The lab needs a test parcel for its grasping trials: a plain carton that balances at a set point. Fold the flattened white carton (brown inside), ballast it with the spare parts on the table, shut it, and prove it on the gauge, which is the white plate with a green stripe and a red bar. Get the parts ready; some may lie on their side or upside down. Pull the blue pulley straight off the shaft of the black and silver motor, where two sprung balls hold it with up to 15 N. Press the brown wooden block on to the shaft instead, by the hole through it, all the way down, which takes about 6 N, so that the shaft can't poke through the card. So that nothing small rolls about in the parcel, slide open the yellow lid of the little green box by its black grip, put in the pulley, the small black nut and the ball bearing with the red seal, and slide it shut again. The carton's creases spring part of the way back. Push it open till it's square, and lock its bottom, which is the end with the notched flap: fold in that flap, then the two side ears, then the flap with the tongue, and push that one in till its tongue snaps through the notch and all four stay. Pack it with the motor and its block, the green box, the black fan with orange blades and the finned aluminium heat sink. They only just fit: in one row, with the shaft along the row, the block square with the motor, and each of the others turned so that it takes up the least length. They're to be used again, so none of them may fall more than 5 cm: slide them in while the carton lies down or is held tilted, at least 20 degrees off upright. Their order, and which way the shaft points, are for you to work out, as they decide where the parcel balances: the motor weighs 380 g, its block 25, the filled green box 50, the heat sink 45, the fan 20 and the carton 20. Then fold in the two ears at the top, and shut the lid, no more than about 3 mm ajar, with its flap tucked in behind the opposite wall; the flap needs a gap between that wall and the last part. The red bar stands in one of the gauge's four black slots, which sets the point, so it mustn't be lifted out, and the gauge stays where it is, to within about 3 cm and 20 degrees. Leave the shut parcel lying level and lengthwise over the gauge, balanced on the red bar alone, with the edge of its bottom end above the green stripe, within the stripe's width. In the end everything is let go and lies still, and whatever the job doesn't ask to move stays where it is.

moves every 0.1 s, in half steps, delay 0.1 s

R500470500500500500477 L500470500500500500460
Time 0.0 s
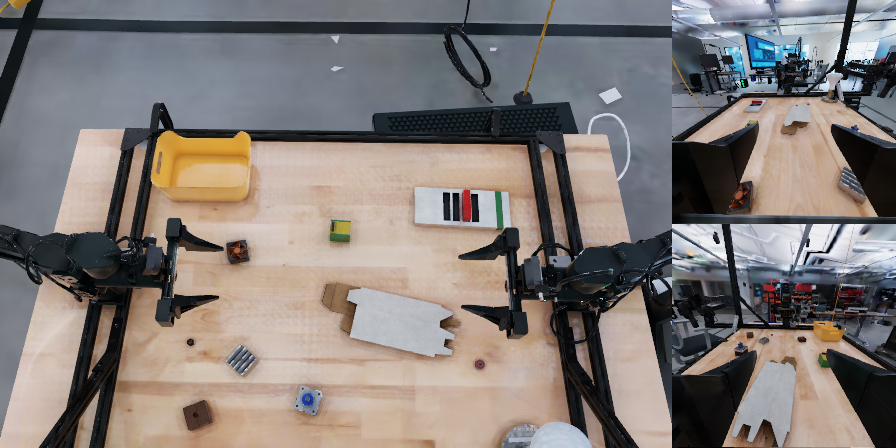C566 R553716317400505503502491600080 L450721321599514501502499400080

R500442500500500500477 L501440502500500500460
R500454500500500500486 L500452500500500500462
R500488500 L500486500500500500481
R500506500 L500500500500500500492
R500504500
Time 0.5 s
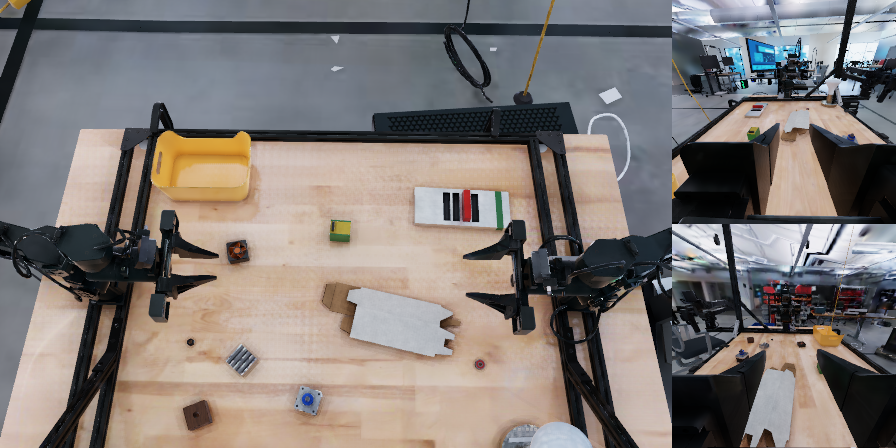C566 R553709317400505502502491600058 L450713322599513502502499400030

hold
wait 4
L506500501502500503500
L512502504505500508500
L519498507509500511500
L524496508510500513500
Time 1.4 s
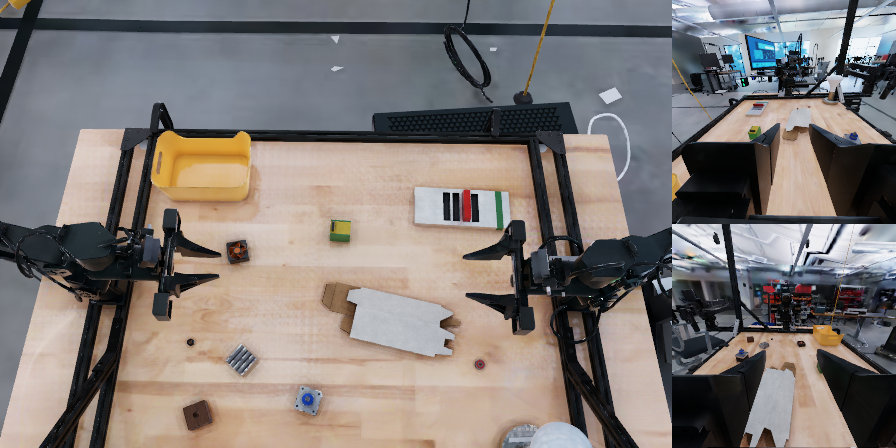C566 R553709317400505503502491600058 L452713322599517502502502400029

L531500511510500515500
L538504516509500518500
L546508521508502521500
L551512529507502522500
L557520535505502523500
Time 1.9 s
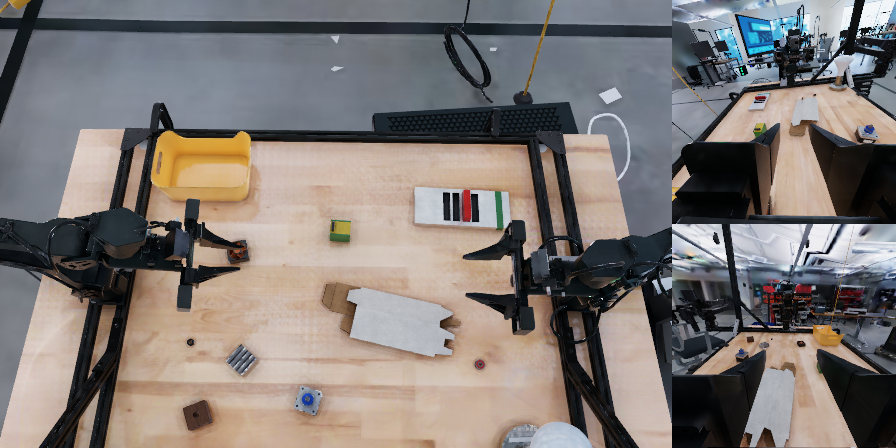C566 R553709317400505503502491600058 L460715327595532503500509400029

L560526540502502522500
L560532547499502522500
L559542557499502522500
L557548561496502519500
L552550564494502518500
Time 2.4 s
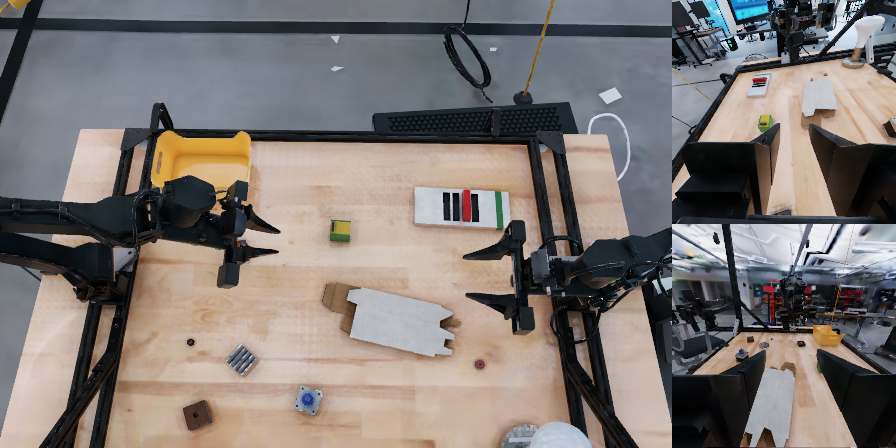C566 R553709317400505503502491600058 L473722337587550502497510401029

L545554564492502514500
L538554564491502513500
L528554560492502510500
L522548554494500509500
L515540543494500506500
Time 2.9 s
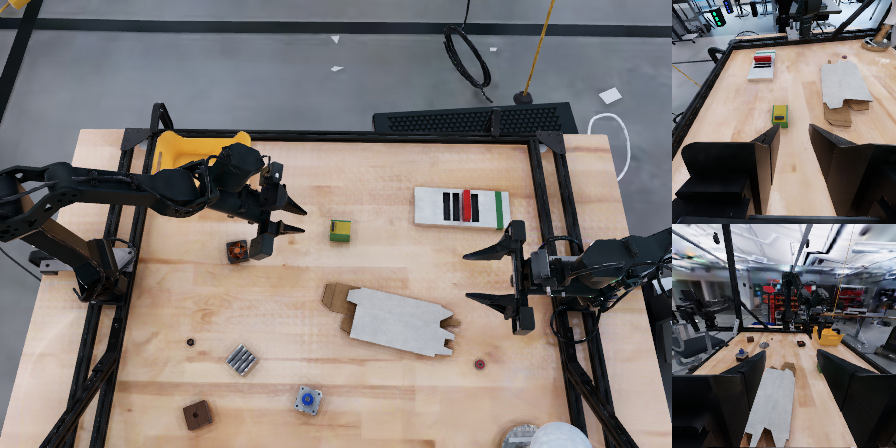C566 R553709317400505503502491600058 L483737353579561497495501400029

L510530531495500503500
L506520520
L503506508
hold
hold
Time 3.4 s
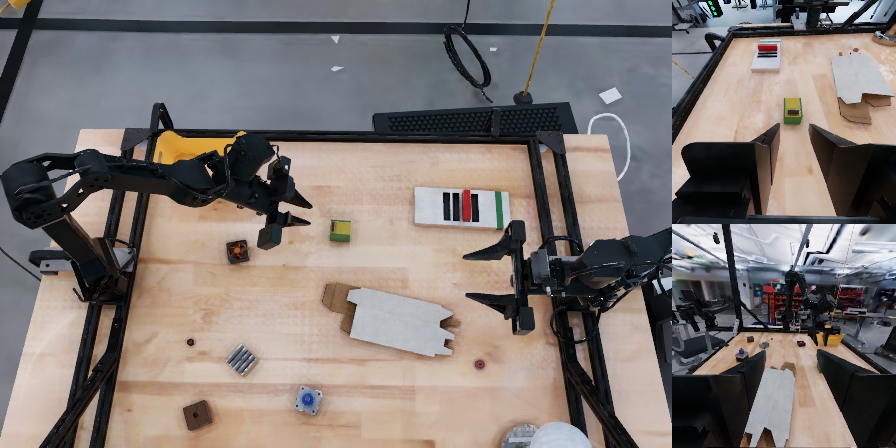C566 R553709317400505503502491600058 L485742359578563495495498400029

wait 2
R498500501
R494500501501500497500
R490500504503500493500
R484496505505502492500
R478498507505502490500
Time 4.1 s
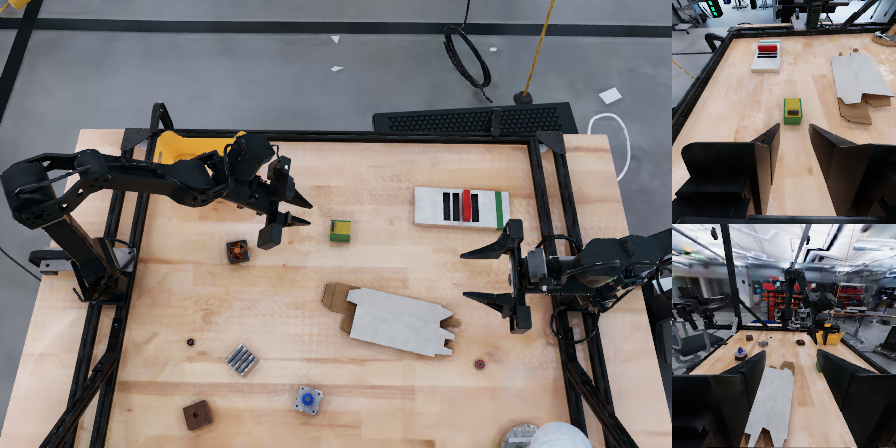C566 R552709317400507503502490600058 L485742359578563495495498400029

R472500508506502487500
R465502512507502484500
R458504517506502482500
R451508519504502481500
R444514523503502482500
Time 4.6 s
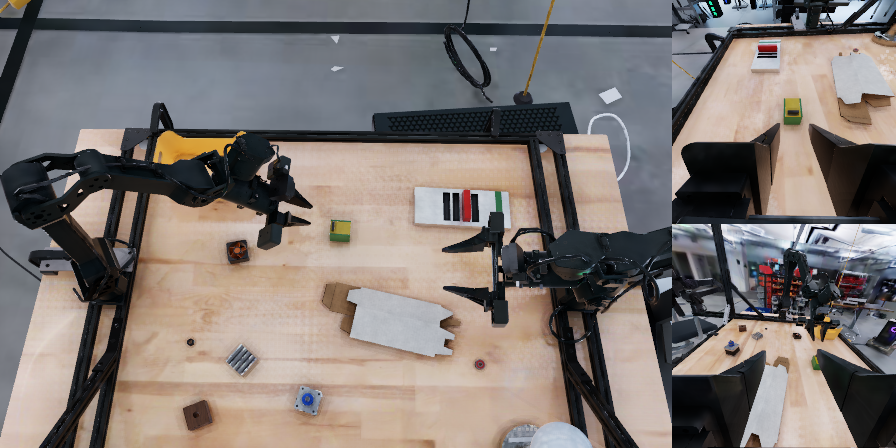C566 R544710320402521506503485599058 L485742359578563495495498400029

R440524528503504479500
R437532535501502478500
R436538540498502478500
R436548549495504477500
R439554553493504478500
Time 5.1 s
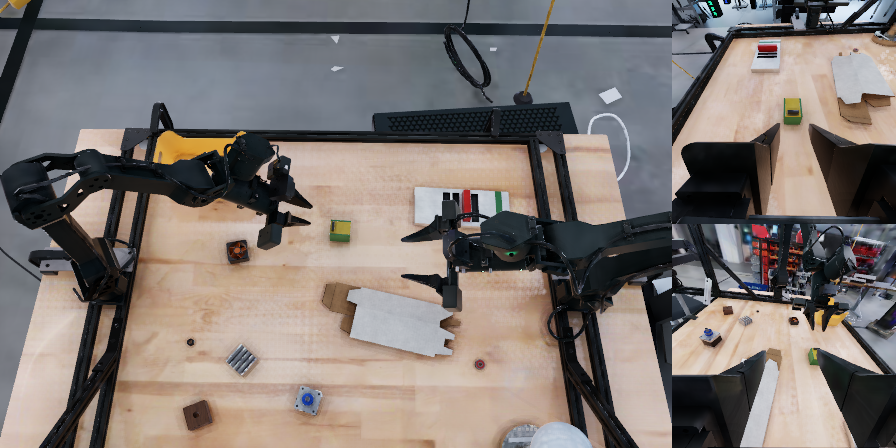C566 R530717328408539508502483599058 L485742359578563495495498400029

R444560558493504481500
R450566560493502481500
R454570559491502482500
R461568558489502486500
R471568556490502487500
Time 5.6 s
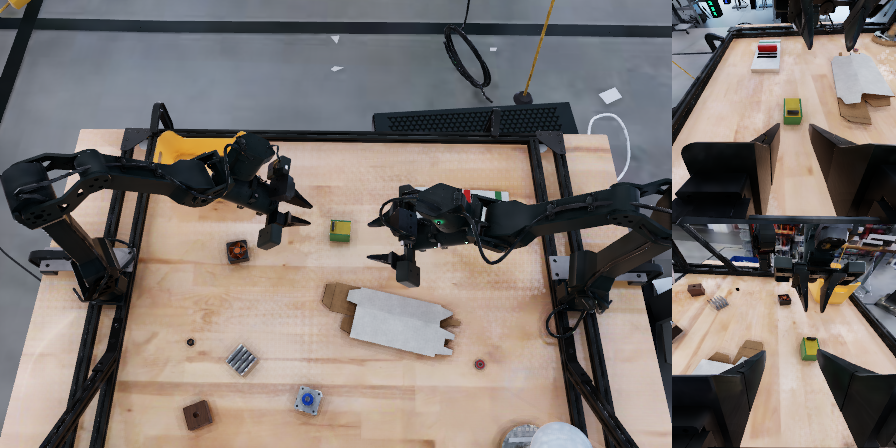C566 R516735343418557508503490599058 L485742359578563495495498400029

R478564552491504489500
R484556543492502491500
R490548537493502493500
R493534526495502496500
R496520517
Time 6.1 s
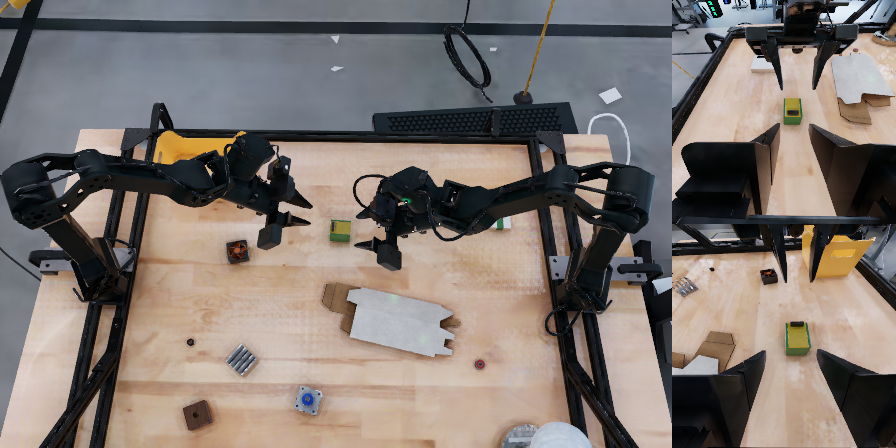C566 R512748353423564505504497600058 L485742359578563495495498400029

R498508504
hold
hold
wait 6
R482510504
R450534507
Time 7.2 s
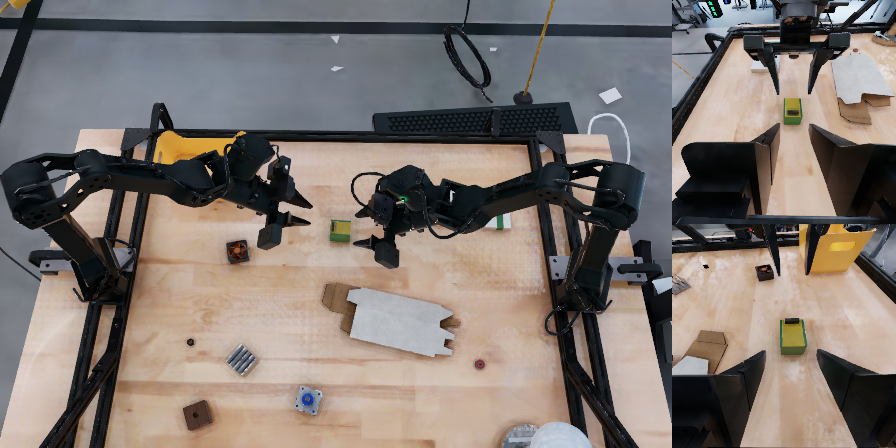C566 R512751355424564505505498600058 L485742359578563495495498400029

R441540508498498501500
R467524507
R492506503
hold
hold
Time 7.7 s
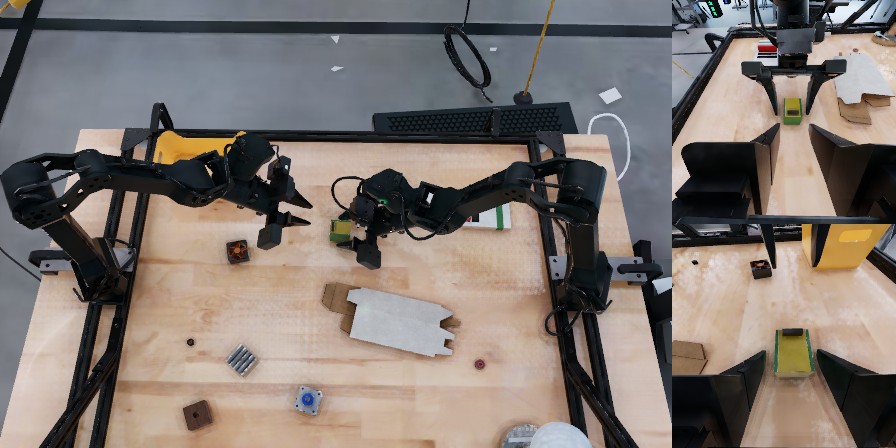C566 R503757357423564504504498600058 L485742359578563495495498400029

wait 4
R499500498500500500460
R500500500500500500460
R499500498500500500460
R498500501501500502468
R500500500500500500468
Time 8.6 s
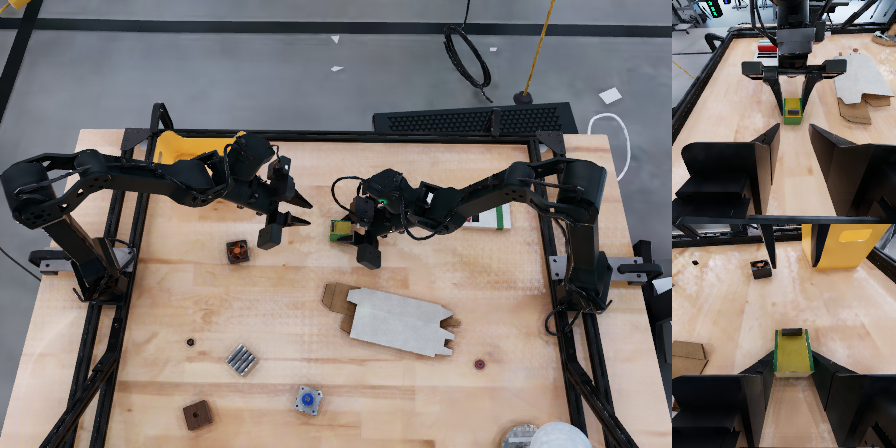C566 R503757357423564504504499600034 L485742359578563495495498400029

R500500500500500500468
hold
hold
hold
hold
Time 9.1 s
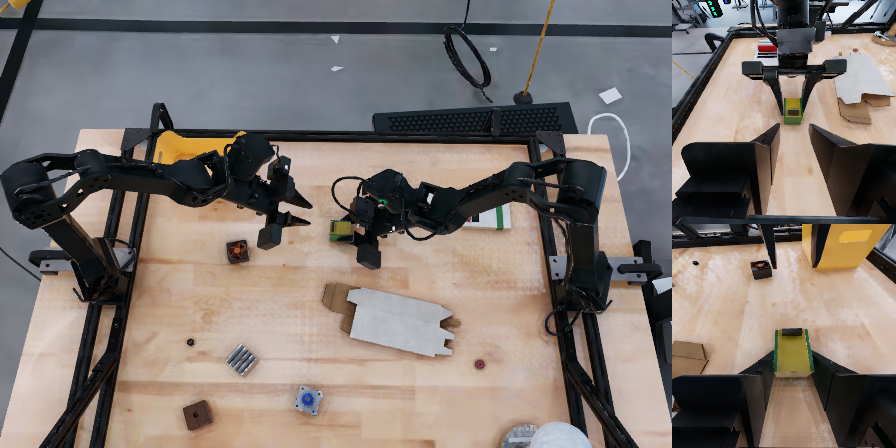C566 R503757357423564504504498600034 L485742359578563495495498400029

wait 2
L511506498
L521514499
L523516500
L521514499
L520512497
L518512498
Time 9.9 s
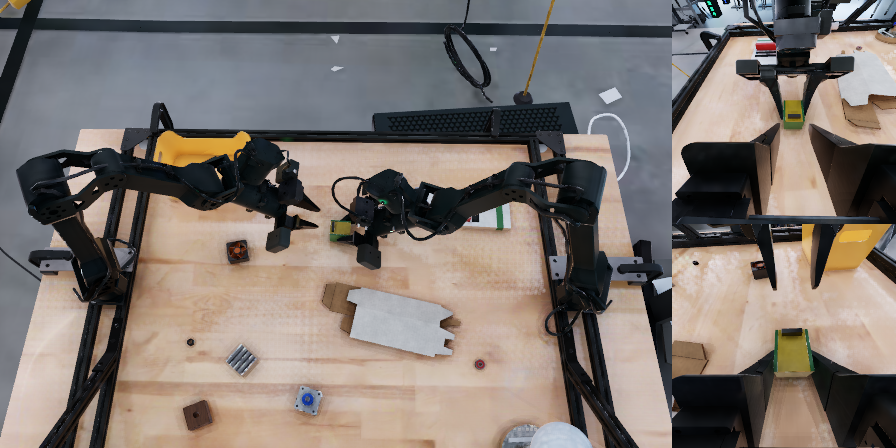C566 R503757357423564504504498600034 L489745358578563495494499400029

L516510499
L514508500
L513508499
L512506497
L509506499
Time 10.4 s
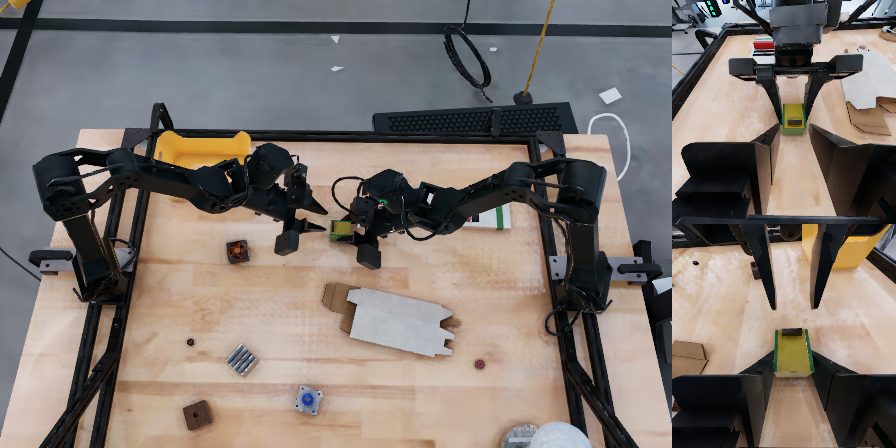C566 R503757357423564504504498600034 L493748358578563495494499400029

L509504499
L509506499
L507506500
L508506497
L509506499
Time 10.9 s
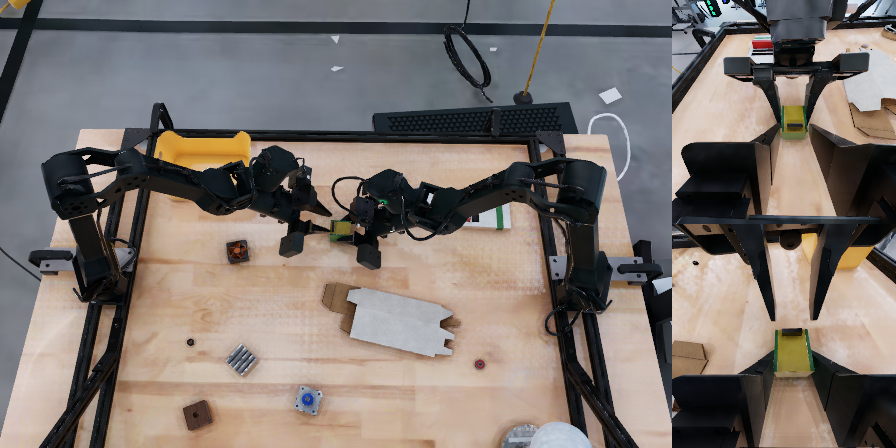C566 R503757357423564504504498600034 L495749358578563495494499400029

L511506498
L507506500
L507506500
L509506499
L509506499
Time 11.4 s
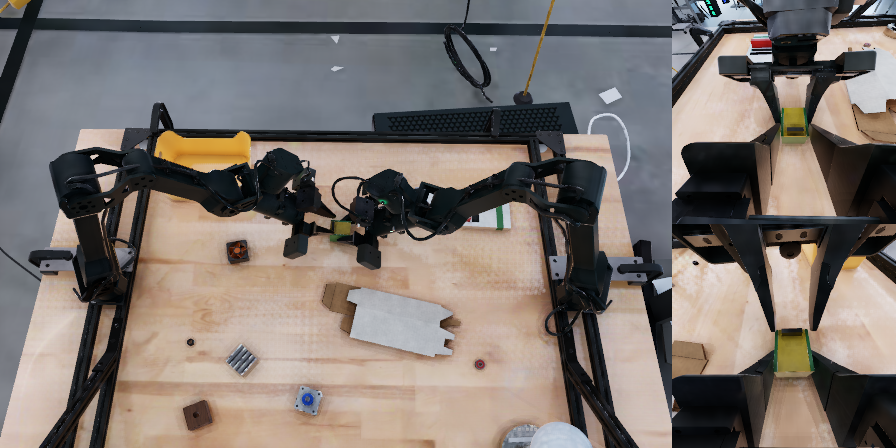C566 R503757357423564504504498600034 L497751357578563495494499400029

L507504500
L503502501
hold
hold
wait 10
L500502500499498498470
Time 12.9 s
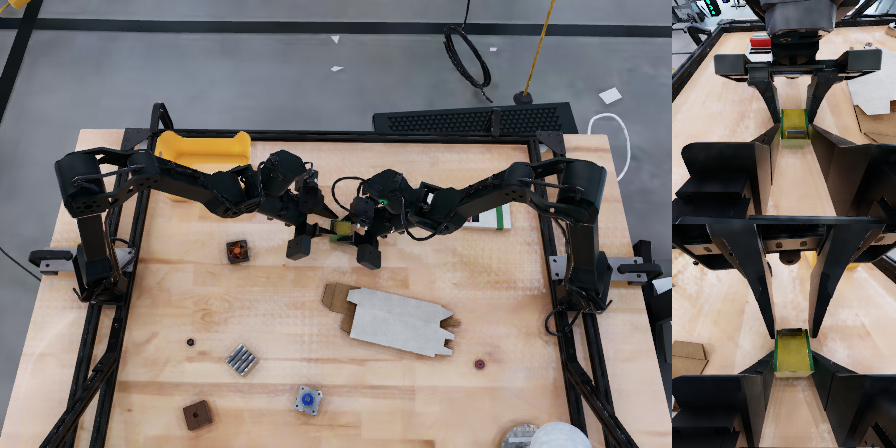C566 R503757357423564504504498600034 L498751357578563495494499400029

L500502500499500498470
L502500499502500499481
L503498501502500499482
L501498502500500500482
hold
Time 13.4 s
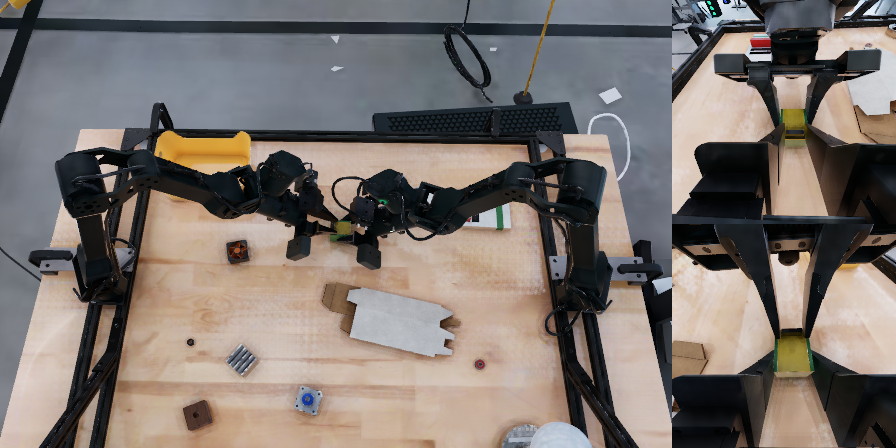C566 R503757357423564504504498600034 L498752357578563495495498400019

hold
hold
hold
L494500501
L490500499
L487504501
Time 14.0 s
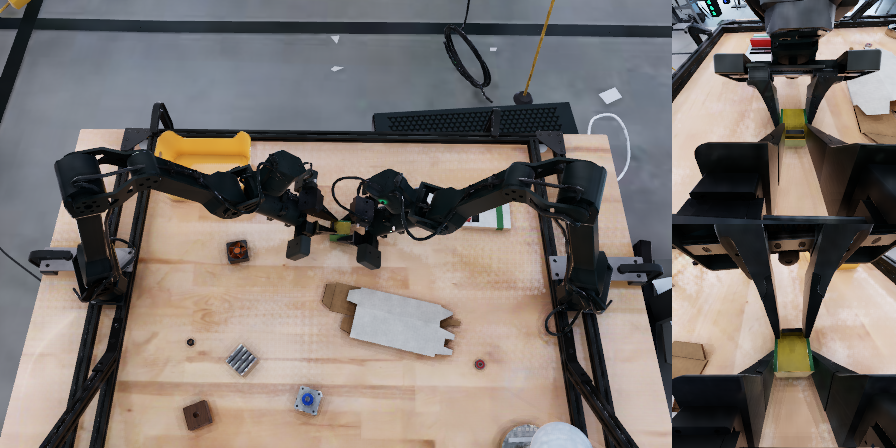C566 R503757357423564504504498600034 L497751357578562495495498400019

L487502501
L487502501
L487502501
L490502499
L491502501
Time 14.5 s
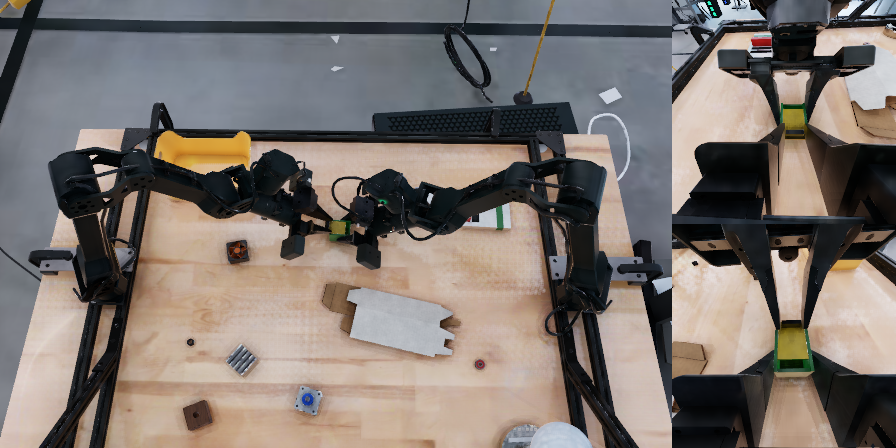C566 R503757357423564505505498600034 L495751357578562495495498400019

L489502502
L488502500
L488502500
L488502500
L488502500
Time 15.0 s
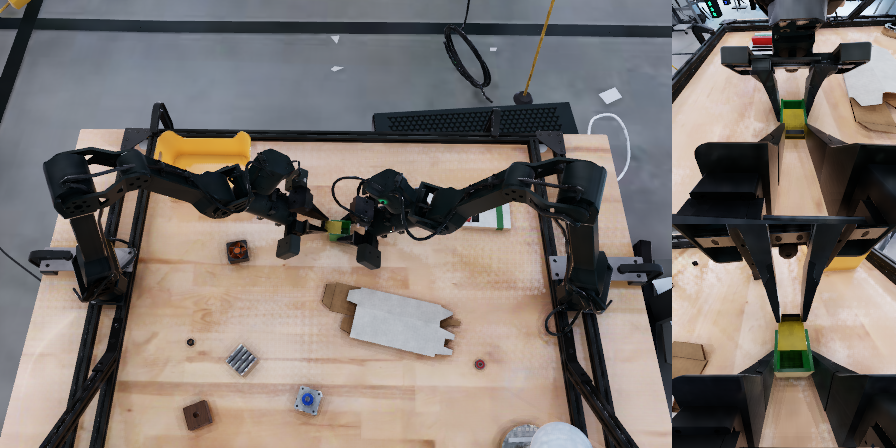C566 R503757357423564505505498600034 L493751357578562495495498400019

L488504500
L488504500
L492502498
L494502499
hold
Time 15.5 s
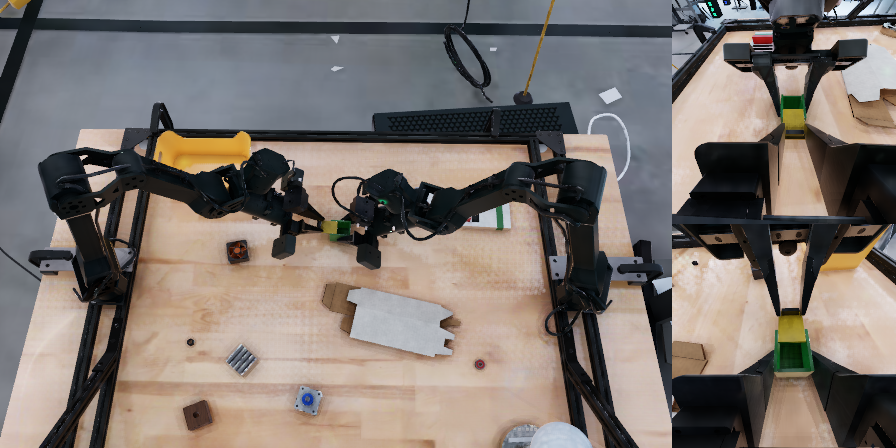C566 R503757357423564505505498600034 L491751358578562495495498400019

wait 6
R500500500500500500524 L500502500500500500524
R500500500500500500524 L500502500500500500524
R500500500500500500521 L500500500500500500519
L503496501
L503496501
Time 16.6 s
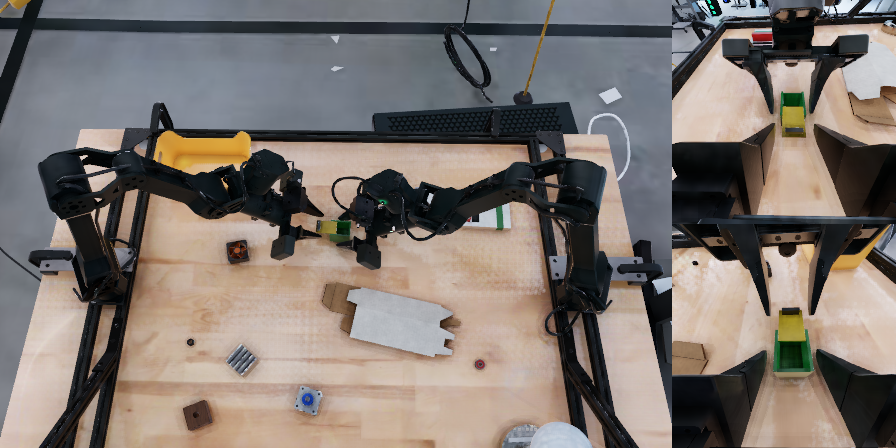C566 R503757357423564504505498600056 L490752357578563495495498400041

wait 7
R519472500 L475462501
R538442497 L448422504
R531446497 L462442503
R515464498 L486484500
R506472499 L498502497
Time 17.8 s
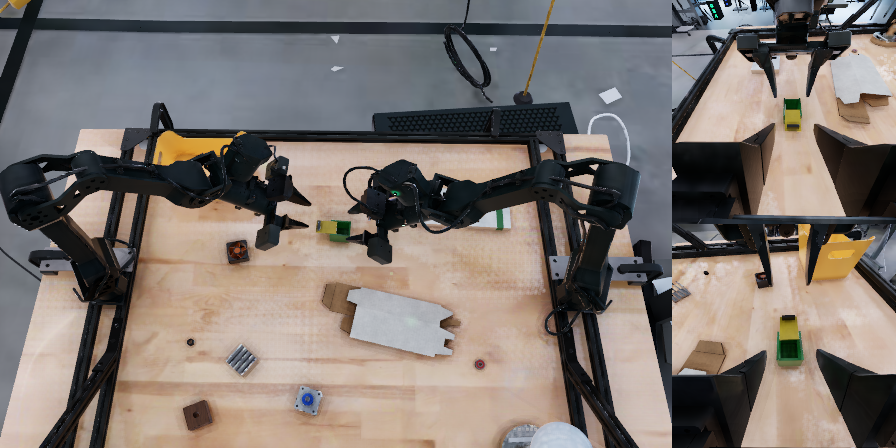C566 R508749357423564505505499600056 L484742358578562495495499400041

R504472500
R504474500
R504476500
R502482499
R503484501
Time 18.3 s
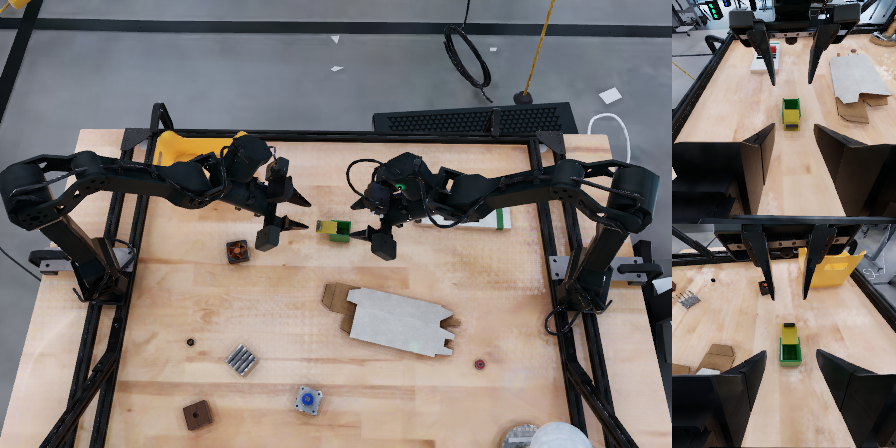C566 R509742356423564504505499600056 L484742358578562495494499400041

R500484500
R500482500
R500486500
R500486500
R500488500
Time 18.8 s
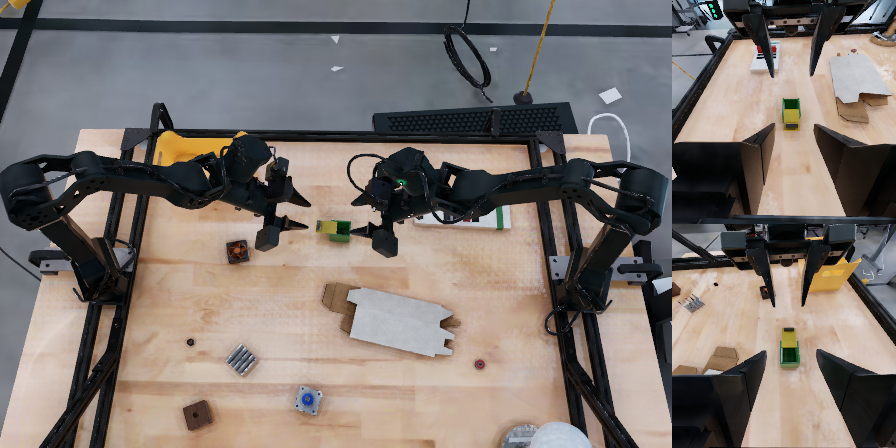C566 R509738356423564504505499600056 L484742358578562495494499400041

R499488498
R500490500
R500490500
R500488500
R498488501
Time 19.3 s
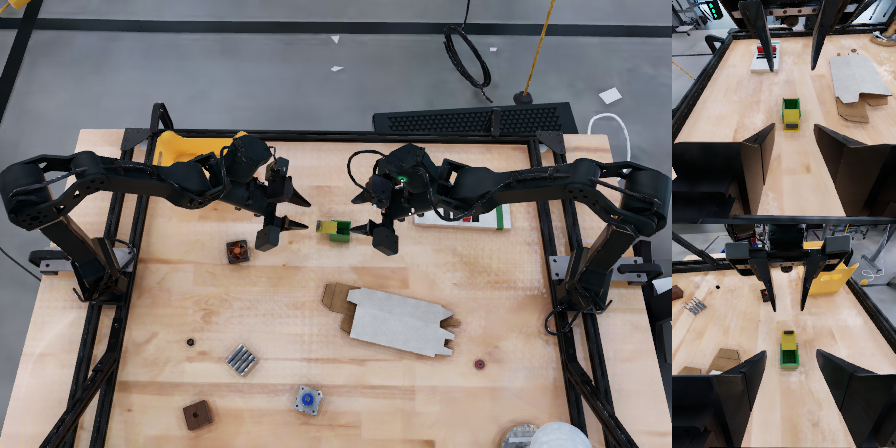C566 R509736356423564504505499600056 L484742358578562495495499400041

R498488501
R500488500
R500490500
R499490498
R498490501
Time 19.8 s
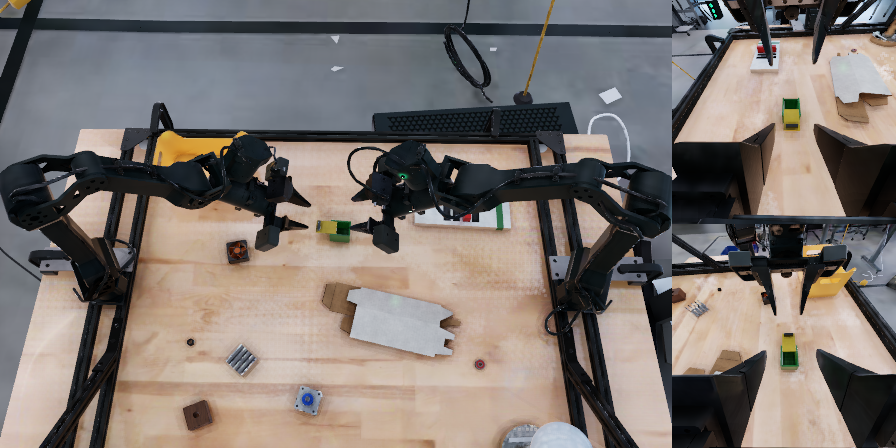C566 R509733356423564504505499600056 L484742358578562495495499400041

R500494500
hold
hold
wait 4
R500502488498498497500
R504512457495494489500
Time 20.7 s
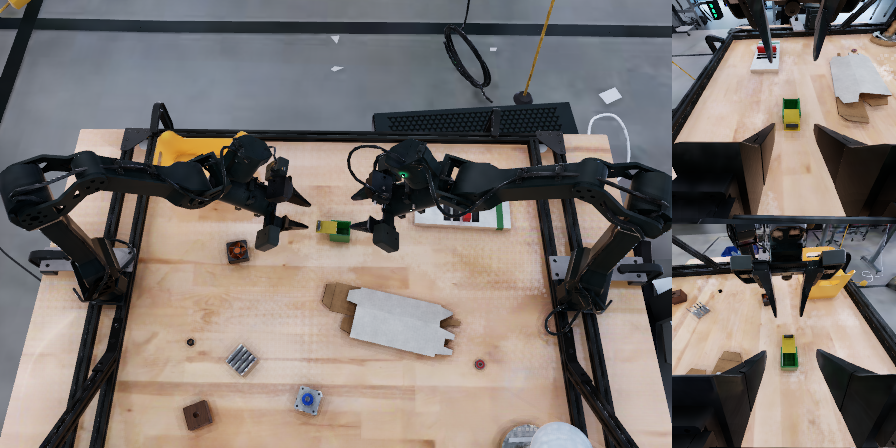C566 R509732356423564504504499600056 L484742358578562495495499400041

R514528413492486479500
R530540375491480470500
R549546349491476463500
R572546337494474457500
R600546336500470451500
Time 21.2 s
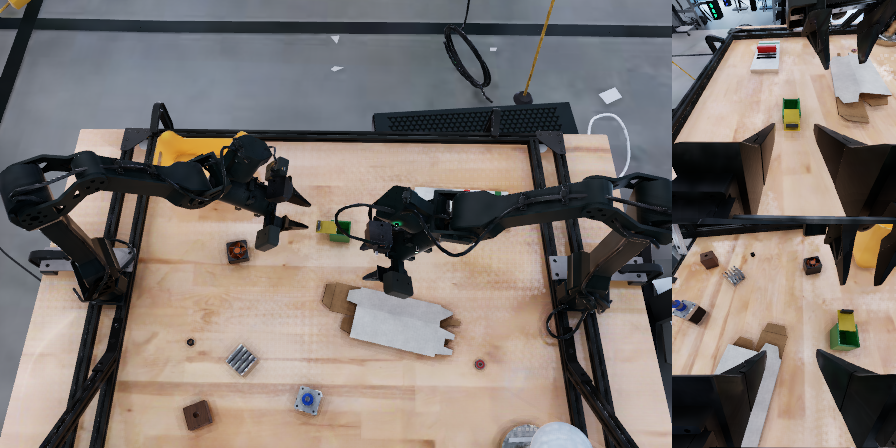C566 R517739329441580489489506599056 L484742358578562495495499400041

R625540349506468449500
R640534373511468450500
R645524400518468453500
R643516427522470460500
R630506452524472466500
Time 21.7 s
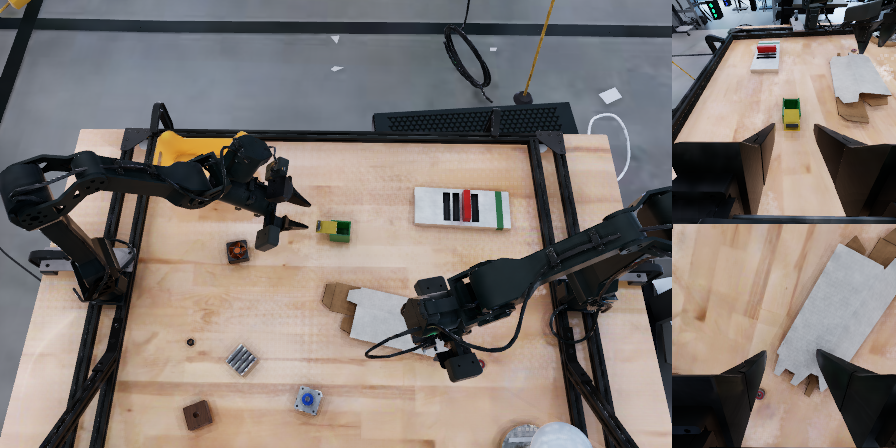C566 R549746297482597486464507593056 L484742358578562495495499400041

R609502474522476475500
R579498491517482482500
R547500496513490490500
R519498500505498497500
R504500500
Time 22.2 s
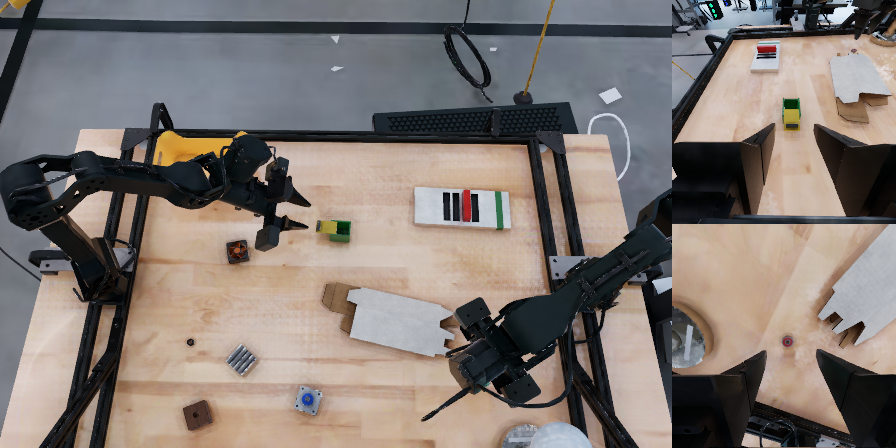C566 R570746291500600499450501587056 L484742358578562495495499400041

hold
hold
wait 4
R500514500
R498546497500498500500
R500570496
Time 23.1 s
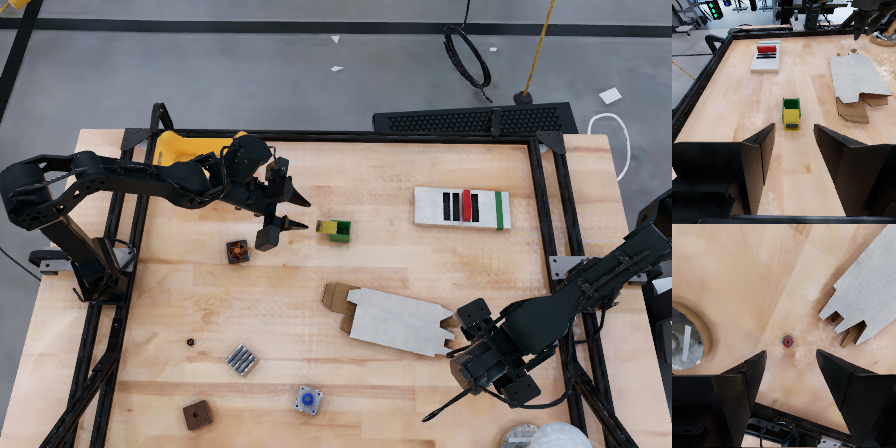C566 R570748291500600499451501587056 L484742358578562495495499400041

R503560498499496498500
R503528501
R501506502
hold
hold
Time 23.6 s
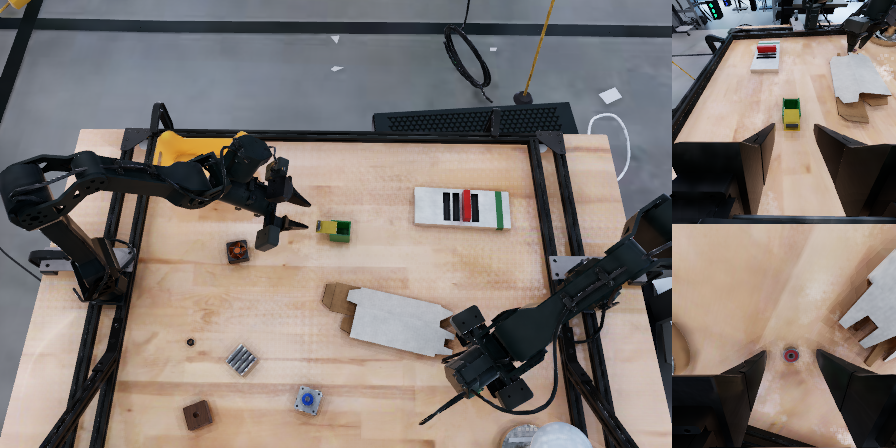C566 R570757291501600499449502586056 L484742358578562495495499400041

hold
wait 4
R499500498500500500460
R502500499500500500460
R500500500500500500460
R500500500500502500476
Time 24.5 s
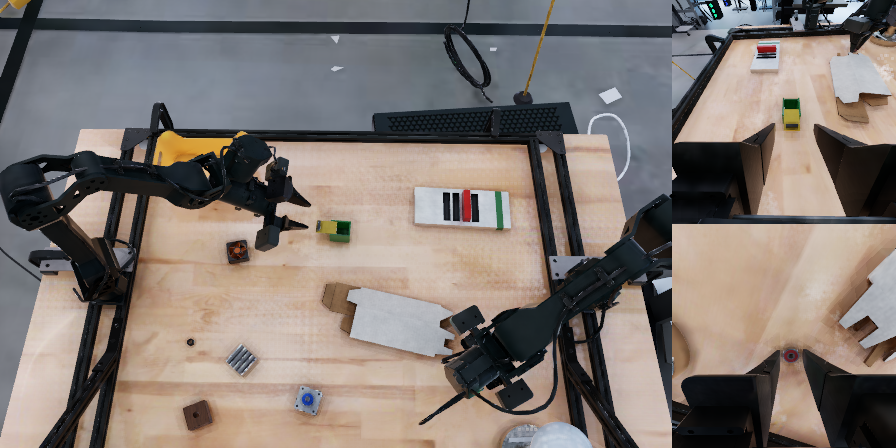C566 R570757291501600499449502586021 L484742358578562495495499400041

R500500500500500500483
R499500498500500500483
R500500500500500500483
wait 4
R500466500
R500430500
R501446502
R500482500
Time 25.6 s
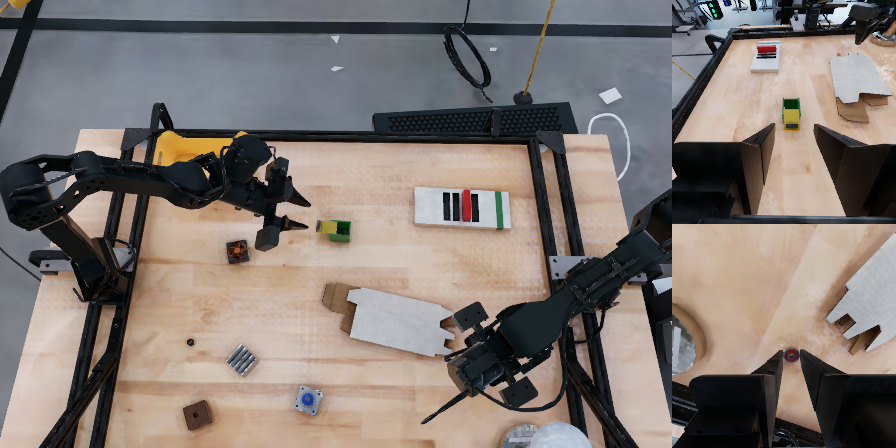C566 R570749291501600499449502586018 L484742358578562495495499400041

hold
hold
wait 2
L495500496502498503500
L483492485508496505500
L464490468515496509500
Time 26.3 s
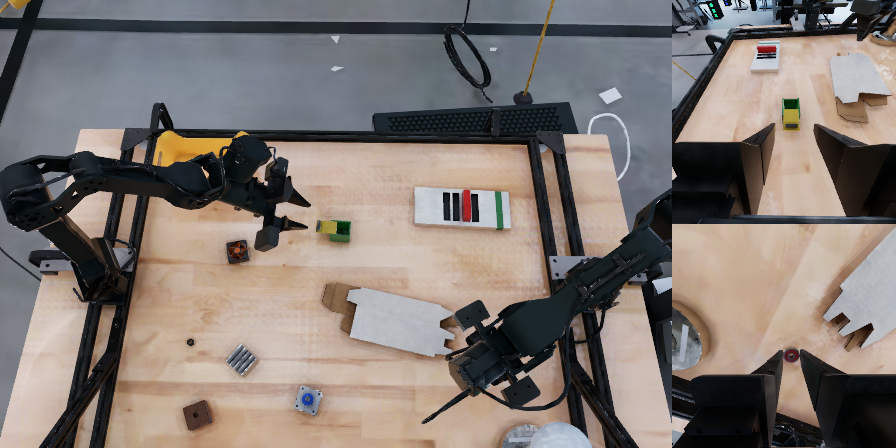C566 R570748291501600499449502586018 L483741357578563496495500400041

L447488460521494511500
L433490457525492513500
L428494465526492512500
L430498471522492510500
L441502481519494507500
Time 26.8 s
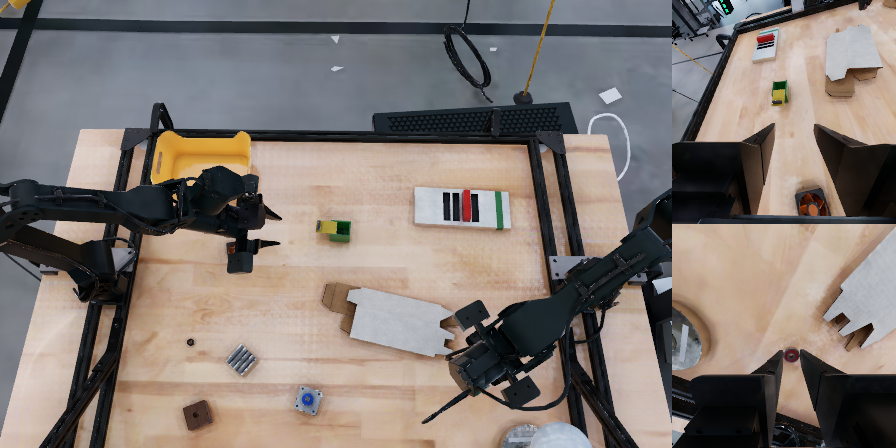C566 R570748291501600499449502586018 L469739349571569513499519402041

L463500490512496504500
L485502498
hold
hold
hold
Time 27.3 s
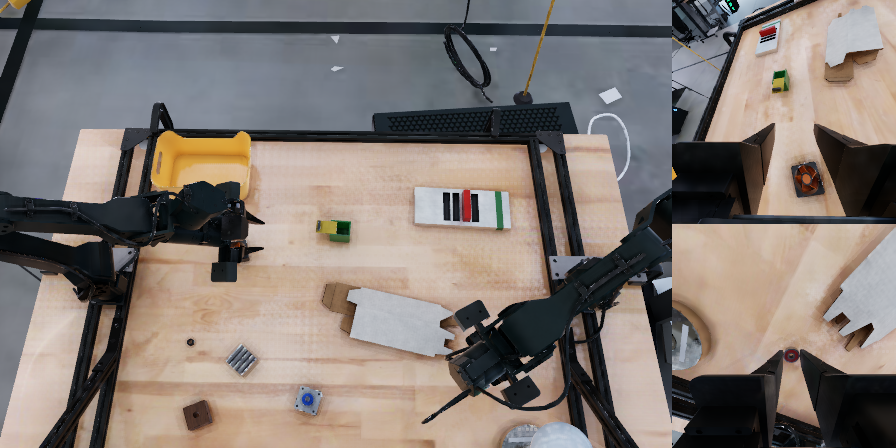C566 R570748291501600499449502586018 L462738347569569520501526403041

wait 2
R489498502499504503490
R458494508499516506490
R415486518497530511490
R374480536496544517490
R345478566497556518490
R331478599498564523490
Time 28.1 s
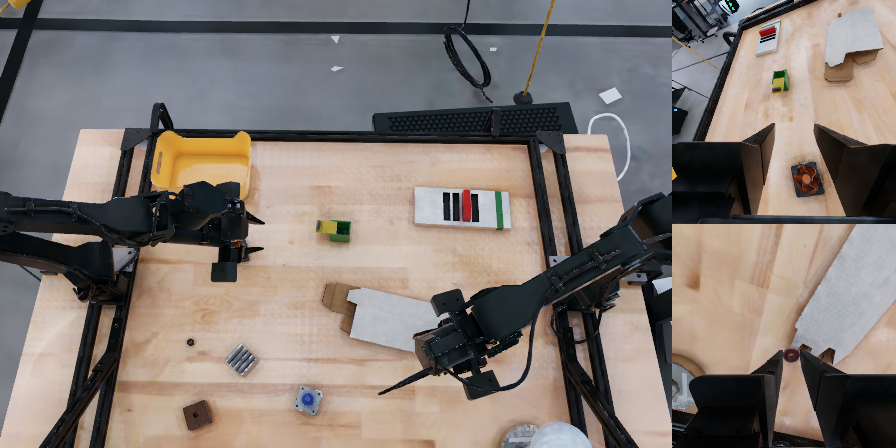C566 R551746296493600498471500596018 L462739347569570519501526403041

R330480632499566524490
R342484662500568523490
R366486683502566522490
R395490686504560521490
R425494674504552518490
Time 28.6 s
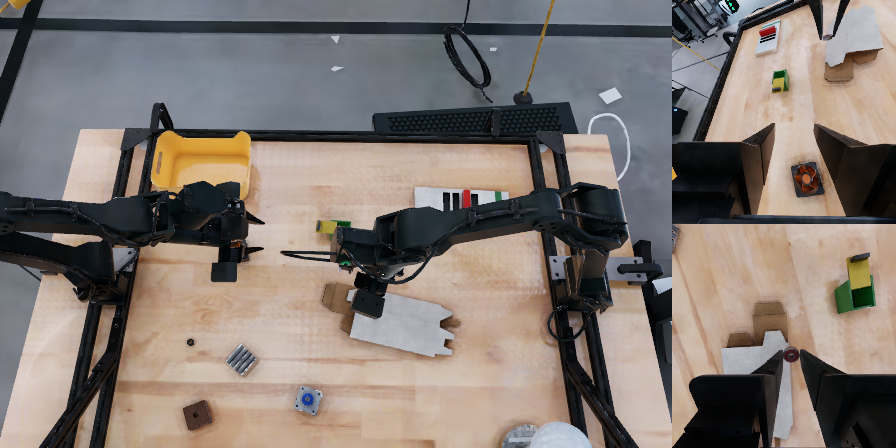C566 R513743332474596508528500596018 L462739347569570519501526403041

R452494638504540514490
R475496584503522508490
R491498534501508502490
R499500506
hold
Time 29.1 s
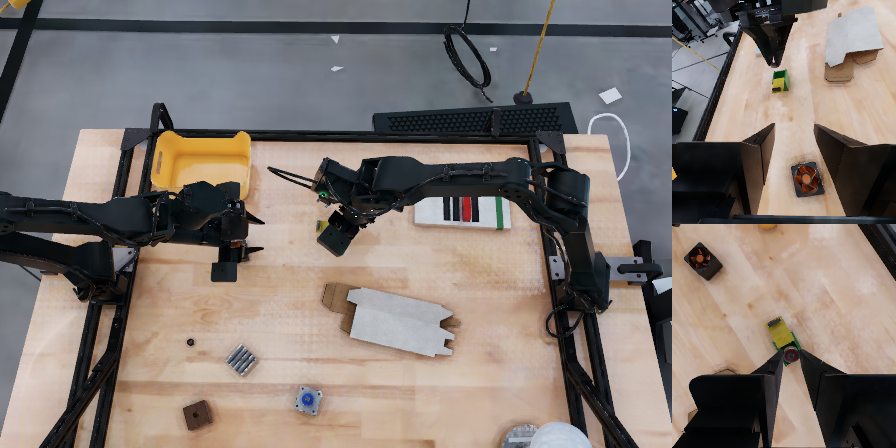C566 R504742356470594517550501586018 L462739347569570519501526403041

hold
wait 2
R501512502
R503534505
R505540504500502500490
R503524501
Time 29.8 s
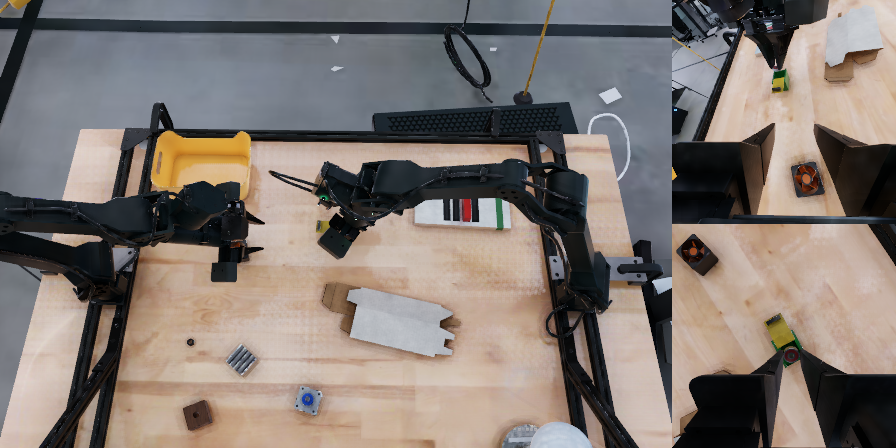C566 R504745356470594517550500586018 L462739347569570519501526403041

R500504500
hold
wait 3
R499500498500500500514
R499502498499500498512
R500500500500500500510
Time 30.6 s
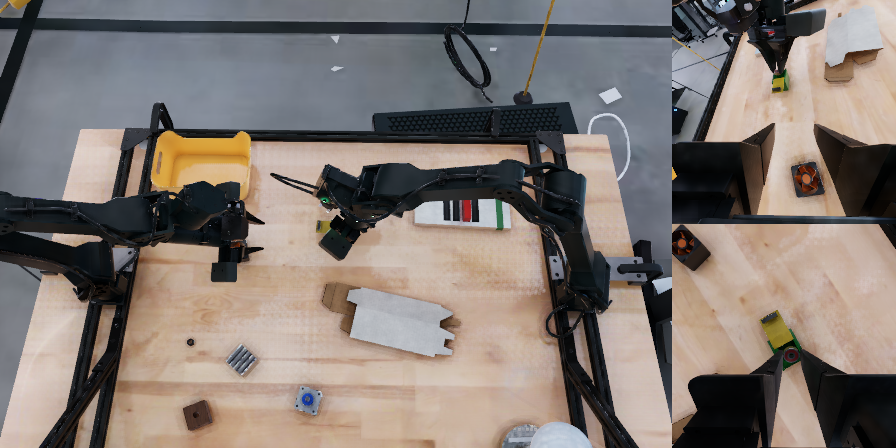C566 R505748356470594517551500586024 L462739347569570519501526403041

hold
hold
hold
hold
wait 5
R500470500500500500536
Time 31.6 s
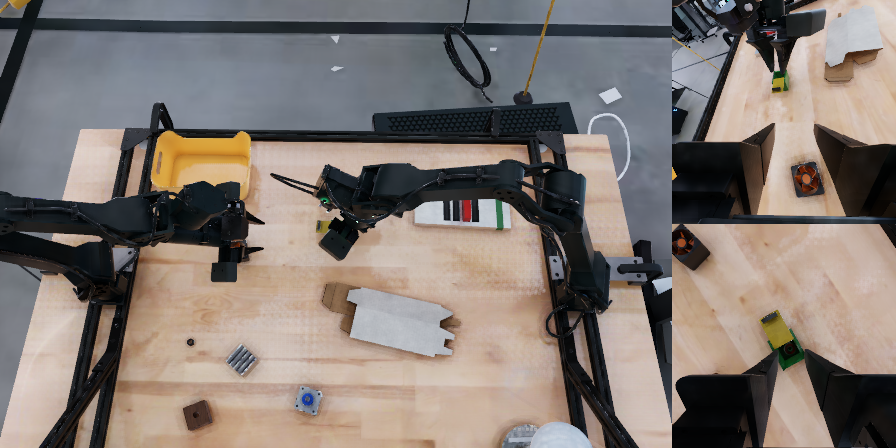C566 R505748356470594517551500586029 L462739347569570519501526403041

R500440500500500500536
R500422500500500500523
R502426499500500500505
R502456499
R501486502
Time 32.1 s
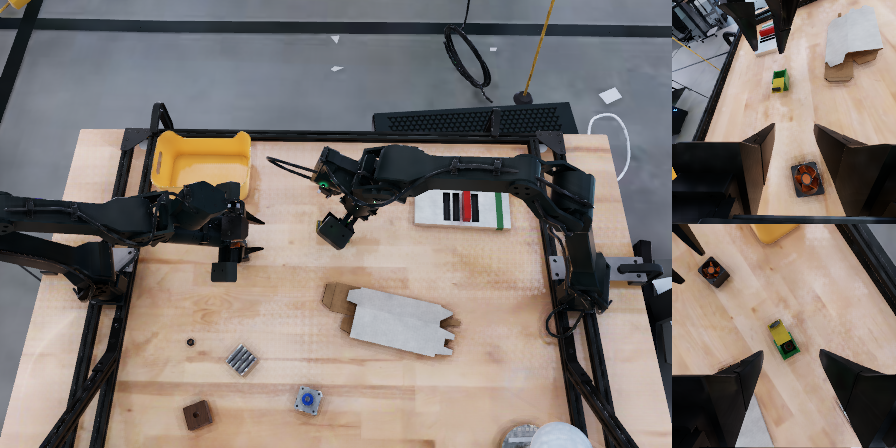C566 R504734356470594517551500586064 L462739347569570519501526403041

hold
hold
R501504497
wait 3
L506500491499502498500
L525498468497508495500
L546500434492516491500
L560502399485524488500
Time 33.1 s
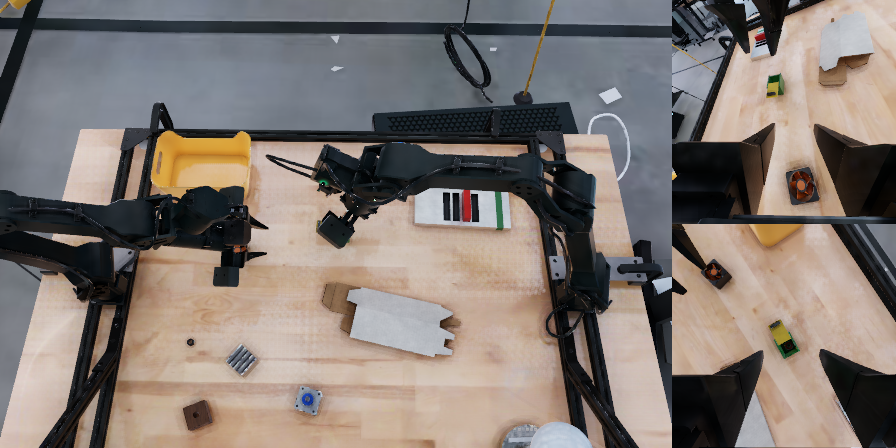C566 R504733356470594517551500586064 L465739342571568515497525403041

L563502371483530487500
L557504346480534487500
L543508327478536488500
L525510321475536490500
L508510328477534493500
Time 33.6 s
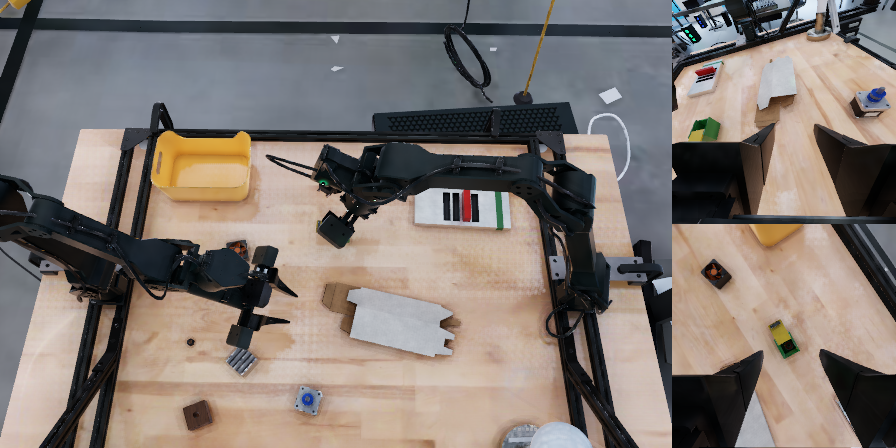C566 R505733356470594517551500586064 L478740312578561488476512404041

L494510351479528497500
L486510384485522498500
L488506432490514499500
L495504473496506500500
L499502494
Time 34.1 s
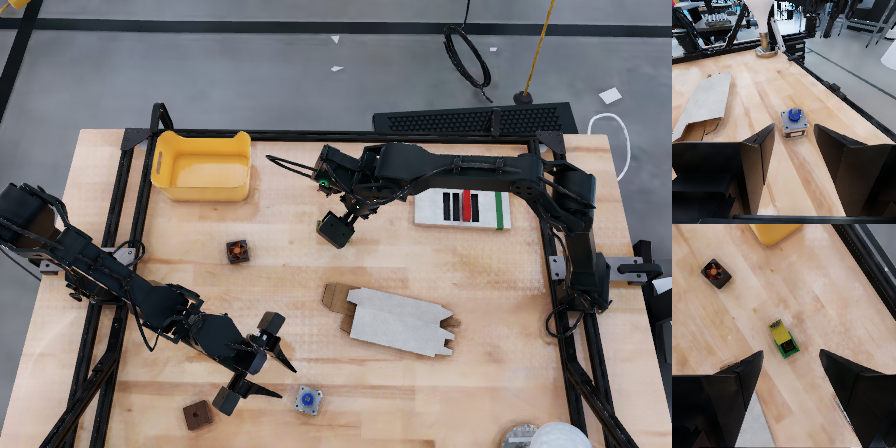C566 R505733356470594517551500586064 L478743279575554462455499411041

hold
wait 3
R496498482504498502500
R487494437514492508500
R481490382526486515500
R486484346529484524500
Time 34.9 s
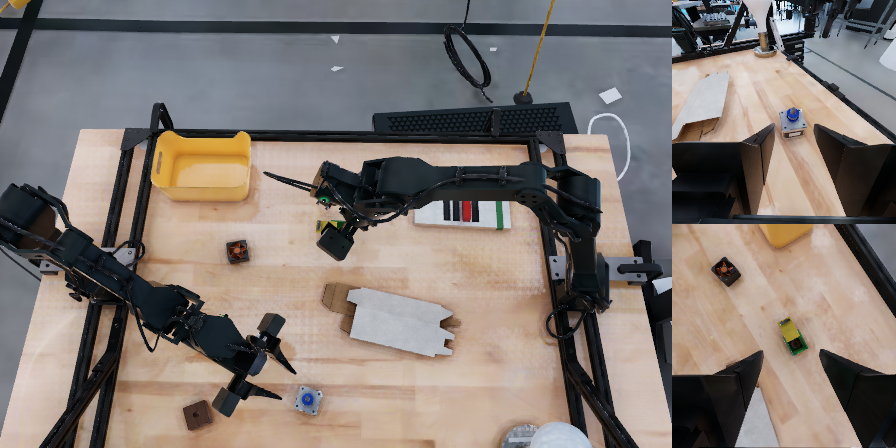C566 R503733348467592522547496588064 L477743278574554461455498411041

R500478337528484530500
R511480359521486529500
R514486409513490520500
R508494464505496511500
R504498495
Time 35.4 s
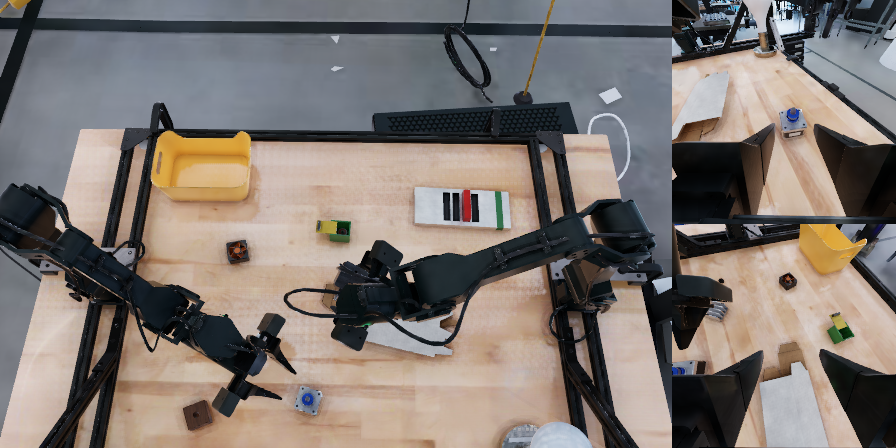C566 R504729316446577532538489592064 L477743278574554461455498411041

hold
hold
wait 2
R493504488501500502500
R477512455504496510500
R464528412506492520500
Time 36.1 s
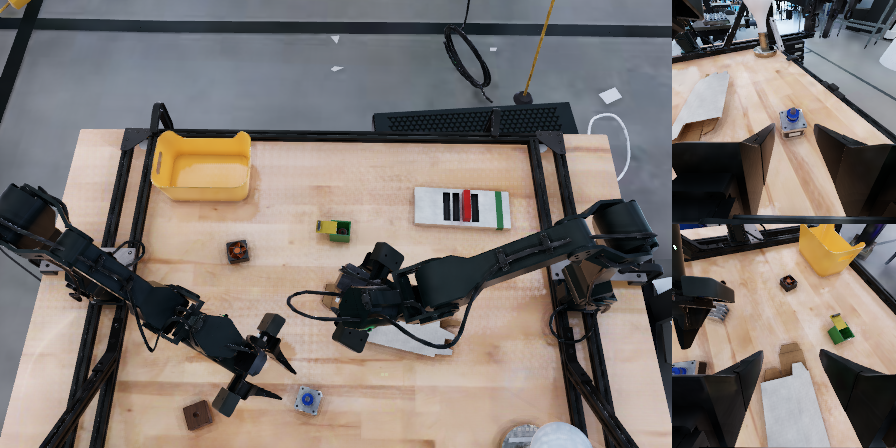C566 R503730314444576533538489592064 L477743278574554461455498411041

R459538375506490529500
R467544353506490532500
R485546344502488534500
R502540352499488532500
R514534383497492525500
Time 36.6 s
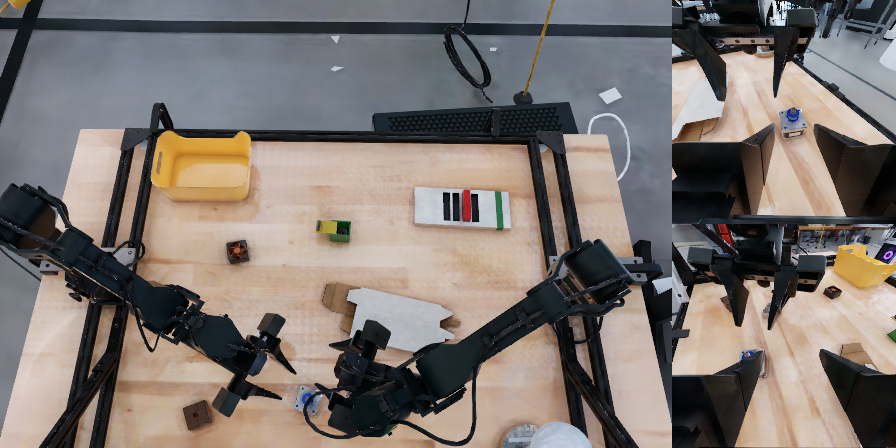C566 R496739285426560530532493594064 L477743278574554461455498411041

R512522429498496515500
R505510473498498508500
R502504496
hold
hold
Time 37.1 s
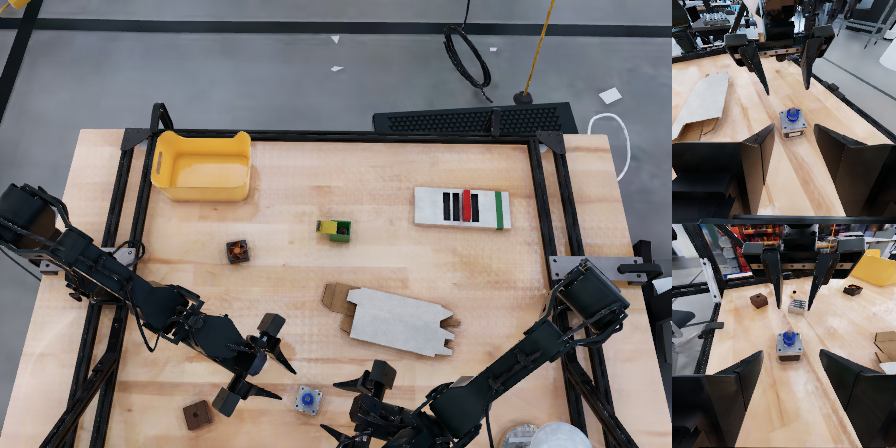C566 R499744269417550526529499596064 L477743278574554461455498411041

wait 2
R499506498
R500512500
R500514500
R500512500
R499512498
R500512500
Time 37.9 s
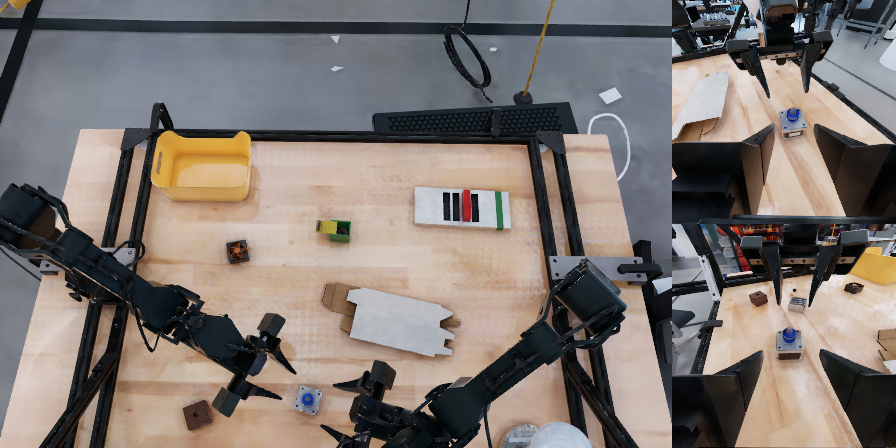C566 R498746269417550526529499596064 L477743278574554461455498411041

R500510500
R502512499
R500512500
R500512500
R500512500
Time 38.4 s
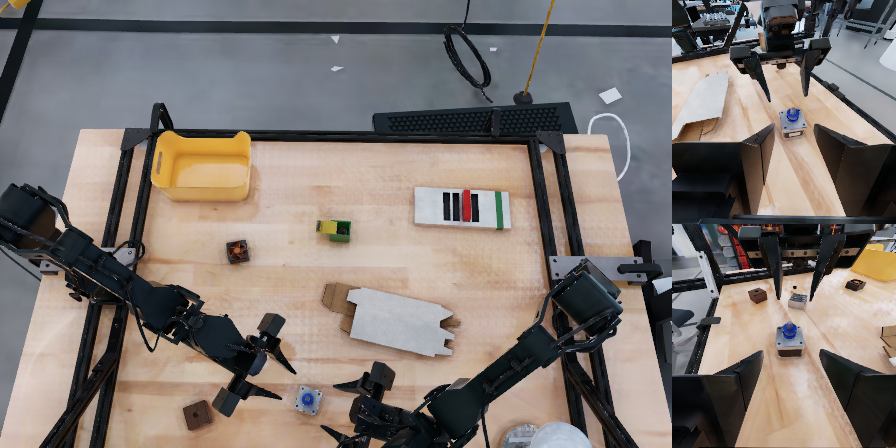C566 R498748269417550525529499596064 L477743278574554461455498411041

R502512499
R501514502
R500512500
R500508500
hold
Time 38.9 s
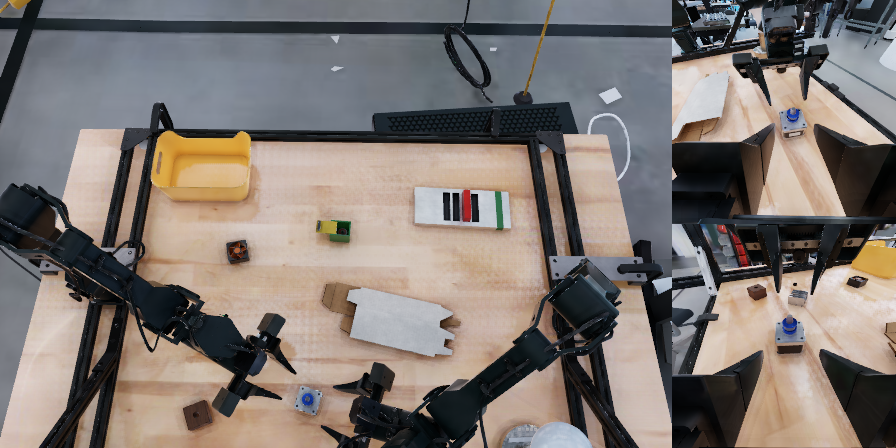C566 R499751269417550525529499596064 L477743278574554461455498411041

hold
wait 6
R480512506
R445532513
R434538520500498500500
R462522512
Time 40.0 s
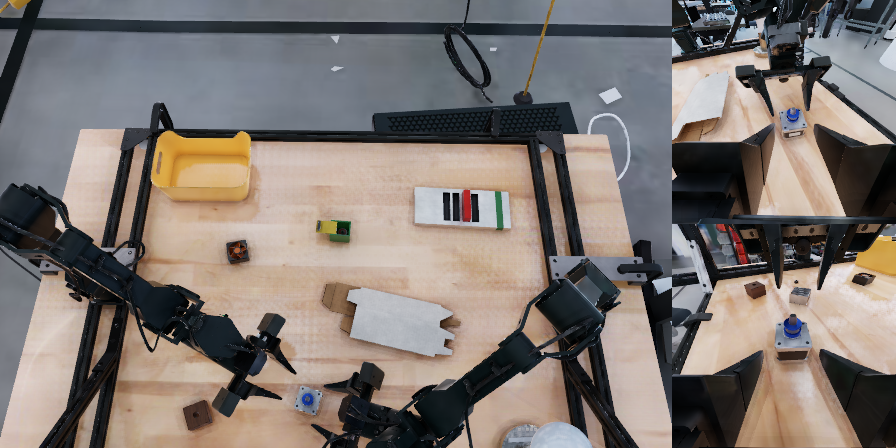C566 R494754270417550526529499596064 L477743278574554461455498411041

R491506501
hold
hold
hold
hold
R501500502502500499460
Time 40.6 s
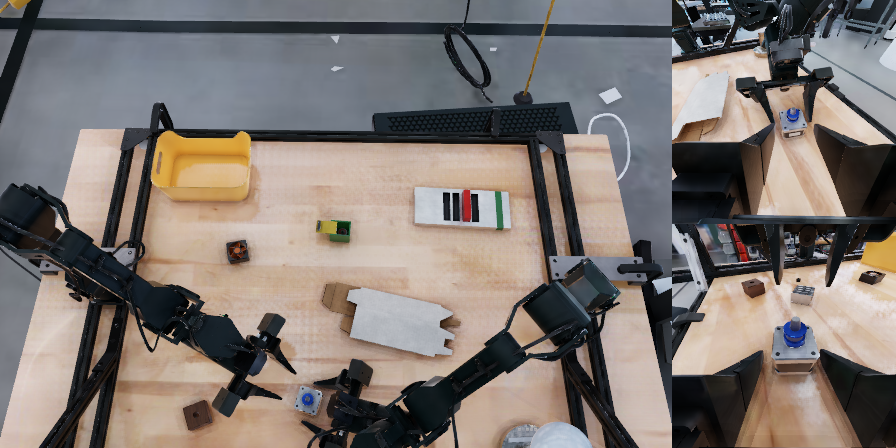C566 R490757271417550525527498596064 L477743278574554461455498411041

R502500499502500499460
R500500500500500500460
R499500498500500500460
R500498500500500500460
R500500500500500500460
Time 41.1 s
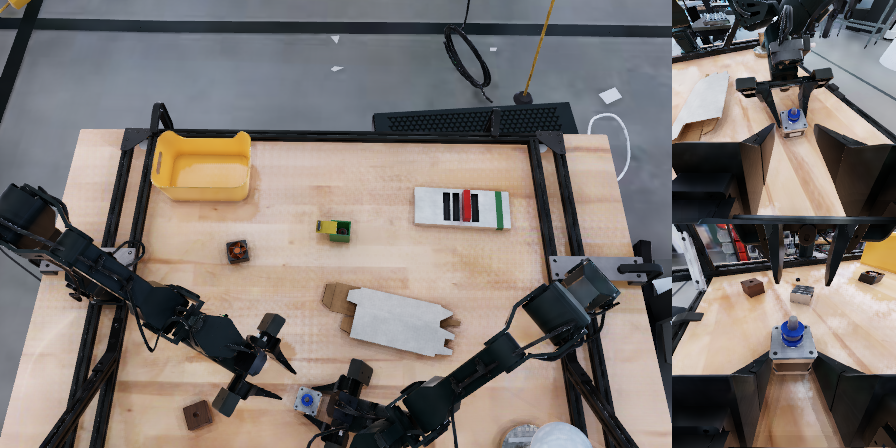C566 R490757272417550525528498596042 L477743278574554461455498411041

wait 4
L508506495
L516510492
L517512489
L515510490
L514508492
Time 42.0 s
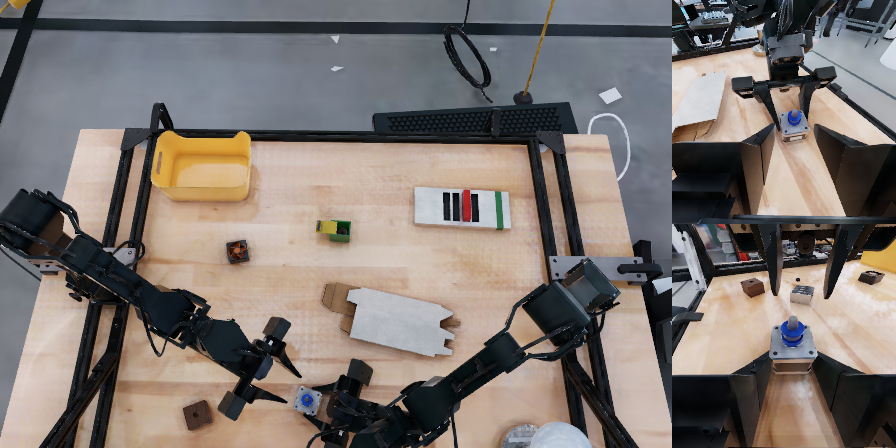C566 R490757272417550525528498596042 L480745277574555461454498411041

L515508493
L512508493
L510506494
L511506495
L510506494
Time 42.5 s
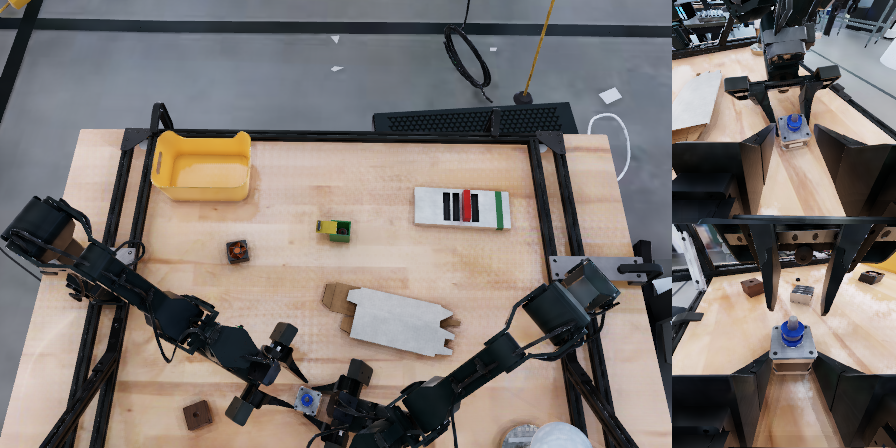C566 R490757272417550525528498596042 L483747275574555461454498411041

L507506496
L507504496
L508504497
L507504496
L508502495
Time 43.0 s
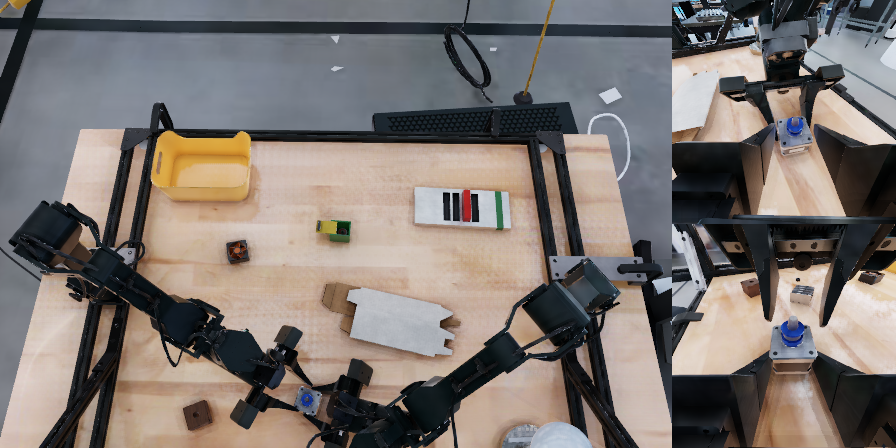C566 R490757272417550525528498596042 L485748274574555461454498411041

L508502495
L508504497
L508504495
L510504496
L510504496
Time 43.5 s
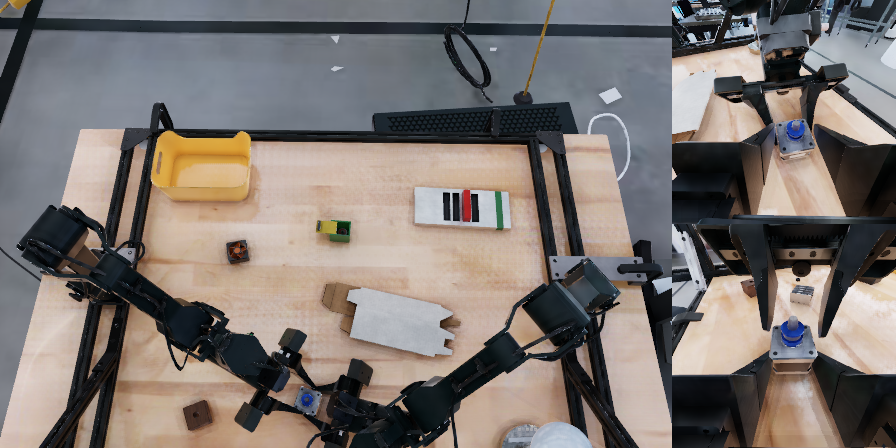C566 R490757272417550525528498596042 L486749273574555461454498411041

L505504497
hold
hold
hold
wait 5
L499500498499500498460
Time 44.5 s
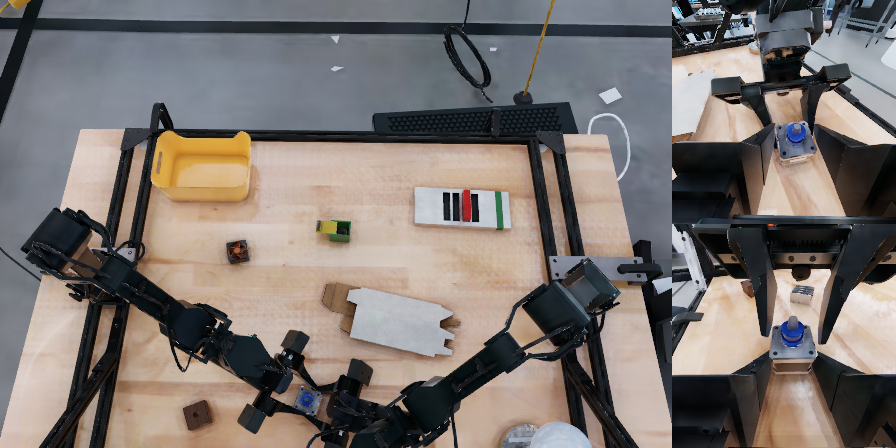C566 R490757272417550525528498596042 L487750272574555461454498411041

L500500500499500498460
L499500503500500500472
L499502503501500502481
L500500500500500500481
L500500500500500500481
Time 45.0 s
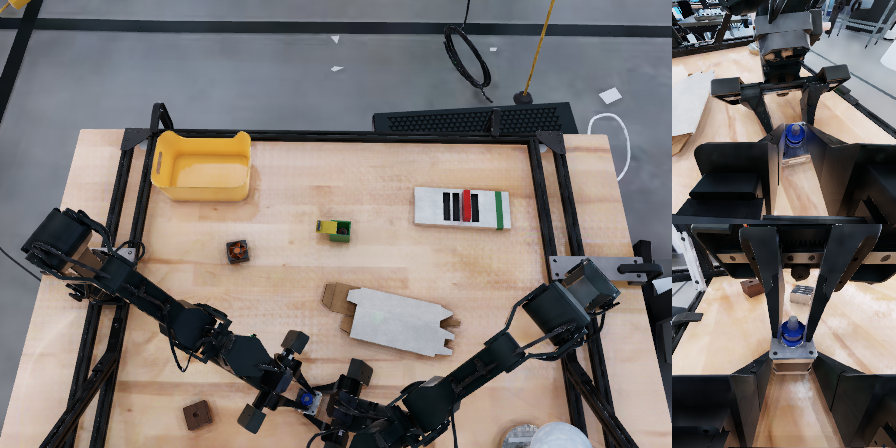C566 R489757272417550525528498596042 L487750272574554460454498411019

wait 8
L500490500
L500482500
L500474500
L502470499
R502502496 L501468497
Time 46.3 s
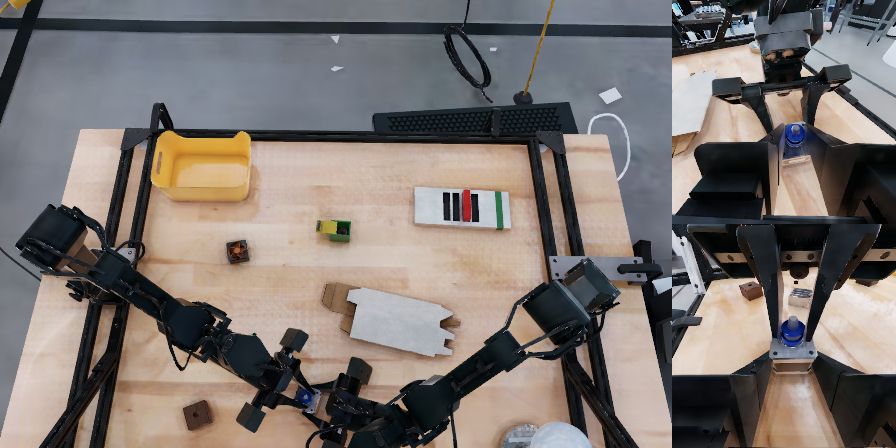C566 R489756272417549526529499596042 L487748273573556462455498411019

R503506498 L502466496
R505510497 L502464496
R503506498 L502468499
L501484502
L502492499
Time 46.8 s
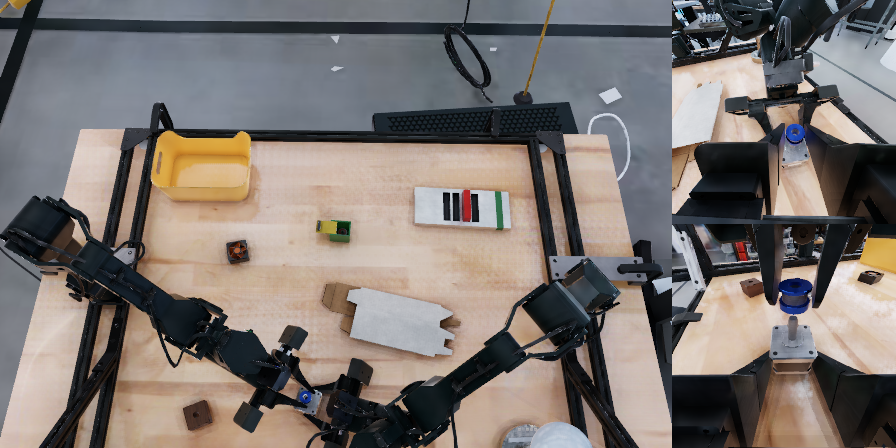C566 R490757272417550525528498596042 L487741272574555461454498411019

hold
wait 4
L500466500
L499434498
L500414500
L498416501
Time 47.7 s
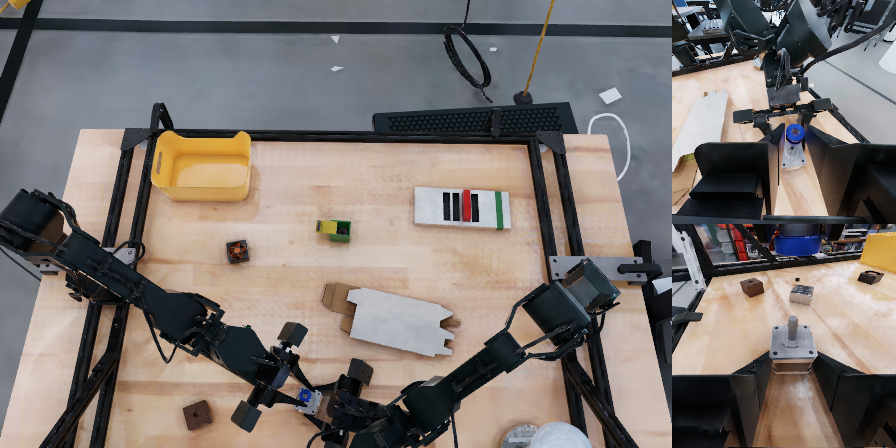C566 R490757272417550525528498596042 L488732272574554461454498411019

L497418502
L498416501
L498450501
L498484501
hold
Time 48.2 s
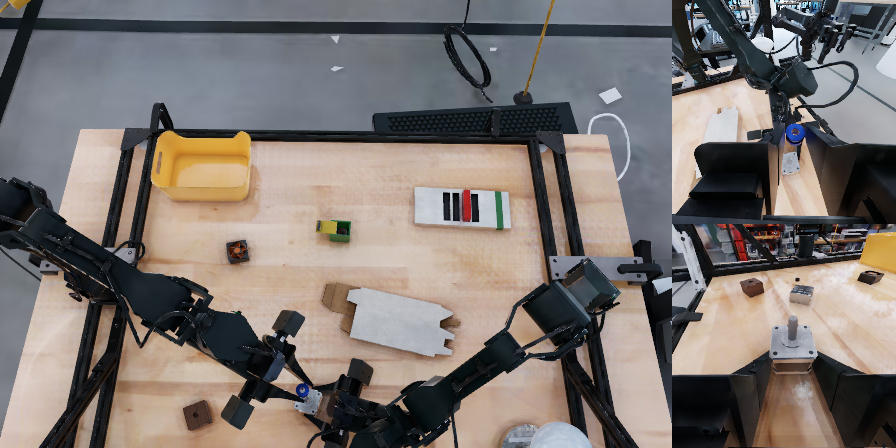C566 R490757272417550525528498596042 L487715272574554461454498411019

hold
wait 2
L511508517501494502490
L541524562500478504490
L574548626502454511490
L588568686501434516490
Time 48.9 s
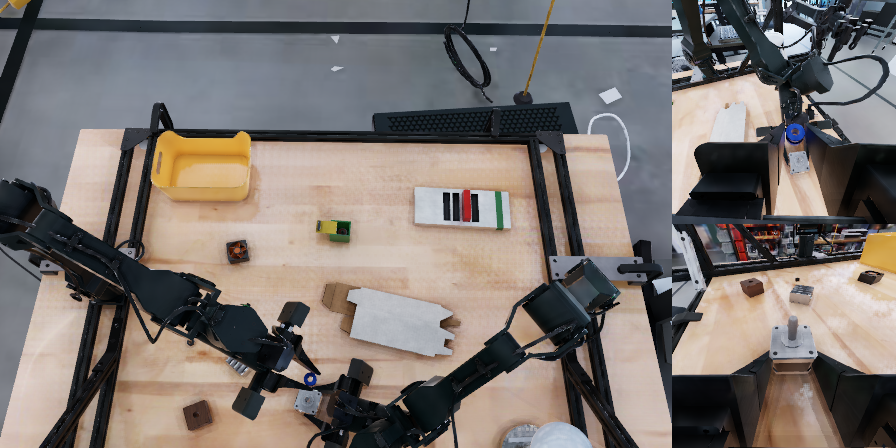C566 R490757272417550525528498596042 L490718277575556465459498409019

L580580730500424519490
L556588755500420519490
L528586756499420517490
L499582732498428515490
L482562683497444511490
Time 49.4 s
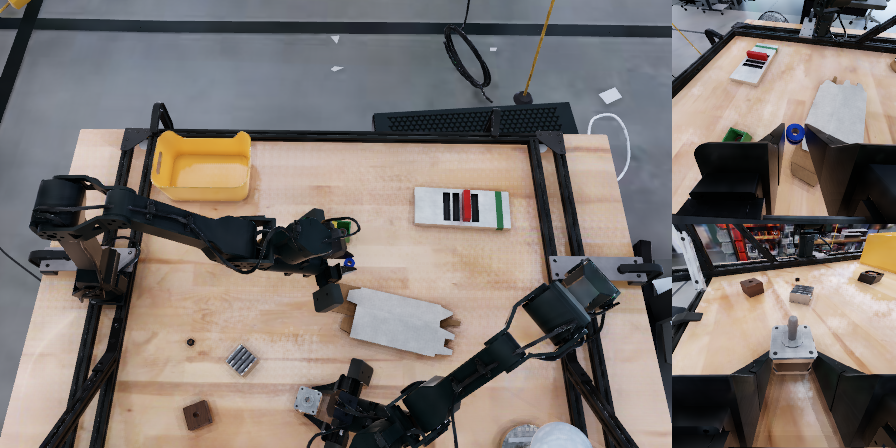C566 R490757272417550525528498596042 L506737332572567515523497403019

L481538613500464507490
L493516545499486503490
L500504507
hold
hold
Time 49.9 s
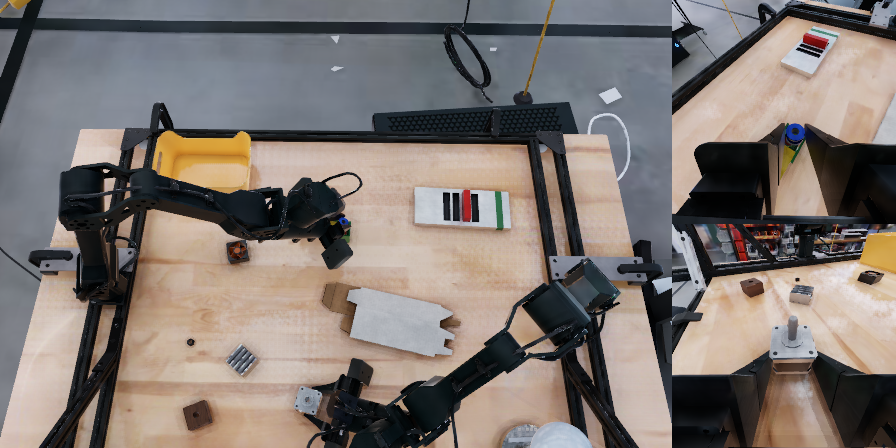C566 R490757272417550525528498596042 L503746356562571533549498413019

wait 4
L501510502
L501530506
L500540504
L498524501
L500506500
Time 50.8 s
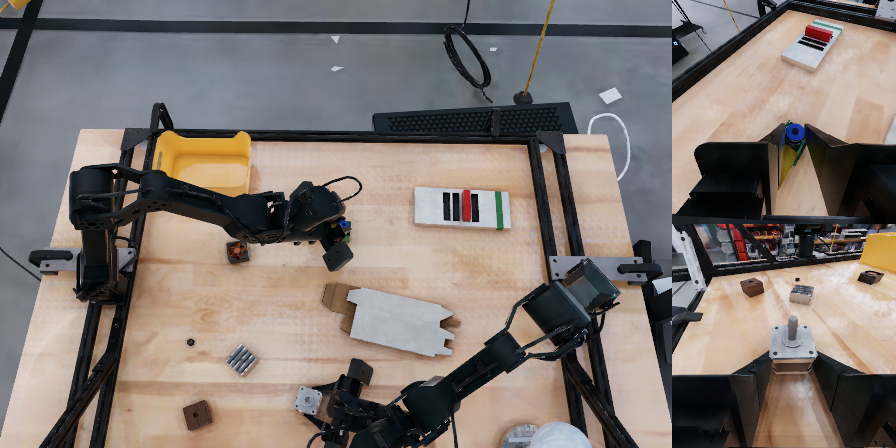C566 R490757272417550525528498596042 L503751357562571533549498413019

hold
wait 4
L500498500500498500514
L500500500500498500512
L500500500500500500510
hold
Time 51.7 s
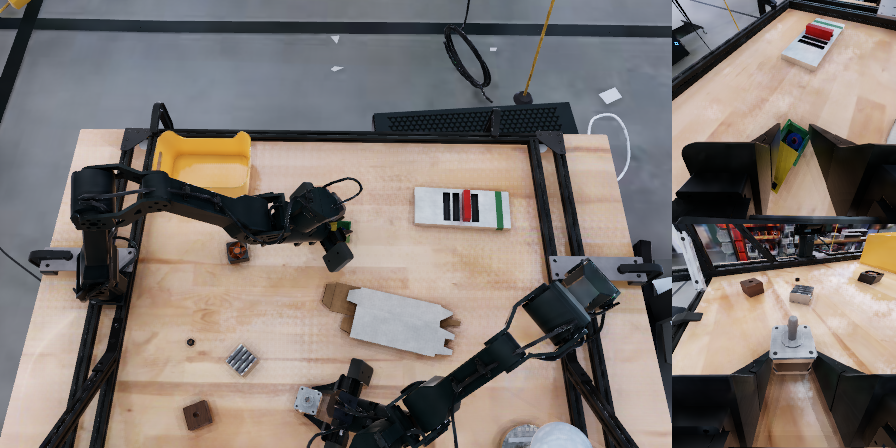C566 R490757272417550525528498596042 L503751357562571533549498413029

hold
hold
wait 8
L500470500500500500532
L500438500500500500532
L500452500500500500520
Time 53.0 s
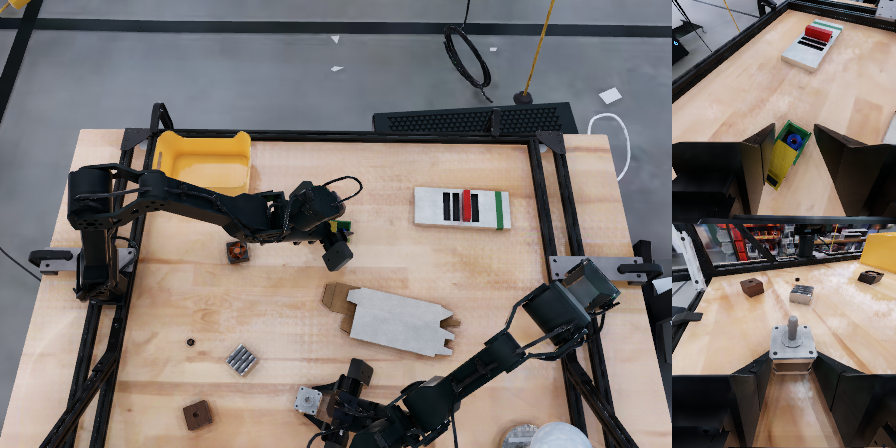C566 R490757272417550525528498596042 L503748357561572533549498413049

L500486500
hold
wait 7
L498500482501506502500
L492500434500524504500
L476504371501548509500
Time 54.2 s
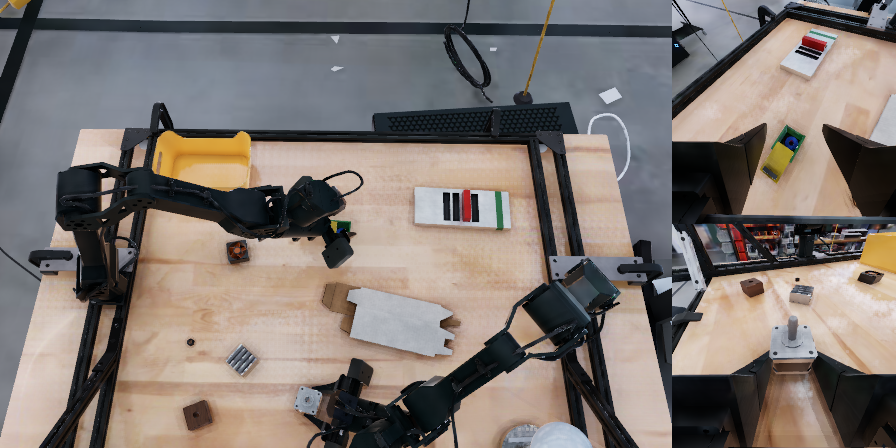C566 R490757272417550525528498596042 L503744354562572531546499411061

L454504317502572511500
L423508282502590511500
L387512271502602511500
L350520275502608511500
L324520298501608506500
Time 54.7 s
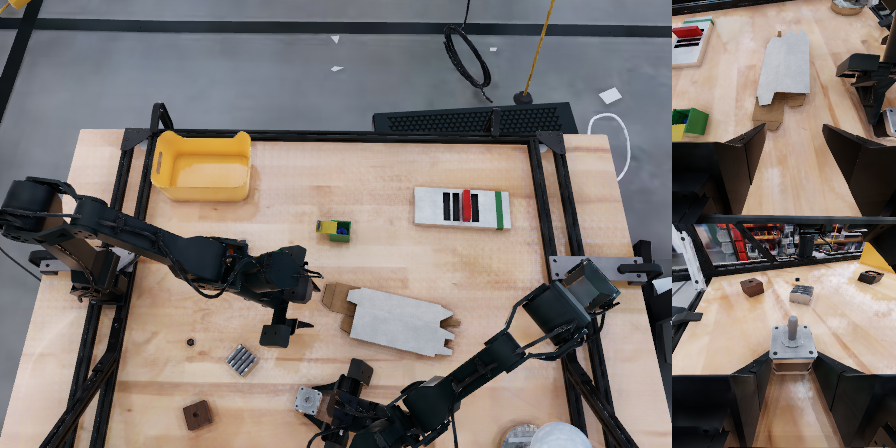C566 R490757272417550525528498596042 L484745307562577486477501403061

L311522333499604503500
L314522376499596503500
L334520412498582501500
L372516446497562499500
L421510472497536499500
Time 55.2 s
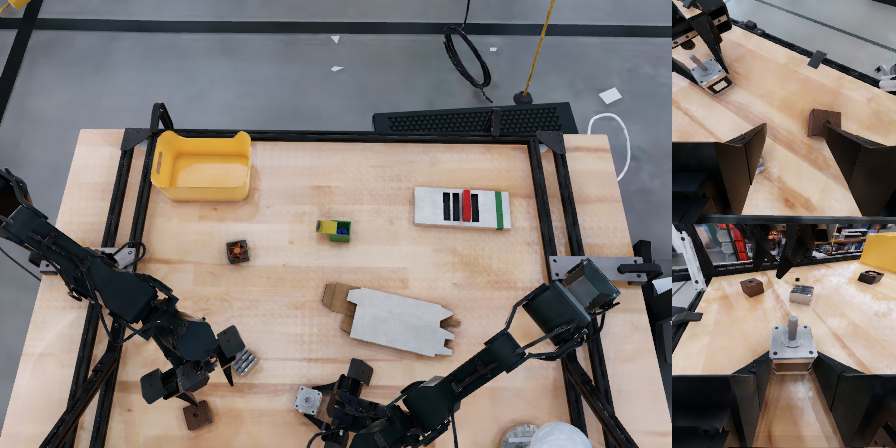C566 R490757272417550525528498596042 L441750276530578446413499450061

L469504491498514501500
L494500499
hold
hold
hold
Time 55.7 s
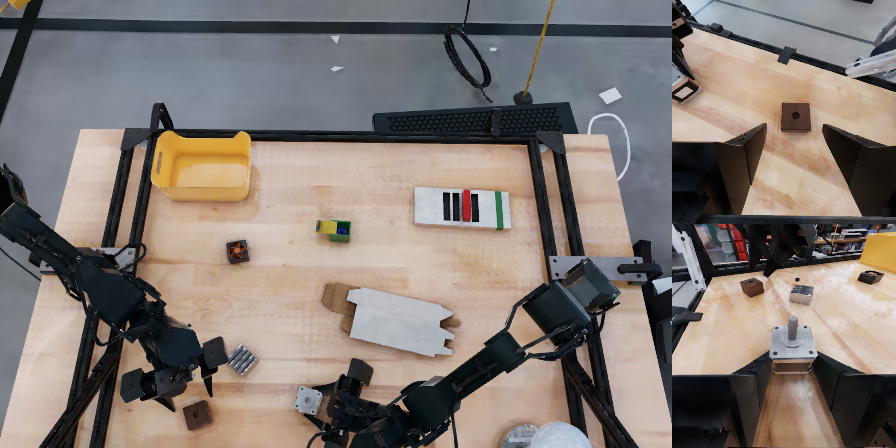C566 R490757272417550525528498596042 L435751274524578442408498460061

hold
L504510491
L509532473
L512548459499502498500
L508546464
L504522483
L501506497
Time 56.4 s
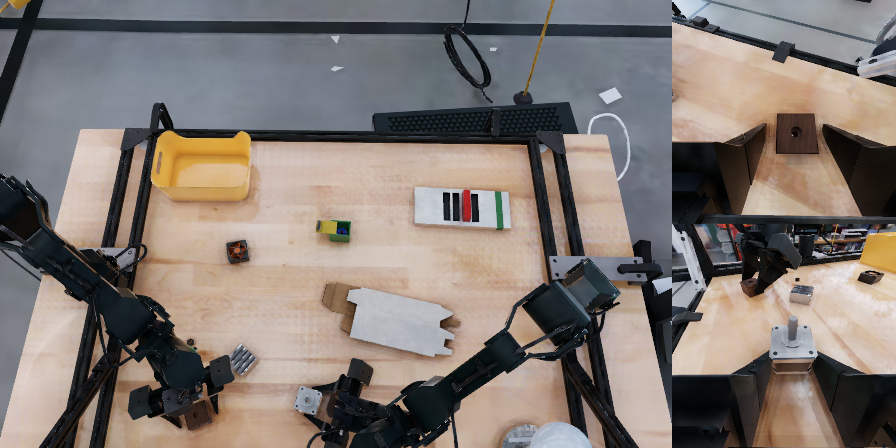C566 R490757272417550525528498596042 L437758267523577441408498461061

hold
hold
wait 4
L500500500501500502460
L500500500501500502460
L502498499500500500460
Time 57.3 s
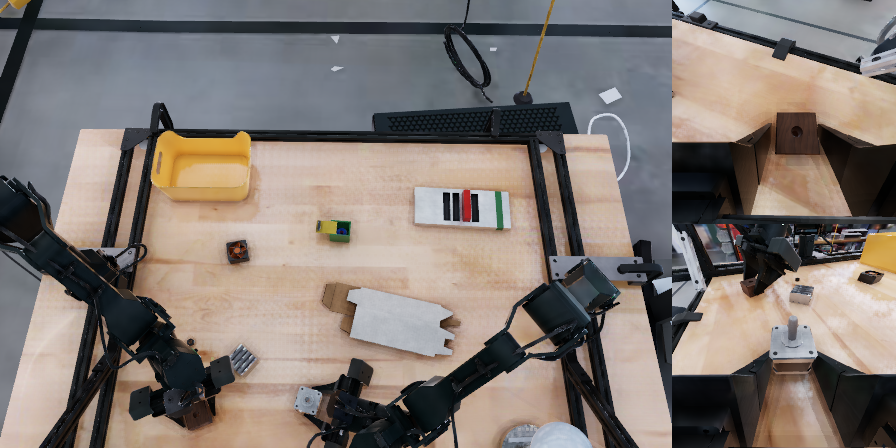C566 R490757272417550525528498596042 L437759267523578442408498461049

L500500500500500500461
L500500500500500500461
L500500500500500500461
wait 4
L500464500
L498430501
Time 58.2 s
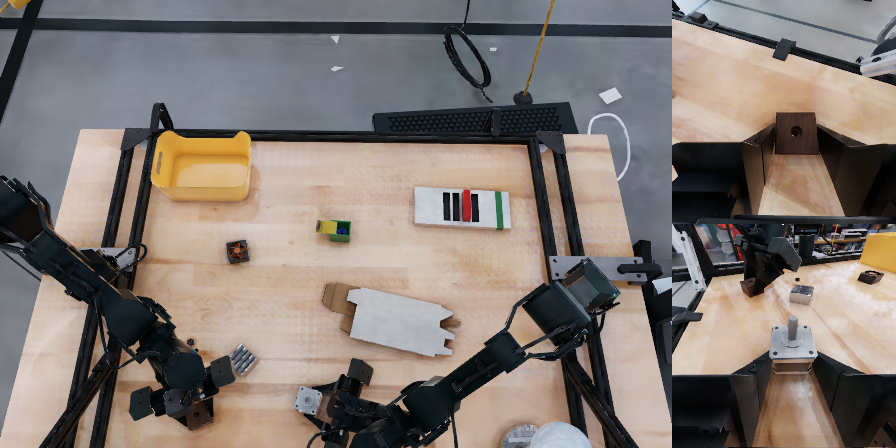C566 R490757272417550525528498596042 L437758267523578441408498461040

L502444499
L500482500
hold
hold
hold
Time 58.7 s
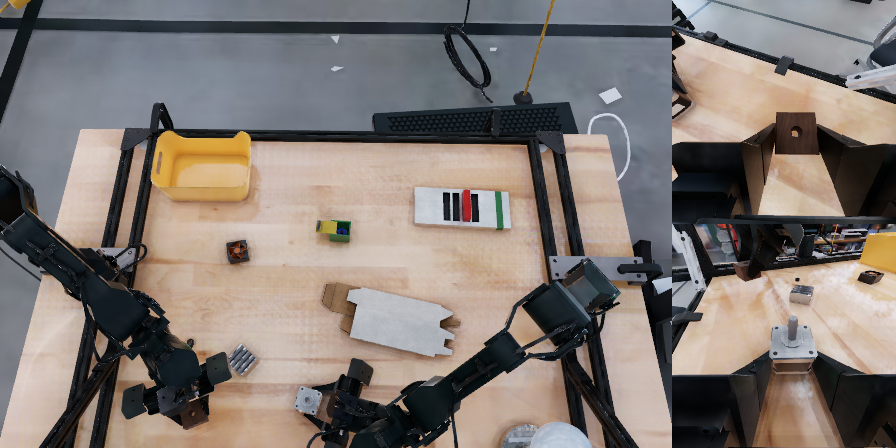C566 R490757272417550525528498596042 L437750267523578442408498461040

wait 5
L510498501500494500490
L537492503501478502490
L573484507504460502490
L603476514505442504490
L617474521504430502490
L624470529500424500490
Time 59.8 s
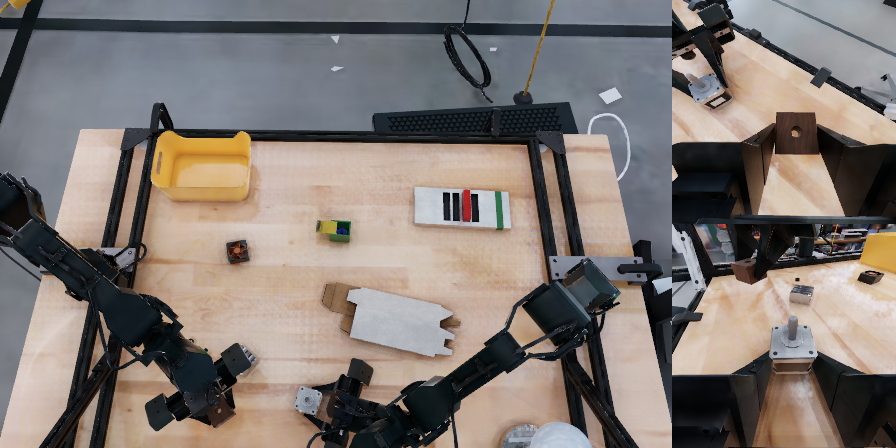C566 R490757272417550525528498596042 L451747268538580453424498435040

L618470535498426497490
L604470534495434496490
L580476530495448496490
L549484519498468497490
L520496509499488498490
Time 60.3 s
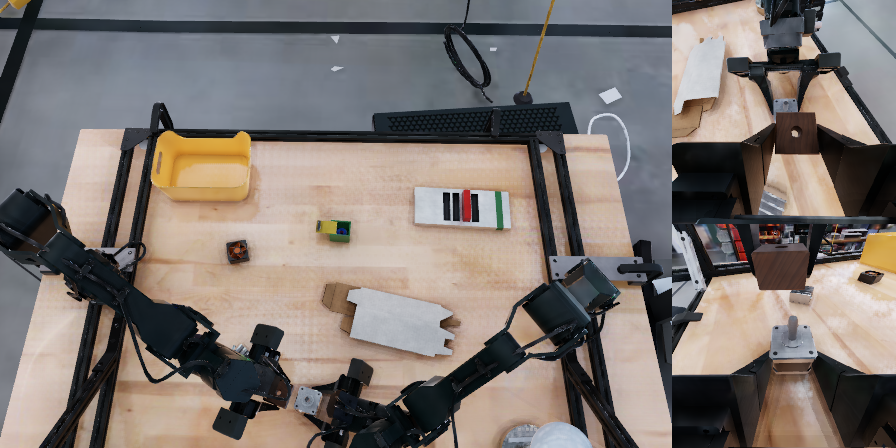C566 R490757272417550525528498596042 L476741275559578480470498405040

L506500501
hold
hold
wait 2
L517502494501500502490
L555504487503498505490
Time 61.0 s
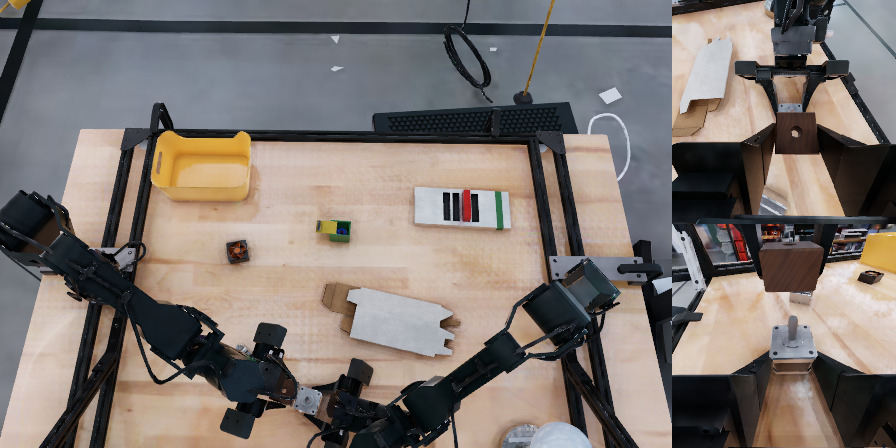C566 R490757272417550525528498596042 L478741275560578481472498404040

L565506483501500506490
L539504490
L510502496
hold
hold
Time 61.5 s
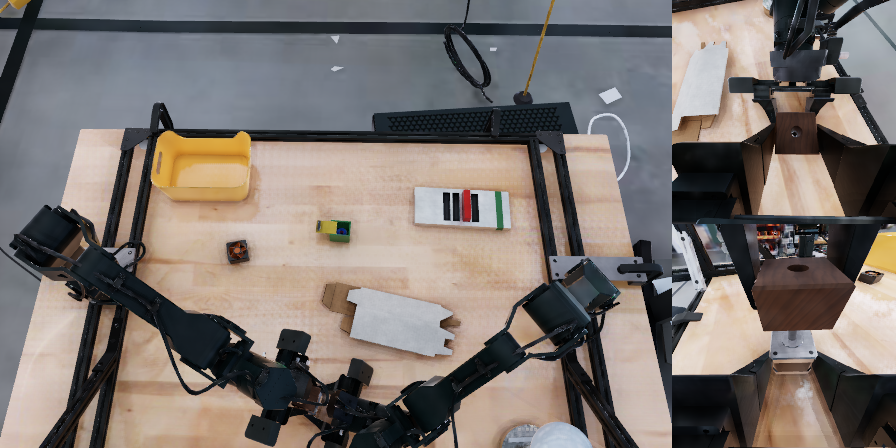C566 R490757272417550525528498596042 L486742273557580482473498404040

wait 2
L500508500
L500514500
L498520501
L500518500
L500512500
L500510500
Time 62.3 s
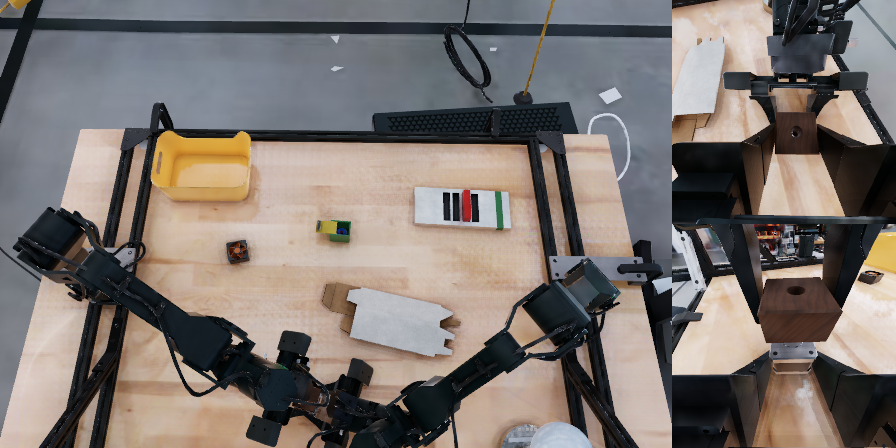C566 R490757272417550525528498596042 L487745273557580482473498404040

L498512501
L497514499
L500512500
L498514501
L497516502
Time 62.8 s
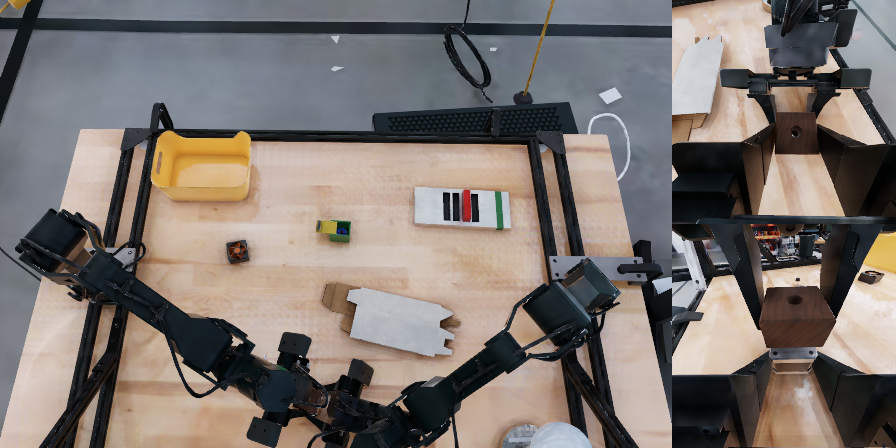C566 R490757272417550525528498596042 L487746272558579481472498404040

L498514501
L499512503
L498514501
L498514501
L497514502
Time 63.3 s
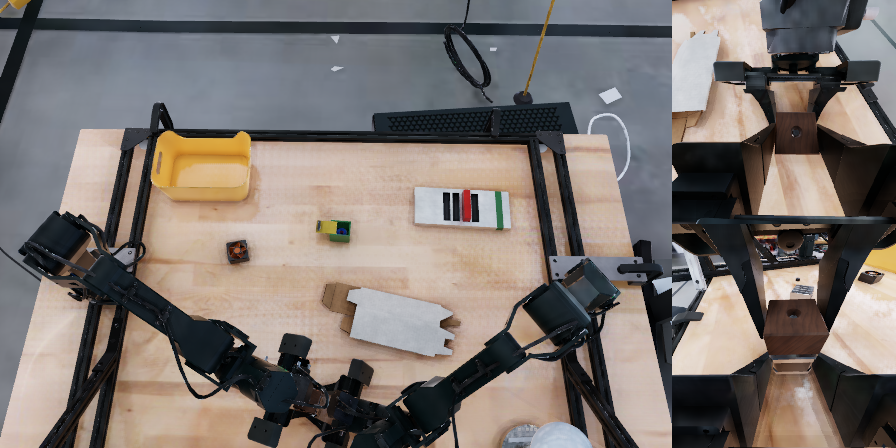C566 R490757272417550525528498596042 L487749272558579481472498404040

L498510501
L499514503
L498516504
L500500500500500500490
L500500500
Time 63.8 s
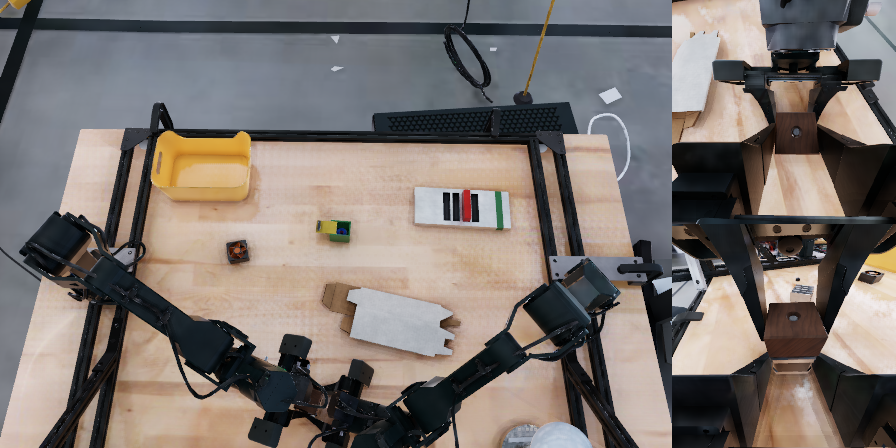C566 R490757271417550525528498596042 L487749272559579481472497404040

L498506501
L498506501
L498504501
L498508501
L499514503
L498516504
L497516502502500503490
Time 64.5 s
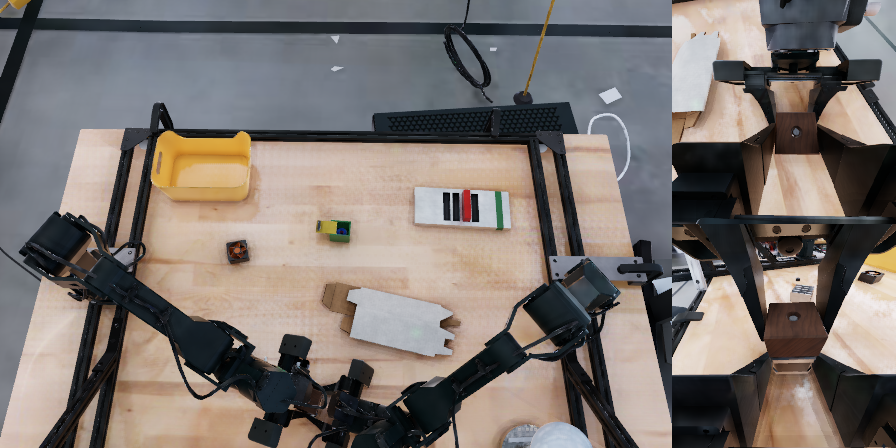C566 R490757271417550525528498596042 L487749272559578481472498404040

L498518504
L498520504
L500500500500500500490
L500500500
L501508502
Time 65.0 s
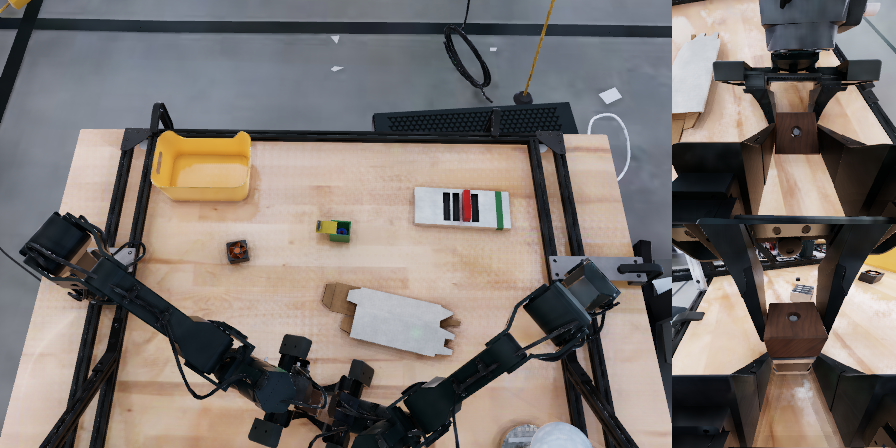C566 R490757271417550525528498596042 L487749272560578481472498404040

L498508501
L498508501
R497498499500500500521 L498508501501500502523
R498500501500500500521 L498508501501500502523
R497500499498500501519 L498510501501500502520
hold
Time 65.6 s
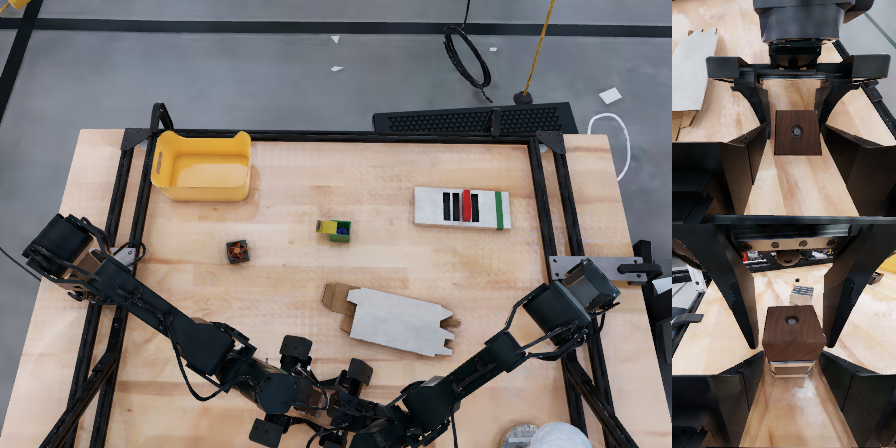C566 R489757272417550525528498596060 L487751272559579482472498404059

hold
hold
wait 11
R506490499 L498494501
R514480496 L494488501
R519476493 L494484501
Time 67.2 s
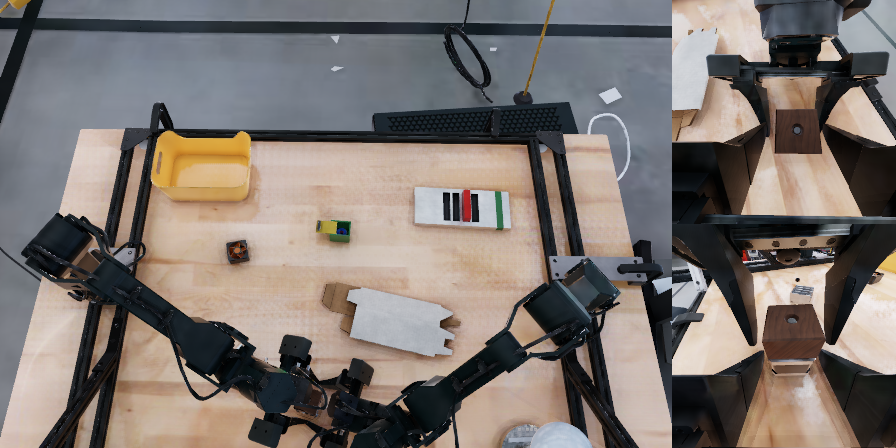C566 R490756271417550525528498596062 L487750272559579481472498404061

R517478494 L495486503
R515480498 L495490503
R513482499 L496490500
R511482495 L496490500
R511486498 L497490502
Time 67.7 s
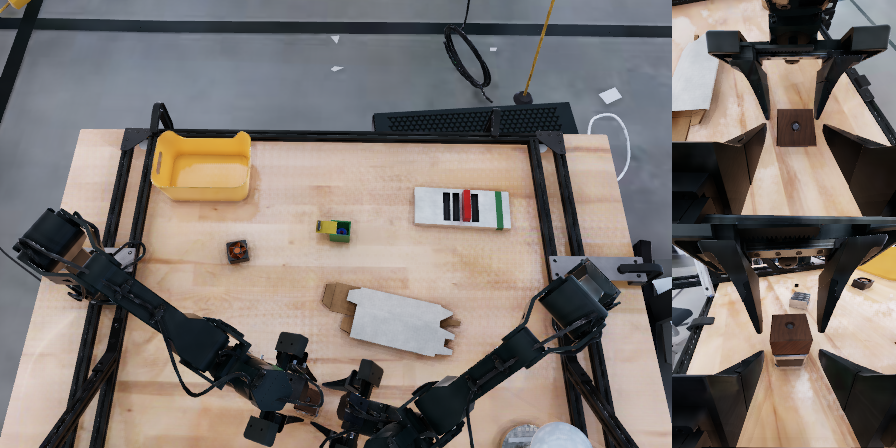C566 R494751270417550525528498596062 L485747273559579481472498404061

R510486496 L497492502
R509488499 L498490501
R506492499 L498496501
R503496501 L497494499
L496492500
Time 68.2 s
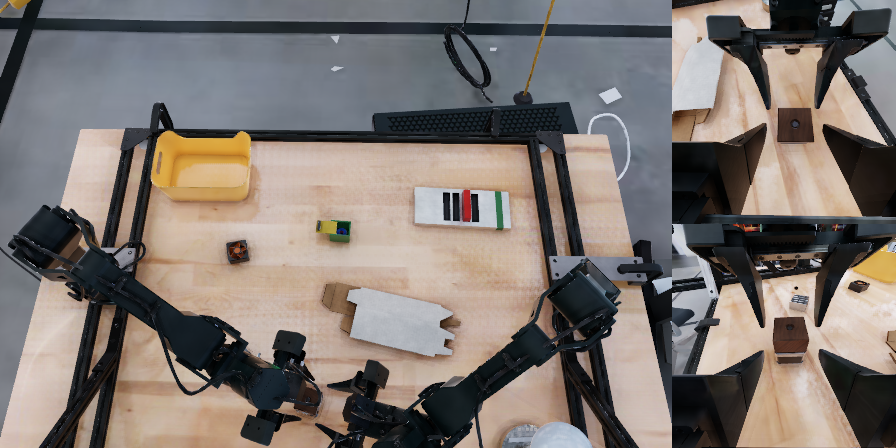C566 R496748270417550525528498596062 L484745273559579481472498404061

L497488502
L498490501
L497492502
L498490501
L496492500
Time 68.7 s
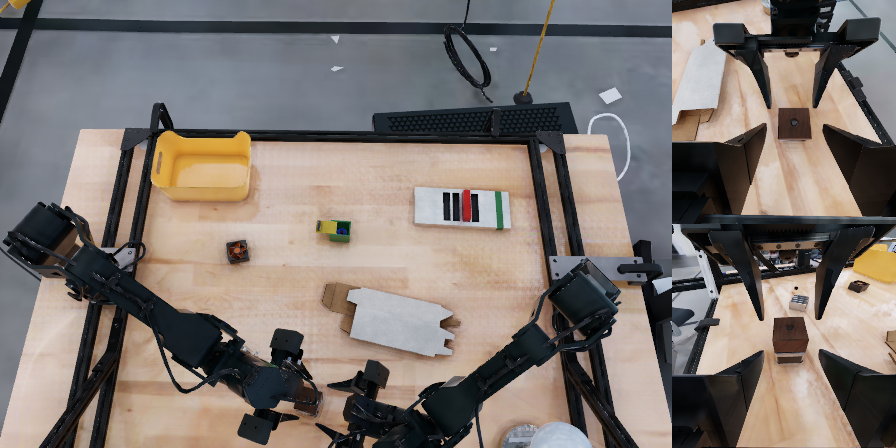C566 R496748270417550525528498596062 L484743273559579481472498404061

L497490502
L497490502
L497490502
L497492499
L498490501
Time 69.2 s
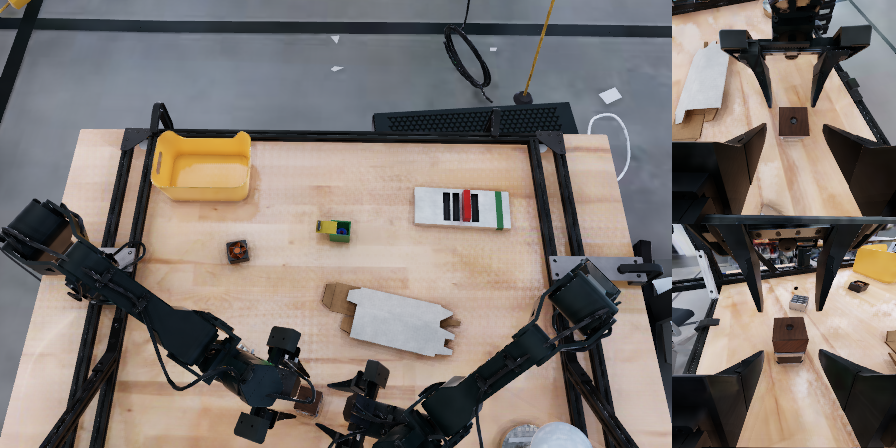C566 R496748270417550525528498596062 L482741274559579481472498404061

L498492501
L500494500
hold
hold
hold
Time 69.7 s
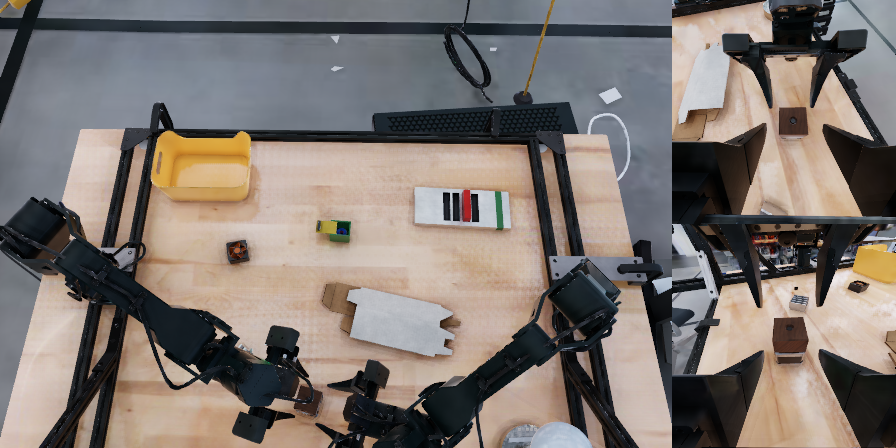C566 R496748270417550525528498596062 L482740274559579481472498404061

hold
L493504504501500502500
L472512515505502511500
L441520527508504521500
L412532543513504532500
L390536555515504540500
L374534562516504544500
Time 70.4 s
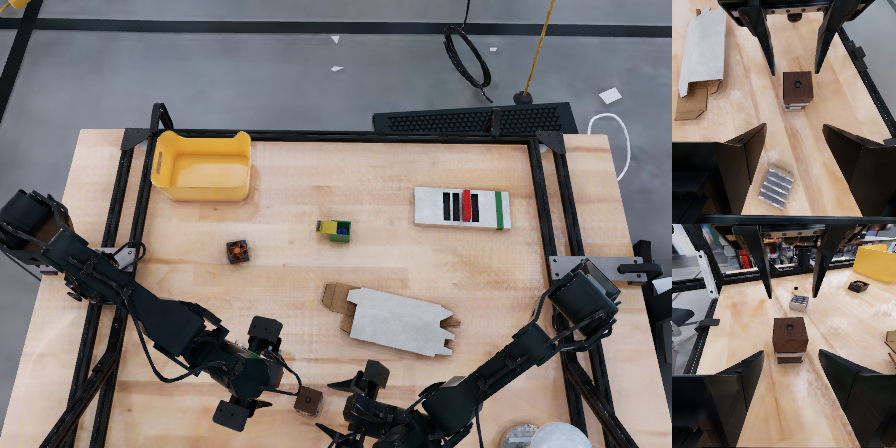C566 R496748270417550525528498596062 L472743279548586485471499404061

L364530566515504547500
L362524565515504547500
L370516560513504544500
L386510552512502538500
L414504540508500528500
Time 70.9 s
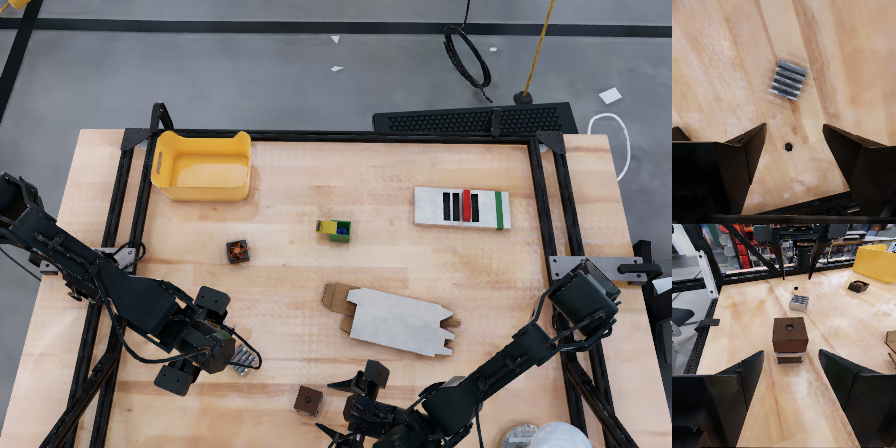C566 R496748270417550525528498596062 L436747296508600497468500405061

L447502524505500516500
L479502511501500506500
L495502503
hold
hold
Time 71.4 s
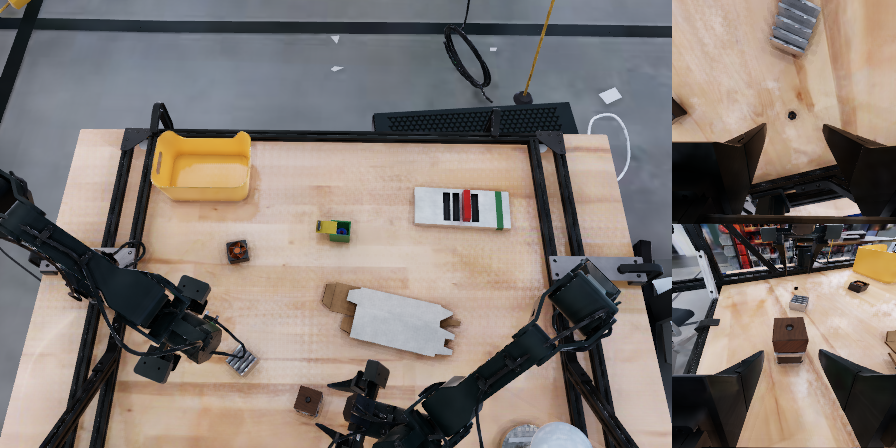C566 R496748270417550525528498596062 L427747301498600500468500405061

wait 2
L500516500501506502500
L501546497500518500500
L499570498500528500500
L498562501500524500500
L498528501500512500500
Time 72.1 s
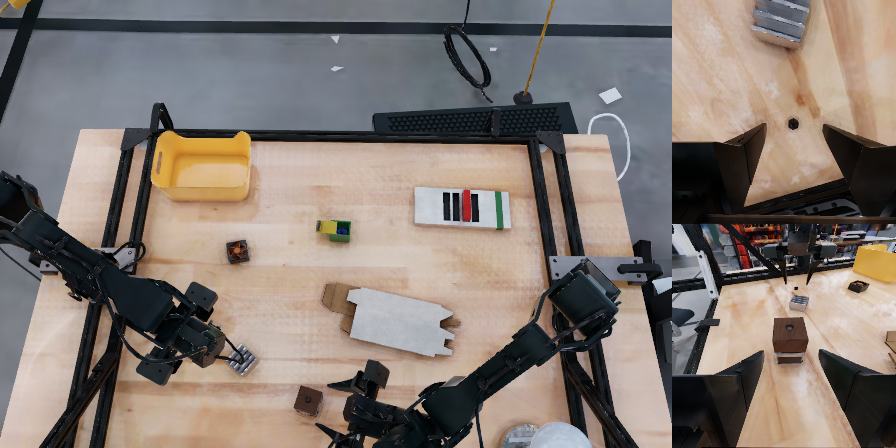C566 R496748270417550525528498596062 L427756301498600500457499410061

L500506500
hold
hold
hold
hold
L501500502500500500460
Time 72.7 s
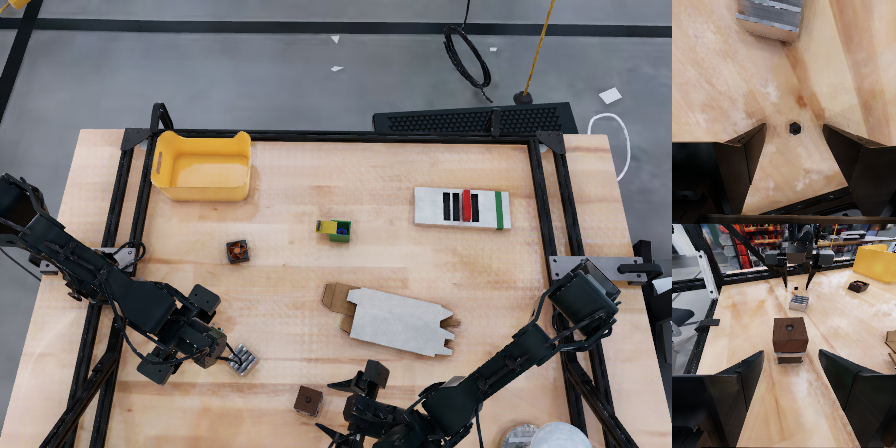C566 R496748270417550525528498596062 L427758301498600500454499411061

L500500500500500500460
L500500500500500500460
L500500500500500500470
L502500499500500500482
L500500500500500500489
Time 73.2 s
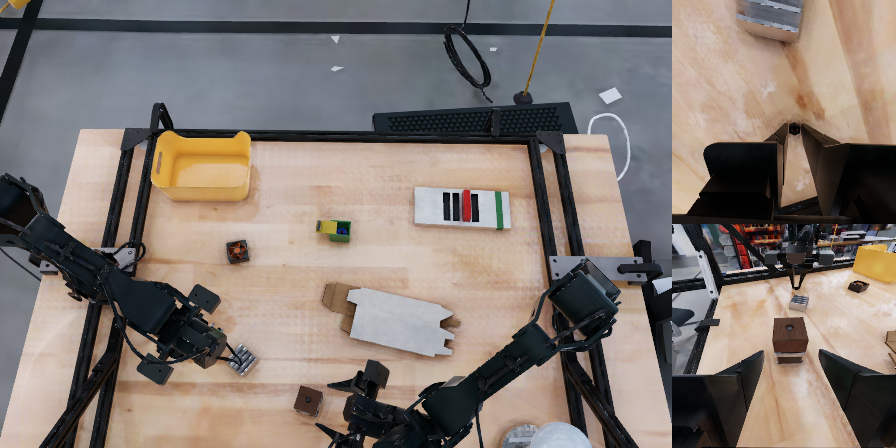C566 R496748270417550525528498596062 L427758301498600500454499411012

L500500500500500500489
L500500500500500500489
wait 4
L500464500
L500430500
L500446500
L498482501
hold
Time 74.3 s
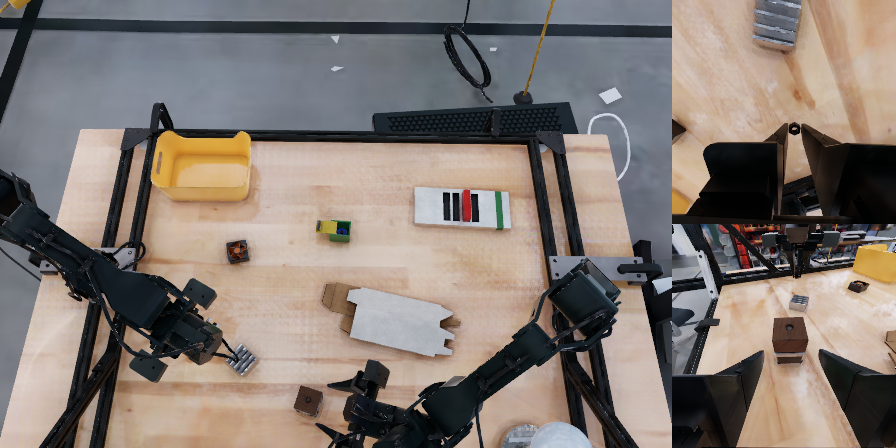C566 R496748270417550525528498596062 L426750301497600500454499411012

hold
hold
L512496500499496498490
L543492501499486494490
L586484510498472489490
L626478525498458485490
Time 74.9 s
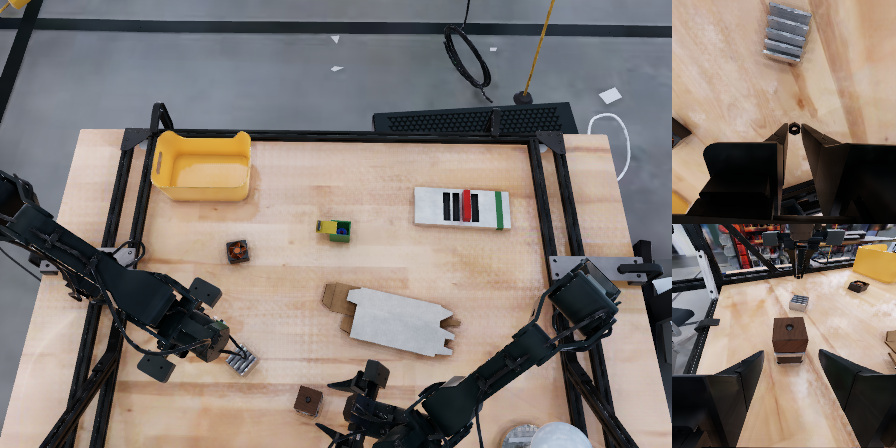C566 R496748270417550525528498596062 L432749301500600499459499409012

L657474548497448480490
L675476577498440478490
L679480610498436478490
L672486640501436478490
L652492660501438478490
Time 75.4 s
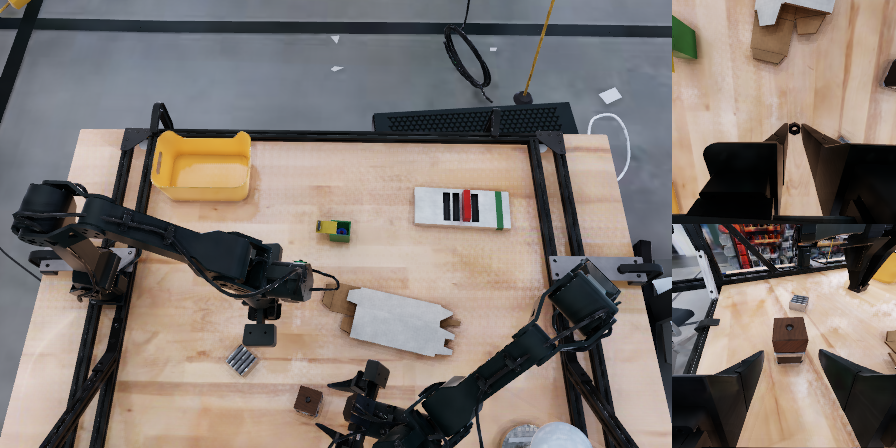C566 R496748270417550525528498596062 L468744314516599501501501400012

L624496668503442479490
L591502657503450482490
L562502626503462486490
L534504580502478492490
L513502532501492497490
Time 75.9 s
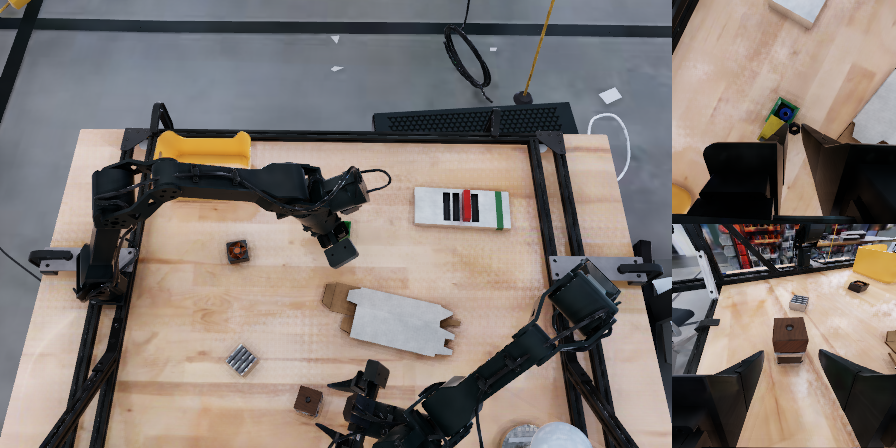C566 R496748270417550525528498596062 L498745351529595513546499411012

L503500505
hold
hold
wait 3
L498512501
L499532503
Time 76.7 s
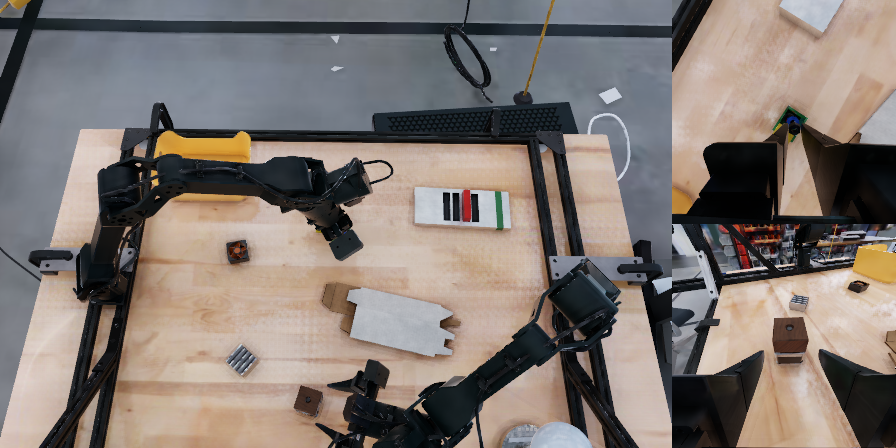C566 R496748270417550525528498596062 L499745354529595515550498413012

L498536504
L498522501
L500504500
hold
hold
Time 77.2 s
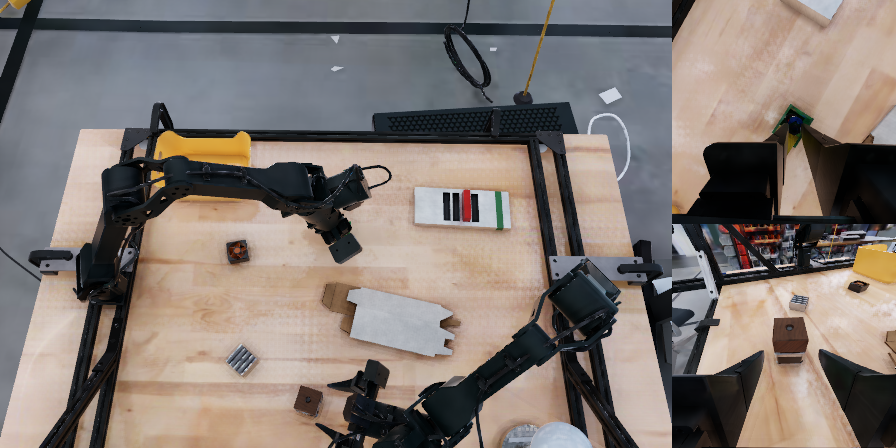C566 R496748270417550525528498596062 L499750355529595515550498413012

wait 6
L499500498501500502514
L500502500501500502512
L500500500500500500509
hold
hold
hold
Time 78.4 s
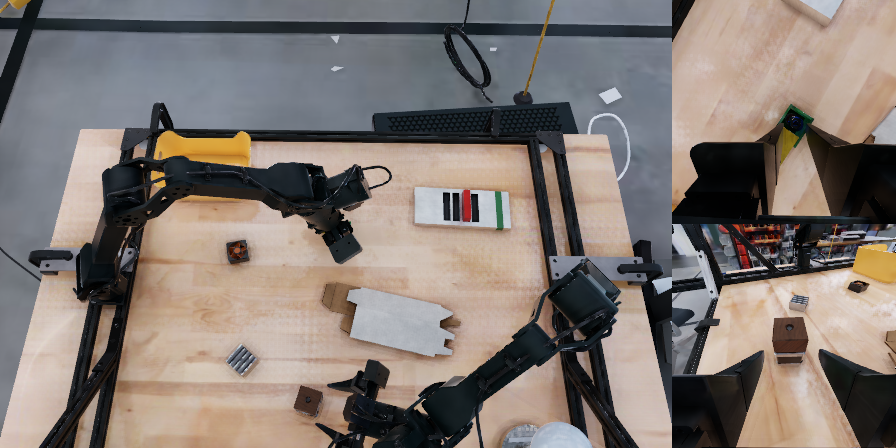C566 R496748270417550525528498596062 L499750355528595515550499413023

hold
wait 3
R500472500502500499518 L500454500500500500540
R500442500502500499518 L498410501500500500540
R499424498500500500511 L500384500500500500540
R500424500 L497390499500500500525
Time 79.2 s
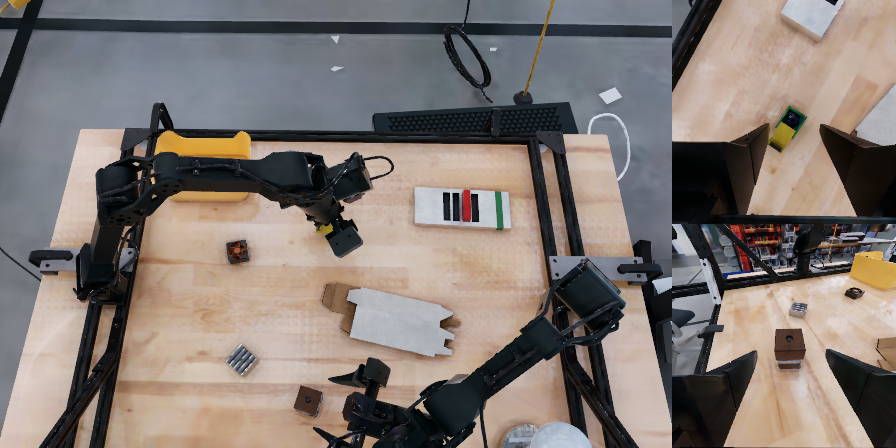C566 R496743270417550525528498596078 L499742355528595515550499413054

R502456499 L498432501502500499513
R500484500 L498478501
L499504498
L499504498
hold
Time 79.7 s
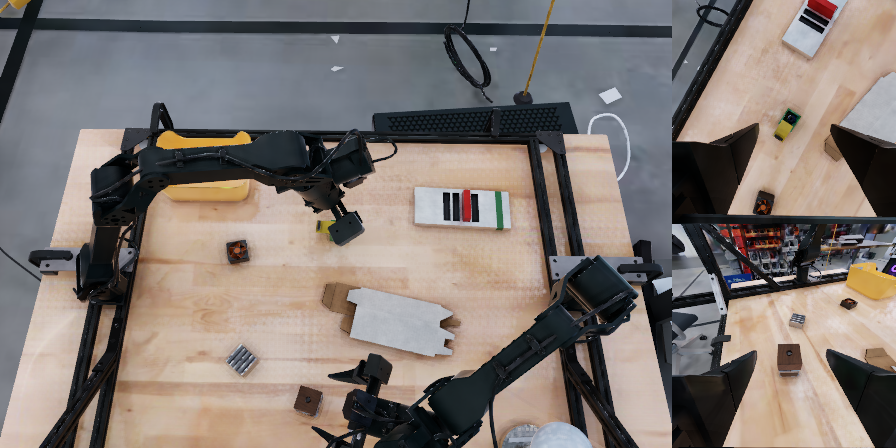C566 R496733269417550525528498596079 L499728355529595516549499413079

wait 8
L502502496499502498500
L508510490500508496500
L514524477499514494500
L519534467499522491500
L522542456500526488500
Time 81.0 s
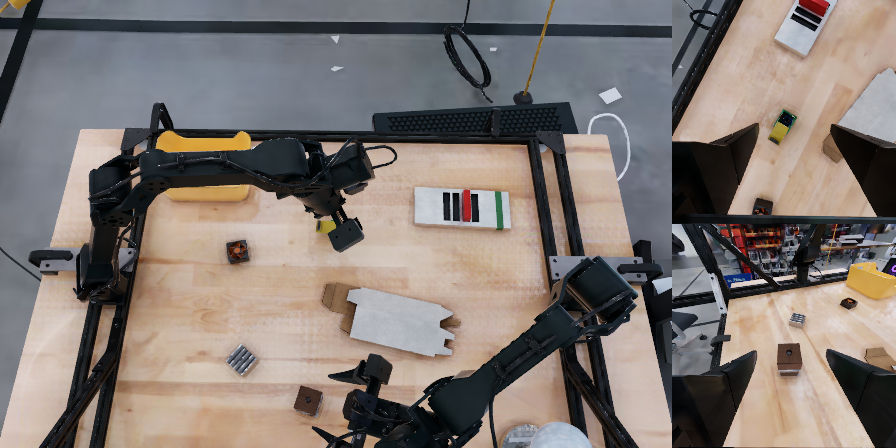C566 R496733269417550525528498596079 L501731352532594513544498410079

L520548450500532486500
L516550443501534483500
L510550440503536482500
L503548437503538482500
L497546436502538480500
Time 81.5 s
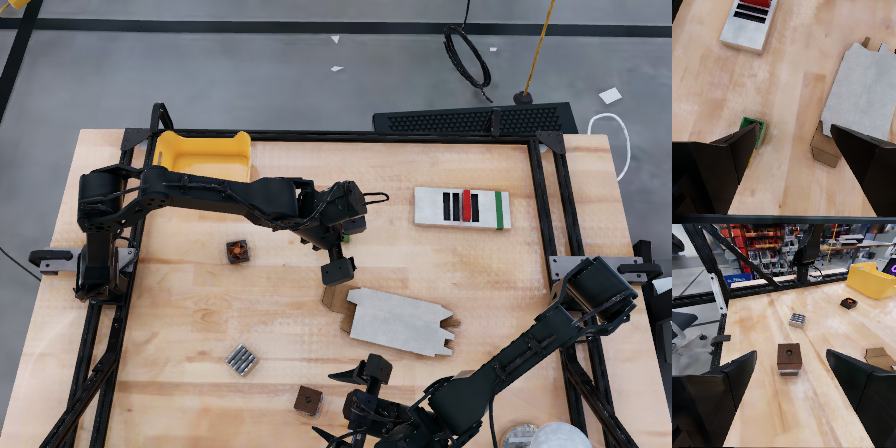C566 R496733269417550525528498596079 L504743341545589504520494402079

L491542437503536479500
L486536443504534481500
L482528448504530483500
L479522459503524486500
L483516468503518489500
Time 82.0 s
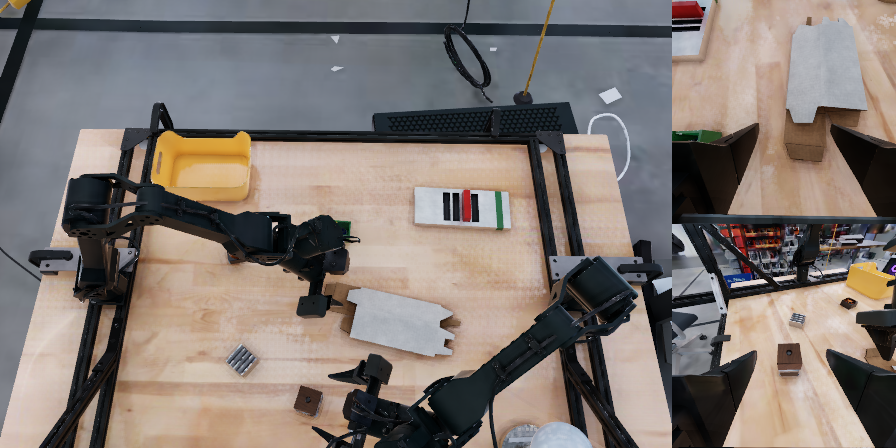C566 R496733269417550525528498596079 L501754326559580489486496401079

L491508482503512493500
L496502493
hold
hold
hold
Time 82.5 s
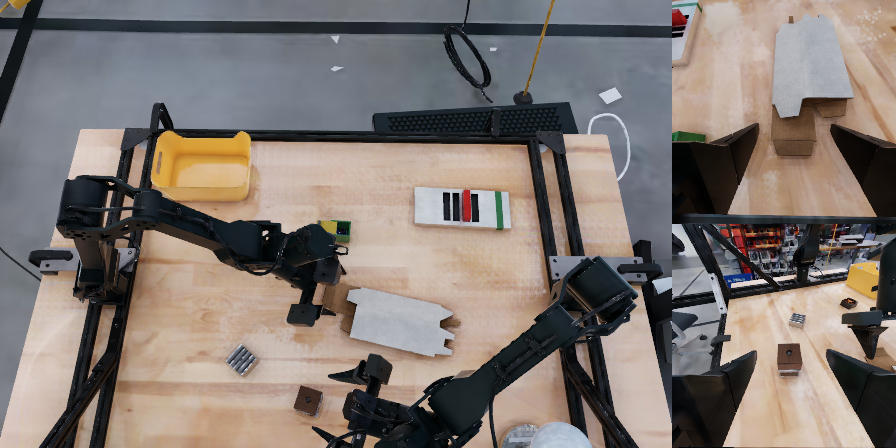C566 R496733269417550525528498596079 L499755323561578486480498402079

hold
R501502502
R503510508502498492500
R503518517505498485500
R507524526507500477500
R513528532508500471500
R522534538507500465500
R528536544506500461500
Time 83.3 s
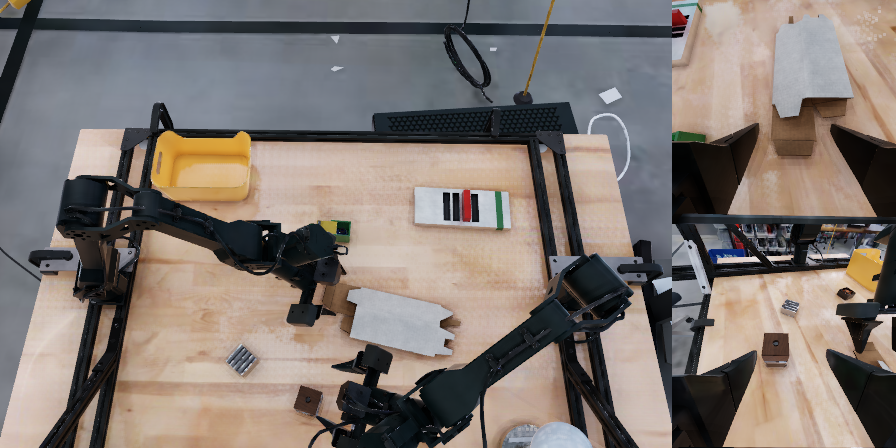C566 R498738275427563527526488596079 L499755323561578486480498402079

R537536548506502456500
R545532552506504454500
R553526554504506453500
R560520554503506451500
R565514551501508452500
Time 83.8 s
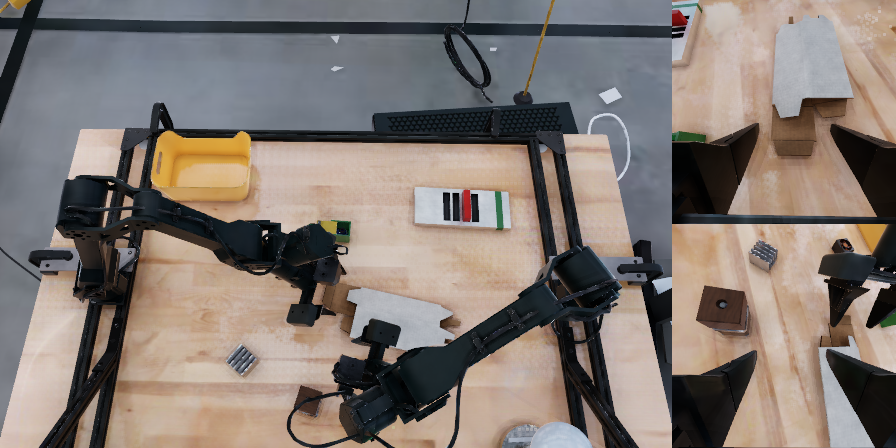C566 R507745286453582532522476594079 L499755323561578486480498402079

R567506547499510453500
R567500543499510456500
R563492536499510461500
R557490531499510465500
R548488524498508471500
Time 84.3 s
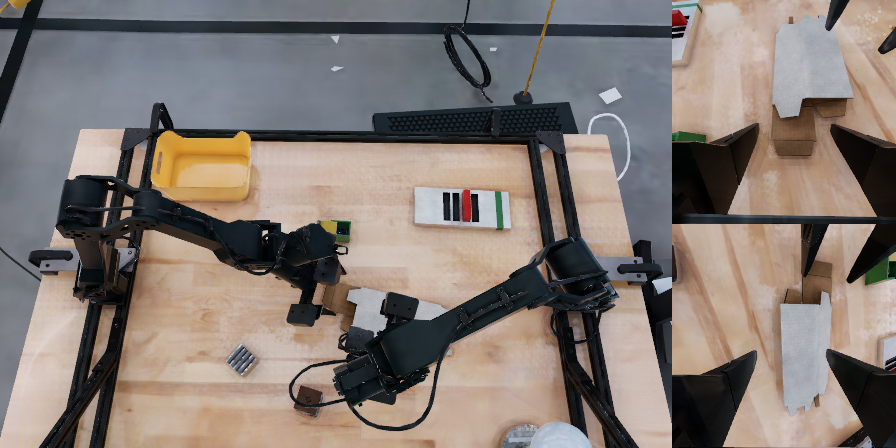C566 R525744299494594534519467593079 L499755323561578486480498402079

R535490518498508478500
R521494511500504488500
R508496505
R503500501
hold
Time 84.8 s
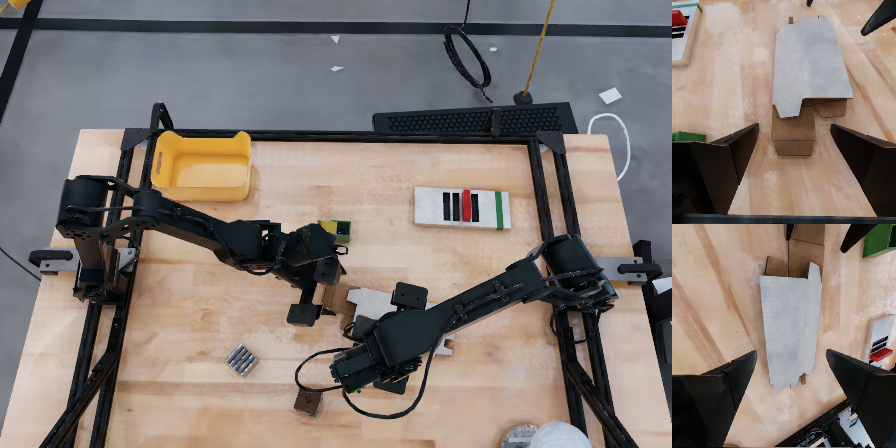C566 R531742302507594534518466592079 L499755323561578486480498402079

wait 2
R499508503 L502508499
R502514503 L501516502
R504518507 L502518499
R501516506 L502514499
R500512504 L503512501
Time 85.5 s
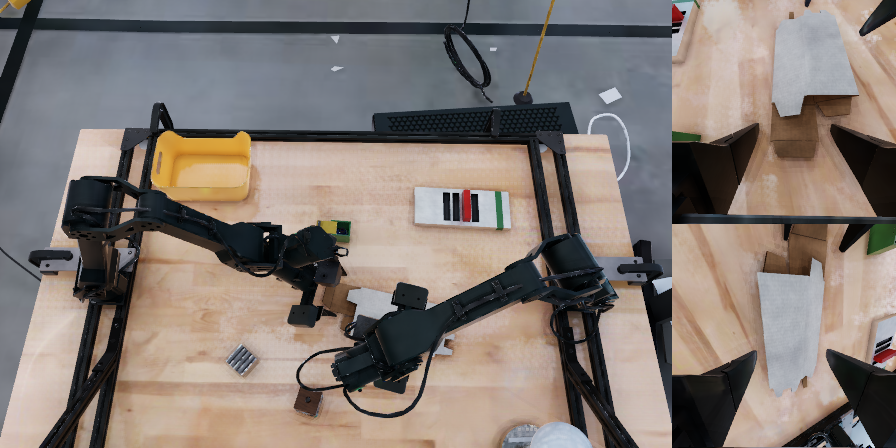C566 R531745302507594533519466592079 L499757323561578486480498402079

R502512503 L500510500
R502512503 L500508500
R501512506 L500506500
R502512503 L500508500
R502510503 L500506500
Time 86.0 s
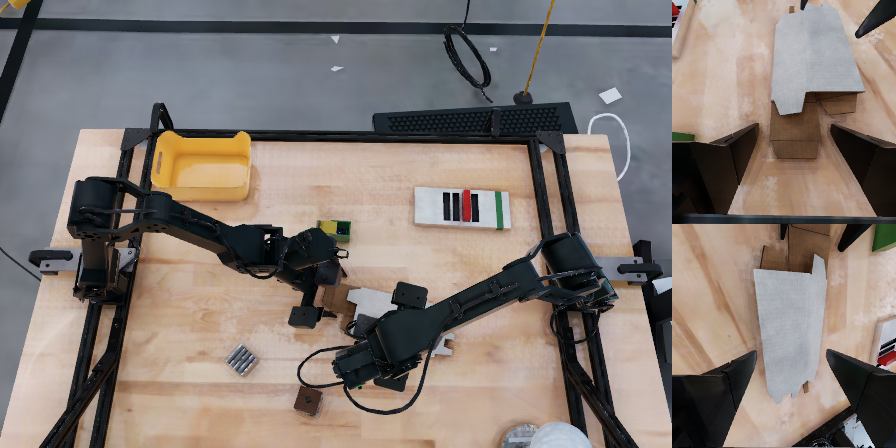C566 R531747303507594533519466592079 L499760323561578486480498402079

R502506503 L500506500
R502508503 L500504500
R502510503499500498500 L500504500
R500510504
R502510503 L500504500
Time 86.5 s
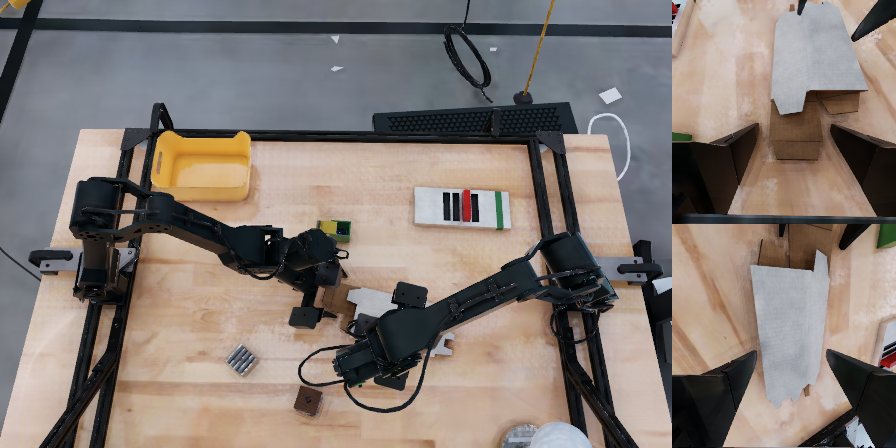C566 R531749304507594533519466592079 L499760323562577486480498402079

R502510503 L500506500
R502510503 L498506501
R502512503 L497508499
R501508502 L498506501
R501504502 L498506501
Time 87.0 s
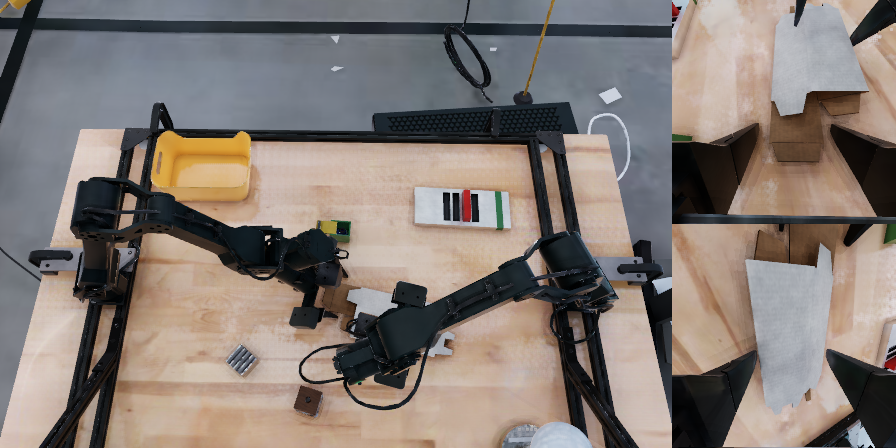C566 R532752305507594533519466592079 L500760323562577486480499402079

L496508500
L497506499
L497506499
L496506498
L497506499
L497506499
L497506499
L497506502
L497504499
L497506499
L497506499
L497506499503500501500
L497504499
L498506501
L500500500
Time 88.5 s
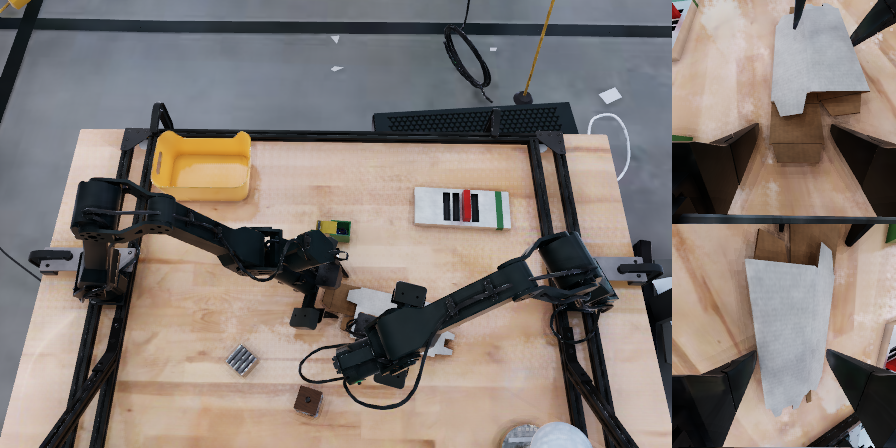C566 R532752305507594533519466592079 L500760323563577487480500402079

L500500500
hold
L498504501
hold
L500502500500500500460
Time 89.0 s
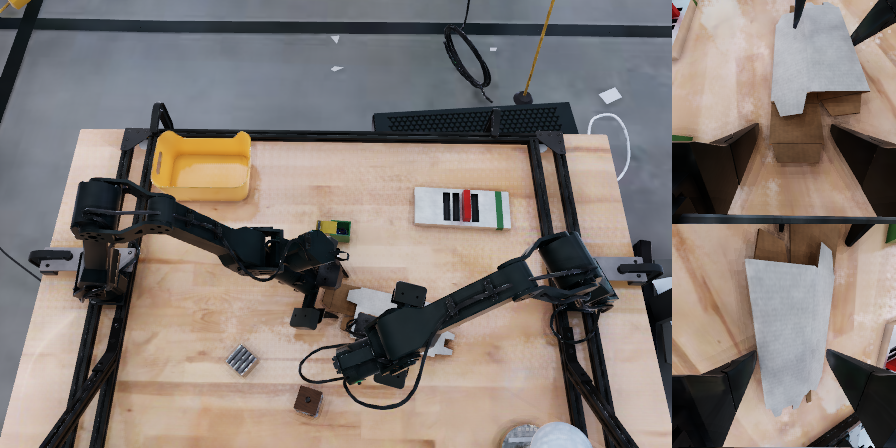C566 R532752305507594533519466592079 L500760323562577487480500402079

L500502500500500500460
L500502500500500500460
L497504499500500500460
L498504501500500500460
L498502501500500500460
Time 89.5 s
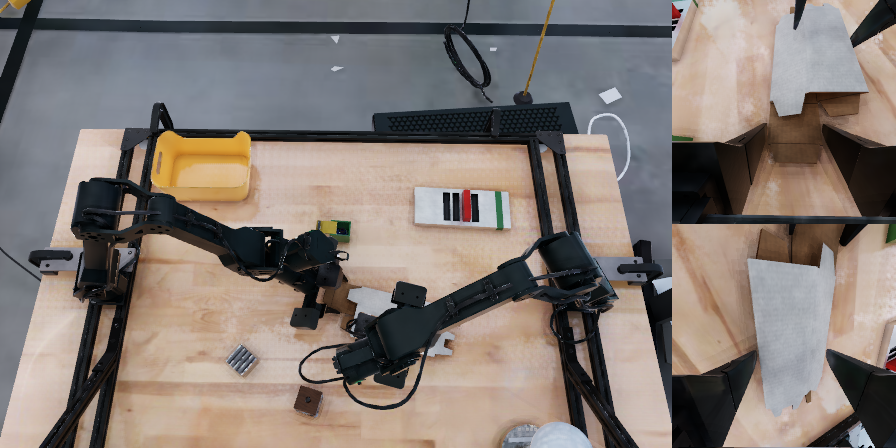C566 R532752305507594533519466592079 L500760323563577487480500402060

hold
L497504499
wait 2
R503496508
R502492515
R504486514
R503482512
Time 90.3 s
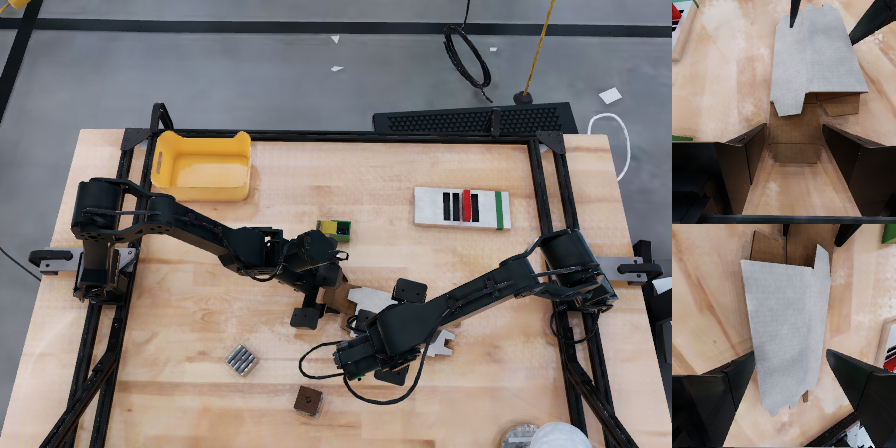C566 R532751306507594533519467592080 L500760323563576487480500402060

R503480517497500499500
R503482517494500501500
R506490520486500504500
R507496522480500506500
R508502524476500503500
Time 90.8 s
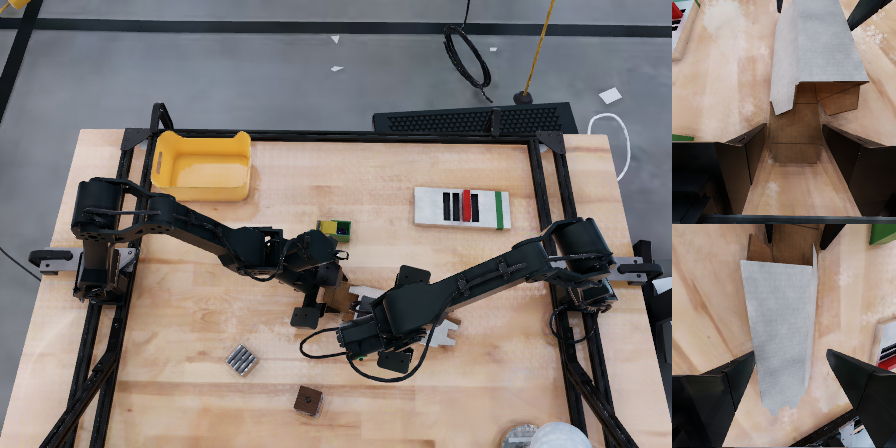C566 R533747310506596526519474594080 L500760323563576487480500402060

R504502518477498505500
R504502514485500502500
R504506510486500504500
R504510510485500502500
R503508508489500502500
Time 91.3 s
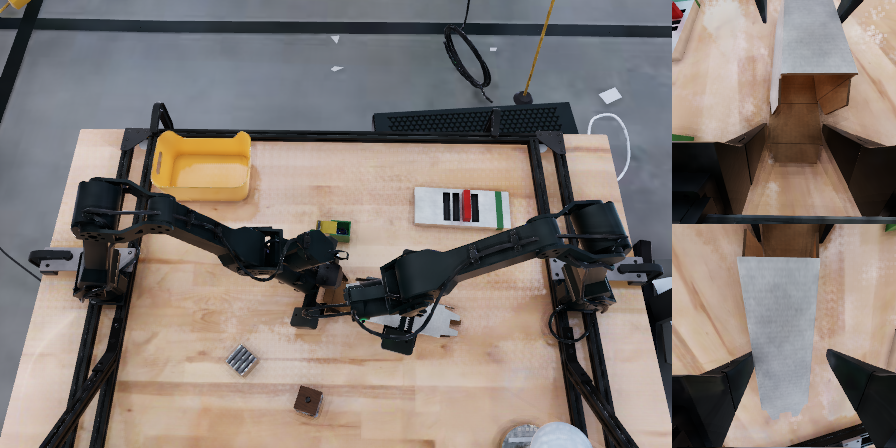C566 R534748314503600510520490597080 L500760323563576487480500402060

R502508503
R502510499498500501500
R500512500496500500500
R500512500
R500510500
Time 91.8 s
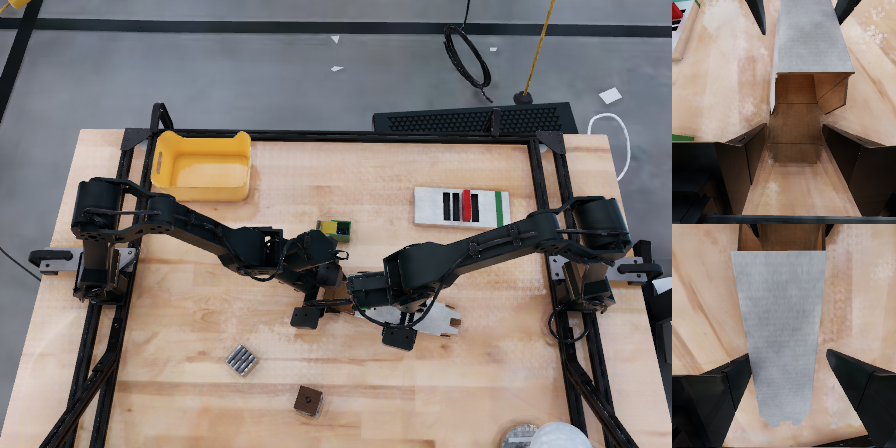C566 R534750315502600505520495598080 L500760323563576487480500402060

R500510500497500502500
R502510499
R500510500
R499510498497500499500
R500510500
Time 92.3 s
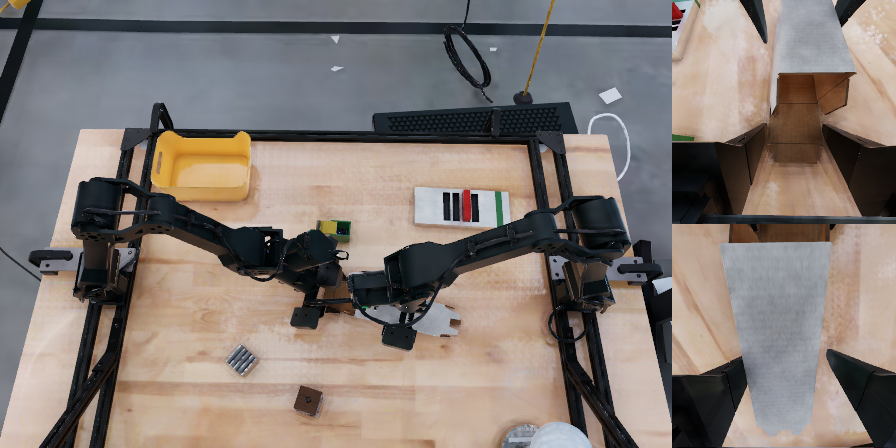C566 R534752315501600503520497598080 L500760323563576487480500402060

R502510499496500500500
R503510501
R502510499
R500508500498500501500
R502506499
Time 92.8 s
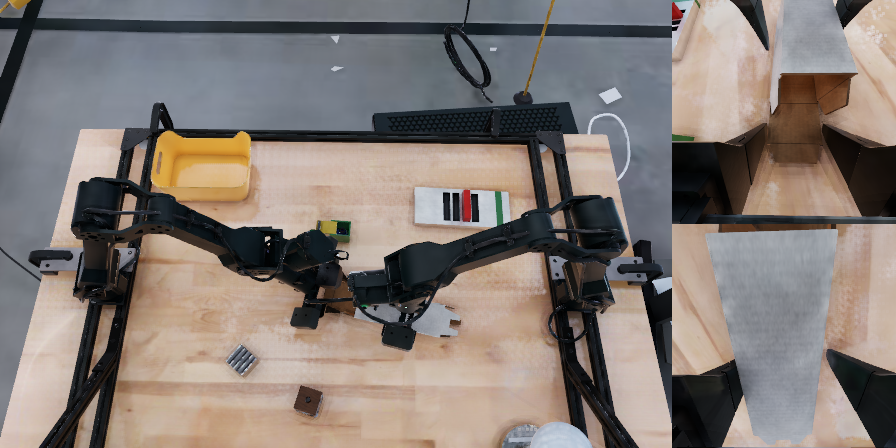C566 R534755315501600500520500598080 L500760323563576487480500402060

hold
hold
hold
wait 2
R501500502500498500460
R501500502499500498460
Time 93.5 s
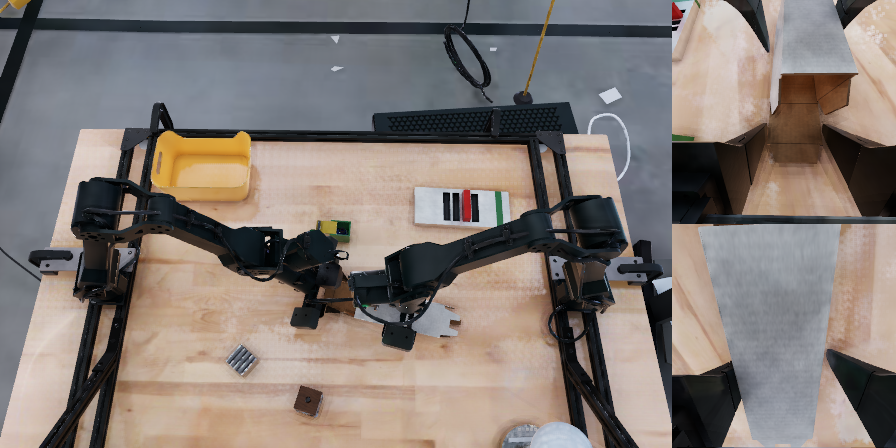C566 R534755314500600500520500598080 L500760323563576487480500402060

R499500503500500500460
R499498498498500501460
R499498498498500501460
R499498498498500501460
hold
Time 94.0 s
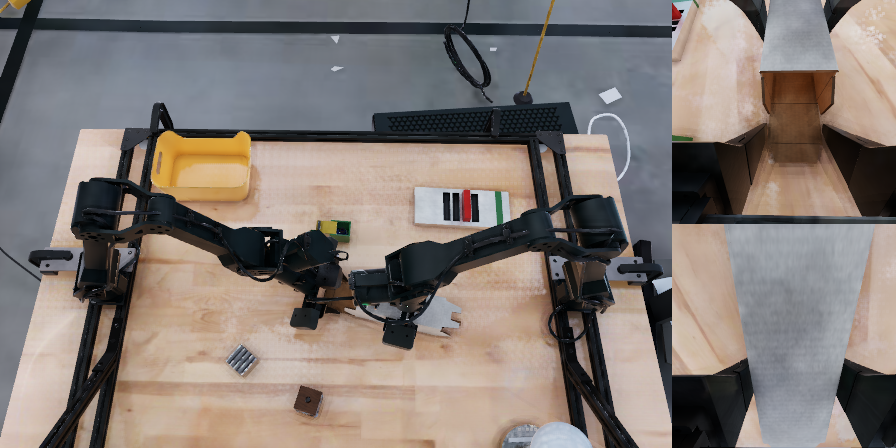C566 R534755315500600500520500598063 L500760323563576487480500402060

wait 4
L501500502500500500518
L501500502500500500518
L498502501500500500516
hold
hold
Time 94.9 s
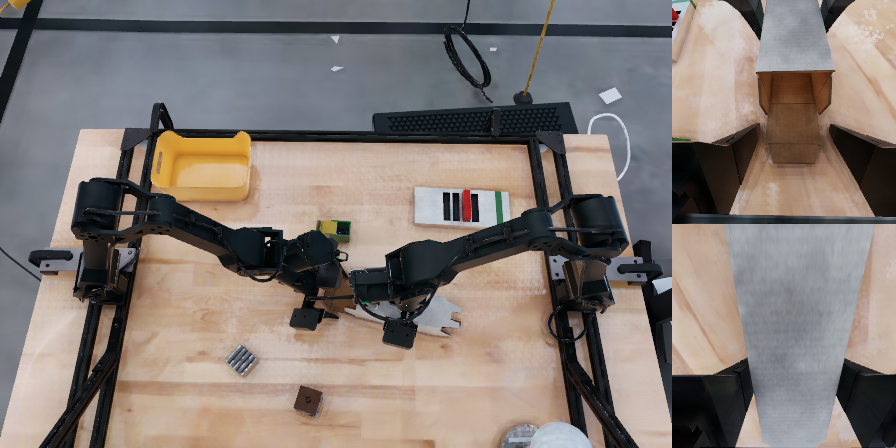C566 R534755315500600499520501598063 L500760323563576486479500402077

hold
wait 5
R497470499 L484472505
R499440498 L468444508
R499424498 L463424509
R502426499 L466420510
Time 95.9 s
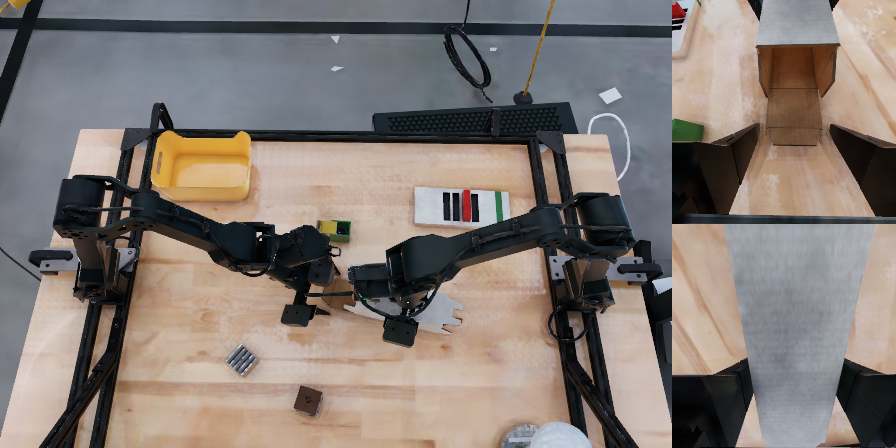C566 R534750315500600499520501598063 L496757324561578487480499402077

R500454500 L478450507
R501486502 L495478503
L504492500
L504492500
L504492502
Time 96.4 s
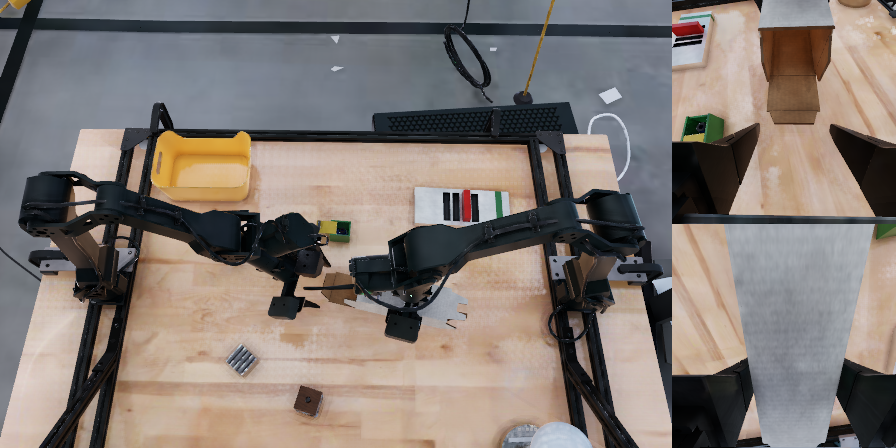C566 R534740315500600499520501598063 L491748325562578487479499402077

L504492502
L503494501
L503496501
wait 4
L483488506506496501500
L441462527515488502500
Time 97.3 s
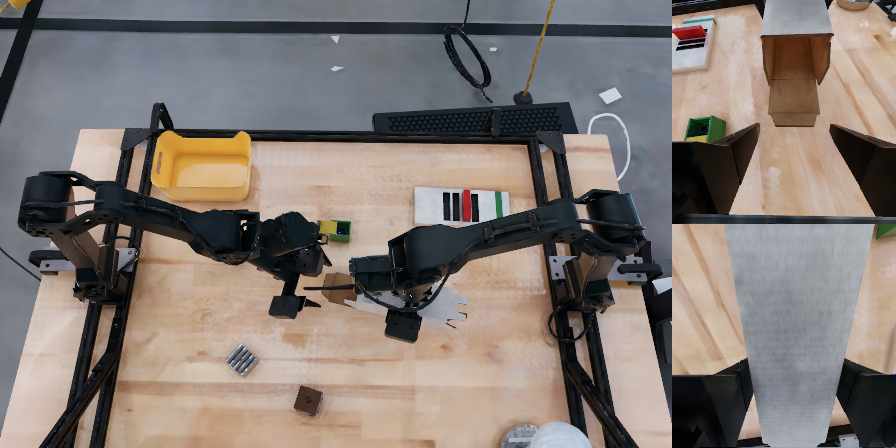C566 R534740315500600499520501598063 L491746325563577487480500402077

L404454543522480505500
L413466538519482504500
L458486519511492503500
L489498505
hold
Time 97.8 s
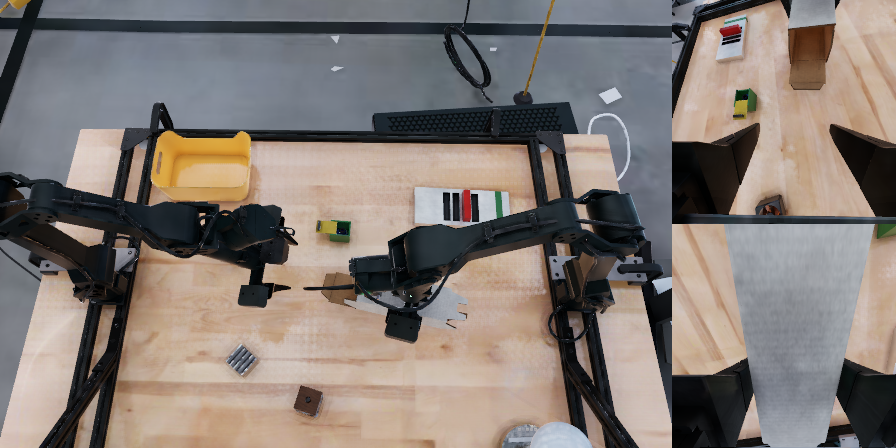C566 R534740315500600499520501598063 L477738332562579504490513401077

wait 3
R500500500500502500490
R499498506500510500490
R497498511498520501490
R495498515496530500490
R496498519494538501490
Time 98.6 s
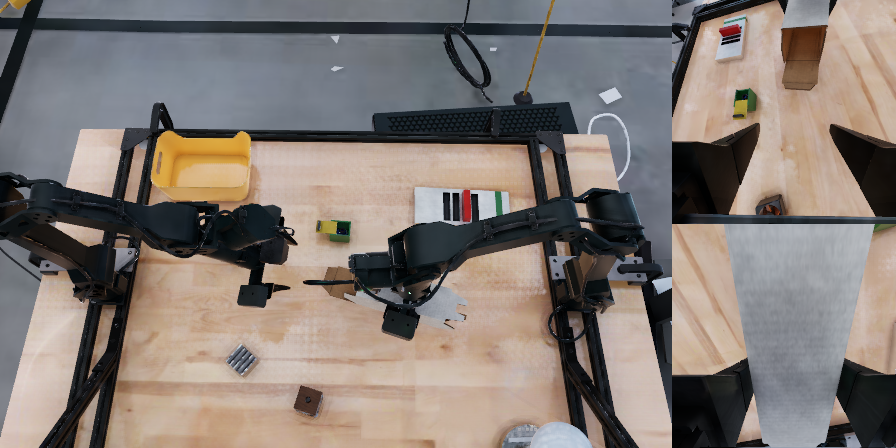C566 R534740316500600499526501597063 L477739332561579504490513401077

R496496524492546503490
R495494527492554503490
R496496531491560501490
R495494534489564502490
R496494535487568501490
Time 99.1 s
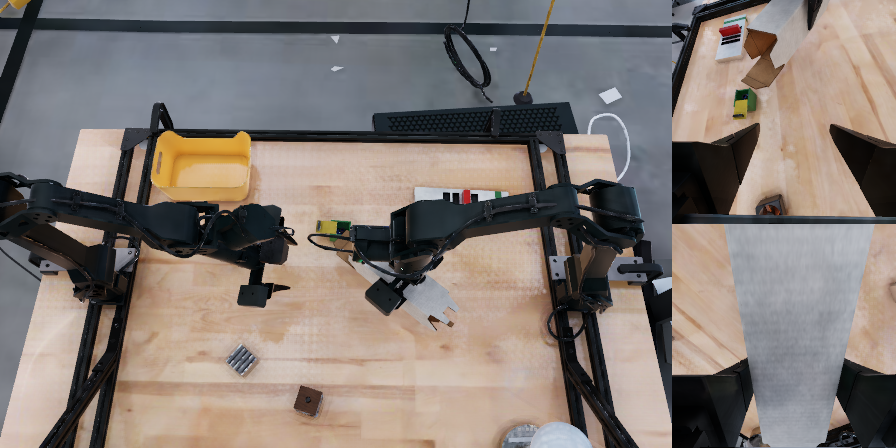C566 R532740323497600493567507574063 L477739332561579504490513401077

R497494540486572500490
R497492540486574500490
R498494542486574500490
R499492543486574500490
R500492542485574498490
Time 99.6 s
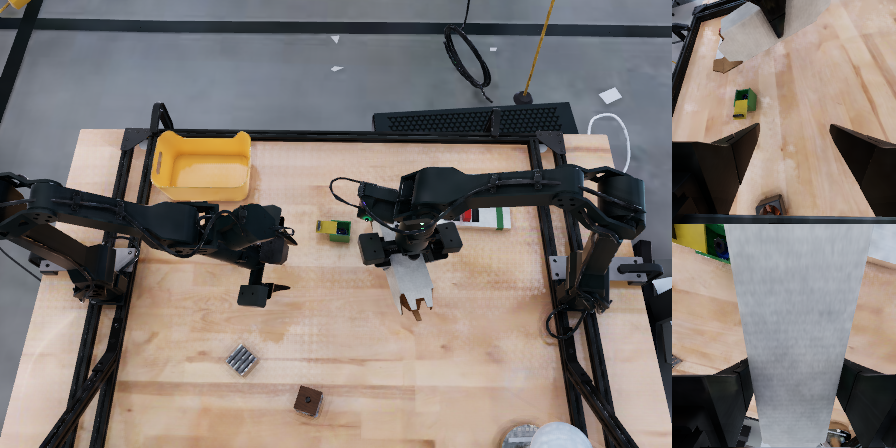C566 R530738333490598485597513518063 L477739332561579504490513401077

R502492541482572497490
R504492540482570497490
R501490539483566499490
R502490537485560498490
R504492533485554498490
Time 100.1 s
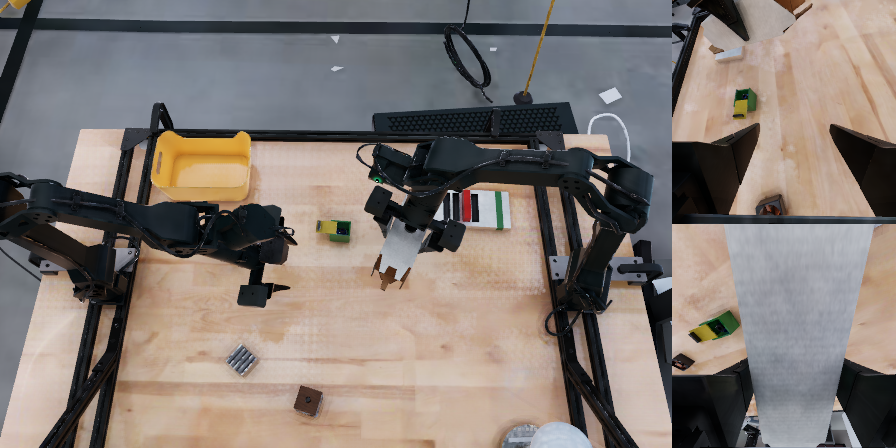C566 R530736344481596481590509457063 L477739332561579504490513401077

R505494527486548497490
R503494524487542499490
R503494520490534499490
R502496515493524500490
R501496509497514499490
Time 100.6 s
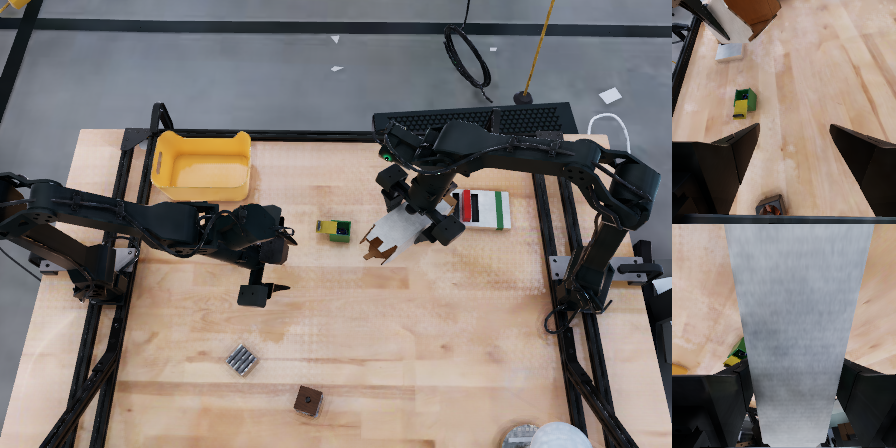C566 R530735351475595479569502428063 L477739332561579504490513401077

hold
hold
hold
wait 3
L508496502499496498500
L524486508499486498500
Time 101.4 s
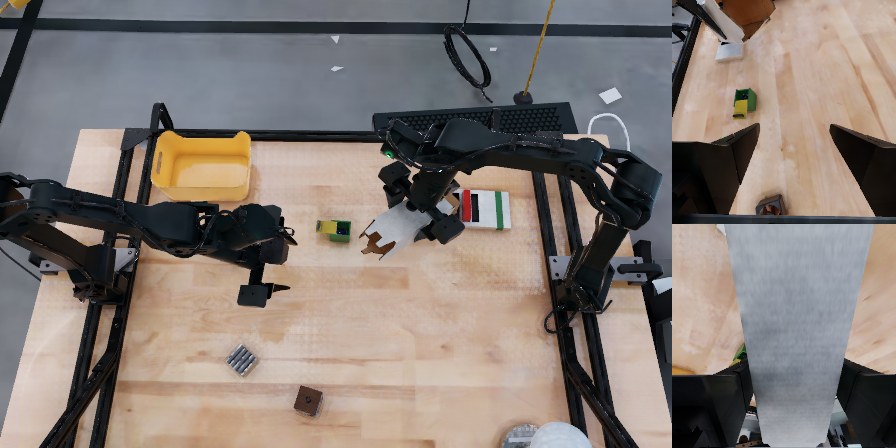C566 R530734351475594479566501425063 L477739332562579504490513401077

L550468516500472496500
L570454522499458491500
L583446524499450487500
L591438521498444482500
L591434517497442476500
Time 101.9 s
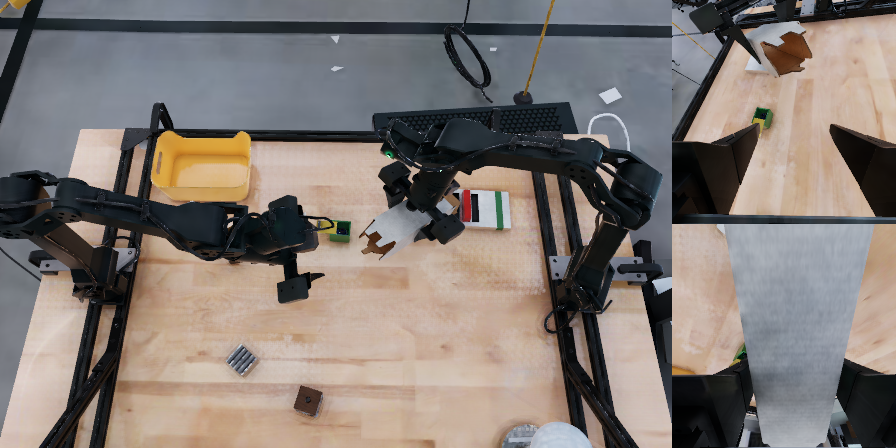C566 R530734351475594479566501425063 L492729335563574523521512403077

L585436511496446474500
L575442507496450472500
L562452501497458473500
L544464499498468478500
L526478500499480487500
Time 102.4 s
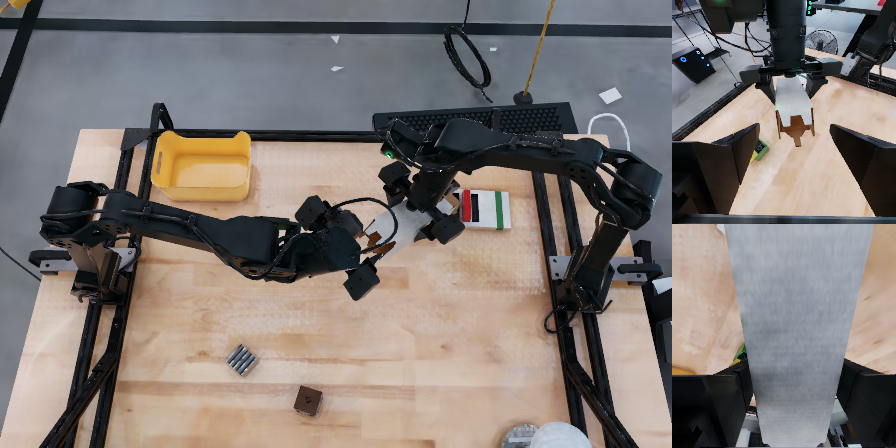C566 R530734351475594479566501425063 L512716336563561549561501421077

L512490500499492494500
hold
hold
hold
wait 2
L507506507500500500460
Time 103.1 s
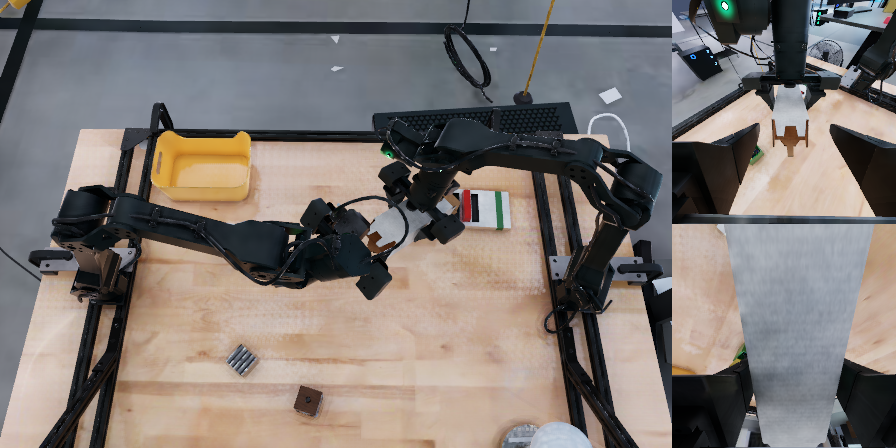C566 R530734351475594479566501425063 L515714336562559552565498424077

L512512516499500498460
L515520521497500499460
L511512510497500499477
L506516506498500501488
L503520505
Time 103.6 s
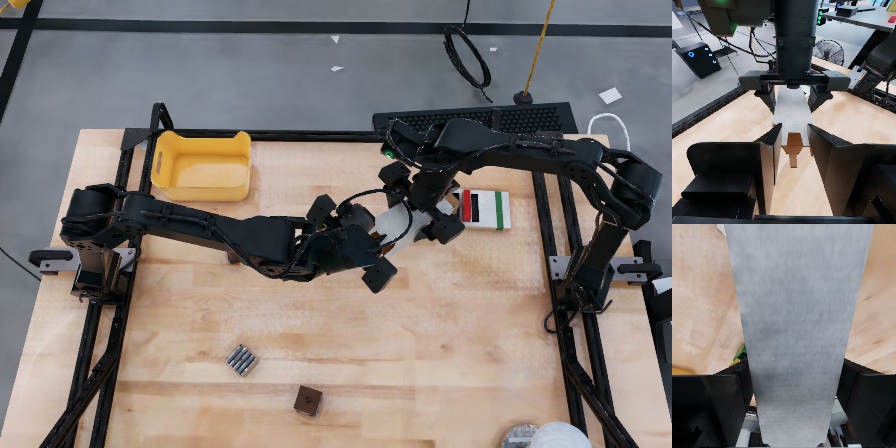C566 R530734351475594479566501425063 L517717339562559552566497425025

L501528502
L499530498
L502528499
L504528502
L506528506
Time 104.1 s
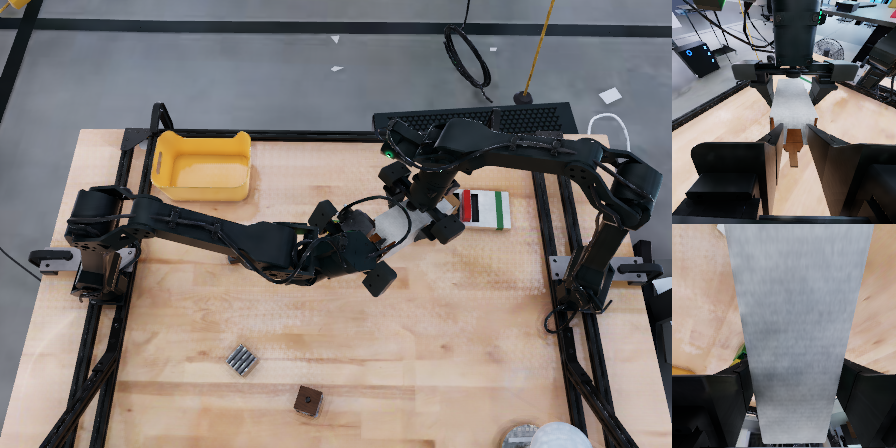C566 R530734352475595479566501425063 L518723339562559552566497425022

L507526507
L508522509
L510518508
L509512506
L508504505
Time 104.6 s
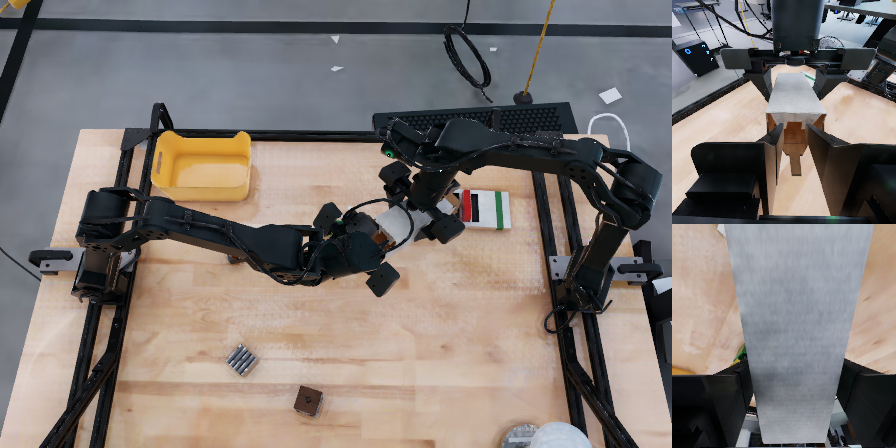C566 R531734352475595479566501425063 L520728341562559551566497425022

L497500499
L491498494
L489498493
L490494492
L491498494
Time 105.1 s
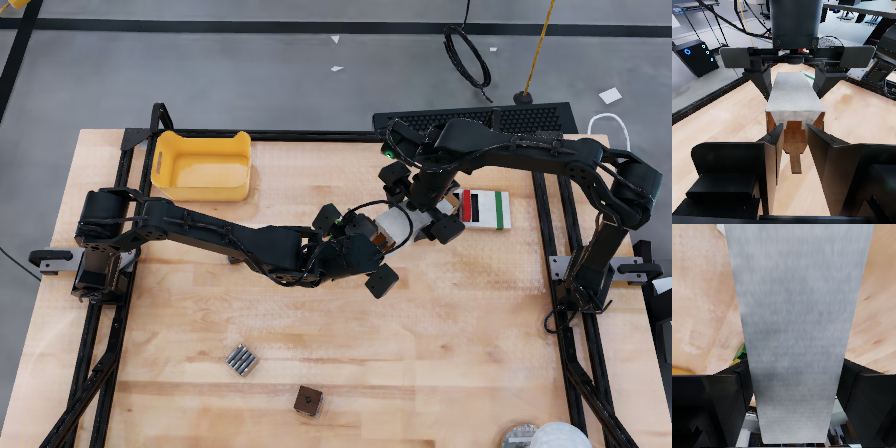C566 R530734351475594479566501425063 L519728340562559551565497424022

L492498495
L491498494
L491498494
L492498495
L492498495
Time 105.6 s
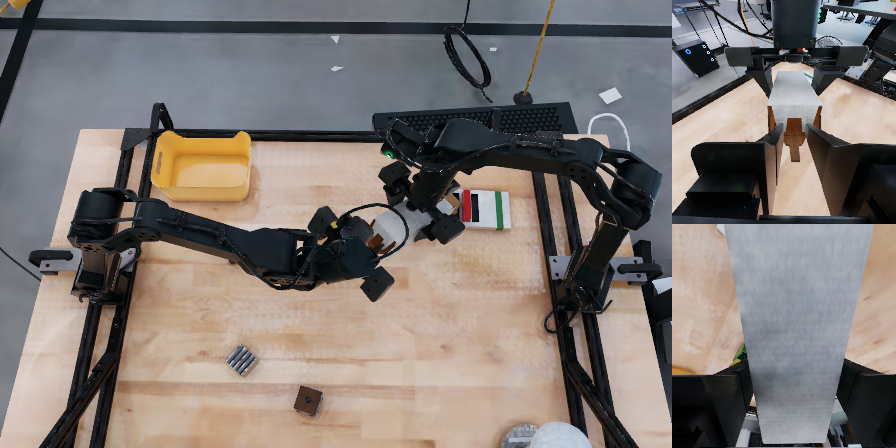C566 R530734351475594479566501425063 L517727338562559551565497424022

L492498495
L491498494
L491500494
L492498495
L492498495
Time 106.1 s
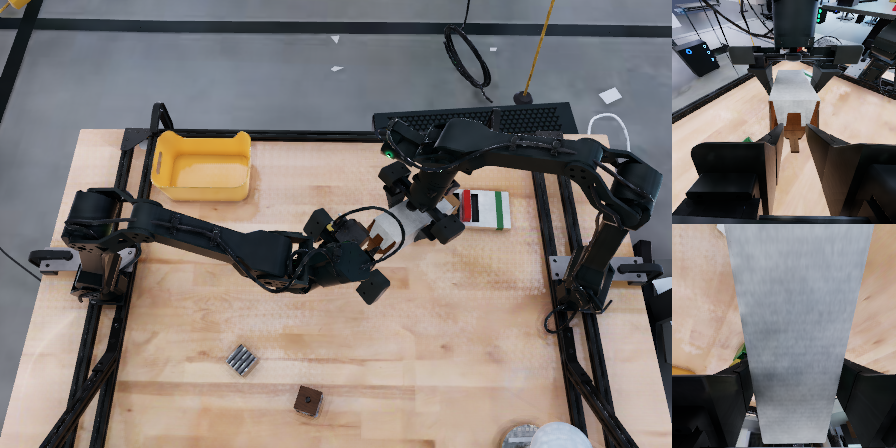C566 R530734351475594479566501425063 L515727337562559551565497424022

L490498495
L493500497
hold
hold
hold
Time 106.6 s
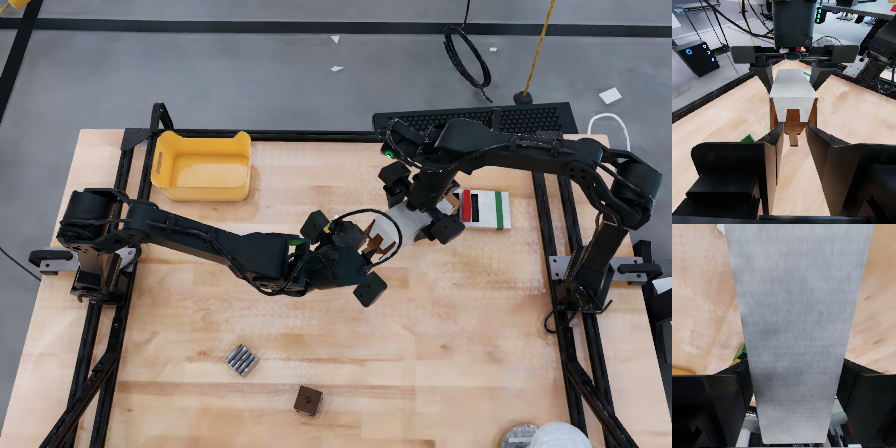C566 R530734351475594479566501425063 L514726336562559551565497424022

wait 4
L497504499499500498540
L495504496499500498540
L494504494500500500540
L493504493500502500522
L498506497500502500510
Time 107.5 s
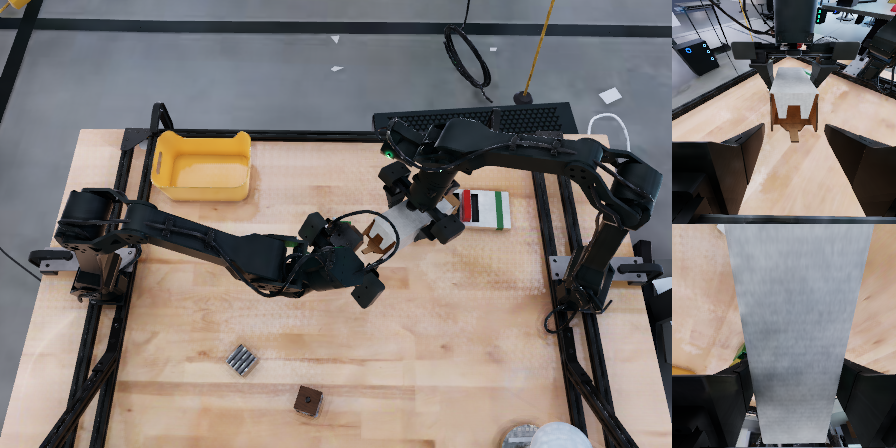C566 R530734352475594479566501425063 L513727335562559551565497424069

L505504504
L509504506
L506506506
L508504505
L508504505
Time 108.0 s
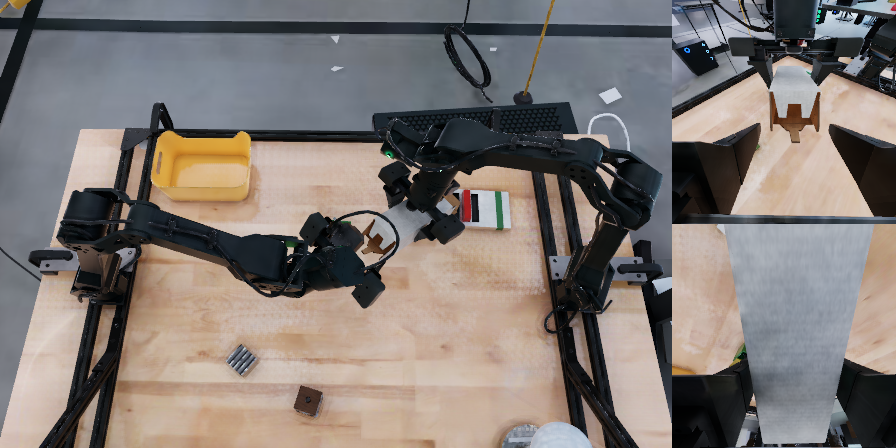C566 R530734351475594479566501425063 L514728336563559551565496424075

L508506505
L508504505
L506504506
L508504505
L506504501
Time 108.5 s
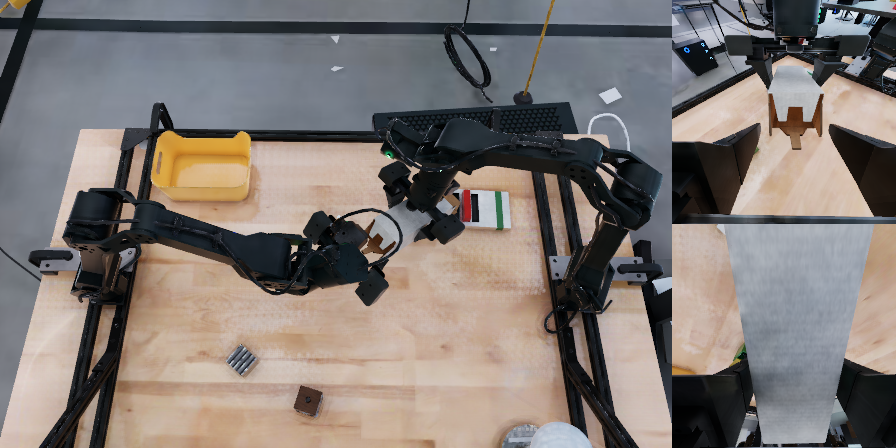C566 R530734351475594479566501425063 L515730337563559551565496424075

hold
hold
hold
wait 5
L500498500500498500460
L500498500500498500460
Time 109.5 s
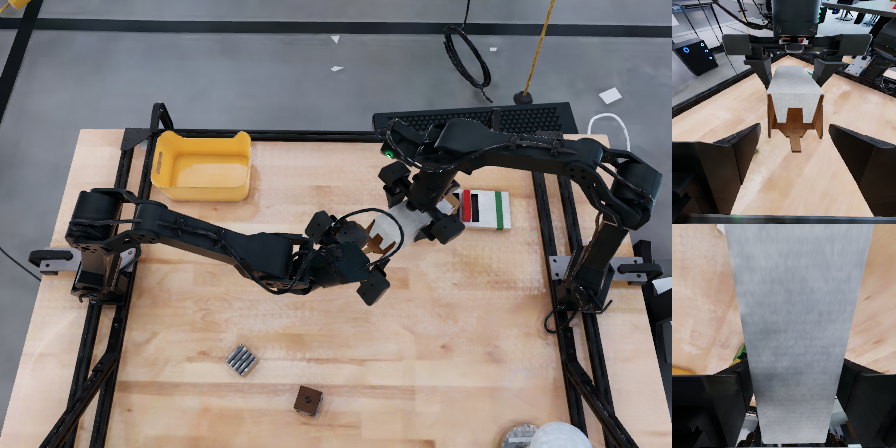C566 R530734351475594479566501425063 L516730338563559551565496424069

L498500501500500500460
L500502500500500500478
L500500500500500500490
hold
hold
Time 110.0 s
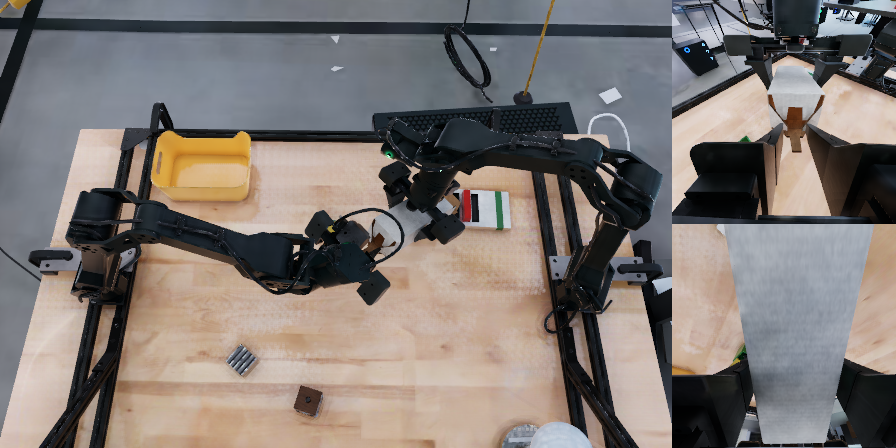C566 R530734352475595479566501425063 L516730338562559551565496424023

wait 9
L509504506
L516508514
L516508514
L512506511
L502502503
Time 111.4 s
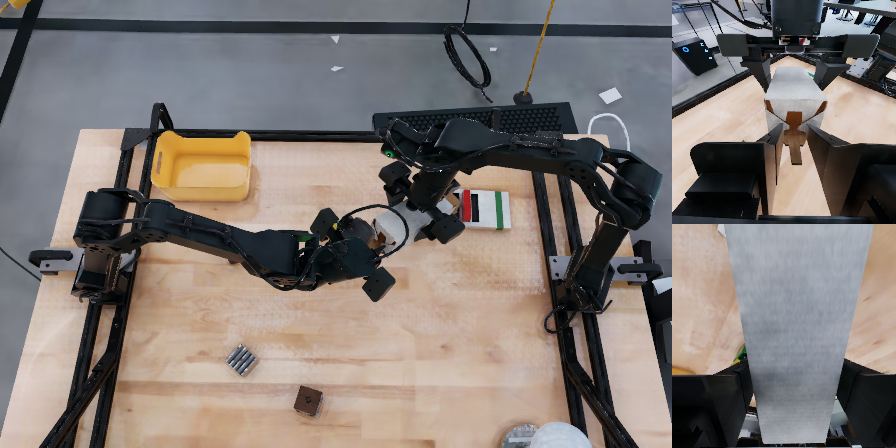C566 R531734352475595480566501425063 L518731340563559551565496424022

L493498497
L487496491
L485496488
L484494489
L485494491
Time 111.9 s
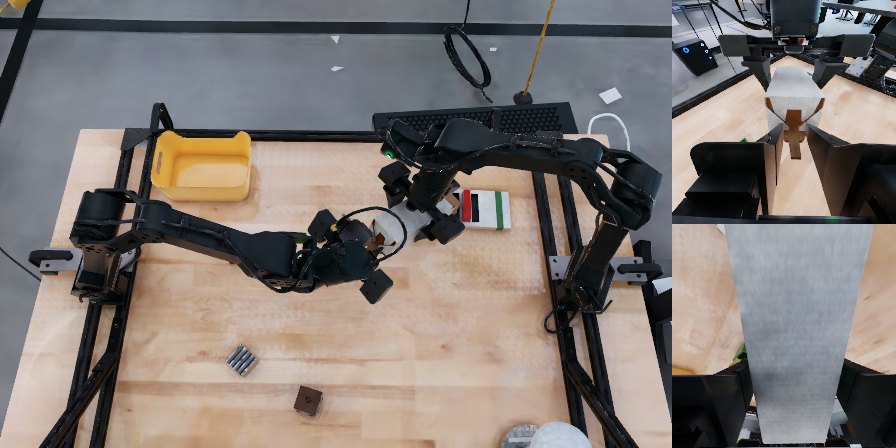C566 R530734351475594479566501425063 L517730338563559551565496424022

L486492492
L487494491
L491496494
L492500495
L492498495
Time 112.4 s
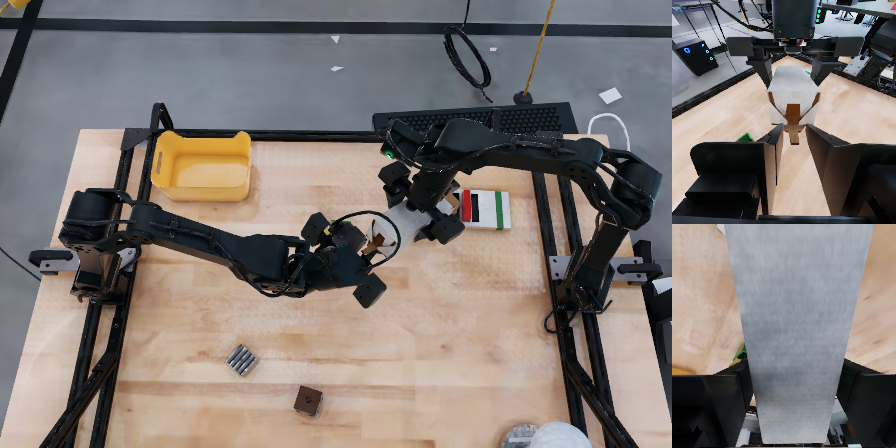C566 R530734351475594479566501425063 L514729336563559551565496424022

L490498495
L491496494
L491498494
L492498495
L490498495
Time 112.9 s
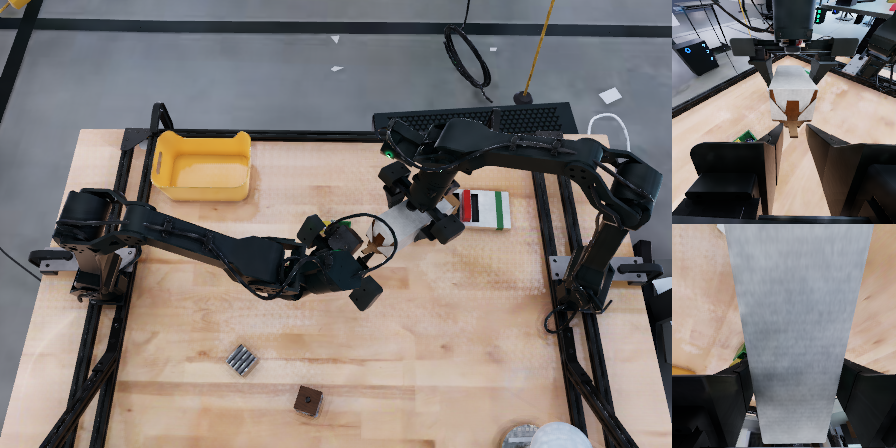C566 R530734351475594479566501425063 L512728335563559551565496424022

L491496494
L492496495
L491496494
L491498494
L492498495
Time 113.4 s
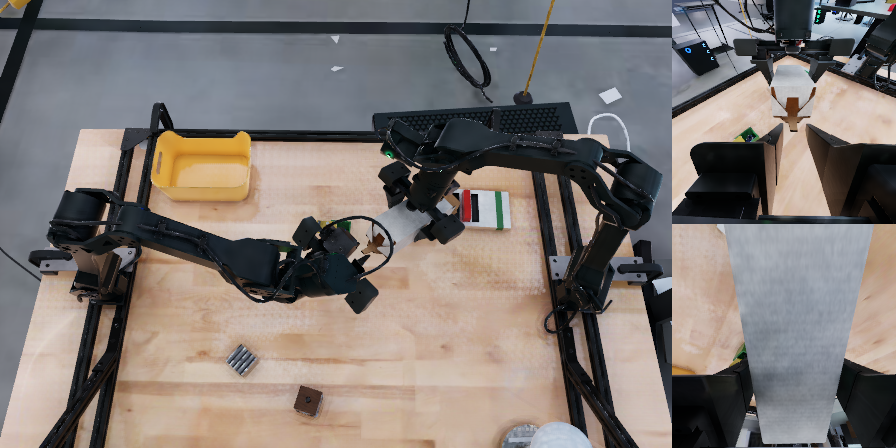C566 R530734351475594479566501425063 L511727333563559551565496424022

L496500498
hold
hold
hold
L496510498500500500477
L493522493500500500477
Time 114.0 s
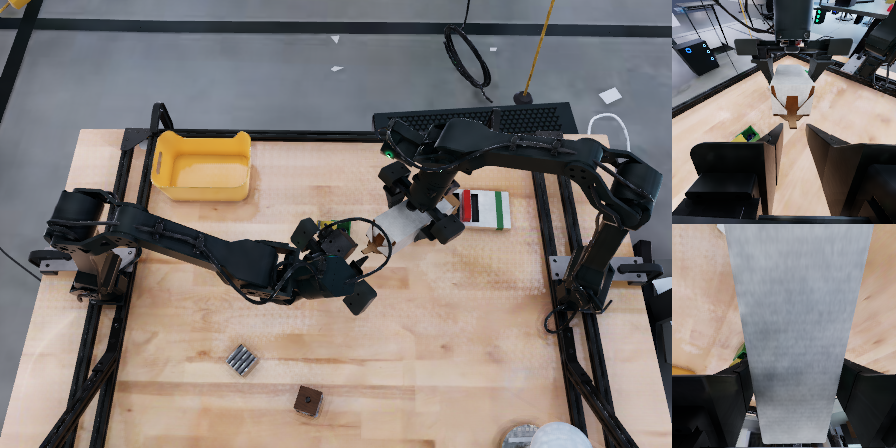C566 R530734351475594479566501425063 L510727333563559551565497424017

L492524495500500500489
L494524494
L498524497
L508522505
L515514512
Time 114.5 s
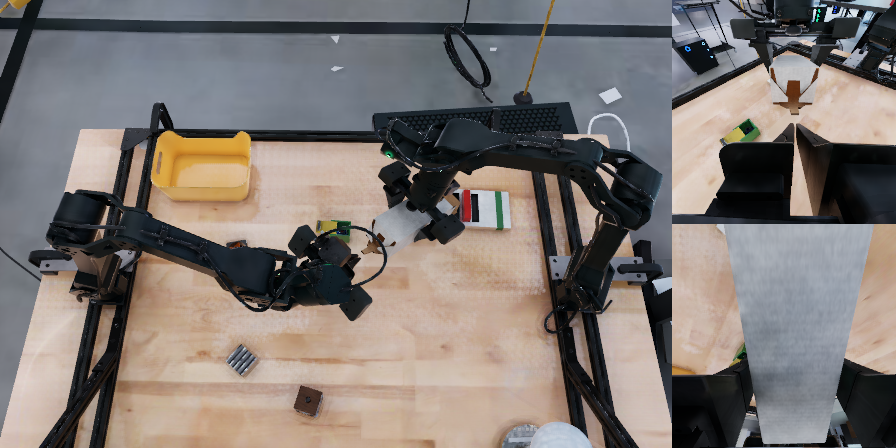C566 R530734351475594479566501425063 L509732332563559551565497424000

L518506517
L518500514
L516488511
L514482510
L516480514
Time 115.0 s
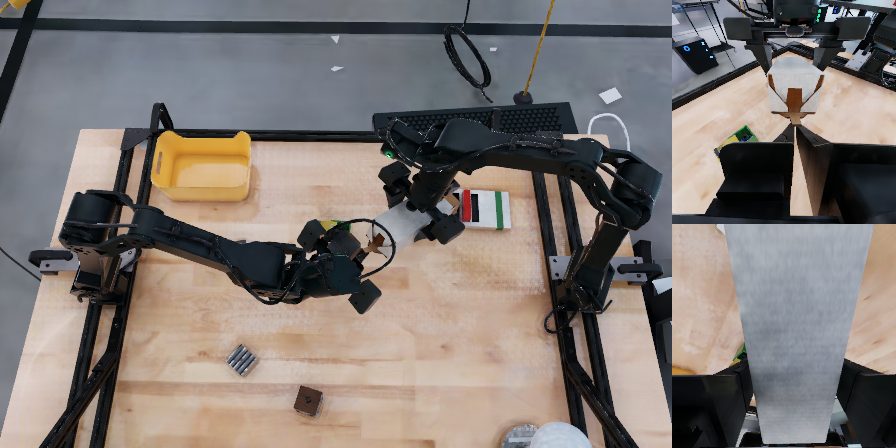C566 R530734351475594479566501425063 L512733335563559551565496424000

L517484515
L515490512
L512492511
L510496508
L508496505
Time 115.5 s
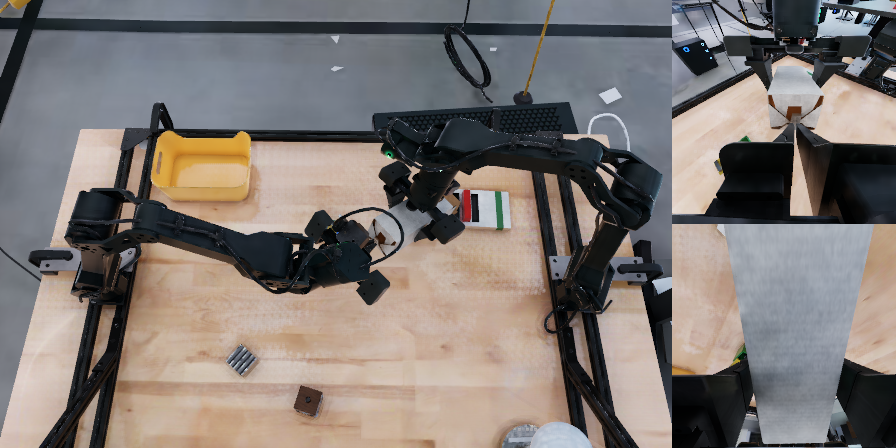C566 R530734352475595479566501425063 L516729338563559551565496424000

L508498505
L508500505
L509500506
L508500505
L508500505
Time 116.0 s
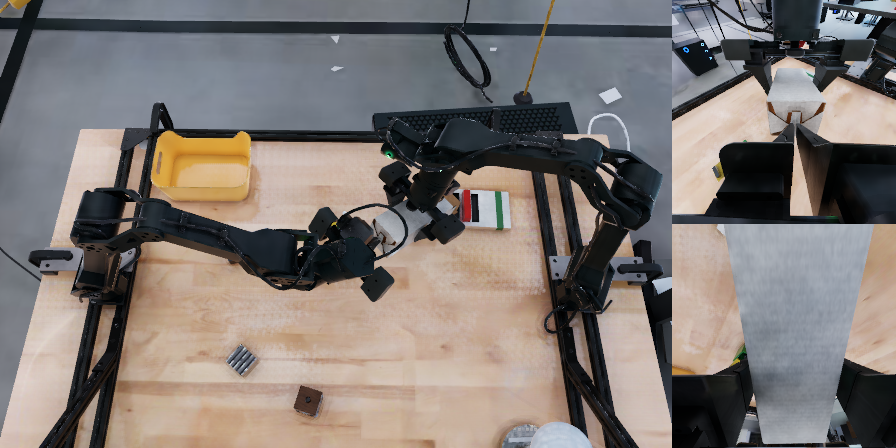C566 R530734352475595479566501425063 L518729339563559551565496424000

L508500505
L507504507
L509504506
L508502509
L505502504
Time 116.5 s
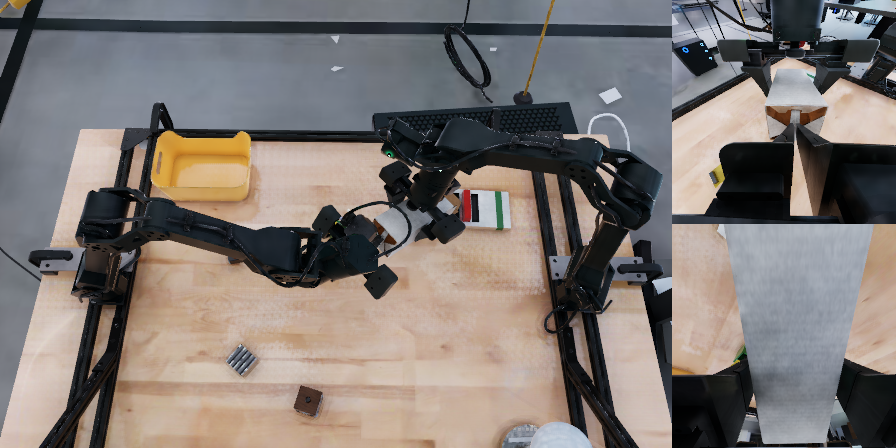C566 R531734352475595480566501424063 L519730340563559551565496424000

L505504504
L506504506
L505502504
hold
hold
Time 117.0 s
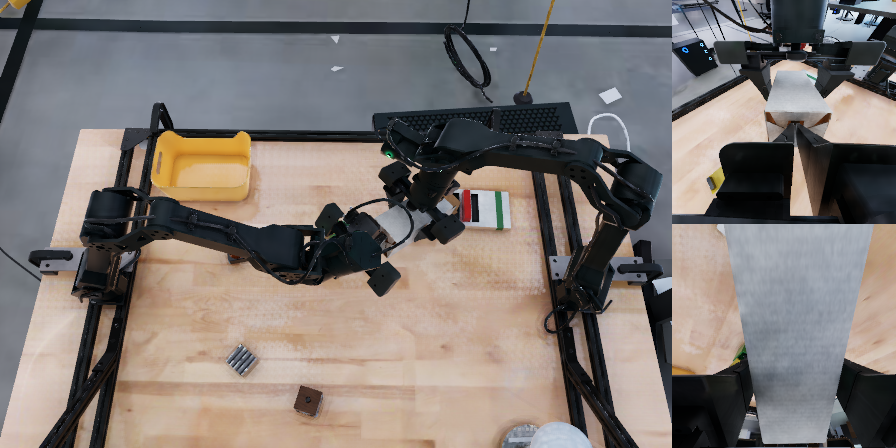C566 R530734352475595479566501425063 L520730342563559551565496424000

hold
L484484486
L468470471
L459462464
L457462468
L474478481
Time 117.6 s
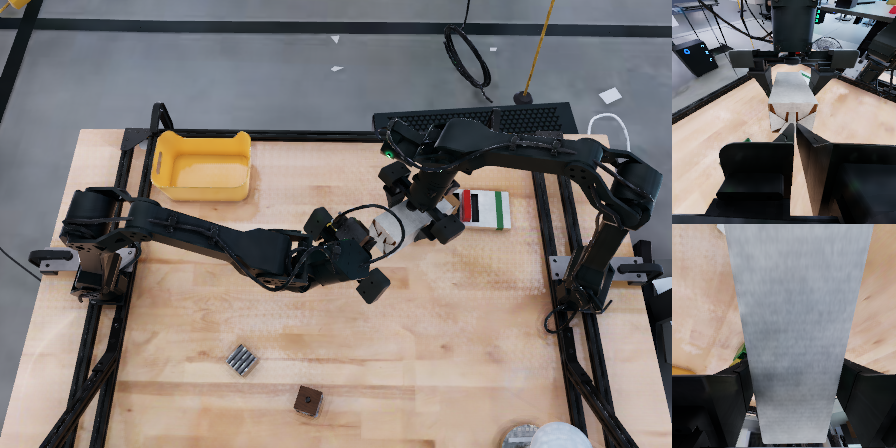C566 R530734351475594479566501425063 L516725337563559551565497424000

L491492494
hold
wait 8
R501466502
R502434499
R500416500
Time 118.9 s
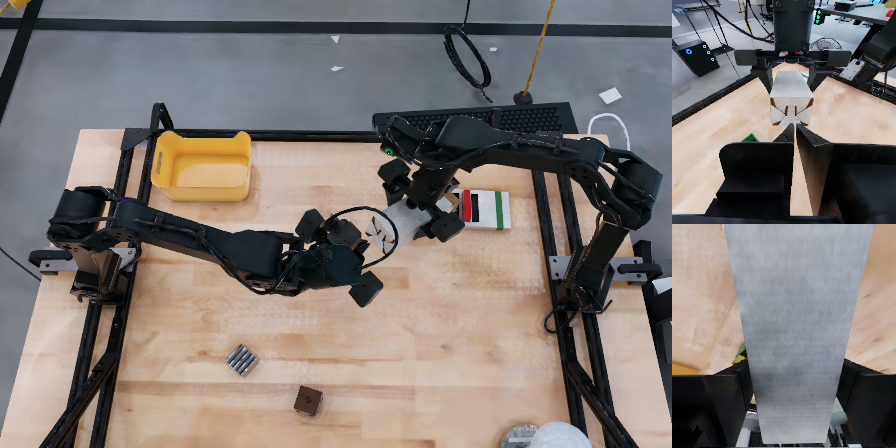C566 R530730352474594479566501425063 L512722335563559551565496424000

R502418499
R499416498
R501418497
R502452499
R502484499
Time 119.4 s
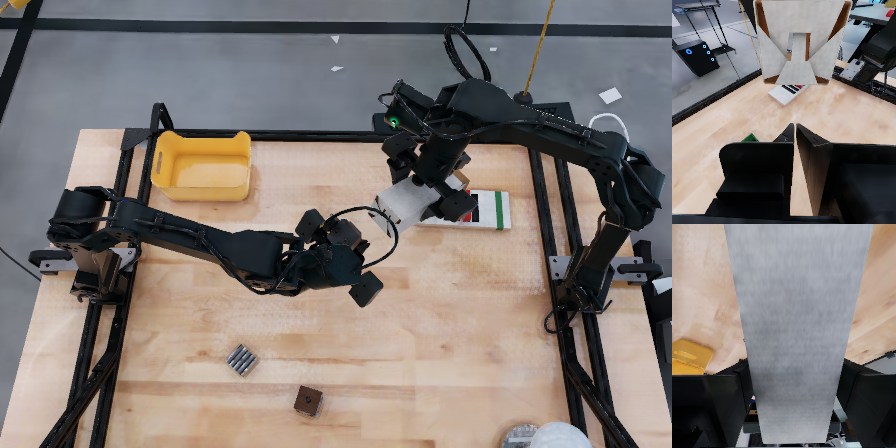C566 R530711352474594480566502425063 L512722335563559551565496424000

hold
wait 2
L492506495498502504500
L469514484489510509500
L437530467481520519500
L405544453472528527500
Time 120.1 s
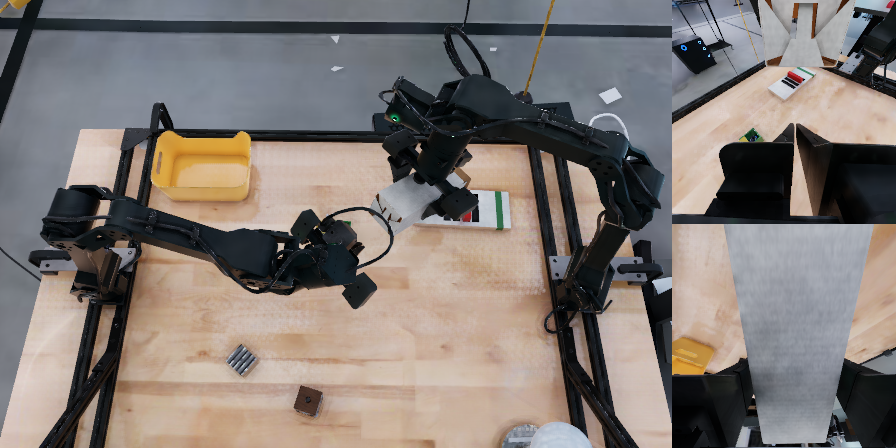C566 R530709352474594479566501425063 L508724333562564546562496422000

L380550443465532531500
L361554436459534533500
L356554436459530533500
L364550441462524531500
L389538454470518524500
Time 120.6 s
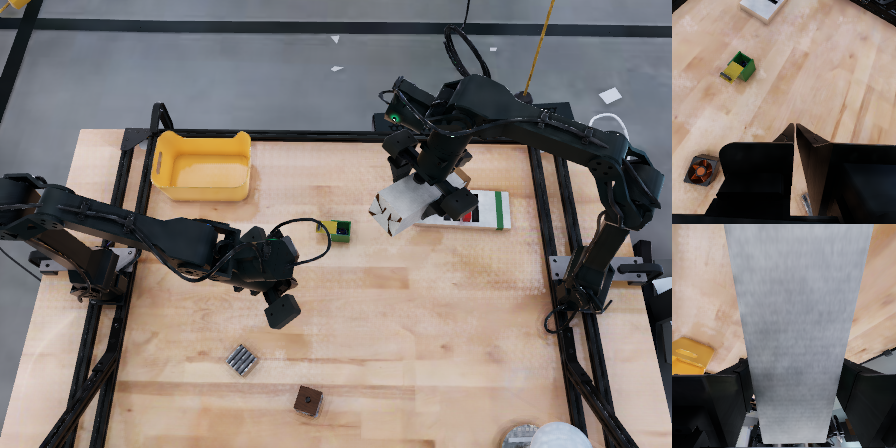C566 R530709352475594479566501425063 L476734318548587506543482412000

L429522469481512514500
L472508489492504505500
L494500499
hold
hold
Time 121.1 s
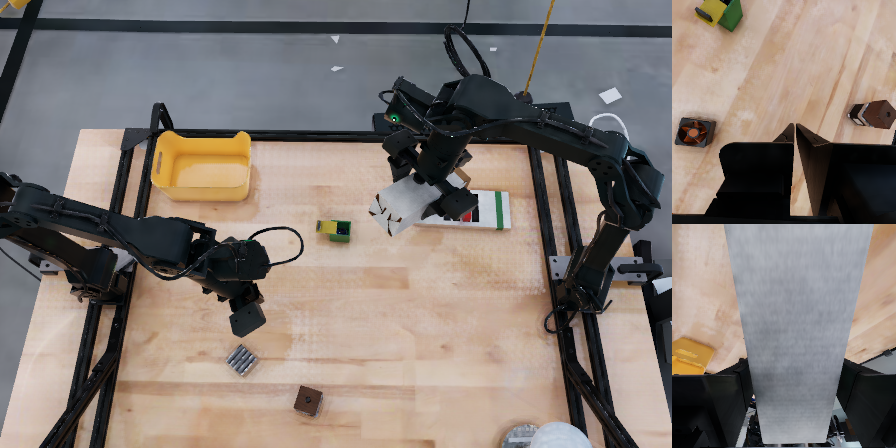C566 R530709352475594479566501425063 L463738313540591493540476412000

hold
R500502500500498500490
R498504497501492502490
R497510492504484502490
R498514489508478502490
R498520485508472502490
R498524485510466501490
R498526482513460501490
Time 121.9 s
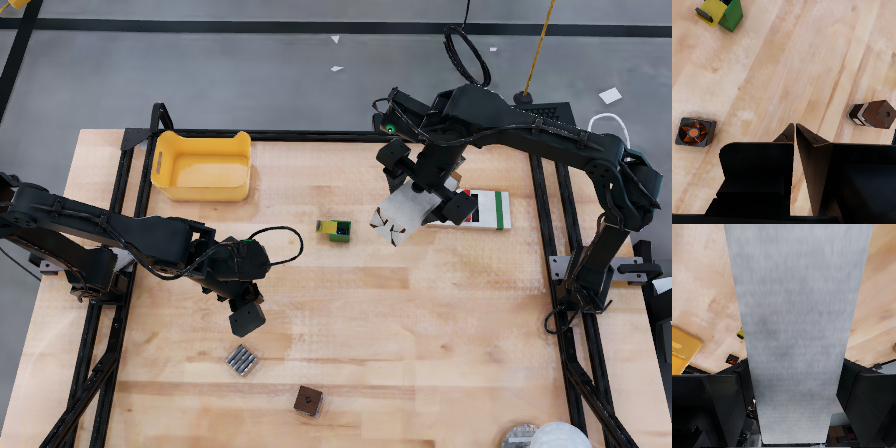C566 R530712349477595480577505437063 L463738313541591493540476412000

R496530479514454503490
R498534478514450503490
R499536475515444502490
R500538474515442502490
R502538473517438504490
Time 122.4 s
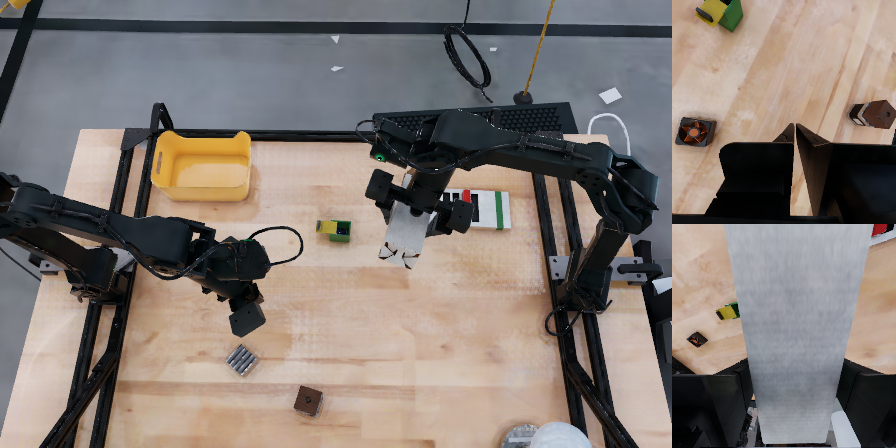C566 R530720342483597482596513476063 L463738313540591493540476412000

R504540472515436502490
R504540469515434502490
R505540471514434503490
R510542470513432501490
R510540470513432501490
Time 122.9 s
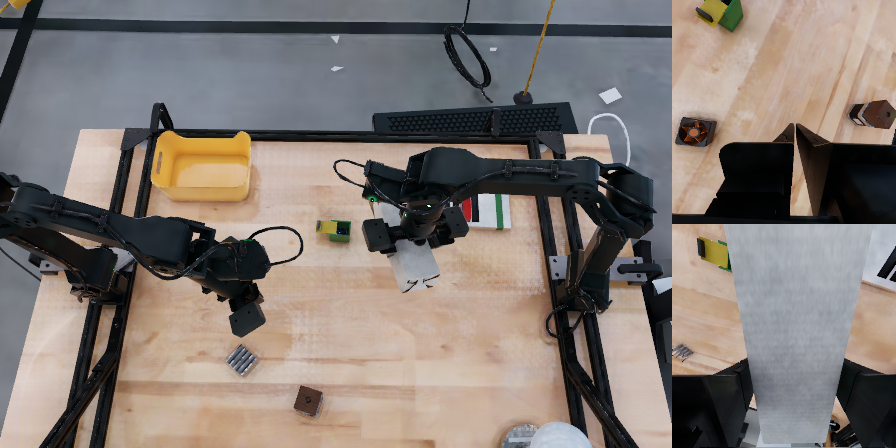C566 R531730335489598486595515528063 L463738313540591493540476412000

R511540472514432500490
R512540474512434500490
R513536475512436500490
R514536477512438500490
R515534479511440498490
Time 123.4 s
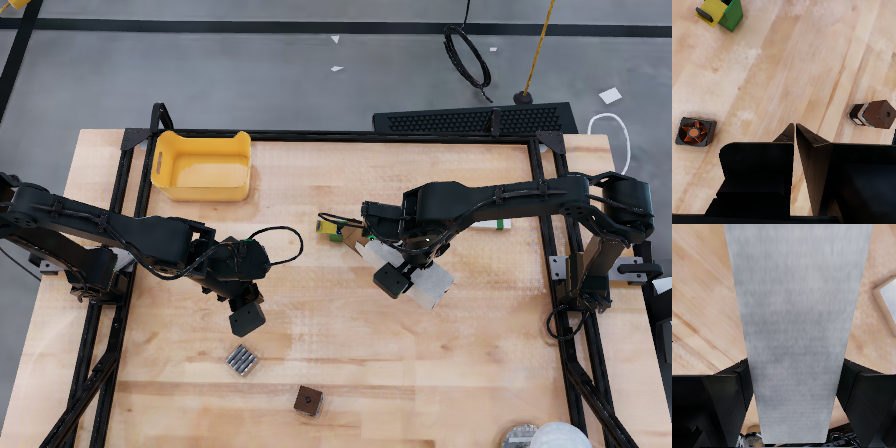C566 R536740327496600492559509580063 L463738313540591493540476412000

R513530480509444499490
R513526480506450499490
R514524484506454499490
R510520486506460499490
R510518489506466499490
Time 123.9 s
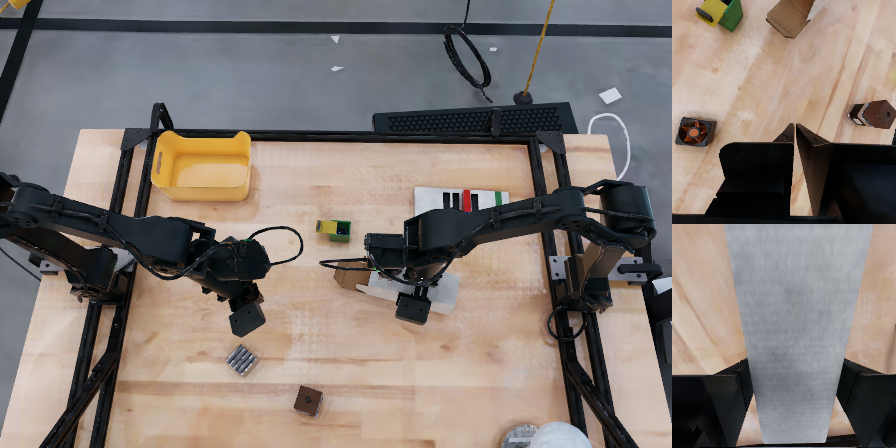C566 R540747323499600496522504597063 L463738313540591493540476412000

R509514492503472498490
R506512494502480499490
R502506496502488499490
hold
hold
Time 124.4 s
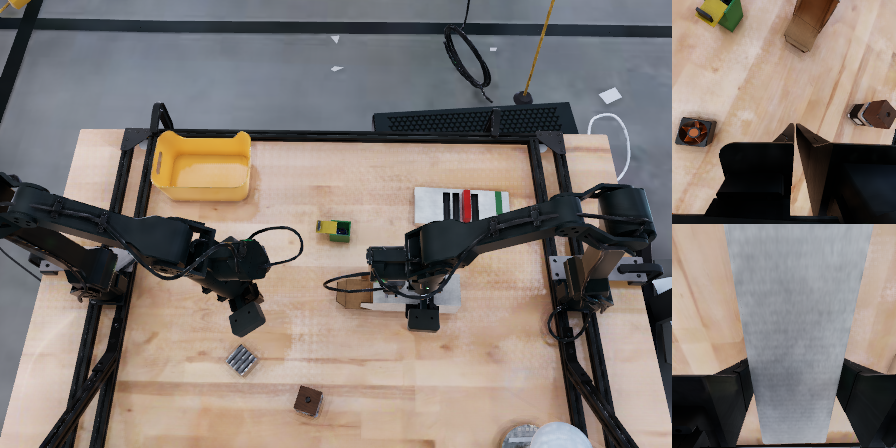C566 R541750322500600499501501600063 L463738313540591493540476412000

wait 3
R500504500
R500508500
R500510500
R500508500
R501508502
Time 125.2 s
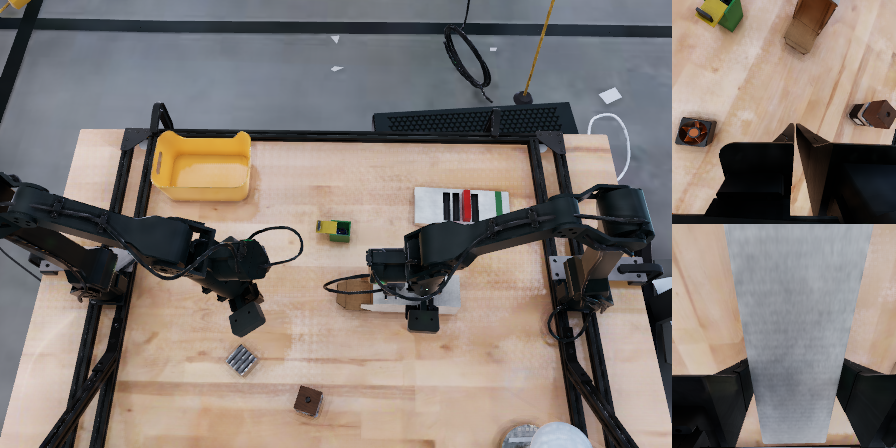C566 R542751322501600499500501600063 L463738313540591493540476412000

R500508500
R500510500
R500508500
R500508500
R503510501
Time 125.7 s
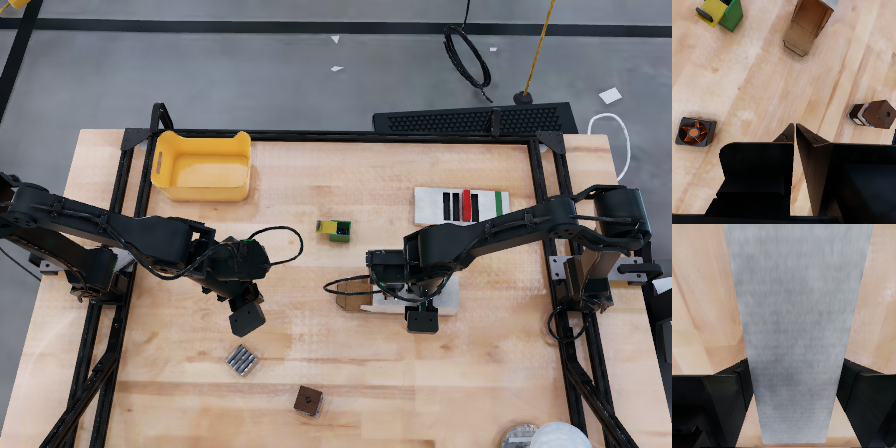C566 R542753322501600499500501600063 L463738313540591493540476412000

R502510499
R500508500
R500508500
R500510500
R502512499
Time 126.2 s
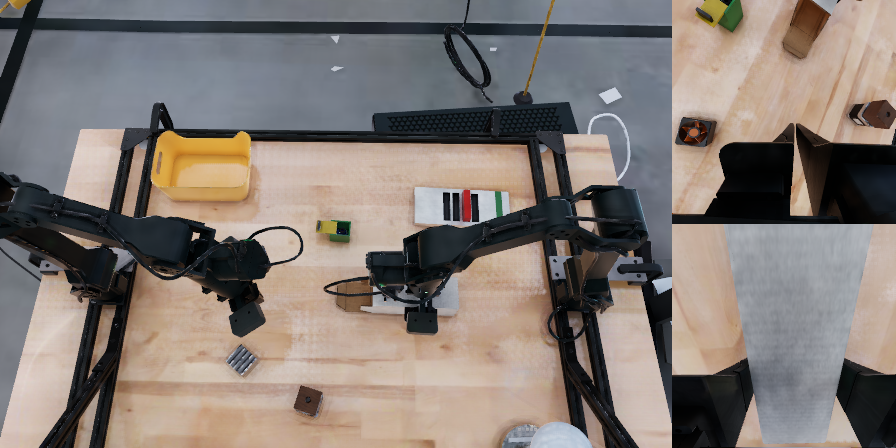C566 R542755322501600499500501600063 L463738313540591493540476412000

R500508500
R500500500
hold
R500500500
hold
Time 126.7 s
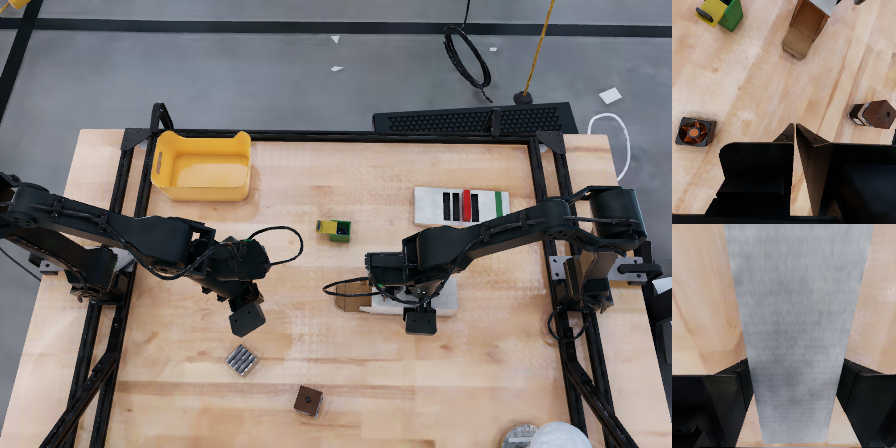C566 R541755322501600500500500600063 L463738313540591493540476412000

hold
R502502499500500500518
R500500500499500503518
R503502501500500500516
hold
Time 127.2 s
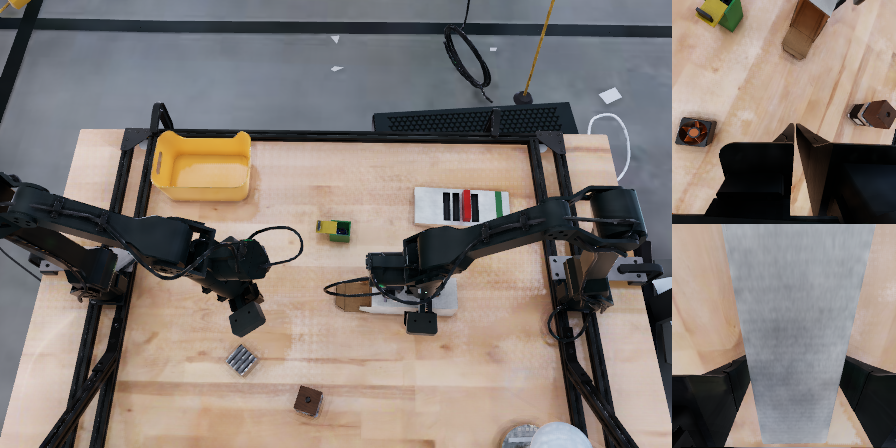C566 R541756322500600500500500600078 L463738313540591493540476412000

hold
hold
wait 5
R500496500501500516500
R497494499500500531500
R497494499502500537500
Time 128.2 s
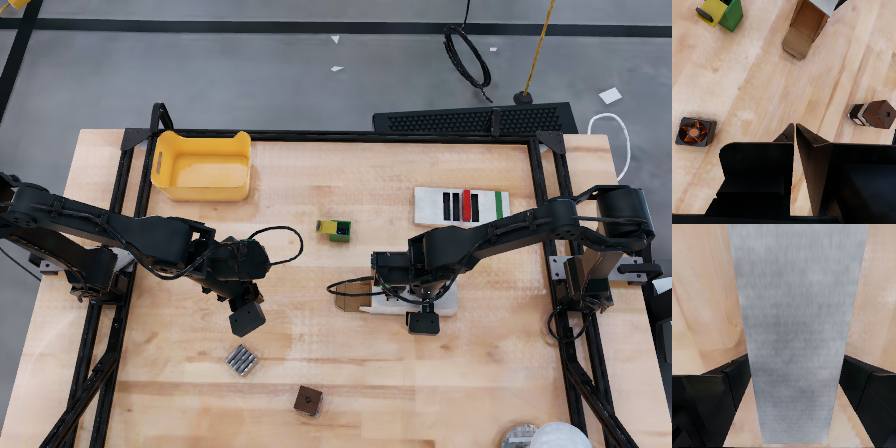C566 R542755322494600500500500600079 L463738313540591493540476412000

R497494502502500537500
R497494502500500538500
R498494501500500538500
R497492499502500537500
R497492499502500537500
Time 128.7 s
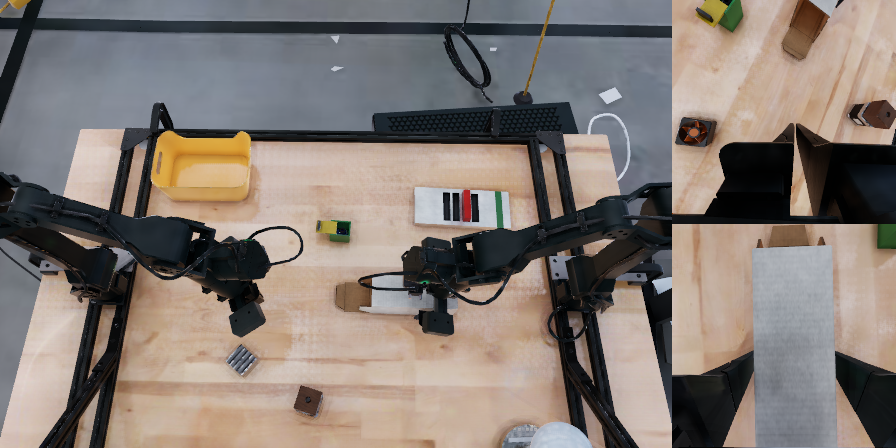C566 R541754322462593500500500600079 L463738313541591493540476412000

R498494501500500523500
R501500502500500507500
hold
hold
hold
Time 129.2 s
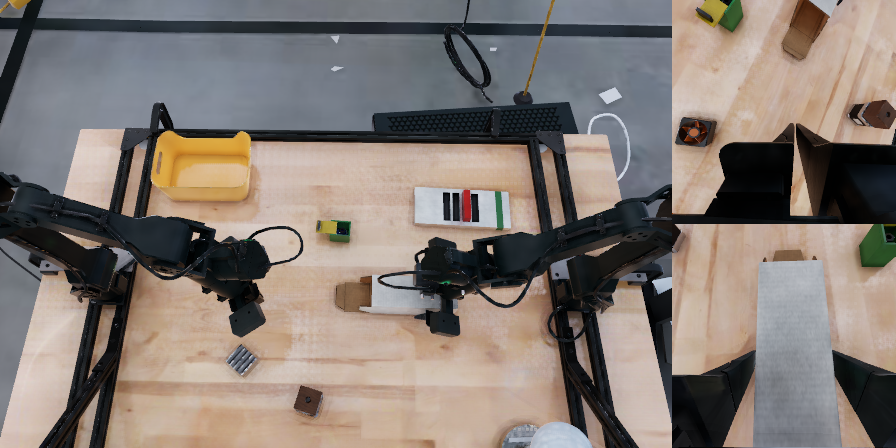C566 R541754322451587500500499600079 L463738313541591493540476412000

R500498500500500500460
R500500500500500500460
R497500499500500500460
R500500500500500500460
R500500500500500500460
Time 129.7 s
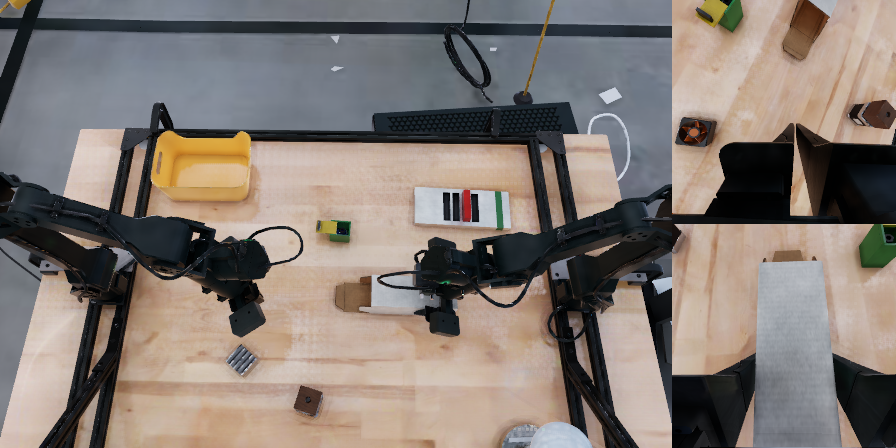C566 R541754322451587500500499600063 L463738313541591493540476412000

R500500500500500500460
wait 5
L500500500500500500540
L499500498500500500540
L499502498501500502540
L500500500500500500540
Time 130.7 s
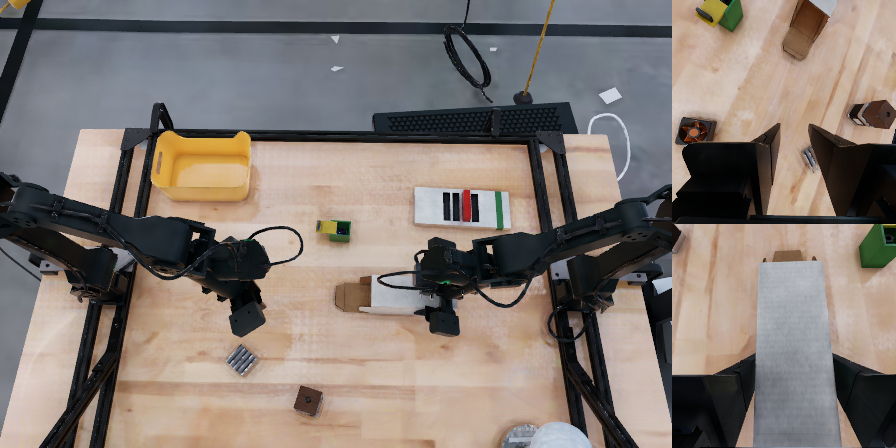C566 R541754322450587500500499600063 L463738313540591493540476412035

L502500499500500500537
L500502500500500500523
L499500498500500500508
hold
hold
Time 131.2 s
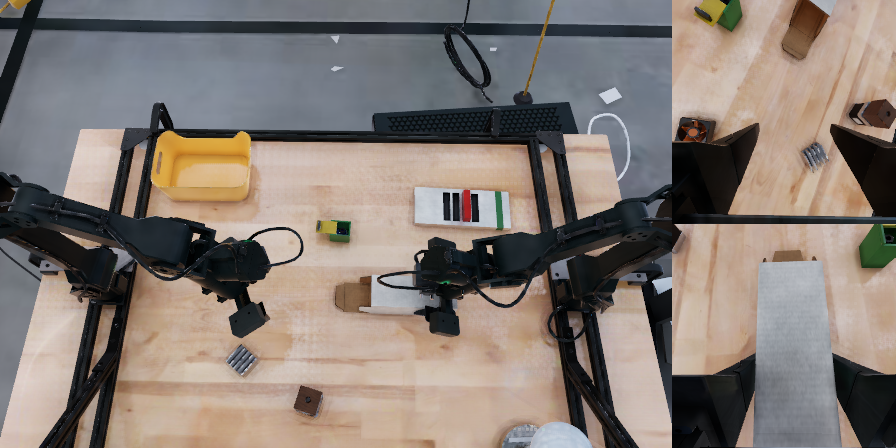C566 R541754322450587500500499600063 L463738313540591493540476411078

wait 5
L505498504500498500500
L516498514502488503500
L533498526504474507500
L548498539506460510500
L558500551507450512500
L567502562510444513500
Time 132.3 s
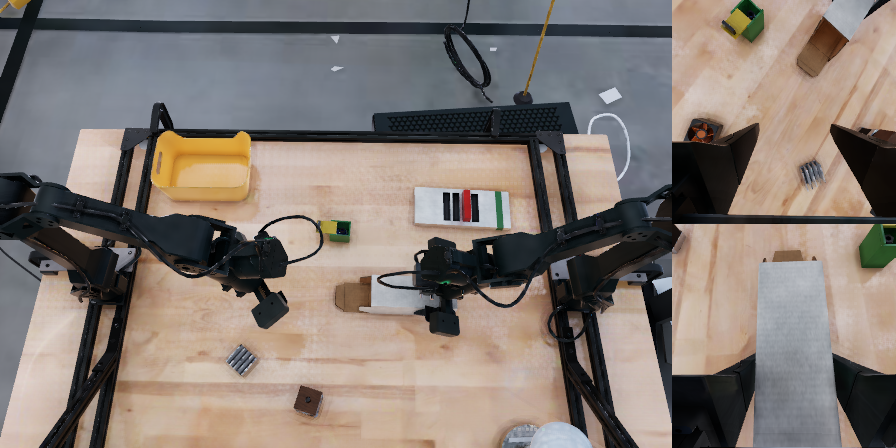C566 R541754322450587500500499600063 L471737319536593504558481421078

L568508568512440511500
L567514574515438509500
L564520576518438506500
L559524576518440503500
L550528572518444503500
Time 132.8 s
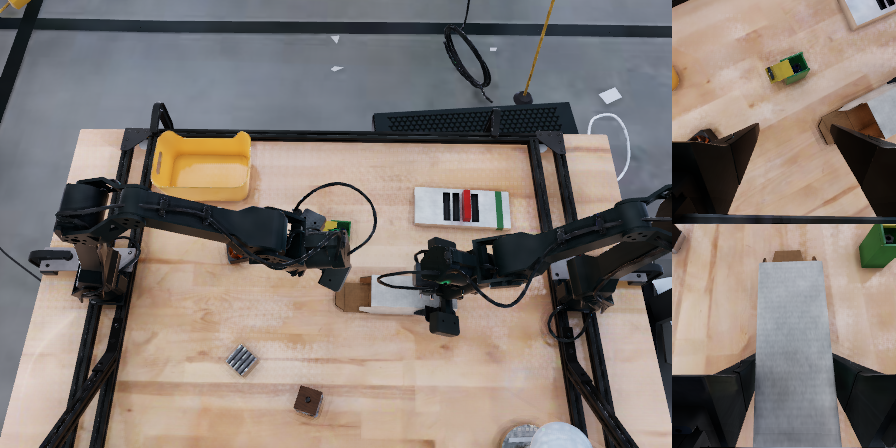C566 R541754322450587500500499600063 L489741335519593531591495459078

L542526563517452501500
L531524556516460499500
L522520543512472500500
L511514526507482500500
L504506510503494501500
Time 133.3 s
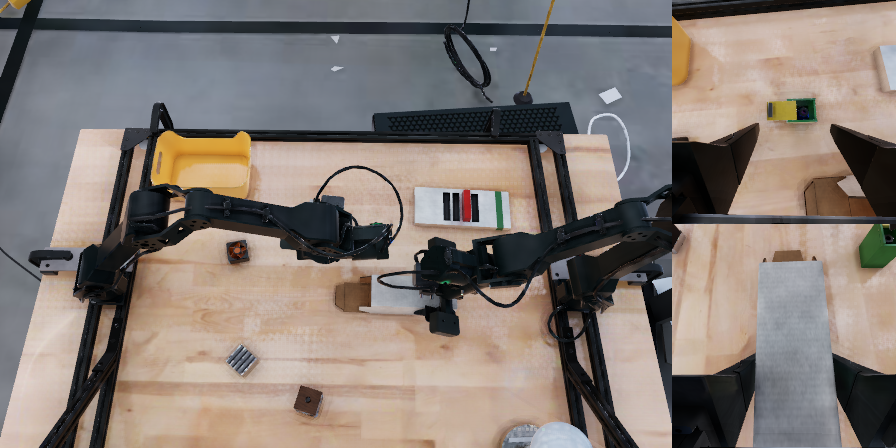C566 R541754322450587501500499600063 L498747349504588548600499493078

hold
hold
hold
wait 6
L502522515
L501566539503498501500
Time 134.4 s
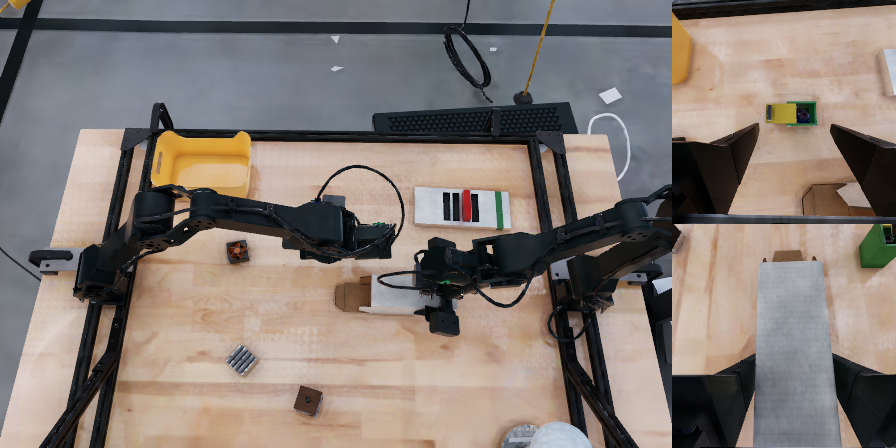C566 R541754322450587501500499600063 L498748350504587548600499494078

L501576547
L500546526
L501510506
hold
hold
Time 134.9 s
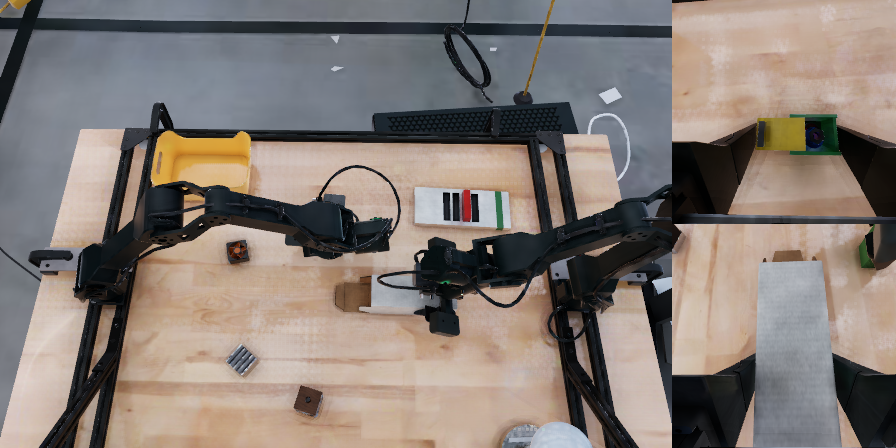C566 R541754322450587501500499600063 L498759356503587549600500494078

hold
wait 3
L500500500500500500460
L500498500501500502460
L500500500500500500460
L500498500500500500460
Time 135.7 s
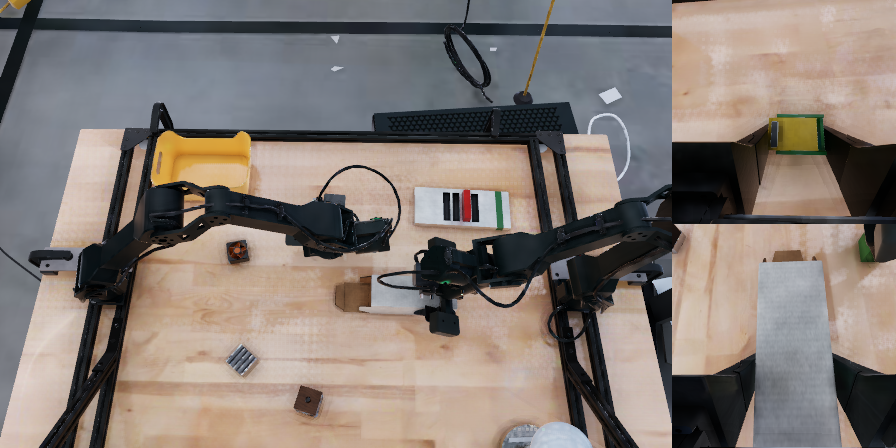C566 R541754322450587501500499600063 L498759356503587549600500495048

L499500498500500500460
L500500500500500500460
L498502501500500500460
hold
hold
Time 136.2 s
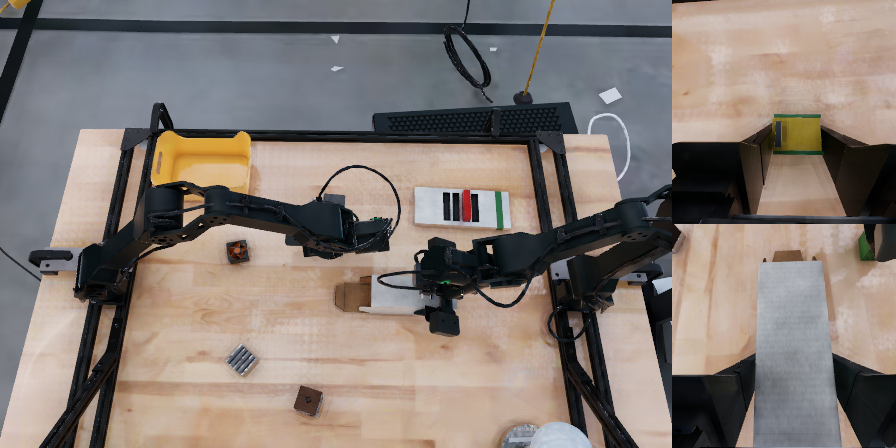C566 R541754322450587501500499600063 L498759356503587549600499495042

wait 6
L500464500
L500430500
L504442502
L503478501
hold
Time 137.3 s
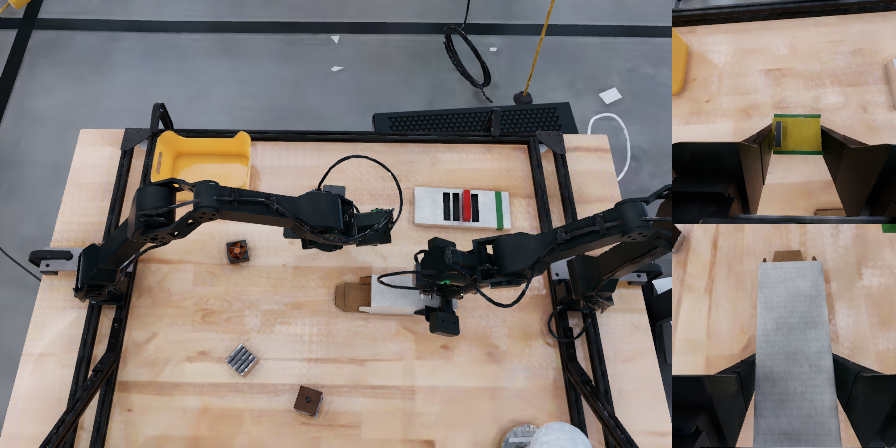C566 R541754322450587501500499600063 L498750356503587549600500495042

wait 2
L500498496498504501490
L496492486495516503490
L491484470492532505490
L489478455490548506490
L482476448489556505490
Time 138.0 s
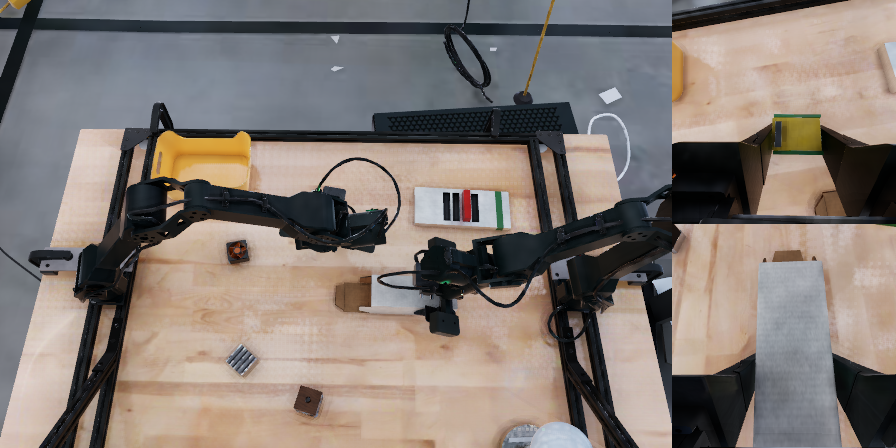C566 R541754322450587501500499600063 L497748353506589546599501484042

L479474444489560502490
L478474446491560501490
L476480451494556501490
L480486461497546499490
L487492475499528498490
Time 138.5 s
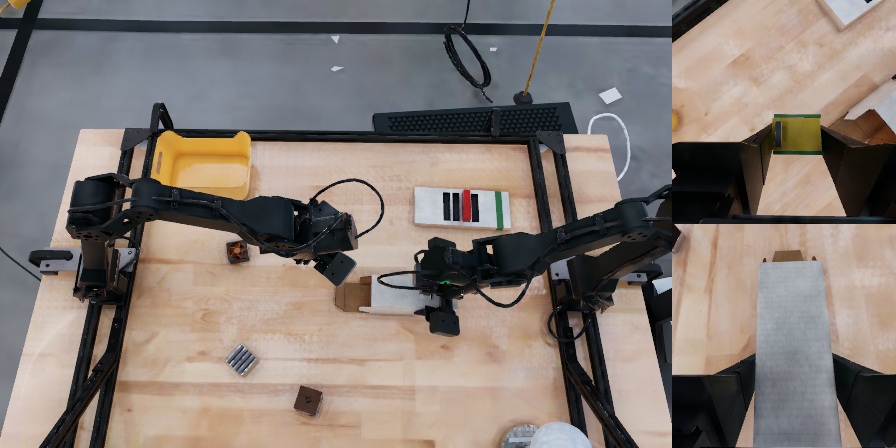C566 R541754322450587501500499600063 L490742340524593529576500435042

L495496492500510500490
hold
hold
hold
hold
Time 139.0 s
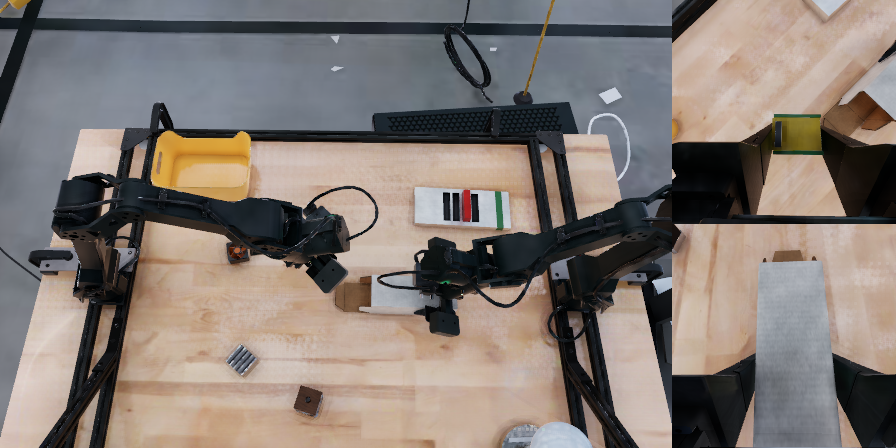C566 R541754322450587501500499600063 L489741338527593526571499429042

L503500498499504498490
L513508490499514498490
L525516480499526498490
L535522473501538497490
L542526465501546497490
L546528460501554494490
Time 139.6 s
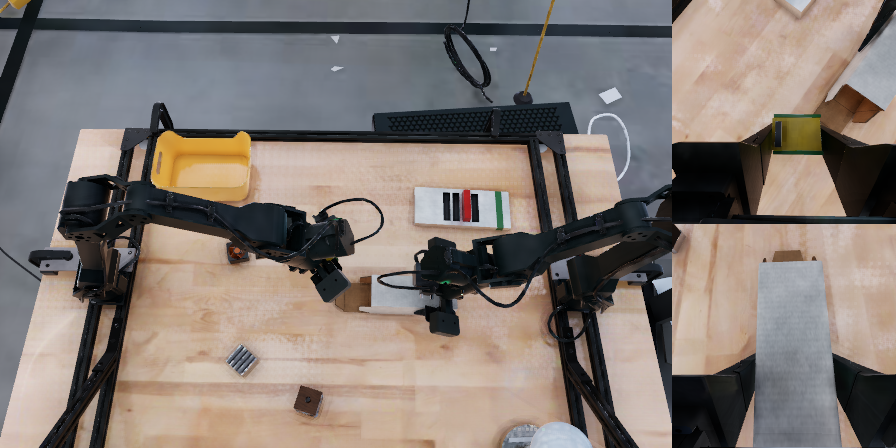C566 R541754322450587501500499600063 L494744334533592519555498417042

L547526459502556492490
L546524457505556490490
L539524461505550490490
L533520465505544490490
L524514473505534492490
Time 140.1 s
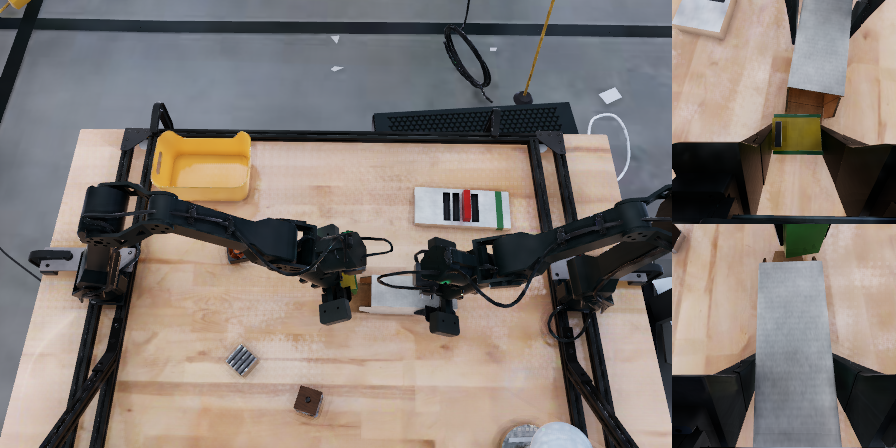C566 R541754322450587501500499600063 L503750326545589505516497401042

L514510484504520495490
L506504491501508497490
hold
hold
hold
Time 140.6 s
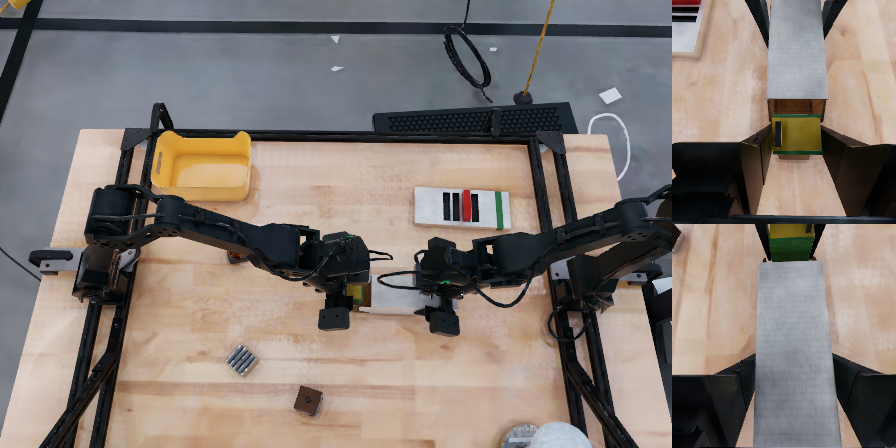C566 R541754322450587501500499600063 L507752323549587499500499400042

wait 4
L500504500
L500510500
L498510501
L499508498
L499508498
L498510501
L499508498
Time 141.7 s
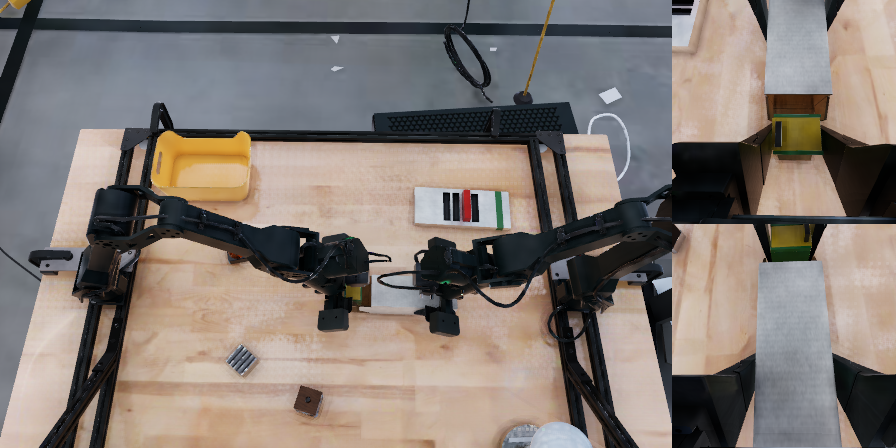C566 R541754322451587501500499600063 L506754323549587499500499400042

L500508500
L500508500
L500510500
L500508500
L500506500
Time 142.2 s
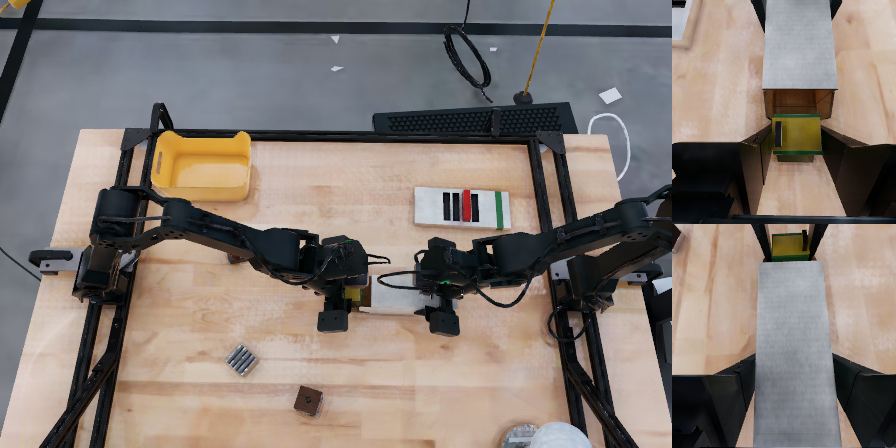C566 R541754322451587501500499600063 L506757323549587499500499400042

L499508498
L500510500501500502490
L500510500
L499510498
L500500500
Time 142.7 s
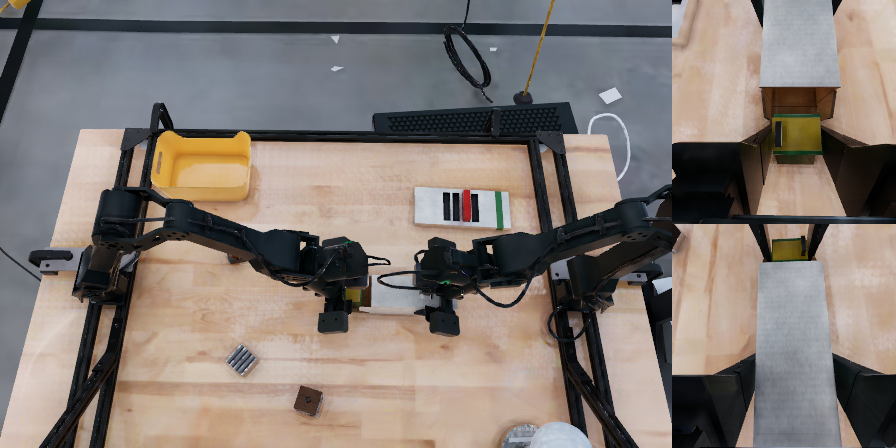C566 R541754322451587501500499600063 L506758323549587499500499400042

L500500500500500500490
hold
hold
hold
hold
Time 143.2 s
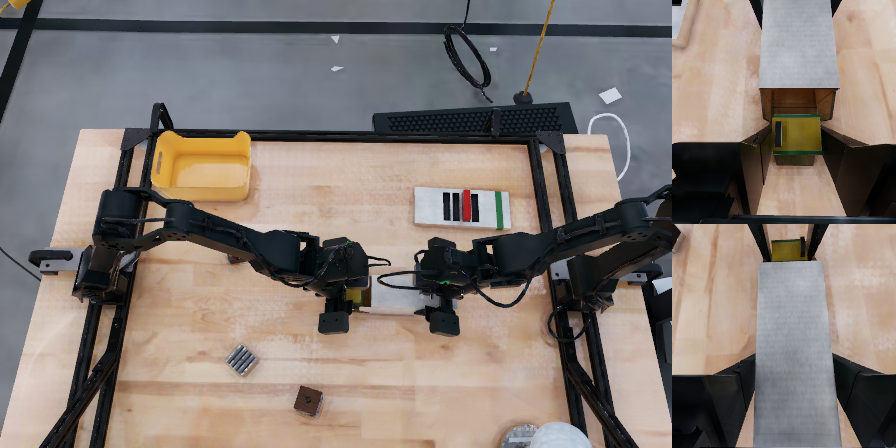C566 R541754322451587501500499600063 L507758323549587499499499400042

L498502501500500500515
L500502500500500500515
L498502501500500500513
hold
hold
hold
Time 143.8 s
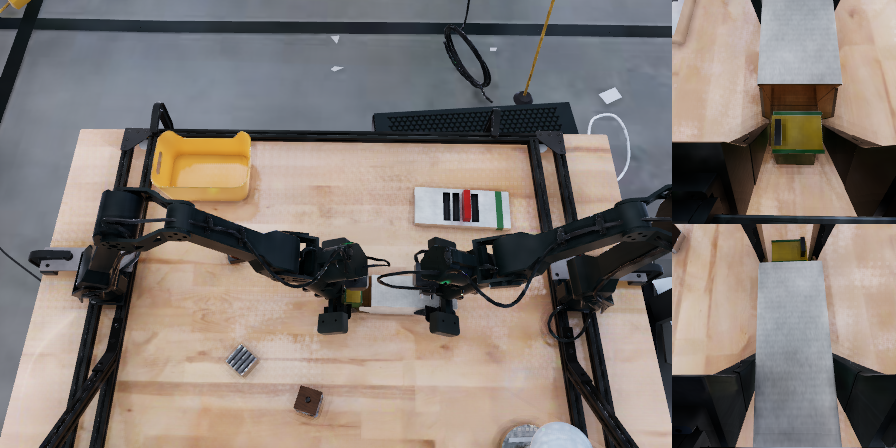C566 R541754322451587501500499600063 L506759323549587499500499400055

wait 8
L488484500500500493500
L474470500500500486500
L476478499500500481500
L484490501500500481500
L487496501499500484500
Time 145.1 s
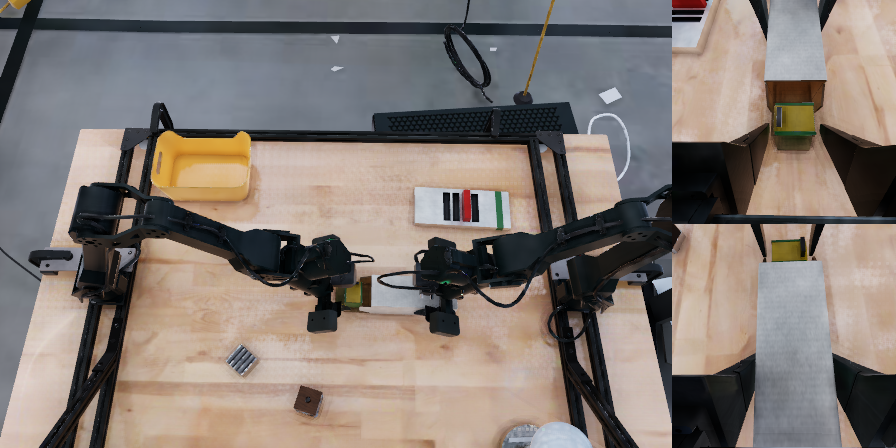C566 R541754322451587501500499600063 L503755323557582499499499400055

L489494502499500487500
L493496500499500487500
L491498501499500487500
L490498499500500488500
L490496499500500488500
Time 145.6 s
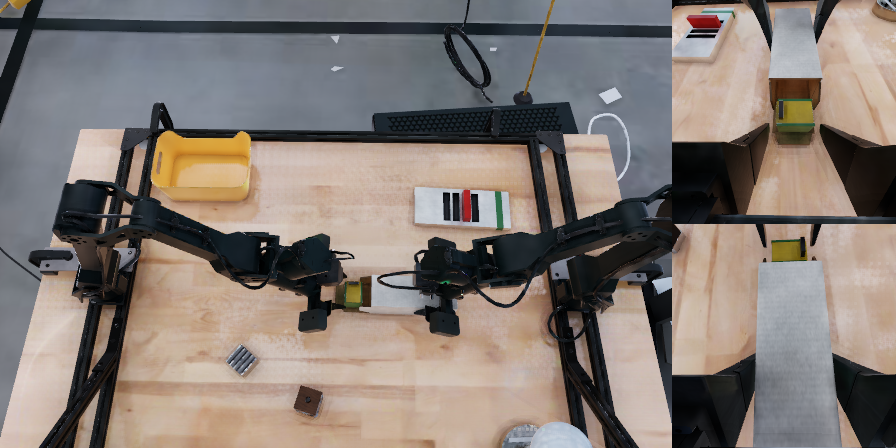C566 R541754322451587501500499600063 L501754323567574499500499400055

L492496498500500488500
L493496500500500488500
L491498501500500488500
L491496501499500487500
L491496501499500487500
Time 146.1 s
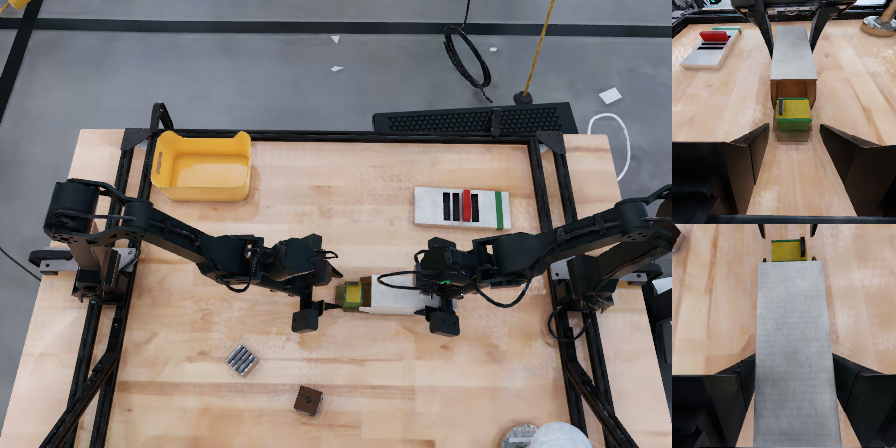C566 R541754322451587501500499600063 L500752323575566499499499400055

L491496501500500488500
L493498500500500493500
hold
hold
hold
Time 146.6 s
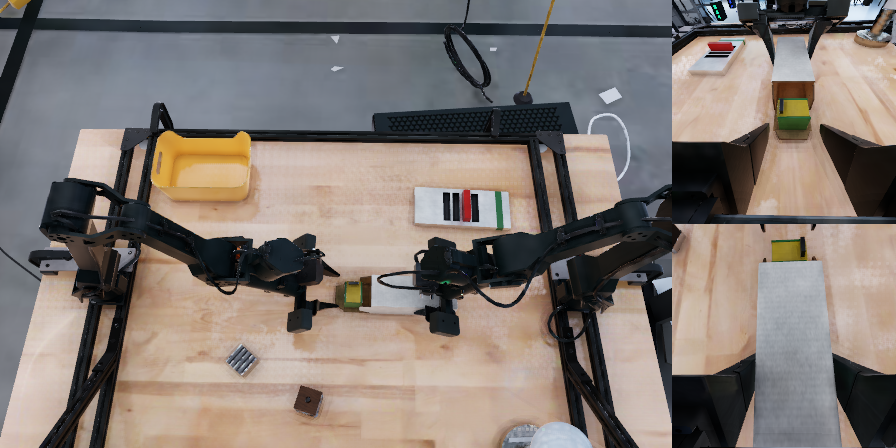C566 R541754322451587501500499600063 L499752323580561499499498400055

hold
L500514500501500502463
L504524500500500500463
L506530499500502500475
L504524500500500500494
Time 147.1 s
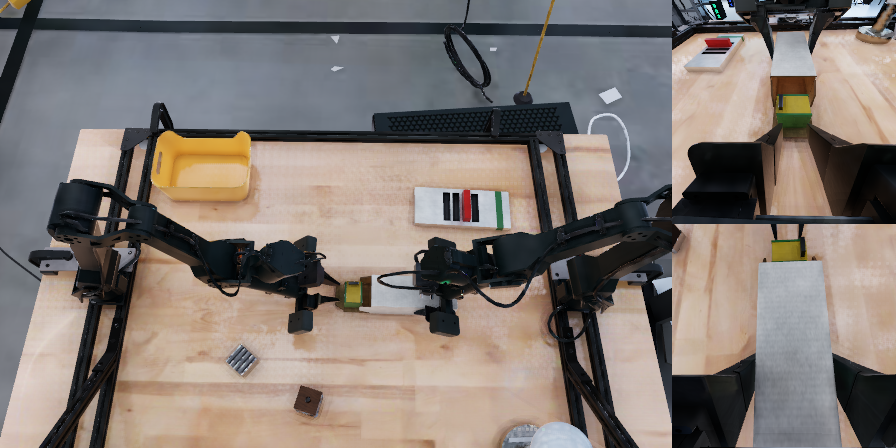C566 R541754322451587501500499600063 L499755323579561498499499400022

L514512500
L522510501
L526506500
L519506500
L517502501
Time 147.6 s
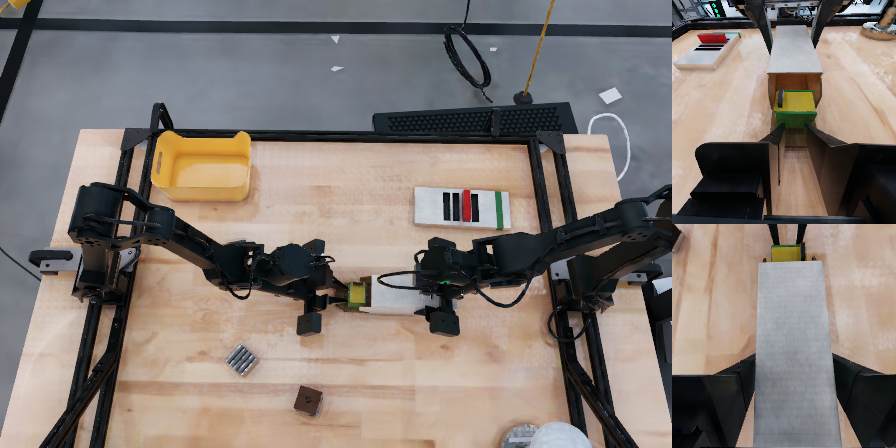C566 R541754322451587501500499600063 L503758323579561498499498400019

L519502500
L518500498
L516502499
L515500498
L514500500
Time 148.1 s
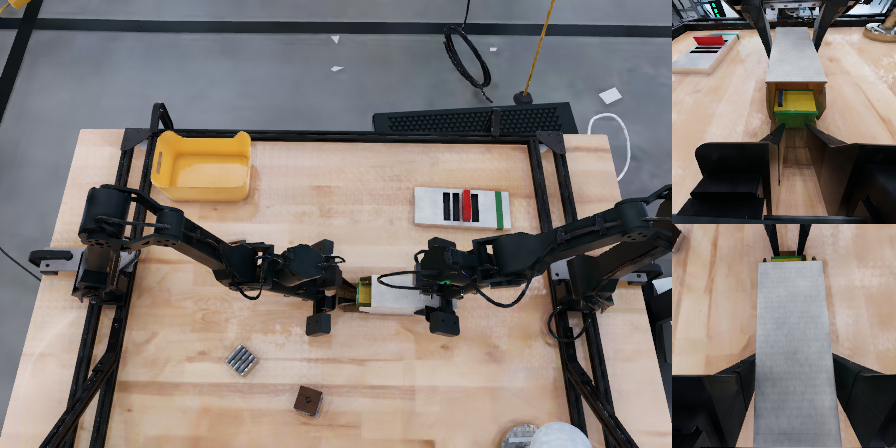C566 R541754322451587501500499600063 L507758323579561498499498400019

L511500498
L510502501
L510500501
L511500498
L511500498
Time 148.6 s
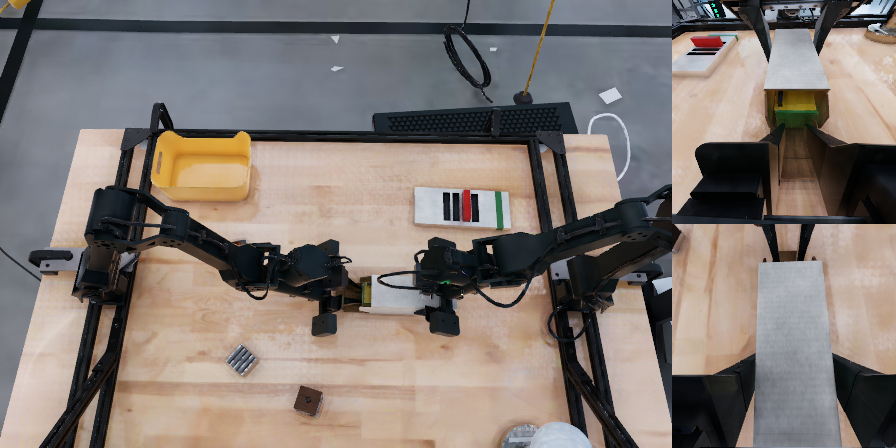C566 R541754322451587501500499600063 L510758323579561498499498400019

L510500501
L510500501
L512498500
L511500498
L510500501
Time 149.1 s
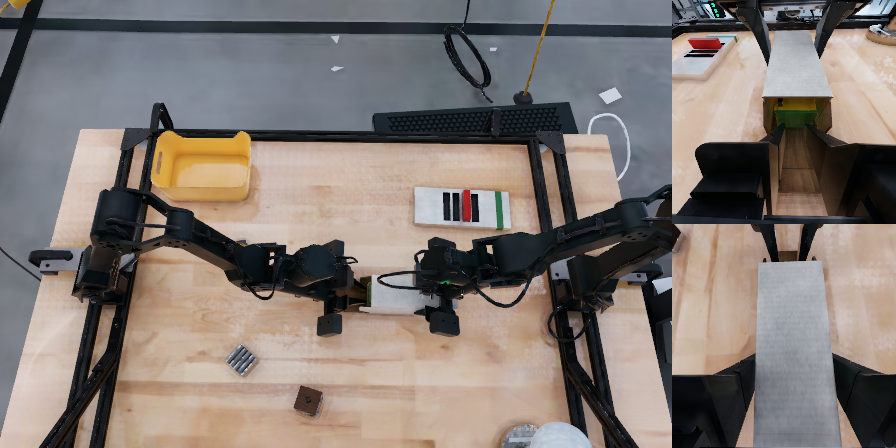C566 R541754322451587501500499600063 L512758322579561498499498400019

L510502501
L507502500
hold
hold
hold
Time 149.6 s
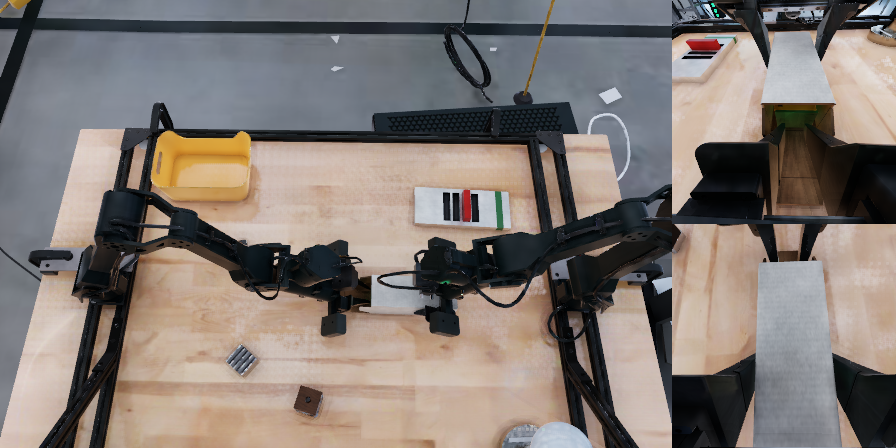C566 R541754322451587501500499600063 L514758322579561498499498400019

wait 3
L471468502500500500540
L440434502500500500540
L444410502500500500533
L463402502500500500514
L484436501
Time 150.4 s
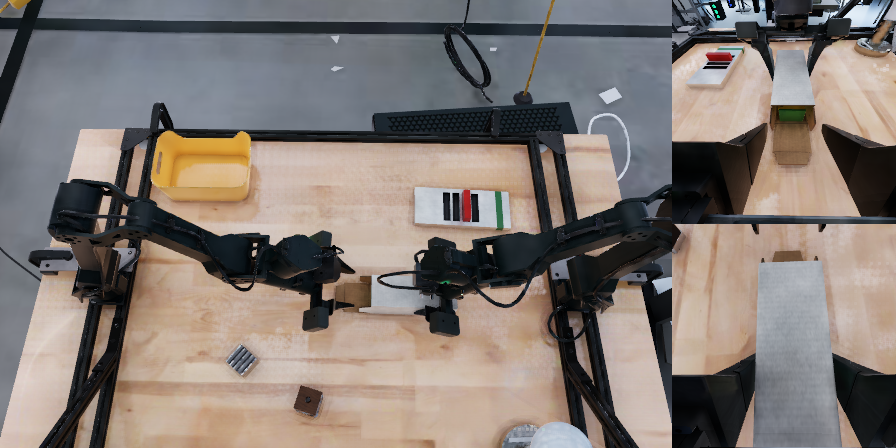C566 R541754322451587501500499600063 L505745323579561498499498400061

L494478501
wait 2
L502502499498500501500
L502506492493500504500
L506510482485500510500
L506516472477498517500
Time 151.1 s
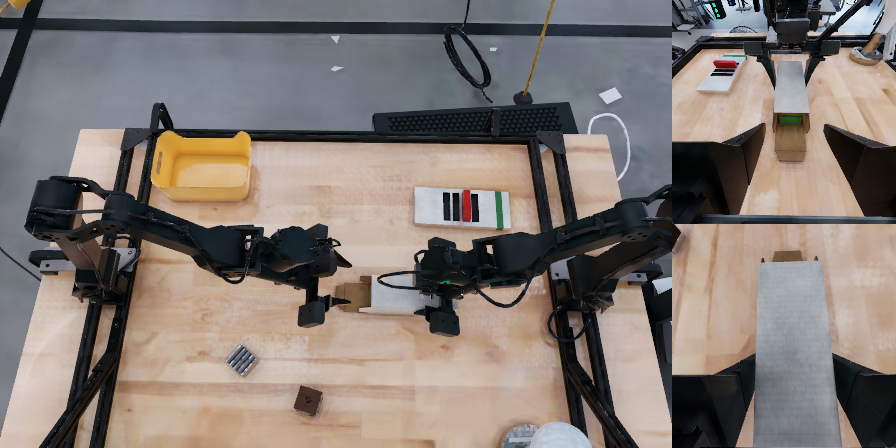C566 R541754322451587501500499600063 L504740322578562497500496400064

L508518467471496521500
L508522460467494526500
L504526453462492531500
L499526449460488537500
L494522445458486543500
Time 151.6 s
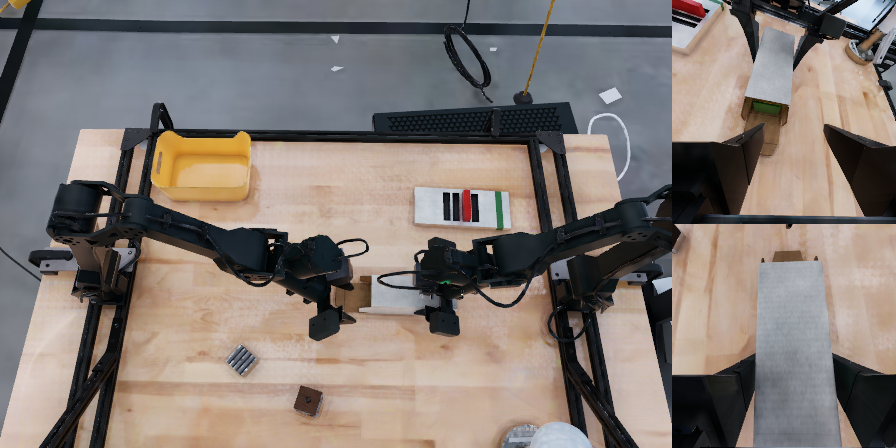C566 R541754322451587501500499600063 L505745312564575482509470405064

L490518443458482545500
L482518441458480550500
L476514439458476554500
L473506441461474558500
L469500444464472560500
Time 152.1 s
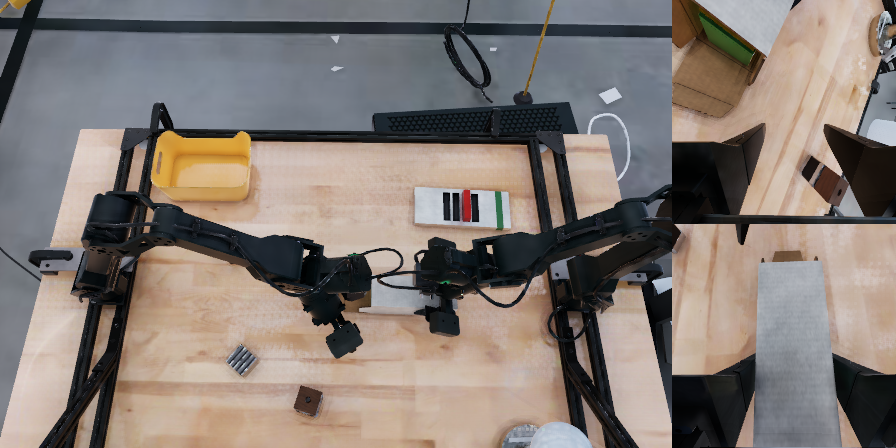C566 R541754322451587501500499600063 L501747297534586462544450425064

L468494445469470560500
L465490448473470559500
L466488453478472559500
L467484459481472557500
L469480462485474552500
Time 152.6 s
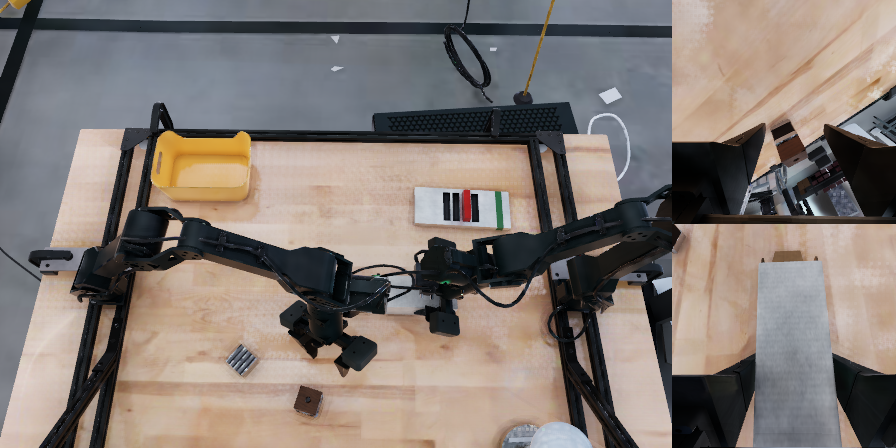C566 R541754322451587501500499600063 L495744285504585448579465450064

L470482467489476550500
L476482473492478543500
L482486478493482535500
L486488485496488524500
L492494491497494514500
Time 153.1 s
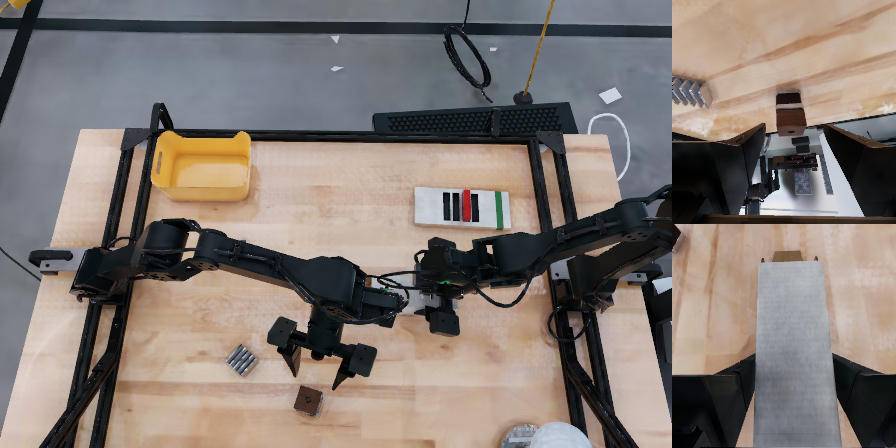C566 R541754322451587501500499600063 L490739277483577439596498471064

L498498497
hold
hold
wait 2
L499506498
L500512500
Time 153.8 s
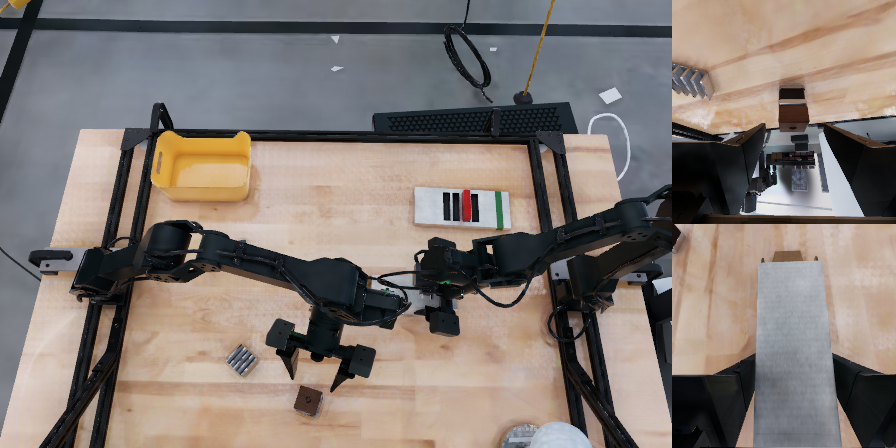C566 R541754322451587501500499600063 L489738276481576438596501472064

L500514500
L499512498
L499512498
L500510500
L500510500
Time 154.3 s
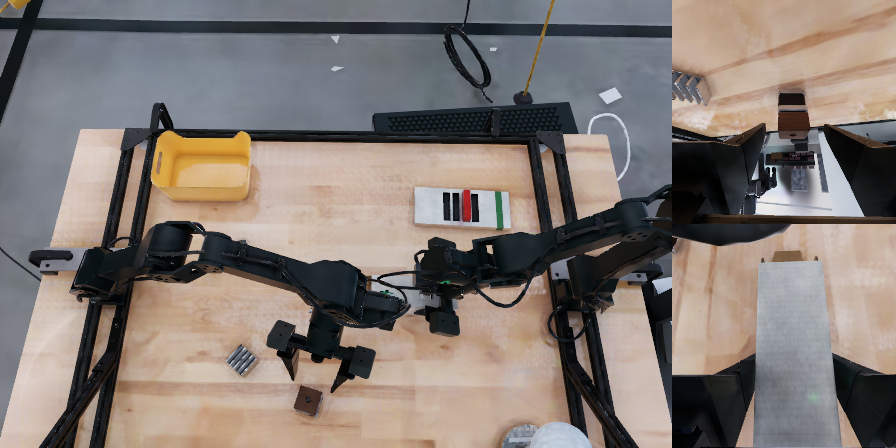C566 R541754322451587500500499600063 L489741276481576438596501473064

L501510502
L500510500
L500510500
L500510500
L500510500
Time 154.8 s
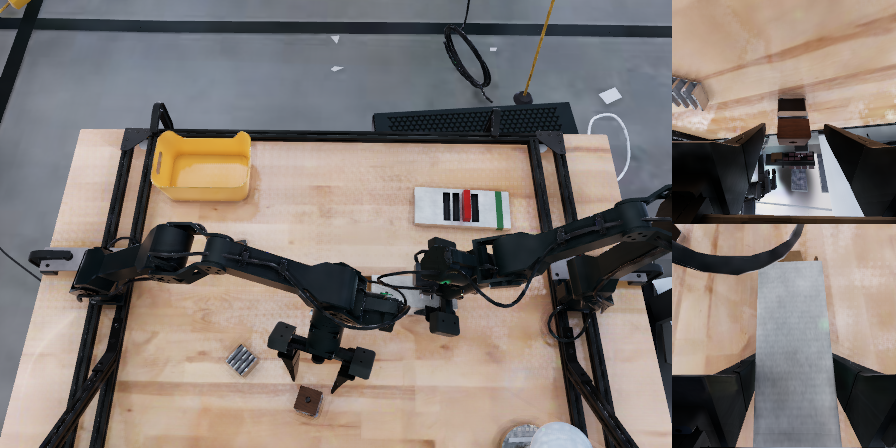C566 R541754322451587500500499600063 L489743276481576438596501473064

L500510500
L500510500
L498508501
hold
hold
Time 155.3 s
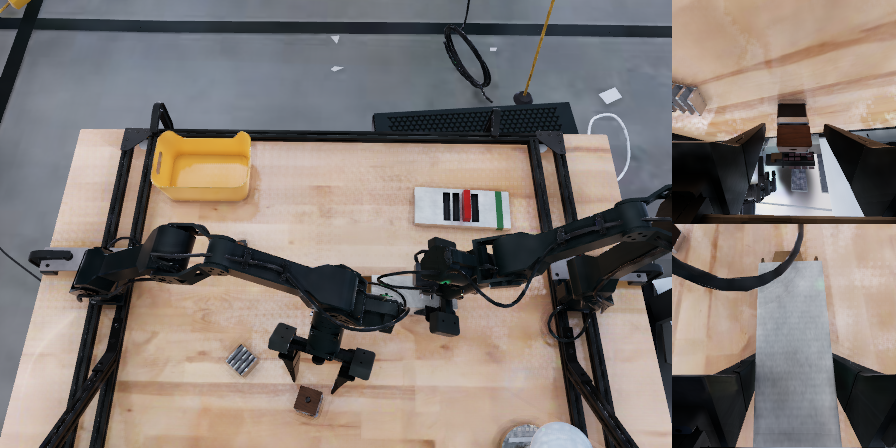C566 R541754322451587500500499600063 L489745276481576438596502473064

hold
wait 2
L497516483
L486552452
L481562443
L490536469
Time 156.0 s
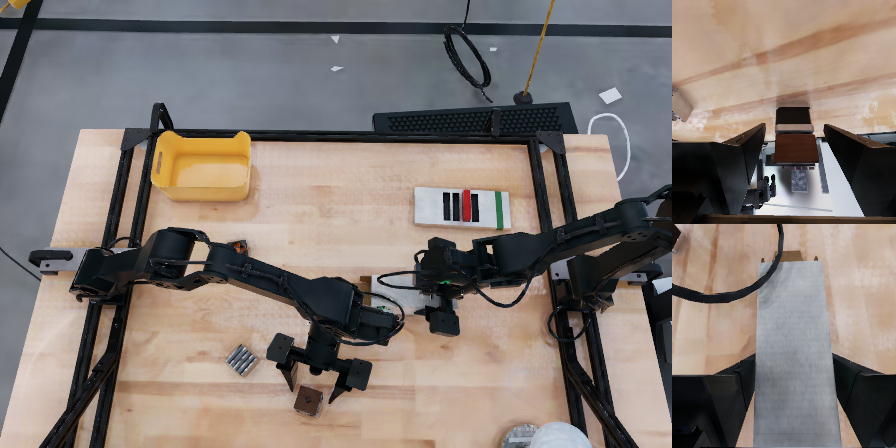C566 R541754322451587500500499600063 L488751270481576438596501473064

L499508494
hold
hold
hold
hold
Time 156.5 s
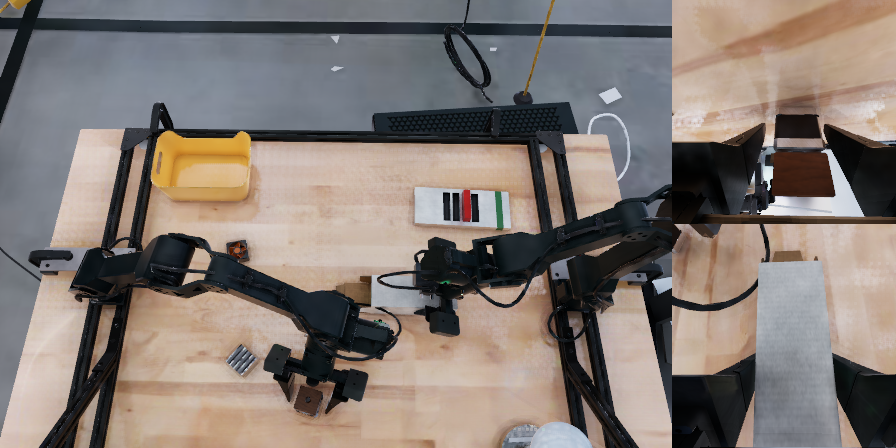C566 R541754322451587500500499600063 L487754268481576438596502473064

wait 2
L500500500500500500460
L500500500500500500460
L499500498500500500460
L500500500500500500460
L500500500500500500460
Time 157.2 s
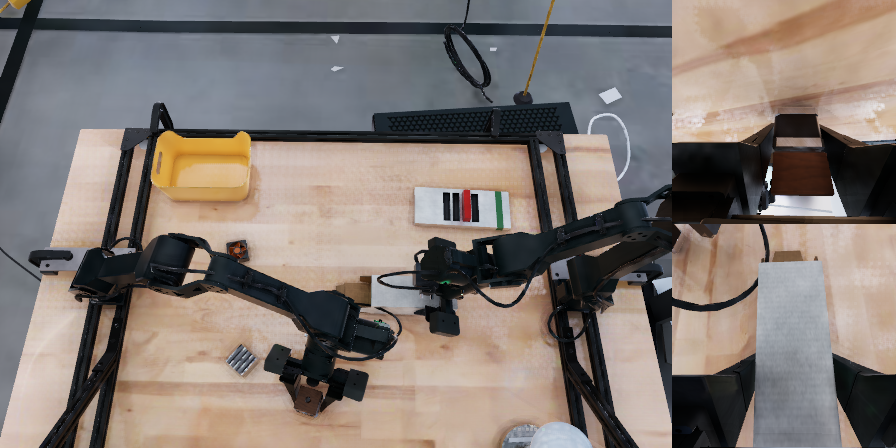C566 R541754322451587500500499600063 L487754268481576438596502473042

L498502501500500500460
hold
hold
hold
hold
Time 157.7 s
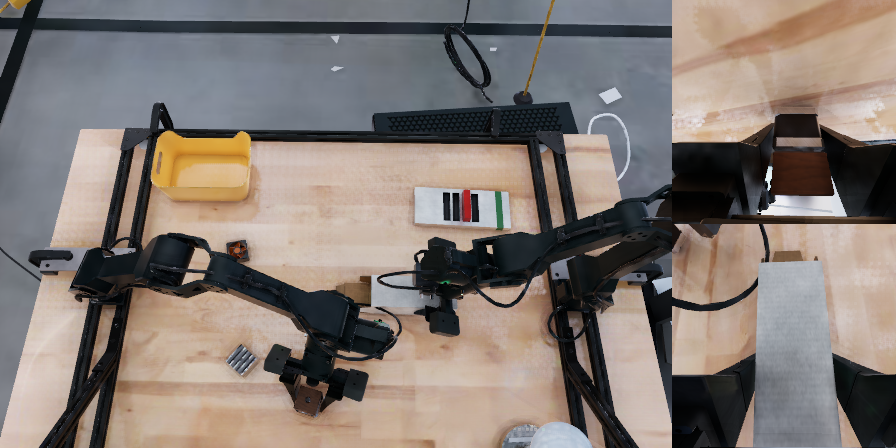C566 R541754322450587500500499600063 L487754268481576438596501473042

hold
hold
L501464502
L500430500
L502444499
L503476498
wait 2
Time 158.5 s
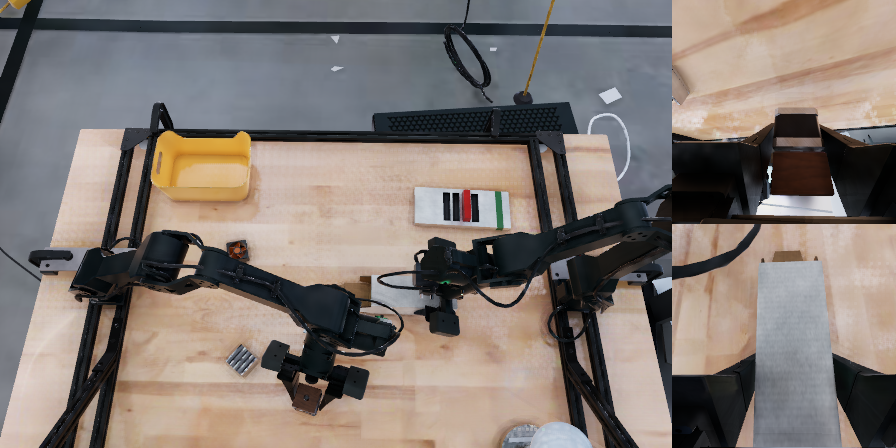C566 R541754322450587500500499600063 L487746268481576438596502473042

hold
L500496500
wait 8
L500496504501502497490
L498486515500508486490
L495476534504514472490
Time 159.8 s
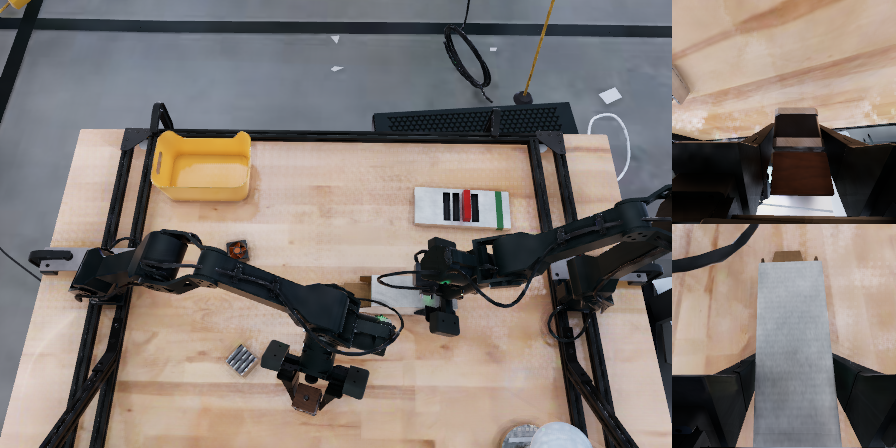C566 R541754322451587500500499600063 L487746268481576438596501472042

L491466550507518458490
L486460561510524449490
L479460568513528442490
L473462574517530440490
L466466573521528442490
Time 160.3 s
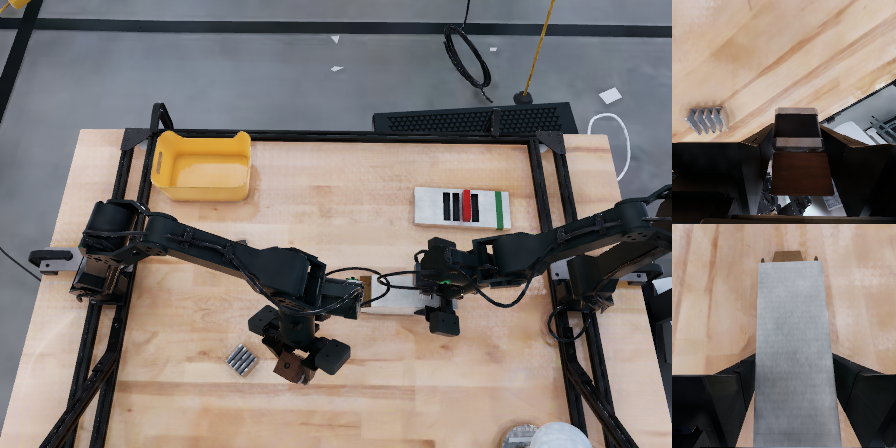C566 R541754322451587500500499600063 L481736282503584445581466452042

L463472573524526445490
L462482564526524451490
L467488553524520459490
L473494540520516471490
L484496524513510483490
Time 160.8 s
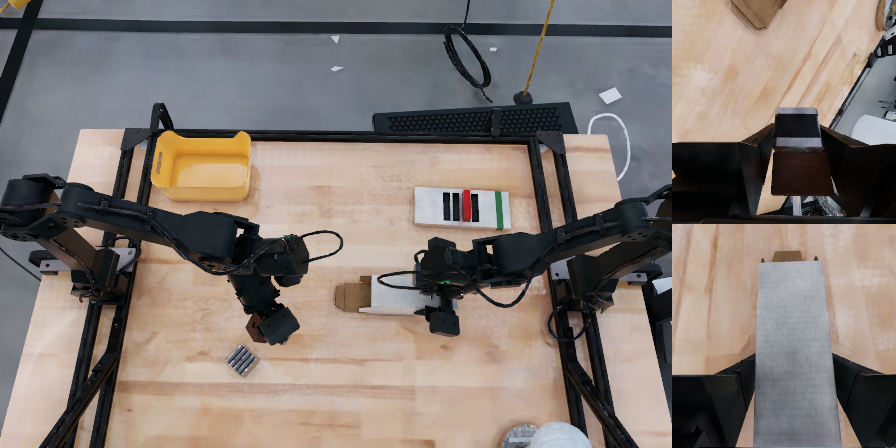C566 R541754322451587500500499600063 L472732298528586458550450429042

L495500510505504492490
hold
hold
hold
hold
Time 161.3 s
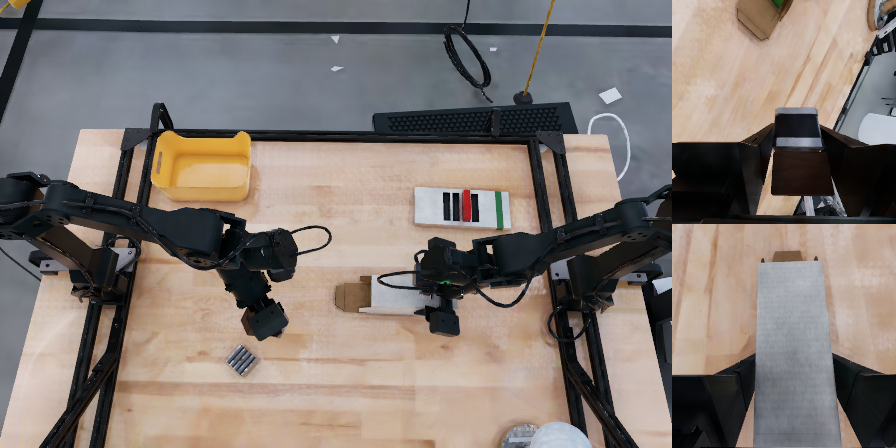C566 R541754322451587500500499600063 L470732300532586460544449426042

hold
L506502501502500499490
L518508506505504492490
L536516513511508484490
L550524520518510477490
L561532526524512473490
L570534529528514469490
L575534533530516465490
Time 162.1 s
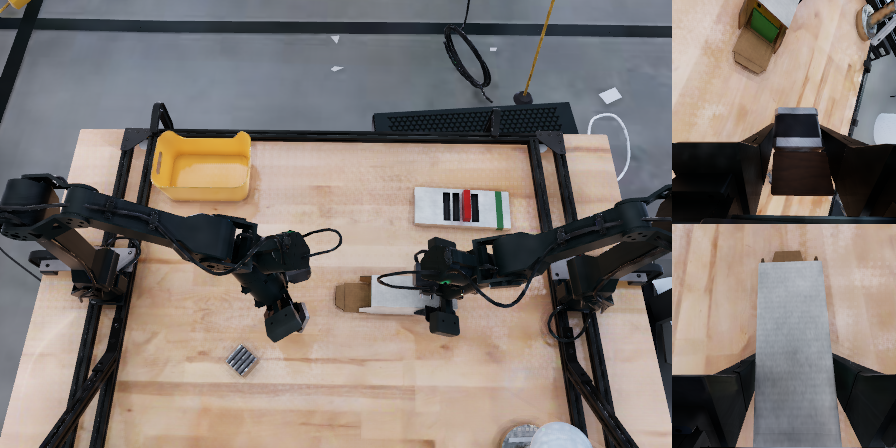C566 R541754322451587500500499600063 L481738305543584468530453417042

L574534536534516464490
L570532541537514465490
L565530540538512467490
L558524539535510469490
L549520538534508472490
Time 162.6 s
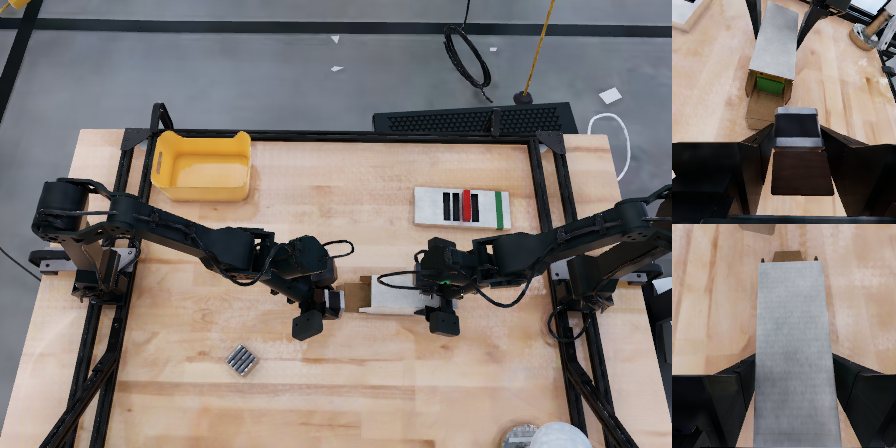C566 R541754322451587500500499600063 L499748314564576485506475403042

L542516533532506475490
L531512528526504481490
L523508521520502487490
L513504513512500493490
L504504507505500497490
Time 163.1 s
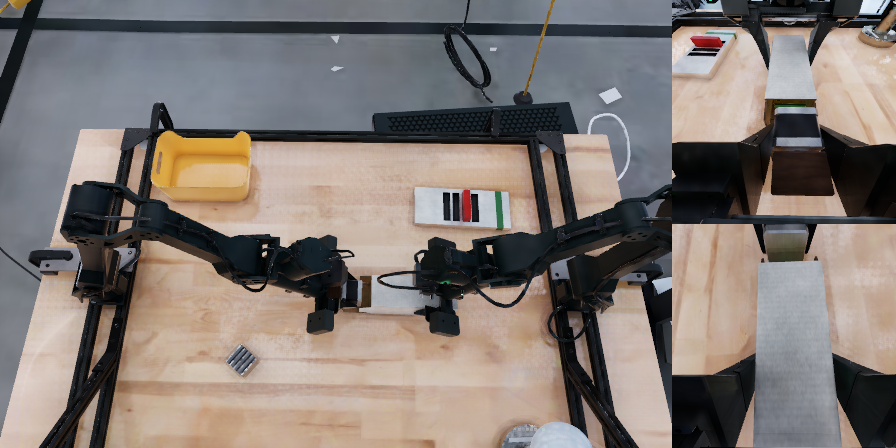C566 R541754322451587500500499600063 L507752322575566497499497400042

hold
hold
hold
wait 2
L498504501
L500506500
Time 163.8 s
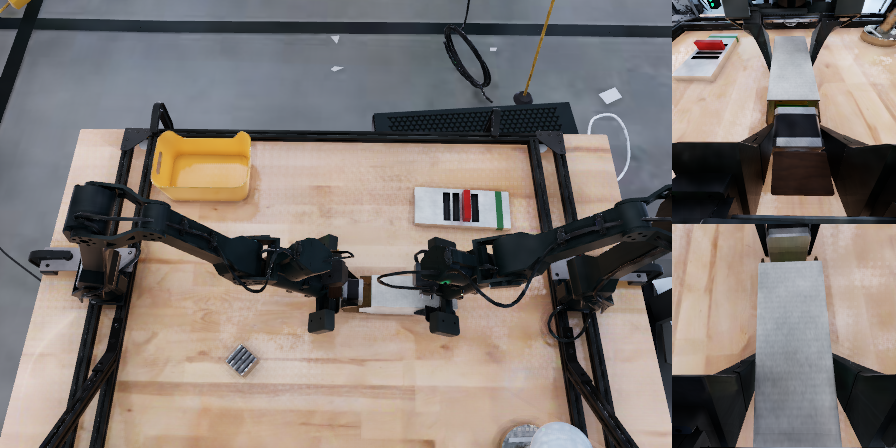C566 R541754322451587500500499600063 L508752322576565498499498400042

L502508499
L502508499
L500510500
L499510503
L500510500
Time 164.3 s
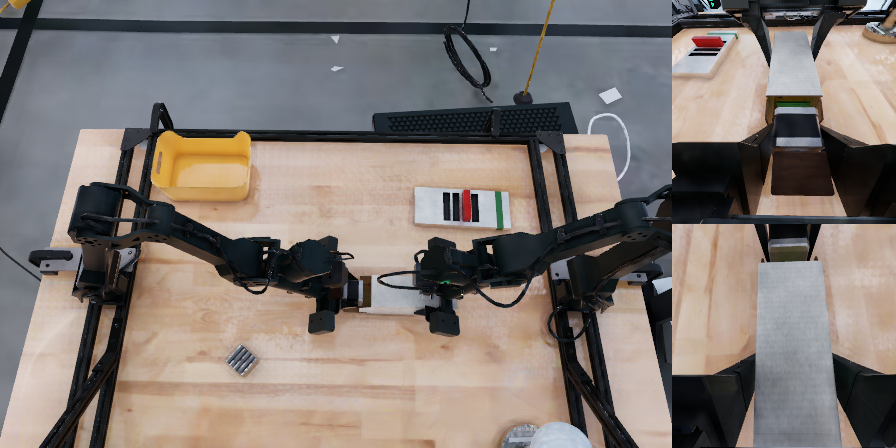C566 R541754322451587500500499600063 L508754322576565498499498400042

L501506502
L502506499
L500510500
L500510500
L500508500
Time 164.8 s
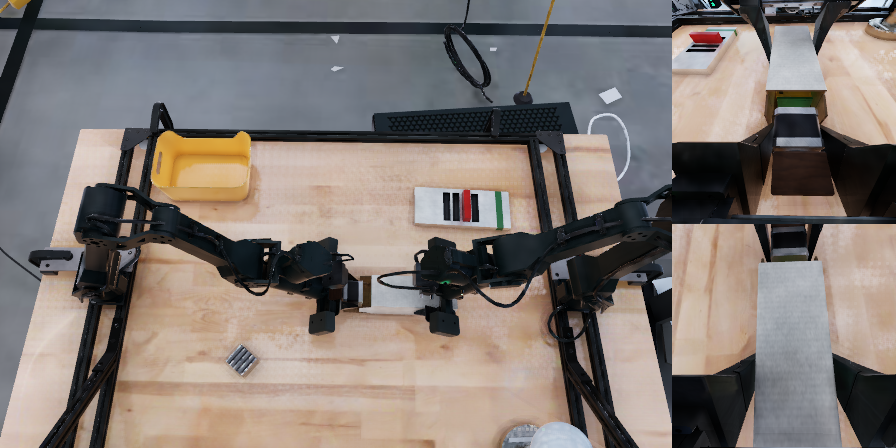C566 R541754322451587500500499600063 L508756323576565498499498400042

L502506499
L500510500
L502510499
L500510500
L498508501
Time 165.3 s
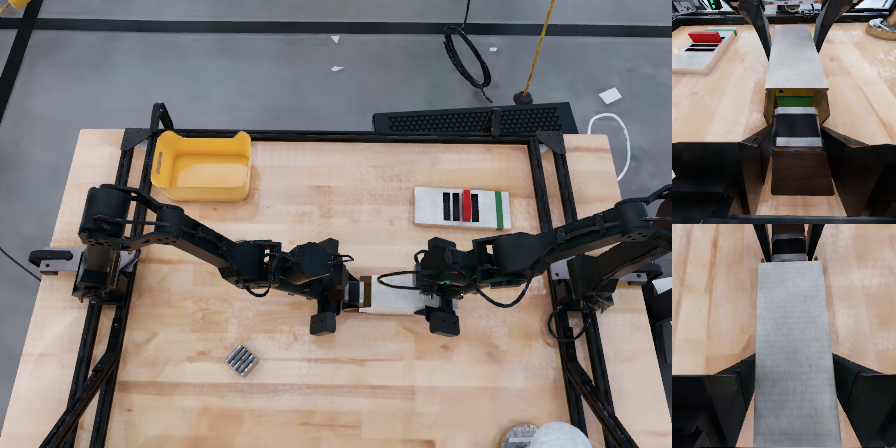C566 R541754322451587500500499600063 L508757323577564498499498400042

L500500500
L500500500500500500490
hold
hold
L498504501
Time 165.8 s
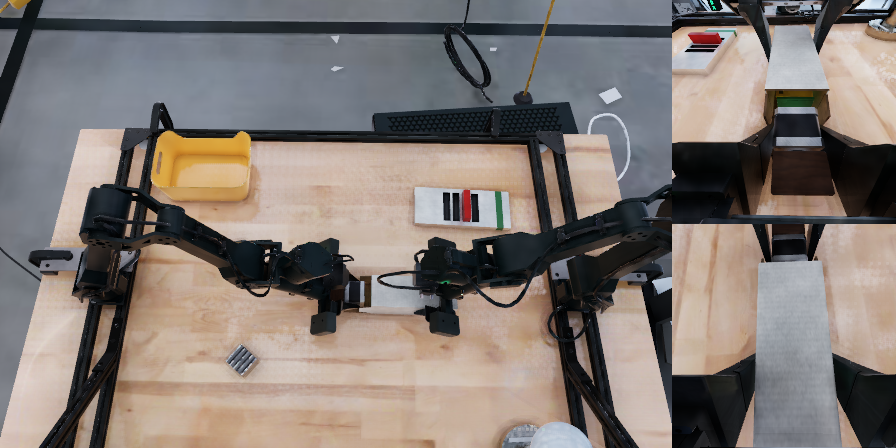C566 R541754322451587500500499600063 L509757323577564498499498400042

hold
L499504498500500500515
L497504499501500502515
L498502501500500500513
hold
hold
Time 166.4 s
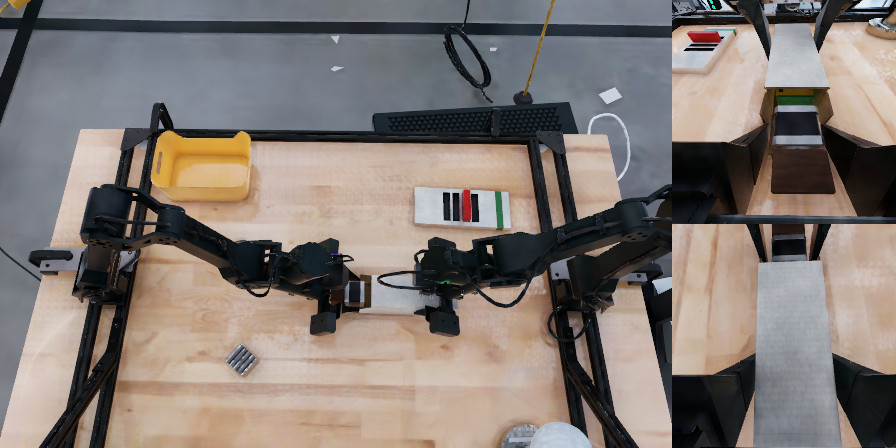C566 R541754322451587500500499600063 L509758323577564498499498400055

hold
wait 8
L488498500
L477494498
L471494499
L484494501
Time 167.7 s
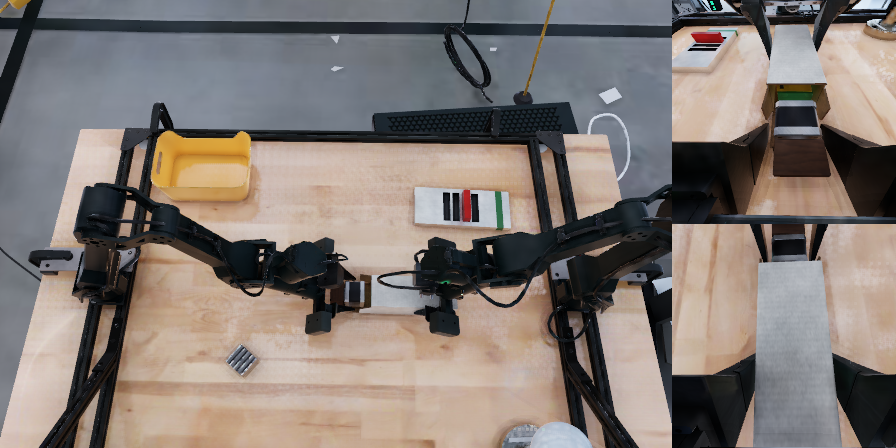C566 R541754322451587500500499600063 L506757323577564498499498400055

L483496499
L479494501501500497500
L477492500
L479494501
L482496502
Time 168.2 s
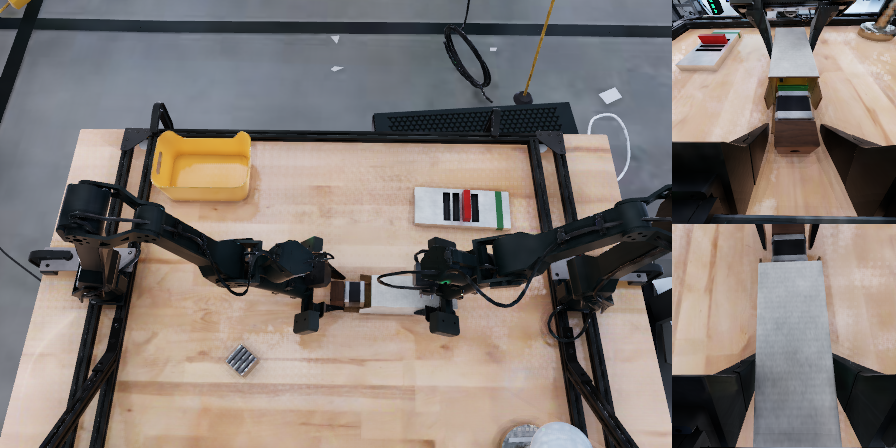C566 R541754322451587500500499600063 L501755323578563497498498400055

L484496501499498498500
L484496501
L486496500
L487496501
L489496502
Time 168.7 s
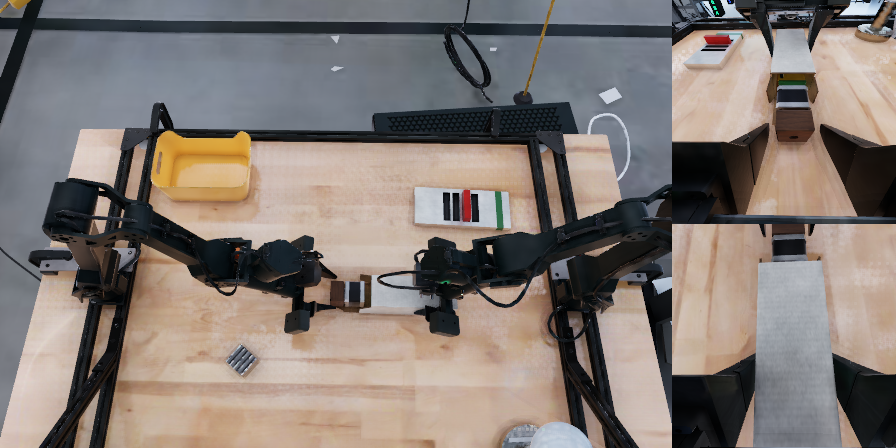C566 R541754322451587500500499600063 L497754323579562498499498400055

L493496500
L493498500
L491498501501500497500
L490498499
L491498501
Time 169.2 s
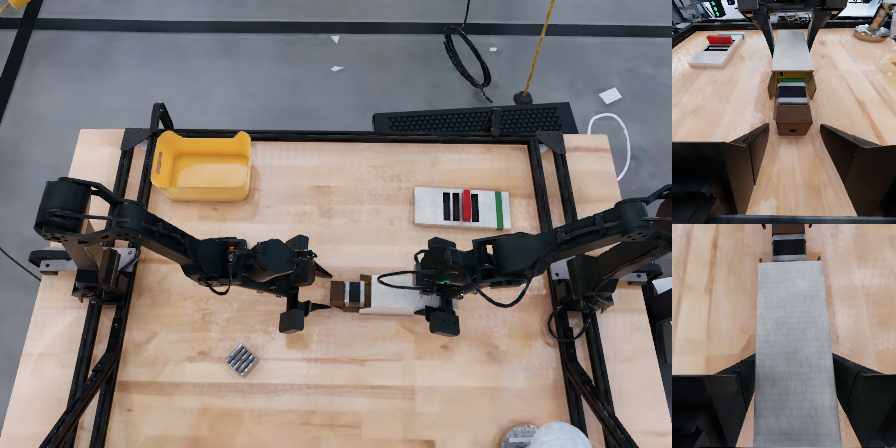C566 R541754322451587500500499600063 L495753323579561498499498400055

L490496499
L490498499
L489498502
L491498501
L490498499
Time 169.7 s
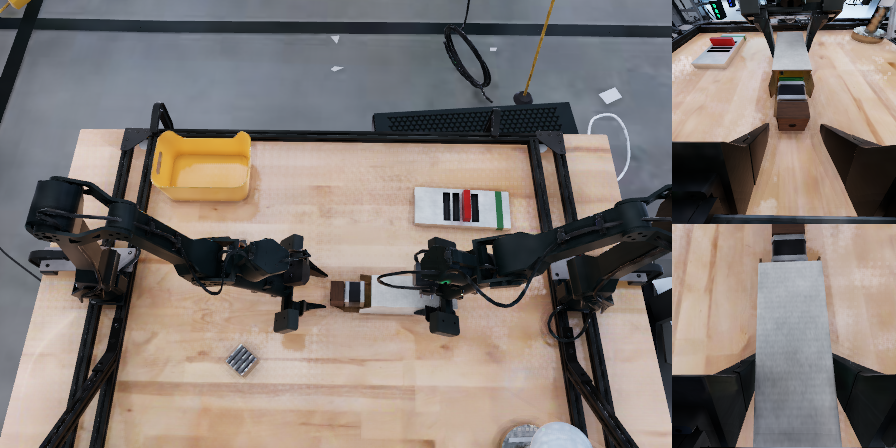C566 R541754322451587500500499600063 L492752323579561498499498400055

L494498501
L497500502
hold
hold
hold
L502512499499500498462
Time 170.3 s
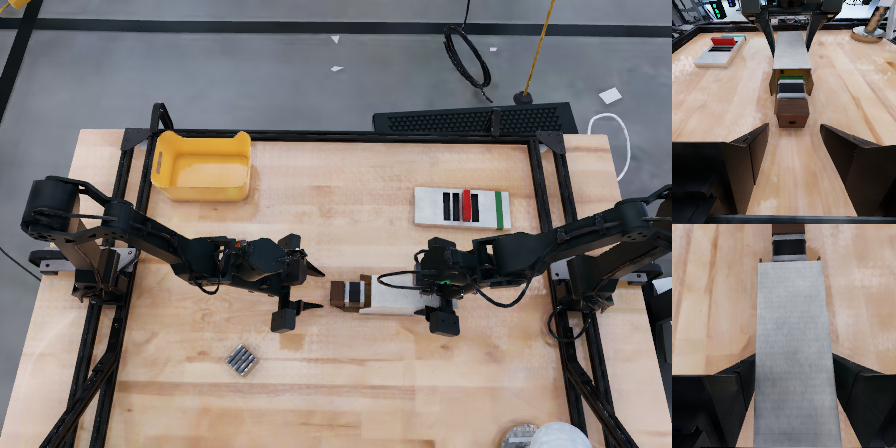C566 R541754322451587500500499600063 L491752323579561498499498400055

L502524499500500500462
L503530501500500500475
L503520501500500500494
L512514500
L523512500
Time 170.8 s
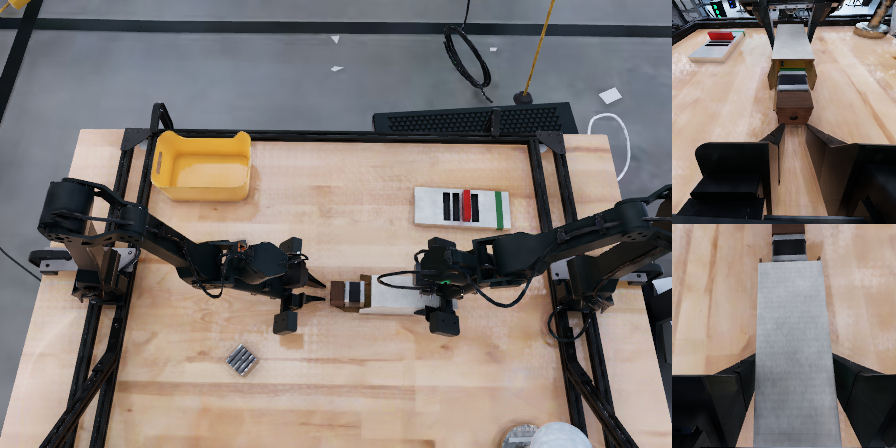C566 R541754322451587500500499600063 L492756323580560498499498400019

L525510499
L528504499
L529500498
L532500499
L519502500
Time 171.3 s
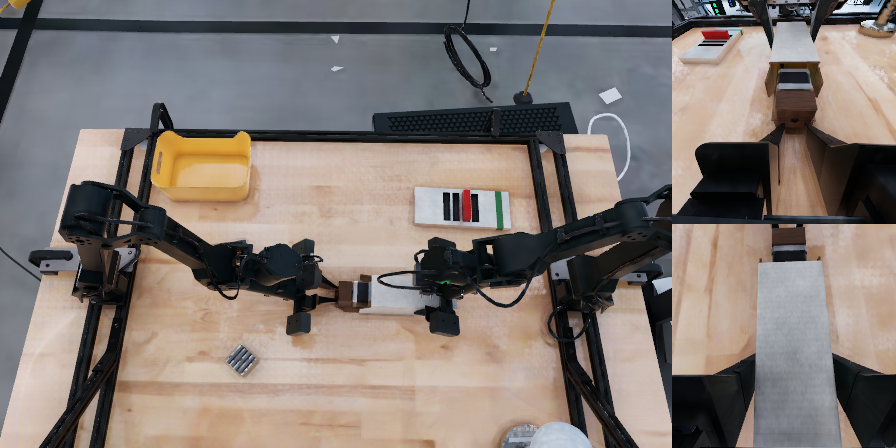C566 R541754322451587500500499600063 L499758323580561498499498400019

L519498500
L522500501
L528498499
L522500498
L519500500
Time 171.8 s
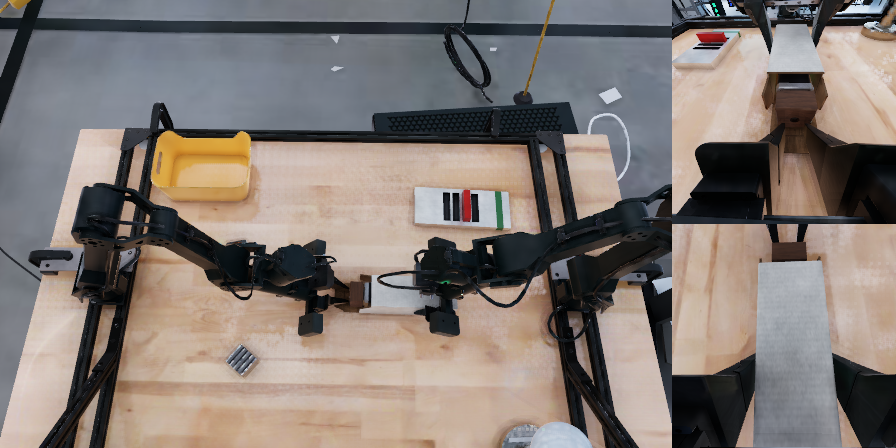C566 R541754322451587500500499600063 L503758323579561498499498400019

L519500500
L519498500
L516500499
L514500500
L513500501
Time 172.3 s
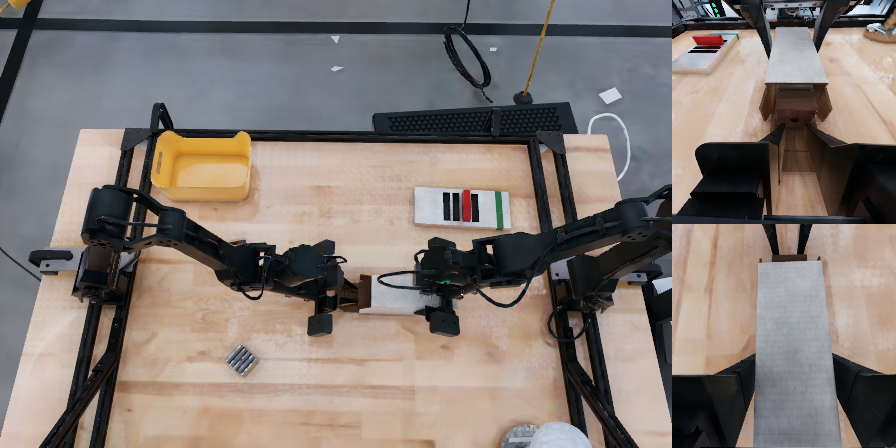C566 R541754322451587500500499600063 L508758322579561498499498400019

L510498501
L509500499
L512500500
L512498500
L511500498
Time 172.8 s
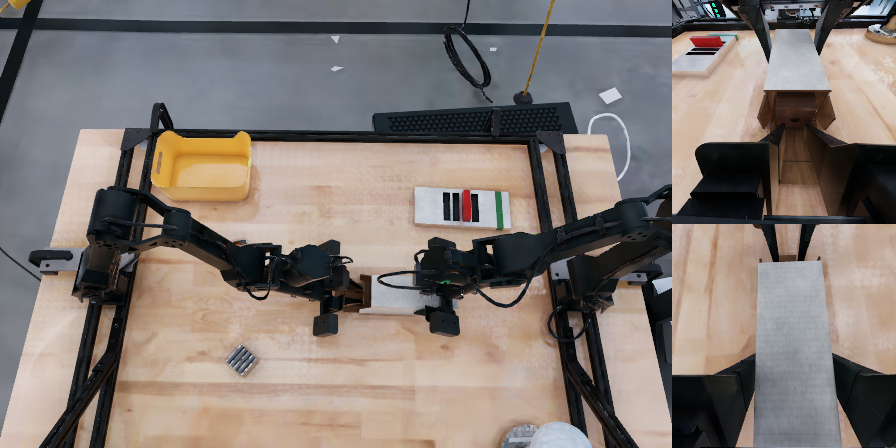C566 R541754322451587500500499600063 L510758322579561498499498400019

L512500500
L512500500
L510500501
L510500501
L512498500
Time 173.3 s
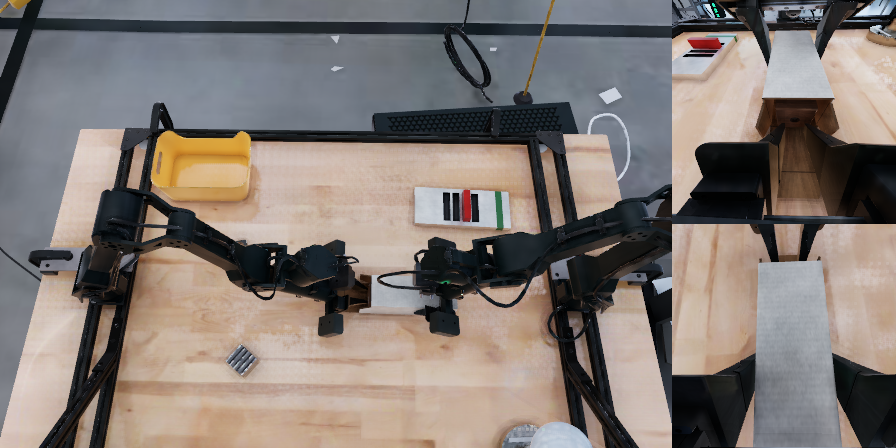C566 R541754322451587500500499600063 L513758322579561498499498400019

L509502499
L504500500
hold
hold
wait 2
L474470500500500500540
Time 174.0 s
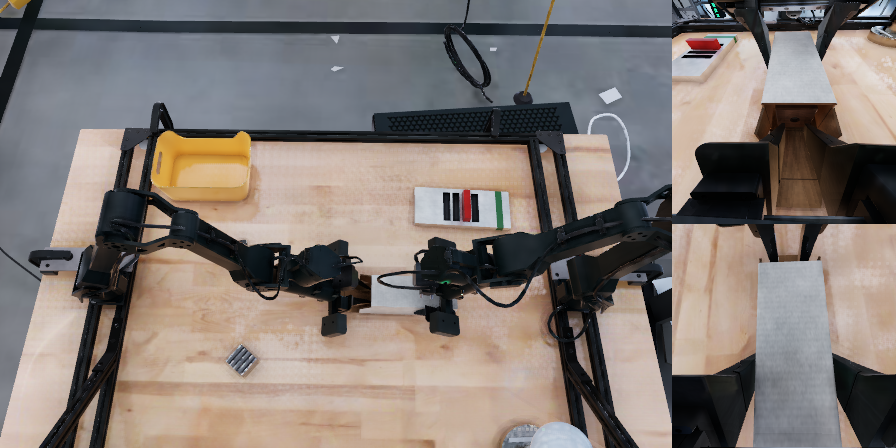C566 R541754322451587500500499600063 L514758322579561498499498400019

L447442502500500500540
L447422502500500500533
L459416502500500500514
L478406499
L493404500
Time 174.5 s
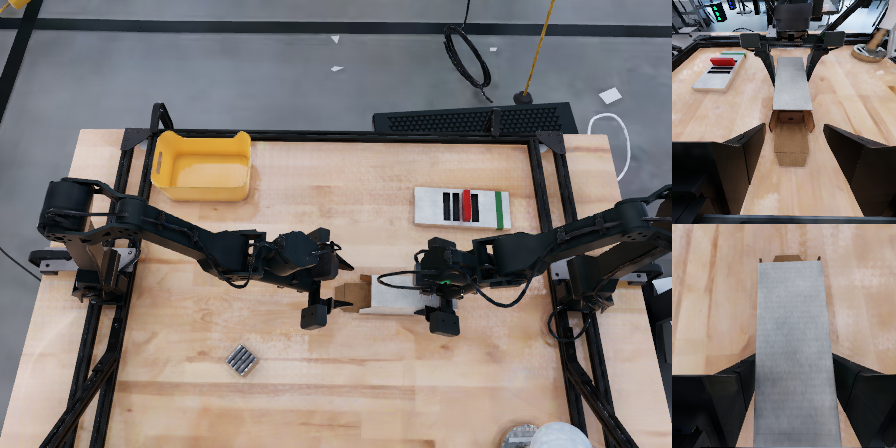C566 R541754322451587500500499600063 L505742323580560498499498400063

L500400500
L498400501
L498398501
L498400501
L498442501
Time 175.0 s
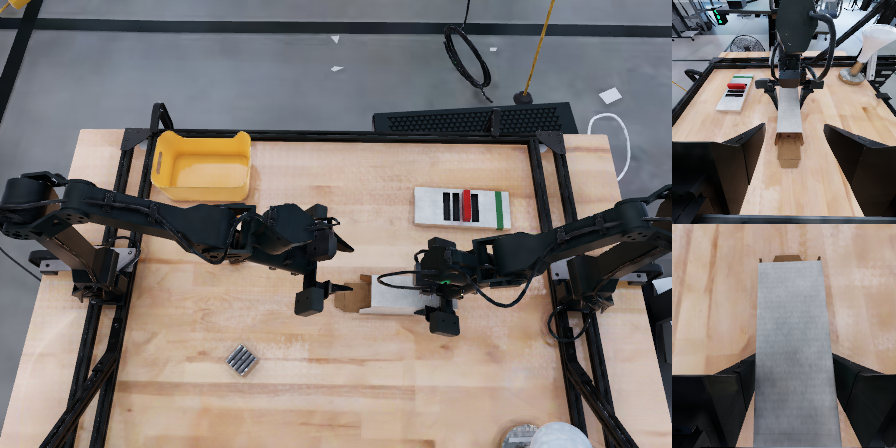C566 R541754322451587500500499600063 L505719322580561498499498400064

L500482500
hold
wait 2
L496510500504500502500
L487530501512504511500
L474562507526508526500
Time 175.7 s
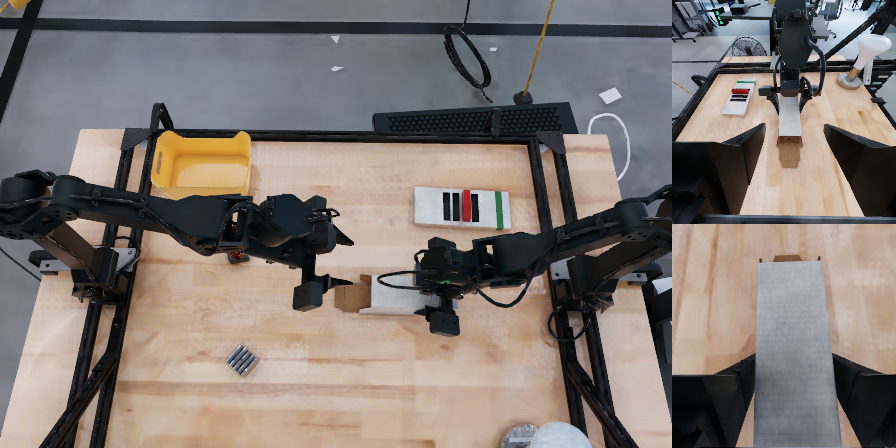C566 R541754322451587500500499600063 L504713323579562499499500400064

L458588512538512538500
L439608515548518550500
L419614518554526560500
L403610523559534567500
L391600530560542573500
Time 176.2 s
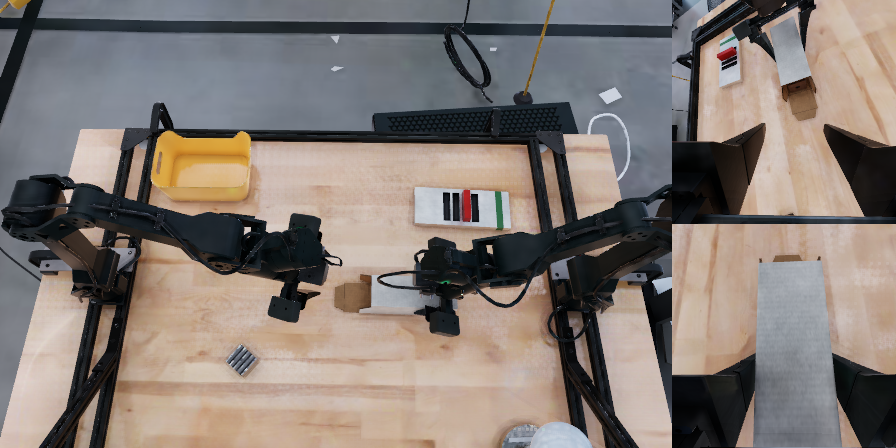C566 R541754322451587500500499600063 L488735327550585516476531408064

L384584533559548579500
L381564536555552581500
L387542538550554580500
L400524536542552575500
L416510531535548568500
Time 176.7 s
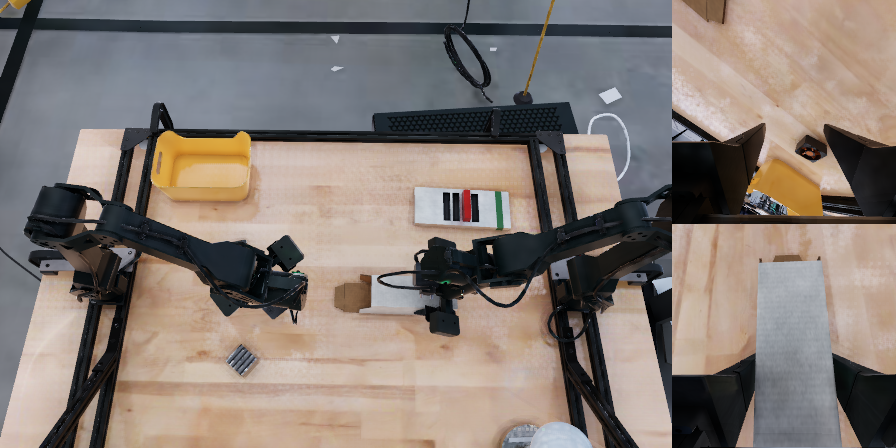C566 R541754322451587500500499600063 L461749337503588547419529450064

L434500527527540559500
L453494522520528544500
L474494514513518528500
L489498505505506511500
hold
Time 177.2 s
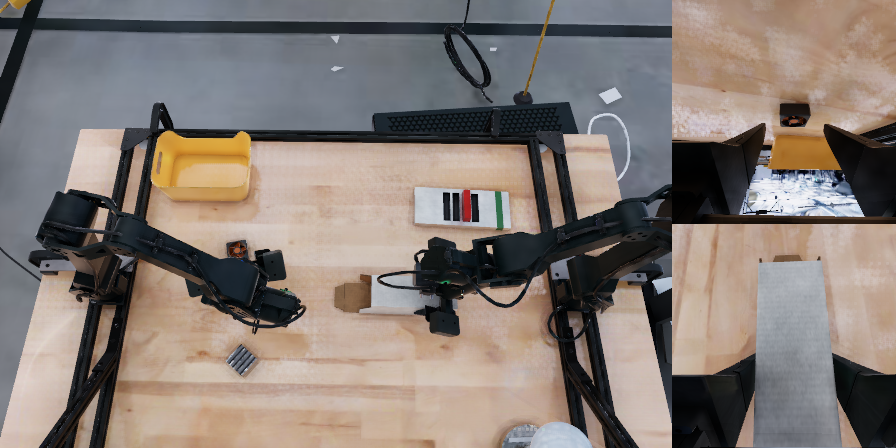C566 R541754322451587500500499600063 L450747343486576563403502477064

hold
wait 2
L501512509
L496538531
L488554548
L489546542
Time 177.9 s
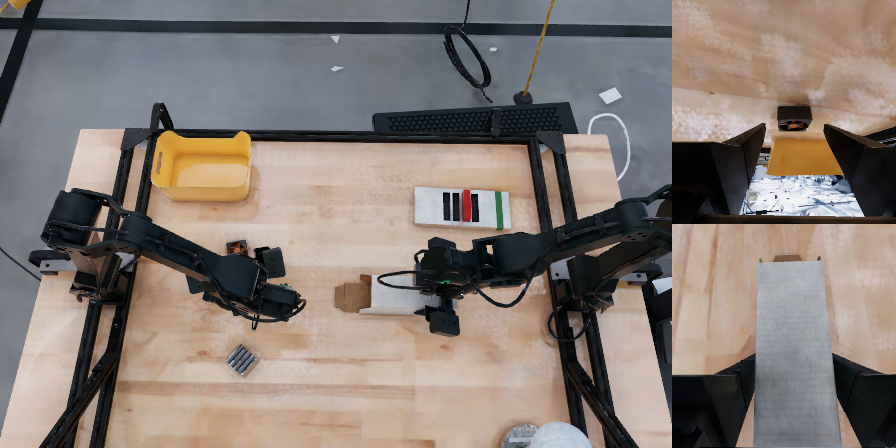C566 R541754322451587500500499600063 L448752347485576563403501477064

L492522521
L498504504
hold
hold
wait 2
L499502498500500500460
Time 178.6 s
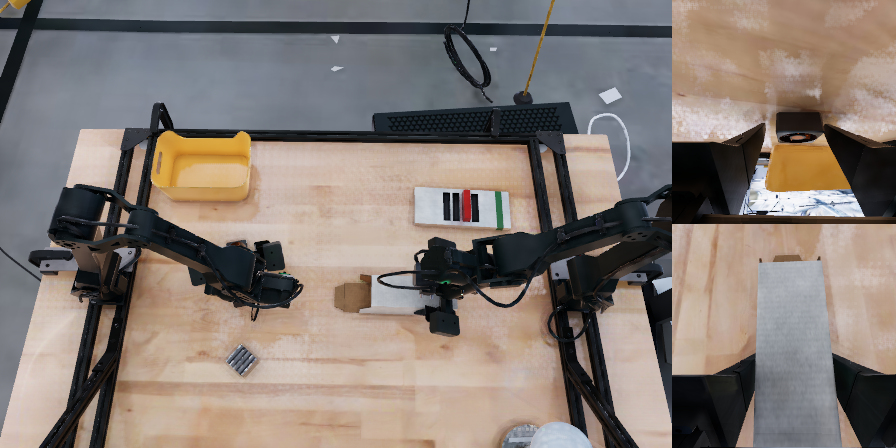C566 R541754322451587500500499600063 L448756351486575564403501477064

L498502501500500500460
L497502499500500500460
L500500500500500500460
L499500498500498500460
L497502499499500503460
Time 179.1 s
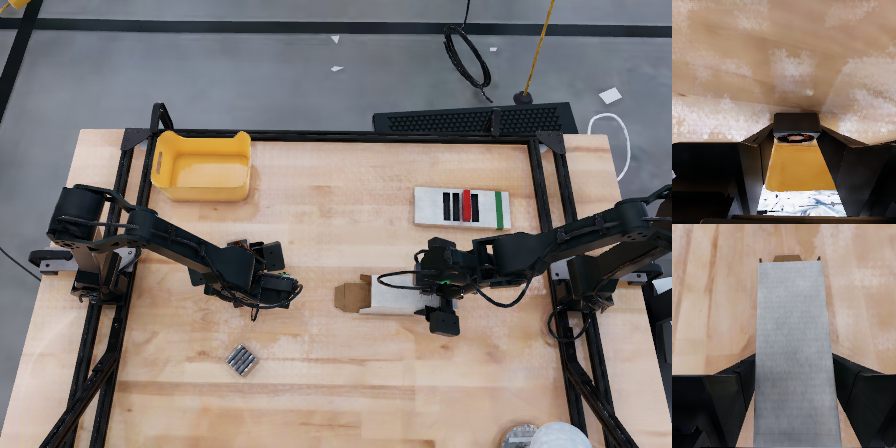C566 R541754322451587500500499600063 L448756351486575564403502477042

hold
hold
hold
hold
L500468500
L500436500
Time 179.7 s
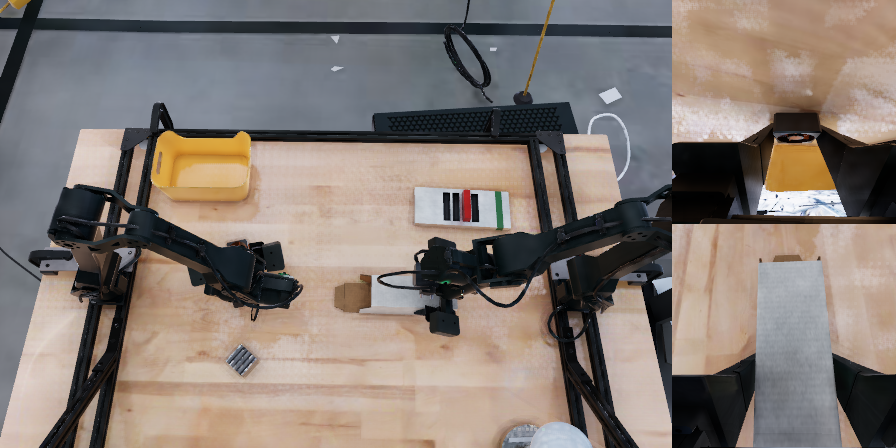C566 R541754322451587500500499600063 L448756351486575564403501477042

L502418499
L501416502
L501448502
L503482501
L503498501
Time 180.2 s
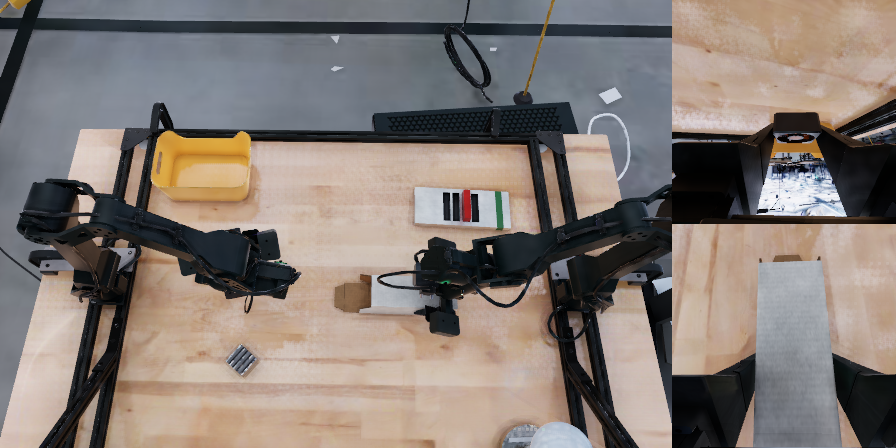C566 R541754322451587500500499600063 L447740350484576563403499477042

hold
hold
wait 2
L510498496499494491490
L530502488492482472490
L558504476481468451490
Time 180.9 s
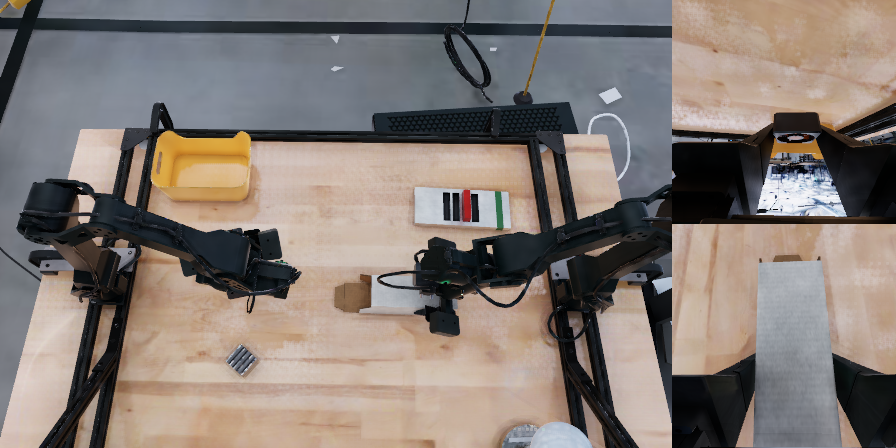C566 R541754322451587500500499600063 L448740350485576563403501476042

L584498464472458433490
L599488459464450423490
L607476459459450424490
L600468461460456433490
L583466467467466447490
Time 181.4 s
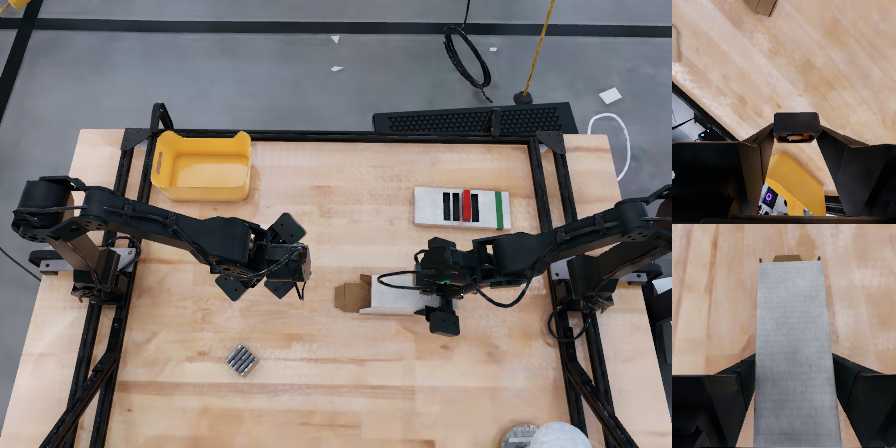C566 R541754322451587500500499600063 L468740341515591540435540435042

L553474479477478467490
L521488492489490486490
L503496498
hold
hold
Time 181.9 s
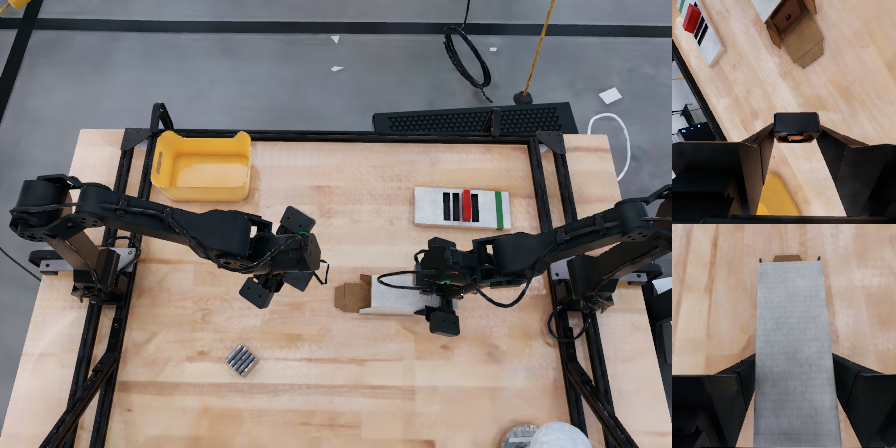C566 R541754322451587500500499600063 L477737337529591531453541422042

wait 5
L504504500
L516508495496496493490
L528516492489490486490
L539526487482486478490
L548532482479484473490
L554534480475482471490
L559530477471482469490
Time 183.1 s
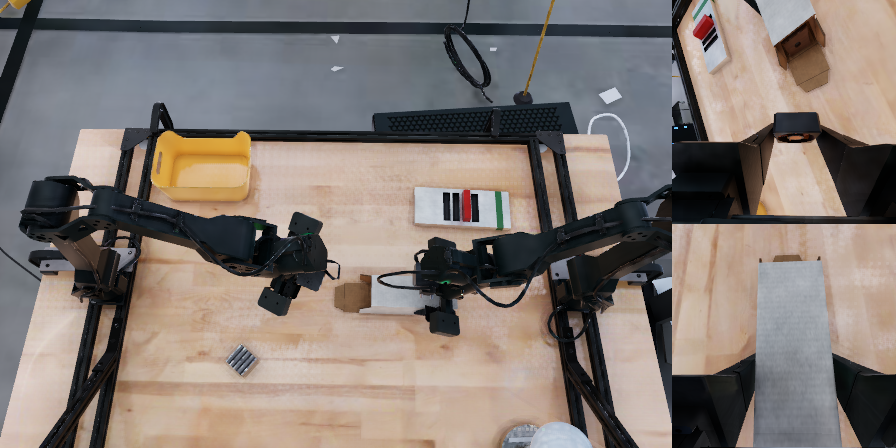C566 R541754322451587500500499600063 L486743333541588523468538413042

L559528477469482465490
L557526478467482466490
L553520479465484467490
L546516479466486469490
L538512481469488472490
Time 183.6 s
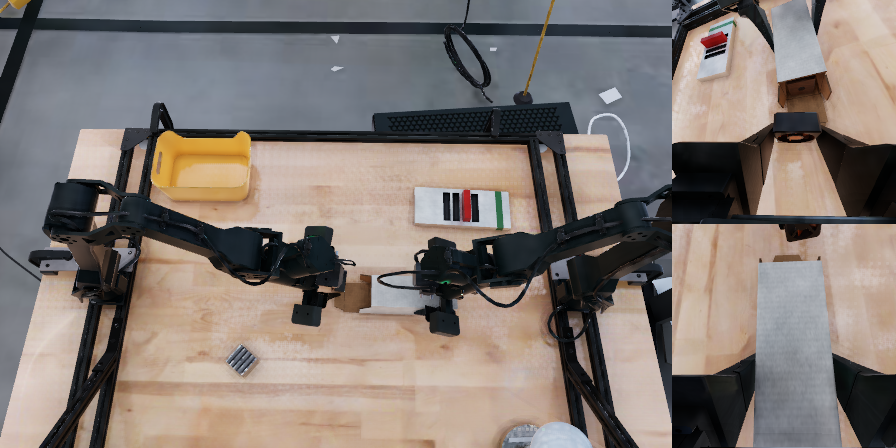C566 R541754322451587500500499600063 L499749328560579510489521403042

L531510485473490476490
L525506487477494482490
L515504490483496487490
L507504493490498492490
hold
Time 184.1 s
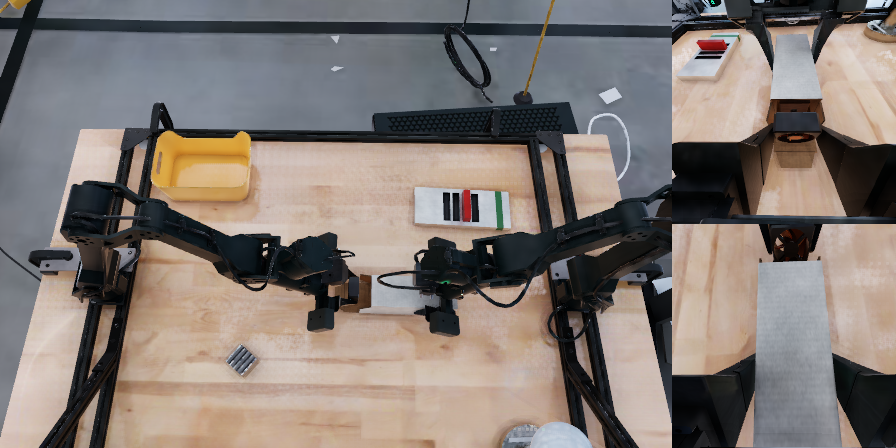C566 R541754322451587500500499600063 L507752323575566499499499400042

hold
hold
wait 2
L499506503
L500510500
L501510497
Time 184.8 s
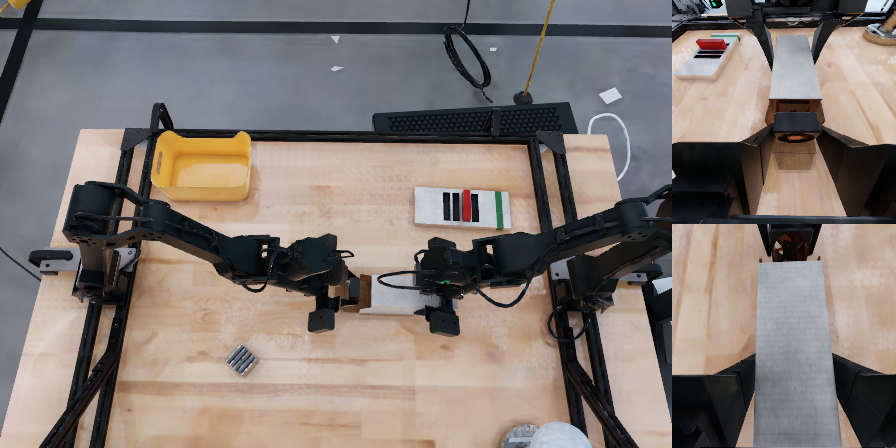C566 R541754322451587500500499600063 L507752323575566498500498400042

L499510498
L500508500
L500510500
L500510500
L501508502
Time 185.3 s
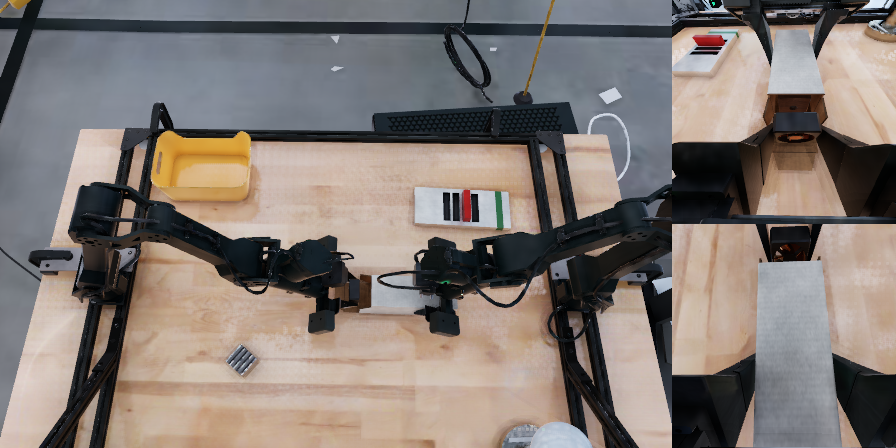C566 R541754322451587500500499600063 L507755323575566498499498400042

L503506501
L502508499
L500510500
L500506500
L501506502
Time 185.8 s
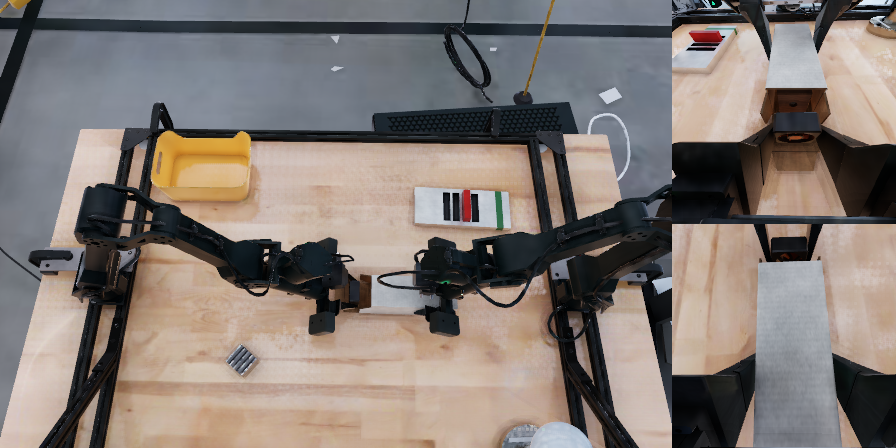C566 R541754322451587500500499600063 L508757323575566498499498400042

L503508501
L503510501
L502510499
L500500500
L500500500
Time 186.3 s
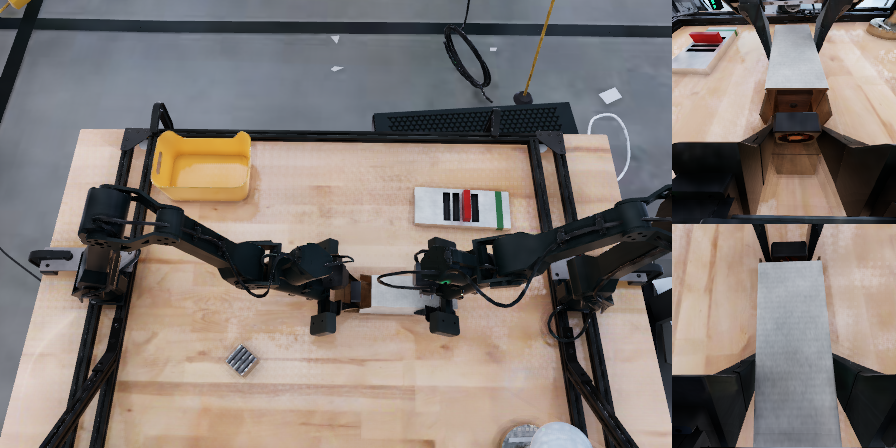C566 R541754322451587500500499600063 L508757323577564499499498400042

L499504503
hold
hold
L499504498500500500515
L500502500500500500515
L498504501500500500513
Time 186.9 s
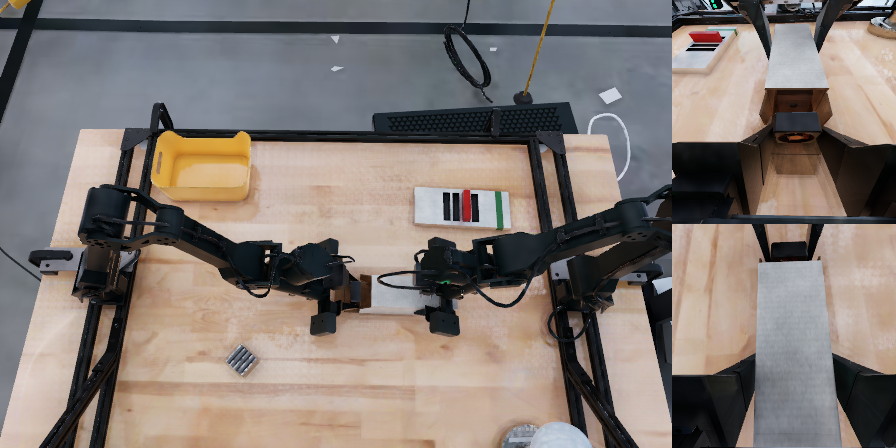C566 R541754322451587500500499600063 L508758323576565499500498400048

hold
hold
hold
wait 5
L486488500500500496500
L457470499498500489500
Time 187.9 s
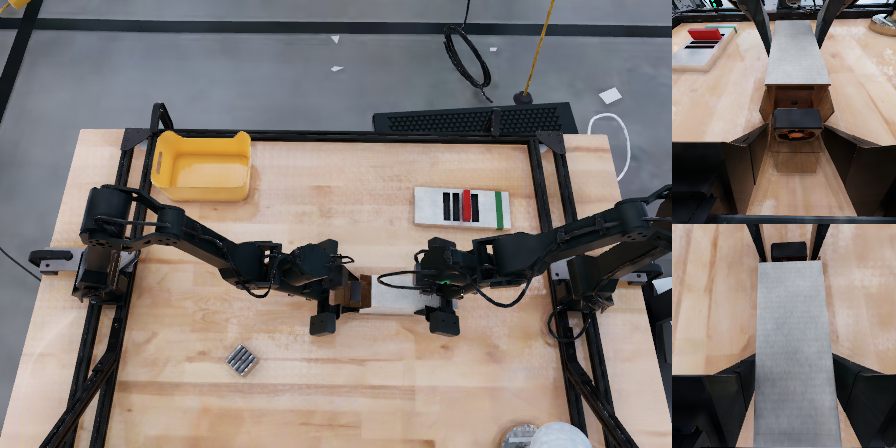C566 R541754322451587500500499600063 L507758323576565499500498400055

L451464500499500487500
L472482501500500493500
L494496501
hold
L503496501
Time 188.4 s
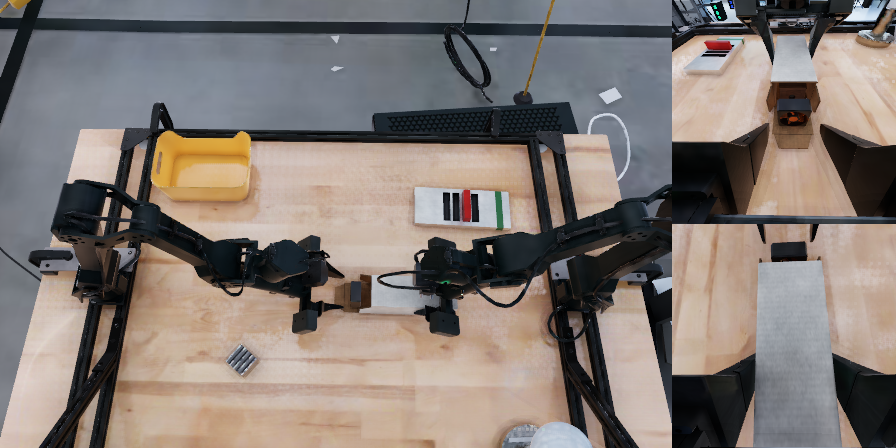C566 R541754322451587500500499600063 L501753323580560498500498400055

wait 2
L503510498500500500473
L504524500500500500473
L506530501500500500483
L503520501
L509514499
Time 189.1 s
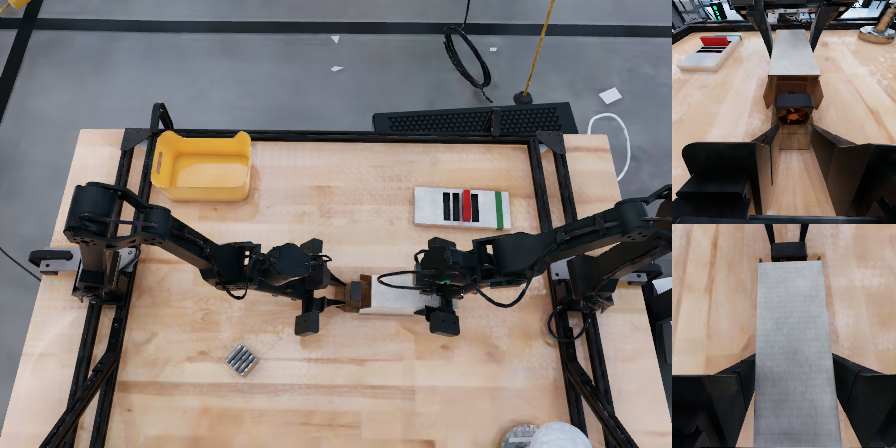C566 R541754322451587500500499600063 L502756322580560498499498400029

L517512501
L520510502
L513508499
L514504500
L516502499
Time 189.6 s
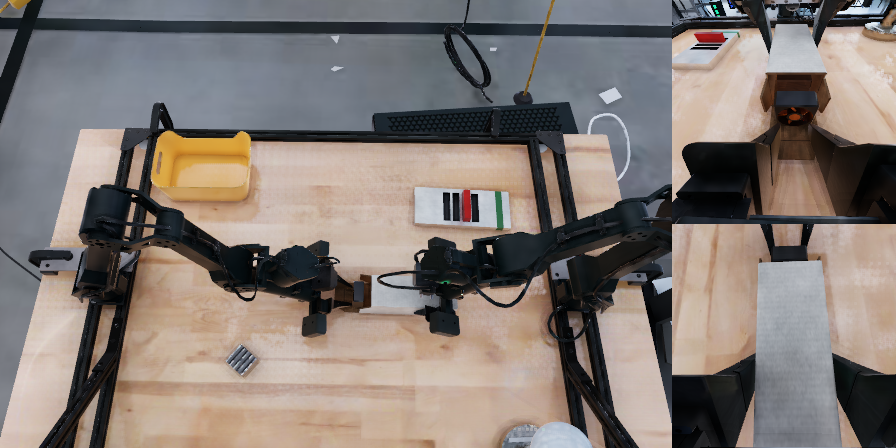C566 R541754322451587500500499600063 L505759323580560498499498400029

L517500501
L513502499
L512502500
L511502503
L509502499
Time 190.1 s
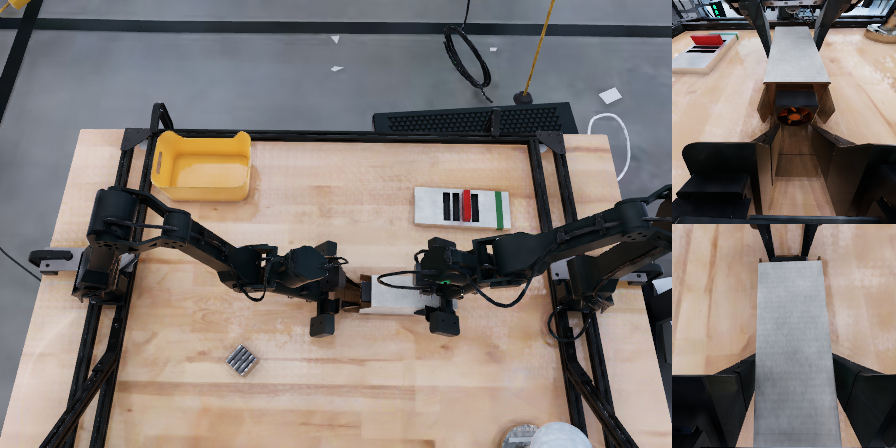C566 R541754322451587500500499600063 L509759322580560498499498400029

L510500501
L510500501
L510500501
L510500501
L510500501
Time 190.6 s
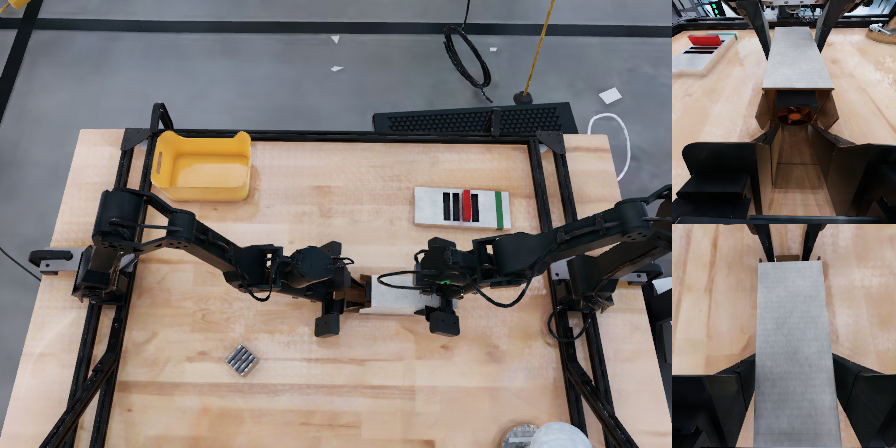C566 R541754322451587500500499600063 L511759322580560498499498400029

L510500501
L510500501
L510500501
L510502501
L510500501
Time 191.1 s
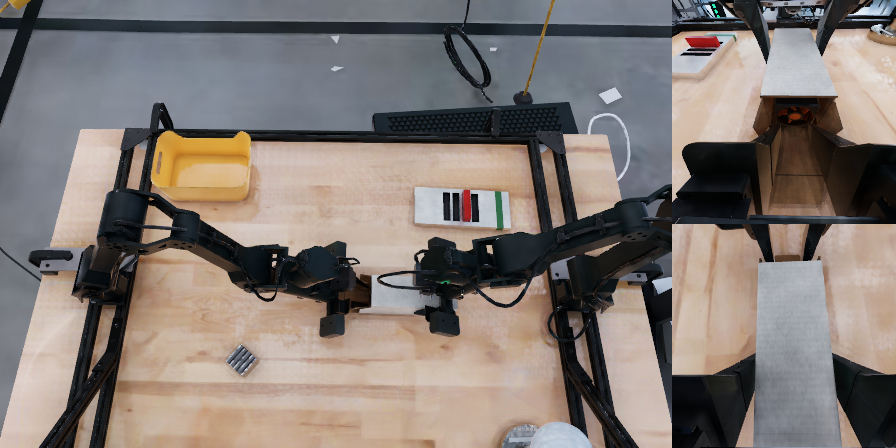C566 R541754322451587500500499600063 L513759322580560498499498400029

L506500501
hold
hold
hold
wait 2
L474470500500500500535
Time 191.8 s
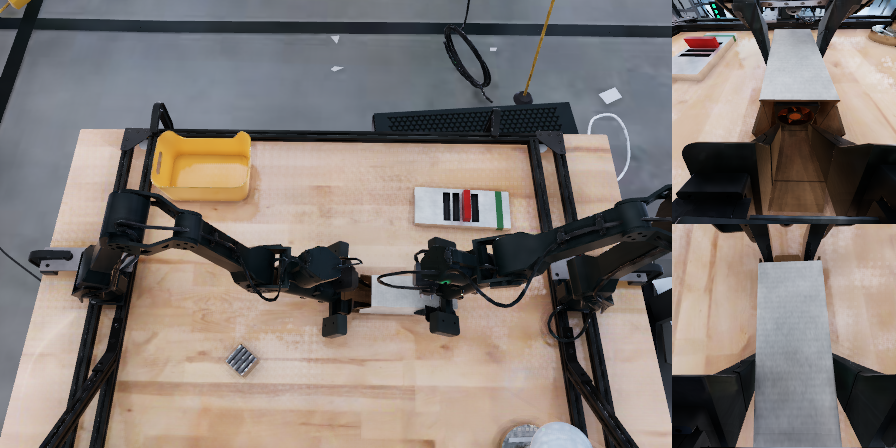C566 R541754322451587500500499600063 L514760322580560498499498400029

L444444502500500500535
L444424502500500500523
L458416500498500501505
L478408502
L491404501
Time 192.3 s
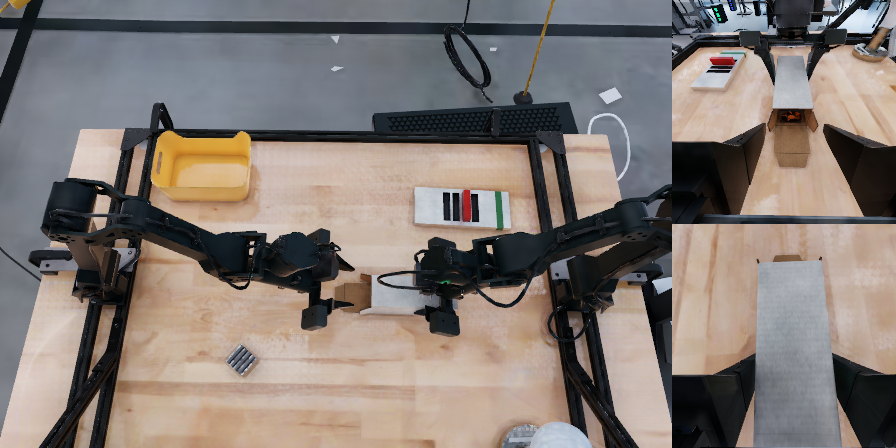C566 R541754322451587500500499600063 L506745323580560498499498400063

L497398499
L497400499
L498402501
L497402499
L498440501
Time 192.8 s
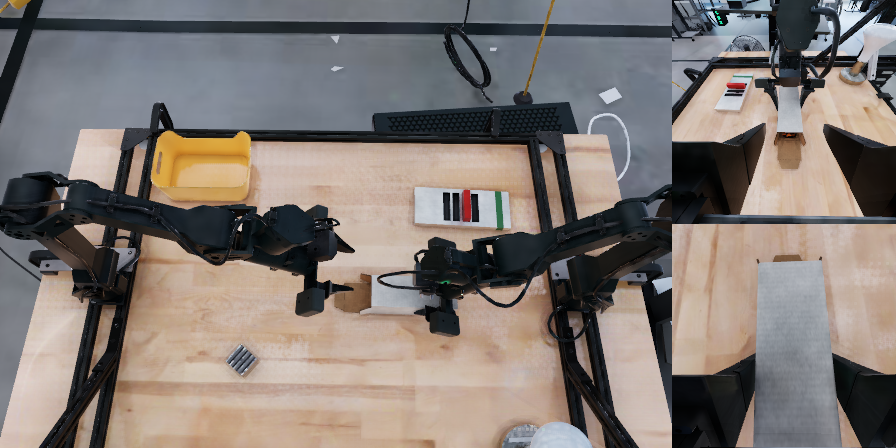C566 R541754322451587500500499600063 L505718323580560498499498400063

L497482499
L497504499
L498506501
hold
hold
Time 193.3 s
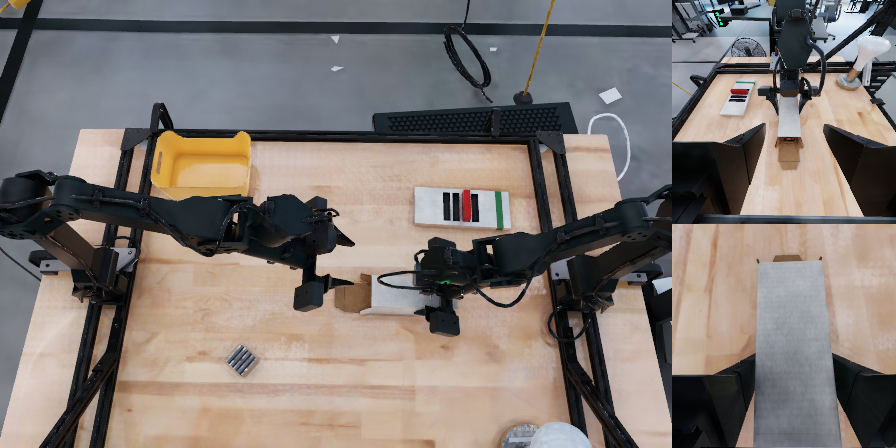C566 R541754322451587500500499600063 L505713323580560498499497400063

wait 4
L498506497499500503500
L494524490493500511500
L488548481483500522500
L480570472477498535500
L469584465471498544500
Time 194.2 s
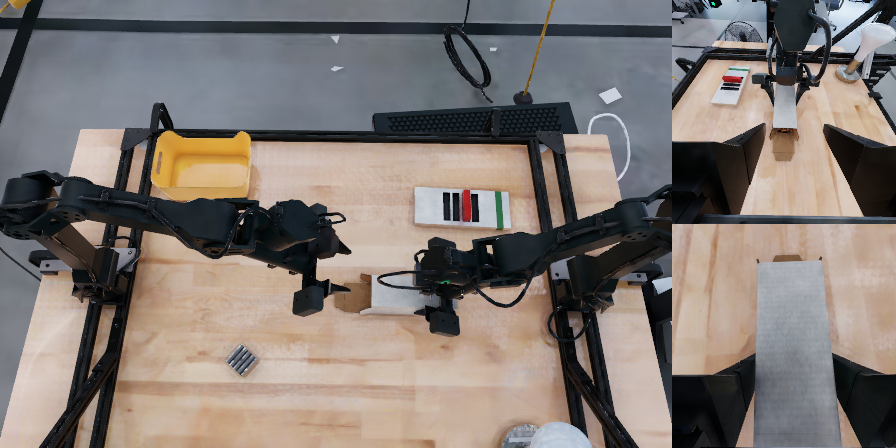C566 R541754322451587500500499600063 L503719320573568494500490400063

L455594458466494554500
L442598456464488563500
L428592453464482570500
L418582452464478574500
L409570453466474578500
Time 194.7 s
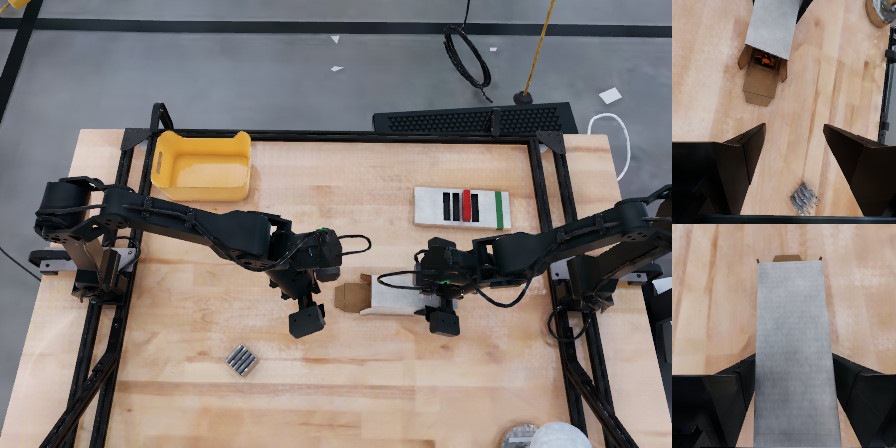C566 R541754322451587500500499600063 L488740309532592475523467408063

L408554454471472577500
L408540458476470579500
L416524463483468574500
L425512467487470570500
L439502470492474562500
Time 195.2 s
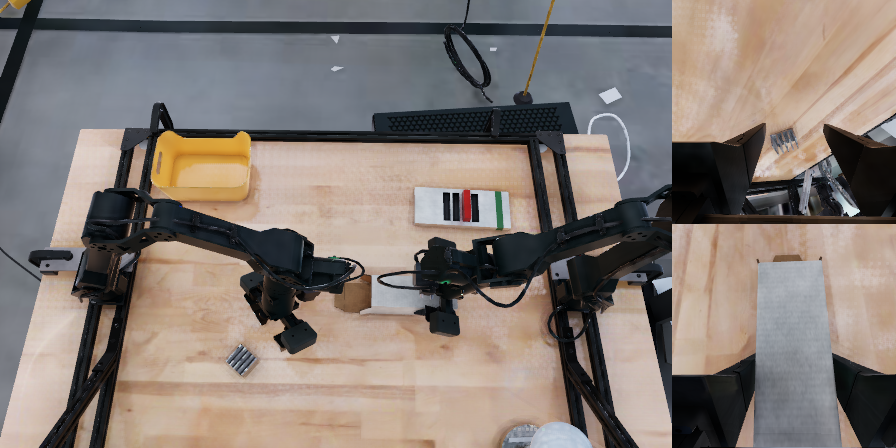C566 R541754322451587500500499600063 L466749298480588457565479427063

L452494476494478551500
L468494482497482537500
L482496490499488522500
L493498497499496510500
hold
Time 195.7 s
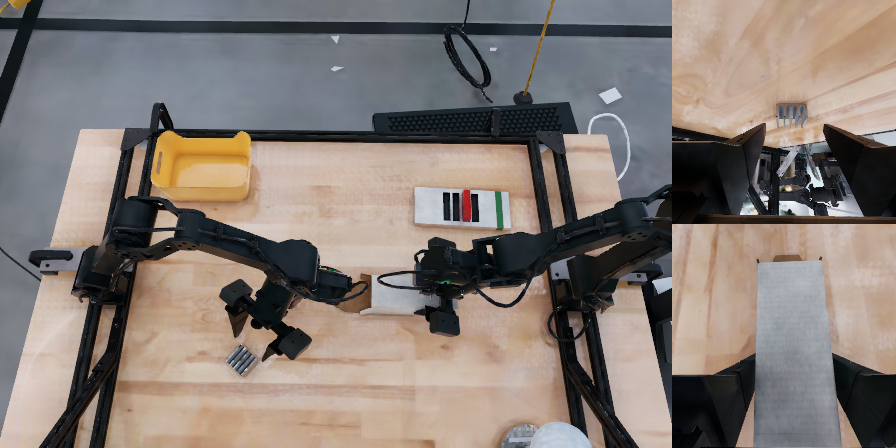C566 R541754322451587500500499600063 L458747293459576449579501438063

hold
hold
hold
L493518488
L473552468503502501500
L462560462
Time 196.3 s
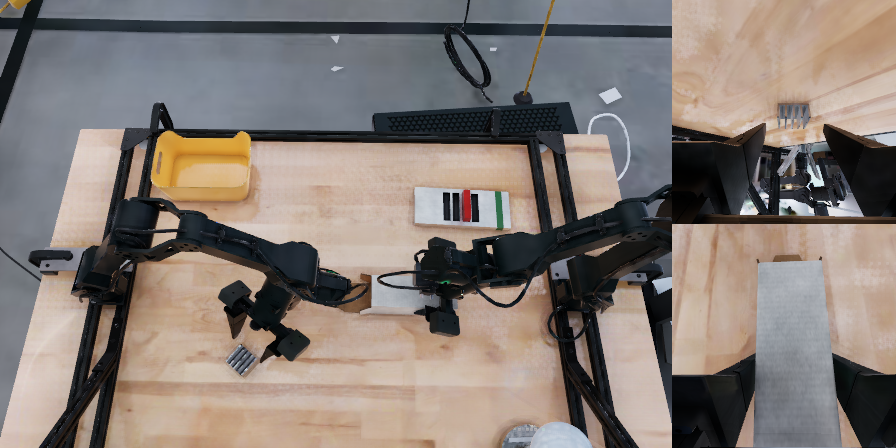C566 R541754322451587500500499600063 L457748293458575449579502438063

L477534479
L492508495
hold
hold
hold
L498500501500500500460
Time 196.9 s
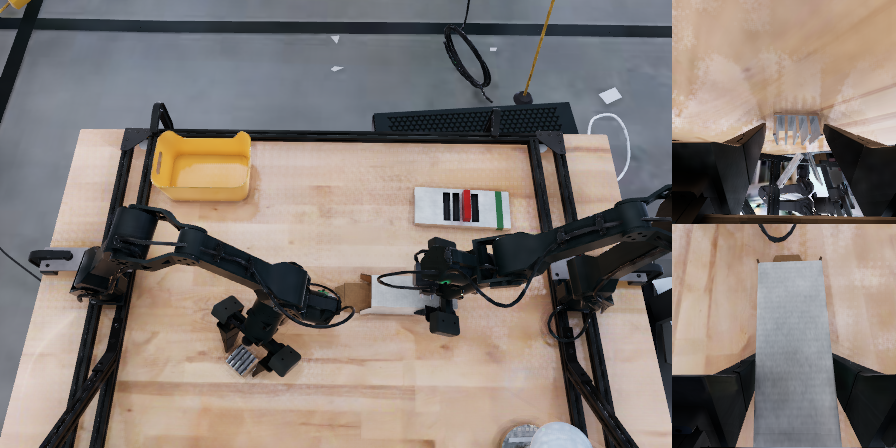C566 R541754322451587500500499600063 L453756288458576450578502438063

L498500501500500500460
L501502502500500500460
L500502500500500500460
L500500500500500500460
L500500500500500500460
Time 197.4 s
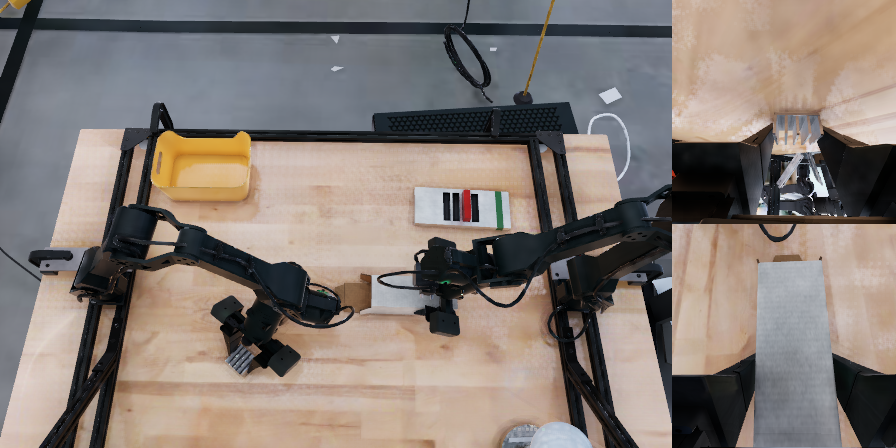C566 R541754322451587500500499600063 L453756288458576450578502438042

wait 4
L500468500
L500436500
L500416500
L500416500
L500448500
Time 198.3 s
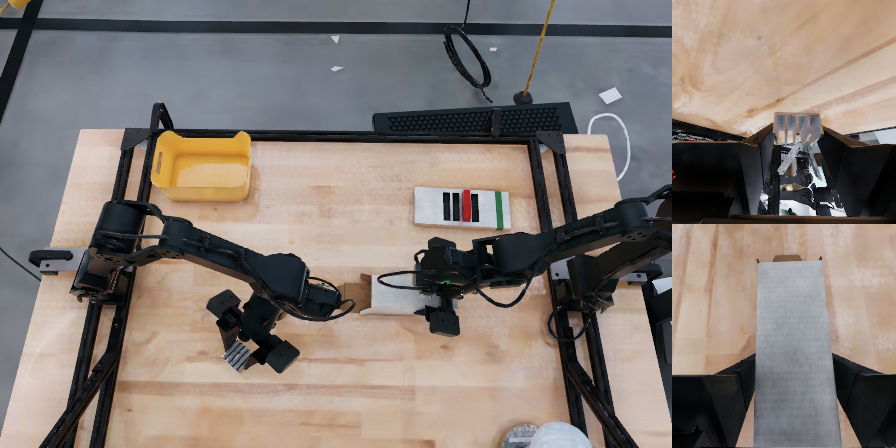C566 R541754322451587500500499600063 L453744288458576450578502438042

L500480500
hold
hold
hold
hold
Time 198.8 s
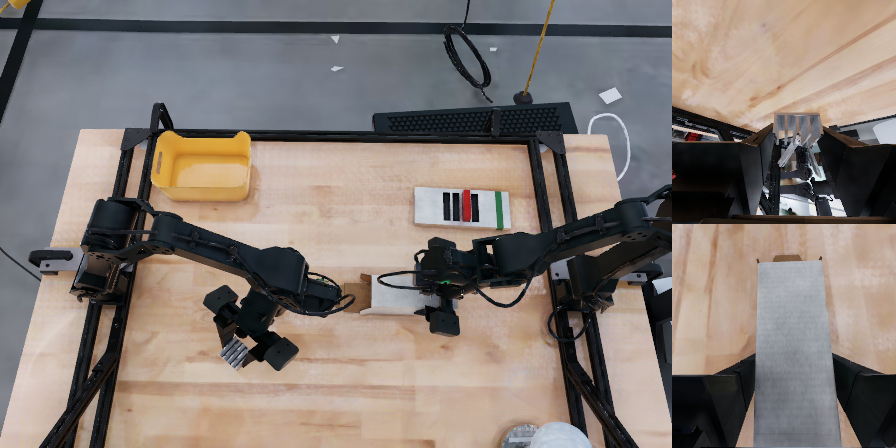C566 R541754322451587500500499600063 L453740288458576450578502438042

hold
L512502504500506488490
L546506516500518458490
L585506539505534426490
L618490553512542403490
L629470559521542402490
L614458554524534414490
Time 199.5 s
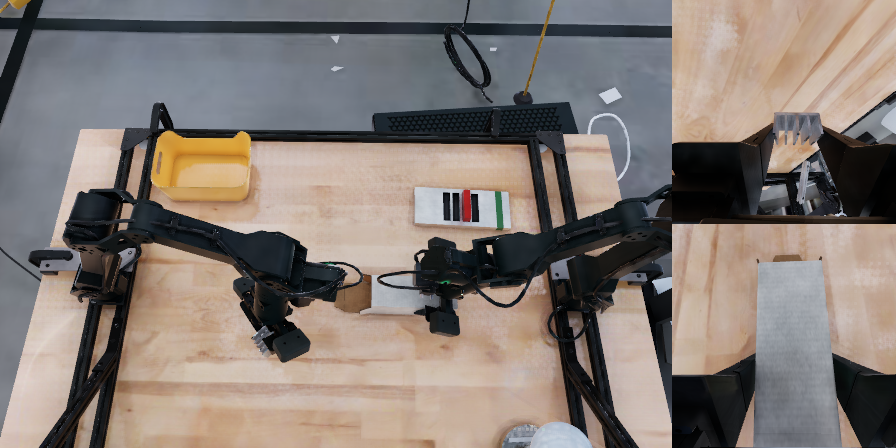C566 R541754322451587500500499600063 L469740296492592461554471421042

L577464539519522443490
L532484518510510478490
L507498503
hold
hold
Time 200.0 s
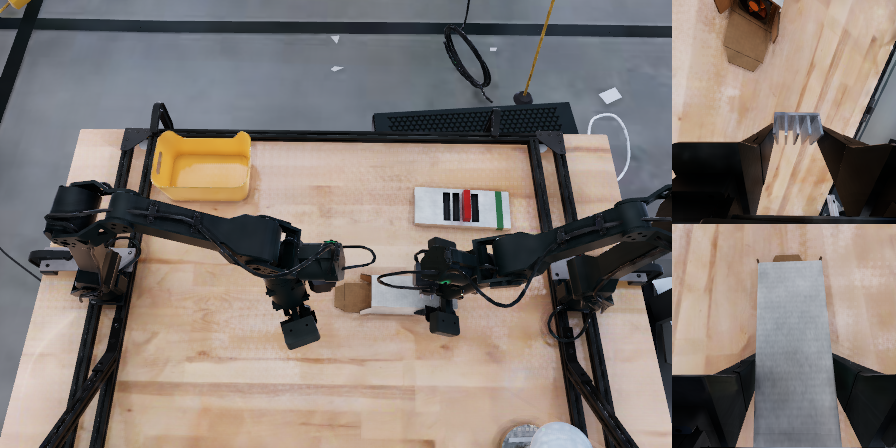C566 R541754322451587500500499600063 L482736303517594469531465412042

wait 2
L503502501501500497490
L509506504503502493490
L520514509504504488490
L529520512507506484490
L536526515510506478490
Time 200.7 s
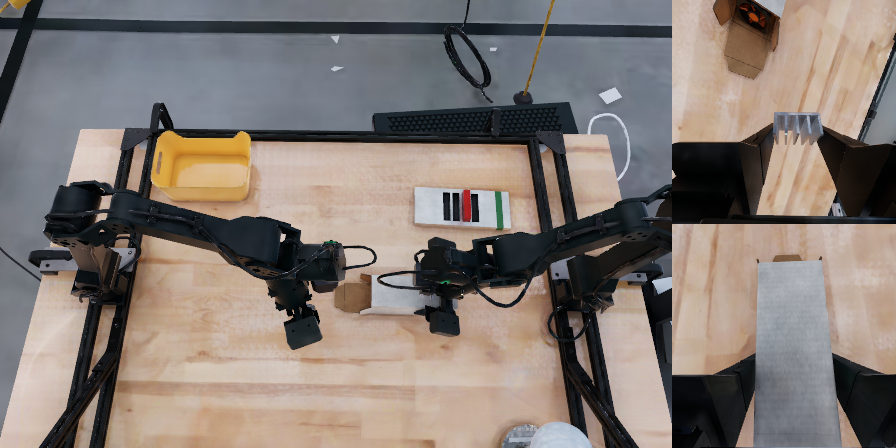C566 R541754322451587500500499600063 L484738303521593471529465411042

L542528521512508474490
L545530524515508472490
L547528527518508468490
L545526526518508468490
L544522529519508467490
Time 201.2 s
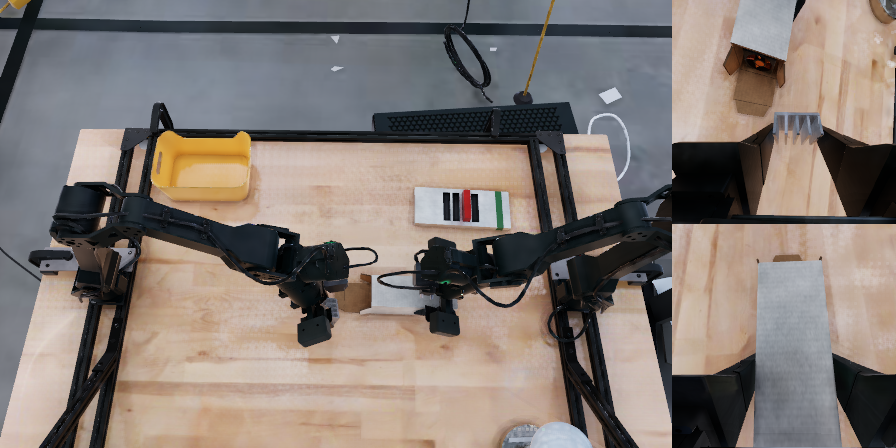C566 R541754322451587500500499600063 L495746309543588480514471405042

L540518529520508468490
L535514530520506468490
L530512529521504470490
L524506527520504471490
L519502526517502475490
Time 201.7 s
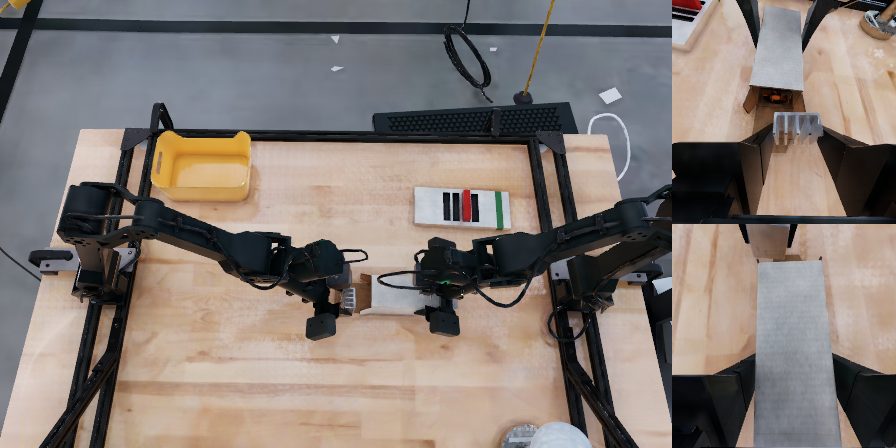C566 R541754322451587500500499600063 L504751317564576491502486401042

L513500525516500480490
L510498520514500484490
L505500516511500488490
L503500508506500491490
hold
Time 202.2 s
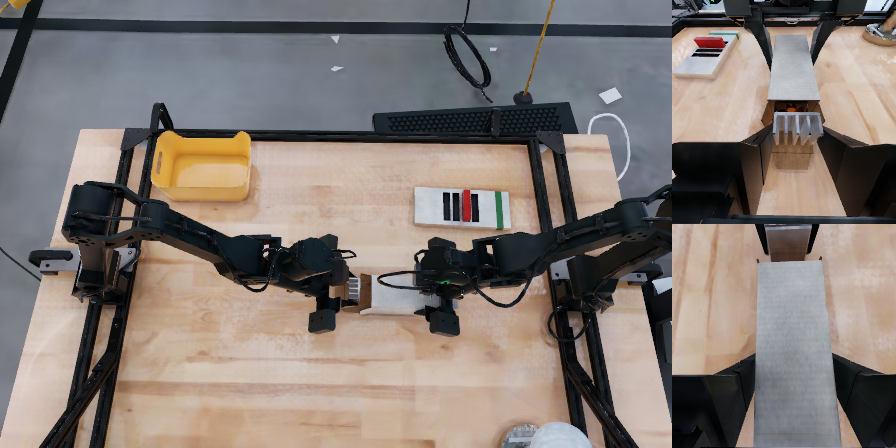C566 R541754322451587500500499600063 L508752322575566498500498400042

hold
hold
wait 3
L502502499
L500510500
L500510500
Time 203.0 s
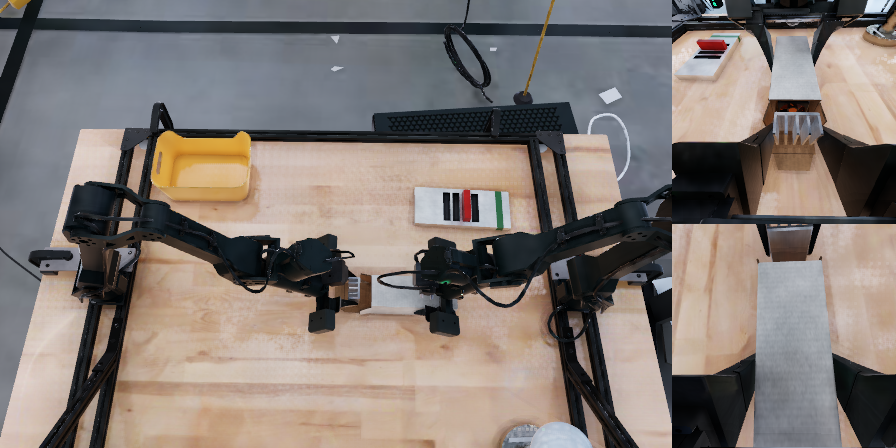C566 R541754322451587500500499600063 L508752323576565499500498400042

L500508500
L500508500
L501510502
L500512500
L499508498
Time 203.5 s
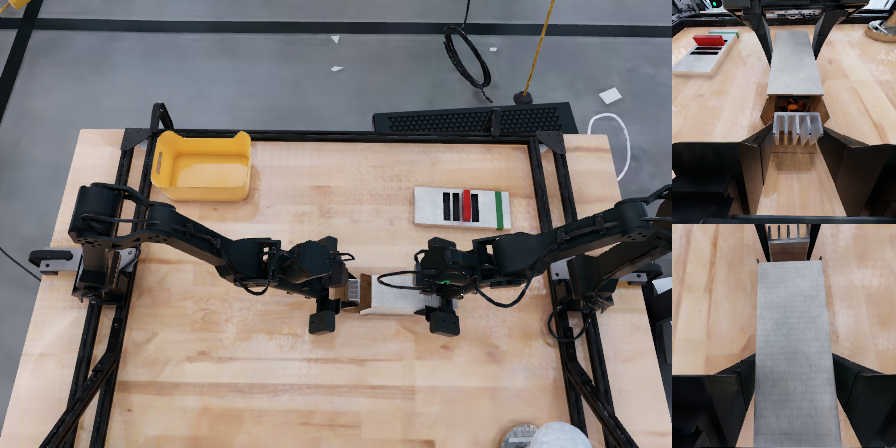C566 R541754322451587500500499600063 L508754322576566499500498400042

L500508500
L500510500
L500510500
L501506502
L500508500
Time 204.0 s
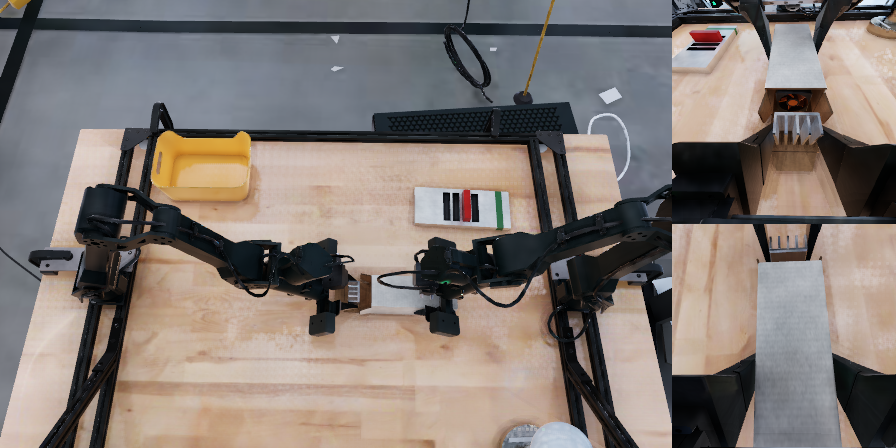C566 R541754322451587500500499600063 L508757322576566499500498400042

L500510500
L500510500
L498510501
L500500500
L500500500
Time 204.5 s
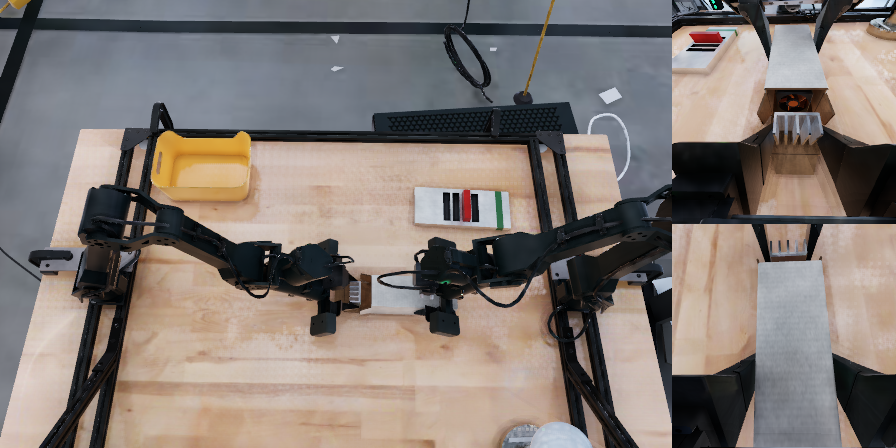C566 R541754322451587500500499600063 L508757322577564499500498400042

hold
hold
L497504499
L500502500499500498515
L498504501500500500515
L498502501500500500513
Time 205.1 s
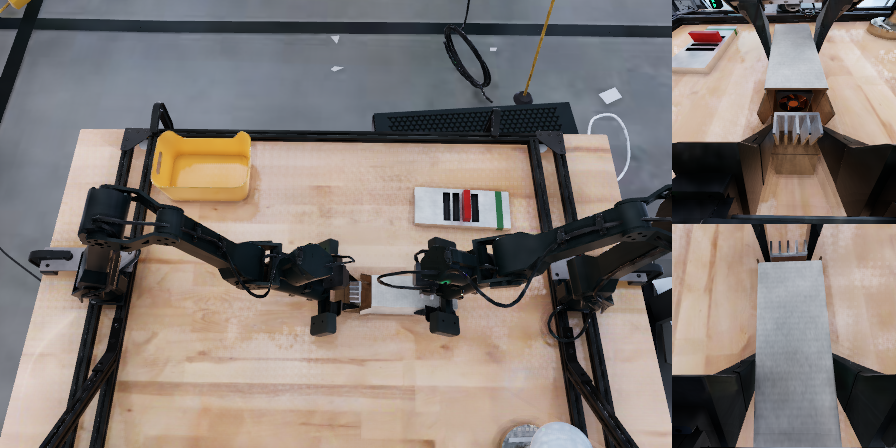C566 R541754322451587500500499600063 L508758322576565499500498400048

hold
hold
hold
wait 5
L491496501500500496500
L472484501500500486500
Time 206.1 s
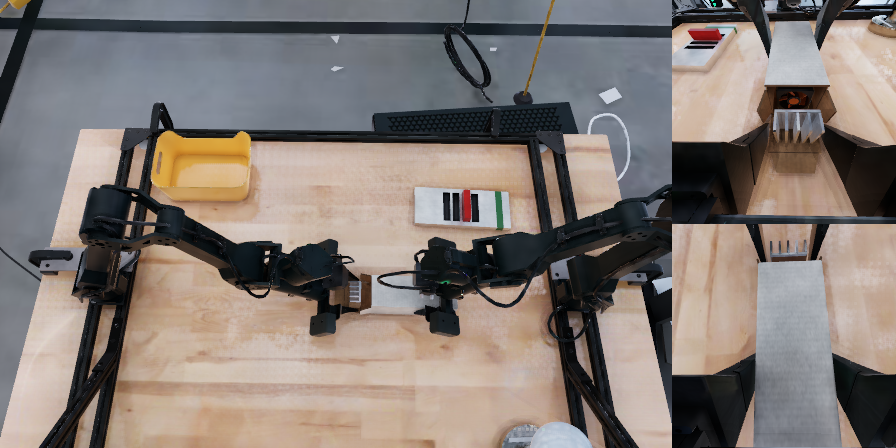C566 R541754322451587500500499600063 L508758323576565499500498400055

L456472501500500477500
L462474500499500479500
L481486500499500491500
L496496500
hold
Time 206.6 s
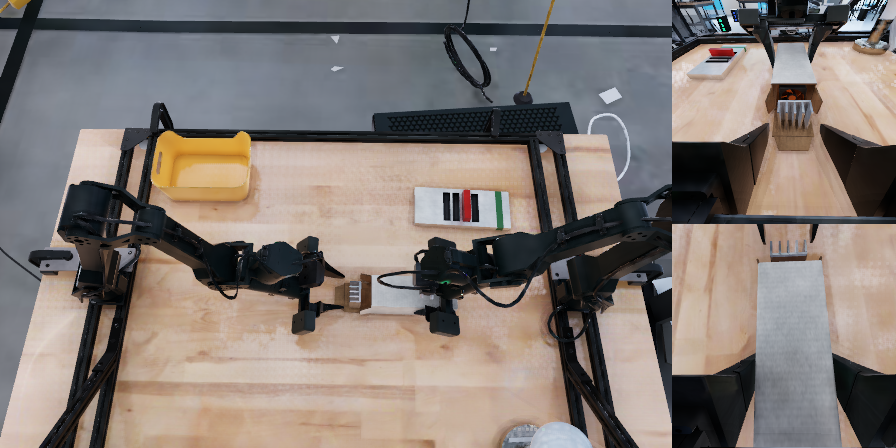C566 R541754322451587500500499600063 L501754323584555498500498400055

hold
hold
L503510501500500500460
L504522500502500499460
L504530500500500500469
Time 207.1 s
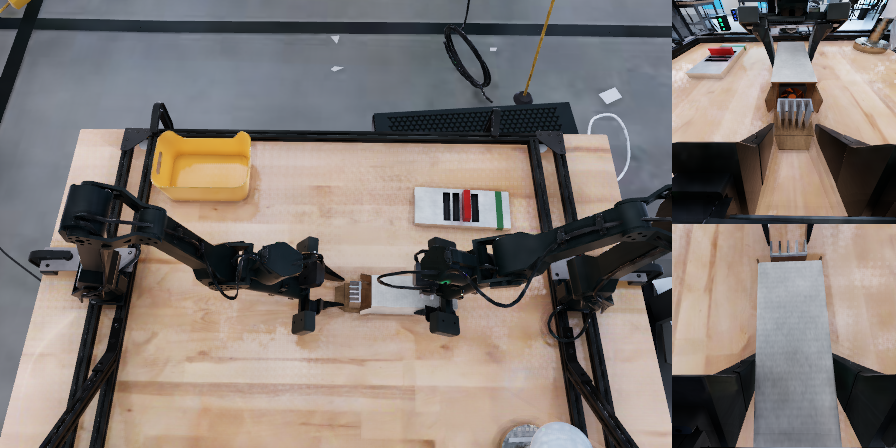C566 R541754322451587500500499600063 L501755323584555498500498400034

L504522500500500500488
L512514500
L523510502
L526506500
L519506500
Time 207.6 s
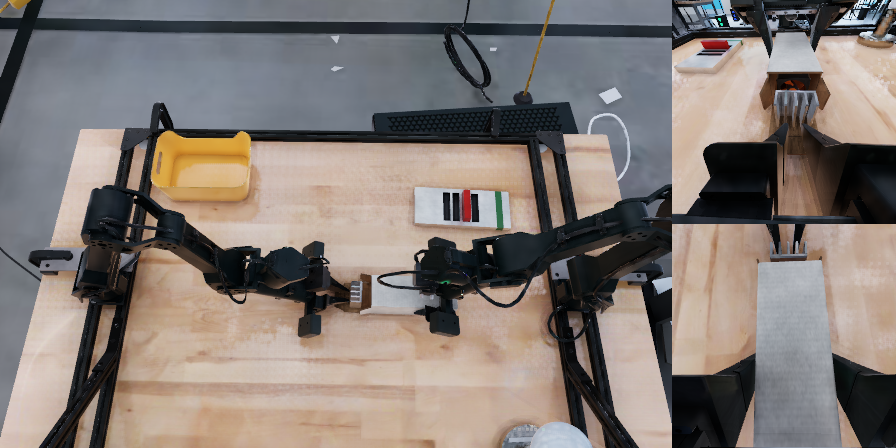C566 R541754322451587500500499600063 L505759323584555498499498400012

L516502499
L517500501
L517500501
L515502502
L514500500
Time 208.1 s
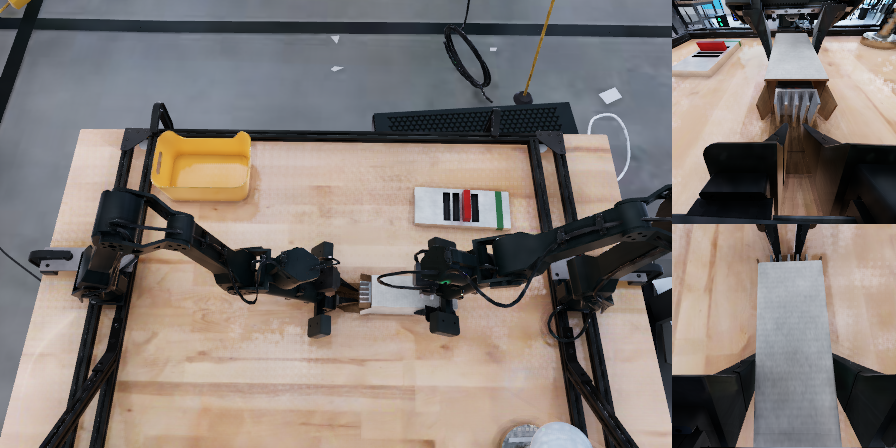C566 R541754322451587500500499600063 L508760322584555498499498400012

L514500500
L510500501
L510498501
L512500500
L512500500
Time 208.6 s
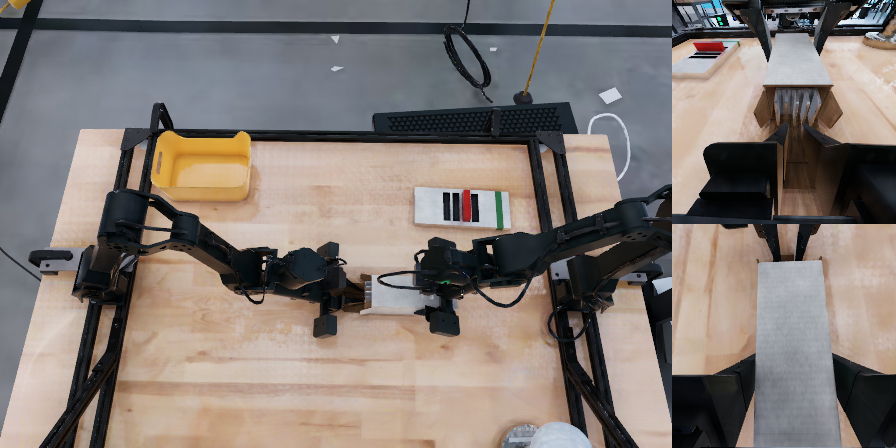C566 R541754322451587500500499600063 L511760322583555499500498400012

L512500500
L510500501
L512500500
L510500501
L510500501
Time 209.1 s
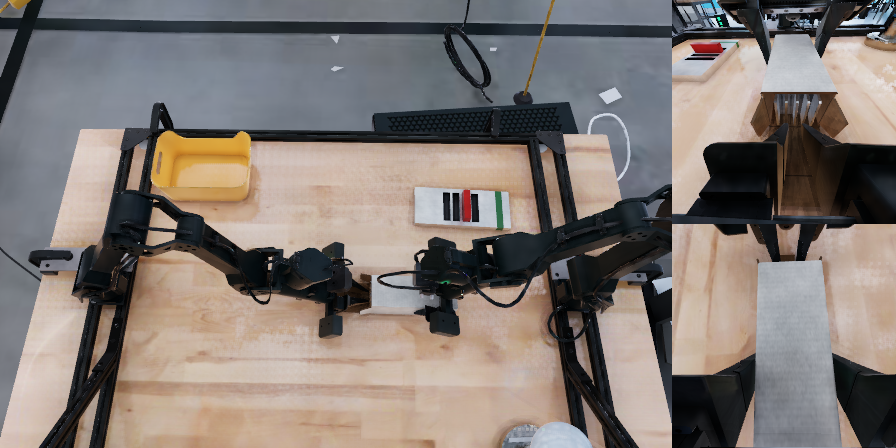C566 R541754322451587500500499600063 L514760322583555498500498400012

L510500501
L512500500
L507500500
hold
hold
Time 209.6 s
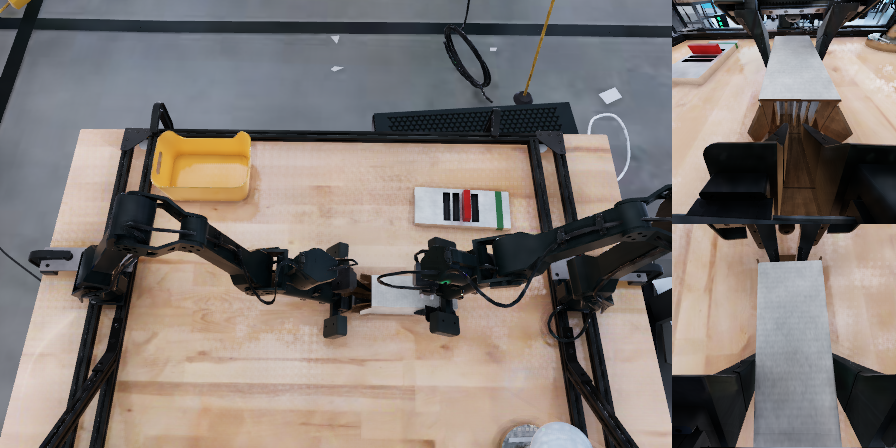C566 R541754322451587500500499600063 L516760322583555498499498400012

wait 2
L506500501
L509498499
L509498499
L510500501
L500500500
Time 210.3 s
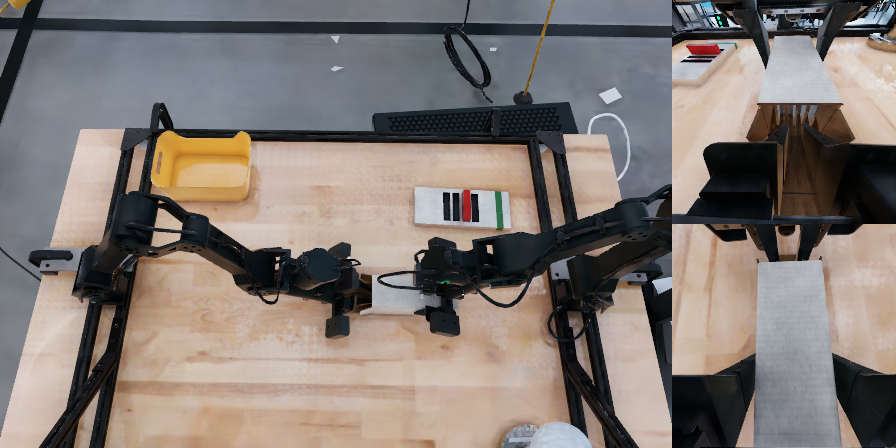C566 R541754322451587500500499600063 L517760322583555498499498400012

L500500500
L497502499
L497500499
hold
hold
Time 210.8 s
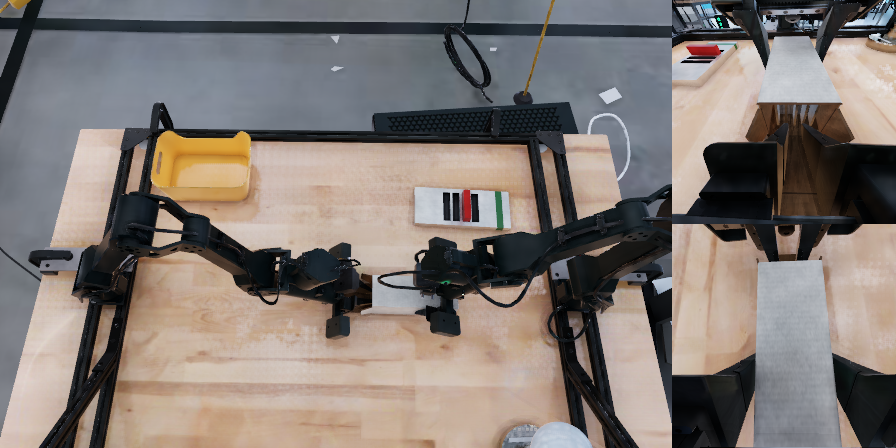C566 R542754322451587500500499600063 L517760322584555498499498400012

hold
L488492500500500504500
L460474504500500512500
L437462504500500519500
L442472501499500517500
L471484502500500507500
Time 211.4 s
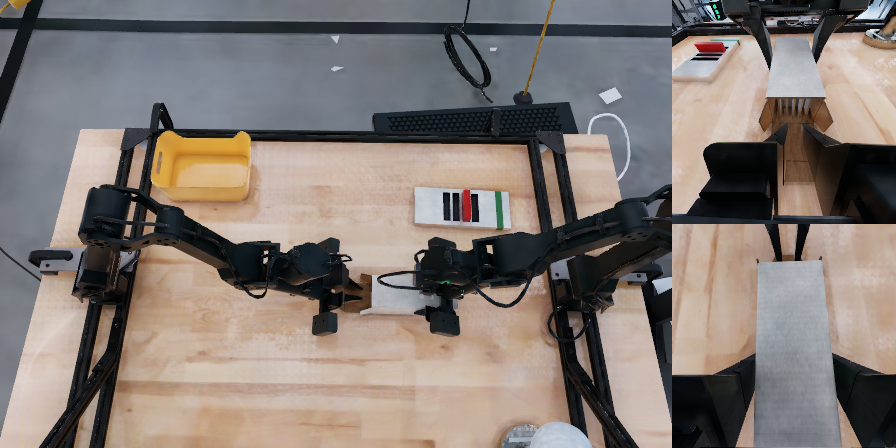C566 R541754322451587500500499600063 L509755322579562499500498400012

L493496500
hold
hold
hold
L502502499499492498540
L501504497499484498540
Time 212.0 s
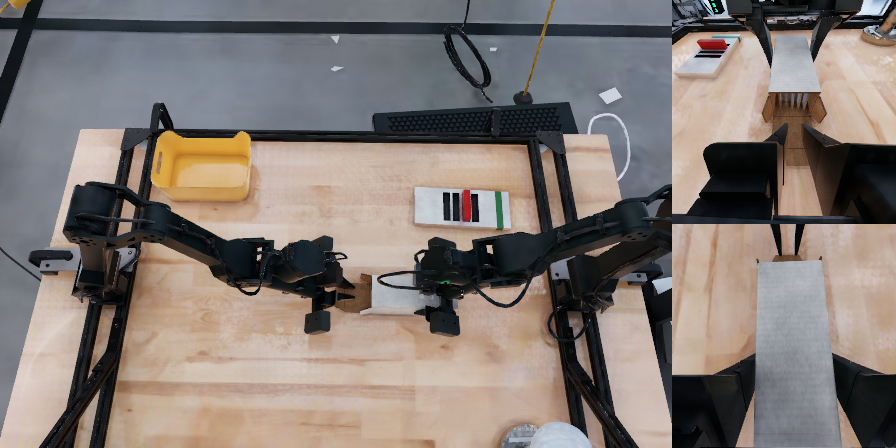C566 R541754322451587500500499600063 L506753322577563498499498400012

L501506497500476500540
L501508497498470501535
L507504500500476500523
L510502501500486500510
L511502503500492500500
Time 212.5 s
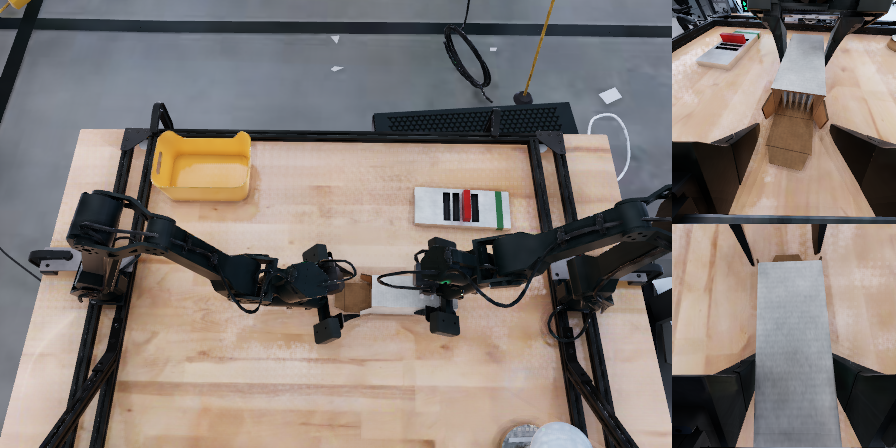C566 R541754322451587500500499600063 L507754321577563514519498402078

L509502499500494500500
L508500502
L509502504
L510502505
L508502502
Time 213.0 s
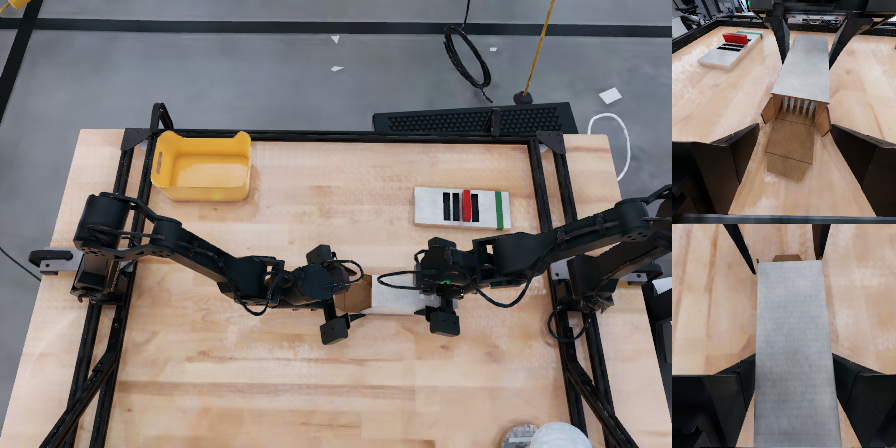C566 R541754322451587500500499600063 L510755322576563516522498402078

L506502501
L507500503500508500500
L508500505500516500500
L507500503500518500500
L506502501500522500500
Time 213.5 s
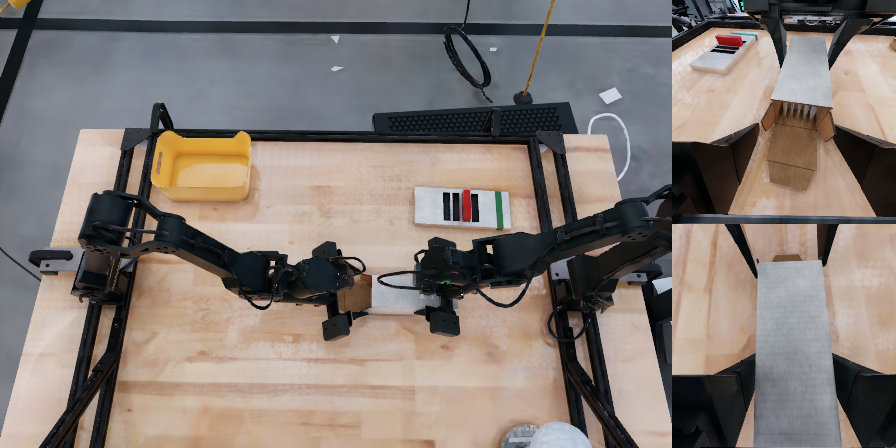C566 R541754322451587500500499600063 L511755323577563511515498401078

L507502500503526501500
L507502500502524499500
L504500500500512500500
hold
hold
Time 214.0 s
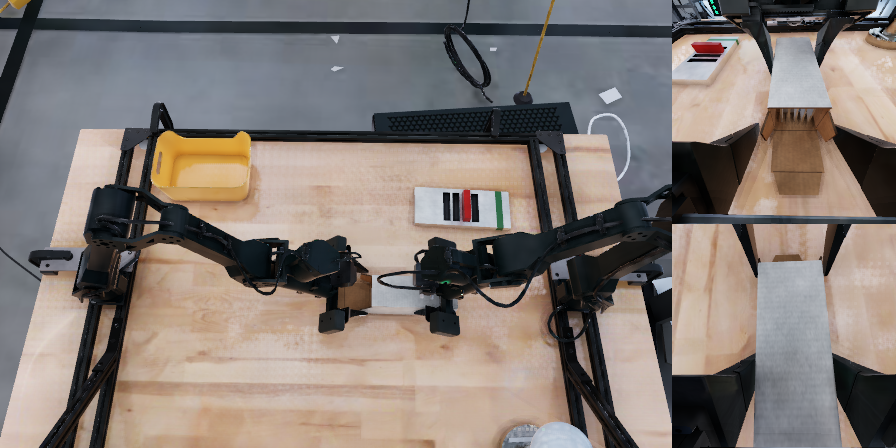C566 R541754322451587500500499600063 L513755323578563498499498400078

hold
hold
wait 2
L501500497500500500460
L503498493500502500460
L501500497500500500461
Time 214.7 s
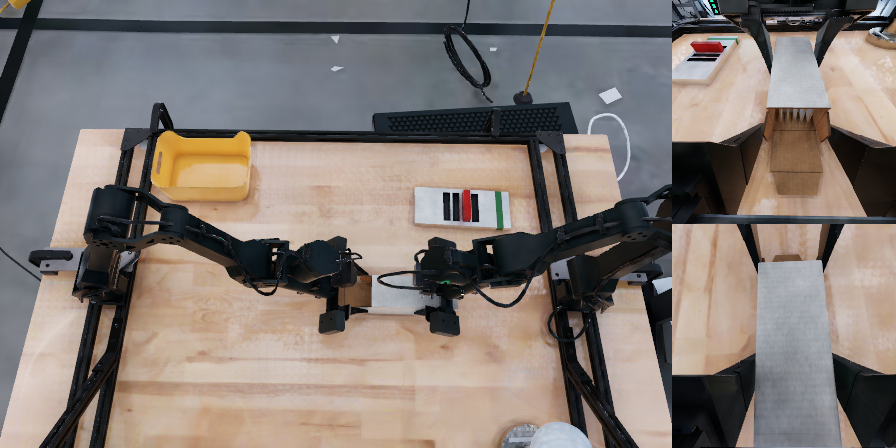C566 R541754322451587500500499600063 L513755323578563498500498400058

L502500499502500499478
L501500497500502500491
hold
hold
hold
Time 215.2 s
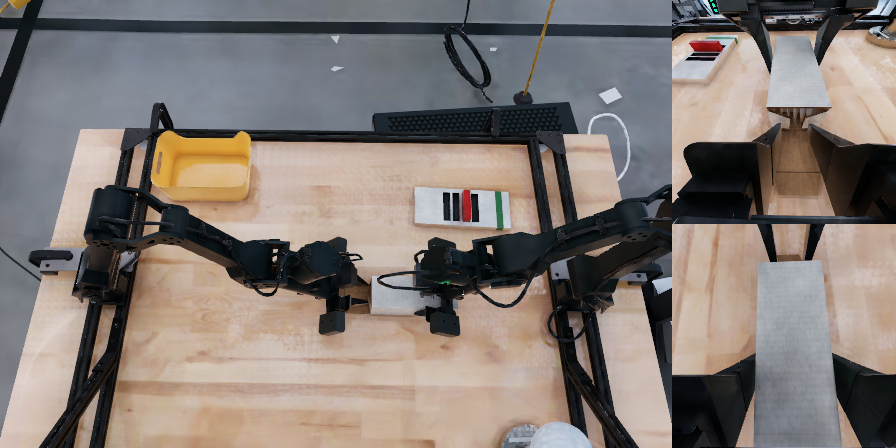C566 R541754322451587500499500600063 L513755323578563498499498400028

hold
L488494500497498499500
L481486500494496499500
L475484501493494500500
L472486501494494501500
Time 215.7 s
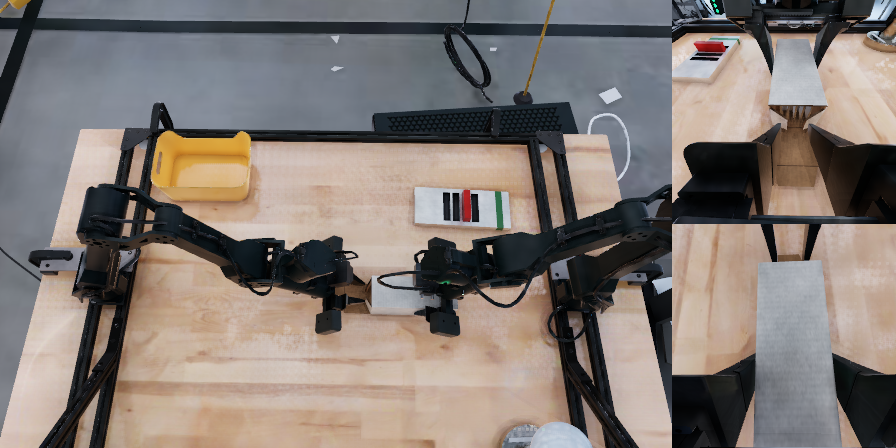C566 R541754322451587500500500600063 L511753322578562498501496400028

L475488501496496500500
L481490500484488501500
L484492501473480503500
L484490501468476501500
L484490501468476501500
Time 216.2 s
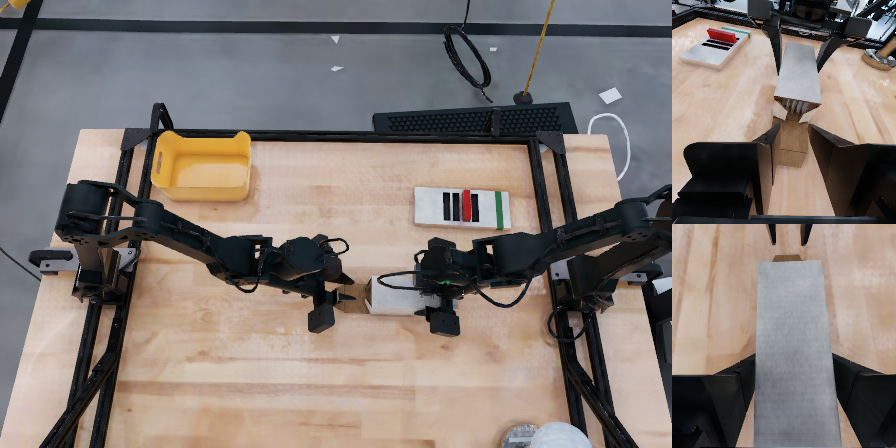C566 R541754322451587500500500600063 L506750322578562498512482402028

L482492502468476501500
L485490502468476501500
L485490502468476501500
L484490501468476501500
L484490501468476501500
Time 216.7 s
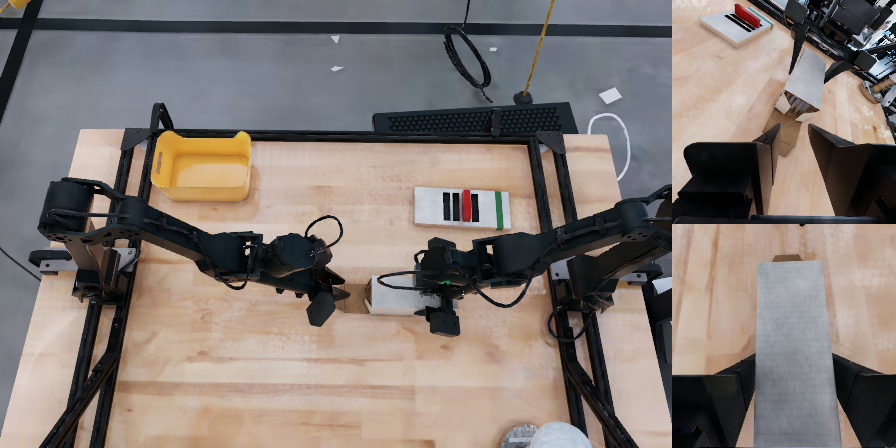C566 R541754322451587500500500600063 L503746321578562498532457416028

L484494501468476501500
L486490500468476501500
L484490501468476501500
L484492501468478501500
L483492499468478501500
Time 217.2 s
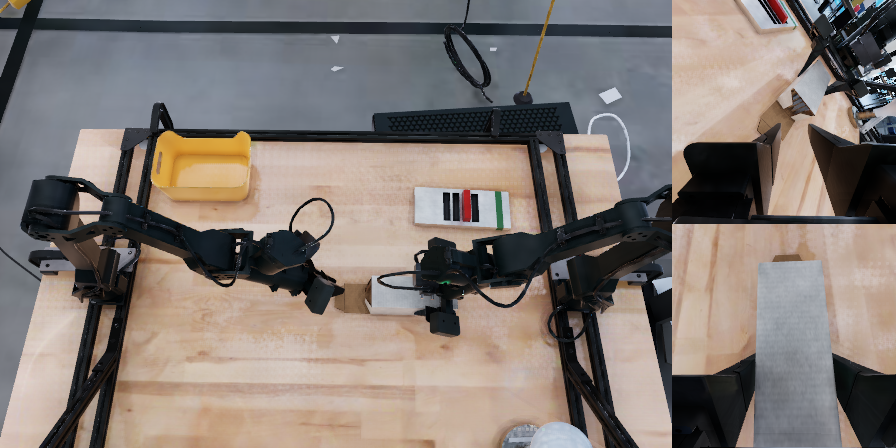C566 R541754322451587500500500600063 L500743321579562498548437440028

L484490501468476501500
L485490502468476501500
R502498499500500504490 L483492499468476501500
R502494499500500507490 L485492498468476501500
R504492500500500512490 L487494501468476501500
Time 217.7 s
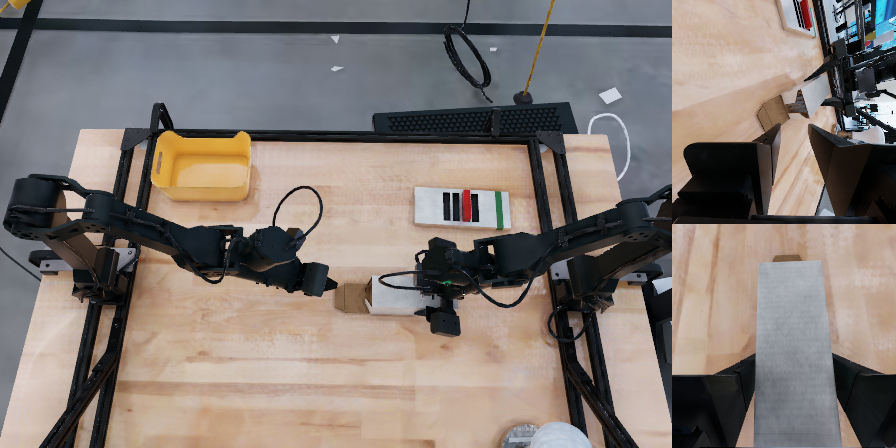C566 R541754322450587500500499600063 L497740320579561497557425467028

R506490501502500518490 L487496501468476501500
R504488500500500519490 L488504500473480503500
R504490500501500516490 L488512500480484506500
R503492498500500512490 L490514499487490506500
R502494499501500509490 L496514500493494504500
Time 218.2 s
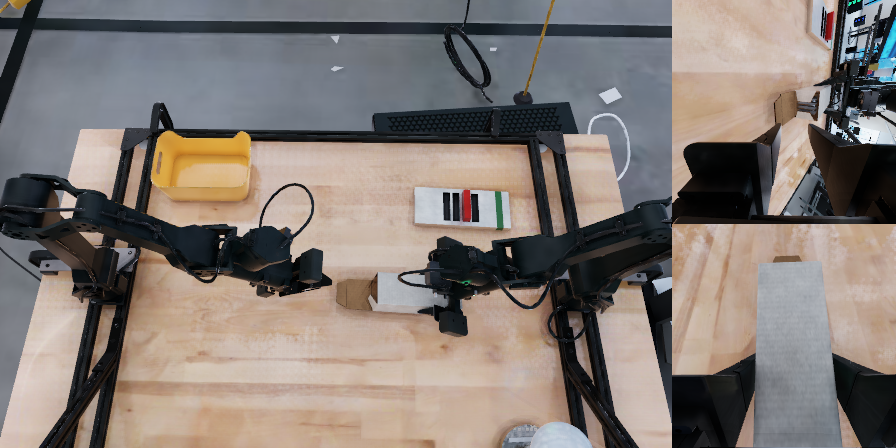C566 R542752322440580501500499600063 L495738320578562498562422497028

R502496499 L498514501
R502498499499500506490 L501512502
L500512500499500503500
R502498499 L500512500
R502496499499500503490 L501510502
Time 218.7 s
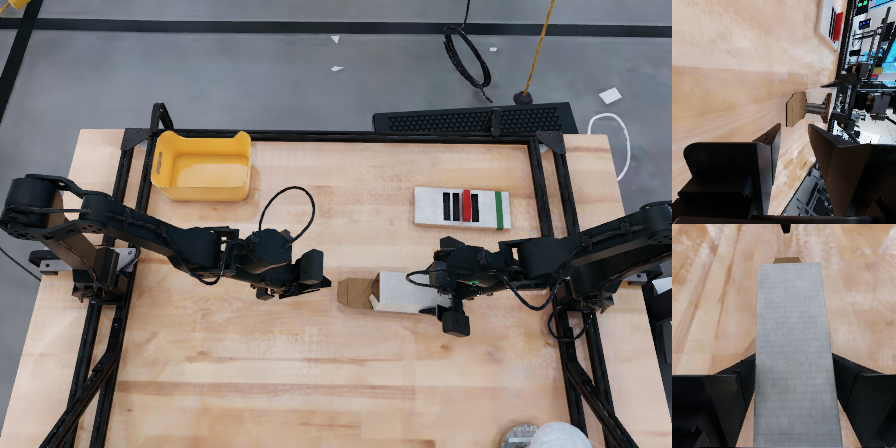C566 R543751322436577501500499600063 L495741320577564498564423501028

R500496500500500504490 L500510500499500503500
R499496498 L498512501
R499496498500500504490 L500512500
R500496500499500506490 L500512500501500502500
R500496500 L500512500
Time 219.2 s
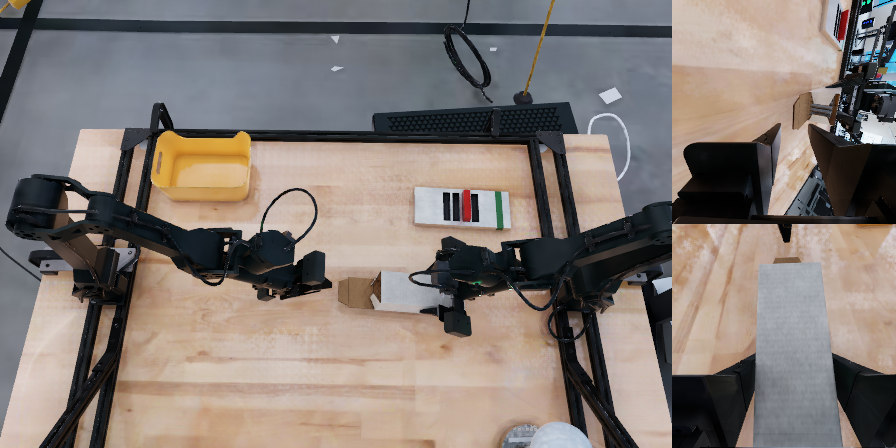C566 R543751322434575501500498600063 L495743320576565498565424501028

R502498499500498504490 L498512501500500504500
R500498500 L497510499
L498506501
hold
hold
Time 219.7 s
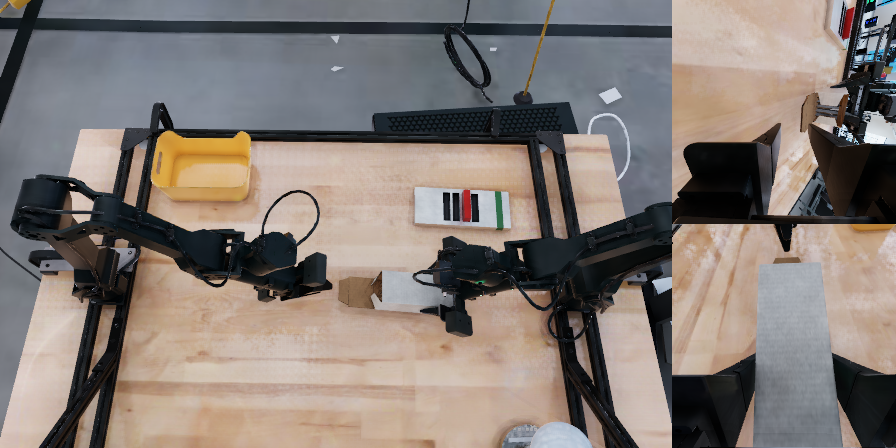C566 R543751322433574501500499600063 L495745320575566498566425501028

hold
hold
hold
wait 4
L503508501499500498493
L503516498499502498493
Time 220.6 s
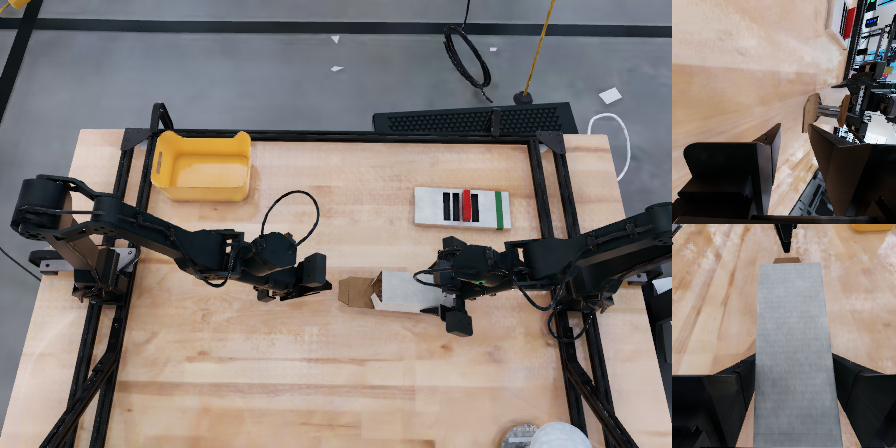C566 R543751322432574501500499600063 L495746320575566498566425501027

L503522498498502497495
L503522498
L507518500
L510516501499500498500
L516508499
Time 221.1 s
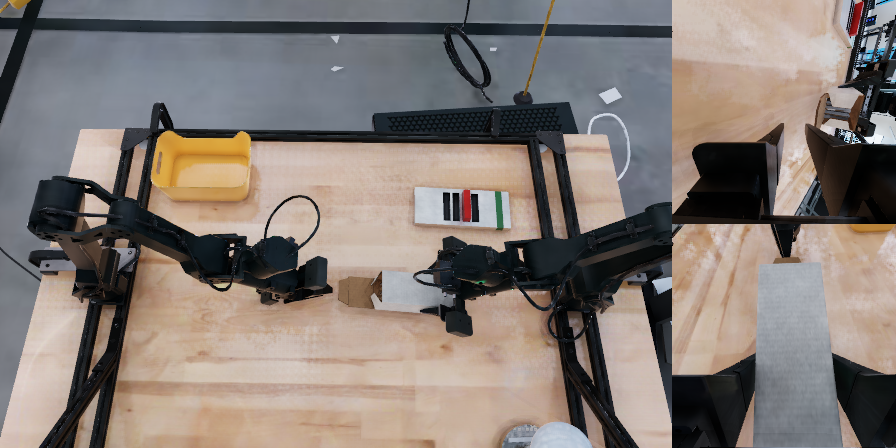C566 R543751322432573501500499600063 L496751320576565497565424502021

L517504501
L513500499
L513500499
L513496499501500497500
L513494499
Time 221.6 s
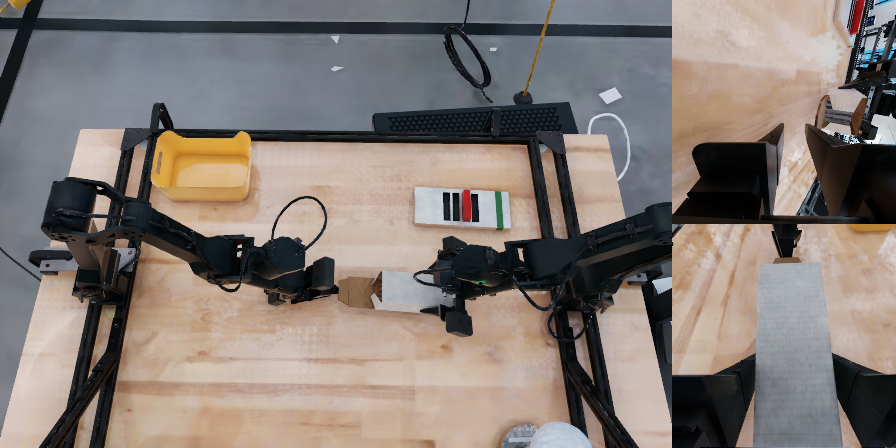C566 R543751322432573501500499600063 L499751320577564496564423502021

R500500500499500498490 L509496499501500497500
R500502500500500496490 L512492500502500496500
R500504500 L510494501
R497502499500500496490 L509494499501498497500
R497504499499500491490 L503498498
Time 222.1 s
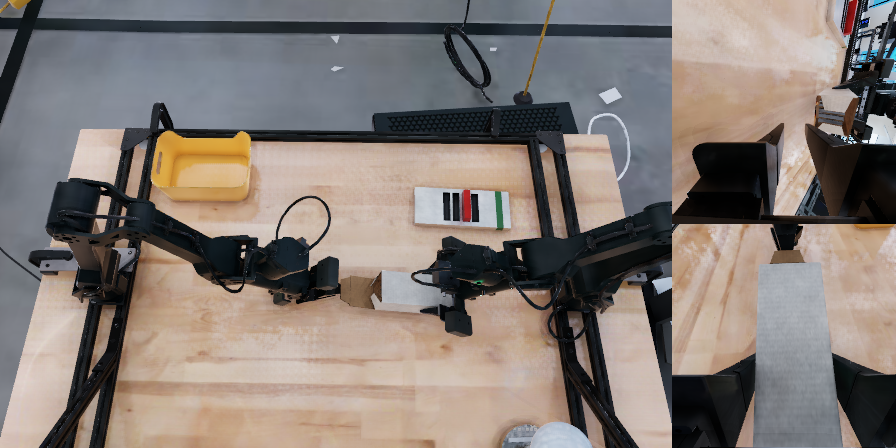C566 R543751322434575501500499600063 L502750320578562497562422501021

R496508500499500487490
R497510499499502487490
R497508499500500486490
R496510500500500486490
R498510501500500486490
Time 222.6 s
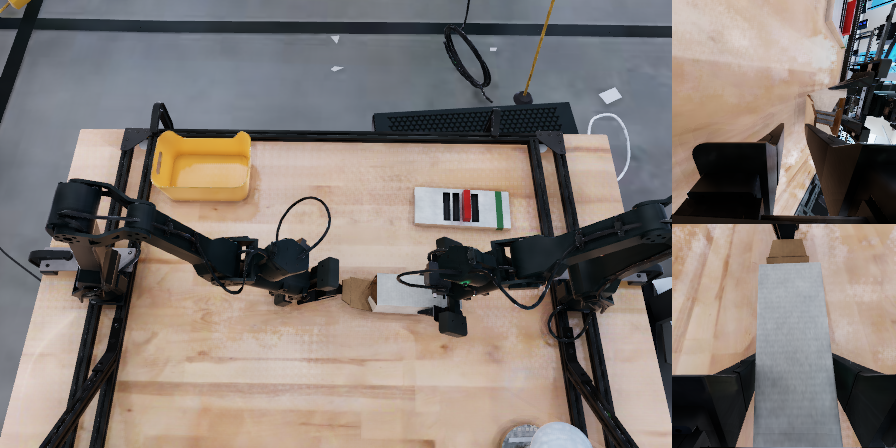C566 R542752322441581501500499600063 L502750320579562498562421502021

R497508499499500487490
R497508499500500486490
R498510501500500486490
R498506501499500491490
hold
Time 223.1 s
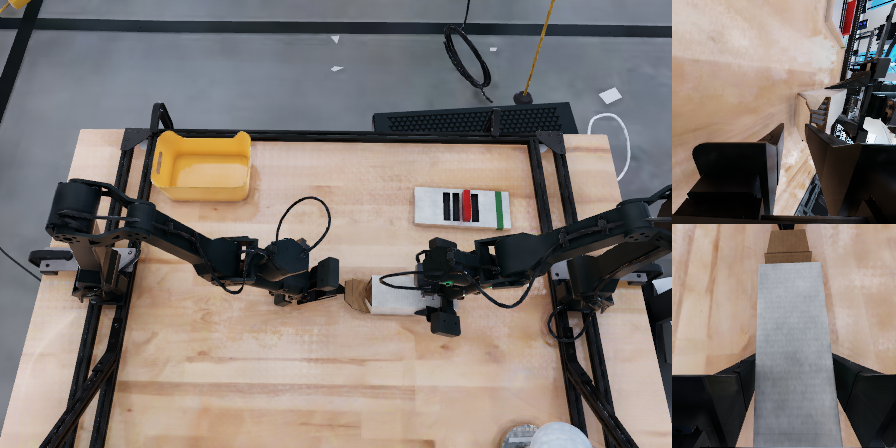C566 R541754322449586501500499600063 L502750320579562498562421502021

R503502501
hold
R504504500
hold
hold
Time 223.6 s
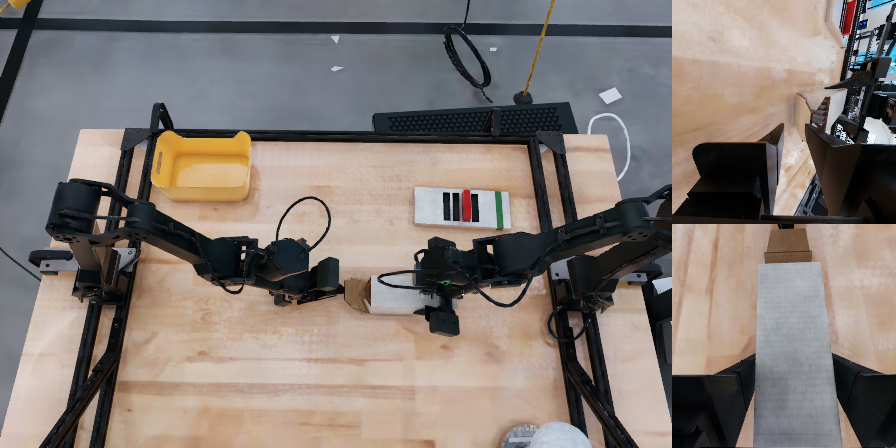C566 R541754322450587500500500600063 L502750320579562498562421502021

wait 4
L503496501
L506492499501502497500
L506488499
L506490499
L511490498
L512490500
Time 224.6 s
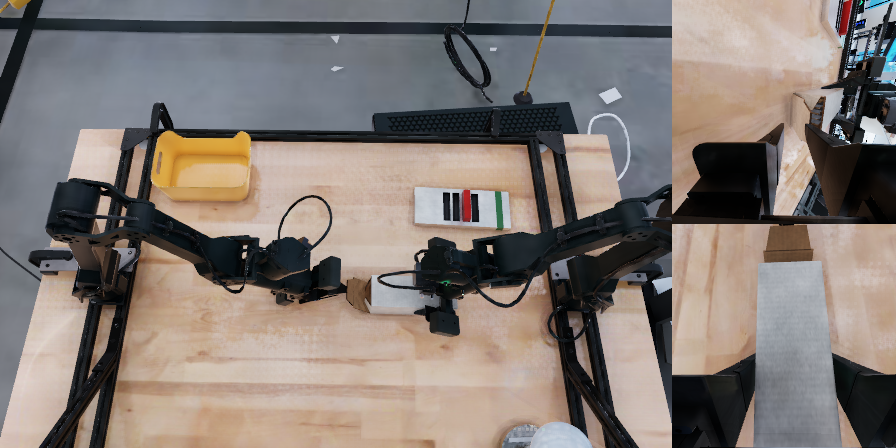C566 R541754322450587500500500600063 L503749320579561498561421501021

L512492500
L510498501
L507498500
L507498500
L508500497
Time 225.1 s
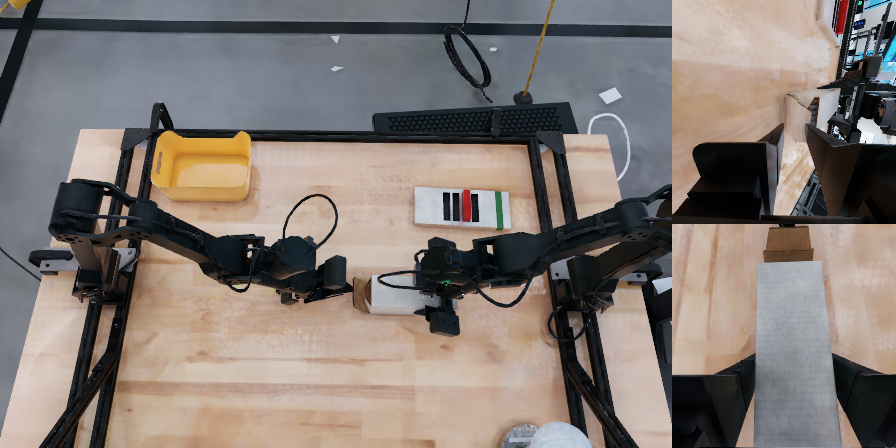C566 R541754322450587500500500600063 L506748320579561498561421501021

L507500500
L509502499
L509502499
L507500500
L506504499
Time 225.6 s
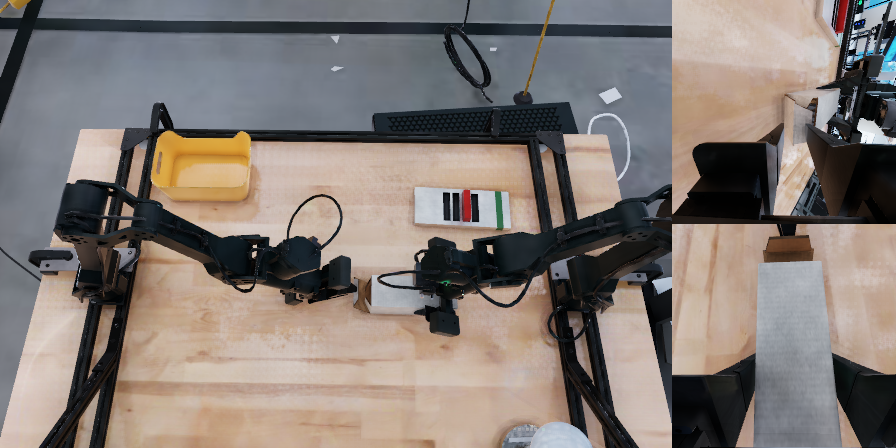C566 R541754322450587500500500600063 L508748320579561498561421501021

L509504499
L507502500
L506504499
L507506500
L506504499
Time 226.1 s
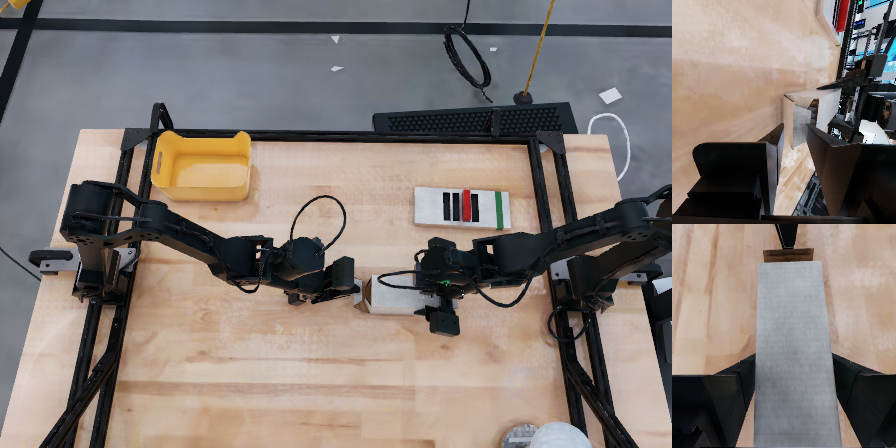C566 R541754322450587500500500600063 L509749320579561498561421501021

hold
hold
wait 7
L504500500500500500492
L507500500500500500492
L507500500500500500495
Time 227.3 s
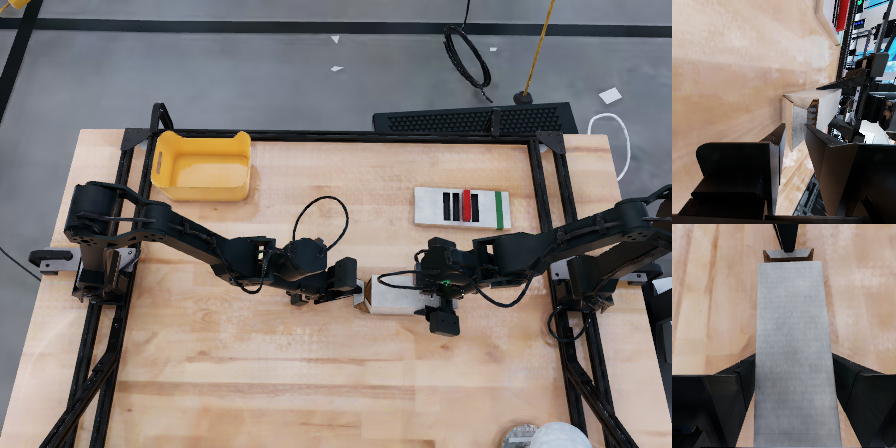C566 R541754322450587500500500600063 L510749320579561498561421501016

L506500501
L508498502
L507498500
L507498500
L510496501
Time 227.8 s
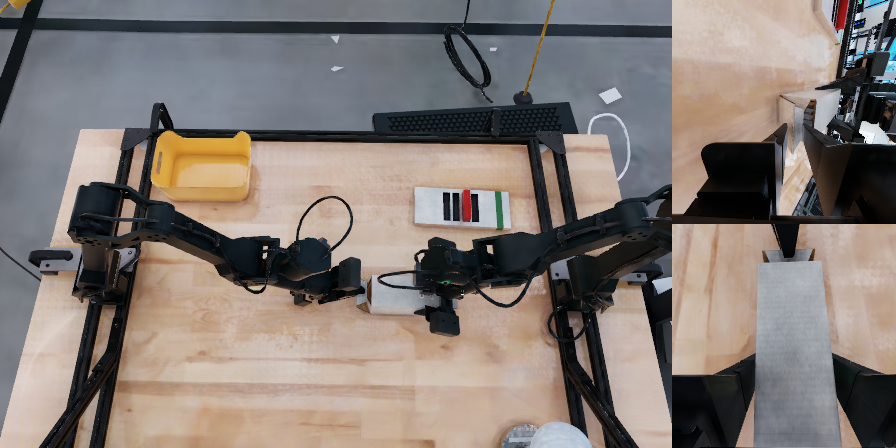C566 R541754322450587500500499600063 L512749320579561497561421501014

L507498500
L506500501
L507498500
L507498500
hold
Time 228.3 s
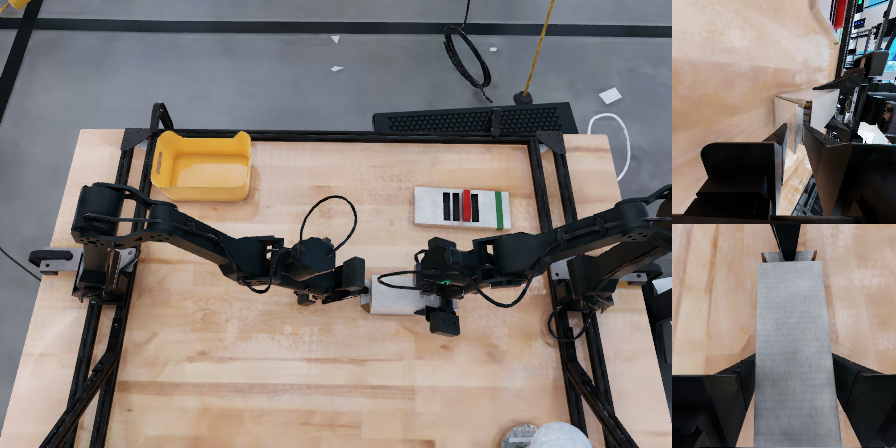C566 R541754322450587501500499600063 L514748320579561497561421501014

hold
hold
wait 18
L503496501
L501494502
L503492501
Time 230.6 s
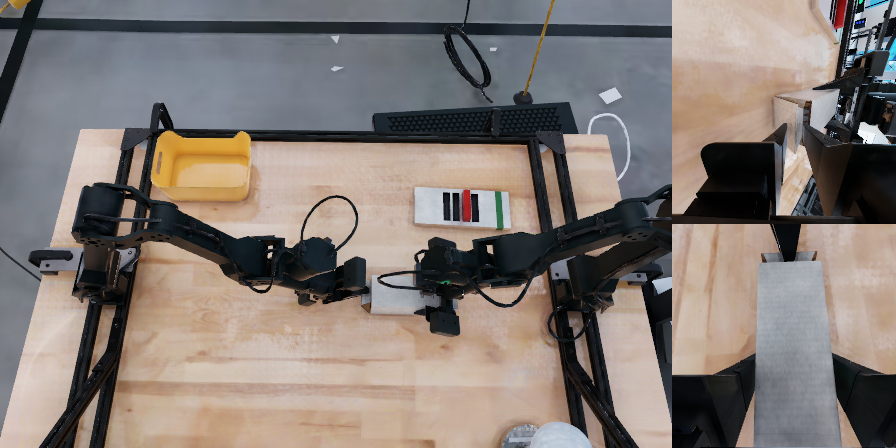C566 R541754322451587501500499600063 L514748320579561497561421501014

L503492501
L504488502
L503488501
L506488501
L510488501
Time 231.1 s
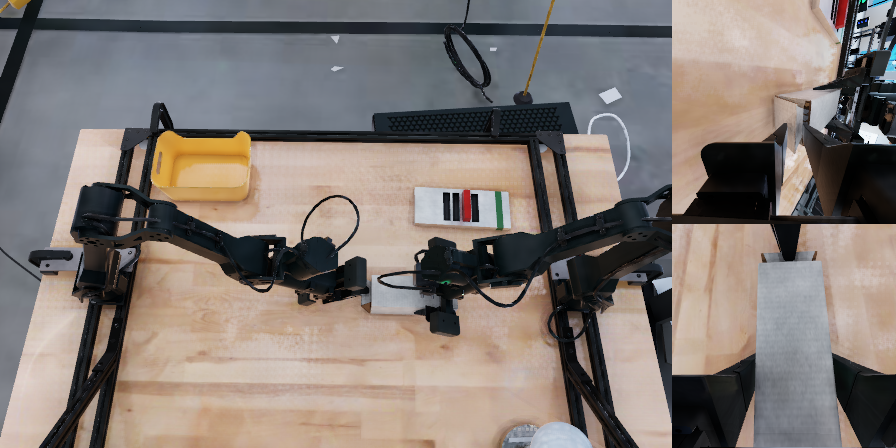C566 R541754322451587501500499600063 L514748320578562497562422501014

L510488501
L508490502
L507490500
L506490501
L504490502
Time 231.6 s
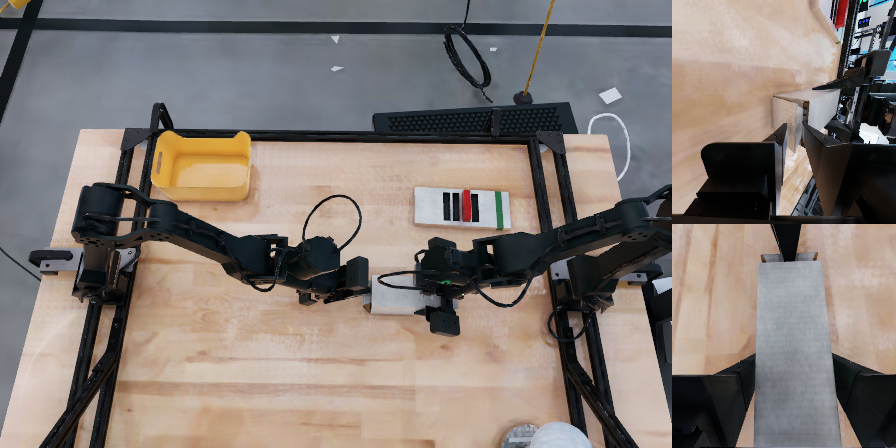C566 R541754322451587501500499600063 L514748320578563497563422501014

L506490501
L504492500
L506492501
L506490501
L508488502500500496512
L513486501500500496512
L514486500499500498508
L514486500
L517486501
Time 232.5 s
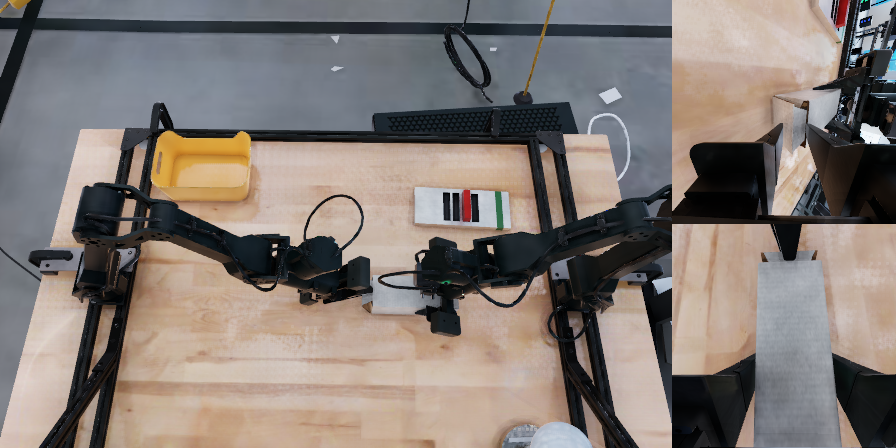C566 R542754322451587501500499600063 L515748319577564497564423501023

L500500500500500500500
L500500500
R497498499 L514482496499500494500
R497496499 L509486499
L506492501
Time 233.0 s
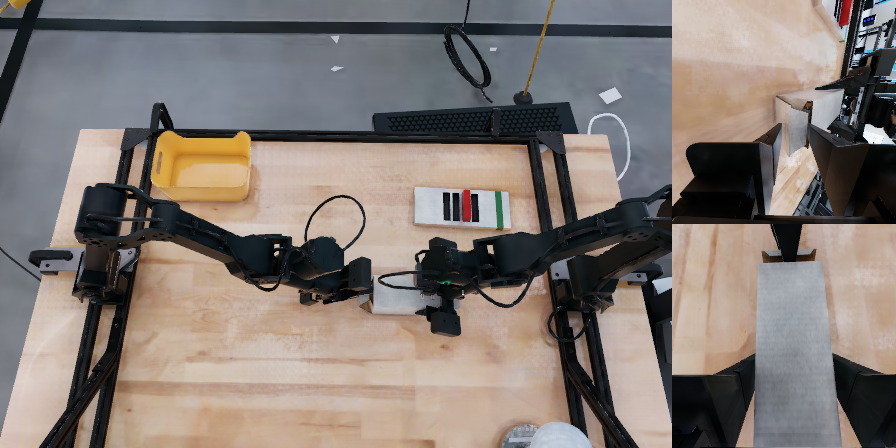C566 R542754322451587501500499600063 L515749319576565497565424501026

R497498499 L506492501
R497498499 L506490501
L498484501500500496495
L492478503500500496495
L487480501
L487484501501500494506
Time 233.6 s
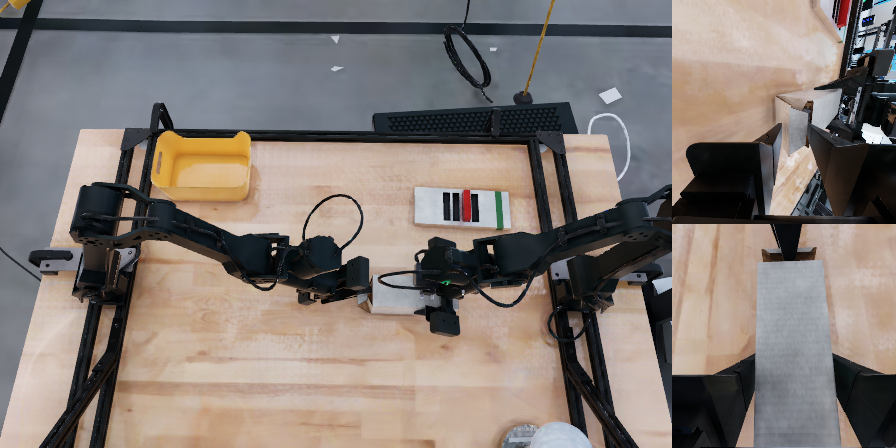C566 R541753322450587500500499600063 L514747319576564497564424501026

L488488500
L488492500500500496500
L488490500
L488492500500500496500
L489494502
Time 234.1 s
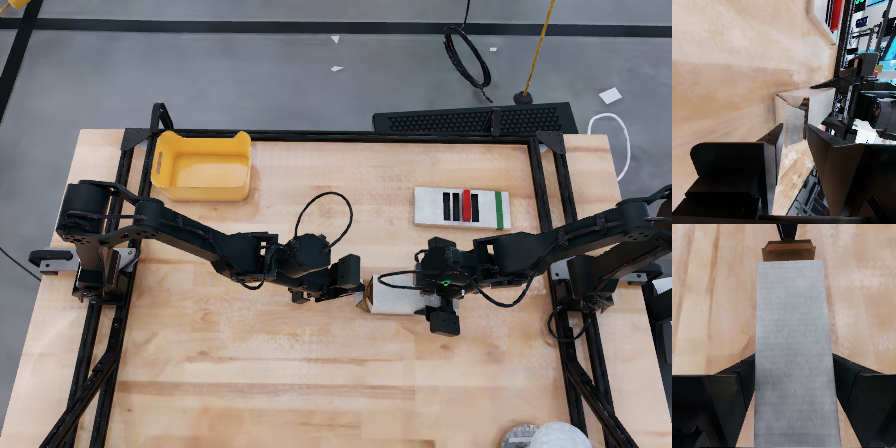C566 R541754322451587500500499600063 L511745319579562497562421501022

R497496502 L489498502
L489500502501498497500
L489502502
L488502500
L491498501
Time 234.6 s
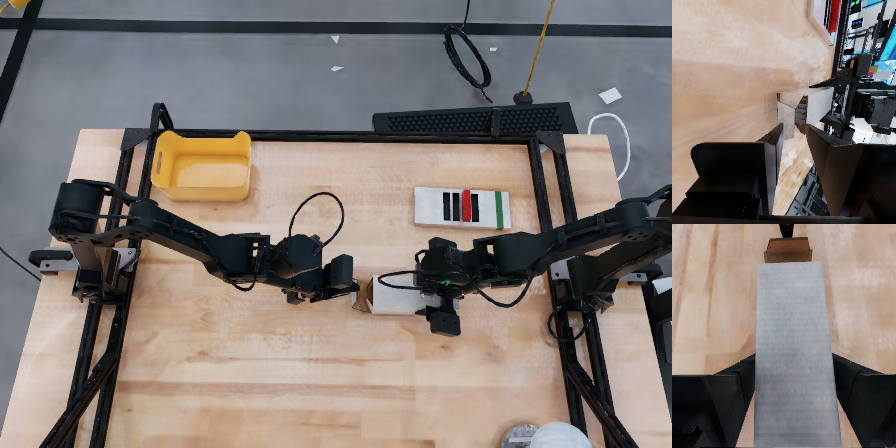C566 R542754322451587500500500600063 L509745319580560497560420501022

L491502501
L491502501
L491504501
L491502501
L491502501
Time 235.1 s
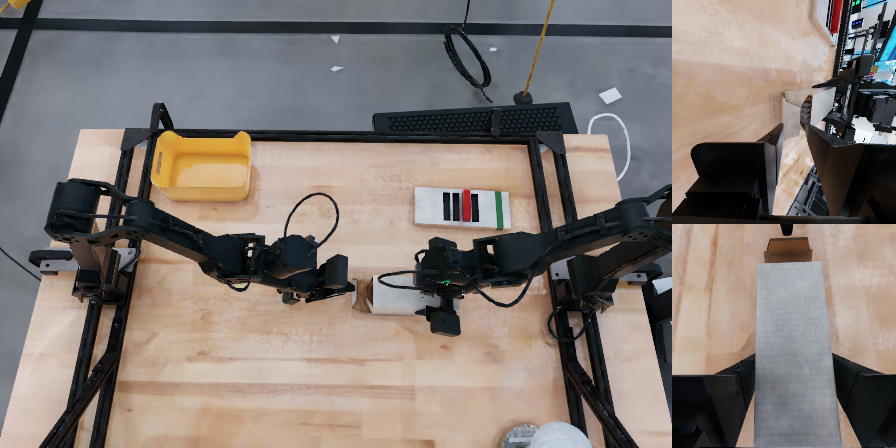C566 R542754322451587500500500600063 L506745319580560497560420501022

L494502501
hold
hold
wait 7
L500506500
L504510500499500503500
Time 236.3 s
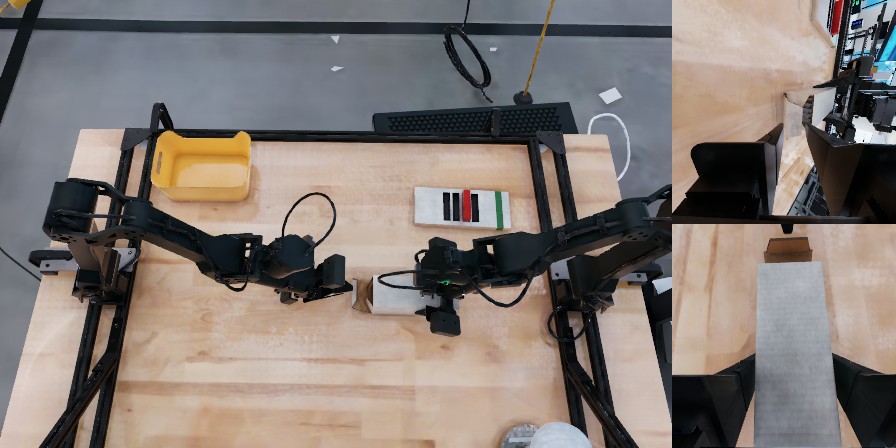C566 R542754322451587500500500600063 L505746320580560497560420501022

L505512497
L506510499499500503500
L503506498
L506502499
L509502499
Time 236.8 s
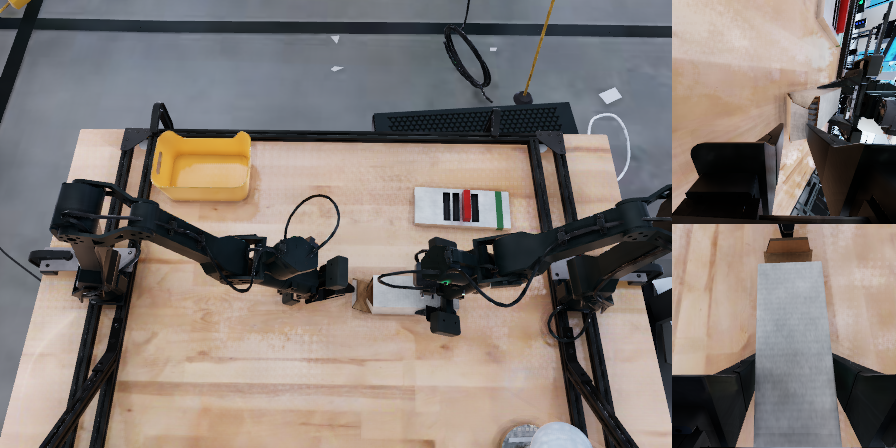C566 R542754322451587500500500600063 L506748320579561497561421501022

L509500499
L507504500
L509502499
L507502500
L509500499
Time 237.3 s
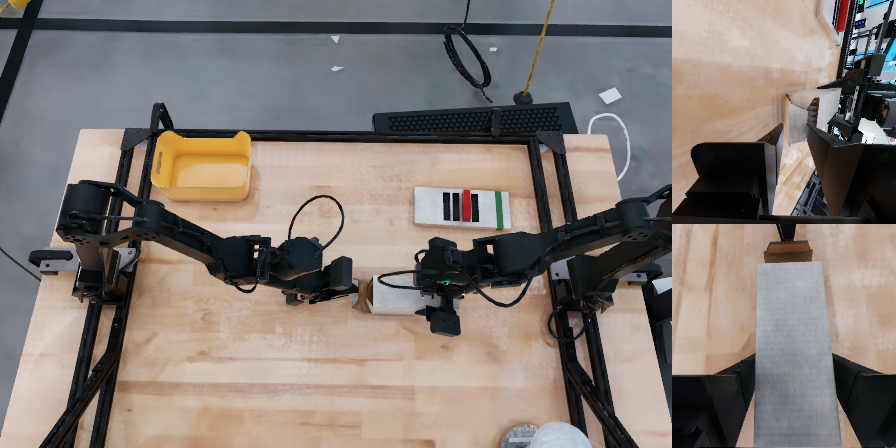C566 R542754322451587500500500600063 L508748320579561497561421501022

L511500498
L509500499
L506504499
L506506499
L506506499
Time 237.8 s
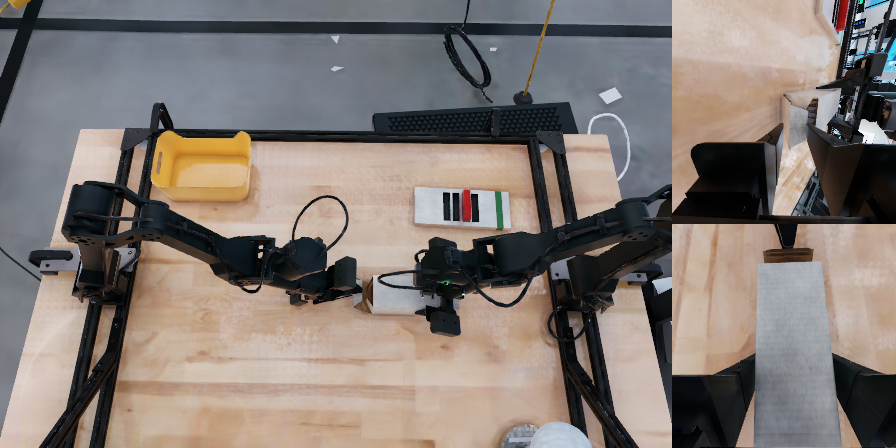C566 R542754322451587500500500600063 L510748320579561497561421501022

L503504498
hold
hold
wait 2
L504498500500500500490
L507498500
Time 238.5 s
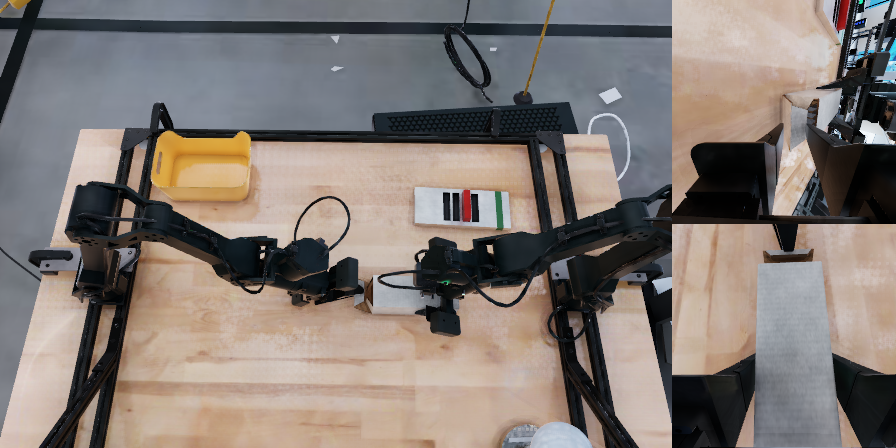C566 R542754322451587500500500600063 L511749320579561497561421501022

L506500501500500500493
L506498501
L507496500
L507496500
L506496499
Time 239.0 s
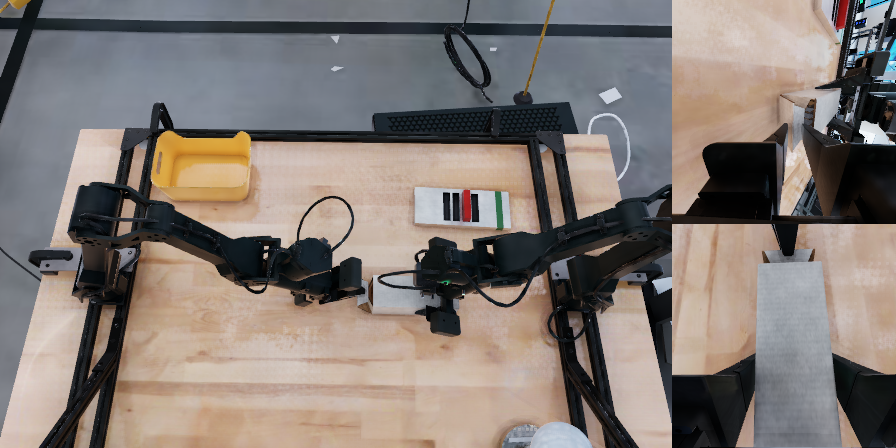C566 R542754322451587500500500600063 L512748319579561497561421501013

L509496499
L507496500
hold
hold
hold
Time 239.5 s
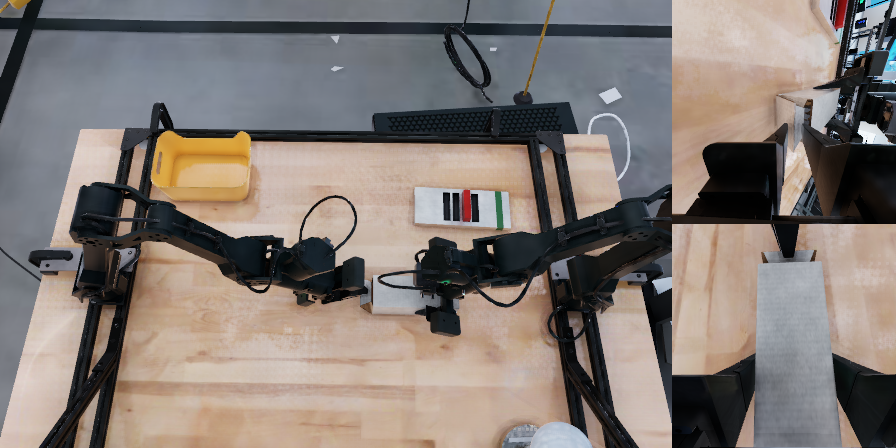C566 R542754322451587500500500600063 L513748319579561497561421501013

hold
hold
hold
hold
hold
L500498500
L497498499
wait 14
L498498501
hold
L503498501
L504498500
L508496502
L507498500
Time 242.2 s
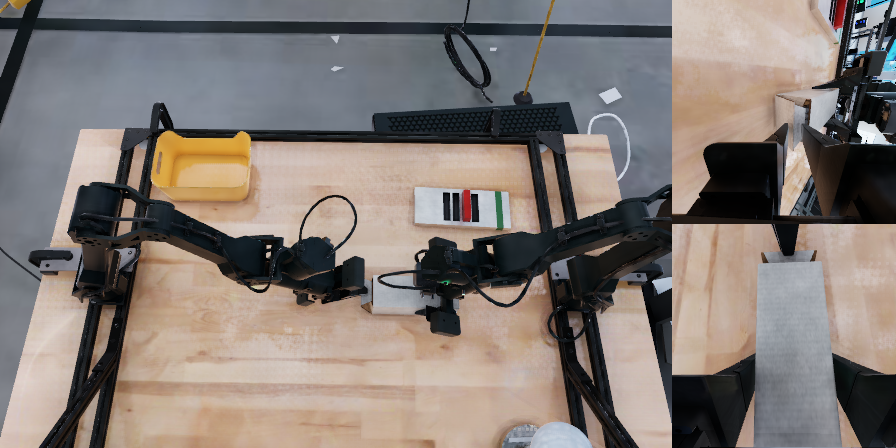C566 R542754322451587500500500600063 L513747319579561497561421501012

L504498500
hold
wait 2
L504496500
L507496503
L506494501
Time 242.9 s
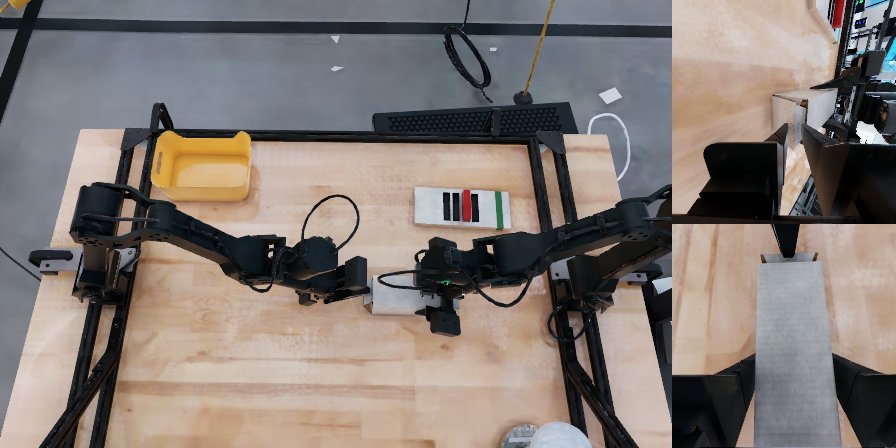C566 R542754322451587500500500600063 L514747319579561497561421501012

L507496500
L510494501
L507494500
L504498500
hold
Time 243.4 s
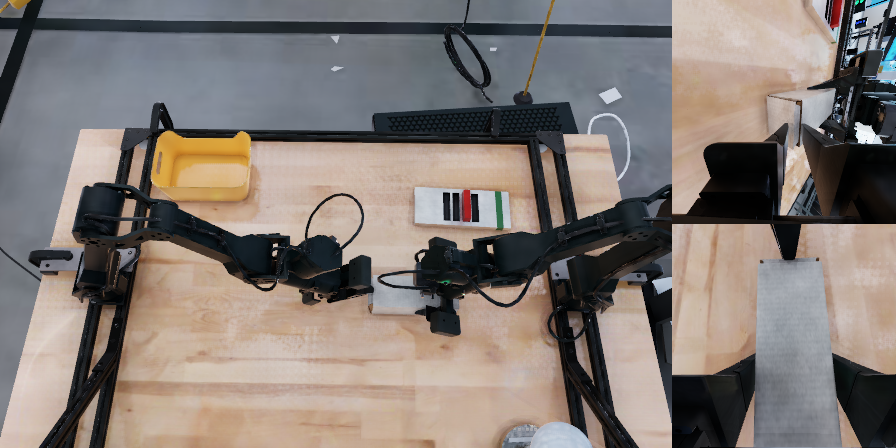C566 R542754322451587500500500600063 L516746319579561497561421502012

hold
hold
hold
L504498502500500500514
L507494500500500500514
L509496499500500500509
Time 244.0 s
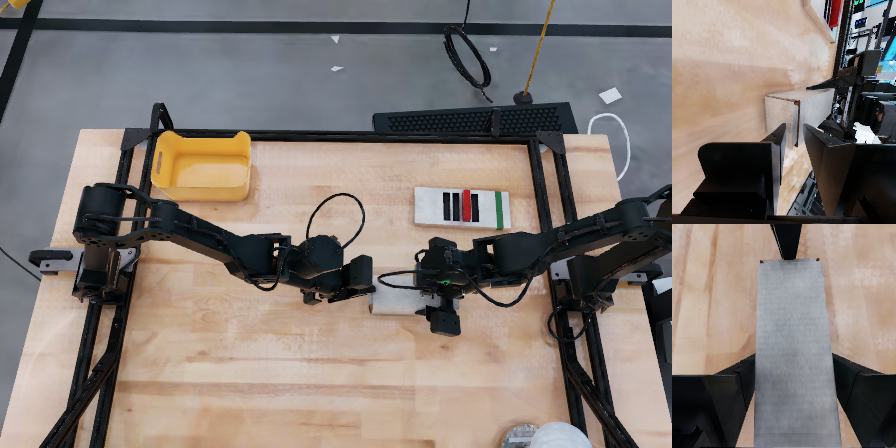C566 R542754322451587500500500600063 L517746319579561497561421502017

L507500500
L506504499
L509502499
L507502500
L507502500
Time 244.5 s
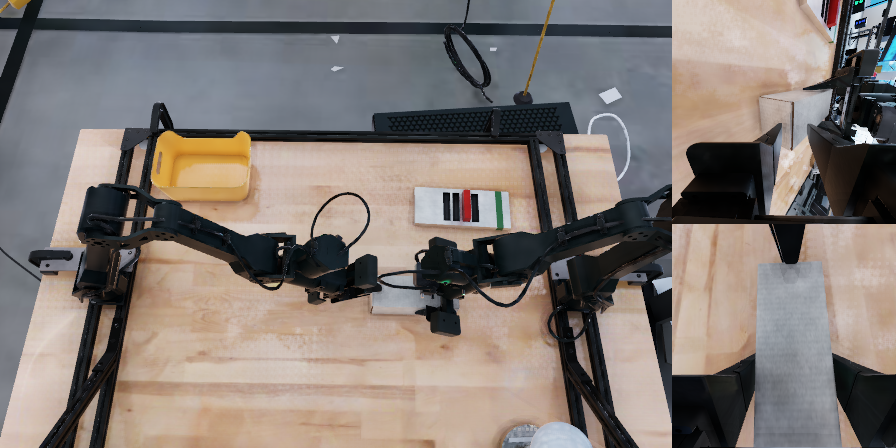C566 R542754322451587500500500600063 L519745319579561497561421502026

L500500500
L500500500
L498502501
L498502501
L484490501
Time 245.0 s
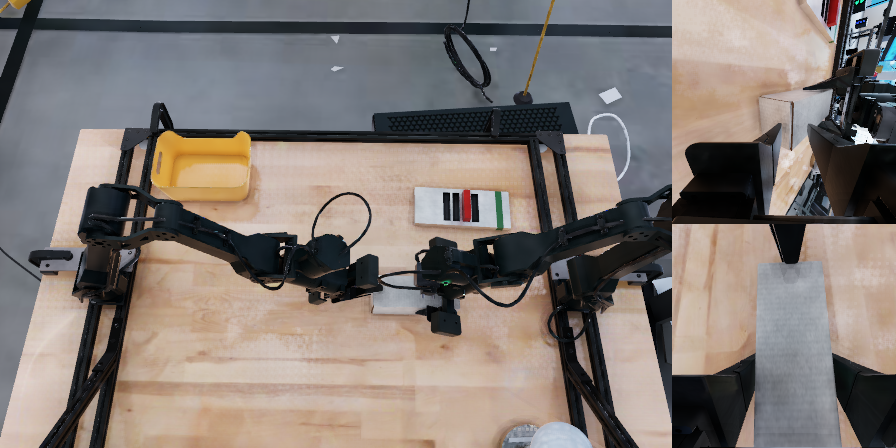C566 R542754322451587500500499600063 L519745319579562497562421502026

L451470500
L423456501
L430468501
L463490502
L491498501
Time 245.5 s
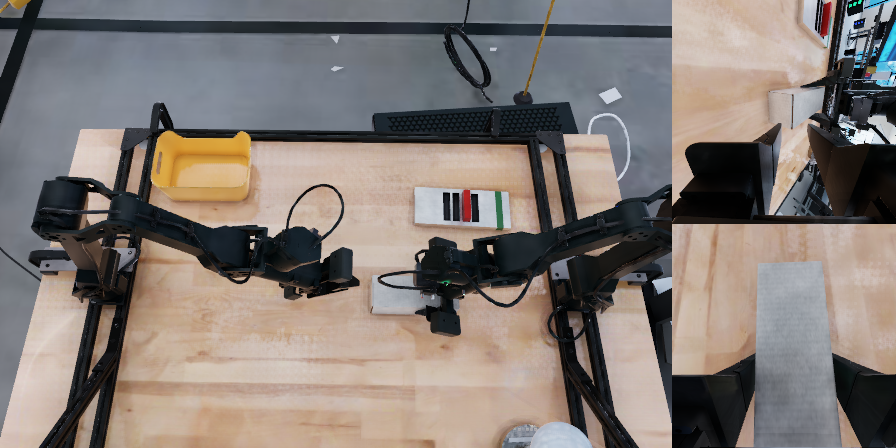C566 R542754322451587500500499600063 L508738320579561497561421502026

hold
hold
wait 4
R502472499500500504490
R503446498500500507490
R502430499500500512490
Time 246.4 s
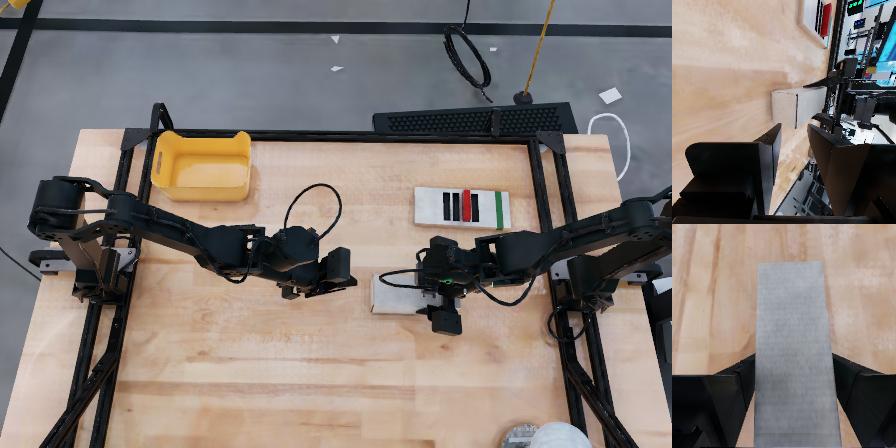C566 R542751322450586500500499600063 L507738320579561497561421502026

R503430498500500512490
R502456499500500507490
R500484500
hold
hold
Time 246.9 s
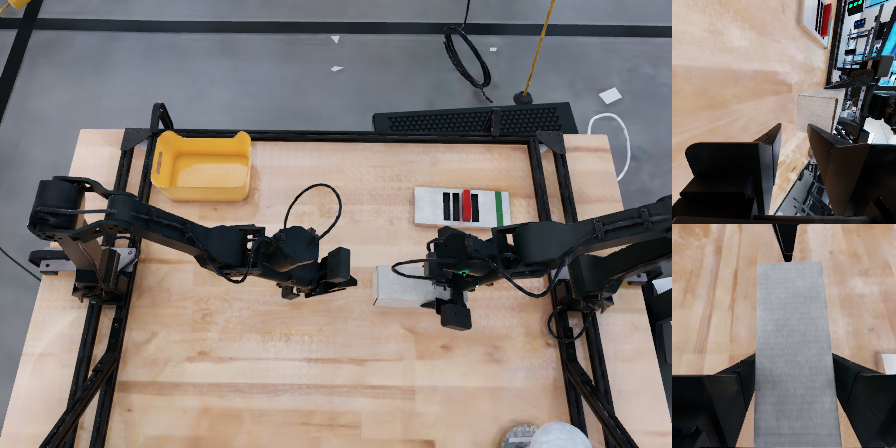C566 R542740322445583500500499600063 L507738320579561497561421502026

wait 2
L504480521506492494500
L506430562518476484500
L504388597528462473500
L497398586525464475500
L496450543511482488500
L500488507
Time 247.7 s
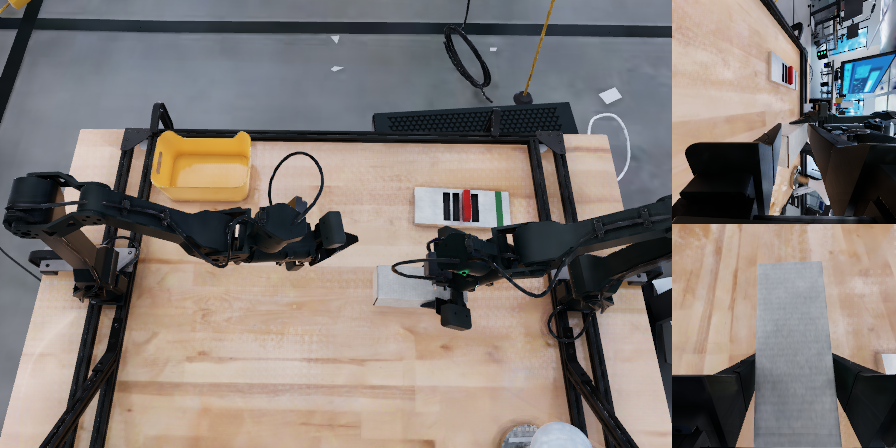C566 R542740322445583500500499600063 L508721336585548524549413500026

hold
hold
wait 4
R500500504
R504502521502500496490
R508504542503500493490
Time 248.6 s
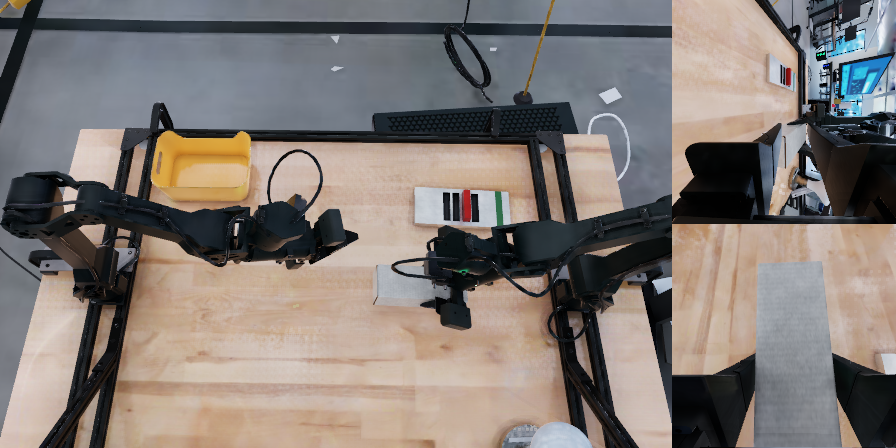C566 R542740322445583500500500600063 L508720336585547524549413500026

R510504562505500492490
R517506577504500491490
R526508587501500490490
R537508593499500491490
R542504594500500493490
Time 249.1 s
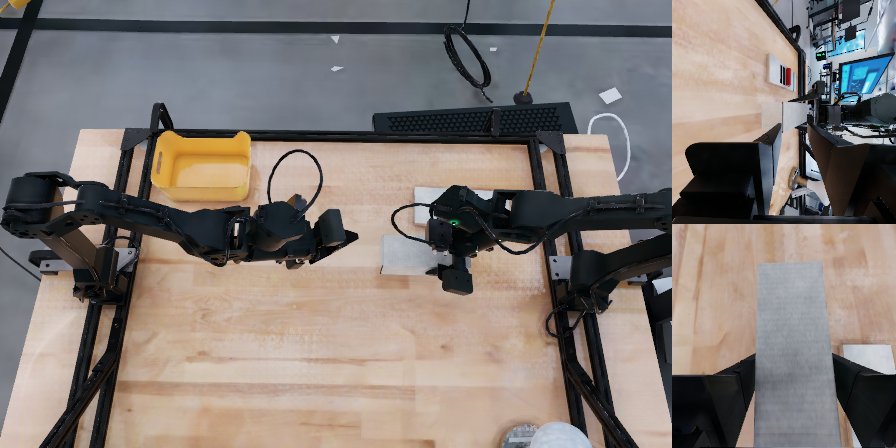C566 R546741338451587503500497600063 L508720336585547524549413500026

R549502594500502496490
R555500588496502498490
R557498580
R557496568497502502490
R552496557499502506490
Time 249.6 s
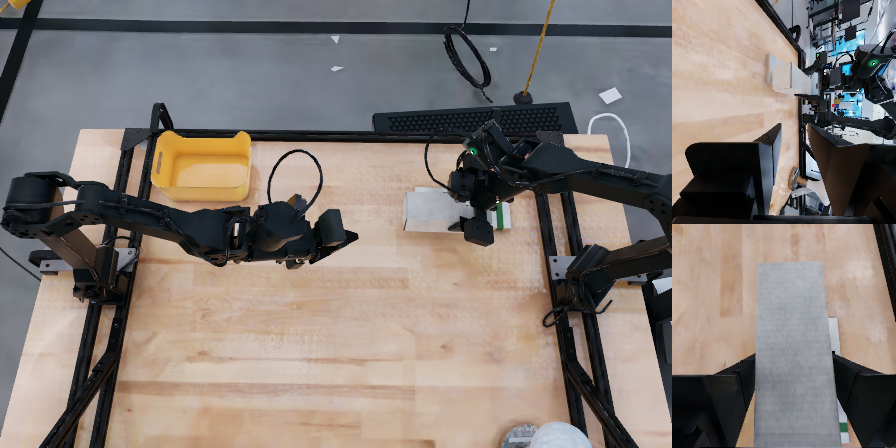C566 R558741361454589502502499600063 L508720336585547524549413500026

R545496545
R536496532500502504490
R522496517
R509500506
hold
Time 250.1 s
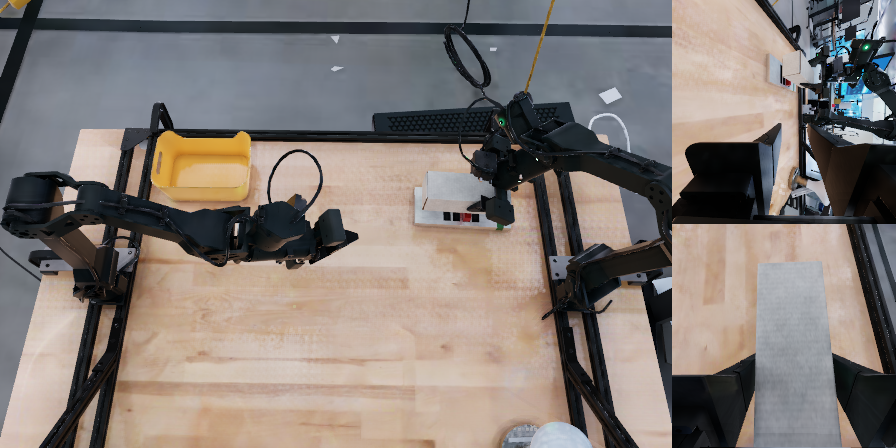C566 R569740371451587502504500600063 L508720336585547524549413500026

hold
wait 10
R500504500
R500508500
R502510499
R503510498
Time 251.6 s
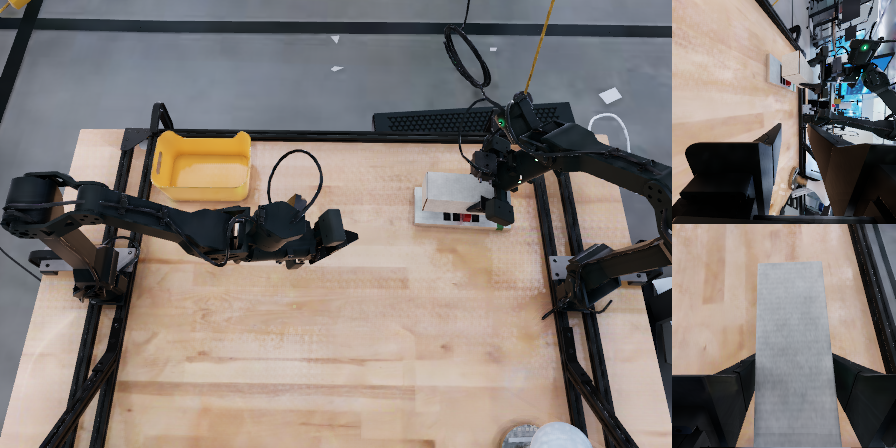C566 R569741371450587502504500600063 L508720336585547524549413500026

R502508499
R500508500
R500508500
R500510500
R500508500
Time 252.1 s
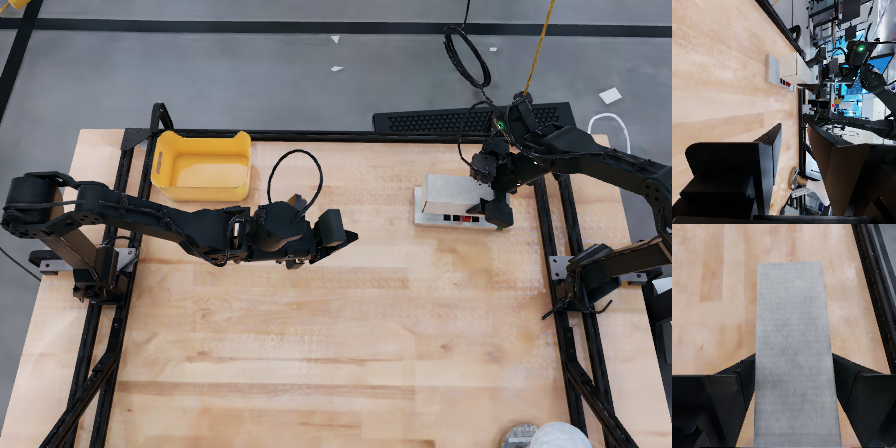C566 R569743371450587502504500600063 L508720336585547524549413500026

R501508497
R502508499
R502510499
R500506500
R500506500
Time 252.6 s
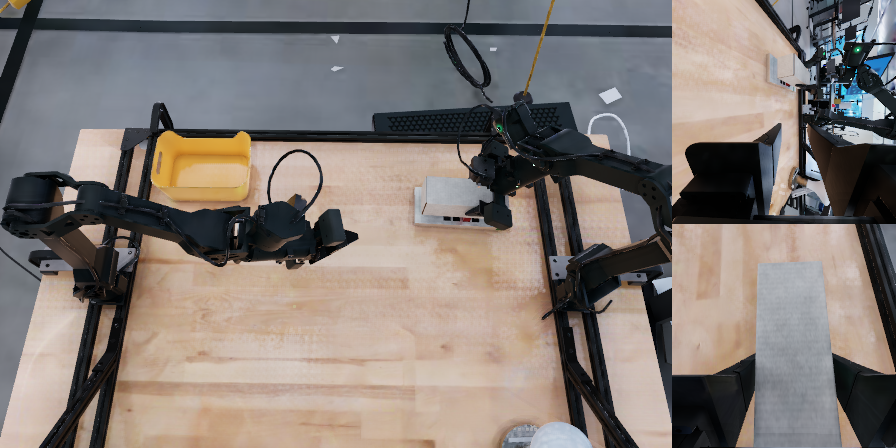C566 R569745371450587502504500600063 L508720336585547524549413500026

R500508500
R499510498
R501510497
R500500500
R500500500500500500490
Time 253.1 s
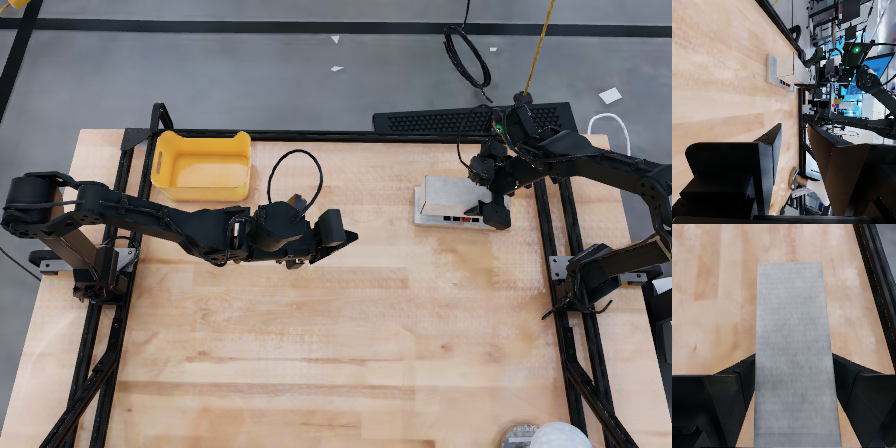C566 R568746371449586503504499600063 L508720336585547524549413500026

hold
hold
R503504498
hold
R501502497499500498518
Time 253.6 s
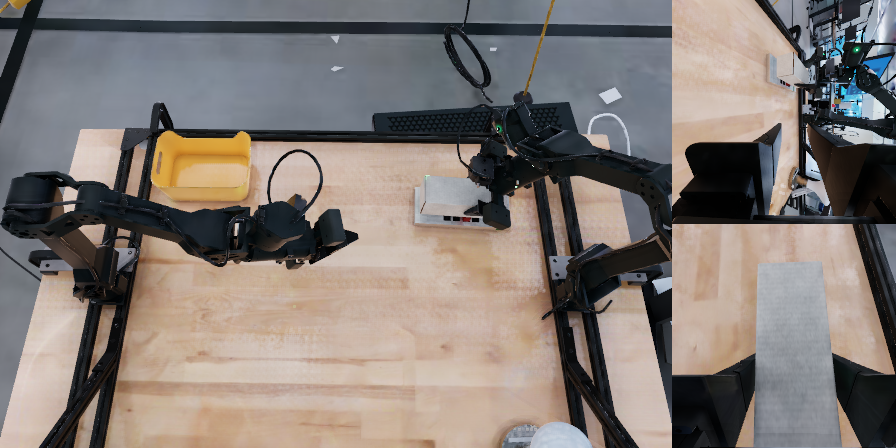C566 R568746371449586503504499600063 L508720336585547524549413500026

R502502499500500500518
R500500500500500500516
hold
hold
hold
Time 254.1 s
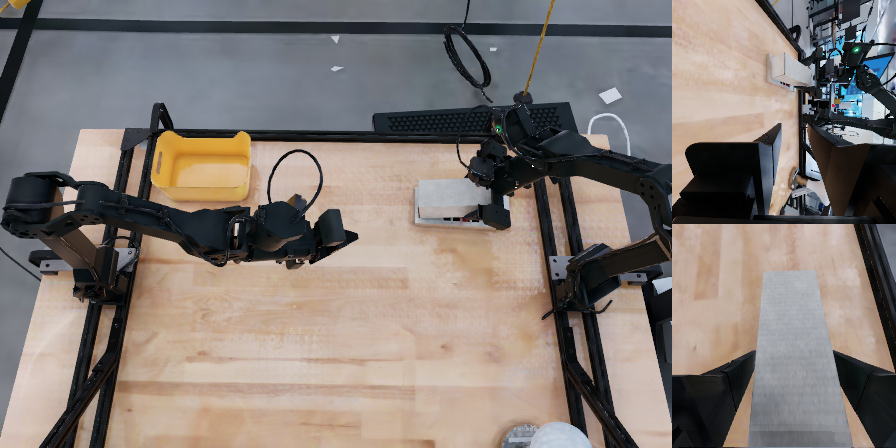C566 R568746371449586502503499600079 L508720336585547524549413500026

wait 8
R500502500499500484500
R500502500498500471500
R497502499497500464500
R497502499497500464500
R497500499497500464500
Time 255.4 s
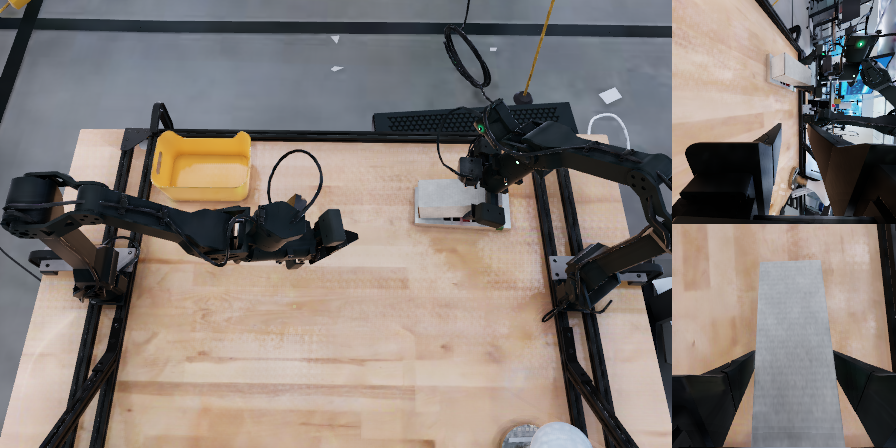C566 R568746371466594501503500600079 L508720336585547524549413500026

R499500498497500464500
R500502500498502478500
R500500500500500493500
hold
hold
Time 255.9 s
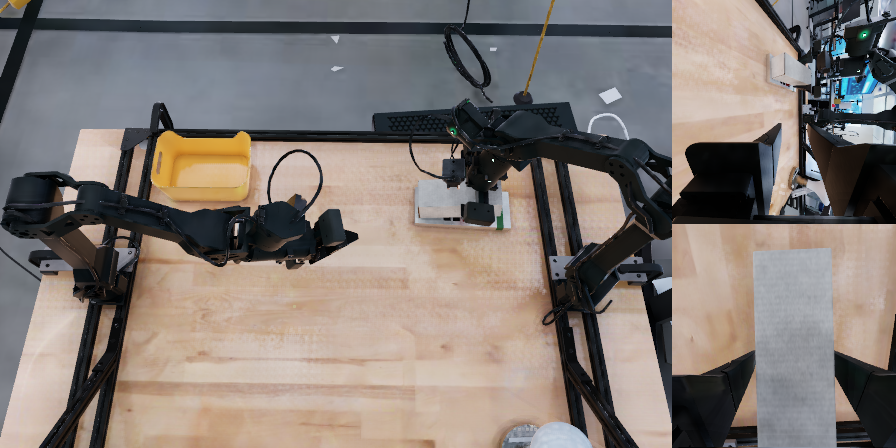C566 R567745371485599500503501600079 L508720336585547524549413500026

hold
hold
R500500500500500500460
R500500500500500500460
R499500498500500500460
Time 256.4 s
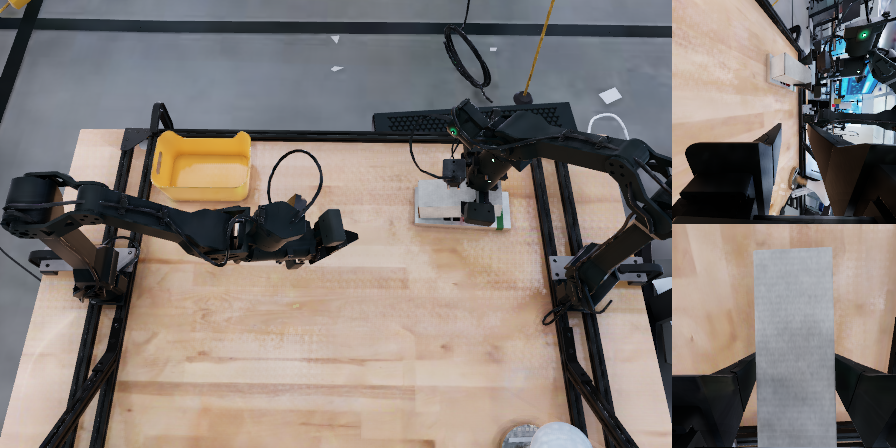C566 R567745371485599500503501600065 L508720336585547524549413500026

R500500500500500500460
R500500500500500500460
R500500500500500500460
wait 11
R503486498500500512490
R510472496500500523490
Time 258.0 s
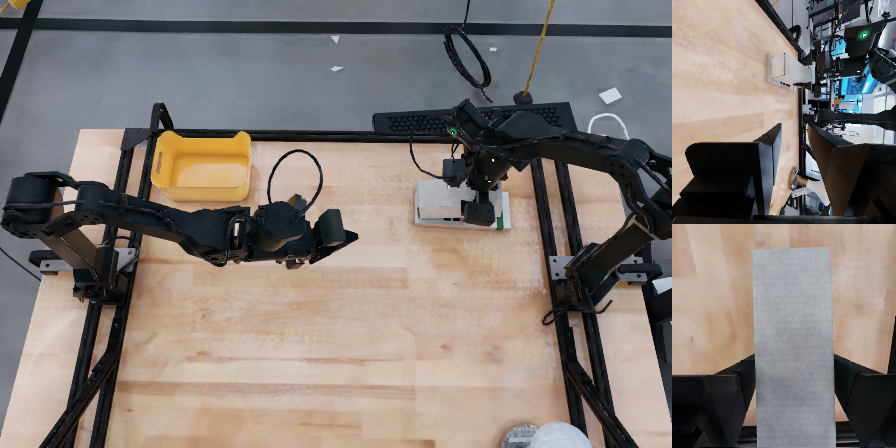C566 R568745371484599500504501600063 L508720336585547524549413500026

R512464497502500529490
R510464496503498531490
R506472499503498536490
R504478500503498538490
R503480501504500540490
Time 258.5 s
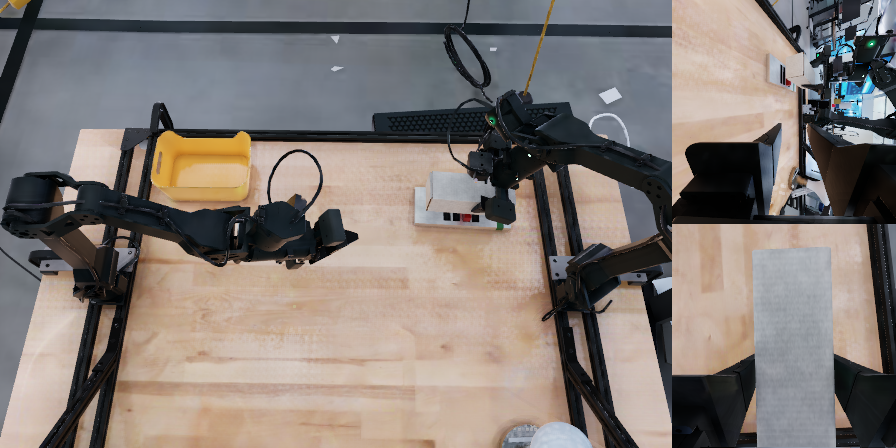C566 R571739370460592500503501600063 L508720336585547524549413500026

R503480501504500540490
R504480500504500540490
R506478501504498540490
R504480502502500537490
R503484501502498529490
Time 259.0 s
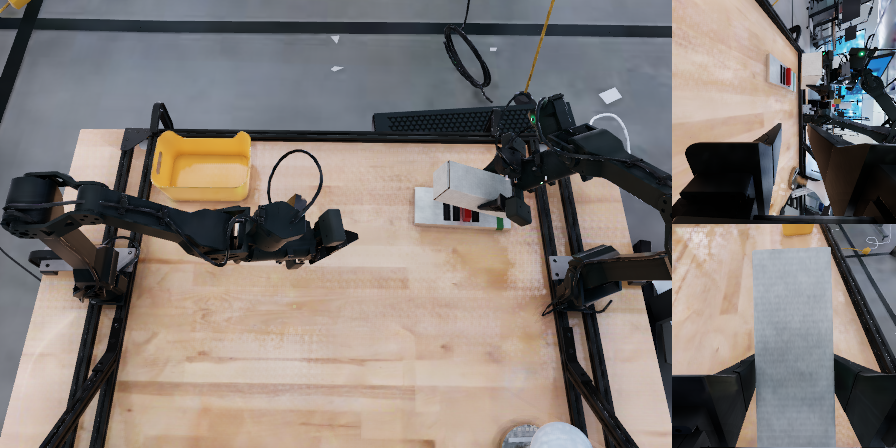C566 R572736370434575502504501600063 L508720336585547524549413500026

R500490500502498518490
R500494500502500511490
R498496501
R498496501
R497494502
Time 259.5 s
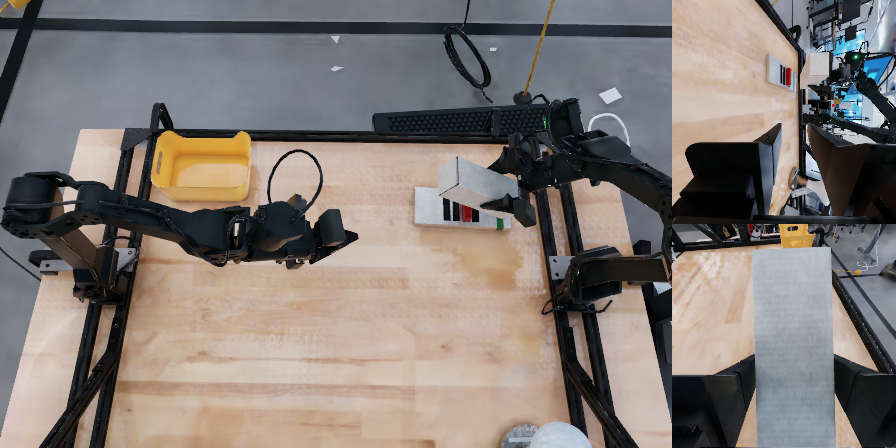C566 R573735370424565503504500600063 L508720336585547524549413500026

R498496501
hold
hold
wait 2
R497508502499500484490
R494514501498500471490
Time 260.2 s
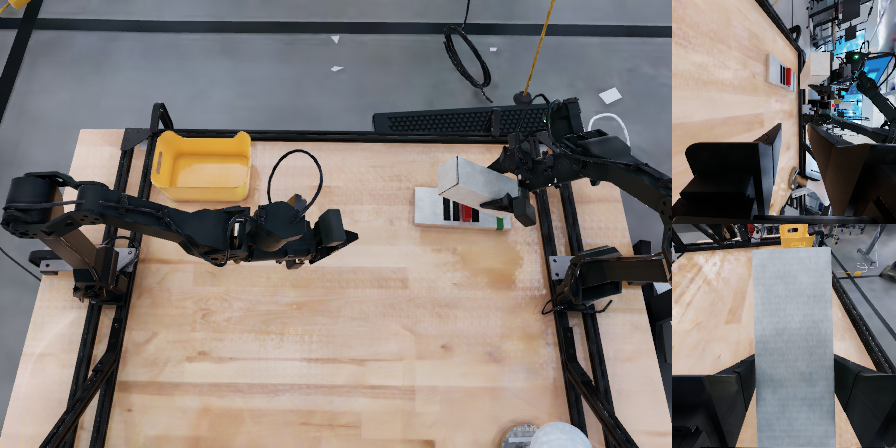C566 R573735370424565503504500600063 L508720336585547524549413500026

R496512500500500477490
R497512499499500479490
R497512502499500475490
R497510502499500475490
R497510499500500477490
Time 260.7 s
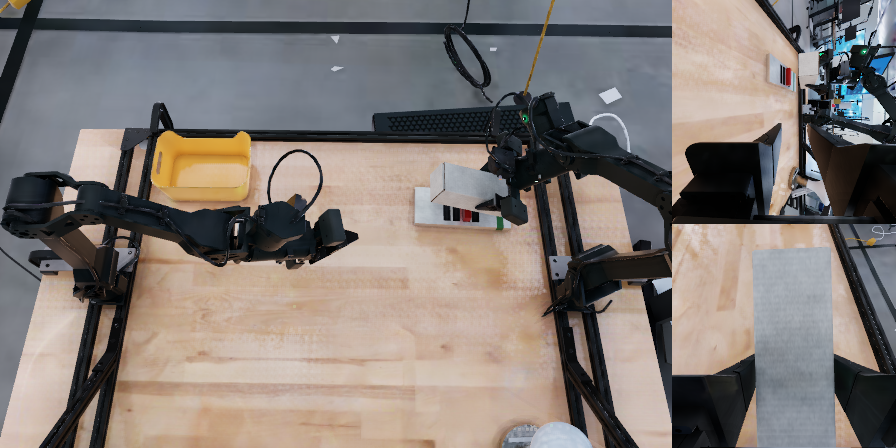C566 R571737370439579502503500600063 L508720336585547524549413500026

R497512499499500479490
R498512501499500479490
R498510501498500482490
R498508501500500481490
R498508501500500481490
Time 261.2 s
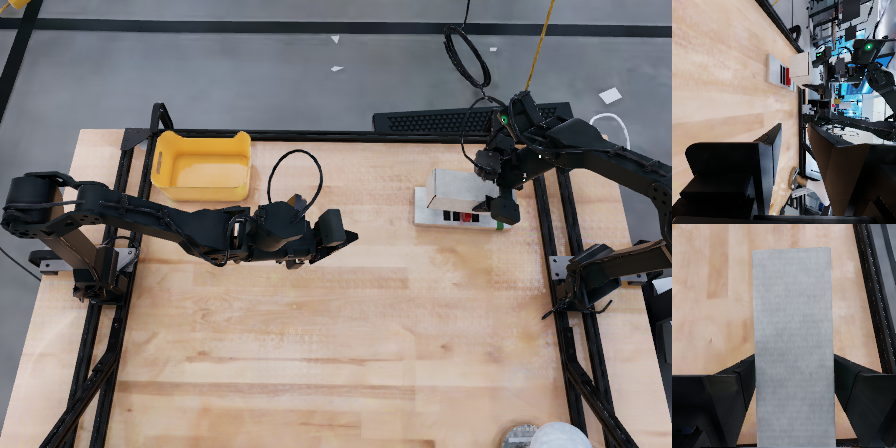C566 R571739370455589501502500600063 L508720336585547524549413500026

R498510501500502481490
R498510501498502482490
R500510500498500489490
R501510502
R503512501
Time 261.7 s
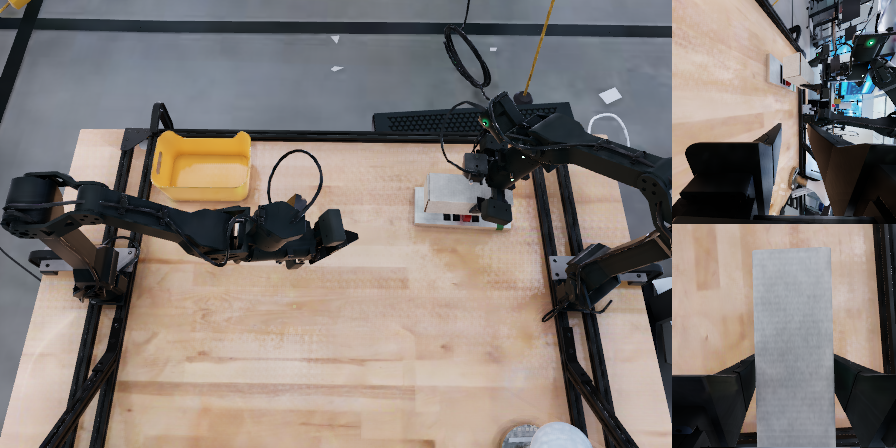C566 R570741370466594500503501600063 L508720336585547524549413500026

R502512499
R500506500
R502504499
hold
hold
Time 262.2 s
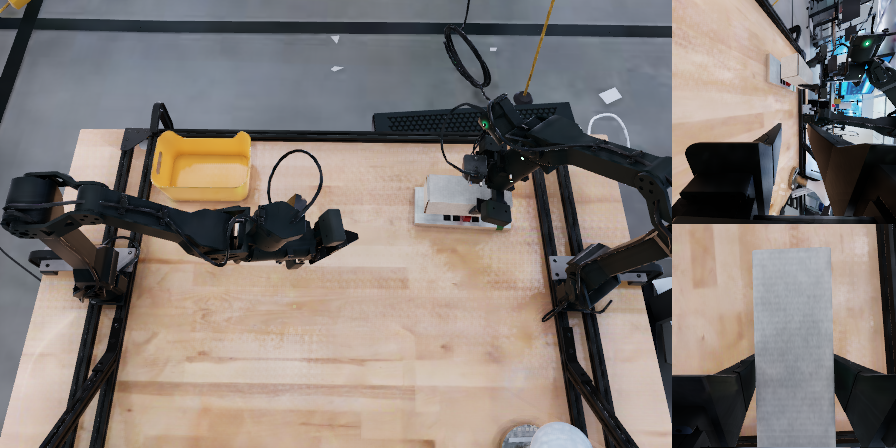C566 R570742370466594500503501600063 L508720336585547524549413500026

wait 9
R500504500
R500508500
R498506501
R498508501
R500510500
R500506500
R500506500
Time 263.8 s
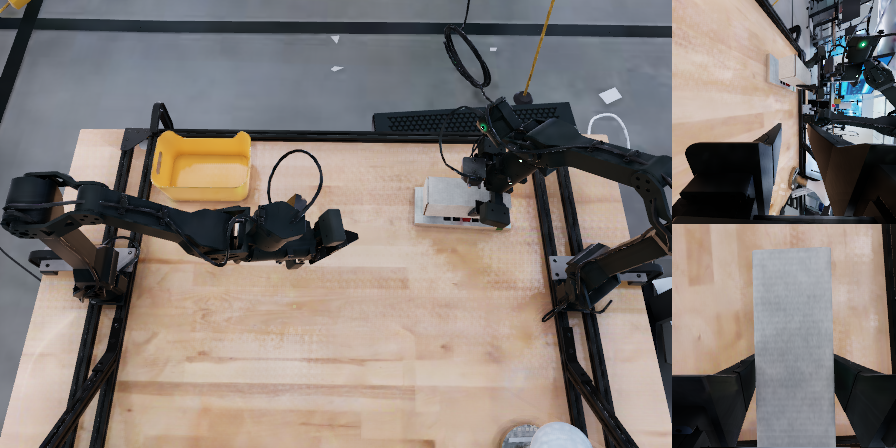C566 R570744370466594500503501600063 L508720336585547524549413500026

R501508502
R500506500
R500506500
R498508501
R501506502
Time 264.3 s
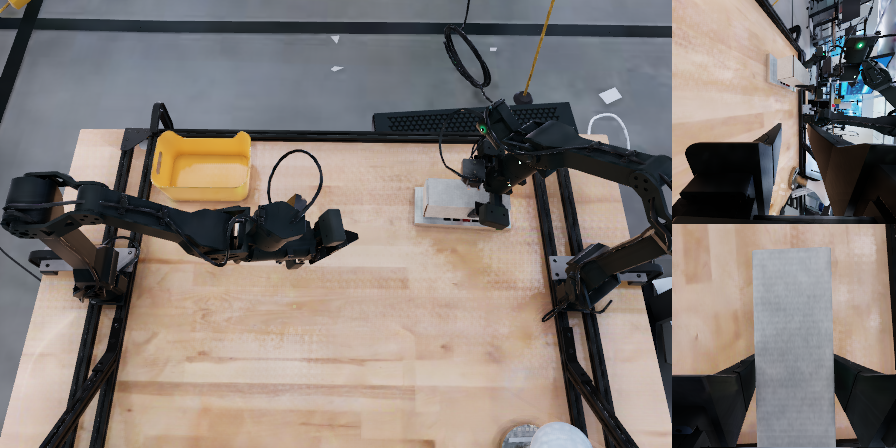C566 R570746370466594500503501600063 L508720336585547524549413500026

R500500500
hold
hold
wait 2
R500502500500500500518
R500502500500500500518
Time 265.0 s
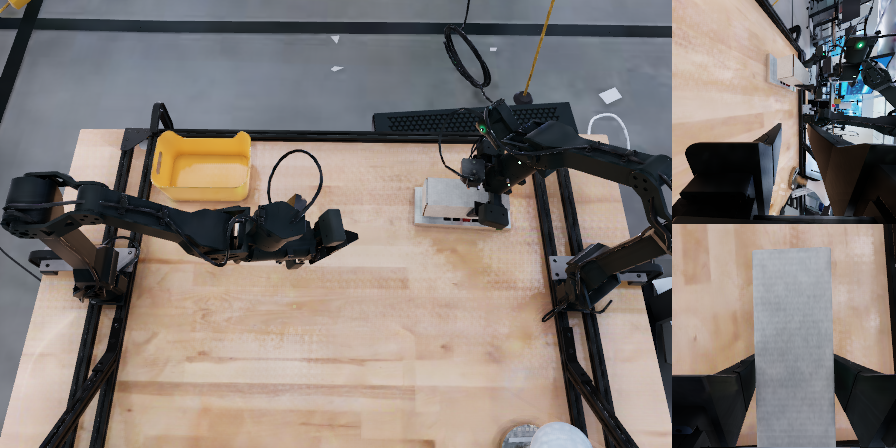C566 R570746371466594501503500600063 L508720336585547524549413500026

R502500499500500500516
hold
hold
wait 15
R504456500
R509412499
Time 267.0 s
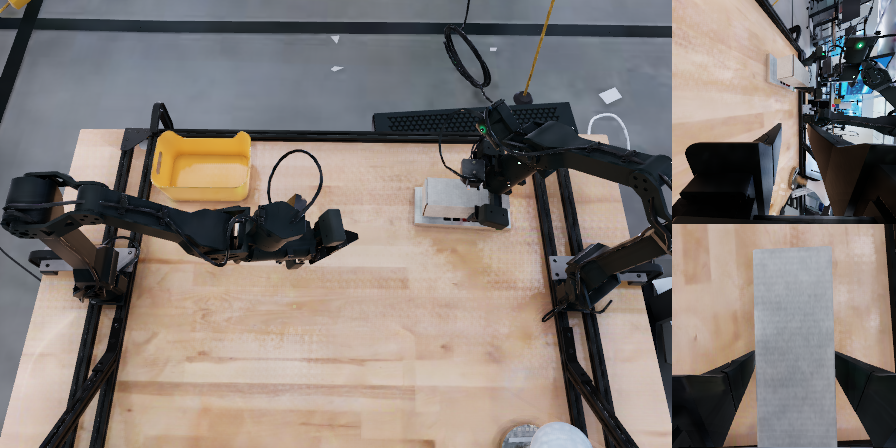C566 R570745371466594501503500600079 L508720336585547524549413500026

R512390500
R513390499
R509434499
R503478498
hold
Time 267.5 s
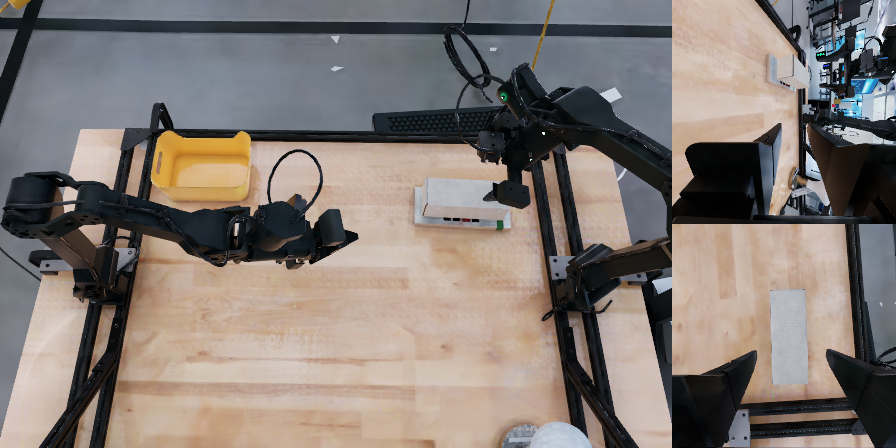C566 R572724371466594501503500600079 L508720336585547524549413500026

hold
hold
hold
hold
hold
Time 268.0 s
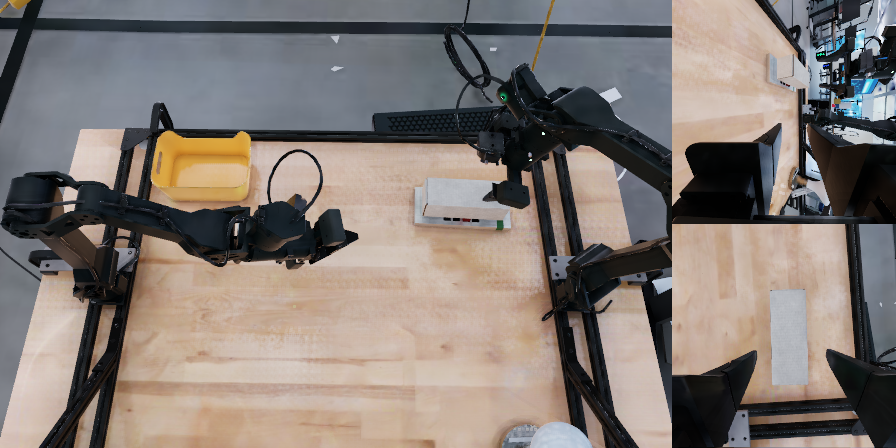C566 R572724371466594501503500600079 L508720336585547524549413500026

hold
hold
hold
hold
hold
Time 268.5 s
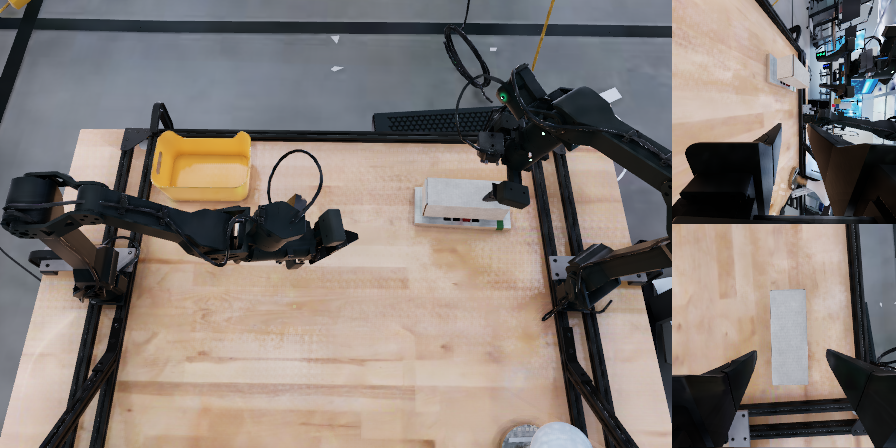C566 R572724371466594501503500600079 L508720336585547524549413500026

hold
hold
hold
hold
hold
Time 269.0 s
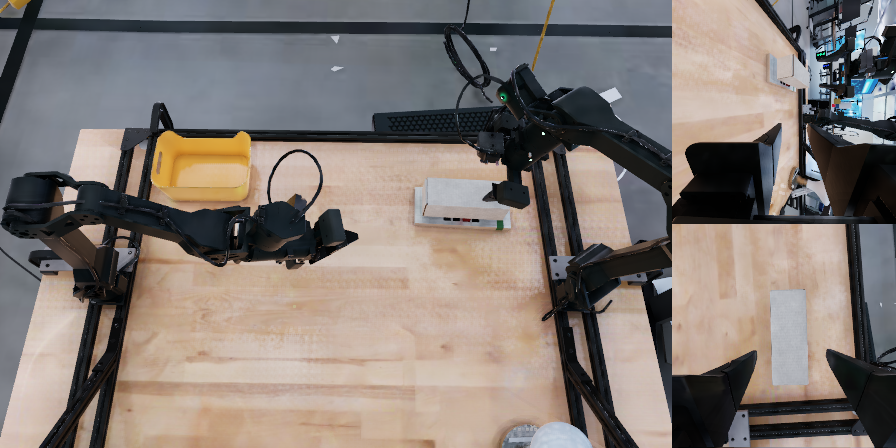C566 R572724370466594501503500600079 L508720336585547524549413500026

done
